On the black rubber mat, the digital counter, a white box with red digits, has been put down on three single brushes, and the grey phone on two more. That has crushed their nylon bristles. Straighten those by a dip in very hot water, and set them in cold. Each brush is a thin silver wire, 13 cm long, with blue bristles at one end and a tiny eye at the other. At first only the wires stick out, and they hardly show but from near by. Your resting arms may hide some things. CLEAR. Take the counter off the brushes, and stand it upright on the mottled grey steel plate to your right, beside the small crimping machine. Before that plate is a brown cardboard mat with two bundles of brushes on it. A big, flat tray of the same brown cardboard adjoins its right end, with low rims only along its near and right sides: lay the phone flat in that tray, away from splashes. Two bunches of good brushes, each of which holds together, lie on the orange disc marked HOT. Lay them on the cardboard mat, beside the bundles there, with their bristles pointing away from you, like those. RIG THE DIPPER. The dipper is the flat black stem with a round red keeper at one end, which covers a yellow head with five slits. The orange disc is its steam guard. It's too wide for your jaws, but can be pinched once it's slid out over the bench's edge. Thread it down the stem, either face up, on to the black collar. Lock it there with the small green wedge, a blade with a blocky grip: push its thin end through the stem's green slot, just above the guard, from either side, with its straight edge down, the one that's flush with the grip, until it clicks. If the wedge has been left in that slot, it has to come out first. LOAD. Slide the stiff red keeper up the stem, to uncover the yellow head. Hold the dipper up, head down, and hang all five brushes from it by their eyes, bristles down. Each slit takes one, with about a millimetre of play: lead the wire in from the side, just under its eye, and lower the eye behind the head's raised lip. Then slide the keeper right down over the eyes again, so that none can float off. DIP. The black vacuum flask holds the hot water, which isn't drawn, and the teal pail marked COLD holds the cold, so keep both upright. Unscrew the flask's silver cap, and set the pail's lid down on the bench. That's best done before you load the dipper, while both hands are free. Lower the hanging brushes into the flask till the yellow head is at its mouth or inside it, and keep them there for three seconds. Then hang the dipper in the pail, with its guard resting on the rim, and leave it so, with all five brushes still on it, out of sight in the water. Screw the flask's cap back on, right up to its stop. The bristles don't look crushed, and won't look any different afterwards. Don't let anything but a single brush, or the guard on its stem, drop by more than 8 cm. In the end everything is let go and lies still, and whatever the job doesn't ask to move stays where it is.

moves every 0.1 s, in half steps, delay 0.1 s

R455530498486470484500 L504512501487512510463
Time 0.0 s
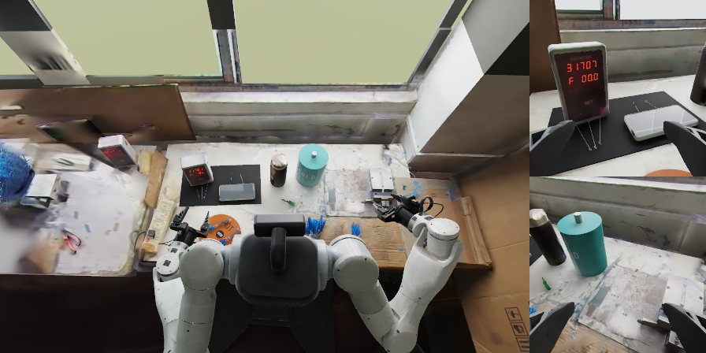C563 R605749354465558574592506539083e597746249 L431779356525526593596500474083e441734228

R410562493473442465500 L510524503474524519463
R390576490467428460500 L513524504471528524476
R390576488467428460500e608386541 L513524504471528524494
R390572492469434464500e610384573 L513524504471528524500
R386574490469438466500 L511526505471528524500e423498544
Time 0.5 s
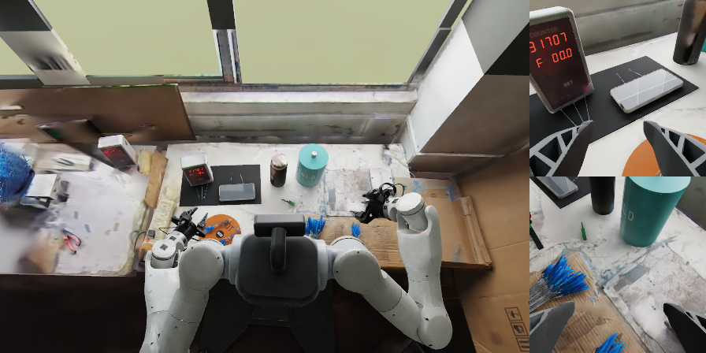C563 R580765353459585532556495583083e615728261 L434787357537555575587508451046e425731234

R385562500478448472500 L511524507471528524500e422498554
R384552506483454478500 L511522509471528524500
R383542515490464483500 L513522506471528524500
R388538522494472487500 L511524505470528522500
R390536526497476488500 L510526503470528522500
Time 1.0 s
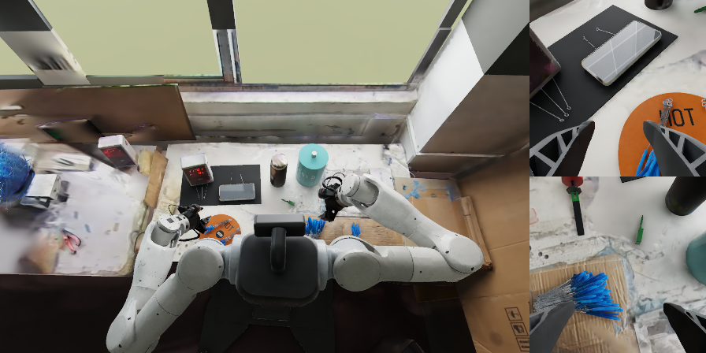C563 R549777357467594508522499598083e625703301 L437794358538581545569507428046e404728251

R387536528497478490500 L508526503471526524500
R381532531497478494500 L510524499473524524500
R379530531498478496500 L512522497475522523500
R377530533500480496500 L515522490477518525500
R375530536500480496500e364486604 L515520488481514527500
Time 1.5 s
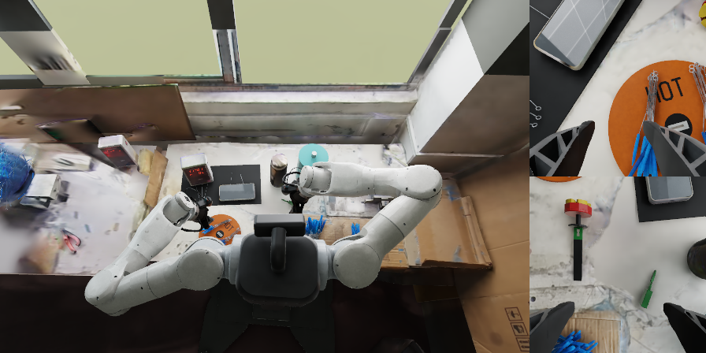C563 R519785365472596501503500600083e602688341 L440800357525595516552501415046e390716280

R378530541500484498500e357484584 L520516481483512526500
R388532552503488496500 L519512477485510526500
R390536554502494498500 L515512474485510528500
R386536555 L517516472484510530500
R387536561e366522523 L516512480490506517500
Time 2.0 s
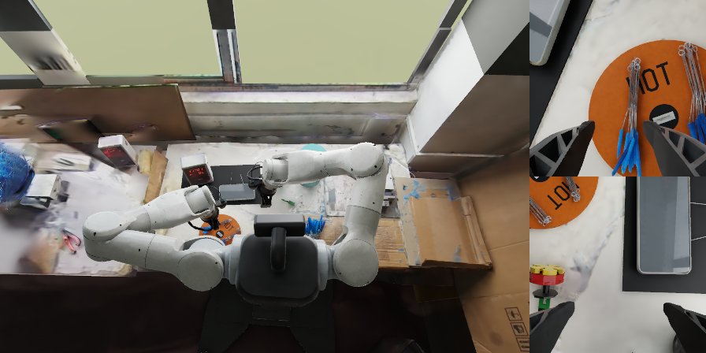C563 R489794377475597498494500600083e569691358 L445804351501600501545500411046e389696309

R387536561e358520510 L507504493
R401540565 Le512470519
R407542560 Le517462524
R444544537 L496498502
R478544517e452528490
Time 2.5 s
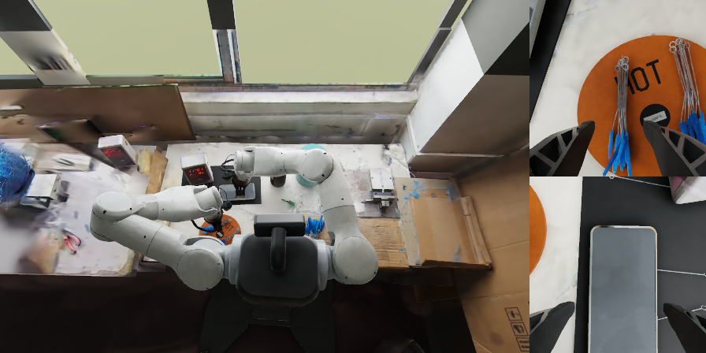C563 R464803389474596498493500600083e542699359 L446804351499600500544500410046e394691319

R501528506e475508493 Le512476515
R502510504 Le514474516
R503500506 L497498504
L500500500
hold
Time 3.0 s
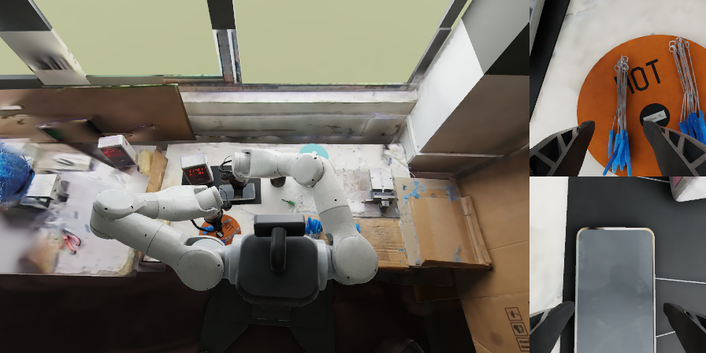C563 R465807390474597498494501600083e538702359 L446804350499600500544500410046e394689320

hold
hold
hold
hold
hold
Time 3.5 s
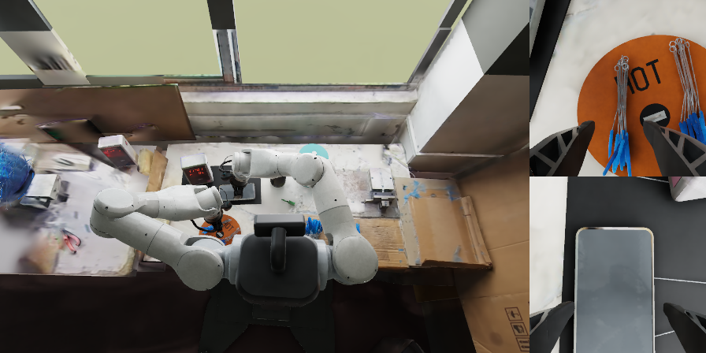C563 R465807390474597498494500600083e537701358 L446804351499600500544500410046e395689320

R500502498
R500504498
R500506496500498498500
R500506496e483492494
R500506498e483490494
R505504505
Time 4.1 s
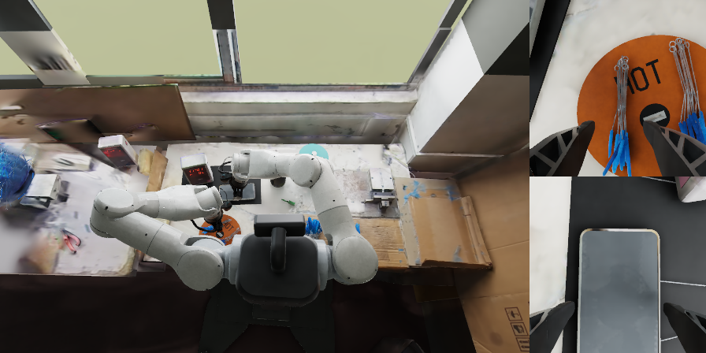C563 R464808389475597497493501600083e536701358 L446804351499600500544500410046e395688321

R502504504
R500504502
R500506500
R500506498
R500506498e487496496
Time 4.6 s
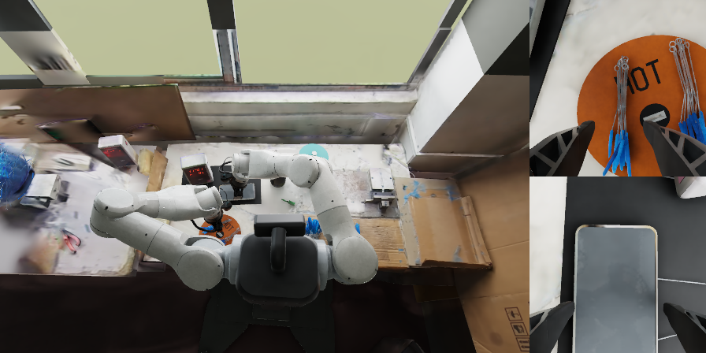C563 R465809390475597498493500600083e535701358 L446804351499600500544500410046e395688321

R500506500e487494496
R503506506
R502506504
R500506500
R502506498
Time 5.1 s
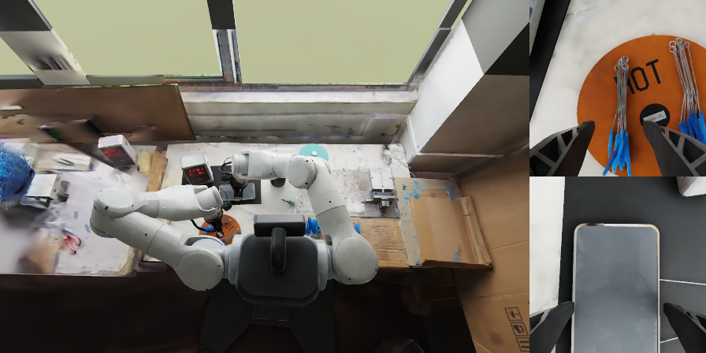C563 R464810390475597498493500600083e533700357 L446804351499600500544500410046e395688321

R502506500
R502506498
R500506500
R500508500
R500508498
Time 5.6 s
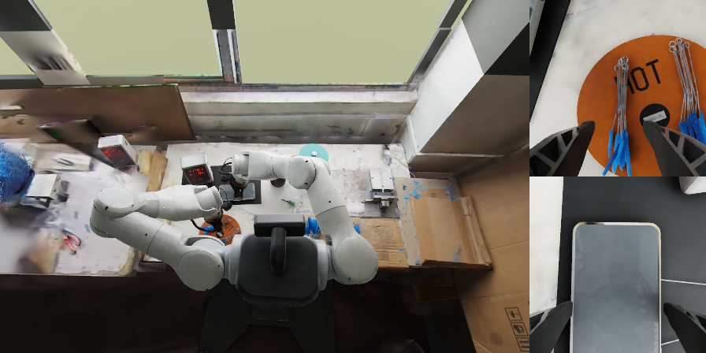C563 R464811390475597498493500600083e533701357 L446804351499600500544500410046e395688321

R502506498e489496495
Re489494495
R502500504
hold
hold
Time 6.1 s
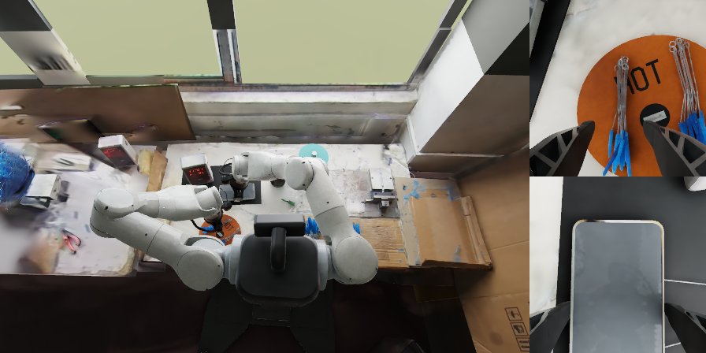C563 R465812389475597498493500600083e532701356 L446804351499600500544500410046e395688321

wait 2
R500500500498500500460
R500500500498500500460
R500500500500498500460
R500500500500498500460
R500500500500500500460
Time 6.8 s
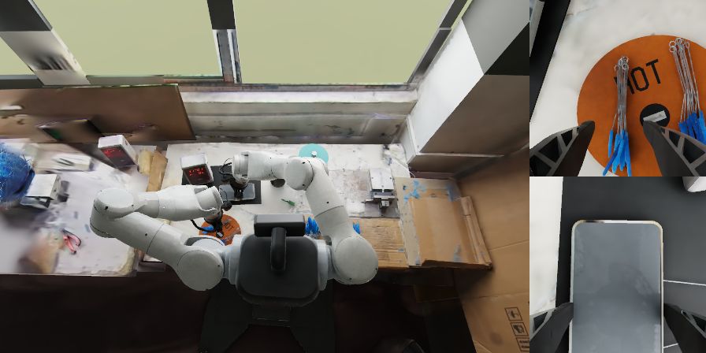C563 R464812390475597497493501600078e532699356 L446804351499600500544500410046e395688321

R502470500
R502438500
R506424501 L500518498500502498481e520482528
R514428496 L500536496500504498481e528486543
R555452469 L494540497500502502489
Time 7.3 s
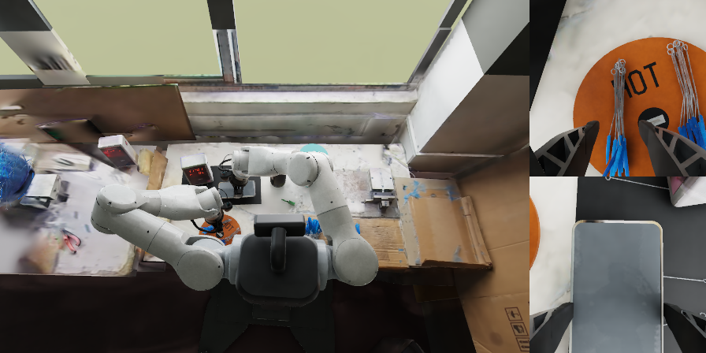C563 R466800388475597497493501600078e538690356 L446807351501600500542500409028e397687324

R590470448 L495542495
R614486429e609444502 L500524498498500500474
R615488423e614454496 L498508500500500500474e514492516
R617490423 L500500502500500500487e514486514
R620490425 L498500500500500502494
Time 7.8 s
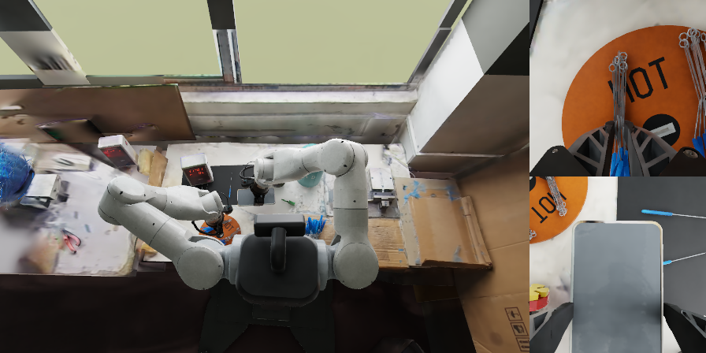C563 R493795373475597498493500600078e561677355 L446813350500600500542500409007e400687329

R625492432500506500490 L498500502500500500494
R627492436500512500490 L500500500500500500494
R630494441498516500490e625488450 L498466500
R631496449498520500490e631498437 L500432500e500444468
R631498453498528500490 L512422500502506498494e506434469
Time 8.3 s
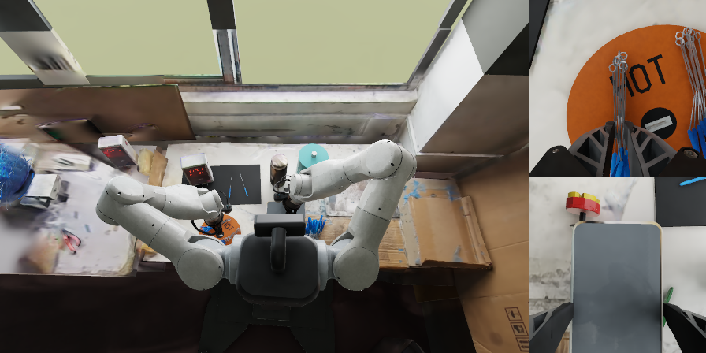C563 R526794358474597501504500600078e588670343 L446806350500600500543500410007e401683328

R632498457498530500490 L518428500502510500494
R632498463500530502490 L556452495508526497494
R634498463500532502490e601504371 L594472490513542492494
R635500469498536500490e582502365 L623488481507554489494e561486571
R634500477498538500490 L634498479500560488494e582492591
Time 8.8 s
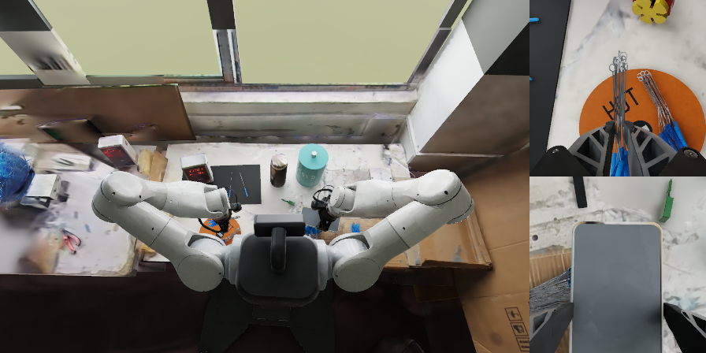C563 R561794348476597507531501595078e612668319 L463795349506600506516505401007e408675330

R638500491502538500490 L639502481507562489494
R644502494502540500490 L637500483513562488494
R647504498500542498490 L638500479519562488494
R647504502500542498490e503492461 L637500483526558485494
R648504504500542498490e508502467 L636500479524558485494
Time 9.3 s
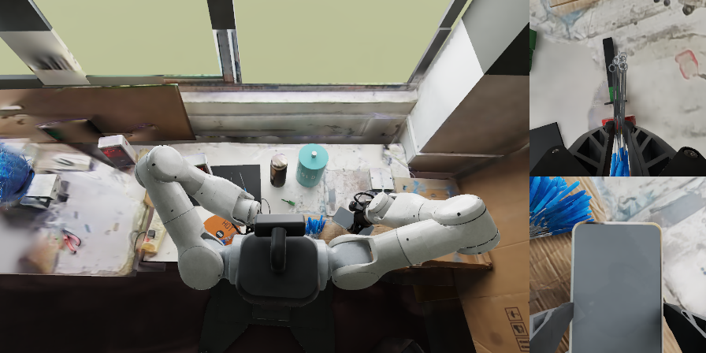C563 R596795347479597515562502579078e616664302 L499795345522597514463521410007e432676349

R646504506502542498490 L636500479520560485494
R646504504502542498490 L637500485519560488494
R645504502500542500490 L635500485517558490494e607510515
R646506504500542500490 L637500485517558488494e601508505
R646504504502540498490 L637500485517558488494
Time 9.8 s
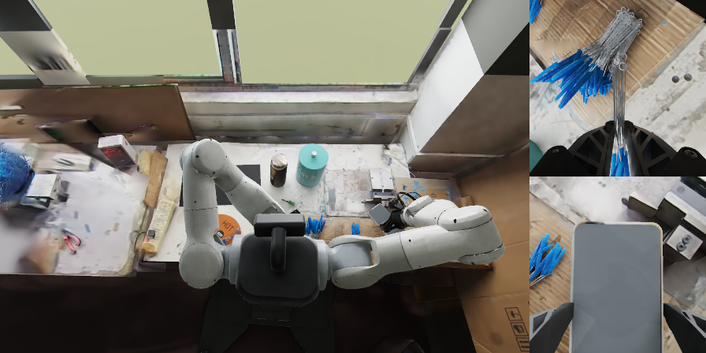C563 R632796348486596522587502550078e619668298 L535794340540591512425540447007e460679356

R645506502500540498490 L637500487517560490494
R647506500500542498490 L638498491517560490494
R647506502500542498490 L624504495517550490494e575524487
R646504504500540498490 L612510496515544490494e560538493
R622514505502532498490 L578532494507526495494
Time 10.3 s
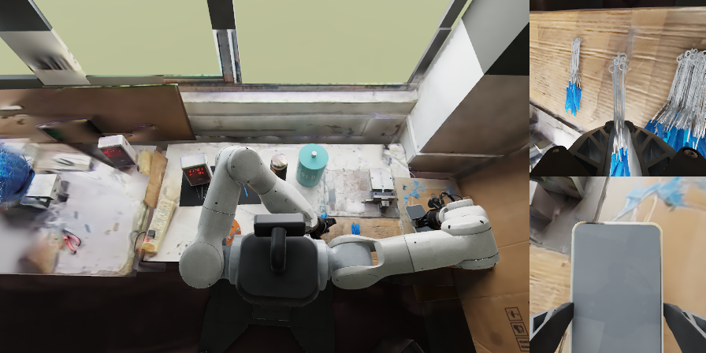C563 R669798348495597524599502515078e625683297 L568795336552585501415552496007e482683354

R597524506502526498490 L548546500504510498494
R559542505502514500490 L528556499
R533550506504506500490 L524556499e521560503
R511542505 L514544500e509550505
R503526506 L504532500
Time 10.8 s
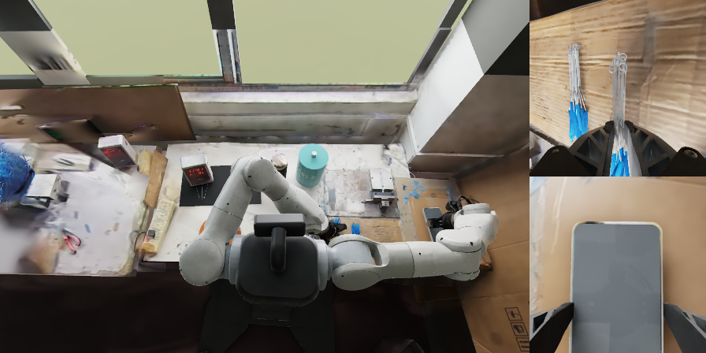C563 R682808348498597525600501504078e629703294 L576807336553585500415553500007e490694353

R503512506 L500518500
R501510506 L500514496
R501504506 L500508498
R499500504 L500504496
hold
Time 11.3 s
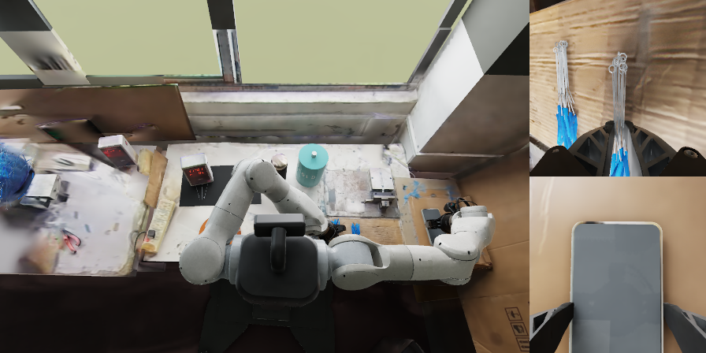C563 R683811349498597526600501503078e629708293 L576810337553585500415553500007e490697353

hold
hold
R500498500500498500514 L500500498500500500518
R500498500500498500506 L500500498500500500518
R500500500500500500505 L500502498500500500513
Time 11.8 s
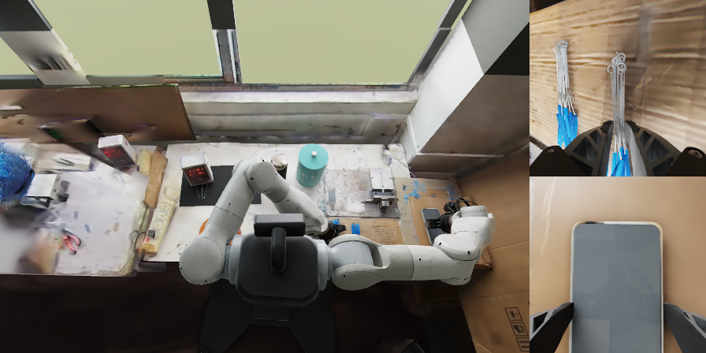C563 R683810349498597526600501504082e629707293 L576810336553585500415553500022e490697353

hold
hold
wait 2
R500470500 L482470500
R500438500 L464440500
R493426495496494497463 L445428509496494502540
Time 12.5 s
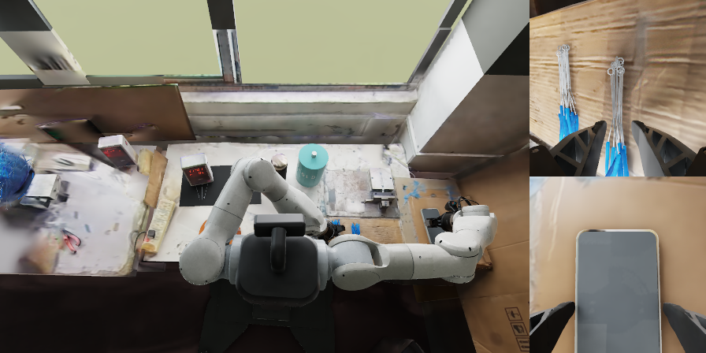C563 R683803350498596528600501503083e628700294 L573804337553585500415553500024e485693354

R478438489496492499463 L433432508490490503540
R428458491500480502477 L408438522479478507540
R386472494502468502495 L385444531467468512526
R356484492501462506500 L378446537463464513513
R350484497503462506500 L377444535463462513500
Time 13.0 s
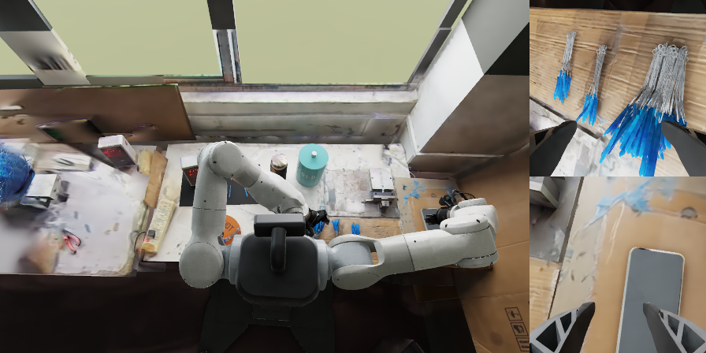C563 R663793349492596527597501524046e623677298 L547789343547588492415543469082e460679355

R348484497503462506500 L376446538465462512500
R348482497503460506500 L378446539465462512500e364480461
R351482499505460505500 L378448543467462510500e369490452
R351480500505460505500 L381450545469462508500
R349478503505460505500 L381454549472460505500
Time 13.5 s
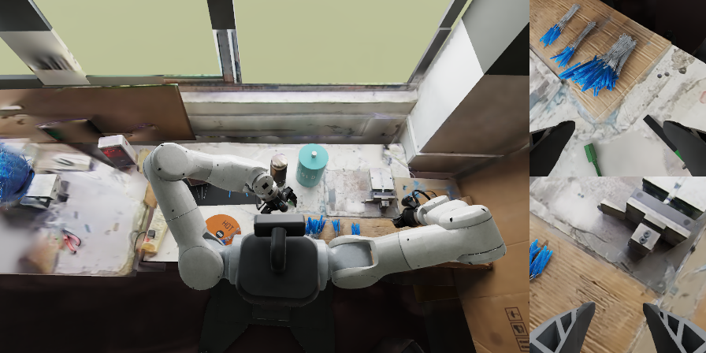C563 R626788348480595525583503556046e615662297 L515776353542588478429516431082e427673346

R349478503505460505500 L382456557476460503500
R349480503505460505500 L383460563480460499500
R351480502505460505500e491488491 L384462569486460498500
R351480502505460505500e497496492 L384466571489460495500
R349478505507460507500 L385468577493460493500e433538434
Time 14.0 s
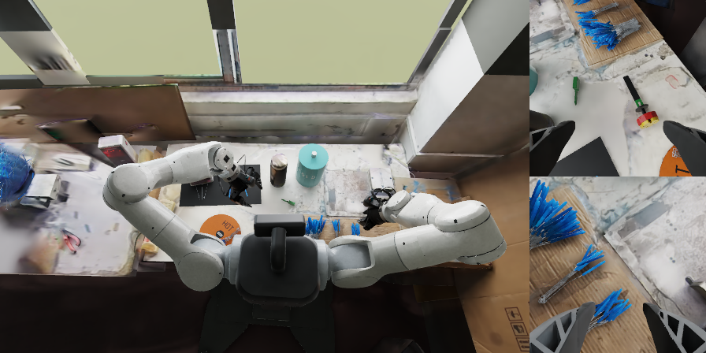C563 R589784349468593519558503581046e611657298 L484766368550584479459502409082e406675329

R349482499507458507500 L383474579497458490500e442546439
R350488495505458505500 L383476583501458490500
R350494491499456506500 L383476581501458490500
R350496491495454509500e536572566 L383474581499458490500
R349502487497454508500e527582587 L379476582499458488500
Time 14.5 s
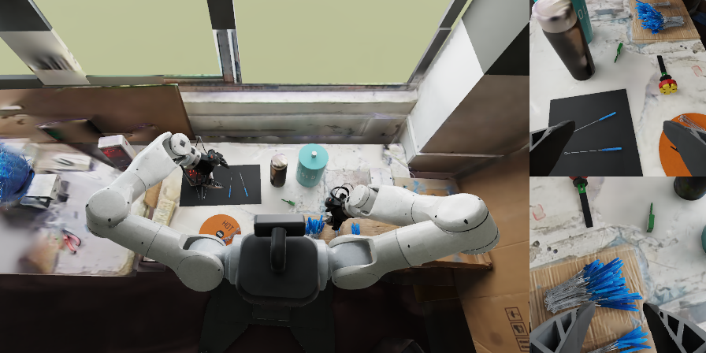C563 R552781347460591506523505597046e612663309 L454760388561579497495501400082e395683318

R349506487501458508500 L379476584501458490500
R350514478504460503500 L390490572499464492500
R352520474506458501500 L401496565499472494500
R353522470502456504500e396534634 L425514548500486498500
R354522474499456504500e388546617 L446526537
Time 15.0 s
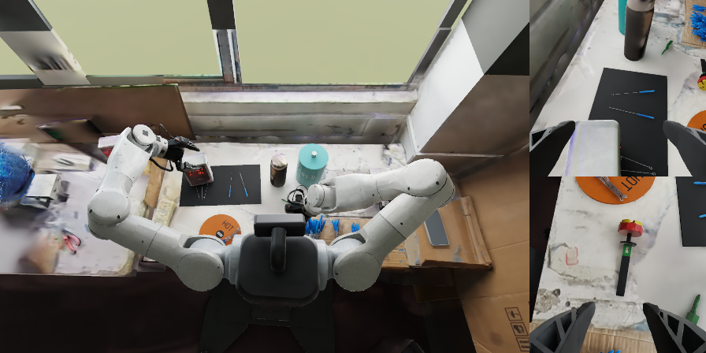C563 R515785343457590493487501599046e599674338 L429758405565574514522500402082e395687319

R354522476499458504500 L467524522
R354522476499458504500 L478514515
R356522478499458504500 L489506507
R355522482500460504500 L496502502
R359524481500460504500
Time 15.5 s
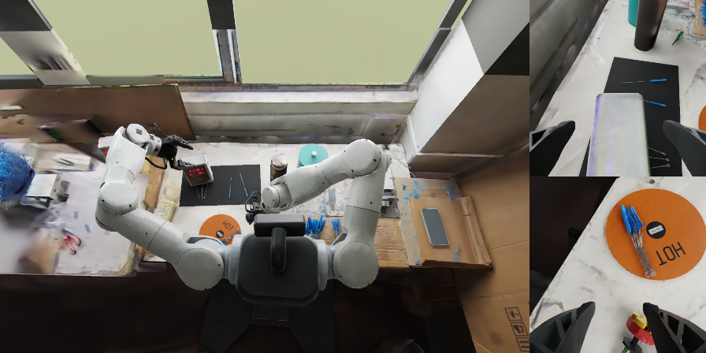C563 R479791337461589477451502587046e566684357 L424763408565575514522499403082e397688325

R363524481499462504500
R402540492500474504500
R439554498500486502500e418530490
R480552499e446516491
R496540502
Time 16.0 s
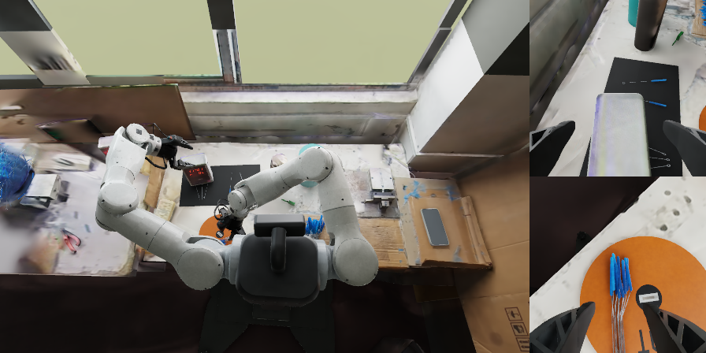C563 R458801334465588468433501575046e541692358 L424762408565575514522499402082e397688325

R502522504
R500508500
R500500500
hold
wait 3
R498518498502500502480 L500516500
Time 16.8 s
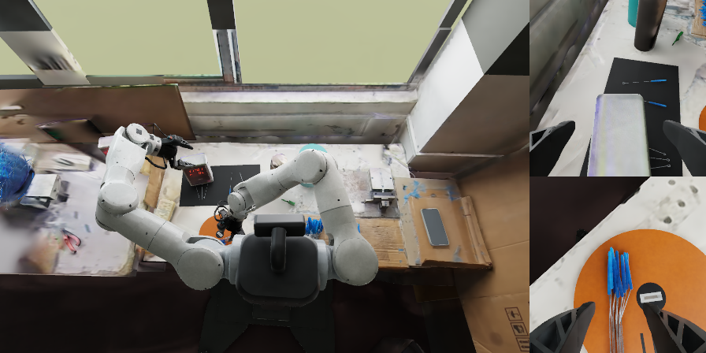C563 R458804334465588468434501575046e538695358 L424762408565575514522500402082e397689325

R496536499502500502480 L500534500
R500542496500500500490 L500544498
R500540500e475516493 L498542500
R500524500498500498474e477500493 L498538500
R502508502500500498474 L498534500
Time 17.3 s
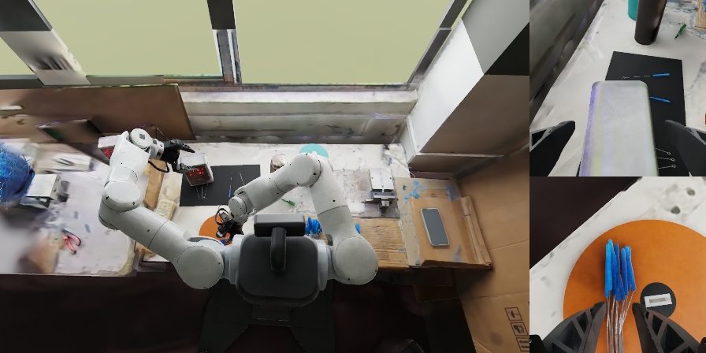C563 R457812333465588468433501575014e535698357 L424772408565575514522500402082e398691327

R501500506502502500487 L500524500
R500500502500500500494 L500516500
R502500502500500500494 L500506500500498500460
R500500504500500500494e492492497 L500502500500498500460
Re492492497 L500502500500500500460
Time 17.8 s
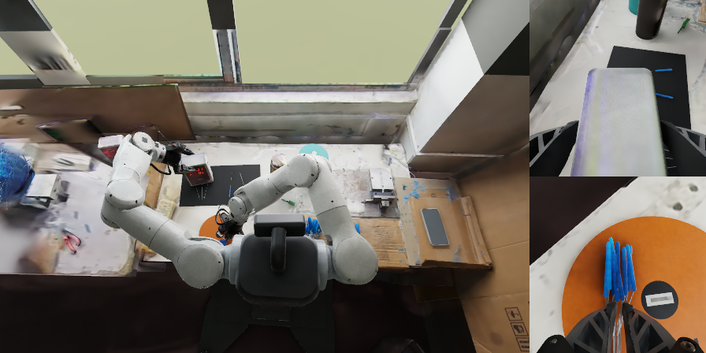C563 R457812334465588468434500575007e534698357 L424775408565575514522500402060e398693328

L498502500500500500460
L496502500500498500460
L498502500500498500460
R500464500 L498478500
R500428500 L498456498
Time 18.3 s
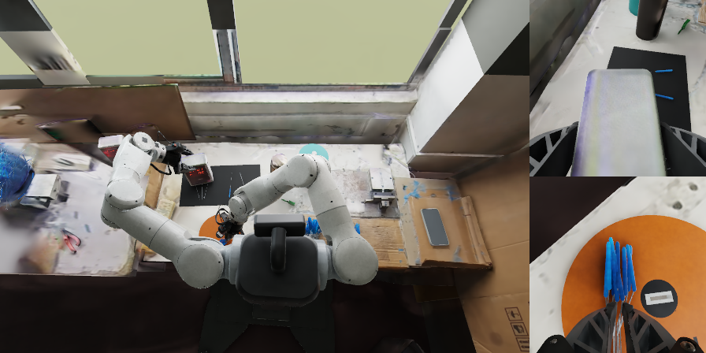C563 R458810334465588468434501575008e535694357 L424775408565575514523499403060e398692327

R508414501500506500494 L529452492502502498490
R520422500500510500494 L559464485
R566450500500528502494 L589482469502506498490
R605474501502546502494 L604488463502508498490
R640494493498554498494 L614490458500508498490
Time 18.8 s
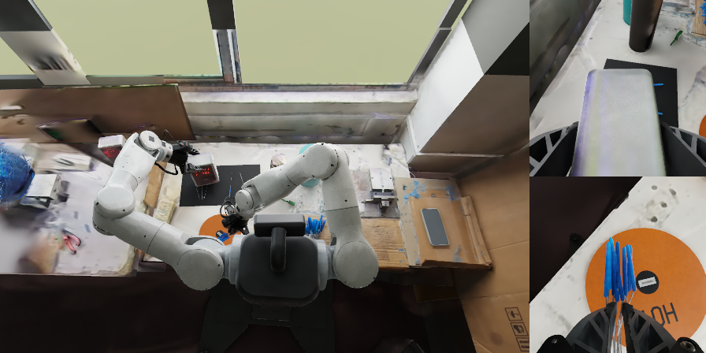C563 R469795336458588478451499587008e551683356 L439768402565575513521499402060e395688321

R646498490498558498494 L610490458502508498490
R652502491498560498494e657502478 L610490458502508498490
R650500489496560499494e661510462 L610490458500506498490
R648500488480552500494 L612488458502508498490
R646500488466544502494 L612486460502508498490
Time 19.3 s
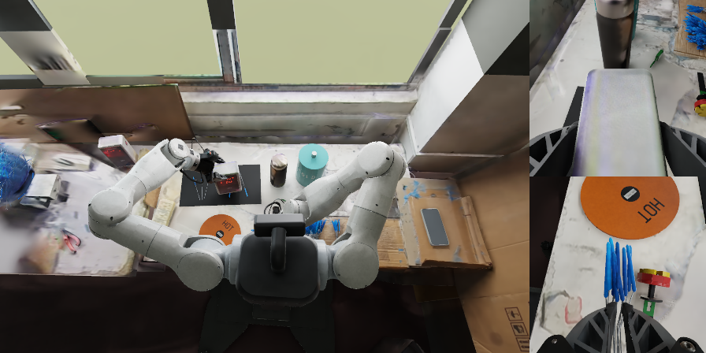C563 R507794335452588496501505600008e589681346 L465768392565575510516499401060e395686320

R648500504471548508494 L610490458502508498490
R646498506480552515494e656510329 L610492458502508498490e513496527
R645498502490558515494e629506305 L610494460500506498490e521496538
R642498504500564514494 L613492466500506498490
R648498506507570505494e500422399 L616492475500506498490
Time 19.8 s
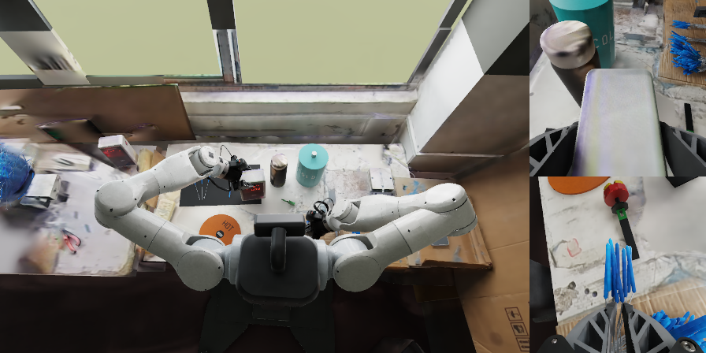C563 R541794336442582506540522589008e618677315 L493767383566575508512500401060e401683328

R668498505508578497494e477414430 L619494481
R678500502504582485494e468422452 L620496491
R669502499500576480494 L620496495
R653500499499572478494 L621494501
R653500501499572474494 L621492501
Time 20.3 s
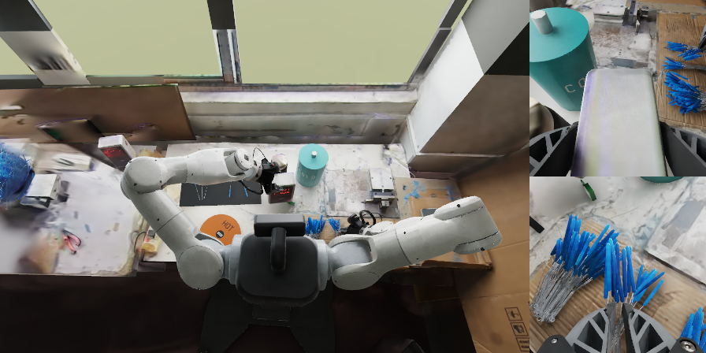C563 R582794338469586541589511543008e615663302 L523767381566575507511499401060e419681344

R643502498498568480494 L623492501e588514556
R633506500498562484494 L623494503e593516549
R599524502501538490494 L624492505
R561542502502518498494 L622492505
R542556499500508500494 L618492511
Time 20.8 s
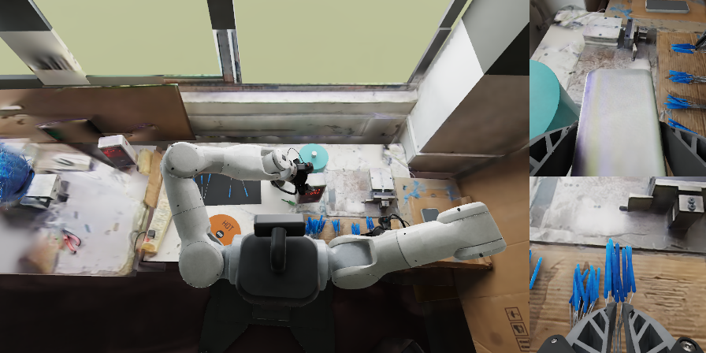C563 R610799338498588547600501502008e616664299 L554767380566575506510499401060e443684356

R534560498 L613492514502496498490
R518546500 L606492523502490498490e601502503
R508532501 L600492526500488498490e600500498
R502518502 L593494535502486498490
R500512502 L590494541504482498490
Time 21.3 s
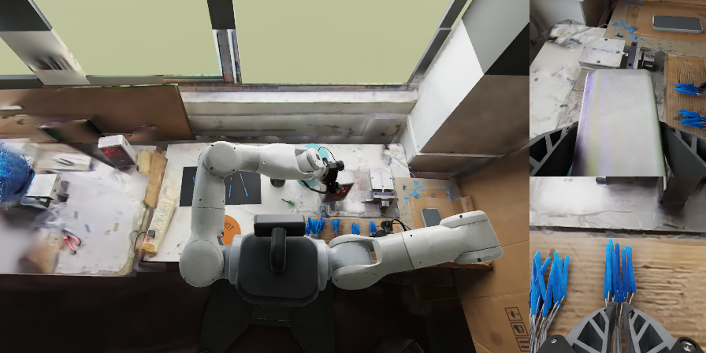C563 R614810338499588547600501501008e622674298 L580768384565575511518499402060e468687358

R502506502 L570502528502488498490
L549508520500492496490e555508487
L522516515e533500490
L509514509
L503508508
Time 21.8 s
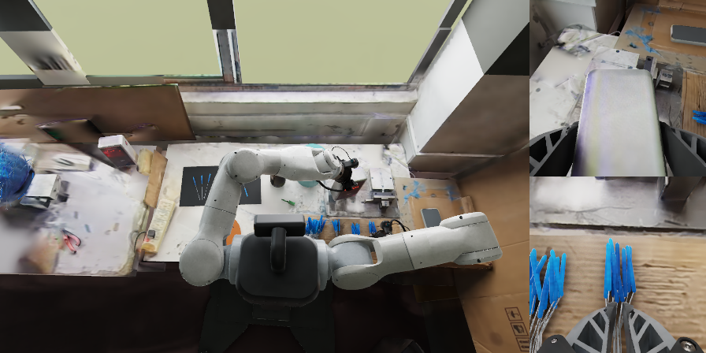C563 R614810338499588547600501501008e623676298 L590772388564575516524499403060e480690356

L504504503
L506500501
L504498501e507492495
Le507492495
hold
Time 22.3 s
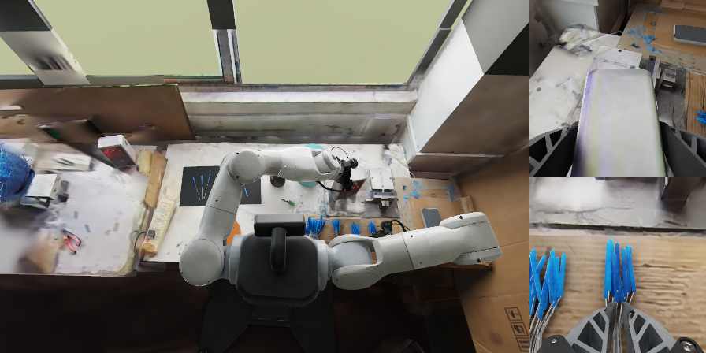C563 R614810338499588547600501501008e623676298 L590773388565575516524499403060e481691356

hold
hold
R500500500500502500518 L502498500500500500517
R500500500500502500518 L502498500500500500517
R498500500500500500513 L500498500500500500515
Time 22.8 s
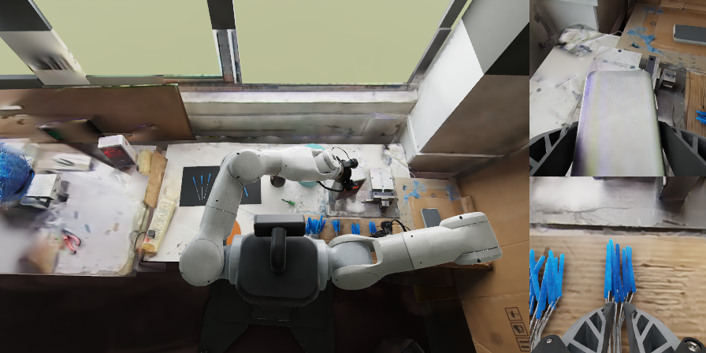C563 R615811338500588547600501500023e623675298 L591773388565574516524500403074e481690356

hold
hold
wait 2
R499474488 L496472500
R499448474 L490442501
R504442467 L486426504
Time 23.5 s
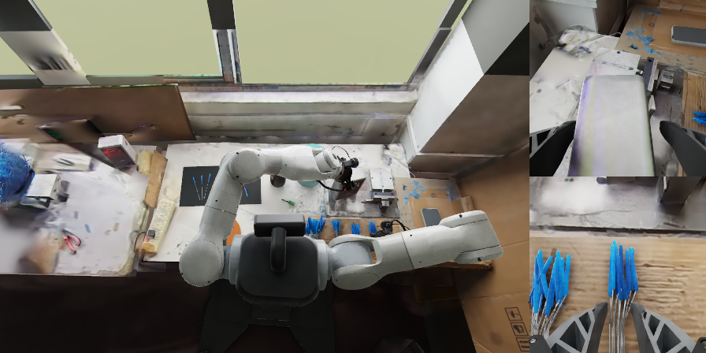C563 R614805336499588547600501500024e621671299 L590767388565575516524499403076e479686356

R504448467 L486430500
R503464477 L454462486501512508460
R502478486 L420490474500522516460
R501490494 L393516467499528522470
R504496498 L386522462499530524489
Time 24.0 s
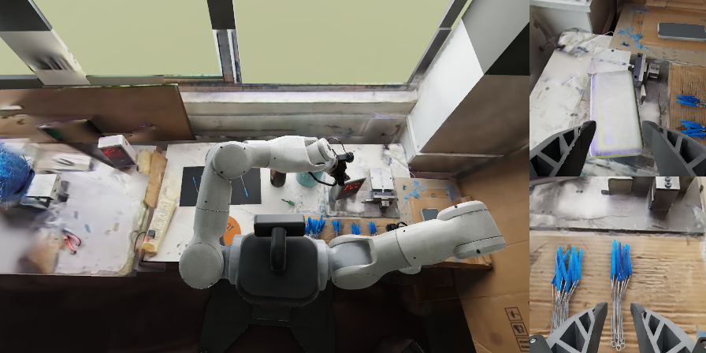C563 R614798331499588547600501500024e615662299 L575759383559580507510501401036e470676354

L385534466499530526500
R504498500 L391540469500530528500
R504498500 L401560480504530532500
R504498500 L410574491508528533500e506504501
L417590494509528537500e525516507
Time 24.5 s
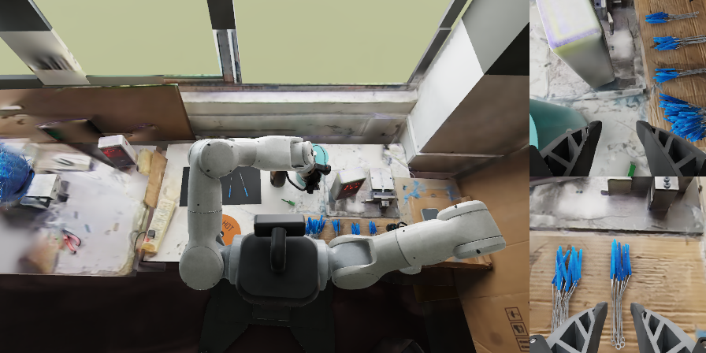C563 R614797331499588547600501500024e615661299 L548772377536593496481503402033e465671353

L421600498509528539500
L426600501509528539500
L428598503511528537500
L450588502507520527500
L468578500504512518500e518556518
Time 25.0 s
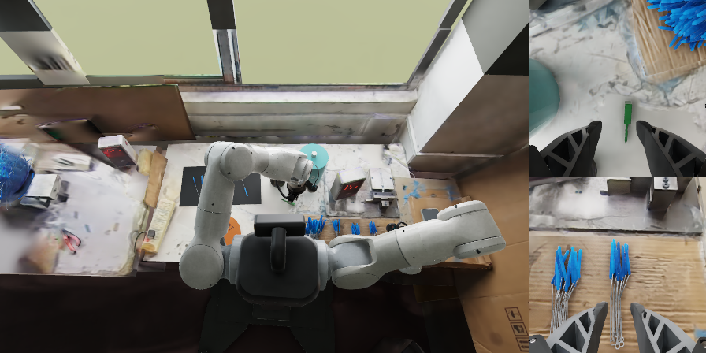C563 R614797331499588547600501500024e614661299 L530797377503600499458501409033e474677354

L486554502503504506500e500548518
L498536498
L500516504
L500506502
hold
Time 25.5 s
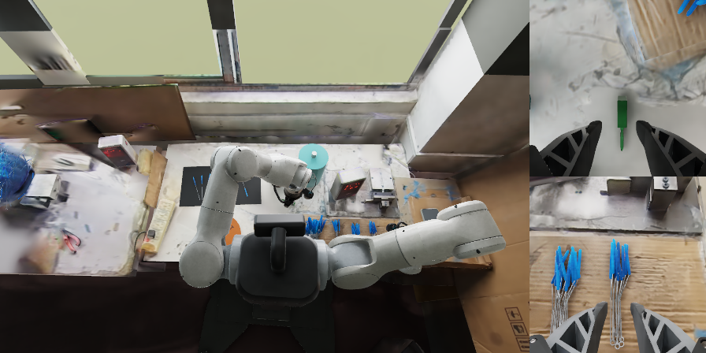C563 R614797331499588547600501500024e614661299 L528805377500600500456500410033e477685356

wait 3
L503516494500500502494
L505532489498500502494
L501538490
L498536500
L500520502500500500473
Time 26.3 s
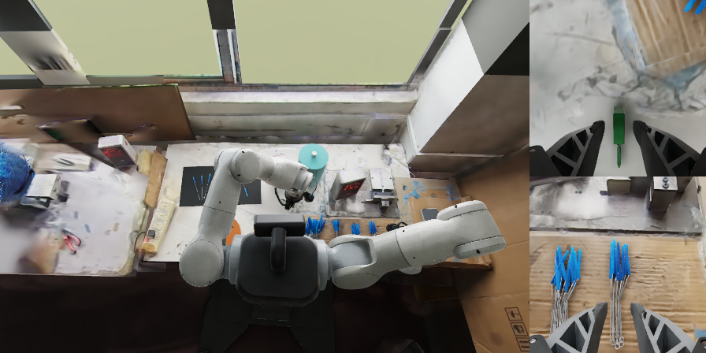C563 R614797331499588547600501500024e614661299 L529812375499600500456500410027e479688357

L500506500500500500473
L500500502500500500487
L500500500500500500492
L498500500500500500492
L498500500500500500492
L498464500
L498428500
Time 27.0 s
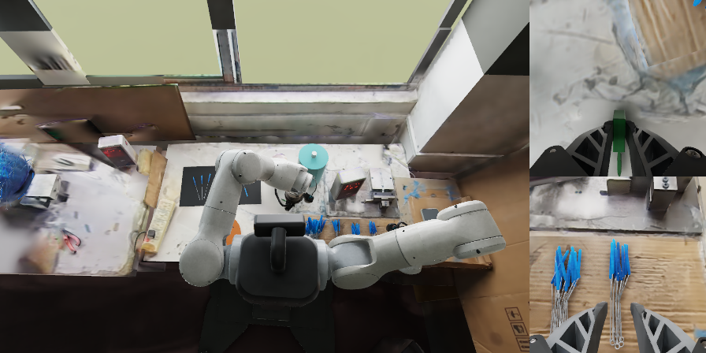C563 R614797331499588547600501500024e614661299 L529811375499600499455499410009e477687356

L482422500502506500492
L463438495500516500492e451448494
L415470484500536500492e427452497
L380494479500550498492
L355506470496556502492
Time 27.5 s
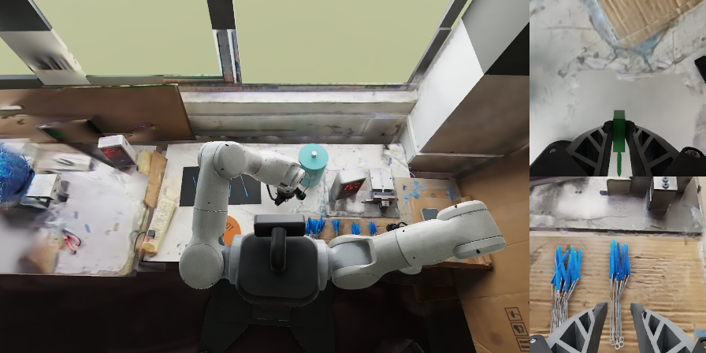C563 R614797331499588547600501500024e614661299 L513799374500600501435501424009e465674354

L357504471498556502492
L356504474498556502492
L357506471498556500492e418472476
L358506473498556500492e414478472
L361506471498554500492
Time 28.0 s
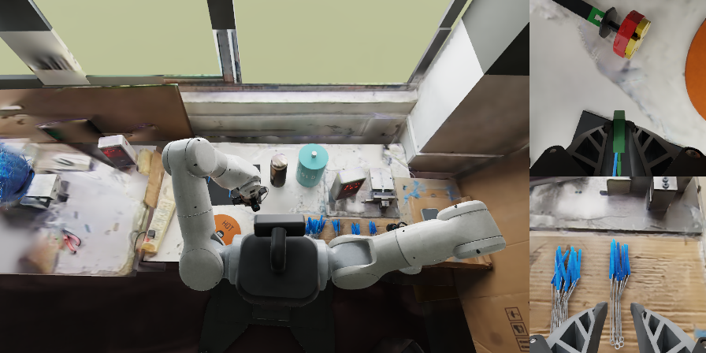C563 R614797331499588547600501500024e614661299 L476800368500600501405500470009e446665348

L362504475500554500492
L360504475498554500492
L360504475498554500492e423494461
L360504477500554500492e420500458
L372508480500550500492
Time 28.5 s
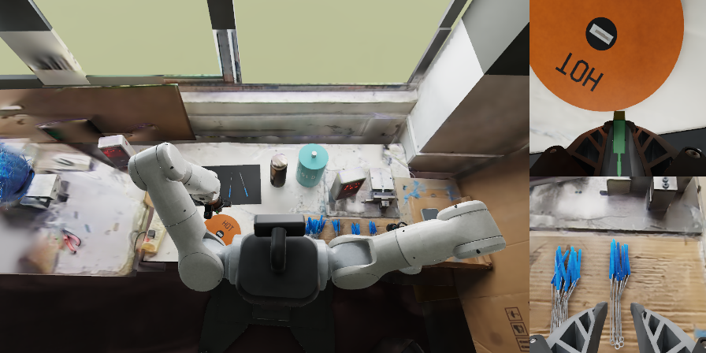C563 R614797331499588547600501500024e614661299 L440802362500600500403500525009e429663341

L381512485500544502492
L429528495502524500492
L474544501502506500492e471540512
L498542498e479538513
L500530502
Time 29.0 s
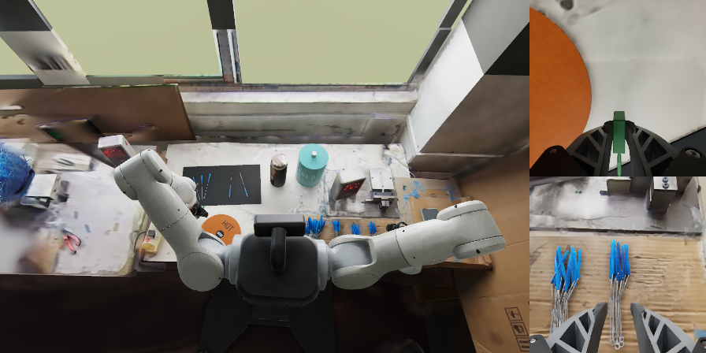C563 R614797331499588547600501500024e614661299 L424810359500600500410500544009e421668339

L500518504
L500512504
L502506504
L502502504
hold
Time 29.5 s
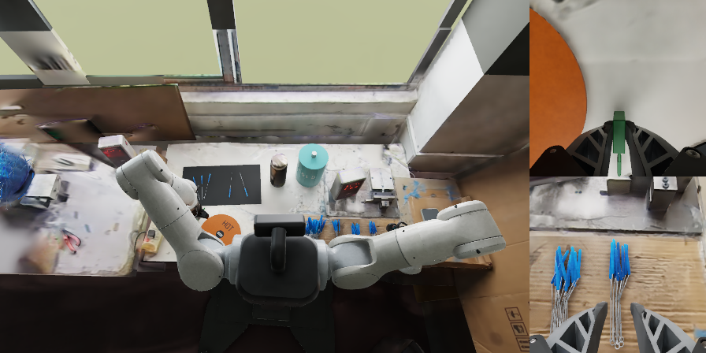C563 R614797331499588547600501500024e614661299 L424812359500600500410500544009e420671341

hold
L502502502
L500504502
L500504500500500500518
L500502500500500500518
L500500500500500500514
hold
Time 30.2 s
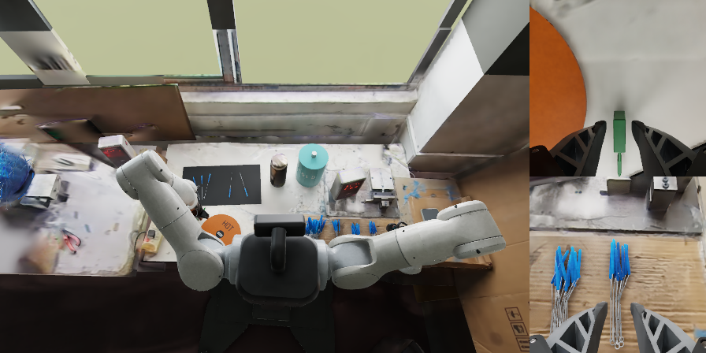C563 R614797331499588547600501500024e614661299 L424813359500600500410500544026e420671340

hold
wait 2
L500476502
L500452502
L512446502500494500534
L527452503500486500534
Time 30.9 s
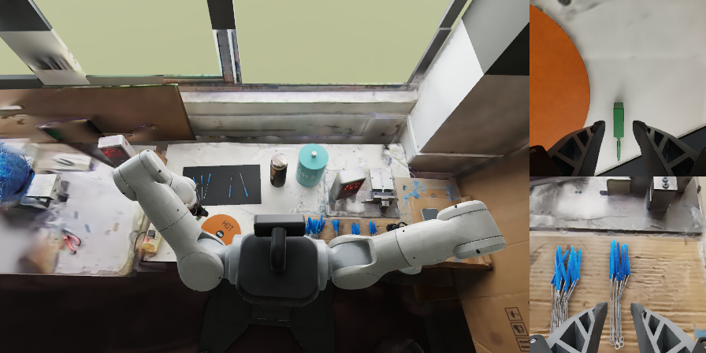C563 R614797331499588547600501500024e614661299 L425806360500600501409500542039e421667338

L564470514500468500521
L598486524500452500500
L601500520498454498500
L588508513498458500500e511522527
L554530509500476500500e502536530
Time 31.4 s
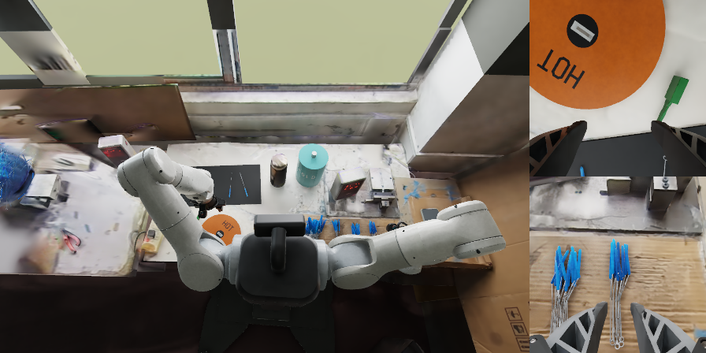C563 R614797331499588547600501500024e614661299 L445802366499600501400499504060e425665340

L527548503500490498500
L506542499
L502528500
L500514500
L500504500
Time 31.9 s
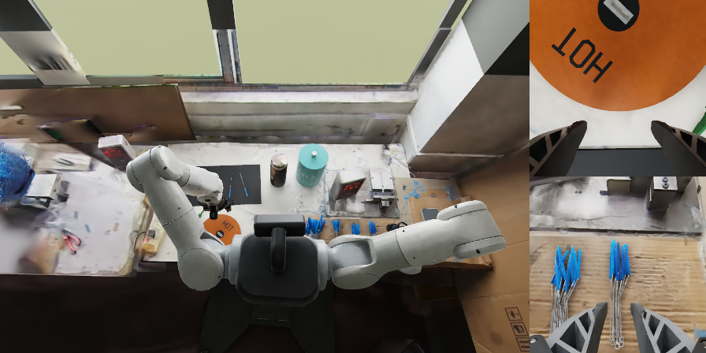C563 R614797331499588547600501500024e614661299 L448811366500600501400500499060e425672345

hold
hold
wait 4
L502506500
L502510500
L502512498
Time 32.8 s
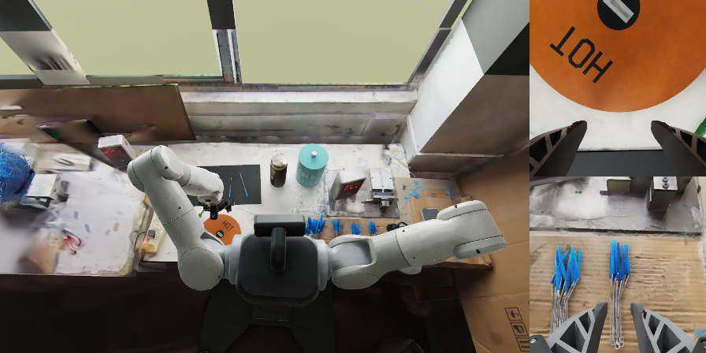C563 R614797331499588547600501500024e614661299 L449811366500600500400500500060e425673346

L502508500
L502508500
L502510500
L500508500
L500506500
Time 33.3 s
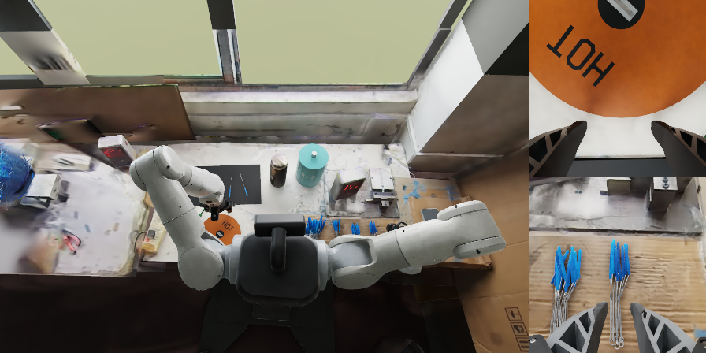C563 R614797331499588547600501500024e614661299 L449813366500600500400500500060e426675347

L500506500
L500508500
L500508500
L500508500
L500508500
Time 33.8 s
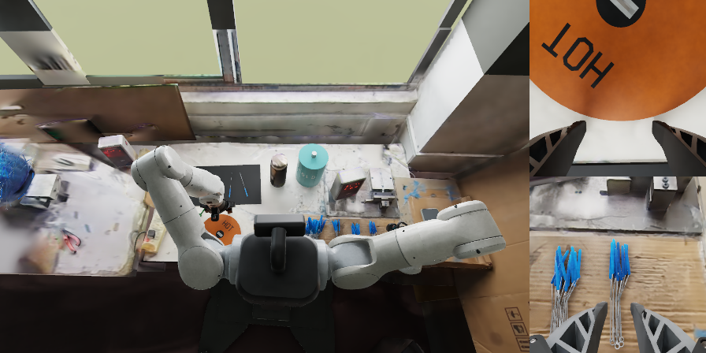C563 R614797331499588547600501500024e614661299 L449815366500600501400500500060e426676348

L500500500
hold
L500504498
L500504498
hold
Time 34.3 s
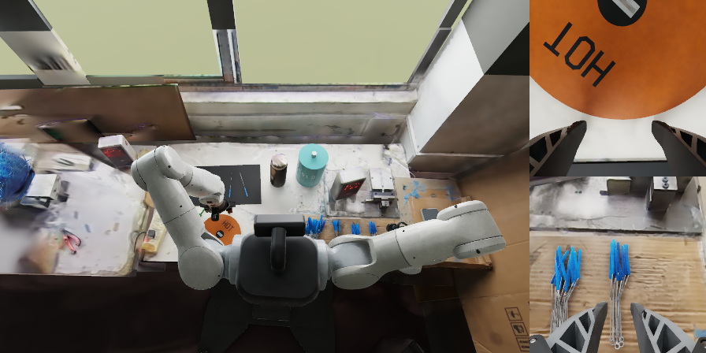C563 R614797331499588547600501500024e614661299 L450815366500600500400500500060e426676348

hold
hold
L499500488
L499498474
L497498460
L497498456
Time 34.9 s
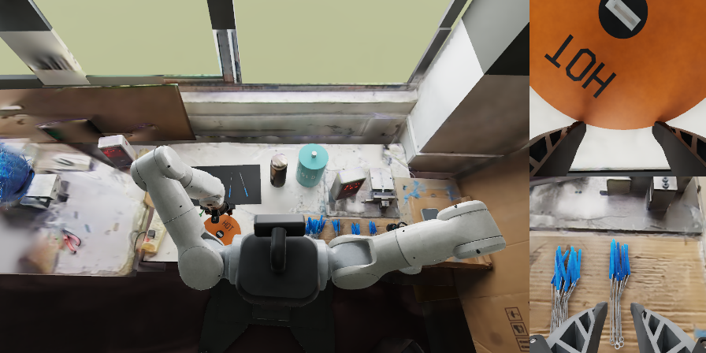C563 R614797331499588547600501500024e614661299 L449815362500600501400500500060e425676347

L498500452
L498500454
L498500454
L498498454
L498498452e478502489
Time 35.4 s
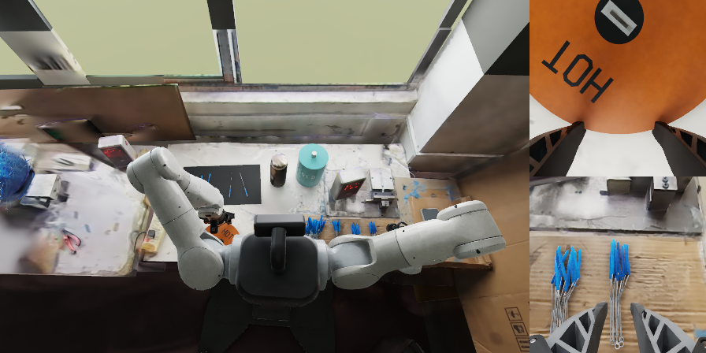C563 R614797331499588547600501500024e614661299 L449815351500600501400500500060e423675345

L498500454e478504489
L499484478
L498470502
L500466516
L500470512
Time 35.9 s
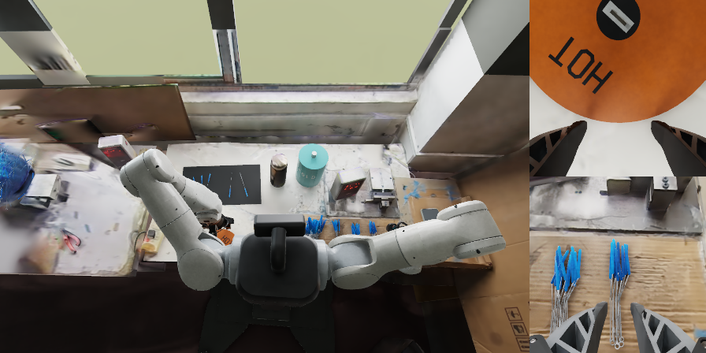C563 R614797331499588547600501500024e614661299 L449810348500600501400500500060e421672342

L499480508
L499488506
L500494500
hold
hold
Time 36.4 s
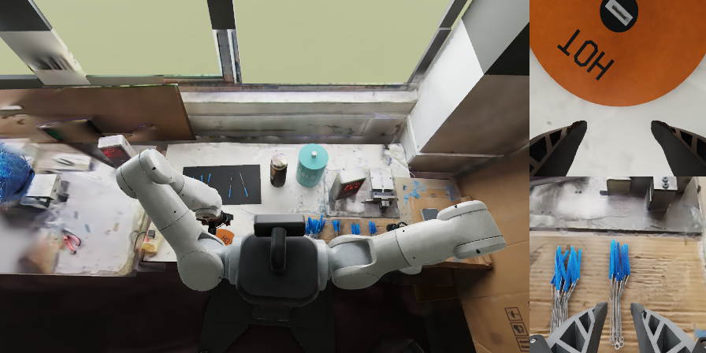C563 R614797331499588547600501500024e613660299 L449807349500600501400500500060e421668339

hold
hold
R472458534502492500521 L535462492498476500480
R446418567504484500521 L569426487498452500480
R430400587507478507512 L594426492504444500489
R428400588504474514500 L598444492504438503500
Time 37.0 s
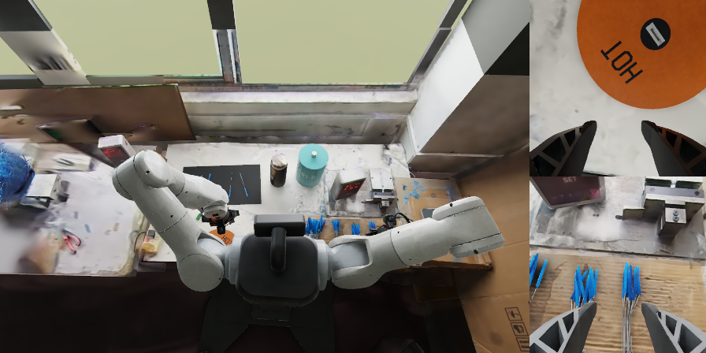C563 R606785341493588547600503509045e605651297 L460796348499600501405499469041e423667339

R433398589503476510500 L606474493507432507500e522542550
R435398591502478504500 L612498496509428509500e542576581
R431410591506478497500 L618510493507426507500
R431420595511480493500 L619510501509424509500
R425440596513480492500 L619512499507424509500
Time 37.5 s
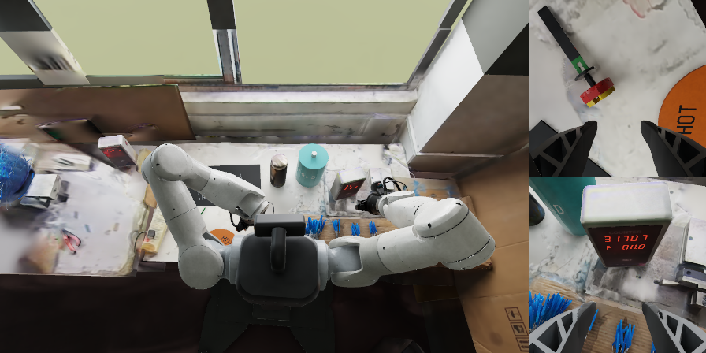C563 R589761363482587547596505527045e591641293 L488794347488599504448497415041e436678352

R424454598513478494500 L619514501507426509500
R420476599508474499500e526516549 L604524513511432511500e669490515
R418488603504470501500e533526570 L600536512512438513500e668502505
R416492605504470501500 L582550512509458509500e643512498
R416494605504470501500 L558562509507478505500e610522494
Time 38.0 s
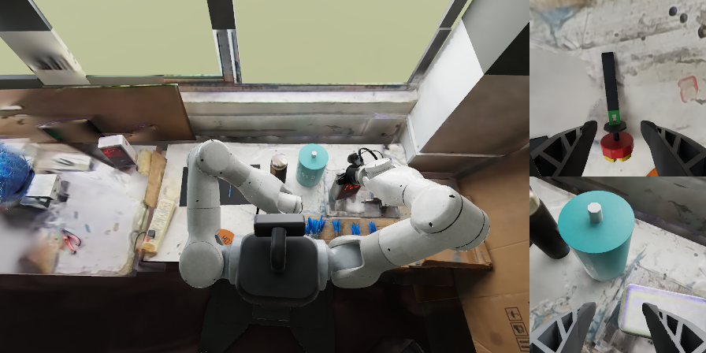C563 R570754389473583548588500548045e592644304 L509801346481598500487498401041e462683358

R418498601502472502500 L527544509504494501500
R422500600502472502500e499538591 L509524505
R435512579502480502500e498538577 L506512501e532484486
R447524561502492504500 L502504502e536470481
R464526537 L499498506
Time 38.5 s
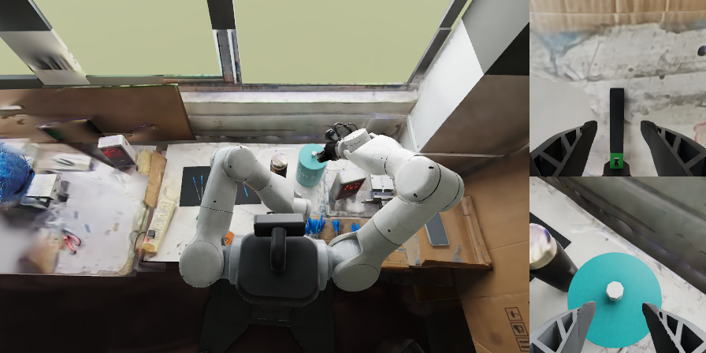C563 R552756410463582544577500564045e591650323 L512807346481598501489499401041e476684356

R476522521 L499500504
R489512509 Le511488493
R494504503 Le511488493
hold
hold
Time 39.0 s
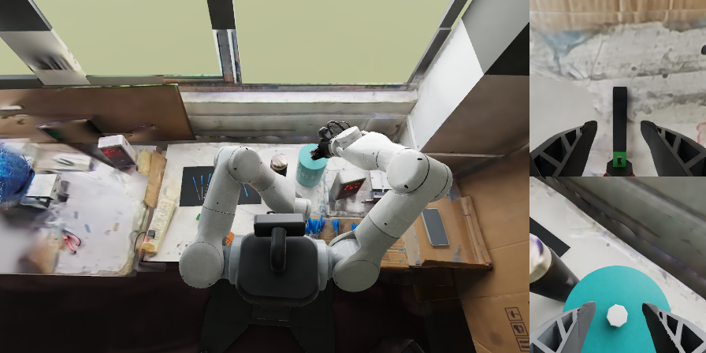C563 R549758413463582544577500564045e589653329 L512807347480598502489500401041e479682354

hold
hold
R498514502500498500491 L500512498500500498488
R499530506500498500491 L502526498500500498488
R500536502498500498495 L500530496500502500493
R500532500 L502524498
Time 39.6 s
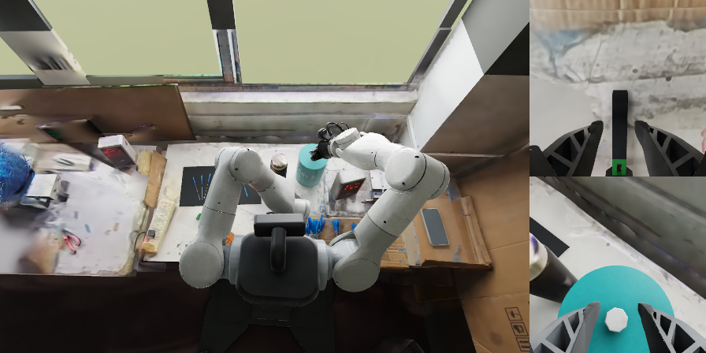C563 R549763414463582544577500564037e589655331 L512811346481598502489500401029e480683355

R500520500 L502516500
R500514498 L500512500e514502496
R500508500502500500464 L500508500500500500471e511498495
R500504500500500500464 L500502500500500500471
R500502496498500500478 L500500500500500500485
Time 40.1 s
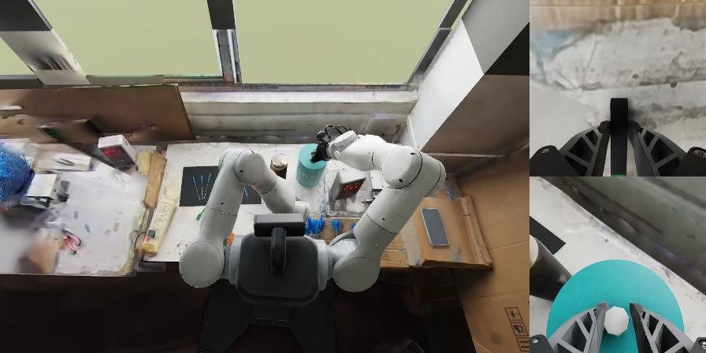C563 R549766414463582544577500564021e589656334 L512814346481598502489500401014e482685354

R501502496500500500480 L500500500500500500487
R501502496500500500480 L500500500500500500487
R501502496498500500480 L500500500500500500487
R501480496 L500464500
R500458496 L500428500
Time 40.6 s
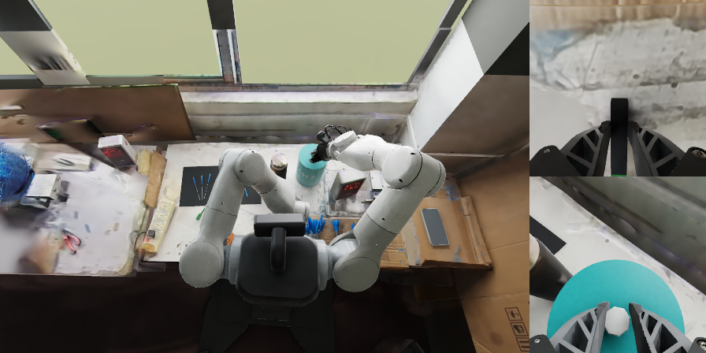C563 R549765413463583543577501564021e589655332 L512811346481598502489499401014e480682354

R482462468502504502490e519478459 L500414502501500496490
R468480435504510500490e524478453 L496418500501500492490
R452494407500512502490 L485434510500494472490
R447496402500510502490 L476448519500490454490
R449500402500510502490 L460462521500488437490e308472480
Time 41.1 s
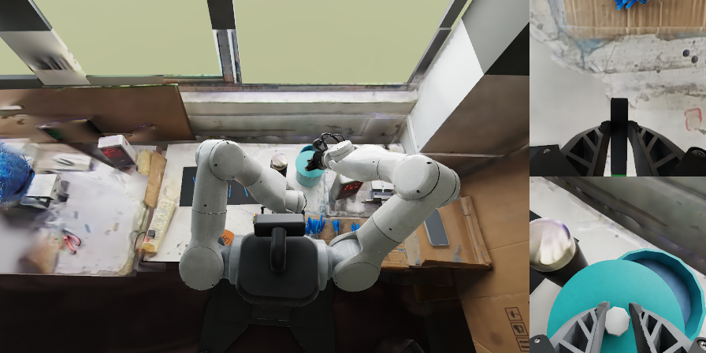C563 R542761397468582547582500557021e592651324 L511793350502600503494503400015e458670349

R450504403500510502490 L456470522499486424490e279504459
R448524422498508500490e499506510 L448474519498482420490
R448546438496504499490e489520544 L448474519500480421490
R444576459498502500490 L442478521507472427490
R444598475502500500490 L437482526512466432490
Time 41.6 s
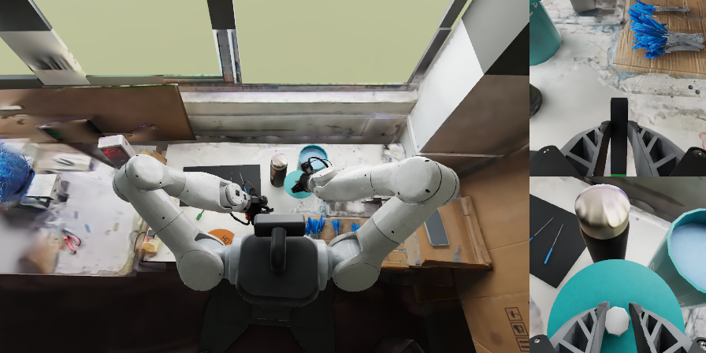C563 R530770381471582549587500550021e588654329 L499785358566574513513506401015e410678332

R445612479 L428486523517456439490
R446614485e445602608 L419490528519448445490e409604354
R450612488e451608589 L412492525524440449490e438602361
R454608490 L404494526527434454490
R473588491 L404498520525434457490
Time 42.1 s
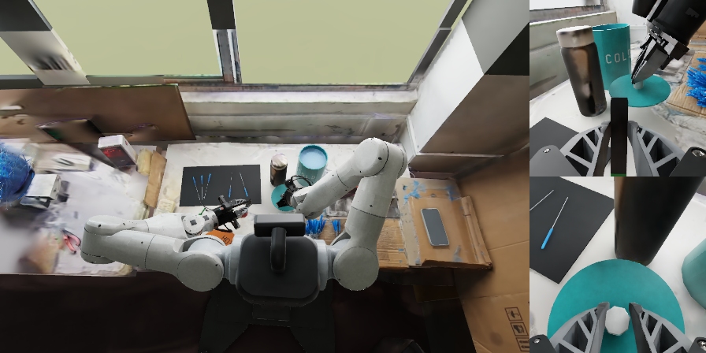C563 R518797377472582549586500550021e575674352 L478780365575527560561507421015e388702300

R487570496 L404500522525434457490
R498546500 L435522512515456472490
R500530502 L464536504506478487490
R500516504 L485530506503490496490
R500512504 L494528503
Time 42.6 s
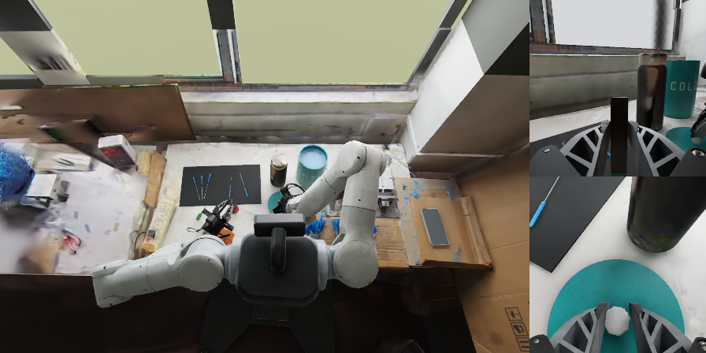C563 R516809377471583549586500550021e570685358 L464785368554503584584499446015e390723279

R500506502 L500518500
L500512500
L500506500
Re488496501 Le505508489
Re488496501 Le505506489
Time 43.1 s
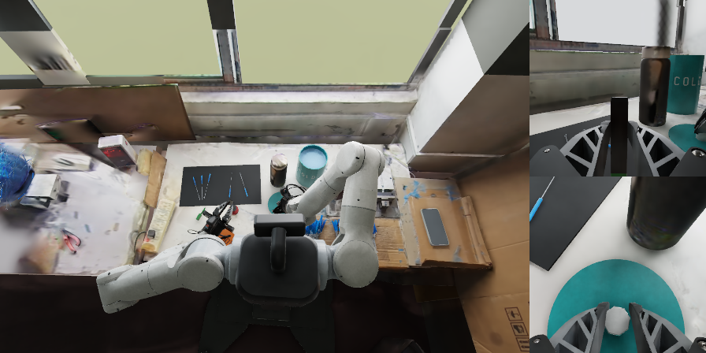C563 R516809377471582549586500550021e569687358 L464787368554503584584499446015e391727276

hold
hold
hold
R500498502502502500520 L500502500
R500500502500502502520 L500504500
R500500500500500502516 L500502500500502500517
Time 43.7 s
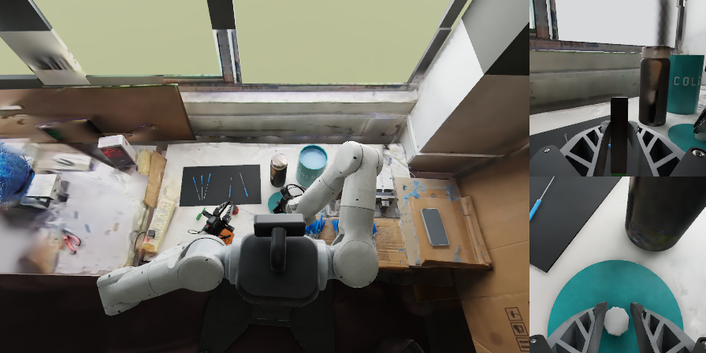C563 R516809377471582549586501550038e568686358 L464788368553503585585499447015e392728275

L500500502502502500517
L500498502502500500513
hold
hold
hold
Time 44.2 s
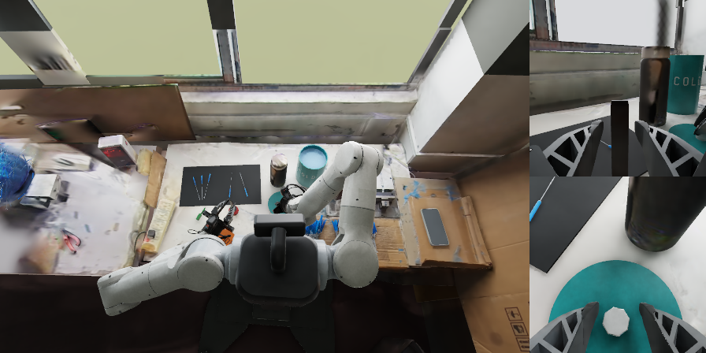C563 R516809377471582550587500550040e568685358 L464788368554502584584499446030e391723280

hold
L492474487
L483448474
R499474494e495472493 L493434477493512509540
R499448488e506448483 L504436483484524516540
R500432498508502503540 L530432496469546530539e580258752
R503432508515506506540 L529432506459558545520e642226672
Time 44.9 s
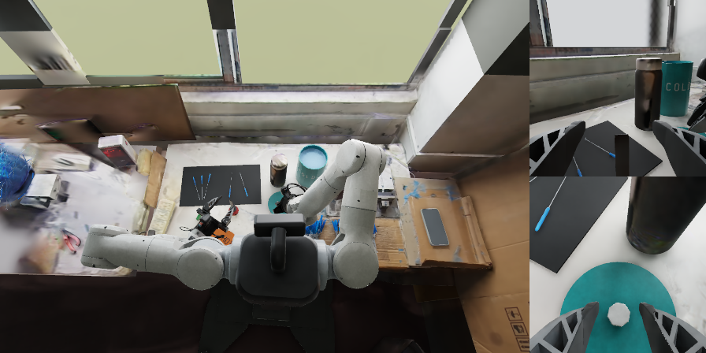C563 R516801376471581551587500549054e567681357 L463776364564516575576500435075e394694306

R507436523532512514529 L525422521463562555508e689230593
R511436539547518522510 L525422525465564559500e714268536
R517454538547520520500e472542520 L538428532474572564500e694318492
R516464544547518520500e515578522 L551430540478578565500e665366469
R503492544528512515500 L563438549490582566500e642410476
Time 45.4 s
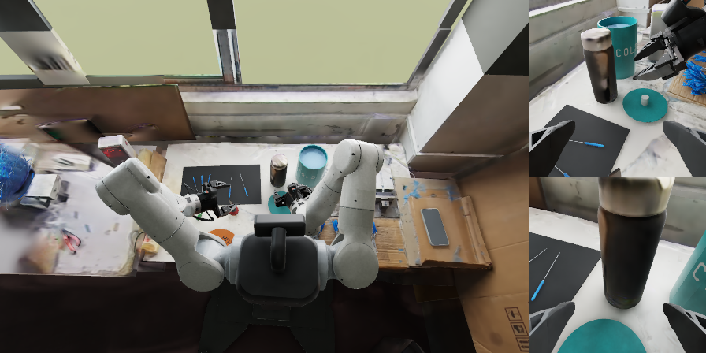C563 R518785386468548582593499537082e567682357 L470764368574561529533505406082e426653325

R500512546513510508500 L567450554499580561500e621450497
R493512537506504503500e546544500 L564468557508572551500
R491510523e560542497 L559480553508568547500
R500506514 L561484553512570545500
R497500504 L562486557515570540500
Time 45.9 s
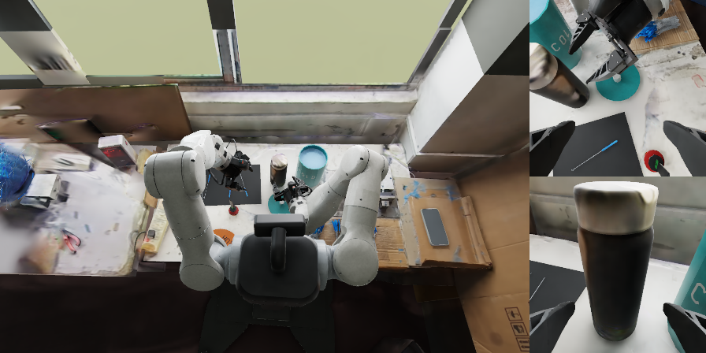C563 R518787394470542586594500533082e575694359 L486756380540591490462507408082e454644328

Re528516495 L564492559516572532500e561528539
Re533520494 L568498560518574528500e550534542
L570504560519576520500
L574508559520578514500
L572512562519578510500
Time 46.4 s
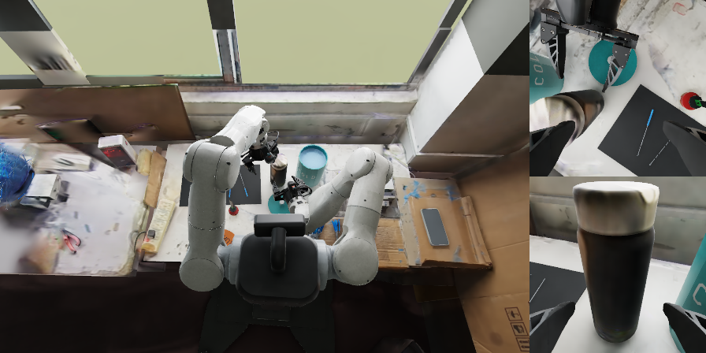C563 R517787394470542586595500533082e579696358 L501757395508599490411503454082e470652337

Re522512495 L572514562519580510500e514550547
Re523514493 L559518549517562506500e490546546
L551522534510542501500
L526514517504522500500
L512504502502506498500e495508509
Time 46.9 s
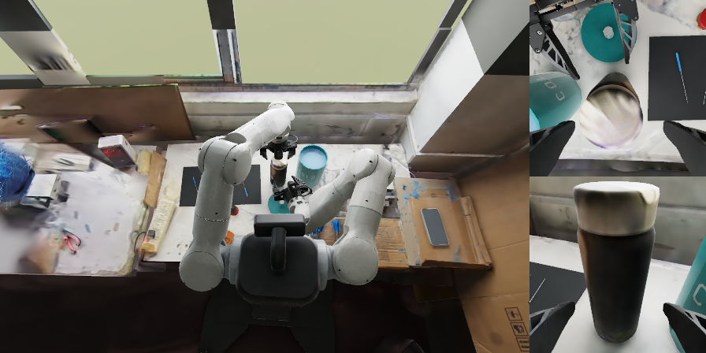C563 R518787394470542586595500533082e581697357 L513762405499600500400499502082e474661345

L502498502
hold
hold
hold
hold
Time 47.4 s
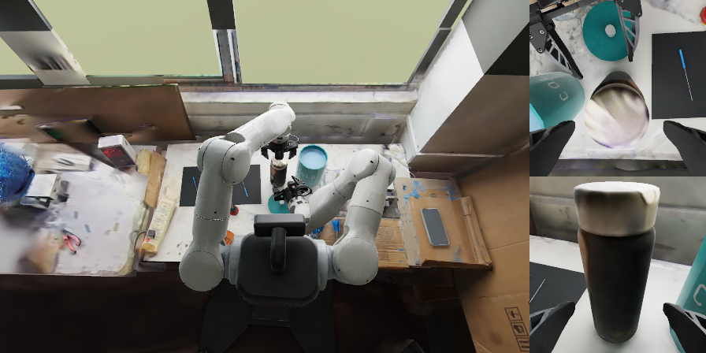C563 R518787394470542586595500533082e581698357 L513761406500600501400500502082e473663346

R494508519 L504514498
R487518538 L506528497498502502500
R484520546 L505538495
R483520544 L500538500e477528525
R485520542 L498528502e470522522
R485520540 L502516498
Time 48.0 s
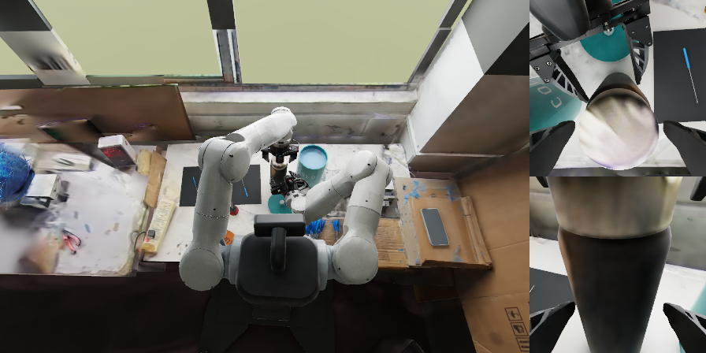C563 R514792404470542586595500532082e579701358 L514769405499600500400499502082e472666349

R487514528 L502504500500500498460
R492508517e479498507 L500500502500500498460
R495504507500500500460e481492506 L500500500500500500460
R499500504502498498460 L500500500500500500460e490504503
R500500500500500500460 L502500500500500500460e490504503
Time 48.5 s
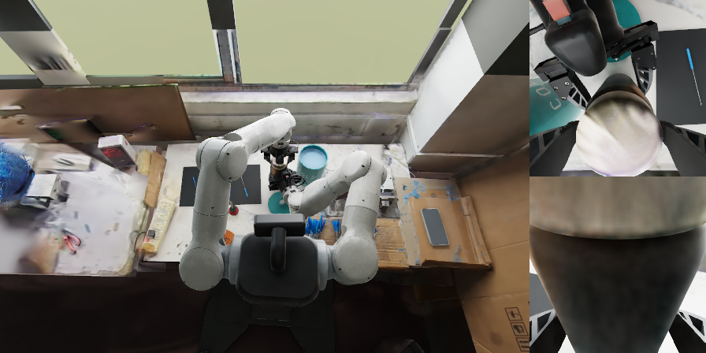C563 R513794409470542586595500532074e577702359 L514770405499600500400499503068e470668350

R500500500500500500460 L502500500500500500460
R500500500500500500460
hold
hold
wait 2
L500500500500472498490
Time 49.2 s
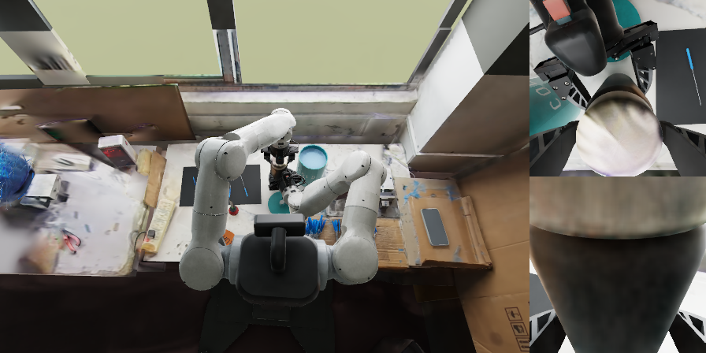C563 R513794409471542586595501532074e577702359 L514770405499600500400499503068e470668350

L500500500500446498490
L500500498500438500490
L500500500500440502490
Re486490504 L498500500500440502490
Re484490504 L498500500500440500490e491504505
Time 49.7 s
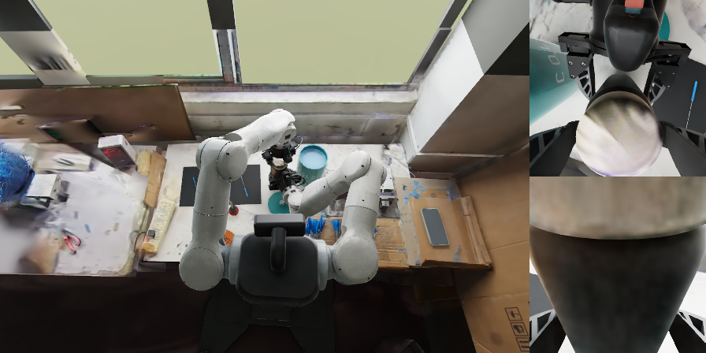C563 R513794409471542586595501532074e576702359 L515770406500600500414500450068e470668350

L498500498500440500490e487506506
L500500498500438500490
L500500498500438500490
L500500498500438500490
L500502498500440500490
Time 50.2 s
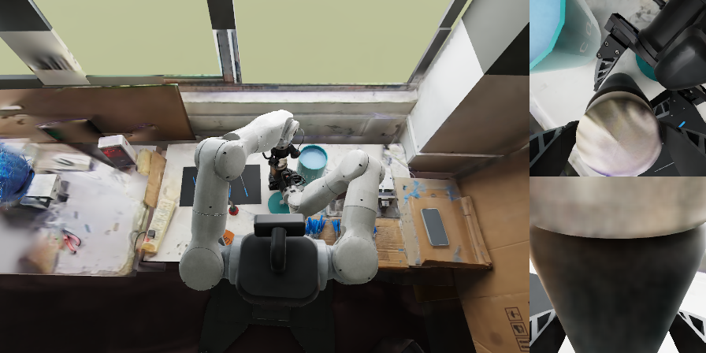C563 R513794409470542586595500532074e575701359 L514770406500600501456501410068e469668351

L498502498498440500490
L498500498498466500490
L500500498500492500490
Le493506505
Le493506505
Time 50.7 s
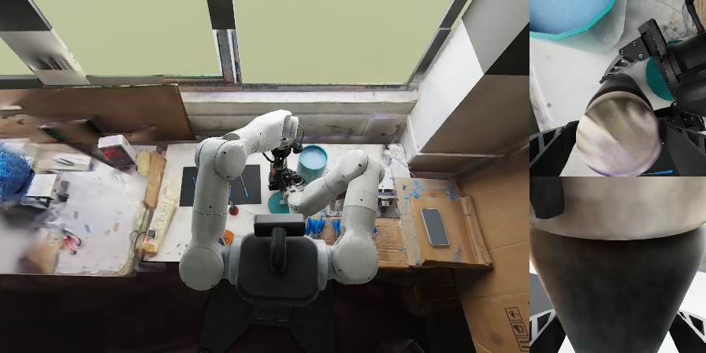C563 R512794408470542586595501532074e575701359 L514770406500600501480501402068e469669351

hold
hold
hold
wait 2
L500496500
L500492500
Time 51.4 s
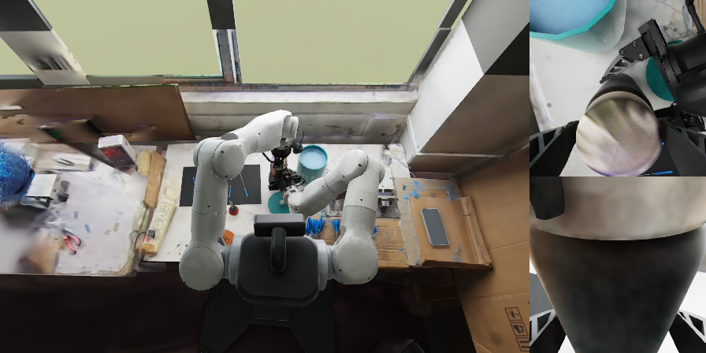C563 R512794408470542586595501533074e575701359 L514770406500600500481500402068e468669351

L500488500
L500490500
L500490500
L500488500
L500486500
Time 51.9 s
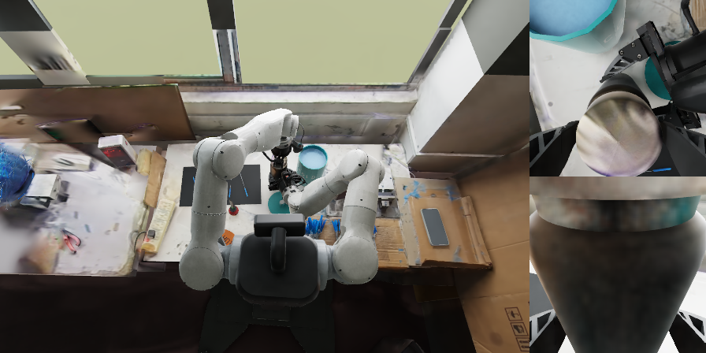C563 R512794408470542586595501533074e575701359 L514767406500600500480500402068e468668351

L500490500
L500490500
L500488500
L500486500
L500490500
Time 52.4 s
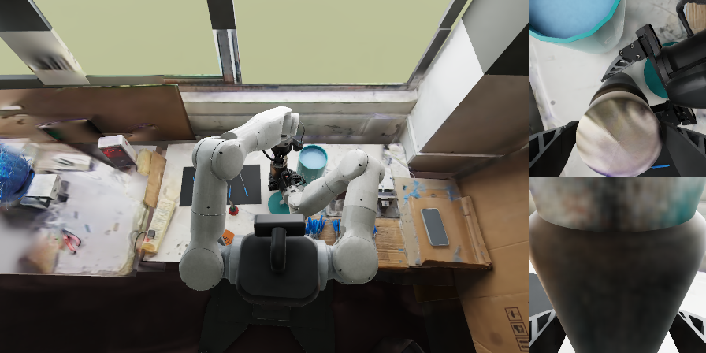C563 R512794408470542586595501533074e575701359 L514765406500600500480500402068e468667350

L500496500
hold
hold
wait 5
R500500500500500500514 L490480501
R500500500500500500510 L478464499
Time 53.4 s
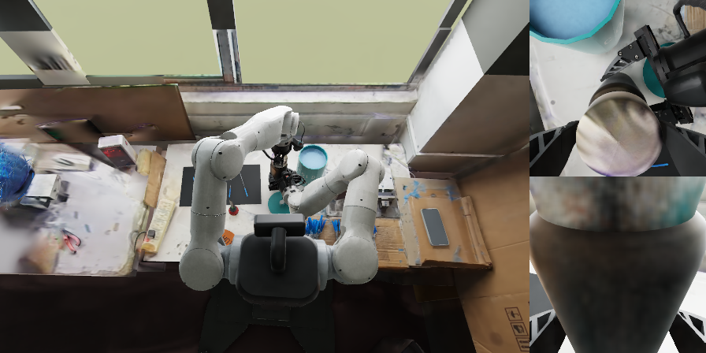C563 R513794409470542586595500532074e575701359 L514763405500600499481499402068e465665349

R500500500500500500509 L442472491
L410494477
L394504471
L397504468
R509486473 L400522470
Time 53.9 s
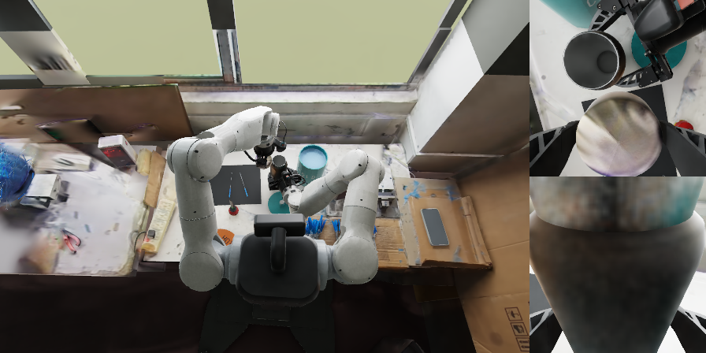C563 R513794409471542586595500532082e575700359 L493760400500600500481500402068e451659344

R517474445 L402538472e426502487
R518468433 L405562469e427518497
R516468432500496498500 L408578471
R473470427498480498488e521484493 L407590467
R432472420496466497488e517490494 L407590469
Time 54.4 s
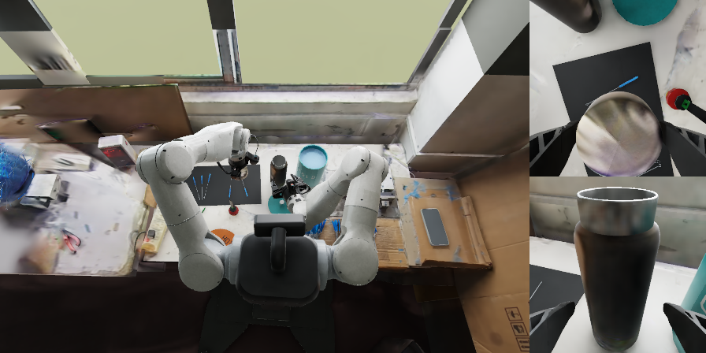C563 R514787393466543584593499538078e575694359 L468776394500600501481501402068e434661342

R409470419494460499493 L407590469
R401468418494456499500 L407588469
R399468420496454499500 L412588471
R399468420498454498500 L416586472e452552504
R404470421498456496500 L445578483e467554512
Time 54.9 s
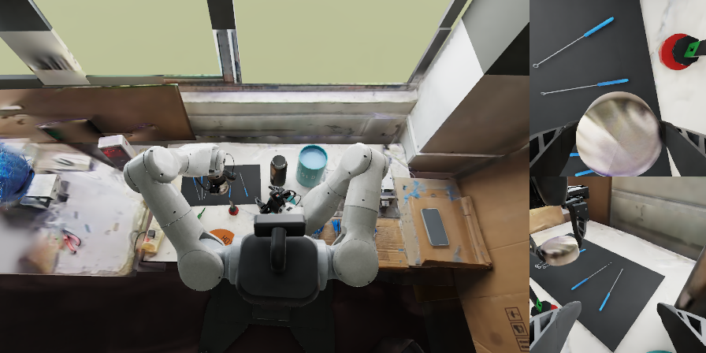C563 R490780372439548563571499570071e572689358 L445799387500600500480500402068e424671343

R406470425496458497500 L475570493
R433474446498470498500 L494550499
R455480465500482500500 L496534500
R478492483500492500500 L500518504
R491496493 L500512504
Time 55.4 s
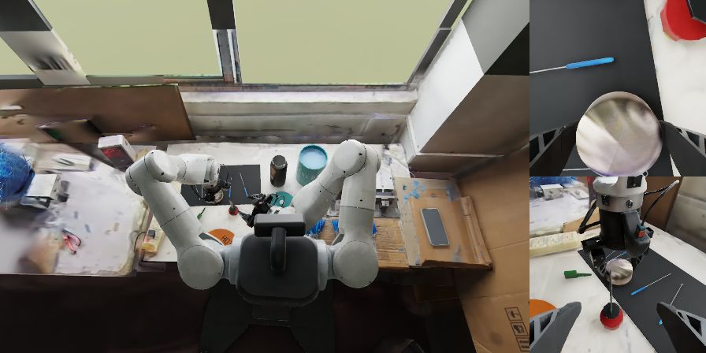C563 R475776360427550546553500585071e566684358 L442811385500600500481500402068e421680346

L500504504
Re490490497
Re490490497
hold
hold
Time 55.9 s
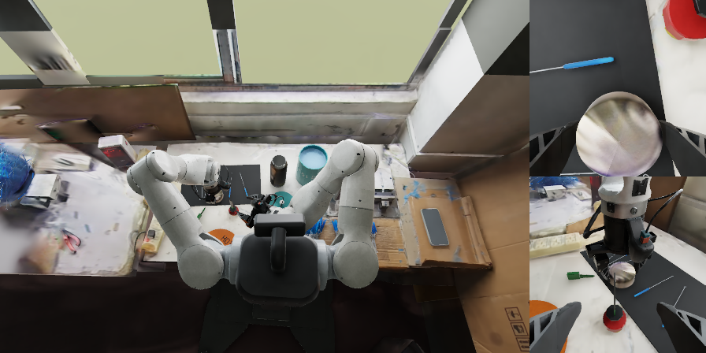C563 R475776359427550546553499585071e564683358 L442811386500600500481500402068e421681347

hold
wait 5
L500500500500500500514
L500500500500500500513
L500500500500500500511
hold
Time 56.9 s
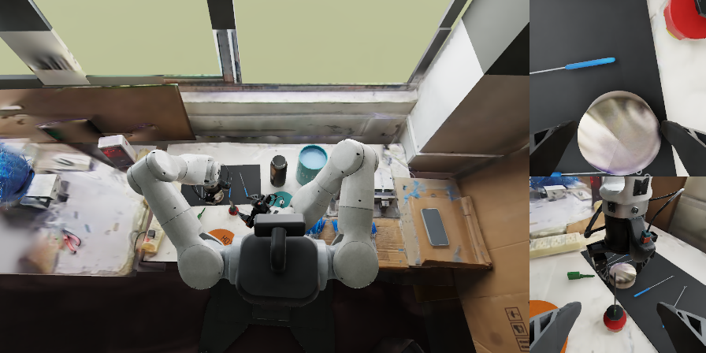C563 R475776359427550546553499585071e564683358 L442811386500600500481500402080e421680346

hold
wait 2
L500470500
L500440500
L494434485501492494460
L485446462502482488460
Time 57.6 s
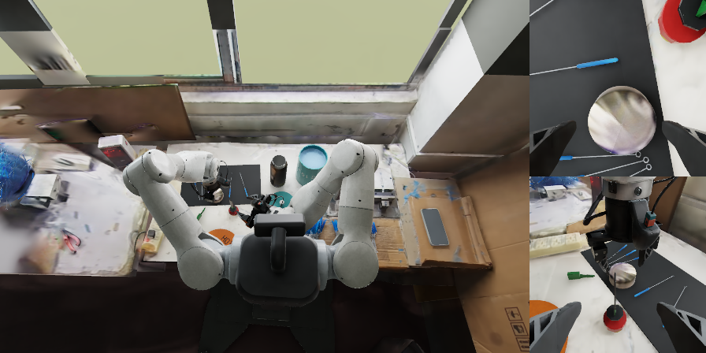C563 R475776359427550546553499585071e564683358 L442802386502600501482502402067e416676338

L470464423507466475464
L463478400511452462483
L467488383513452460494e386524313
L478486388520458463500e438498330
L497488392527468470500
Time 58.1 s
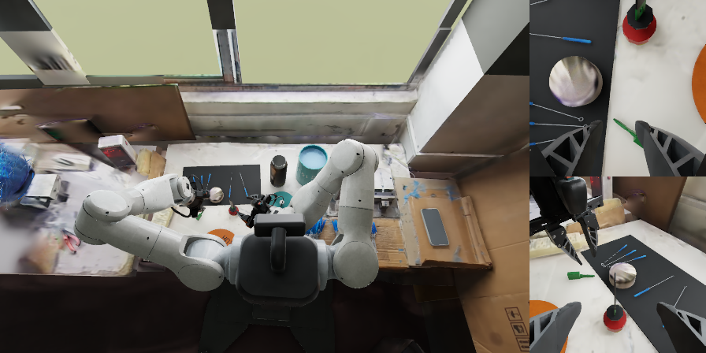C563 R475776359427550546553499585071e564683358 L432796363526595518520513403031e397672309

L497490392532474478500e522442431
L514496387537484487500
L525502394540492497500
L537506395540498499500
L537510397542500501500
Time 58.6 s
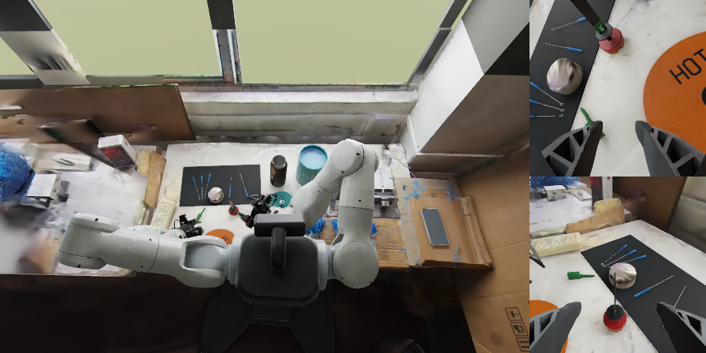C563 R475776359427550546553499585071e564683358 L434794338530578555532547417031e396671295

L535512395543500505500
L529512396541498509500
L527512396539498509500
L528514398541500507500
L523522406542504511500
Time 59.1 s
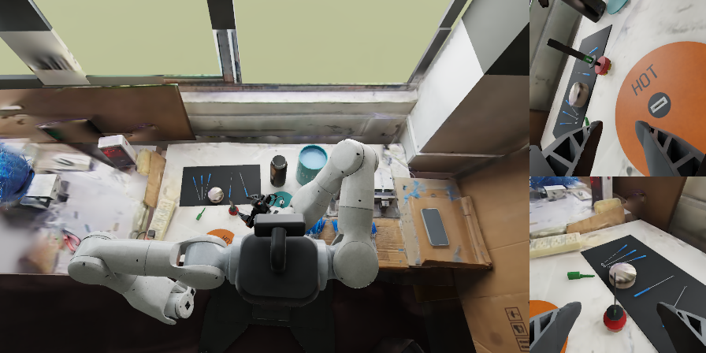C563 R475776359427550546553499585071e564683358 L442795314525549584528579445031e388702288

L518530417540504515500
L509544440537504522500
L493558446540502533500e553558340
L478574450540500543500e569560342
L467582458532500546500e577556372
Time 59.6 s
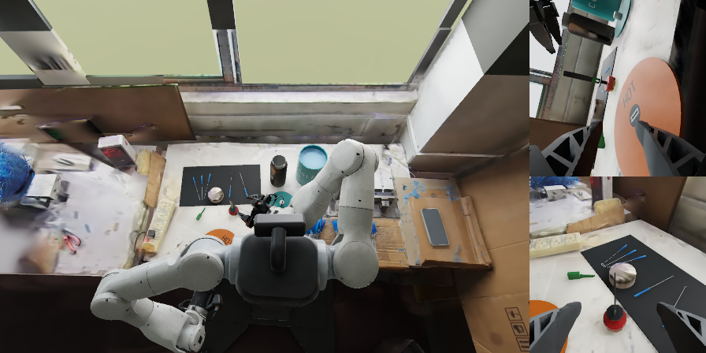C563 R475776359427550546553499585071e564683358 L446805302523522595512596474031e394725268

L475560477518500530500
L487536492512500517500
L496514499507500509500
L496506500
hold
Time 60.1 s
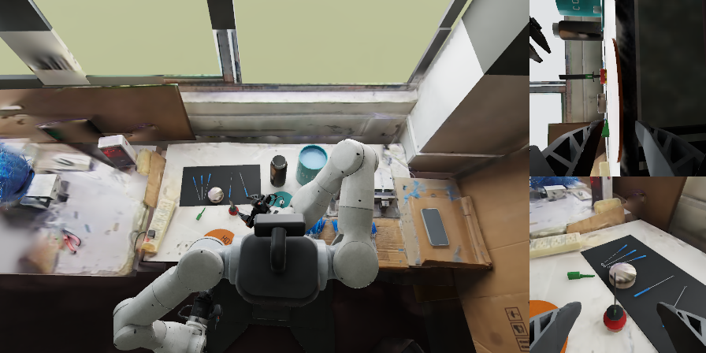C563 R475776359427550546553499585071e564683358 L443813299521516597497599485031e404734253

hold
hold
L504502516508500497487
L508504533518500496487
L507502541520500496493
L505502538516500498500e532524480
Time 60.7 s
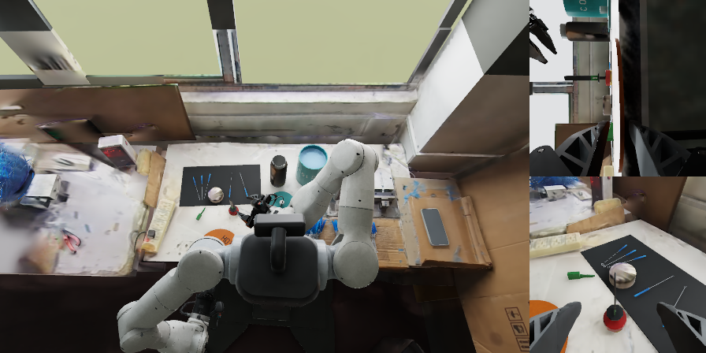C563 R475776359427550546553499585071e564683358 L445813304522506597499600494019e407737251

L503500528512498499500e528516480
L500502516506498499500
L501502506502500500482
L500500504502500500482
L502500502500500498494
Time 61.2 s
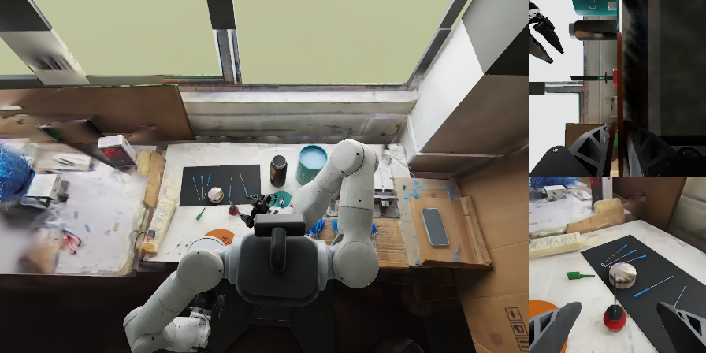C563 R475776359427550546553499585071e564683358 L445814308522501598499600499004e411739249

hold
hold
hold
L500466502
L500436504
L500422504e477430479
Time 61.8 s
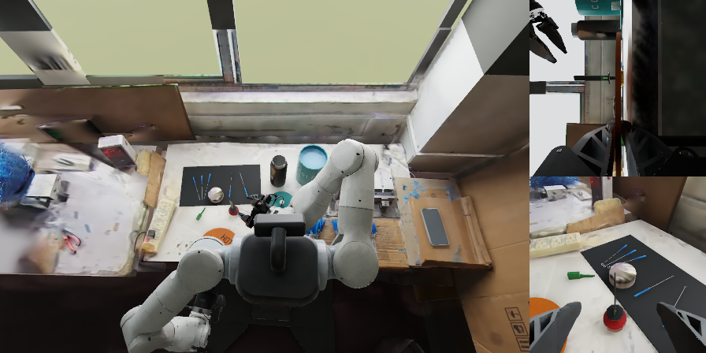C563 R475776359427550546553499585071e564683358 L445808308522501598500600499004e408734249

L503420506e485430476
L503418512
L509416523
L518410546
L528406563
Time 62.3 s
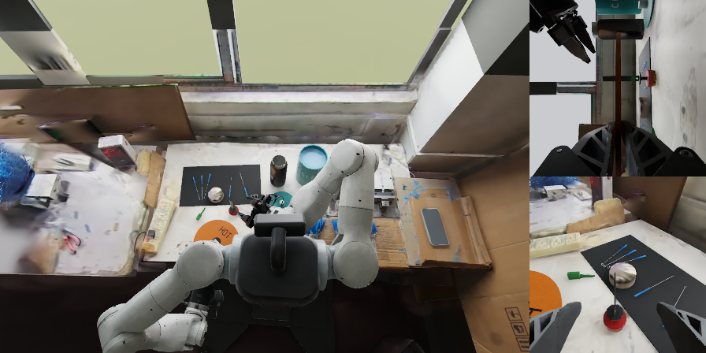C563 R475776359427550546553499585071e564683358 L447787313522502598499600498004e401719250

L534418578502496498497e472464536
L534438582502494498497e481486529
L533466587502490500497
L533486589502488498497
L534492593504486498497
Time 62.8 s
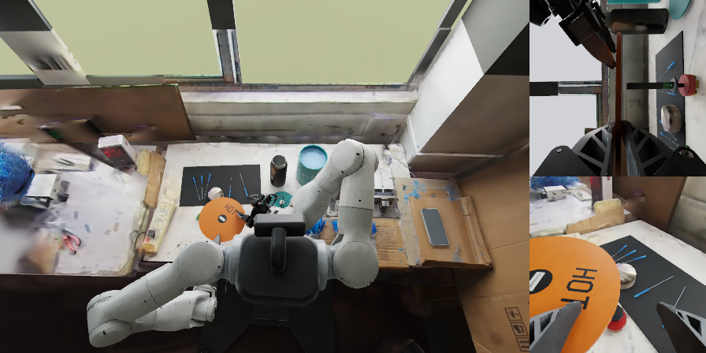C563 R475776359427550546553500585071e564683358 L455776334515503599499600497004e397718256

L536494592506486499497
L530500579506486499497
L522506564504490498497
L512504535
L503500510e513510490
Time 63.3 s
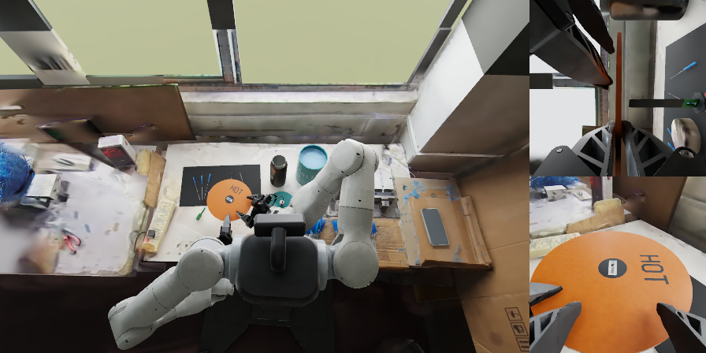C563 R475776359427550546553499585071e564683358 L462777352506500600501600500004e403732254

Le510502487
hold
hold
hold
L500504498
L500508498
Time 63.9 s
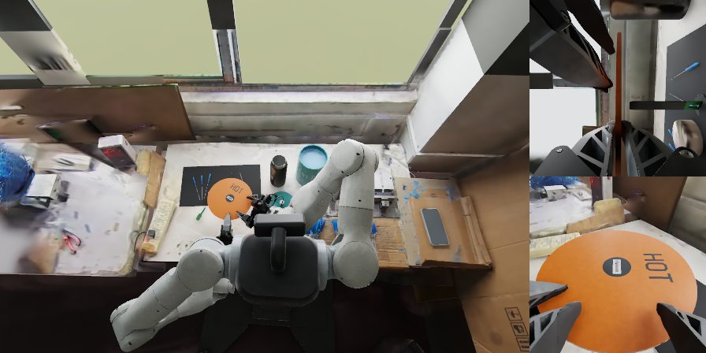C563 R475776359427550546553499585071e564683358 L462778352506501600500600499004e405734252

L500510498
L502508498500498500497e520508479
L502508498e521506477
L498508498
L498508500
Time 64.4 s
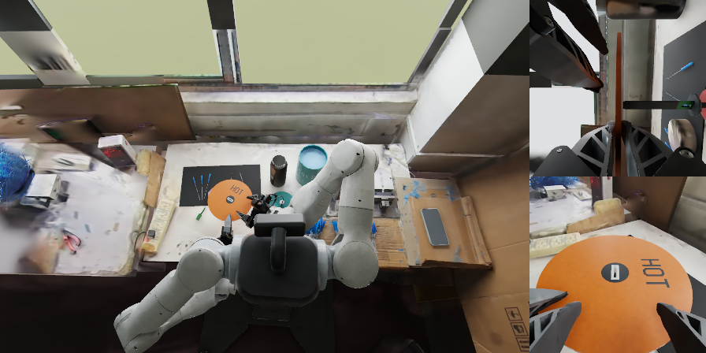C563 R475776359427550546553499585071e564683358 L462780351505501600500600499004e408735250

L500508502
L500508502
L502508500
L502510500e516506486
L500510502e516508486
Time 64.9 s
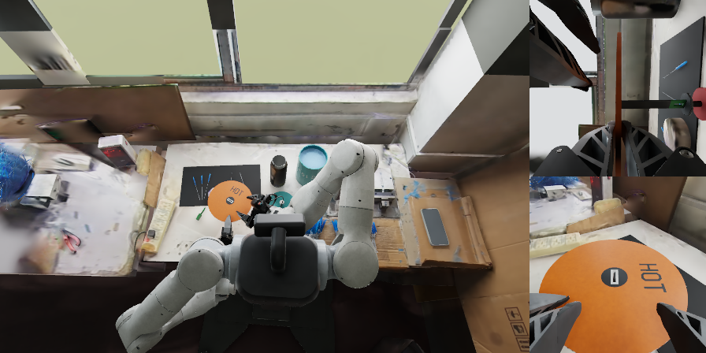C563 R475776359427550546553499585071e564683358 L462782351505501600500600499004e409736249

L496512500
L500510500
L500510502
L502510500
L500510500
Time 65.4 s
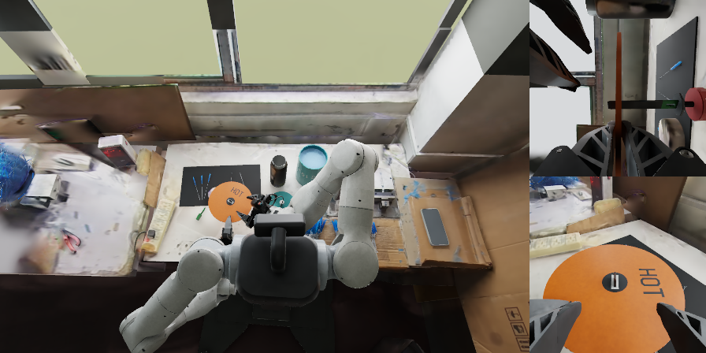C563 R475776359427550546553499585071e564683358 L462785351505501600500600499004e411738248

L500510500
L500512502
L502512502
L500510500
L500510500
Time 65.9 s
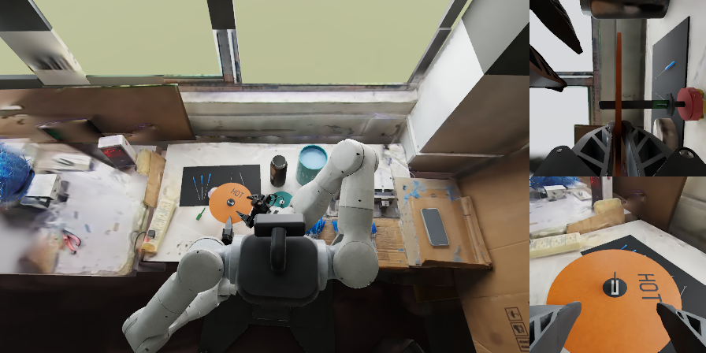C563 R475776359427550546553499585071e564683358 L462788351505501600500600499004e412739248

L500512500
L502512500
L502512500
L500506502
hold
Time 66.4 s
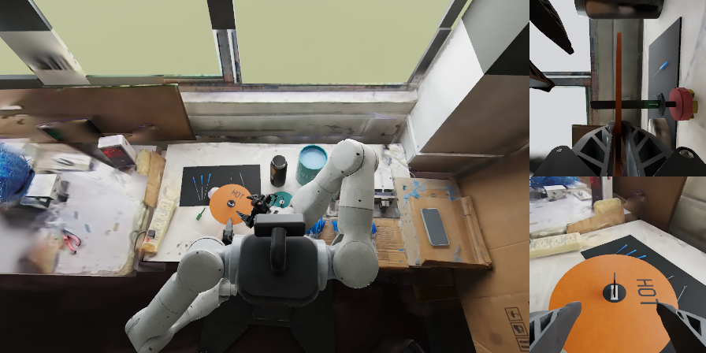C563 R475776359427550546553499585071e564683358 L462791351505501600500600499004e414741248

hold
hold
R479510513498498500460
R461520523498498500460
R451520530502500502469
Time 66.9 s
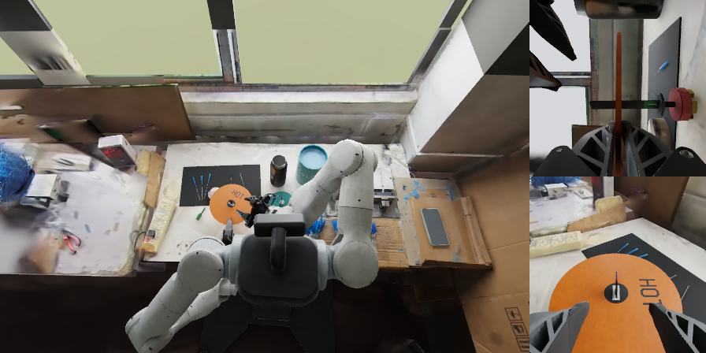C563 R472778362427551545552500585038e562684359 L462791351505501600500600499004e414741248

R451522526502498502488
R457522524500498502489e458512503
R465518523500500500492e456504500
R472516522
R474514521
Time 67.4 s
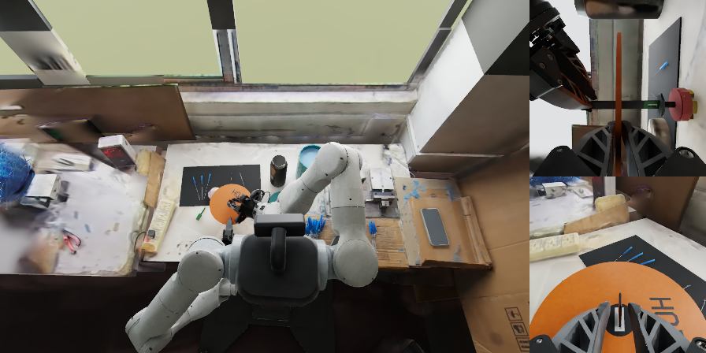C563 R462783367426551545552500586019e554688360 L462791351505501600500600499004e414741248

R483508512500500502482
R492502503500500502482e486496498
R498498502500500500494e488492498
hold
hold
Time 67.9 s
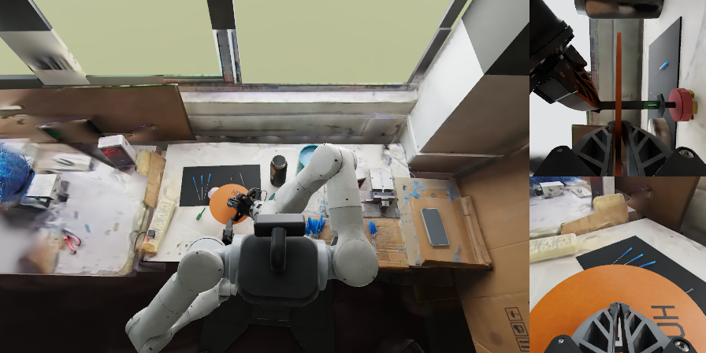C563 R460785368426550544552501586002e551689359 L462791351505501600500600499004e414741248

hold
R498476500
R498452500
R498440500 L500500500500500500515
R498442500 L500500500500500500515
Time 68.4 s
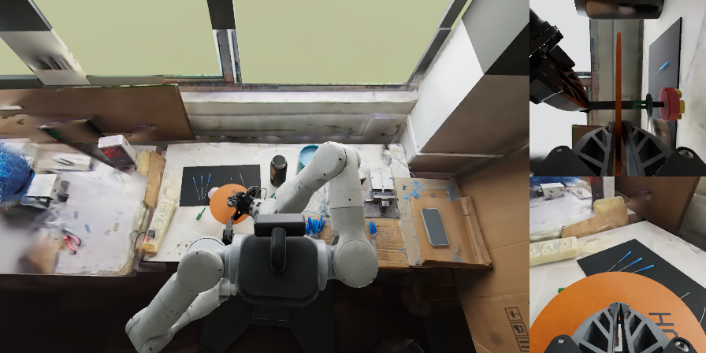C563 R460778368426551544552500586002e553685359 L462791351505501600500600499007e414741248

R498458500 L500500500500500500511
R496468502
R498486502e497484494
R498492502e494490497
L495500474
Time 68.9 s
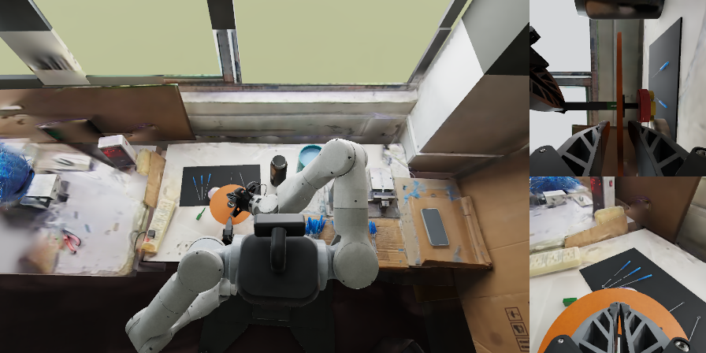C563 R460772368426551544552500586003e555679357 L462791351505501600500600499018e414740247

L488500449
L486506437
L484506439
L461506475490478487515
L437508510483456474515
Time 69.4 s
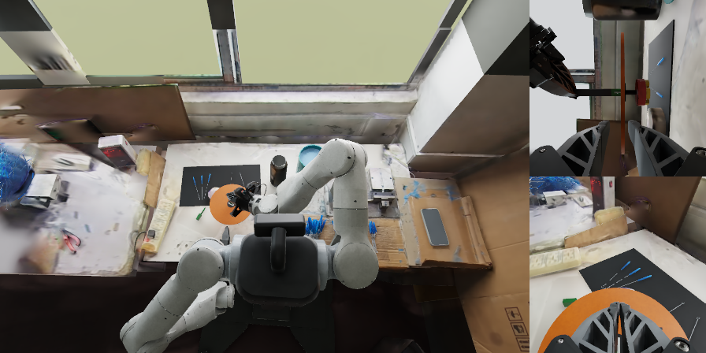C563 R460772369426550545552500586003e556679357 L456791340498503600504600497024e416736242

R523498519500510500499 L426498535484442466508
R547496538500518500499 L421498542481436464500
R561496551500520500499 L421496548481438462500
R561496549500520500499 L423496548481442460500
R556496547500520500499 L436500540484462454500e551524492
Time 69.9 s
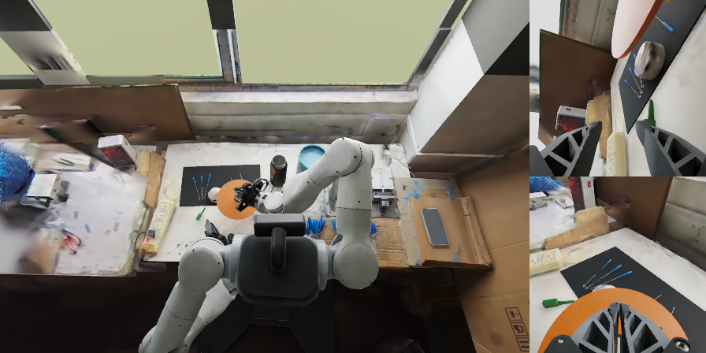C563 R470771377432551554562501578003e561677356 L435793350451531582541591490032e427738236

R552496546500520500499 L448504533487480447500e527500489
R538498533502514500499 L460512515495504440500
R527498521502510500499 L471512508506524435500
R513498510e516506500 L473520497496528432500
R505498505e514506500 L471524496486528433500
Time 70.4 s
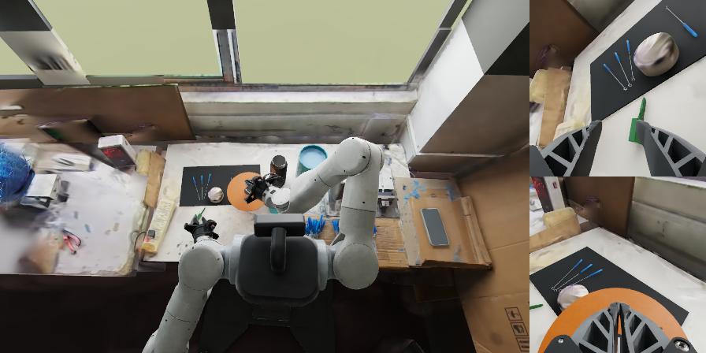C563 R479771384439550561571499571003e566677356 L427798354485558580584550480032e426733233

L470520500490530435500
L466526498494530434500
L467532496496520450500e472528532
L471538498496512468500e482538531
L486524500498506484500
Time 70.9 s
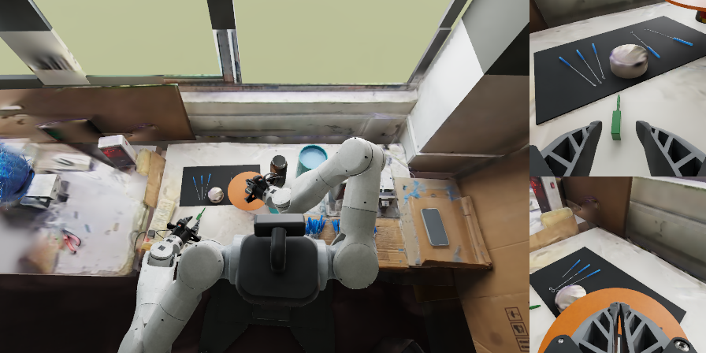C563 R479771384439550561571500571003e567677356 L422804355534558574591501458032e417729237

L492510499
hold
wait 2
L507512509500502500494
L510522517500502500494
L510524519
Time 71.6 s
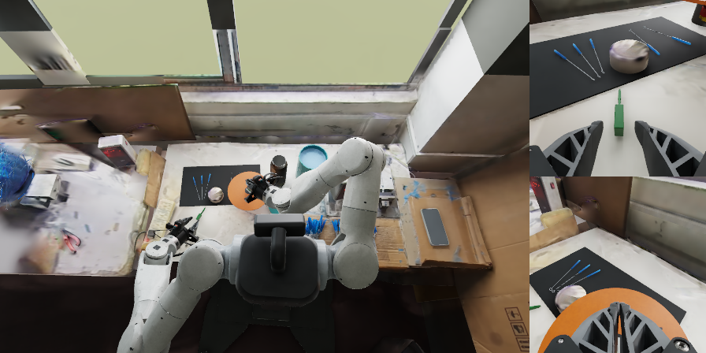C563 R479771384439550561571500571003e567677356 L422808356536558573590500456027e415732240

L508524519
L508520519
L508518519
L505512511500502500474
L502506502500502500474
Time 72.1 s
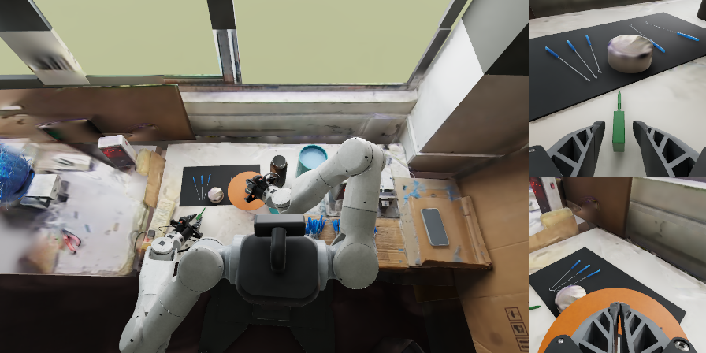C563 R479771384439550561571500571003e567677356 L424812361536557573590500456014e413736244

L500502498500500500487
L502502500498500500492
L502502500498500500492
L502502498500500500492
L507470495
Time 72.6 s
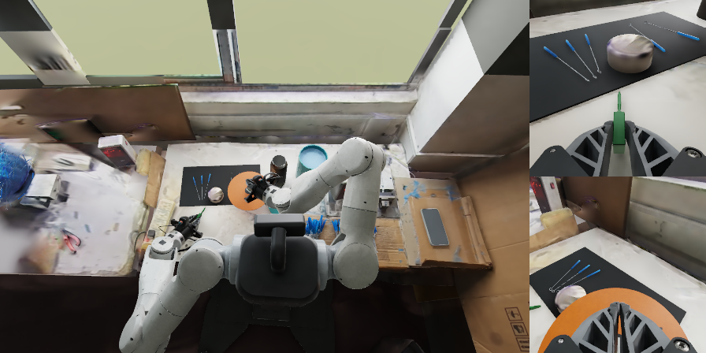C563 R479771384439550561571500571003e567677356 L424812361537557573590500455010e414735244

L515438490
L521420491
L525422491
L542430497500508500492
L557436501500514500492
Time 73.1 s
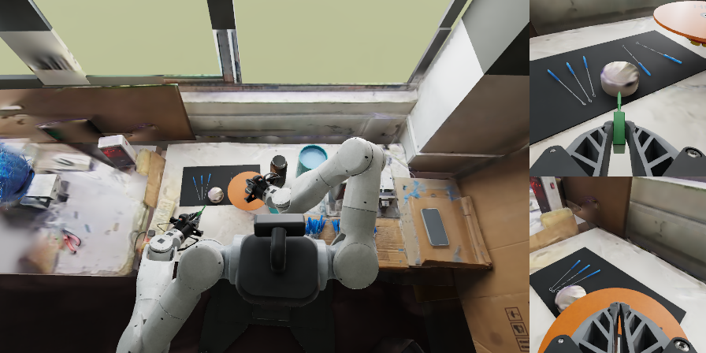C563 R479771384439550561571500571003e567677356 L430795359538558573589499454010e414730240

L582446510500524500492
L603454515502532500492e477512525
L609458521502532500492e470522538
L607460521502530500492
L592474527502524500492
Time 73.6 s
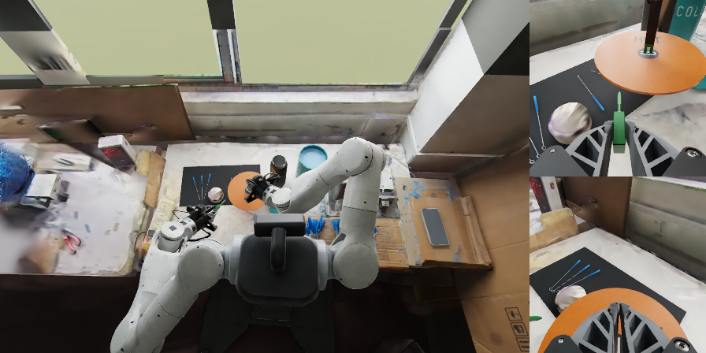C563 R479771384439550561571500571003e567677356 L454784362554558561575500434010e409731246

L576488531502516500492
L555502533500508500492
L543508535
L526510527
L516506516
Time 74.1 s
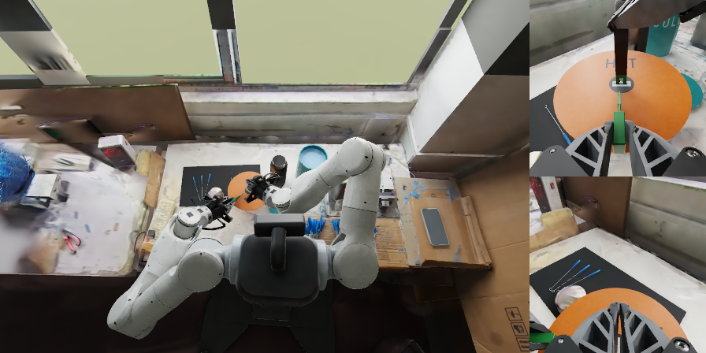C563 R479771384439550561571500571003e567677356 L468785370558558557570500429010e402736259

L507504507
hold
hold
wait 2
L504500501
L509502505
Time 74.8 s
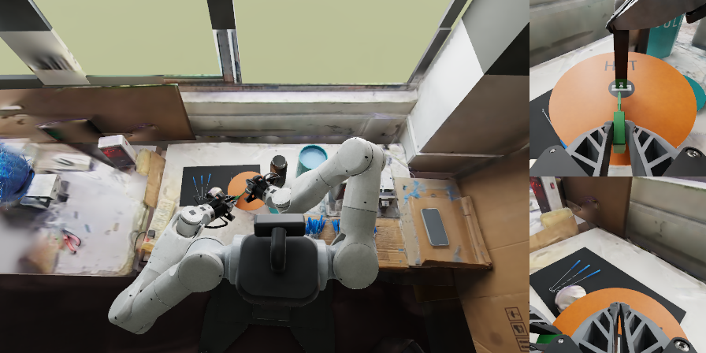C563 R479771384439550561571500571003e567677356 L469785371558558557570500429010e401738262

L511504505498502498492
L506502503
L504502503
L509502505
L505502505
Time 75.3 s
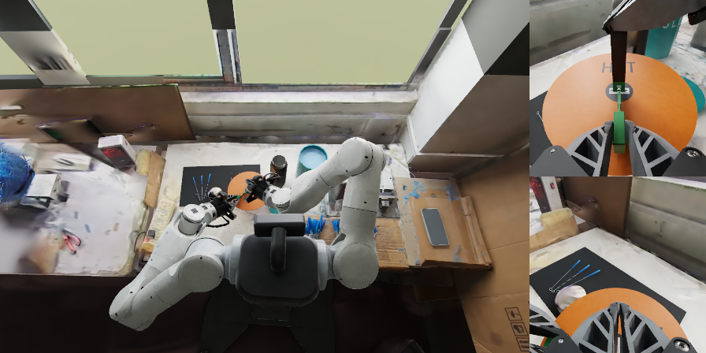C563 R479771384439550561571500571003e567677356 L471786372559558556570498428010e401739264

L505500505
L507500507
L509500507
L507500507
L507502507
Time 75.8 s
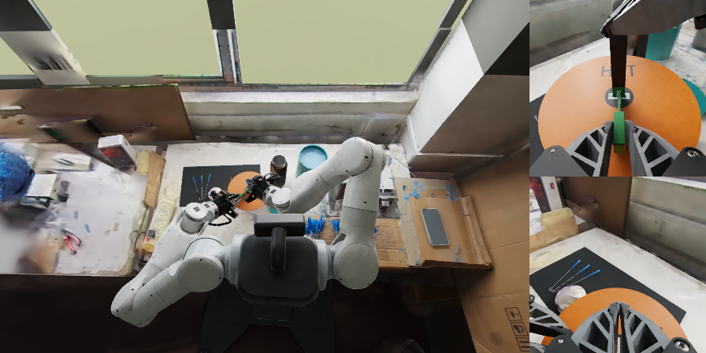C563 R479771384439550561571500571003e567677356 L473786374559558556570498428010e401740266

L509502509
L507500505
L507500505
L509500507
L507500505
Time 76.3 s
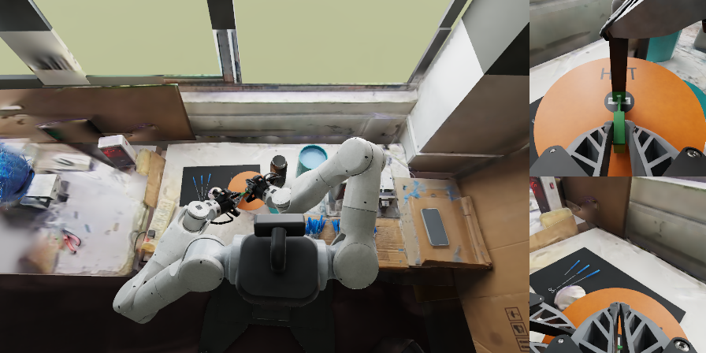C563 R479771384439550561571500570003e567677356 L474786376559558556570498428010e401742269

L507500505
L507500507
L509498509
L509498509
L509498509
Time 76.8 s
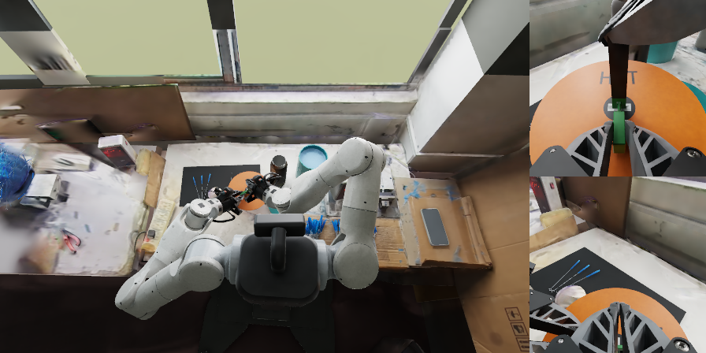C563 R479771384439550561571500571003e567677356 L476786377559558556569499428010e401744271

L509498507
L509500507
L509498509
L507498505
L504498503
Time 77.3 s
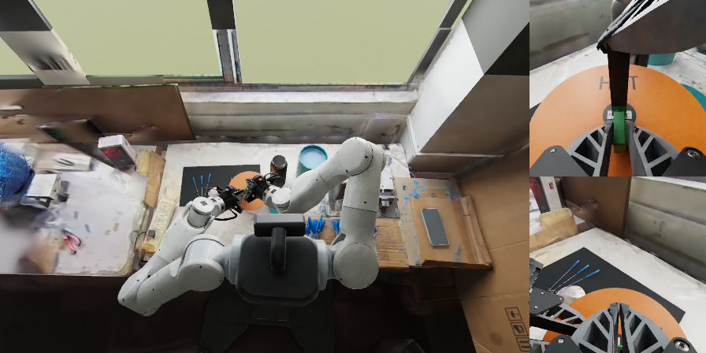C563 R479771385439550562571500570003e567677356 L478787379559558556570498428010e402746273

hold
L500500500
hold
hold
hold
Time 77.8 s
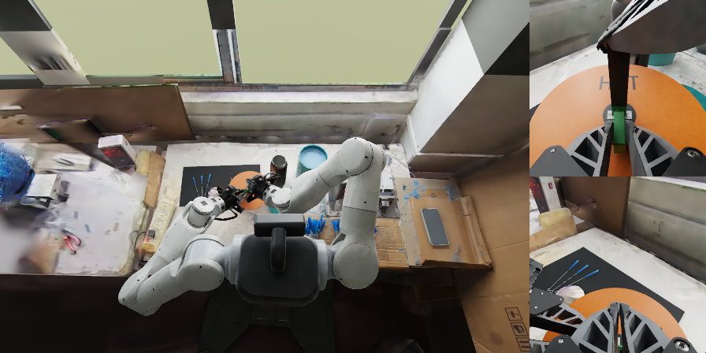C563 R479771385439550562571500570003e567677356 L478787379559558556570498428010e402746274

hold
L500500500500500500514
L500500500500500500514
L500500500500500500510
R505500505
R505500505
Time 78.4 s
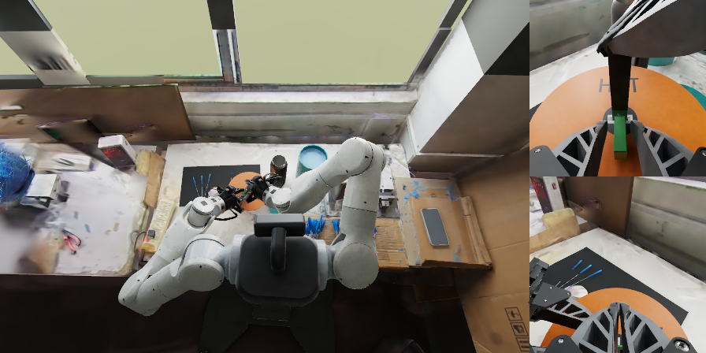C563 R479770384439550561571500571003e567677356 L478787379559558556570498428022e402745272

R502502504
R502500504
L486484486
L470470471
R530488482 L466464466504504498519
R558476465 L468464466505508493518
R571470455496490502499 L468468468514518482510
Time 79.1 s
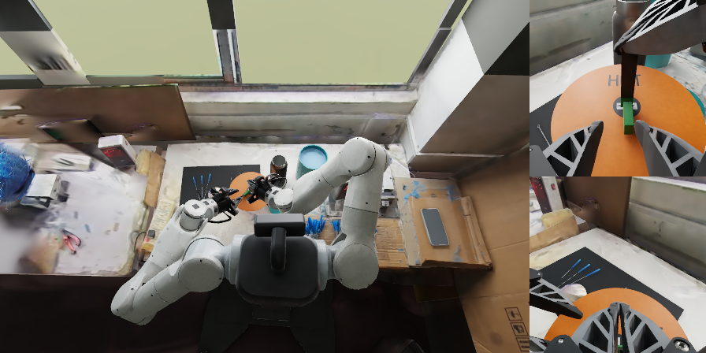C563 R484768381439550561571500571003e574674351 L471780373562555556567498426039e401740265

R571468453491482507499 L468468472523526473500
R576454464485474508499e644462407 L481480480523524471519
R577442472481464510499e652466376 L506480485520522469519
R582422492482476504499 L543484491514520470510
R587412501487488496499 L568486498511518472500
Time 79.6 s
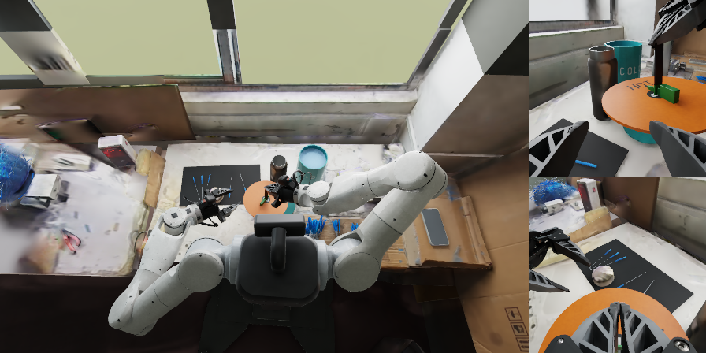C563 R503757370423554535550517585003e601666329 L473772368585524547549498413058e403739262

R579404504498492498499 L584484498509520475500
R577410504504496500499 L584484498509518475500
R573428505518494500499e560530380 L586484497511518474500
R569440505531492502499e553544391 L586484497511518474500
R559456501525480505499 L587482499509518475500
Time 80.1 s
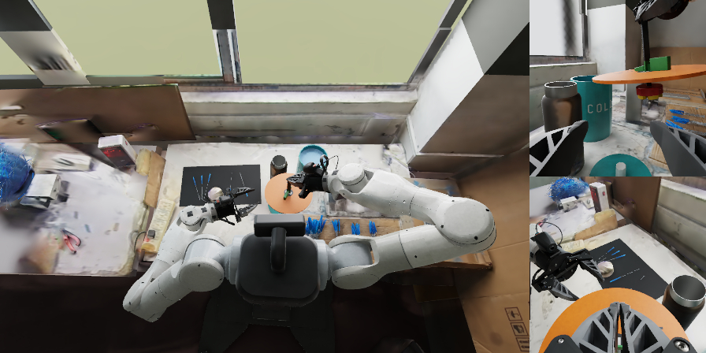C563 R522738369422553532543508590003e616664300 L495768366595499532532497405058e408751272

R555468501520466501499 L587484499509518475500
R543482509510472499499 L585484500509516475500
R529488508502478500499 L585486500509516475500
R510494503500486502499 L577486502506512483500
R503498506 L567486506503506490500
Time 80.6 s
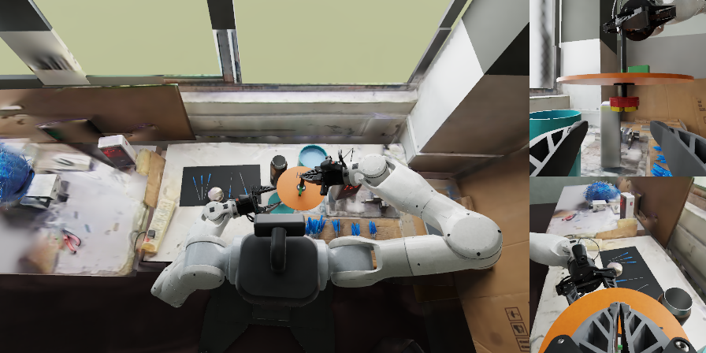C563 R531733369415550517520501598003e620668294 L517764366596477517518499402058e421765282

L547488506
L533492506
L515496506
L504498501
hold
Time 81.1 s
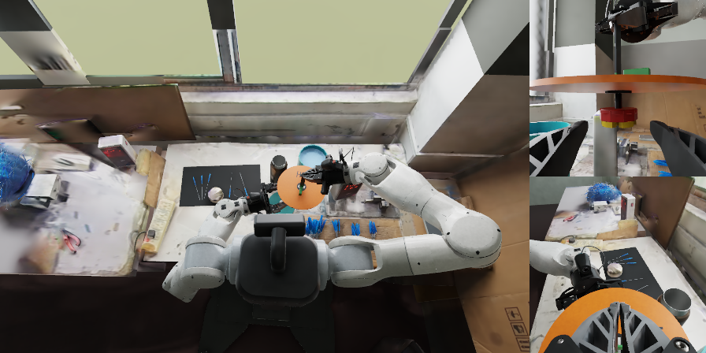C563 R531733369415550517520501598003e620669295 L524762367595474517517500401058e427769285

hold
L515496504
L529490506
L535486506
L535488506
L533488506
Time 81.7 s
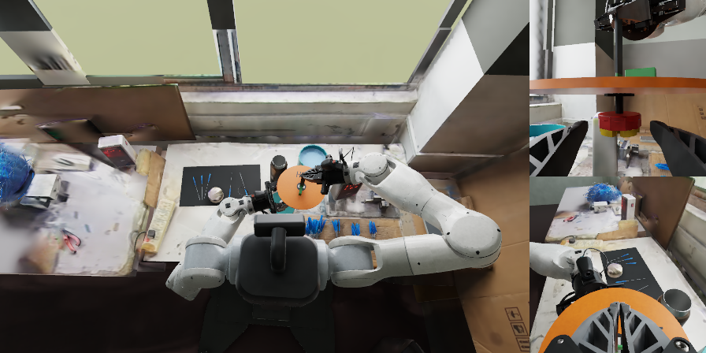C563 R531733369415550517520501598003e620669295 L530760368595475517517499401058e430770287

L533490506
L521494503500502500479
L506498499500502500479
L500500500500500500489
L500500500500500500493
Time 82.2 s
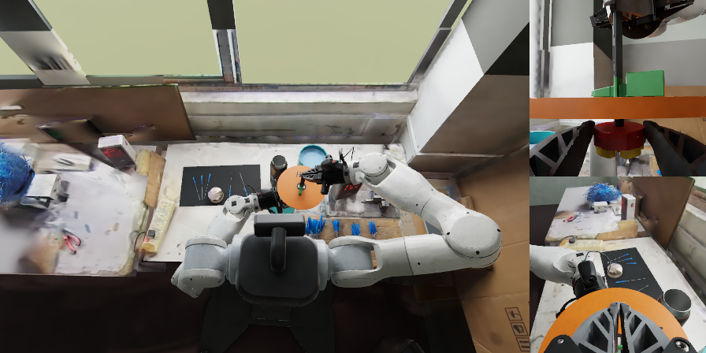C563 R531733369415550517520501598003e620669295 L534759369595474516517500401045e433771289

L500500500500500500493
L500500500500500500493
L500494500
L500486500
L500482500
L500478500
L500478498
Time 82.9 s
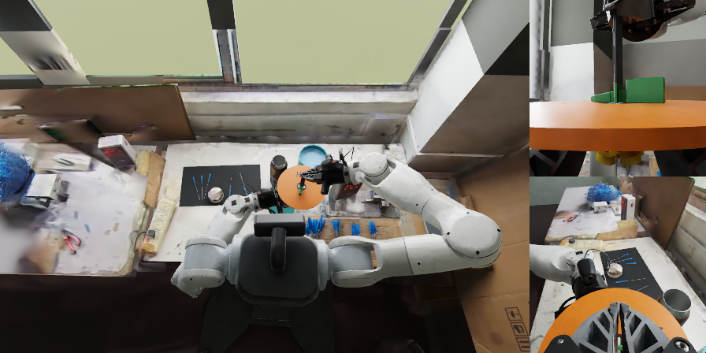C563 R531733369415550517520501598003e620669295 L535757369595475516517499401045e432771289

L500478498
L500484500
L500492500
L500494500
L498494500
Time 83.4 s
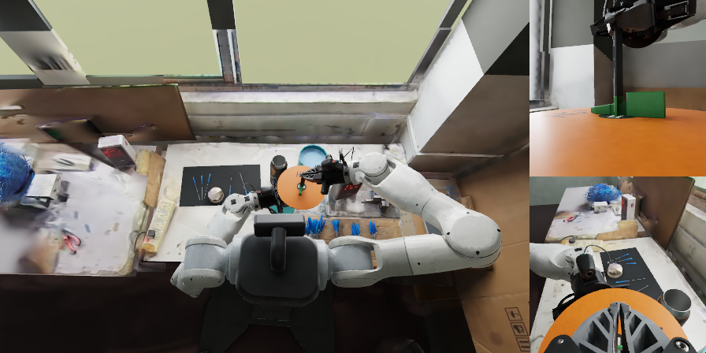C563 R531733369415550517520501598003e620669295 L534755369595475516517499401045e432771289

L498494500
L500494500
L500494500
L500494500
L500494500500500500514
L500496498500500500514
L500502500500500500509
L498506502
L500506502
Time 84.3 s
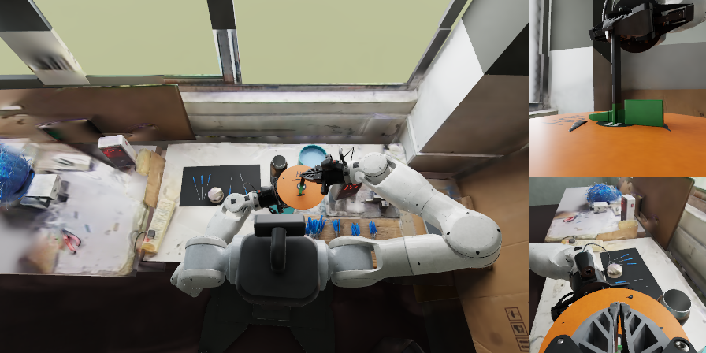C563 R531733369415550517520501598003e620669295 L534753369595474516516500401058e431771289

hold
hold
L473510495
L446516491
L433530496494494515500
L434536502489490526500
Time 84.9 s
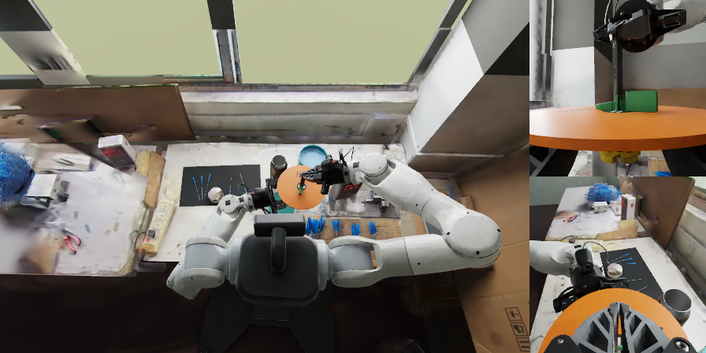C563 R531733369415550517520501598003e620669295 L526757368596478518518498402058e426768286

L429550515480482547500
L427566527472474566500
L427562529471472572500
L427562527470472570500
L429556529470470566500
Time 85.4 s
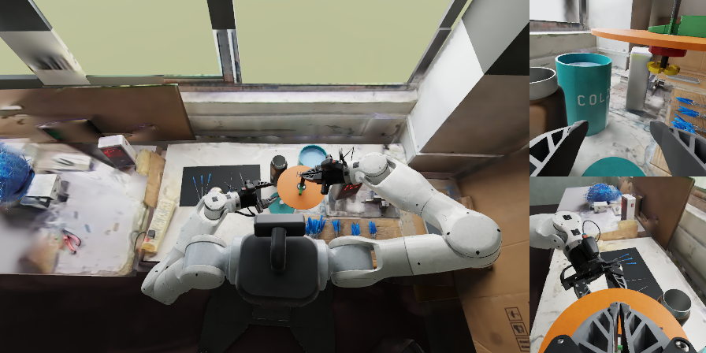C563 R531733369415550517520501598003e620669295 L506775375584539537544490411058e411758286

L433554531467468563500
L443548529466466551460
L448544533467464542460
L430560535457452546471e444392652
L410572541450438551490e482418649
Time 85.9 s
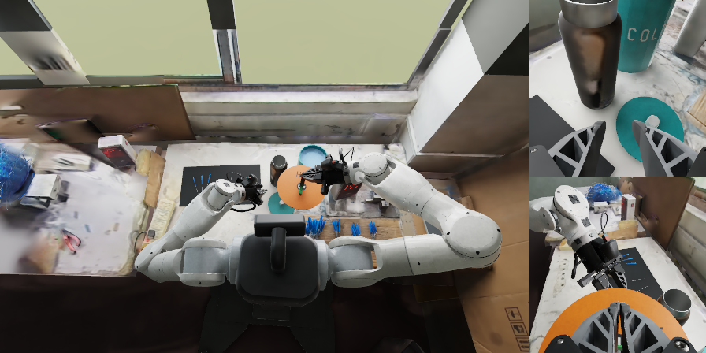C563 R531733369415550517520501598003e620669295 L497784382556572540567489427018e406752303

L403576542442426550500e513444637
L399578543435416546500e533456633
L402574540433410543500e546464629
L406570536430408539500e556466622
L415560533434410534500e562468611
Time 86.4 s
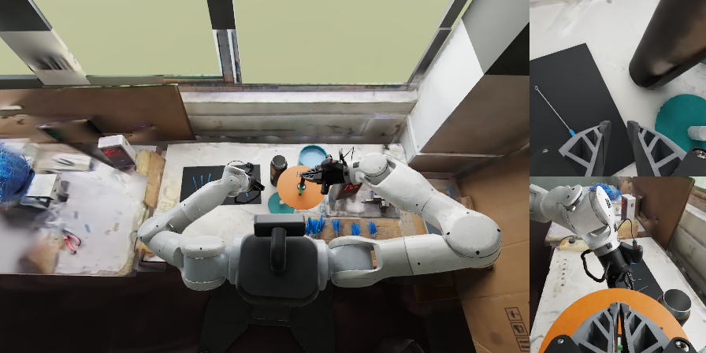C563 R531733369415550517520501598003e620669295 L485796392523593530595485474016e410744324

L430546533443418527500e558464596
L454536536464438515500
L464538533471448510500
L480540519483470506500e523472535
L487538512495488505500
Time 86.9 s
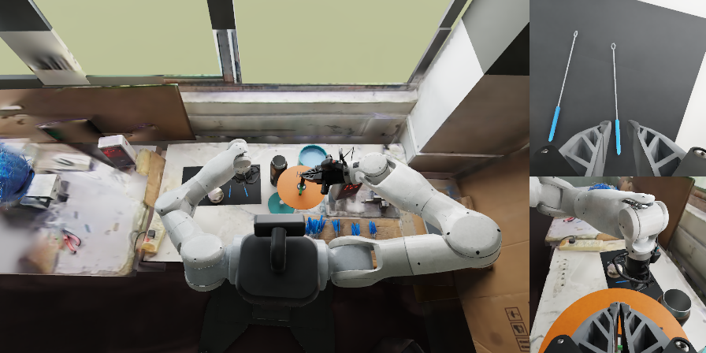C563 R531733369415550517520501598003e620669295 L474807399501600501595499530016e421738342

L496524500
L498508500
L500504498
hold
hold
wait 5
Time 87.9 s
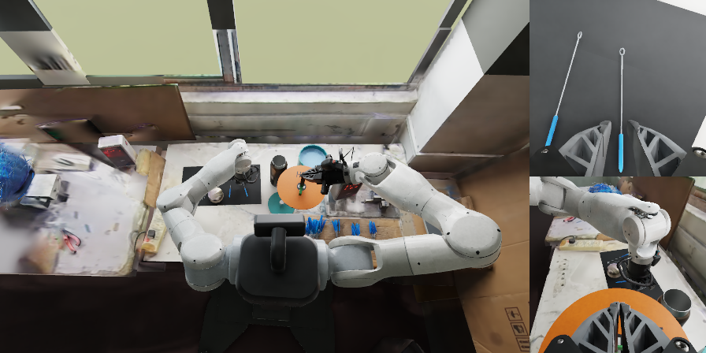C563 R531733369415550517520501598003e620669295 L473810399500600500595500531016e422736343

L502504500
L502508500
L504512500
L502508500e493472511
L502508498e492464515
L493504507502502502500
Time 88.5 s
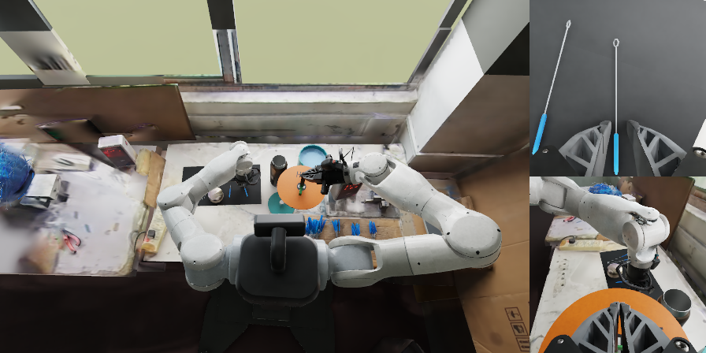C563 R531733369415550517520501598003e620669295 L474812398500600500595500531016e422734344

L496504502
L498502502
L498504502e497478508
L498506500e497474510
L493502505
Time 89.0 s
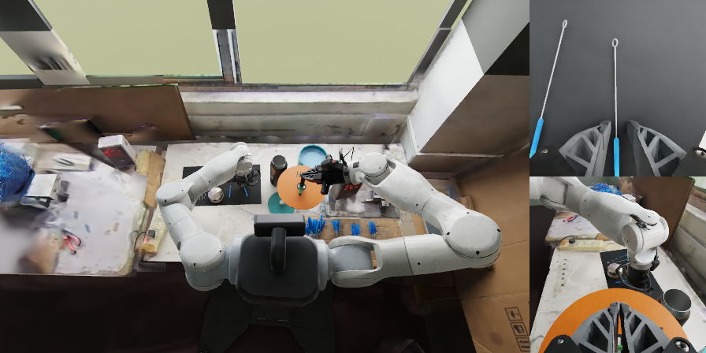C563 R531733369415550517520501598003e620669295 L474814398500600500596500530016e421731346

L496504502
L498504502
L500500500
hold
L500498500
L498496498
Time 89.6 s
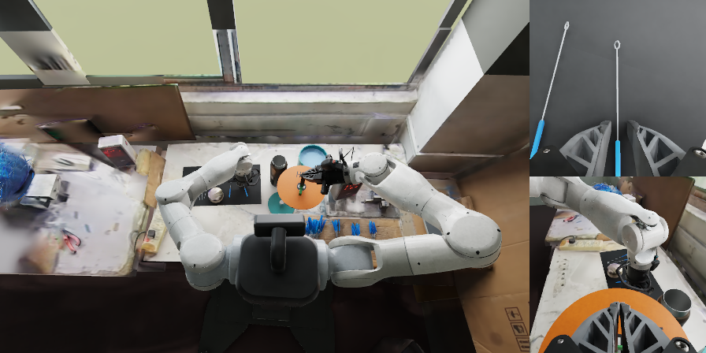C563 R531733369415550517520501598003e620669295 L474814398500600500595500530015e421730346

hold
hold
hold
hold
L500498502500500500485
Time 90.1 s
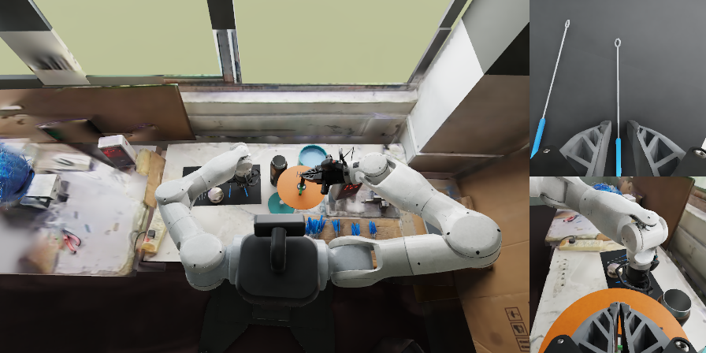C563 R531733369415550517520501598003e620669295 L474814398500600500595500530015e421730346

L500500502500500500485
hold
hold
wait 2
L500470502
L498442502500502500500
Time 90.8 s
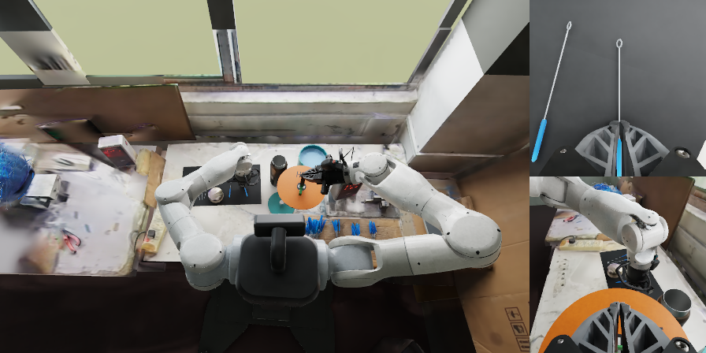C563 R531733369415550517520501598003e620669295 L474812397500600499595501530001e419729345

L506434499511518495500
L515446488521534493500
L529456472529552490500e448470468
L540462465537566487500e442474457
L539466455539570489500
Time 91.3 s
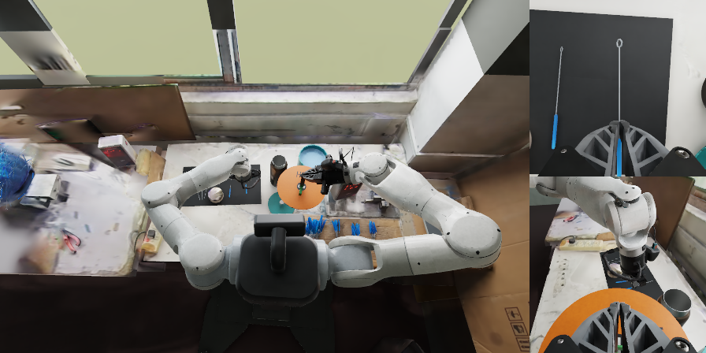C563 R531733369415550517520501598003e620669295 L478798395509598520599492494001e410723339

L540468451537570487500
L542470450536568485500
L542470452536564485500
L553474453535560477500
L558474461537556471500
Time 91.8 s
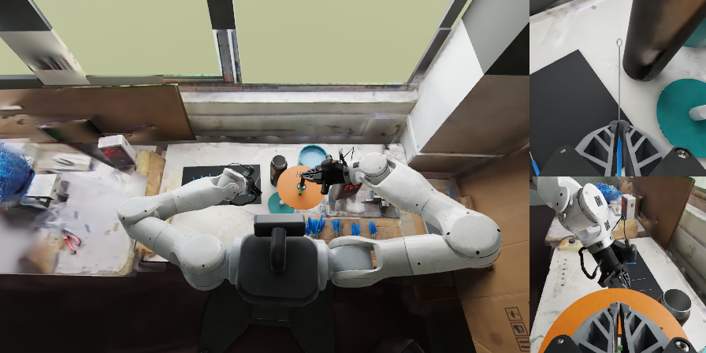C563 R531733369415550517520501598003e620669295 L490789386542582539575493434001e398721325

L562478464534548464500
L569478469531546456500e485514460
L573484475530540448500e500532480
L575484485529536442500
L581488484527536440500
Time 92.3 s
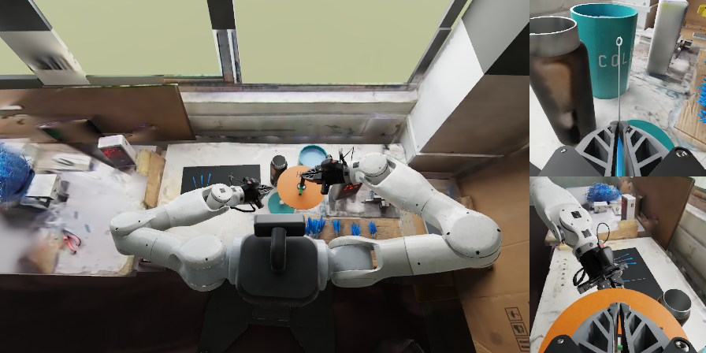C563 R531733369415550517520501598003e620669295 L511781379586539533538494408001e396725318

L581490488527534440500
L580494492521526455500
L576498499512516470500
L573492503506508485500e551554522
L571492505e544544513
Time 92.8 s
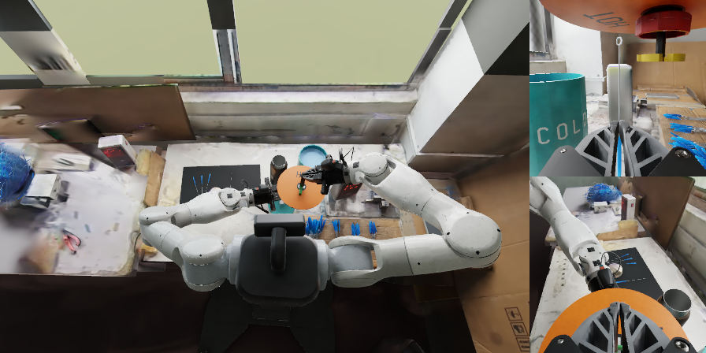C563 R531733369415550517520501598003e620669295 L532777377599501516516500401001e407739327

L549492492
L527494476
L510500481
L505500489
hold
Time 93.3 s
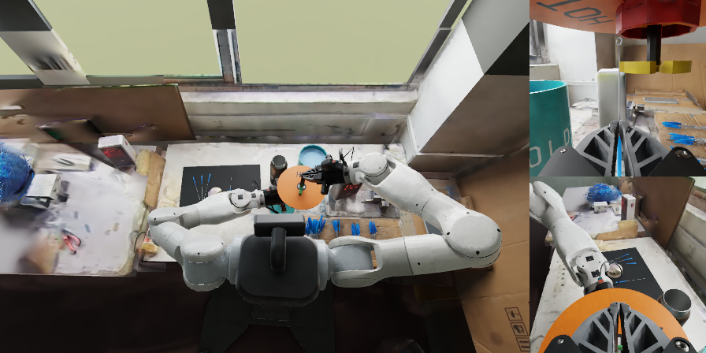C563 R531733369415550517520501598003e620669295 L539776375599500516516500401001e412744328

hold
L499504494
L497508490
L495508489
L495508489
L493504489
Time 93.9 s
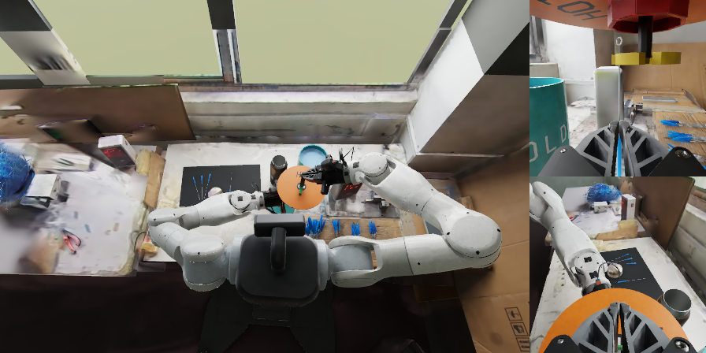C563 R531733369415550517520501598003e620669295 L539777373599501516516500401001e411744327

L489502489
L489502489
L489502489
L489502489
L489502489
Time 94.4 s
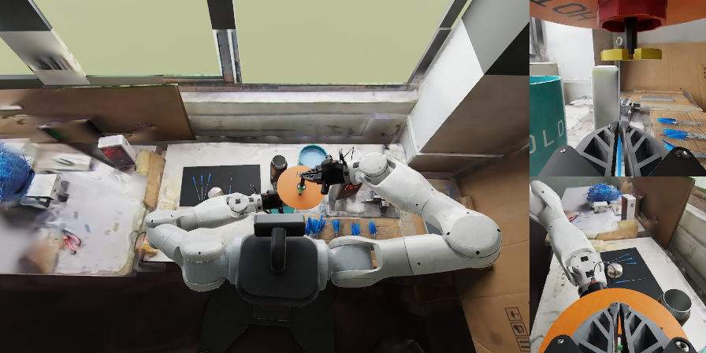C563 R531733369415550517520501598003e620669295 L536778371599501516516500401001e410744325

L493504493
L498508498
L500510500
L502512500
L502506500
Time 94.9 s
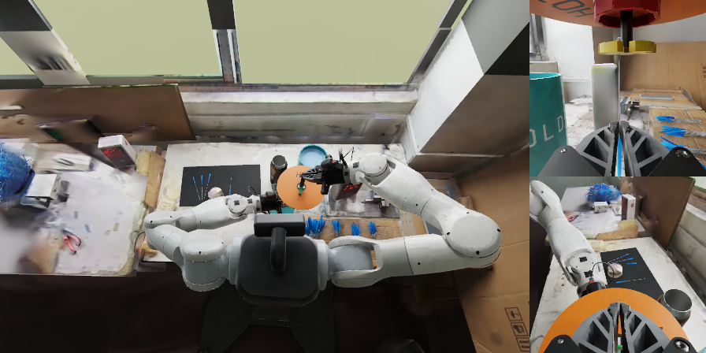C563 R531733369415550517520501598003e620669295 L536779370599501517517500401001e409744325

hold
hold
hold
L500500498500500498514
L500500498500500498509
L500500500500500500505
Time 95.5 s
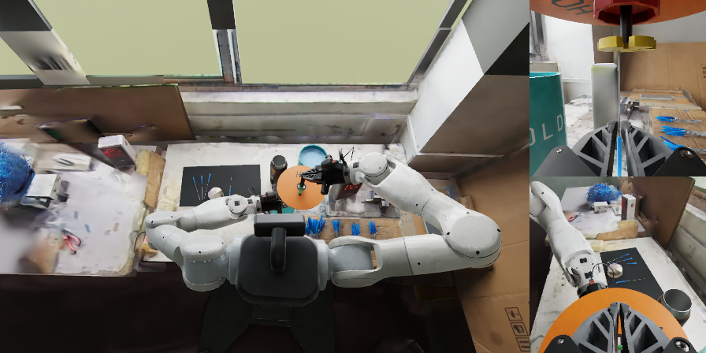C563 R531733369415550517520501598003e620669295 L536780370599500516516500401010e409744325

hold
hold
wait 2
L473500495
L446500491
L427506497495494509500
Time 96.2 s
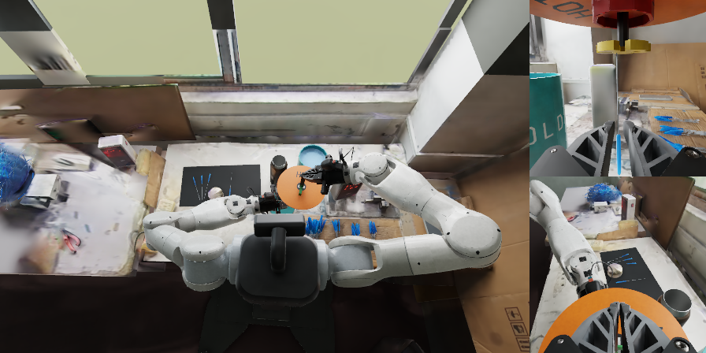C563 R531733369415550517520501598003e620669295 L531780369599500516516500401009e406740322

L425508499492492517500
L407512518483482542500
L391516532476472564500
L388508536476470565500e453426449
L393508533474470564500e473452465
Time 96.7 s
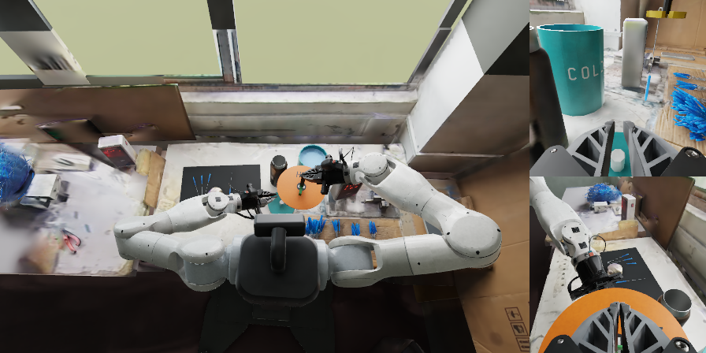C563 R531733369415550517520501598003e620669295 L505785375584545530537494407009e394726314

L398516535469466558500
L402516538468464554500
L408524542466458547507
L419524544465452539507
L421534546462444533500
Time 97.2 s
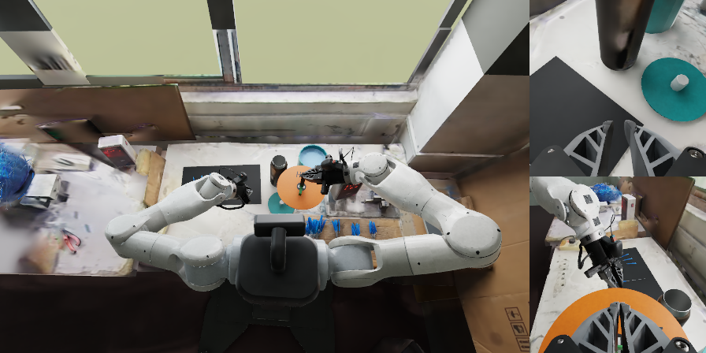C563 R531733369415550517520501598003e620669295 L479793384540587530572491431015e394723317

L428536549461440529500
L428540549459436525500
L426542554459432525500
L430546549463436525500e554488580
L437546544467444522500e555482572
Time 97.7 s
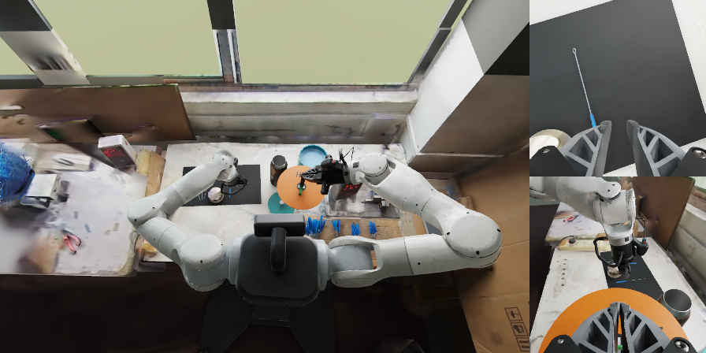C563 R531733369415550517520501598003e620669295 L462803394507599507598494483015e405728332

L459542527481468512500
L479538513495488505500
L494526499
L500510498e502494504
Le499490504
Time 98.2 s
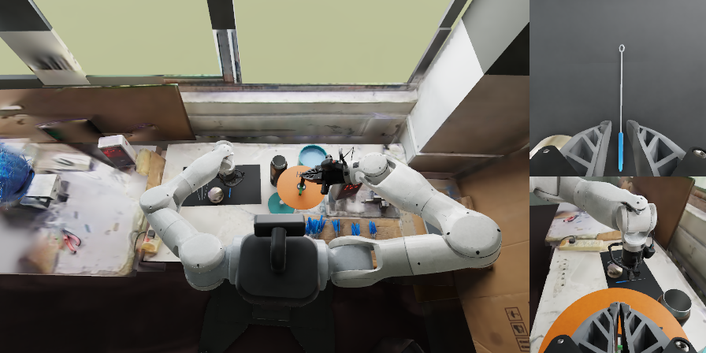C563 R531733369415550517520501598003e620669295 L457811398501600499600499497015e411727339

hold
hold
hold
L500506500
L500510500
L502512500
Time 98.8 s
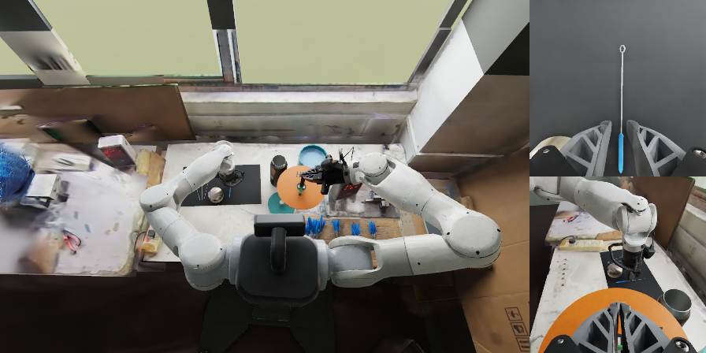C563 R531733369415550517520501598003e620669295 L457811398501600499600499497015e411726340

L504512500
L504512500e503488508
L502510498e503484508
L498504502
L500506502
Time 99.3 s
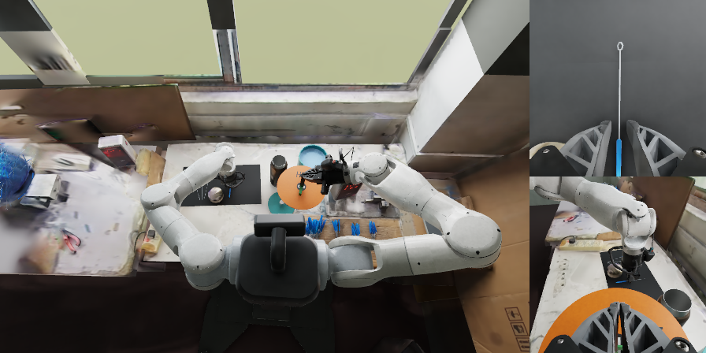C563 R531733369415550517520501598003e620669295 L457814398501600499600499497015e412725341

L500506500
L500508498
L500510498
L500510498
L500500500
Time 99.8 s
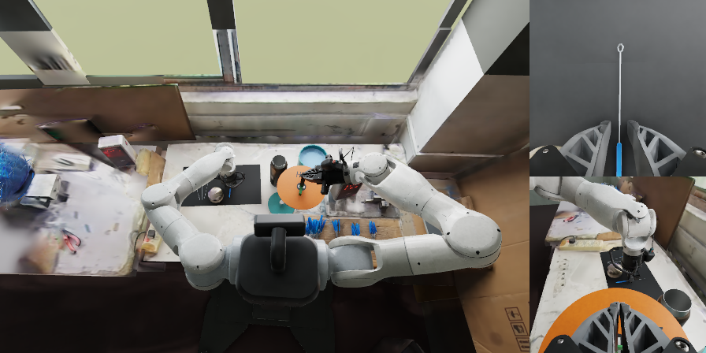C563 R531733369415550517520501598003e620669295 L458814398501600499600499497016e412725341

hold
L500498500
hold
hold
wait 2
L500500500500500500485
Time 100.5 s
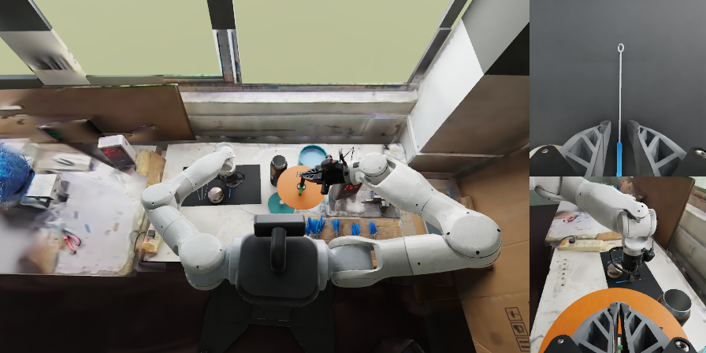C563 R531733369415550517520501598003e620669295 L457814398501600499600499497016e412725341

L500500500500500500485
hold
hold
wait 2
L502470498
L504438498502502498500
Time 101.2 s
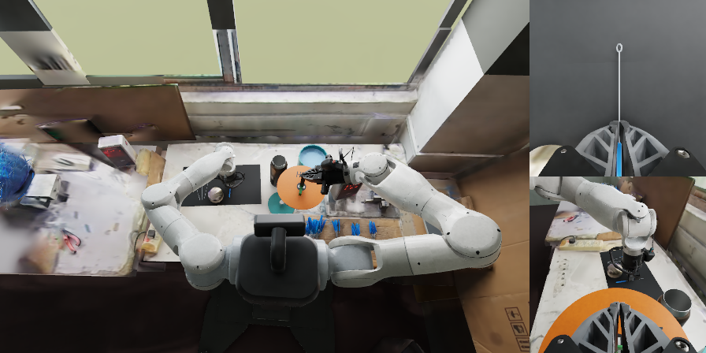C563 R531733369415550517520501598003e620669295 L458812397501600498600499497000e410724339

L519432492515522492500
L536440479527540487500
L559452458534556480500
L570458449541566477500
L575460440541570475500
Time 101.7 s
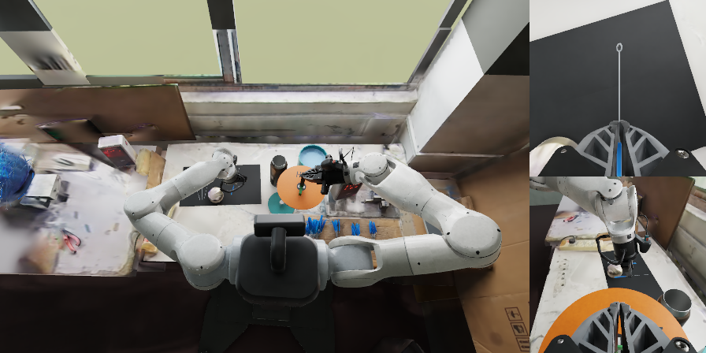C563 R531733369415550517520501598003e620669295 L468797393518596522591492459001e400720329

L575460440541568475500e455478429
L579462440541562471500e462474434
L585464437538556465500
L591472436535546459500
L595478436531540454500
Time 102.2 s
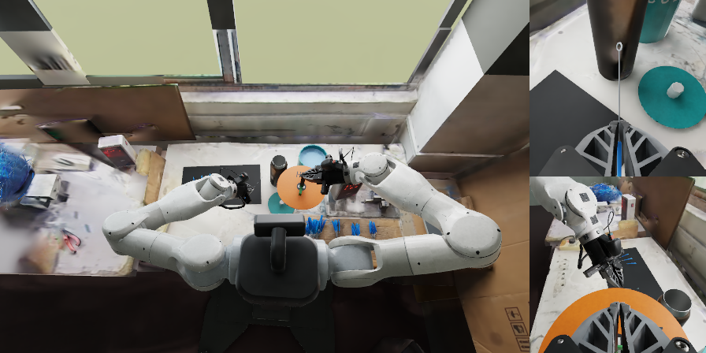C563 R531733369415550517520501598003e620669295 L491786380560571536554496416001e392719314

L600482433526536446500
L603484435523530443500
L607488434521528441500
L607488434521528441500e541590523
L598494449518522449500e551598524
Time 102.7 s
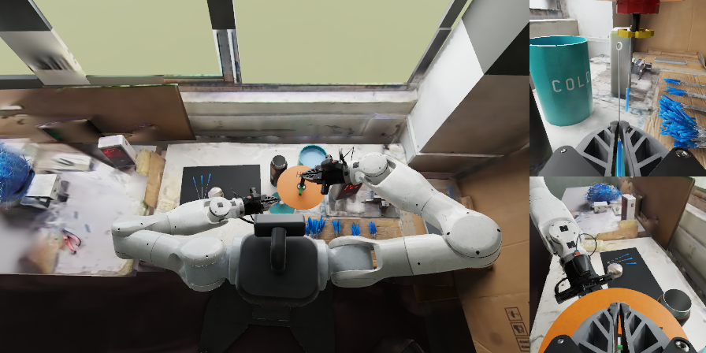C563 R531733369415550517520501598003e620669295 L520779363595519523524498403001e396728315

L595494466513516458500
L586492495507508479500
L579496516
L550494530
L523494535e521516509
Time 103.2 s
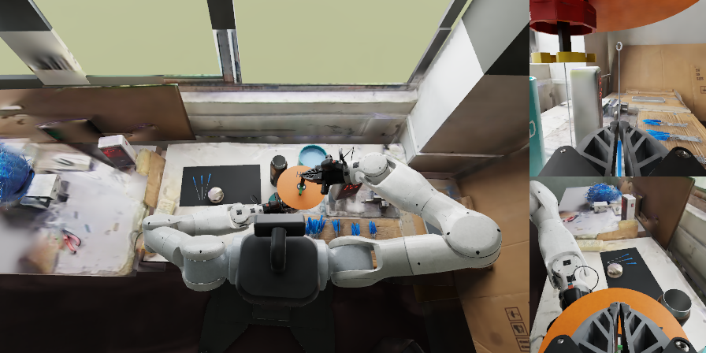C563 R531733369415550517520501598003e620669295 L541776361599499516516499401001e408745323

L503500526e508510499
L499502508
L498506500
L498504502
hold
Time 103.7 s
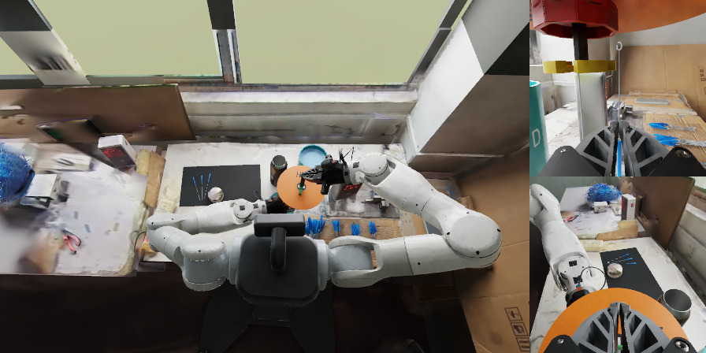C563 R531733369415550517520501598003e620669295 L541776364599500517517500401001e410746324

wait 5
L496500502
L493500505
L489500507
L489500507
L489498509
L489498509
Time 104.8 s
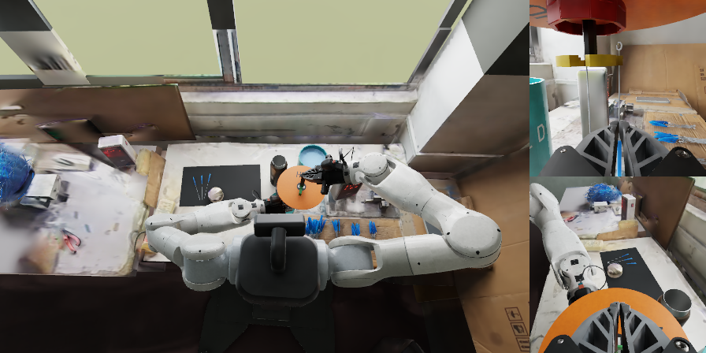C563 R531733369415550517520501598003e620669295 L539777365599500516516499401001e409745323

L487498510
L487500510
L487498510
L487498512
L491502509
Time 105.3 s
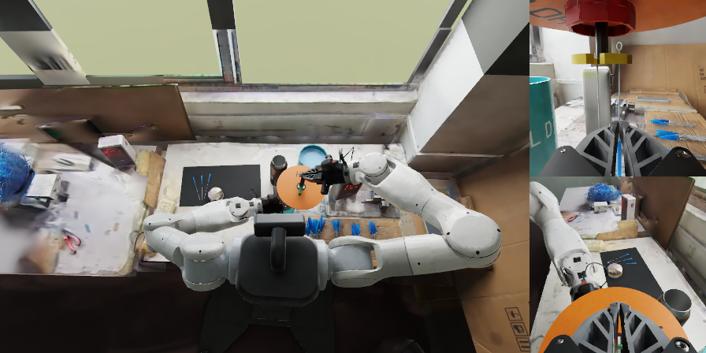C563 R531733369415550517520501598003e620669295 L537777367599500516516499401001e408745323

L497506504
L500508502
L502508500
L502506498
hold
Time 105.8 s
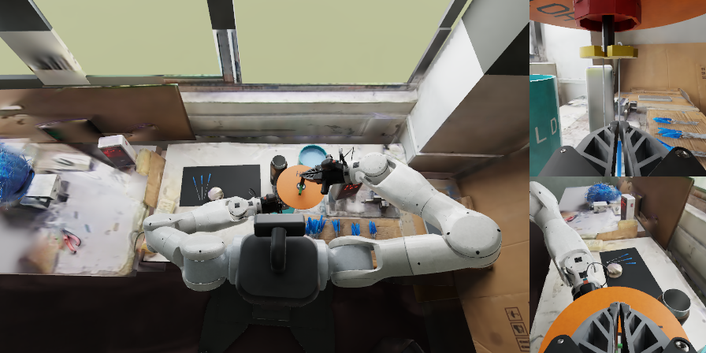C563 R531733369415550517520501598003e620669295 L536778367599500517517500401001e408745323

hold
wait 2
L500500500500500500514
L500500500500500500509
L500498500500500500505
hold
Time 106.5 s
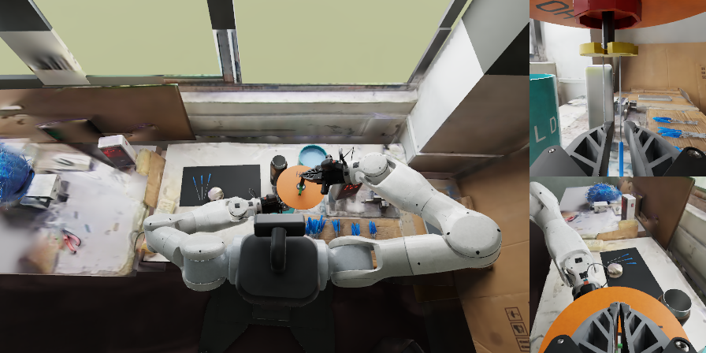C563 R531733369415550517520501598003e620669295 L536779367599500517517500401009e408744322

hold
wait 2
L473500495
L449500492
L431506497499502508500
L425506497500504514500
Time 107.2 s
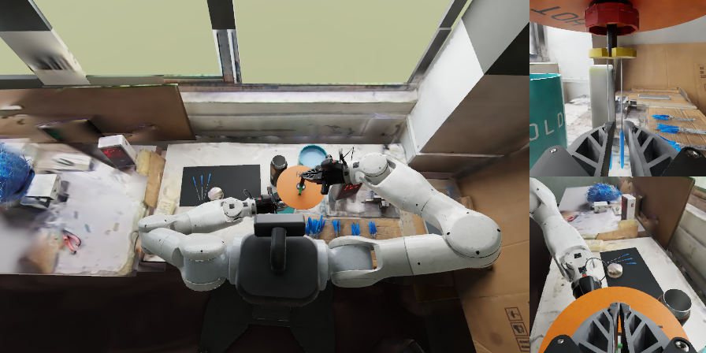C563 R531733369415550517520501598003e620669295 L528779366599502516516499401009e403739320

L405510518500510532500
L393514531498514551500
L385510545503514556500e465438478
L386510538501516554500e478456483
L386514540501514554500
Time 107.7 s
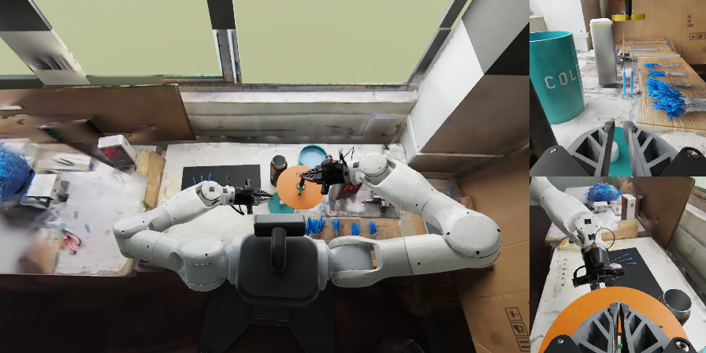C563 R531733369415550517520501598003e620669295 L500784372590544503502502400009e394725316

L385512545503514554500
L390514542506520550500
L394514541510524545500
L408516540513532539507
L416520537514540534507
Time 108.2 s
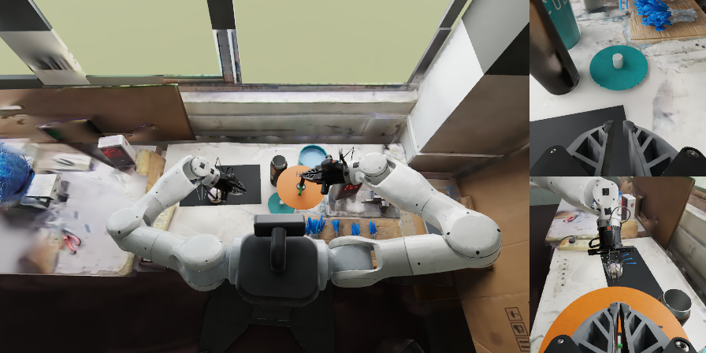C563 R531733369415550517520501598003e620669295 L472789381561578491478505403011e394720319

L428522533520548528500e521510536
L434522532521552522500e520510532
L439522530520556518500
L437522532523558519500
L439524530523558519500
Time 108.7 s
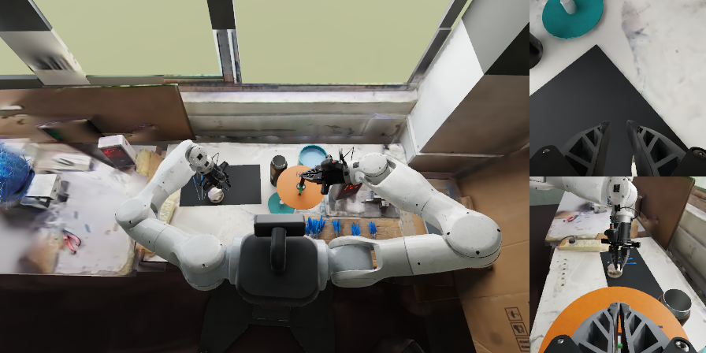C563 R531733369415550517520501598003e620669295 L455795388536592483432513428015e399720327

L441524530522560517500
L441524530522560517500
L441522530522560517500
L443522527520560518500e501492506
L443524527520560518500e497462508
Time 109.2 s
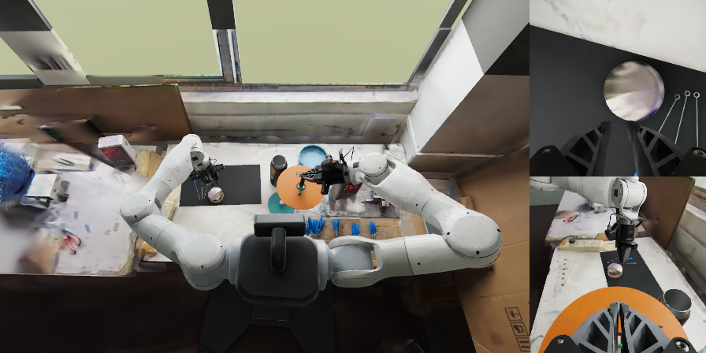C563 R531733369415550517520501598003e620669295 L439801396511599490403509479015e401718331

L447526525520554516500
L446526521518548516500
L463532511509530511500
L490534501502510504500e514482518
L498522500e510486515
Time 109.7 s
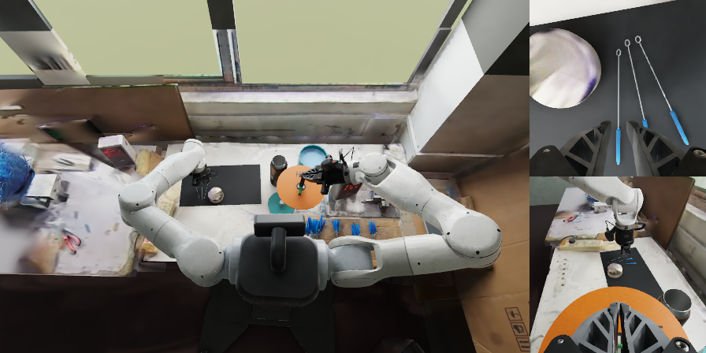C563 R531733369415550517520501598003e620669295 L430810400501600500401501512015e401708334

L494504503
L499498504
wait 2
L500504502
L500508504
L502512502
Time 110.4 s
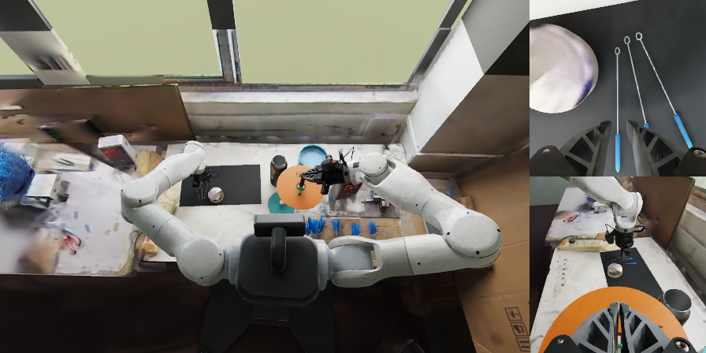C563 R531733369415550517520501598003e620669295 L430811401500600501401500513015e403707336

L500510500e512486515
L500510500e514482516
L499508504
L500508502
L500506498
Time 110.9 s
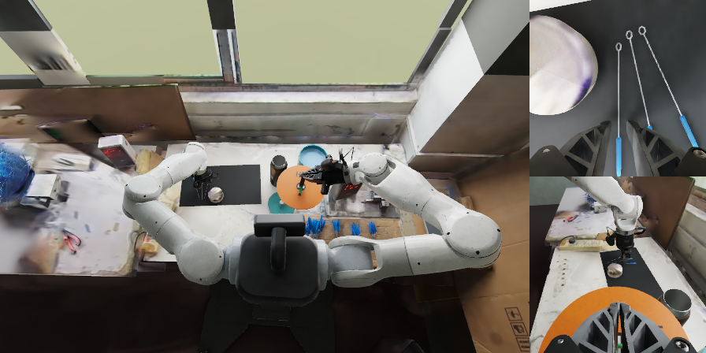C563 R531733369415550517520501598003e620669295 L430813401500600501401500513015e405705339

L500508498e511488511
L500510498e514486514
L498504502
L498506500
L500500500
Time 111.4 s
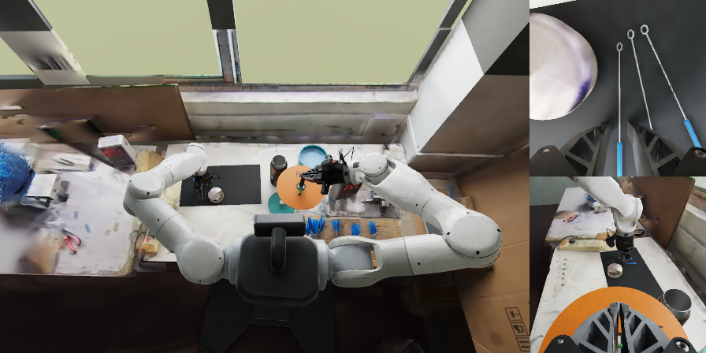C563 R531733369415550517520501598003e620669295 L430814401500600501401500513015e406703340

hold
L500498500
hold
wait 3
L500500498500500500485
L500500498500500500485
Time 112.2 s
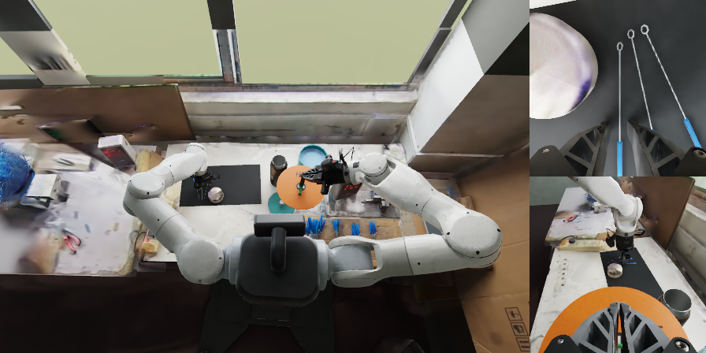C563 R531733369415550517520501598003e620669295 L431814401500600501401500513005e406703340

hold
hold
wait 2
L500472500
L502442498500498498500
L521438491493480493500
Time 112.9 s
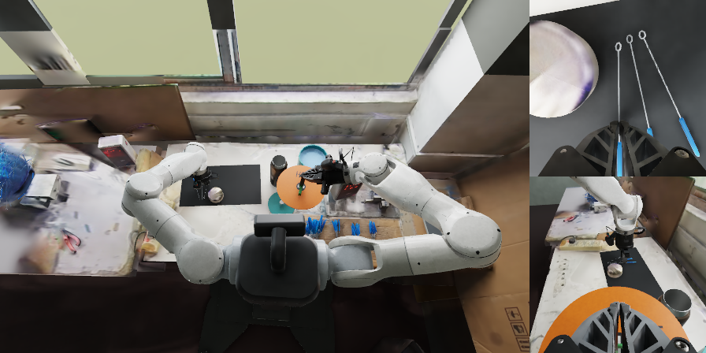C563 R531733369415550517520501598003e620669295 L430808401500600501401500512000e406701339

L540452481484462488500
L555464475478446485500
L563470472476434483500
L565472470473430481500
L565474468473432481500
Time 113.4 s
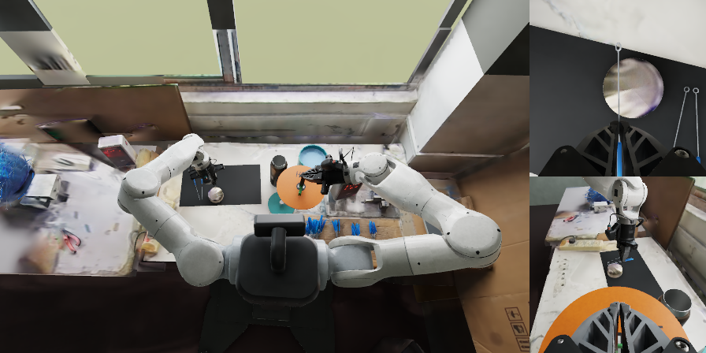C563 R531733369415550517520501598003e620669295 L445798394521597486410513457000e406695338

L566474468473432481500
L566472468473430479500
L568474467473432479500
L570474467473434477500e465522460
L581472470476442471500e465532458
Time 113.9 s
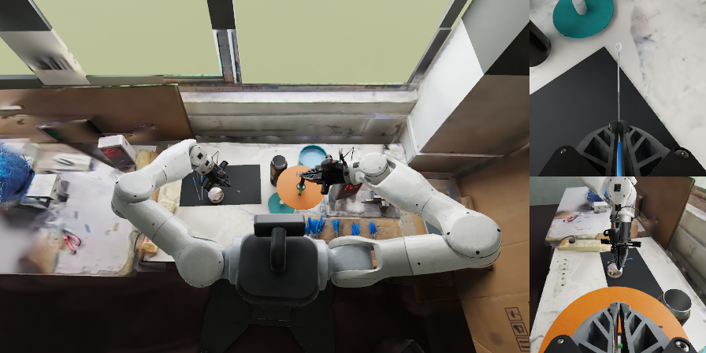C563 R531733369415550517520501598003e620669295 L463791386549586486459509409000e402695333

L587476469478448467500
L597476474483458462500
L602478477488466455500
L610480480494474448500
L617480481497480444500e502558502
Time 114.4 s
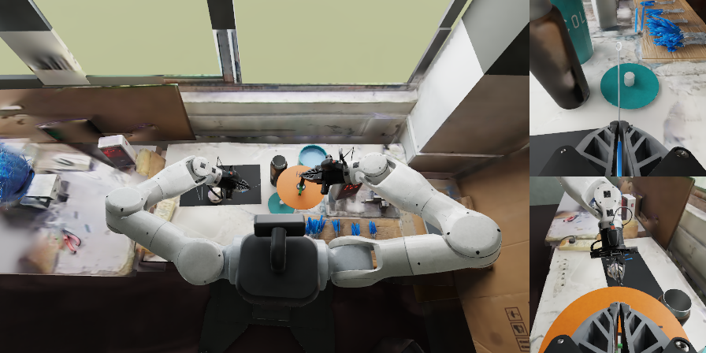C563 R531733369415550517520501598003e620669295 L489784381581559500498503400000e397704328

L619480483499484442500e512568515
L621480483501484439500
L619482483501486441500
L617484485501486443500
L593488488499490462500e545576525
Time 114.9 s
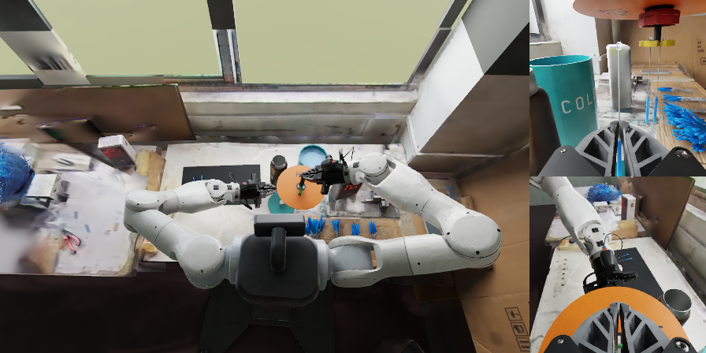C563 R531733369415550517520501598003e620669295 L520778378599508515515502401001e403720333

L571494485498496482500e532554510
L544492497501496492500
L531494492
L514496496
L508496497
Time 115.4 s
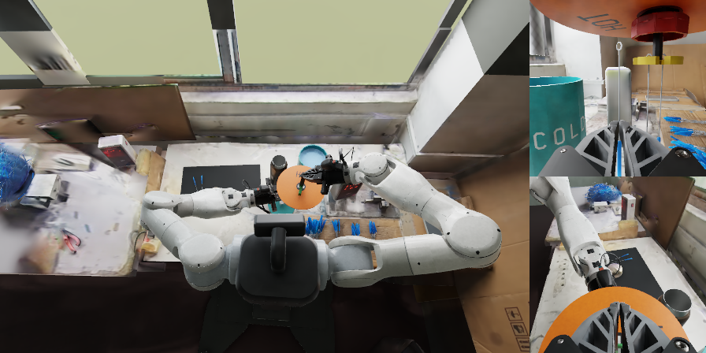C563 R531733369415550517520501598003e620669295 L530777376599500517517500401001e409729337

hold
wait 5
L503500492
L506502483
L507502479
L506504481
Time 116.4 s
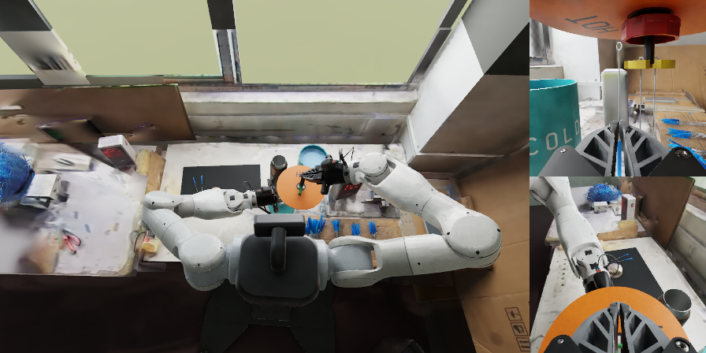C563 R531733369415550517520501598003e620669295 L532776374599499517517500401001e409730337

L506504481
L506504481
L502506488
L500508496
L498512498
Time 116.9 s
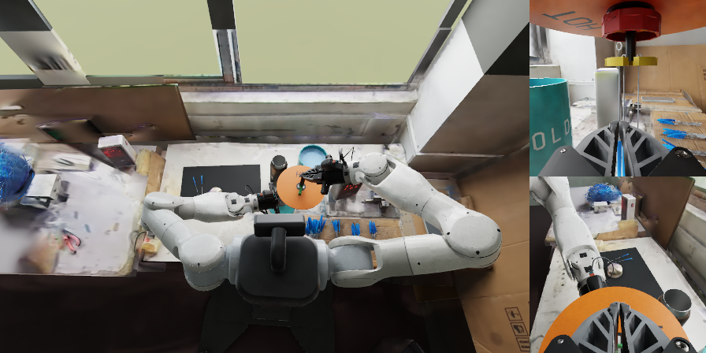C563 R531733369415550517520501598003e620669295 L533777371599500517517500401001e409730336

L498510498
L498506498
L498504498
L500504498
L500504498
hold
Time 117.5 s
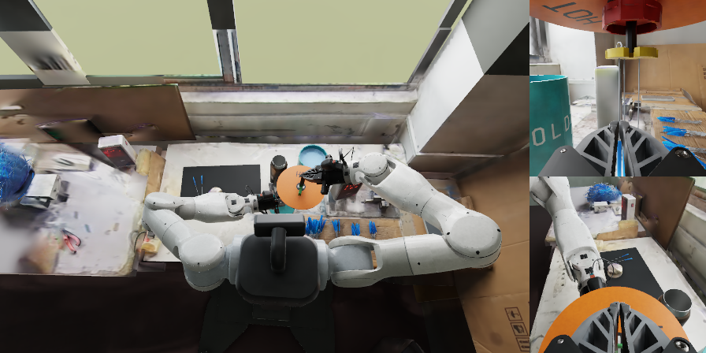C563 R531733369415550517520501598003e620669295 L533778371599500517517500401001e410731336

hold
hold
L500500500498500502514
L500500500498500502509
L498498502500500500505
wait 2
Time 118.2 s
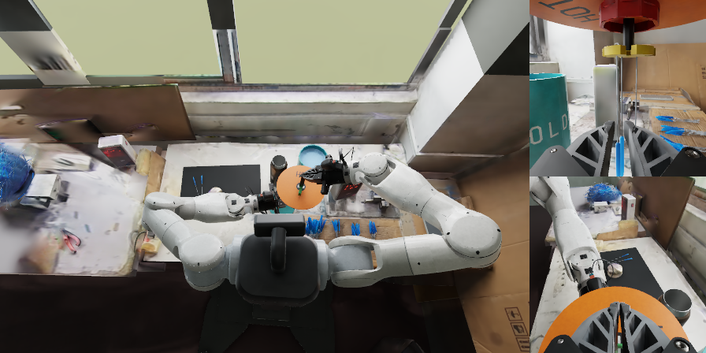C563 R531733369415550517520501598003e620669295 L533779370599500516516499401008e409730336

hold
hold
L475498495
L448498490
L431504493501502508500
L425506497500504514500
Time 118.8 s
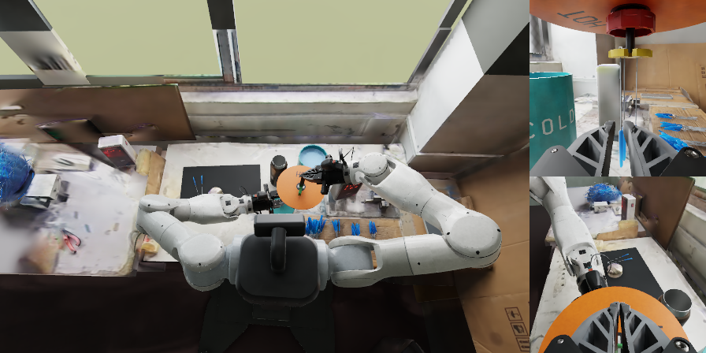C563 R531733369415550517520501598003e620669295 L524779369599503516516500401008e404726331

L407510514498508534500
L390516522497514553500e446438440
L383510531499514557500e456446441
L383512531501514556500
L385512531501514556500
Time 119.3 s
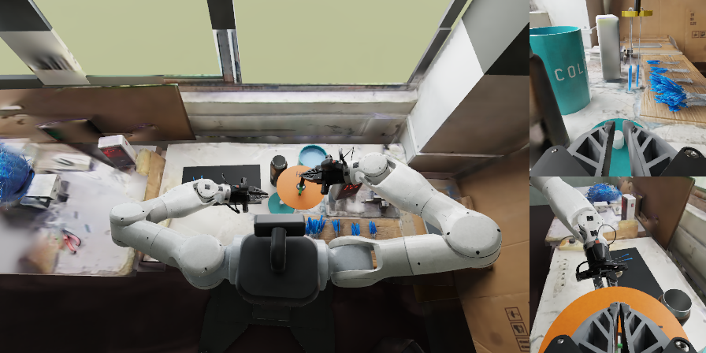C563 R531733369415550517520501598003e620669295 L495784373589545504504501400008e394714321

L383514535503514556500
L389516534506522552507
L396516535510526547507
L406520536513534541505e511500523
L409524531515542536500e513508527
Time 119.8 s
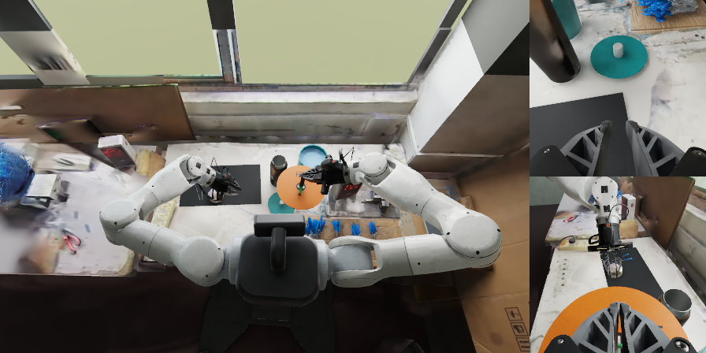C563 R531733369415550517520501598003e620669295 L467789381558581492479505402015e393707321

L419526532518548530500
L425526531521554524500
L428526533521558524500
L425528531521558524500
L427526531521560524500
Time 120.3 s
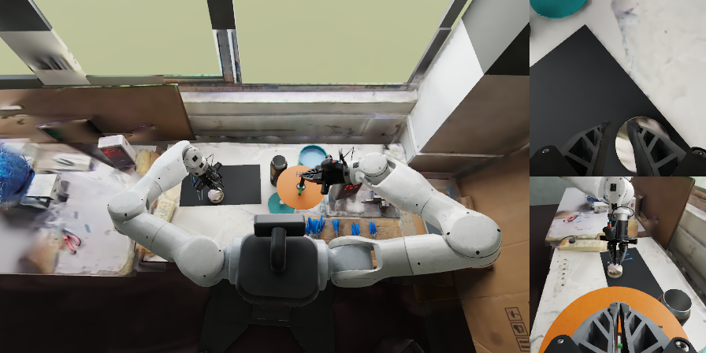C563 R531733369415550517520501598003e620669295 L446796389530594486432511428015e397708328

L427528529521560524500
L431528531521560522500
L429528529521558522500e500520496
L436532524519554520500e497524492
L444536519516548516500
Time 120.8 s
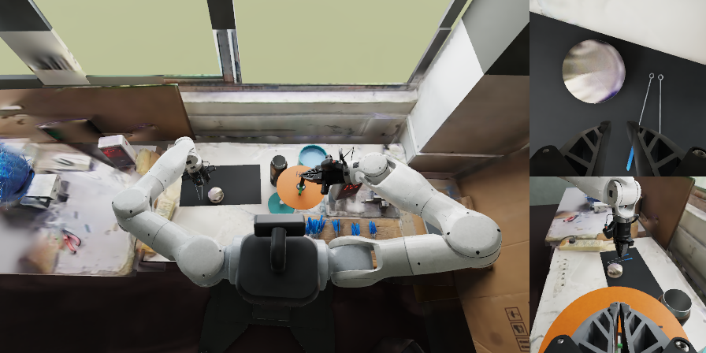C563 R531733369415550517520501598003e620669295 L427803397504600497403503476015e398710330

L469538510507526509500
L492538499500506502500
L502522500
L500508498
hold
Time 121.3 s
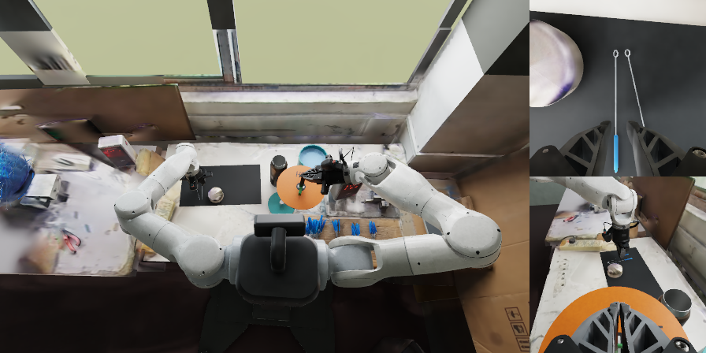C563 R531733369415550517520501598003e620669295 L423810398500600500401500488015e398713329

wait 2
L502506502
L502510504
L504512503
L504510501
L504510501
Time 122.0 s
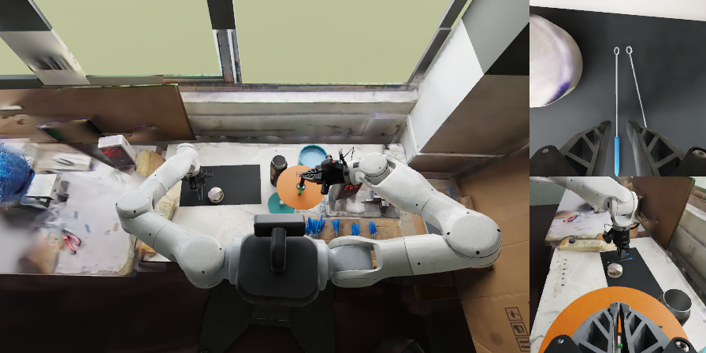C563 R531733369415550517520501598003e620669295 L423812398500600500401500488015e399714330

L502510502e507492511
L502510502e508488513
L499506504
L500506502
L500506500
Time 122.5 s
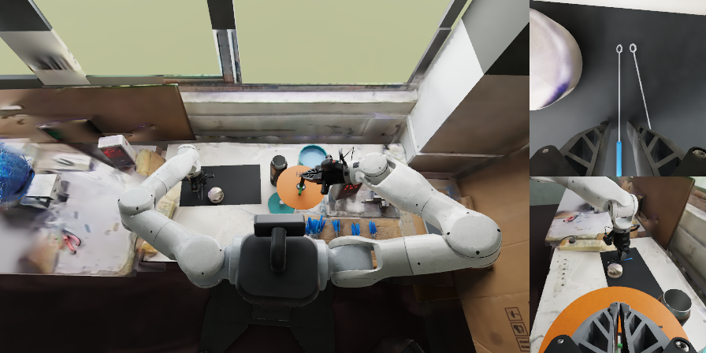C563 R531733369415550517520501598003e620669295 L424814399500600500401500488015e400713332

L502508498
L500510500
L500510500
L500500500
hold
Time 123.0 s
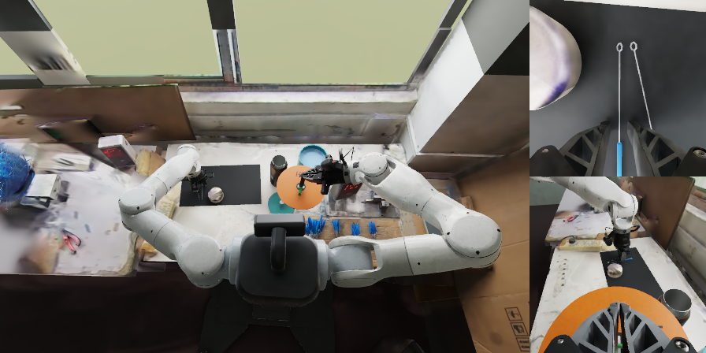C563 R531733369415550517520501598003e620669295 L424814399500600500401500488016e400713332

L500498500
L500498498
hold
hold
hold
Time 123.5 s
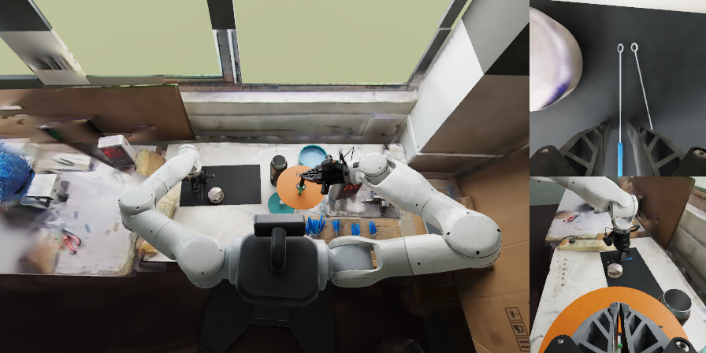C563 R531733369415550517520501598003e620669295 L424814399500600500401500488016e400713332

hold
L500498500500500498485
L500500500500500498485
L500500500500500500495
hold
hold
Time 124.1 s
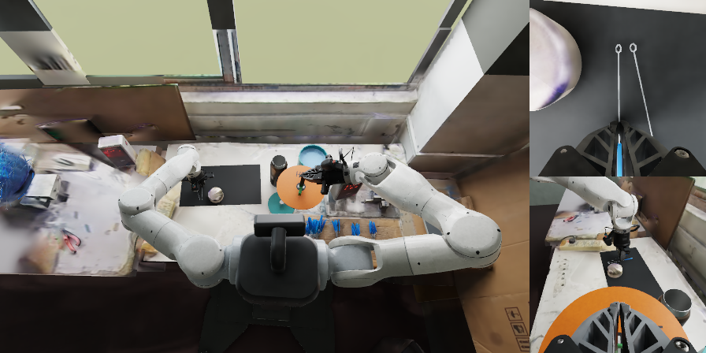C563 R531733369415550517520501598003e620669295 L424814399500600500401500488000e400712331

hold
L500470500
L500440500
L523436493493480493500
L552448481486460484500
L569462473479444478500
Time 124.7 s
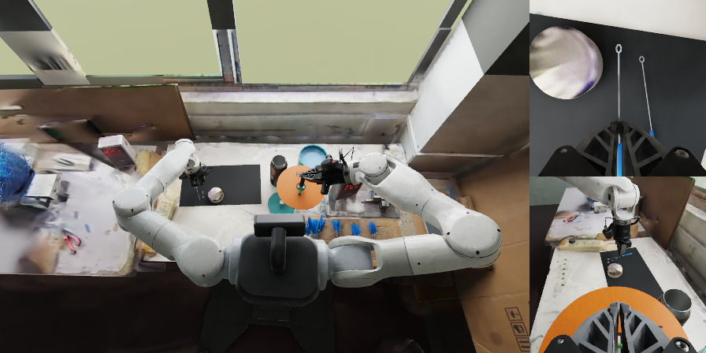C563 R531733369415550517520501598003e620669295 L429803396507600495404506472000e398709330

L579468468475434477500
L582470464473432475500
L584470463475432475500
L582470466475432475500
L586468463474432473500
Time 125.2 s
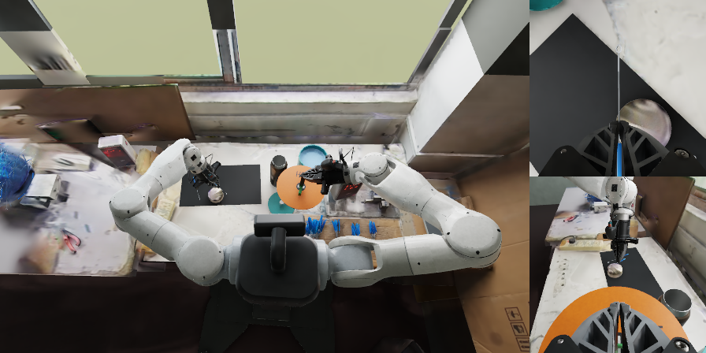C563 R531733369415550517520501598003e620669295 L451794388538592486443511418000e397708327

L588472461474438471500e479522458
L592474458476446469500e478524456
L597476456481456464500
L601476453487464459500
L605480451491472457500
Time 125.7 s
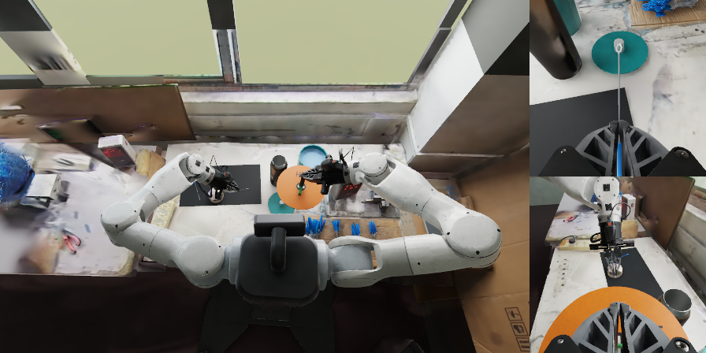C563 R531733369415550517520501598003e620669295 L476786379569572497492504400000e392712318

L608482448494480454500
L612482446498486450500
L612484442500490450500
L614486441500490450500e513556504
L616484443500490450500e522570511
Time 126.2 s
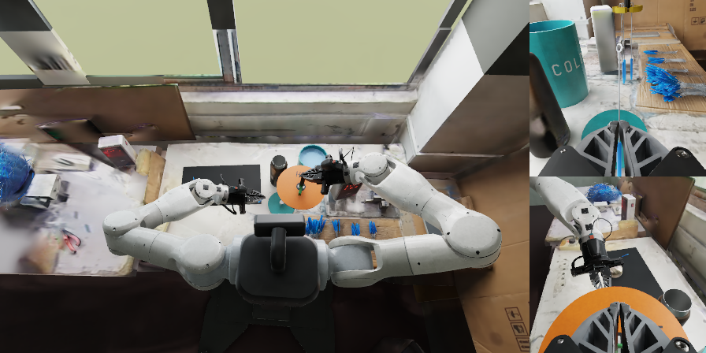C563 R531733369415550517520501598003e620669295 L504781367593534509509503400001e393719316

L614484445500490450500
L612482448500490450500
L587490471500494468500
L566494496498498484500
L540492513501498494500e524532511
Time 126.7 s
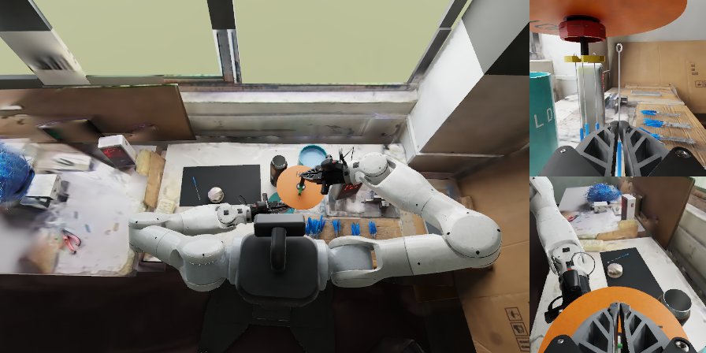C563 R531733369415550517520501598003e620669295 L529777359599501516516500401001e401735321

L526494511e514522502
L511500507
L504500501
hold
hold
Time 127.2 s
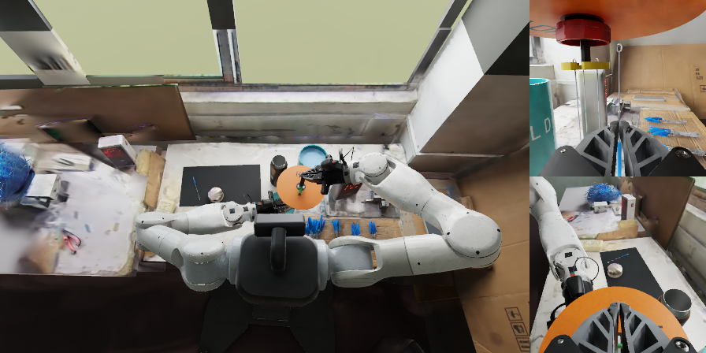C563 R531733369415550517520501598003e620669295 L532776361599500517517500401001e404739322

hold
L505500505
L508500513
L506502517
L504502520
L505500522
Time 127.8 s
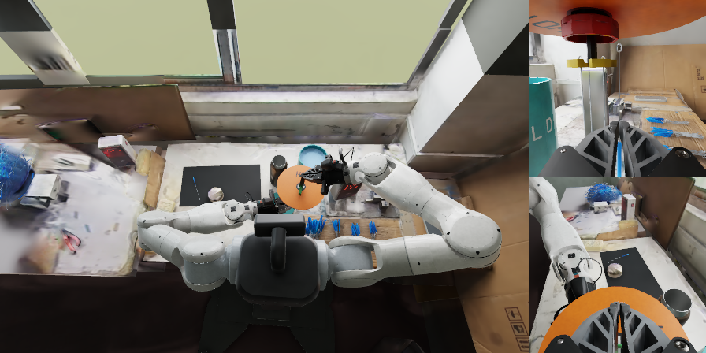C563 R531733369415550517520501598003e620669295 L533777364599500517517500401001e405739324

L505500522
L502504514
L501506506
L502506500
L502508498
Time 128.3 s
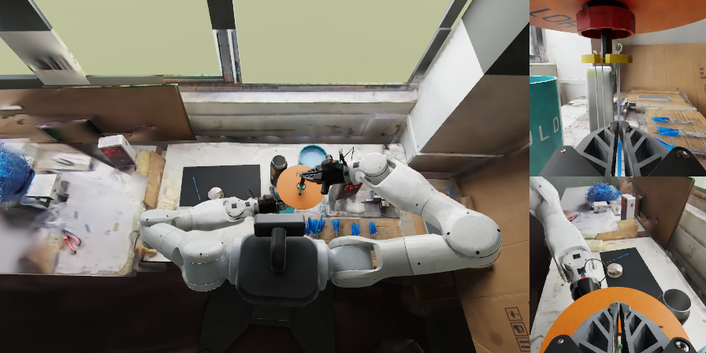C563 R531733369415550517520501598003e620669295 L534777366599500517517500401001e406740325

L500506496
L500504496
hold
hold
hold
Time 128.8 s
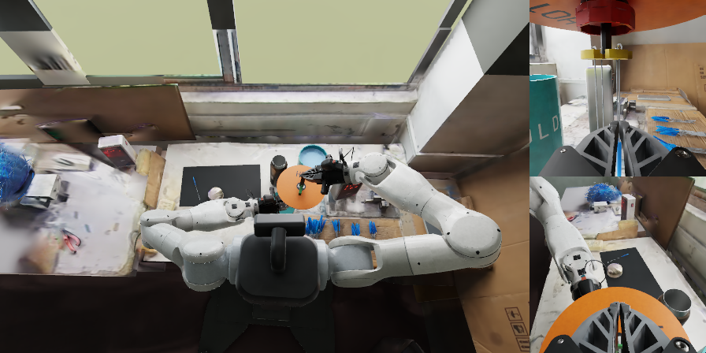C563 R531733369415550517520501598003e620669295 L534778366599500517517500401001e407740325

hold
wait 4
L500500500498500498514
L500500500498500498509
L502500500500500500505
hold
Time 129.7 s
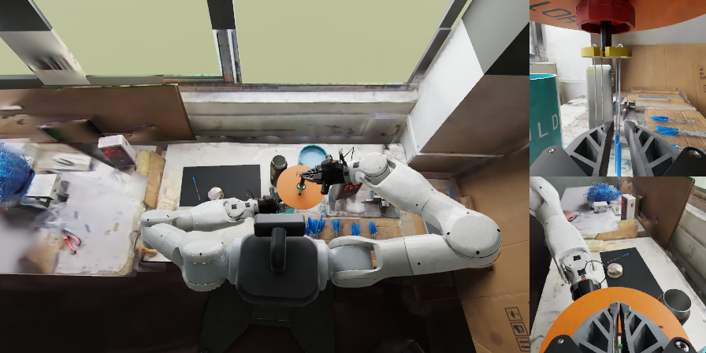C563 R531733369415550517520501598003e620669295 L533778366599500517517499401009e406740324

hold
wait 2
L473500495
L444500491
L421506498499500510500
L416508502498504518500
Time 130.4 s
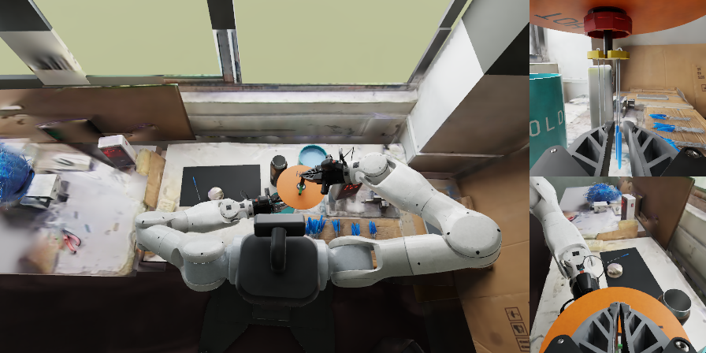C563 R531733369415550517520501598003e620669295 L524779364599503516516499401009e401735321

L396510523499508536500
L381516535499510553500
L374510544499510557500e465440460
L378512541499510555500e478458468
L376516542501510554500
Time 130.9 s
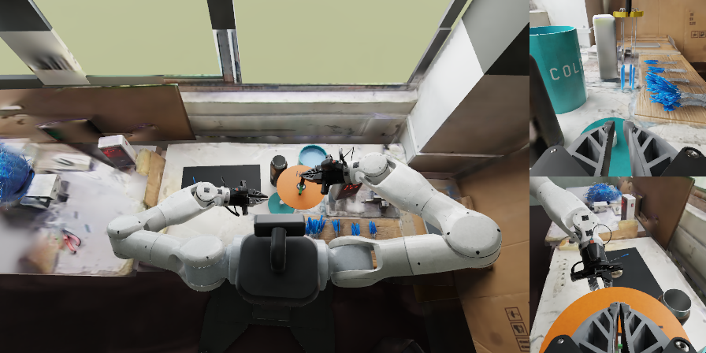C563 R531733369415550517520501598003e620669295 L495784371589545505506500400009e392721313

L374516544501512556500
L377514546504518552507
L381516545510524549507
L387522544514532545500
L393524544515540538500e514510531
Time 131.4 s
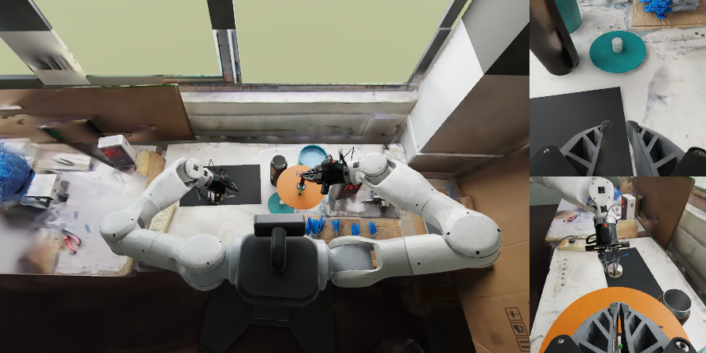C563 R531733369415550517520501598003e620669295 L464790380558581493483504402015e392716315

L396528541518548534500e516514530
L402530538522554532500
L402532536522558532500
L404530536522560530500
L404532536522558530500
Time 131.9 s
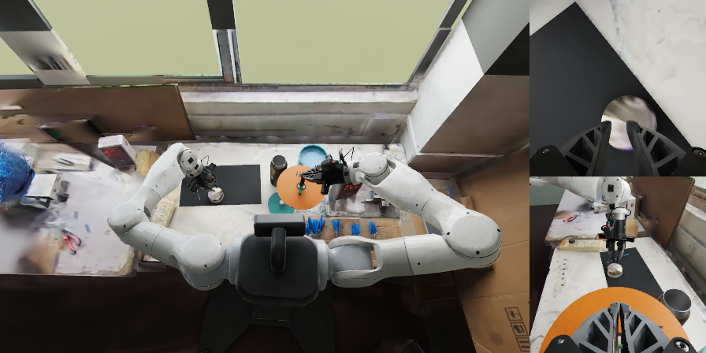C563 R531733369415550517520501598003e620669295 L438799389525596489433509426015e395717322

L402532536522558530500
L411532531519554526500
L419534528517550524500
L453540512510530515500
L484542500500508504500
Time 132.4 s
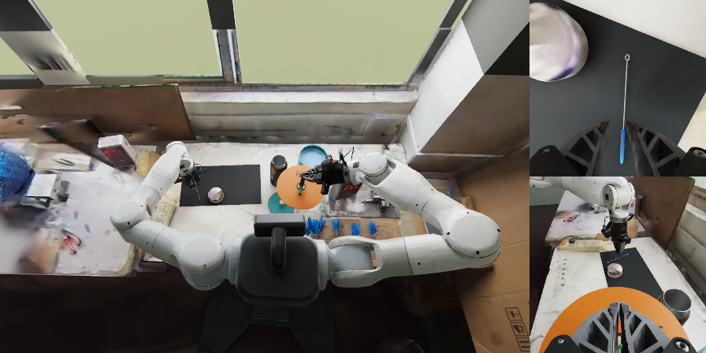C563 R531733369415550517520501598003e620669295 L417807397500600500407500464015e396718324

L498526498
L496508499
hold
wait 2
L500506502
L500510502
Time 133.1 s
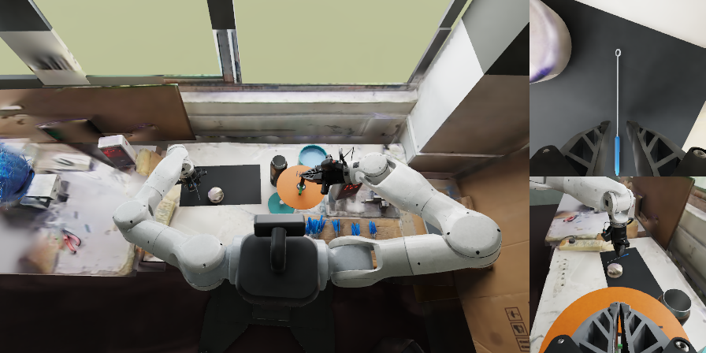C563 R531733369415550517520501598003e620669295 L416811397500600499407500464015e397720324

L502512502502502502500
L500512502
L504510501
L502508502
L500508500
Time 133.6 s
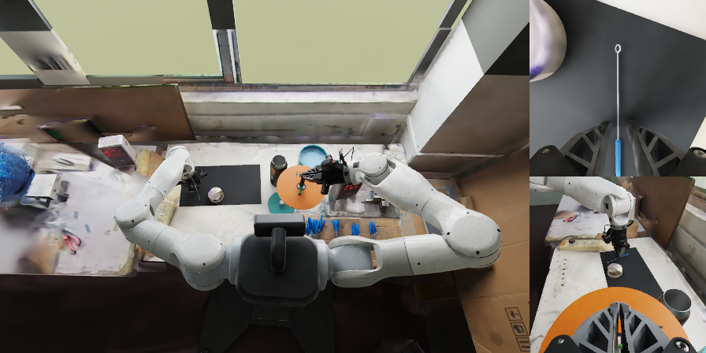C563 R531733369415550517520501598002e620669295 L417813397500600500406500465015e397721325

L500508500
L502508500
L502508500
L500508500e503492508
L500500500
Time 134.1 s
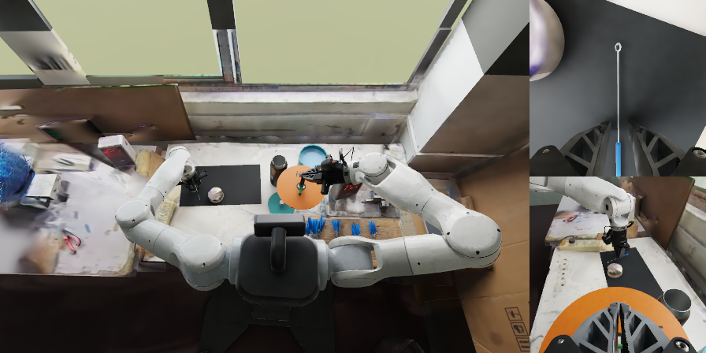C563 R531733369415550517520501598002e620669295 L417814397500600500406500466015e397721325

hold
L500500498
L500498498
hold
hold
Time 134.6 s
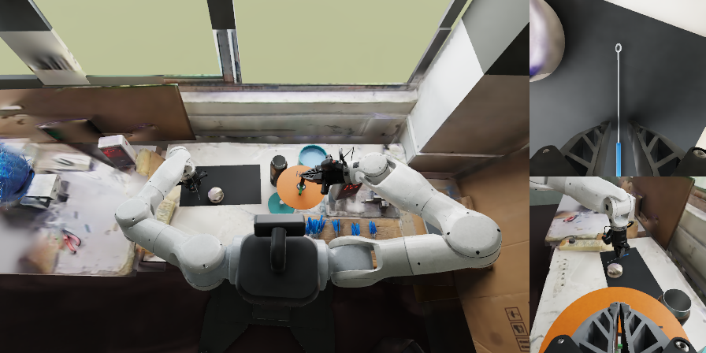C563 R531733369415550517520501598003e620669295 L417814397500600500406500465015e397720326

hold
hold
L500498500500502500485
L500498500500502500485
hold
hold
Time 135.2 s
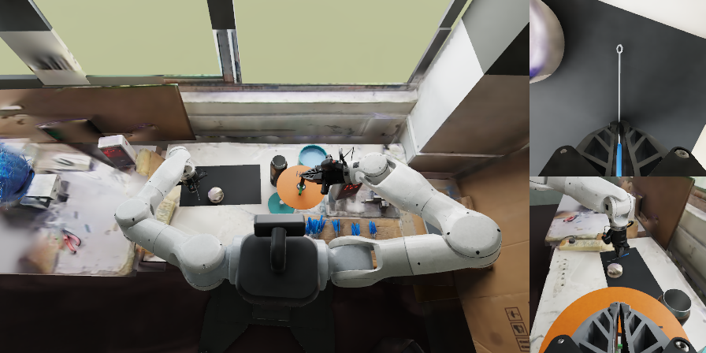C563 R531733369415550517520501598003e620669295 L417814397500600500406500465000e397719325

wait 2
L500470502
L500440502
L530436494495482491500
L558446483488464481500
L581456474483448474500
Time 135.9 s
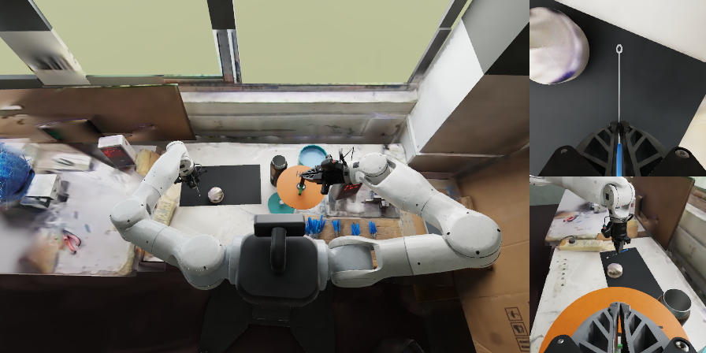C563 R531733369415550517520501598003e620669295 L423803395507600495412504453000e396716324

L595462468478436470500
L600466463476434469500
L602464465476434467500
L602468461476436467500
L604468461478438467500
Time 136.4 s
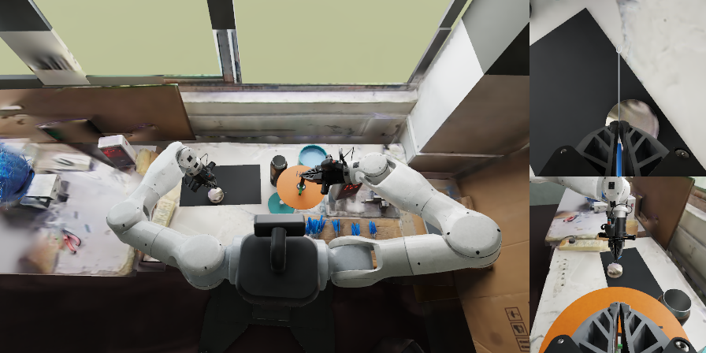C563 R531733369415550517520501598003e620669295 L449793386542590490459509409000e394715320

L606470461479448462500
L608472462483458460500
L610476462486466455500
L612478462490472453500
L614482462496482450500e499532476
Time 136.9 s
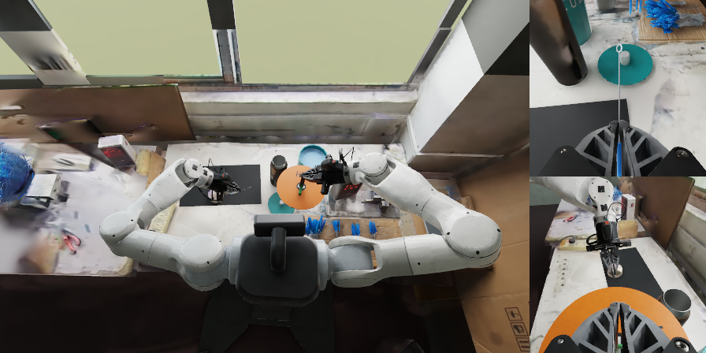C563 R531733369415550517520501598003e620669295 L478785378576566501500503400000e391718313

L616480461499488446500e504544485
L618482463501488443500
L617482465501490443500
L618484461499490444500
L614486464499488446500
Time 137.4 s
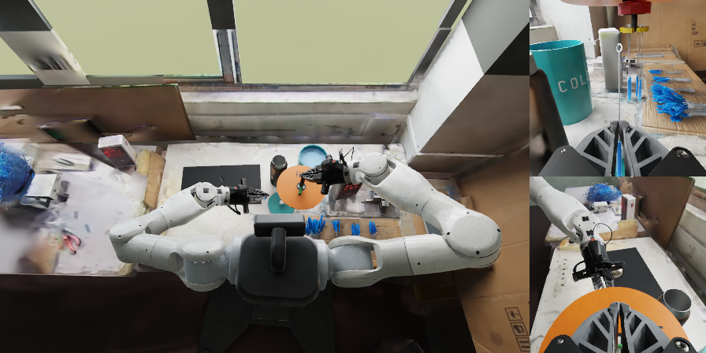C563 R531733369415550517520501598003e620669295 L508779370597520513512502401001e395729312

L596488476499492462500
L577492488499498478500e541564507
L549492502501498490500e529542502
L529498502
L513498504
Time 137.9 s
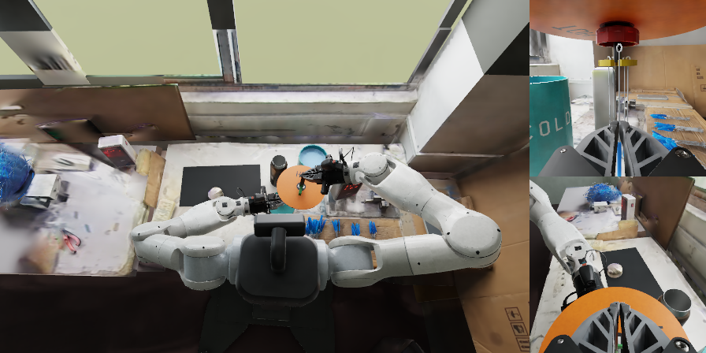C563 R531733369415550517520501598003e620669295 L525776367599500516516500401001e402743314

L506498501
hold
hold
L506498503
L508498503
L508498503
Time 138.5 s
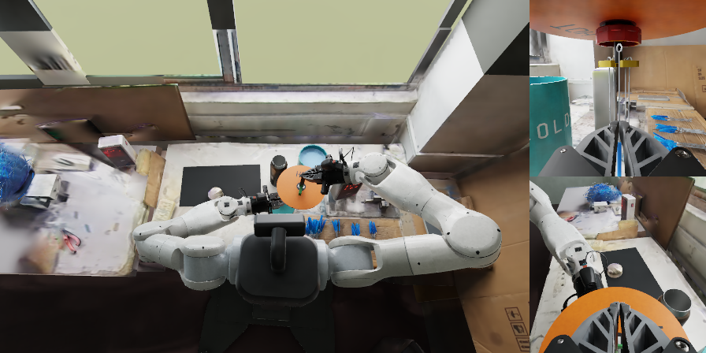C563 R531733369415550517520501598003e620669295 L527776367599500516516499401001e403744315

L509498505
L513500504
L512500502
L512502502
L514502502
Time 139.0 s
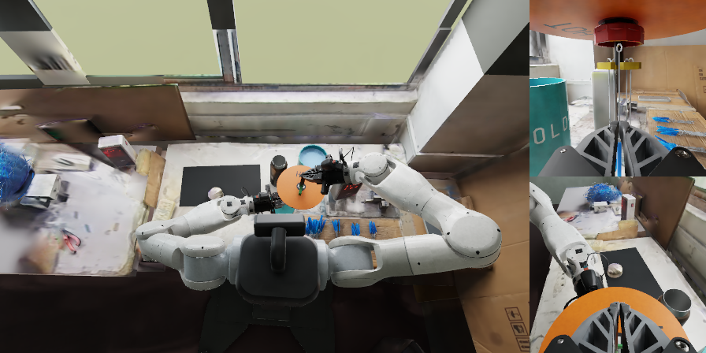C563 R531733369415550517520501598003e620669295 L530776368599500516516500401001e405745316

L514502502
L514504500
L508508499
L502510500
L498510498
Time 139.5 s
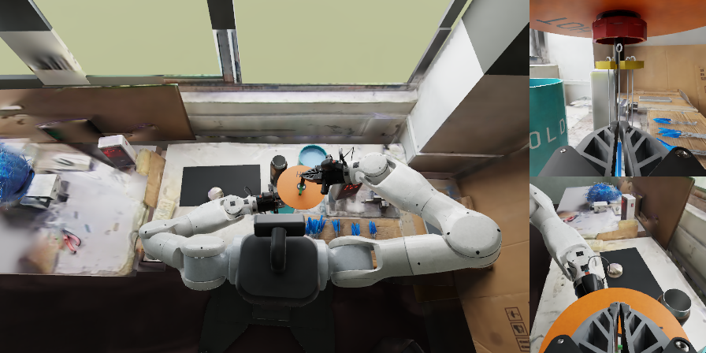C563 R531733369415550517520501598003e620669295 L532777369599500517517500401001e406746317

L498510498
L500508496
L500506496
L502504498
L502502498
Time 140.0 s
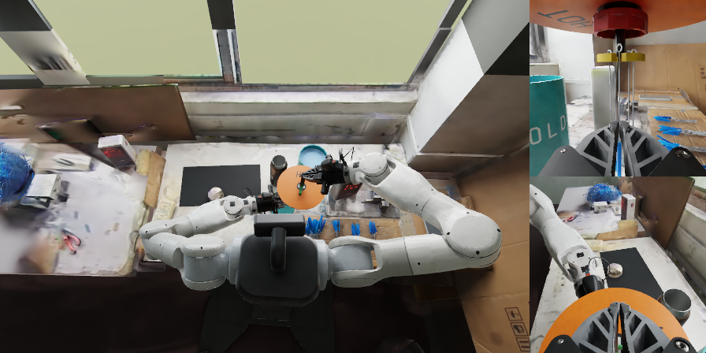C563 R531733369415550517520501598003e620669295 L532778368599500516516500401001e407747317

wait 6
L500502500
L500504500
L500504500500500500514
L500502500500500500509
L500500500500500500505
hold
hold
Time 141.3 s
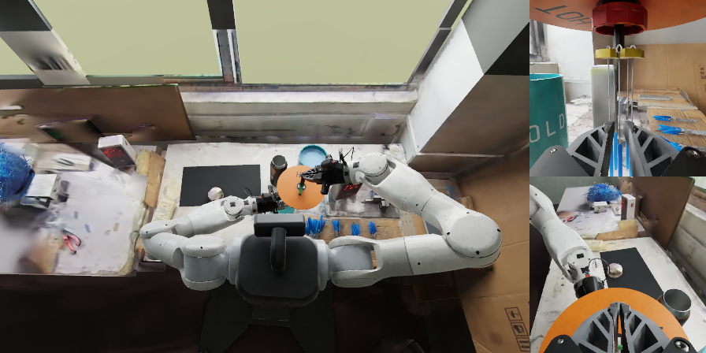C563 R531733369415550517520501598003e620669295 L532778368599500517517499401009e406746317

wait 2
L484498498
L467496494
L463496495
L469492496
L480494499
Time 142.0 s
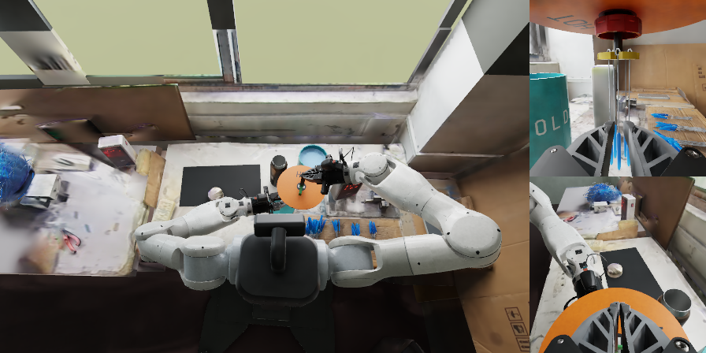C563 R531733369415550517520501598003e620669295 L526778367599500516516499401009e403744315

L486496500
L492496501
L496498502
hold
hold
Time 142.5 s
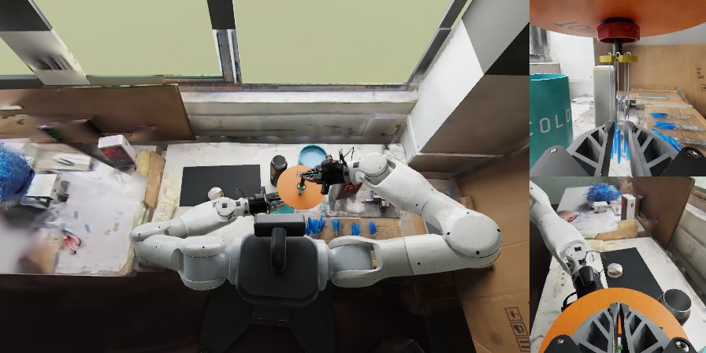C563 R531733369415550517520501598003e620669295 L524777367599500516516499401009e402743314

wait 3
L500470500503500490540
L500440500503500479540
L502430500505500475536
L502432500505500475517
L508438499503500477507
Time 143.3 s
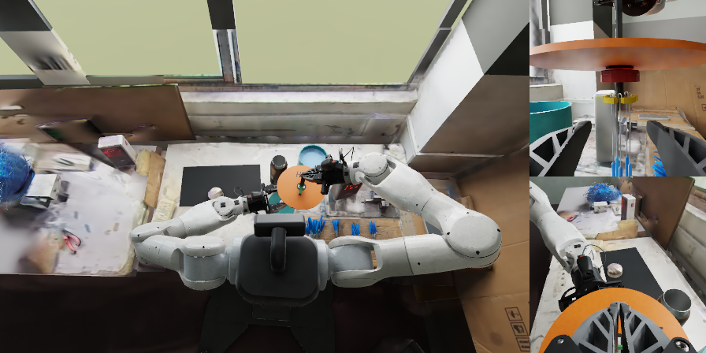C563 R531733369415550517520501598003e620669295 L524764367597483517517500401057e403743314

L514444498503500479500
L528462500502500488500e518524502
L541480505e525528505
L545486506
L543488507
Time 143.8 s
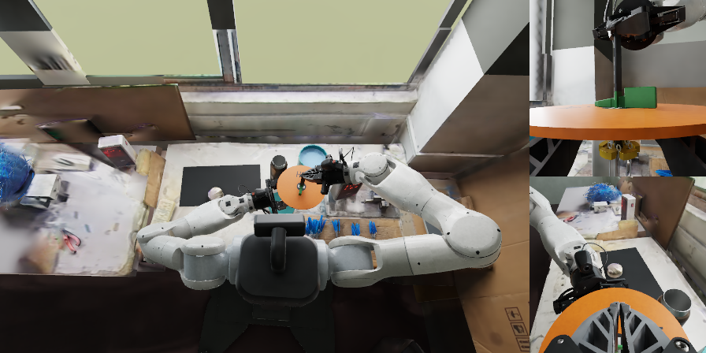C563 R531733369415550517520501598003e620669295 L532755368595474516517500401058e406747315

L525492505500502500479
L506498501500502502479
L500502502500500502488
L502502500500500502493
L502502500500500500493
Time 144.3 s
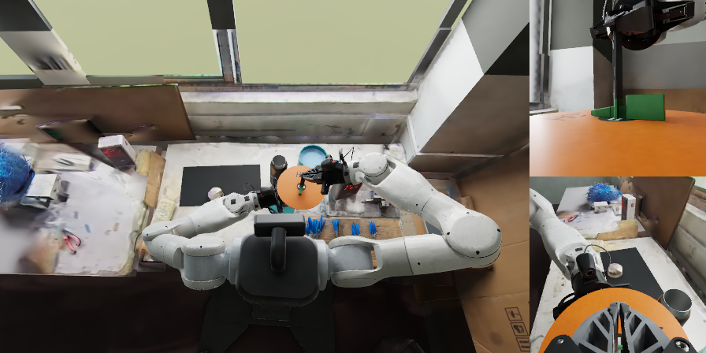C563 R531733369415550517520501598003e620669295 L534754369595474516516500401045e409749317

L502502500500500500493
L500510500
L500516498
L500520498
L500520498
L502522500
L502522500
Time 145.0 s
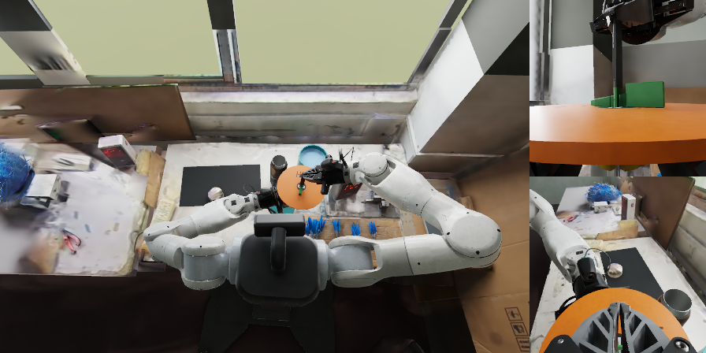C563 R531733369415550517520501598003e620669295 L534757369595474516517500401045e409750317

L500516498
L500510498
L500508498498500502514
L500508498498500502514
L500506498498500500509
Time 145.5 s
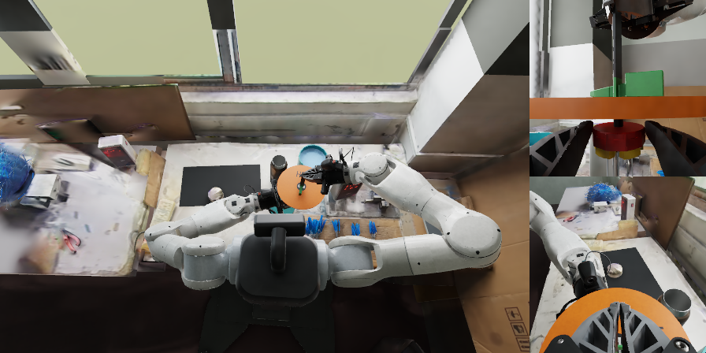C563 R531733369415550517520501598003e620669295 L535759369595474516516500401057e410751317

hold
hold
hold
hold
L475506495
L451512492
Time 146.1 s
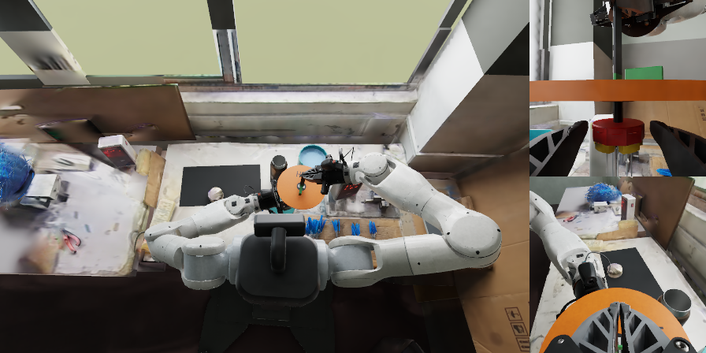C563 R531733369415550517520501598003e620669295 L533760368595474516516499401058e408749315

L436524492499500508500
L436526490500500512500e463472464
L436534490499500522500e459462463
L436546490494500531500
L453532494497500525500
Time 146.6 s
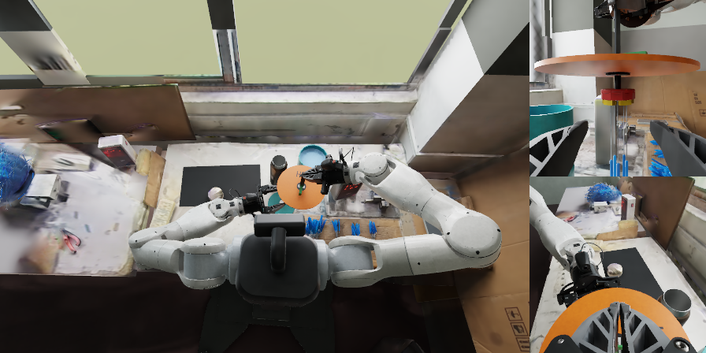C563 R531733369415550517520501598003e620669295 L516769365598490516516499401058e400742309

L471518496498500516500
L488506498499500508500
L496500500
hold
hold
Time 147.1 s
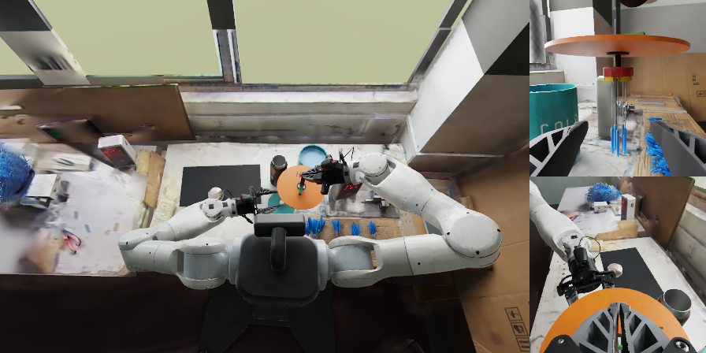C563 R531733369415550517520501598003e619668295 L513772365599497516516499401058e396736306

hold
R497472506 L473500524500496504525
R492444515 L445502545499492508525
R489428528 L431504559500490512514
R488428530 L434504555498492512500
R482428536 L435502557497490510500
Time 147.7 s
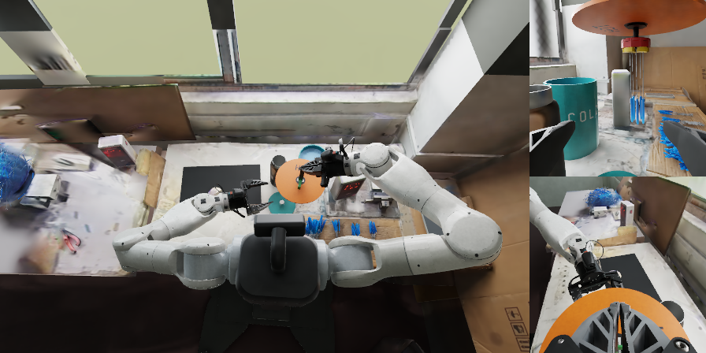C563 R529720373415550517520502598003e617665296 L501772374598504522522499402082e393731306

R479426543e483480526 L433504557499490510500
R476428551502502498499e480478533 L432504555500490512500
R472430554502504500499 L432504555498490512500
R469448560502514500499 L434502553497492510500
R468464564502522500499 L436502552499492510500e500500496
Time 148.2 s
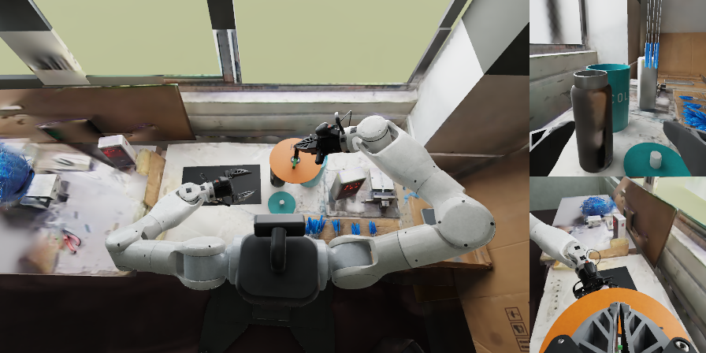C563 R522703386416549522525501597003e611658303 L484773387595514529529499404082e391727305

R464484569500530498499 L453502540499492508500e500504496
R463494573500536498499 L473504524499494504500
R467502561500528498499e474486532 L489502507
R472504550500518498499e478494535 L496500502
R475504541500510500499
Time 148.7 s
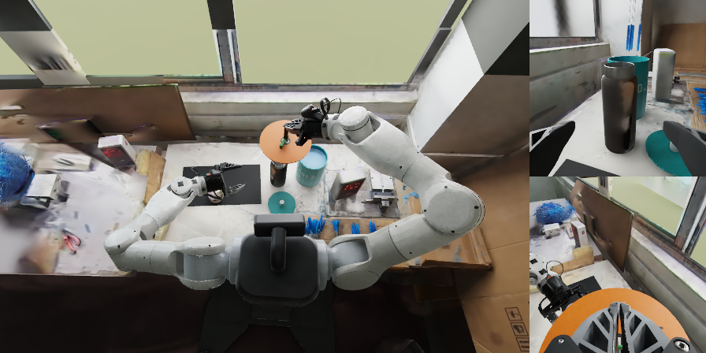C563 R514701403425550542549500587003e603652309 L477774393593518533533500406082e391727305

R480504535
R491502521
R497500508
hold
hold
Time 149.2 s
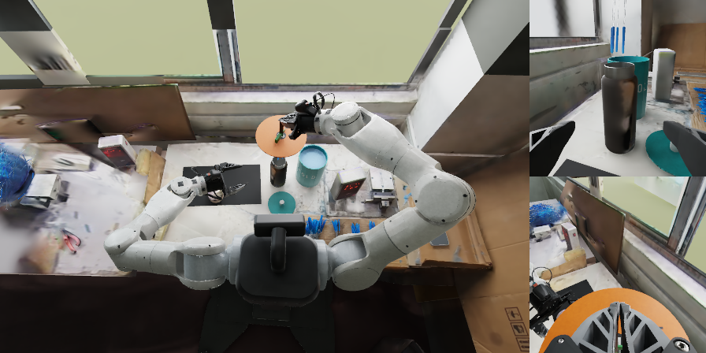C563 R511701407425550543550500587002e600651314 L477773393593518533533500406082e391727305

hold
hold
hold
hold
hold
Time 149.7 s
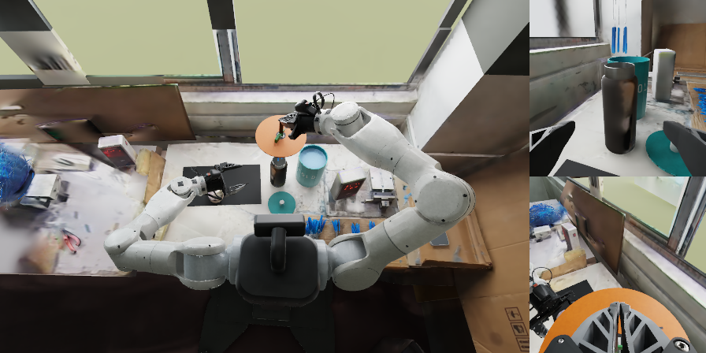C563 R511701407425550543550500587003e600651314 L477773393593518533533500406082e391727305

hold
hold
hold
hold
hold
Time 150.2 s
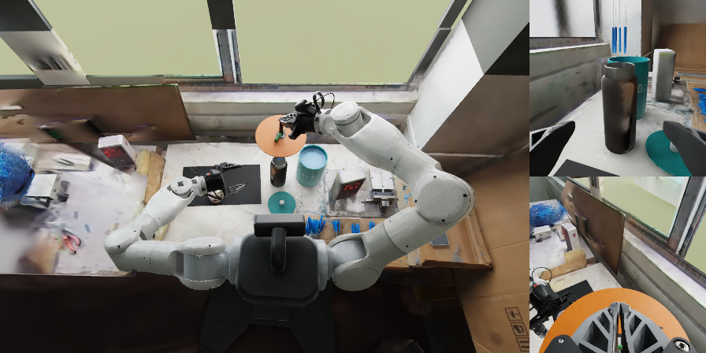C563 R511701407425550543550500587003e600651314 L477773393593518533533500406082e391727305

hold
hold
hold
hold
hold
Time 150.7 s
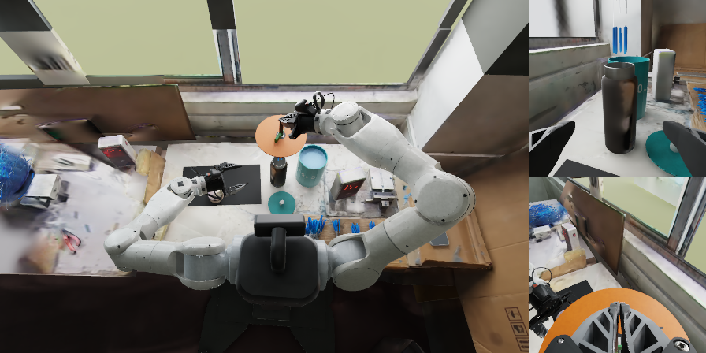C563 R511701407425550543550500587003e600651314 L477773393593518533533500406082e391727305

hold
hold
hold
hold
hold
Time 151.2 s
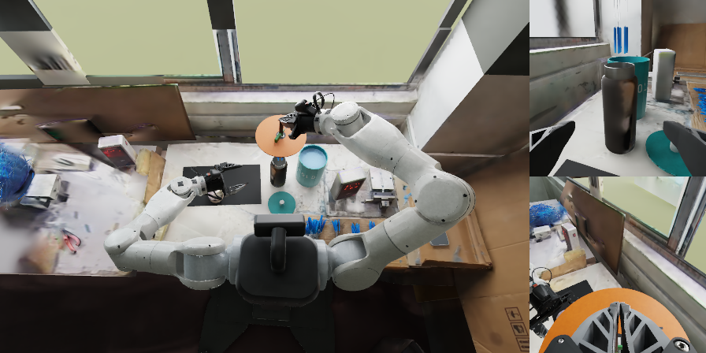C563 R511701407425550543550500587003e600651314 L477773393593518533533500406082e391727305

hold
hold
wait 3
R498510500
R498520500
R498536496
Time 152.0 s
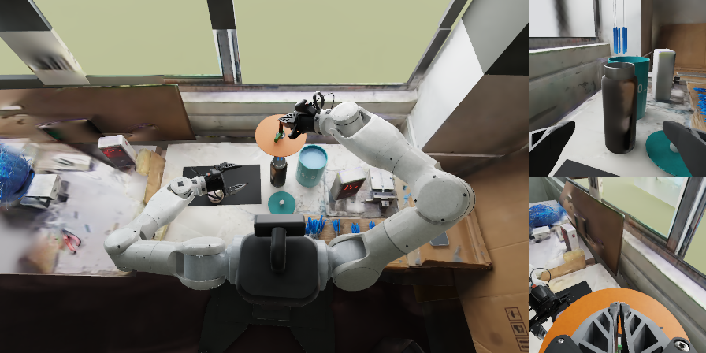C563 R511702407425550544550500586003e600652315 L477773393593518533533500406082e391727305

R500544498
R502556498
R504564498
R503574496
R503576496e514530529
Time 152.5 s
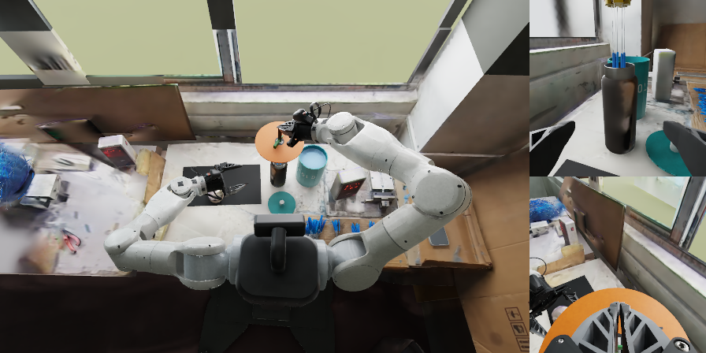C563 R510716407425550544550499587003e601655319 L477773393593518533533500406082e391727305

R501578496e514534531
R500576496
R500570496
R501564496
R500550496
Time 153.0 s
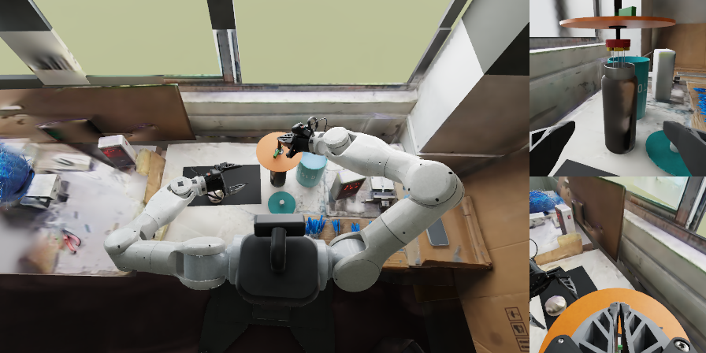C563 R511733408425549544550500586003e602661326 L477773393593518533533500406082e391727305

R501538496
R501532496
R502532498
R501522496e505514509
R502510498e506510503
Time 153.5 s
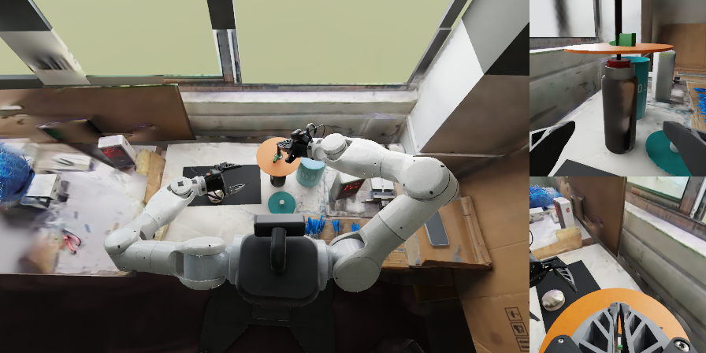C563 R511740407425550543550500586003e601663329 L477773393593518533533500406082e391727305

hold
hold
hold
hold
hold
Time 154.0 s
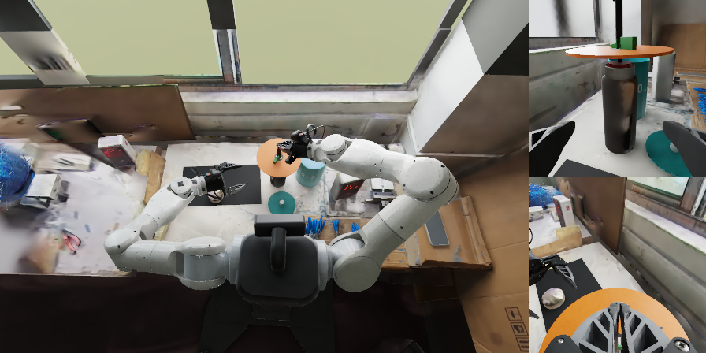C563 R511740407425550543550500586003e602664330 L477773393593518533533500406082e391727305

hold
hold
hold
hold
hold
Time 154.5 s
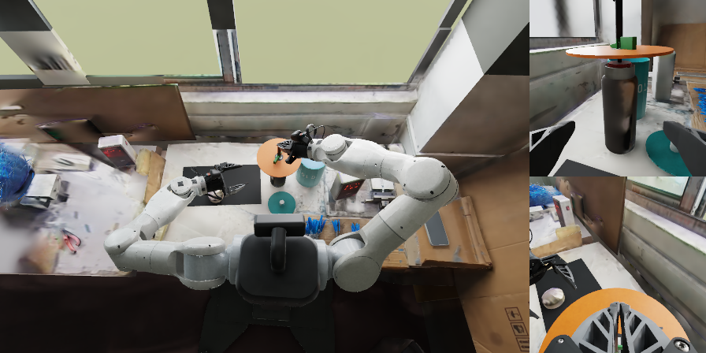C563 R511740407425550543550500586003e602664329 L477773393593518533533500406082e391726305

hold
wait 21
R500460500 L484510498498506518500
R500418500 L469520494497512537500
R499388504 L463514497499514542500
R501388506 L465516494499514542500
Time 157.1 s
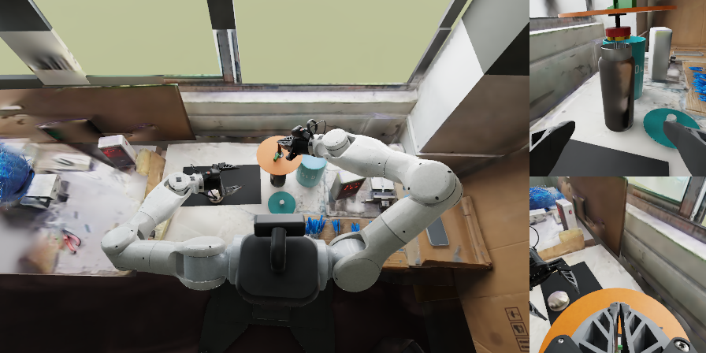C563 R511728406425551542550501587003e603661325 L472778392589538526526504404082e390723305

R501390506e514488464 L465516496499514542500
R501390506e512492470 L465516496499514542500
R503392506 L465514496499514540500
R505394505 L465514494497514541500
R550434514504510501499 L469518494497514543500
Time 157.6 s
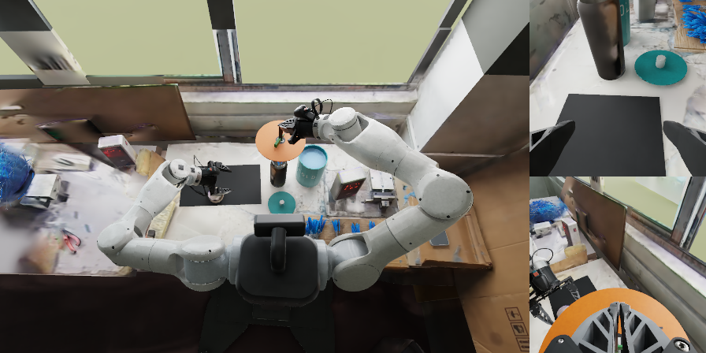C563 R511703407425551542550501587003e606658316 L461783390569571514511509401082e390720308

R589470521504518500499 L471518494499514542500
R618500526500524500499 L471516494497514541500
R620502525500526502499e556550461 L469516494497514541500e511514527
R616512524500524502499e552558467 L469518494497516541500
R603518521500520502499 L471518494497514541500
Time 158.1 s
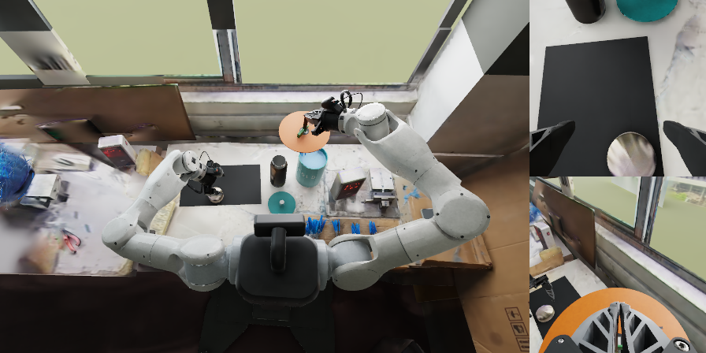C563 R538701412434550556565500576003e615665307 L450789388537593505495507400082e392721313

R570544513500514500499 L469518496499514542500
R541566509500510500499 L469516494499516540500
R514590500 L475522495496514535500
R506602499 L479528497498510531500
R500608498e514542516 L490540497500506516500
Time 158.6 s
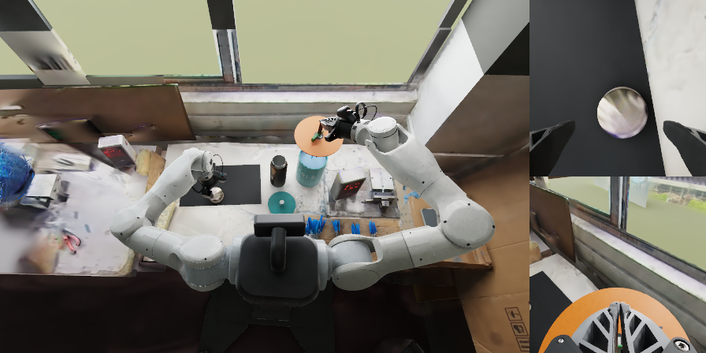C563 R548718414439550562571499571003e621675305 L442795386502600500482501402082e395722320

R500606498e513540521 L500546498499502506500e505496511
R498600498 L502538498e503492512
R500596498 L500522502
R501582496 L500510504
R501568496 L504504500
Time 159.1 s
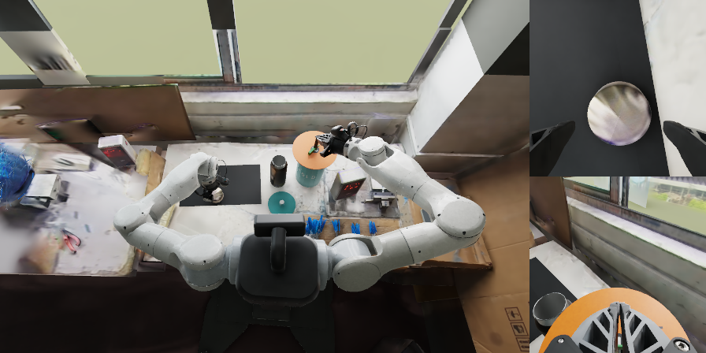C563 R548742414439550561571500571003e623681310 L441803386499600500482500402082e396722323

R500546498 L504502500
R502534500 L504502500
R502518502 L504502500e499486506
R502514502 L504502500e499482506
R502508502 L499496504
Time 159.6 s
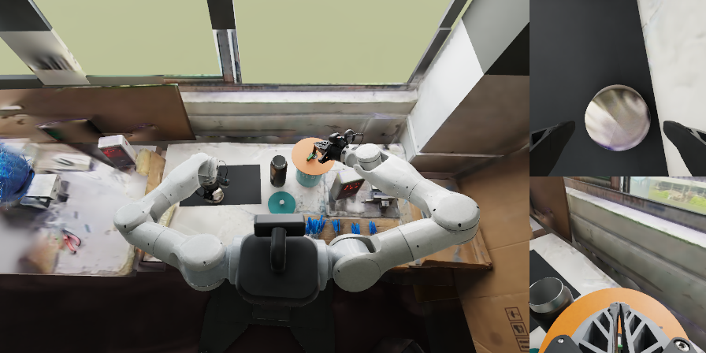C563 R548749414438550561571501571003e622682313 L442803386500600500481500402082e397722323

R502504502
hold
hold
hold
hold
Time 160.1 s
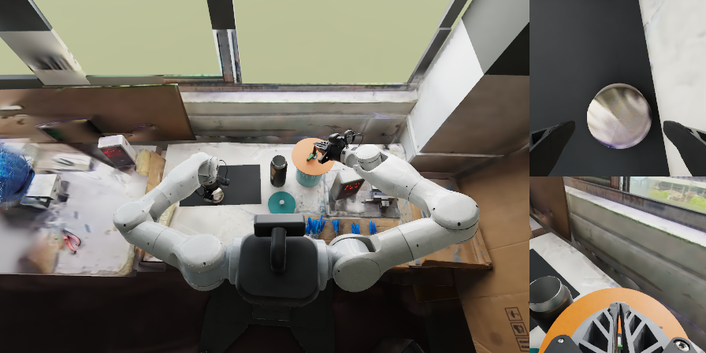C563 R548749414439550561571500571003e622682313 L442803386499600500481500402082e396721323

hold
hold
hold
hold
hold
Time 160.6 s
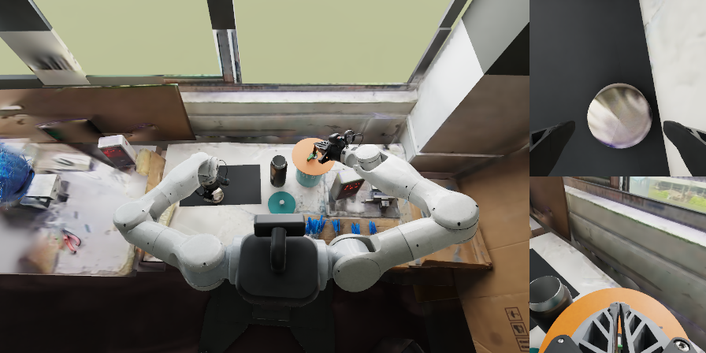C563 R548749414439550561571500571003e622682313 L442803386500600500481500402082e396721324

hold
hold
hold
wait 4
R500500500500500500524 L500518500
R500500500500500500524 L502534500
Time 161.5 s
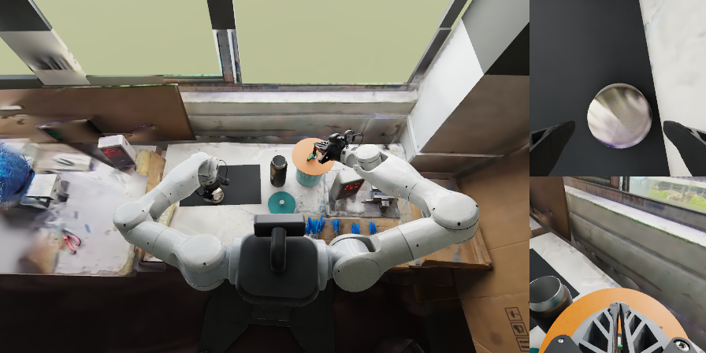C563 R548749414439550561571500571009e622682313 L441804387500600501481500402082e397721324

R500500500500500500516 L503544494
L503540496
L502528498
L502516500
R516486482 L502508500500502500460
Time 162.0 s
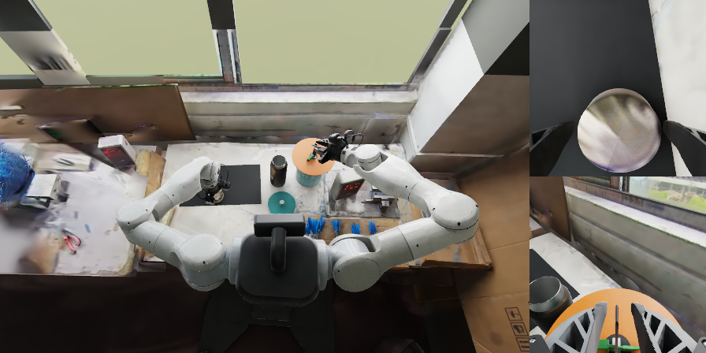C563 R548749414439550561571500571025e623684310 L441811386499600500482500402082e398723324

R534474466 L502506498500502500460
R525472457502500502531 L504504498500502500460
R506478455502502504531 L504502498500502500460
R475498447502504504518 L502502498500502500460
R451510444504508503500 L502502498500502500460
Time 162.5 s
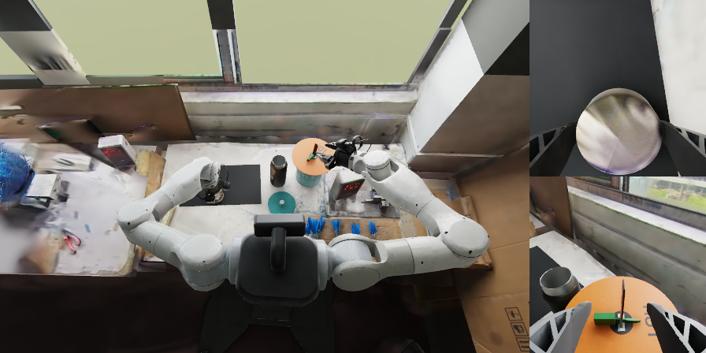C563 R553746404441550563573499569055e628698297 L441812386499600500481500402068e397723324

R436518437502506504500 L502466498e494478499
R432514438503506508500e490592465 L502430498e487466496
R440524441501504506500 L520406512
R440536443499500506500 L540406513
R444544453500496512510 L561404521
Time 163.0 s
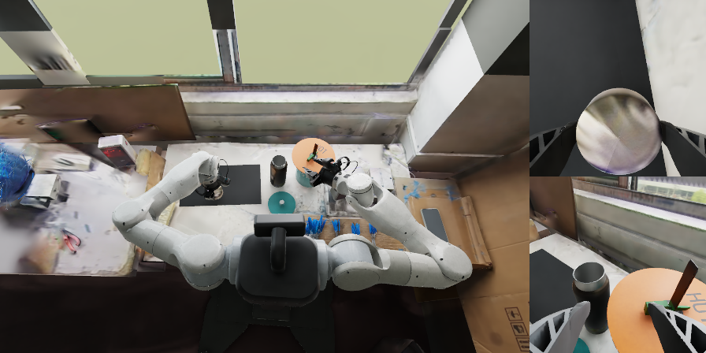C563 R539753390443547567577501564055e627721288 L445796386499600499481499402068e398717327

R446552458500494516510 L571402523
R452562470506506515506 L578402525
R453566478512516513500 L576402525e535438556
R449572480507532505500 L576406525e541416555
R454574488503546496500 L570406530
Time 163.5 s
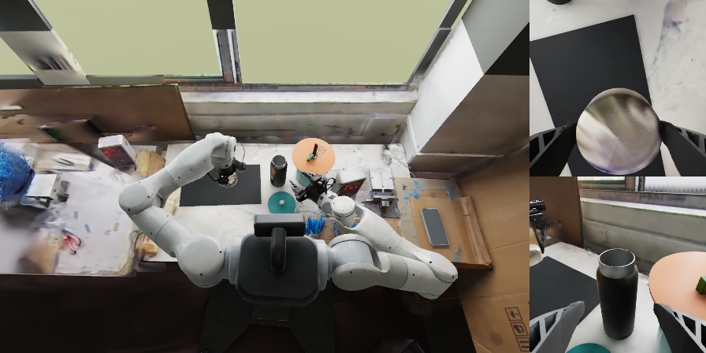C563 R529769385450537578584501553065e620736285 L464772391500600499480499402068e406707339

R449562492495534495518 L574422527
R452560502487522496518e403602496 L580438526
R469544526494514499510e424570507 L588462527
R474536535498508502500 L593478531
R483530542 L596492528
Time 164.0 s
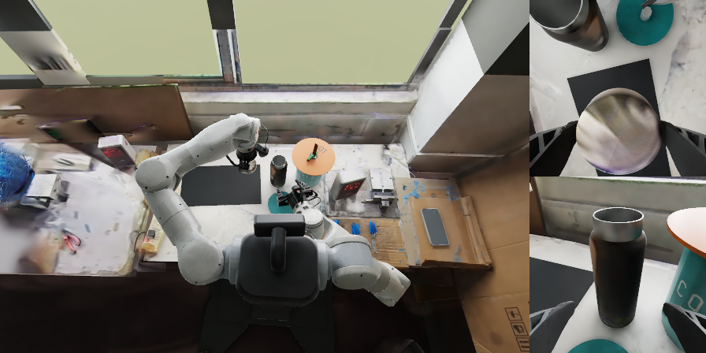C563 R520783388469542585594500535082e600761283 L487759398499600500480500402068e423694351

R481528543500504500500 L598496530e591474537
R488518532 L600500528e596474530
R490510519 L595498534
R495504509 L574508525
R497500504 L552518516
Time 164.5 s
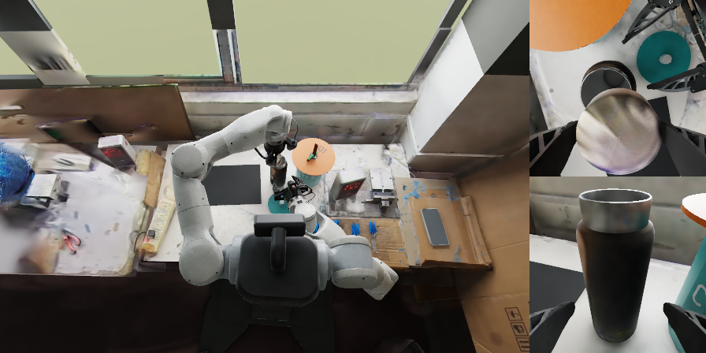C563 R518787394471543586595500533082e595765287 L511760404499600500480500402068e444691359

R496498500 L525512509e529494502
R496496500 L508502503e510486499
R496496500 L497494506
R496496500
hold
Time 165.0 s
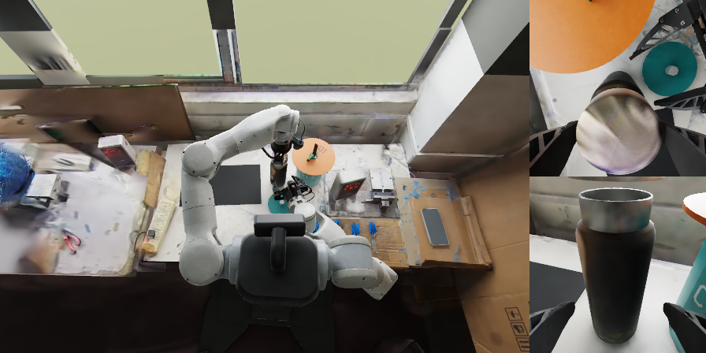C563 R517787395470542586594500533082e594766289 L514761406499600500480500402068e450690360

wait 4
R494508519 L500506500
R486516536 L498514500
R486522546 L498514500
R486524546 L496508499e501480496
R489522544 Le503472494
R491520539 L496498502
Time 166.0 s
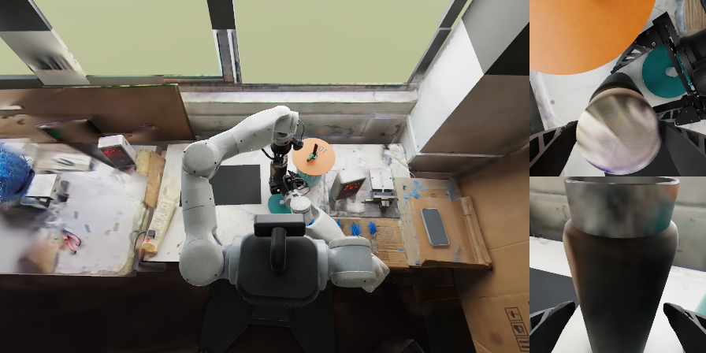C563 R513792405470542585594500533082e589768295 L514763406500600500481500402068e450689360

R493514527
R496510517e485506506
R499506506500500500460 Le505482495
R504504503498502500460 Le505482495
R504504500498502500460 L499496504
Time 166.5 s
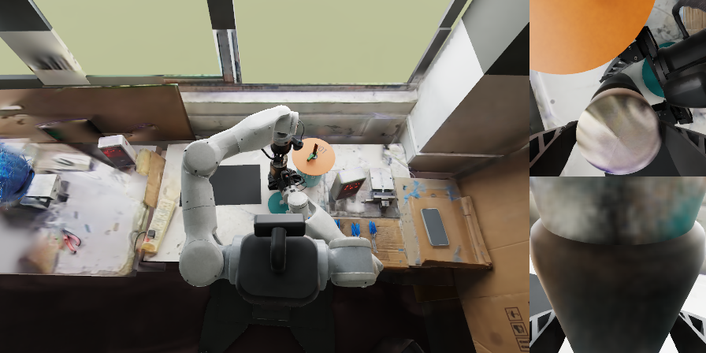C563 R512793409470542586594500533074e586769298 L514763406499600500481500402068e451687359

R504504500500502500460
R504504500500500500460
R504504500
R504504500
R504504500
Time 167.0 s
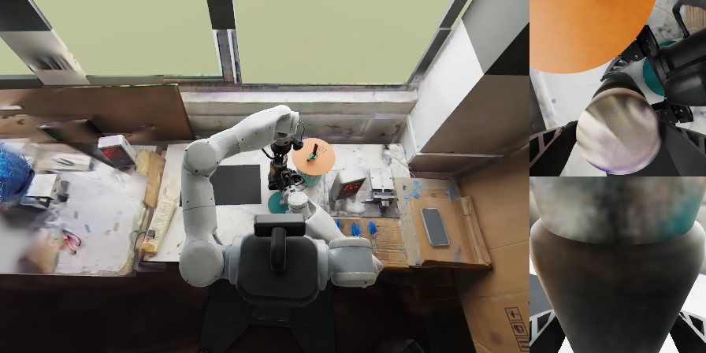C563 R512793409470542586594500533074e586769298 L514763406499600500480500402068e451686359

R502504500
R502504500
R502504500
R502504500
R502504500
R502504500 L498506500
R502504500 L498510500
R502504500 L498514498
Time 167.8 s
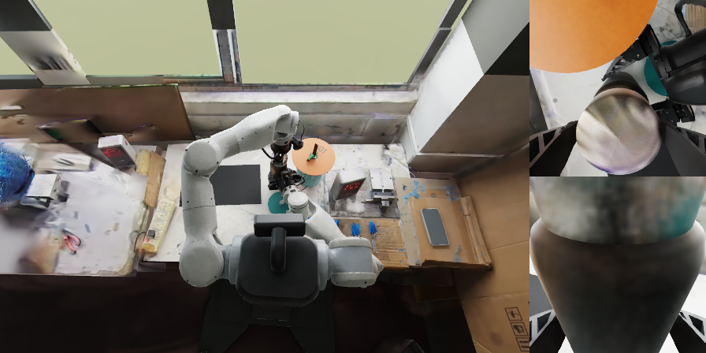C563 R512793409470542586594500533074e586769298 L514763406499600501480501402068e452685359

L498514498
L498512498e504488498
L498512498e505484495
L498510498
L498510498
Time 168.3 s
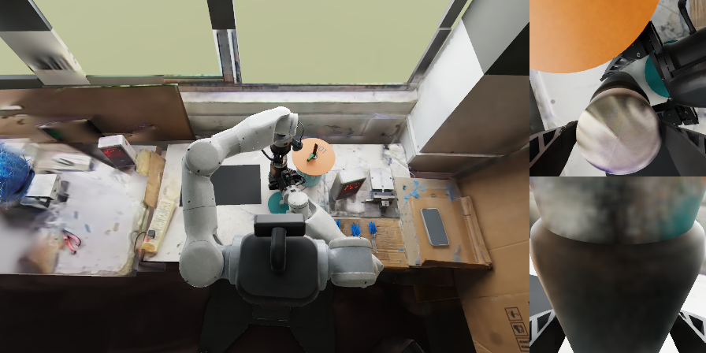C563 R512793409470542586594500533074e586769298 L514766406500600501480501402068e452685359

L498512498
L498516498
L498514498
L498512498e504494498
L498514498e506492497
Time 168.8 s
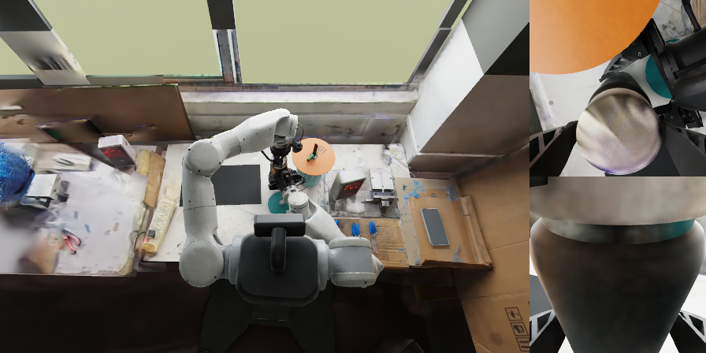C563 R512793409470542586594500533074e586769298 L514769406500600500480500402068e453685359

L498510498
L498512498
L498514498
L498516498
L500500500
hold
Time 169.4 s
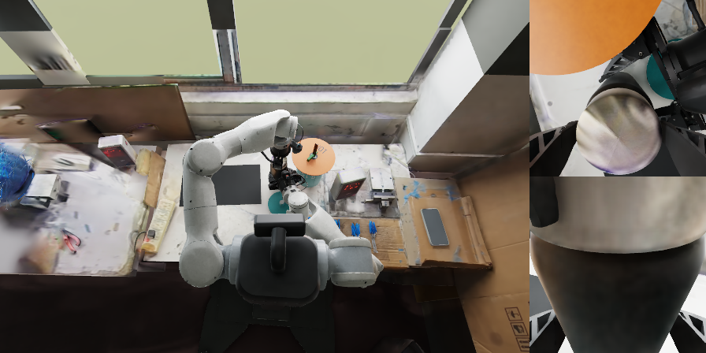C563 R512793409470542586594500533074e586769298 L514769406500600501480500402068e453685359

hold
hold
hold
L500502500500528500490
L500502500500554500490
L500502500500562500490
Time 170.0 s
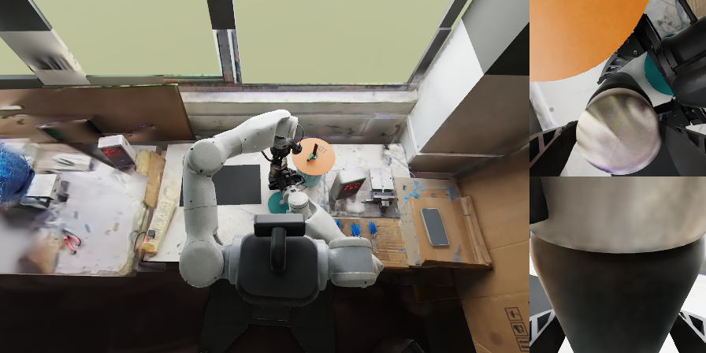C563 R512793409470542586594500533074e586769298 L514770406500600500461500408068e454684359

L500502500500562500490
L500502500500562500490
R500504498 L500502500500562500490
R500504498 L500502500500562500490
R498502498 L500500500500560500490
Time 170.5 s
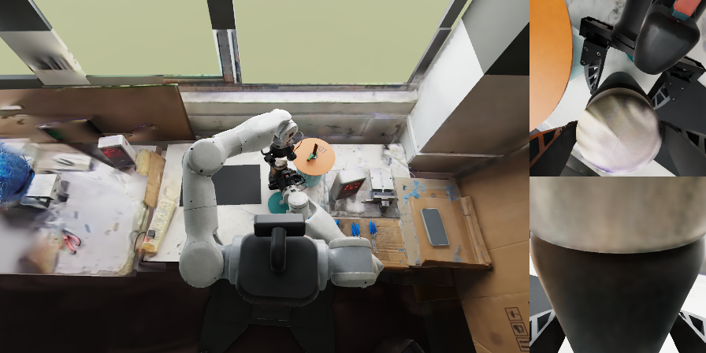C563 R512793409470542586594500533074e586769298 L514770406500600501416500445068e454683358

R498502498 L500500500500556500490
R500504498 L500502500500552500490
R500504498 L500502500500544500490
R498502498 L500502500500538498490
L500502500498532498490
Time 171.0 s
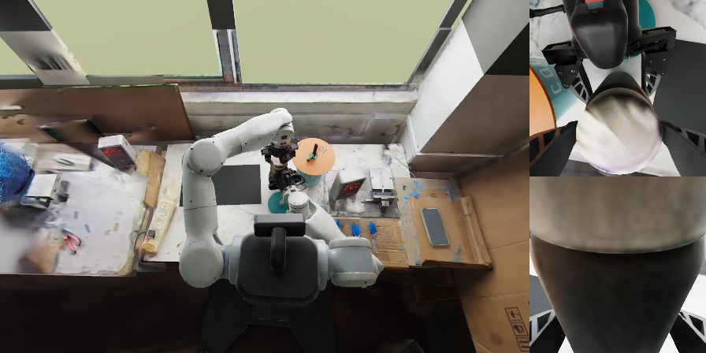C563 R512793409470541586594500533074e586769298 L514770406500600501401500489068e453683358

R498504498 L500502500498526500490
R498504498 L500502500500524500490
R498502498 L502500500500526500490
R498502496 L500502498500528500490
R498502496 L500500500500500500490
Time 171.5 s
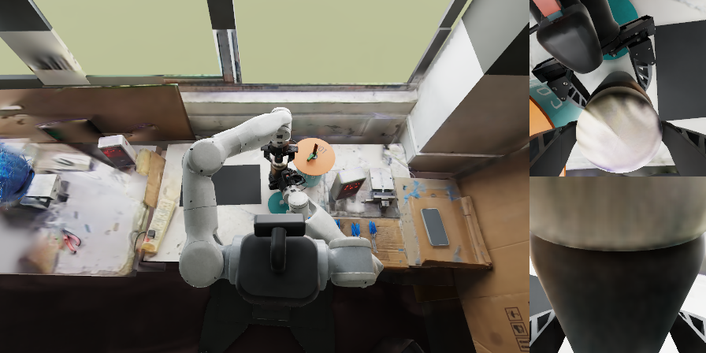C563 R513793409470542586595500533074e586769297 L514769407500600501401500513068e453684359

R498502498 L500500500500500500490
L500500500500506500490
hold
hold
hold
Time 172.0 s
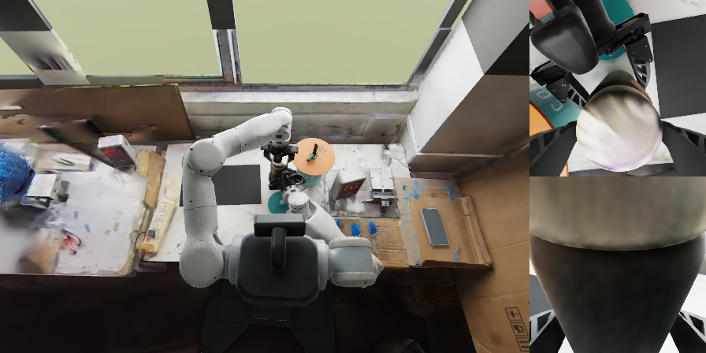C563 R513793409470542586594500533074e586769297 L514769407500600501401500513068e453684359

R498502498498500500514 L500500500500500500514
R498502498498500500510 L500500500500500500510
R498500498500500500508 L500500500500500500508
R494490503
R494492501
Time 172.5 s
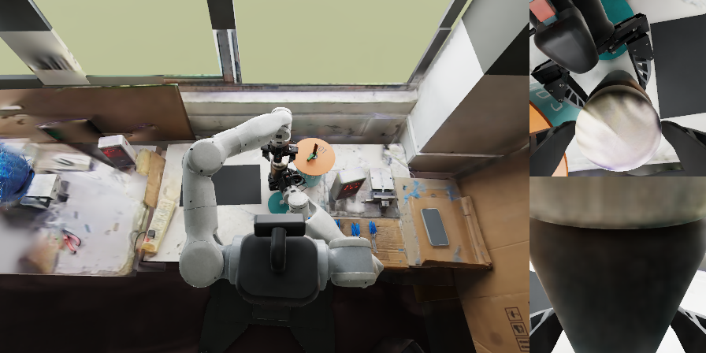C563 R513795409471543585595500533082e586769297 L514769407500600501401500513077e453684358

R496494500
R505480475 L500476500
R514468448 L500452500
R520466435 L496438500500494498500
R520466435 L487444496500490498500
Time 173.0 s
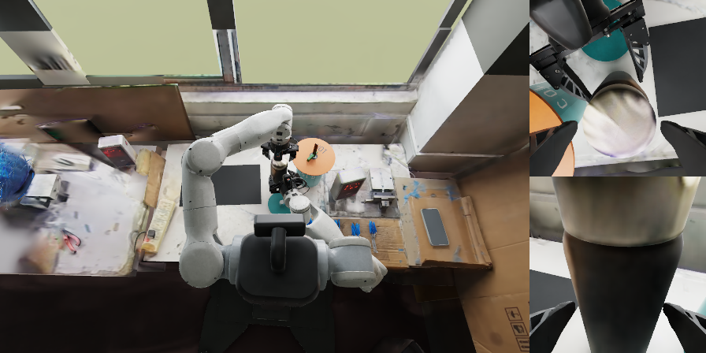C563 R515789400470542586594500533082e590768292 L514762406500600500401500512077e451681357

R519466439 L465462480498470500500
R517470441 L449476466494454501500
R513480458e513490460 L441484461492452501500
R509488473e504494469 L445486463492454499500
R507494489 L460490473494468499500e471468475
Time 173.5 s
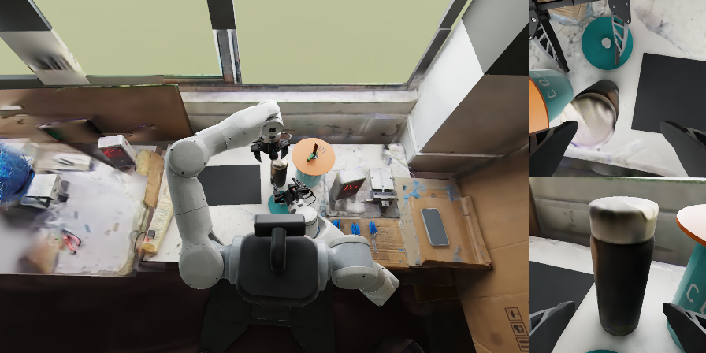C563 R518783388470542586594500533082e595764283 L503755399502600495403501475077e443674353

R504498498 L474494483496480500500e489468479
L487496494500490502500
L496500497
hold
hold
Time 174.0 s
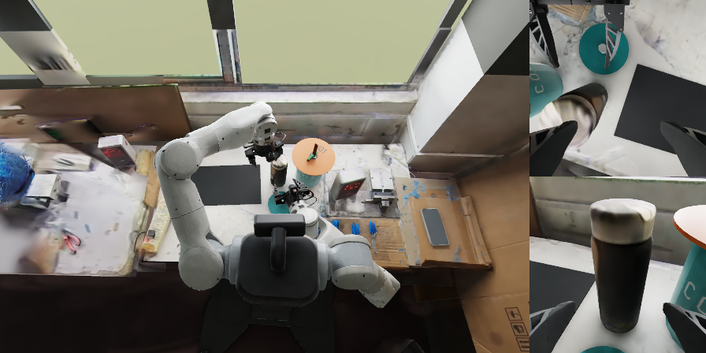C563 R518782388470542586594500533082e595764281 L500755397502600494406500467077e439670350

hold
hold
hold
hold
hold
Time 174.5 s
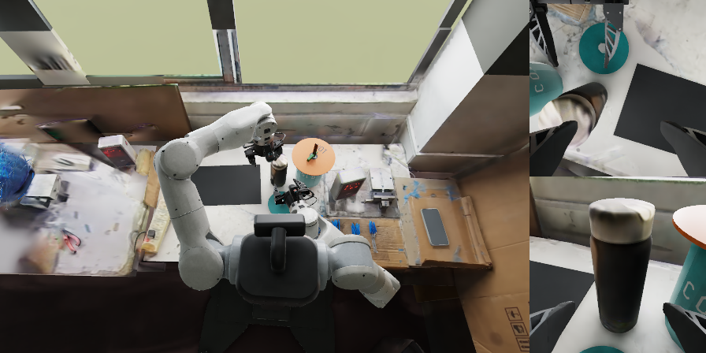C563 R518782388470542586594500533082e595764281 L499755397502600494406500466077e439670350

hold
hold
hold
hold
hold
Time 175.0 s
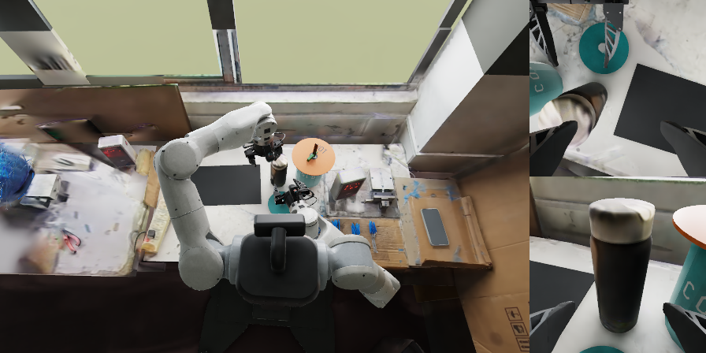C563 R518782388470542586594500533082e595764281 L499754397502600494406500466077e439670350

hold
hold
hold
hold
hold
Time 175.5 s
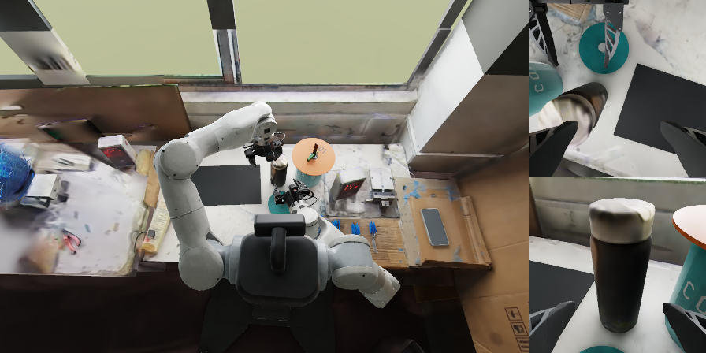C563 R518782388470542586594500533082e595764281 L499755397502600494406500466077e439670350

done
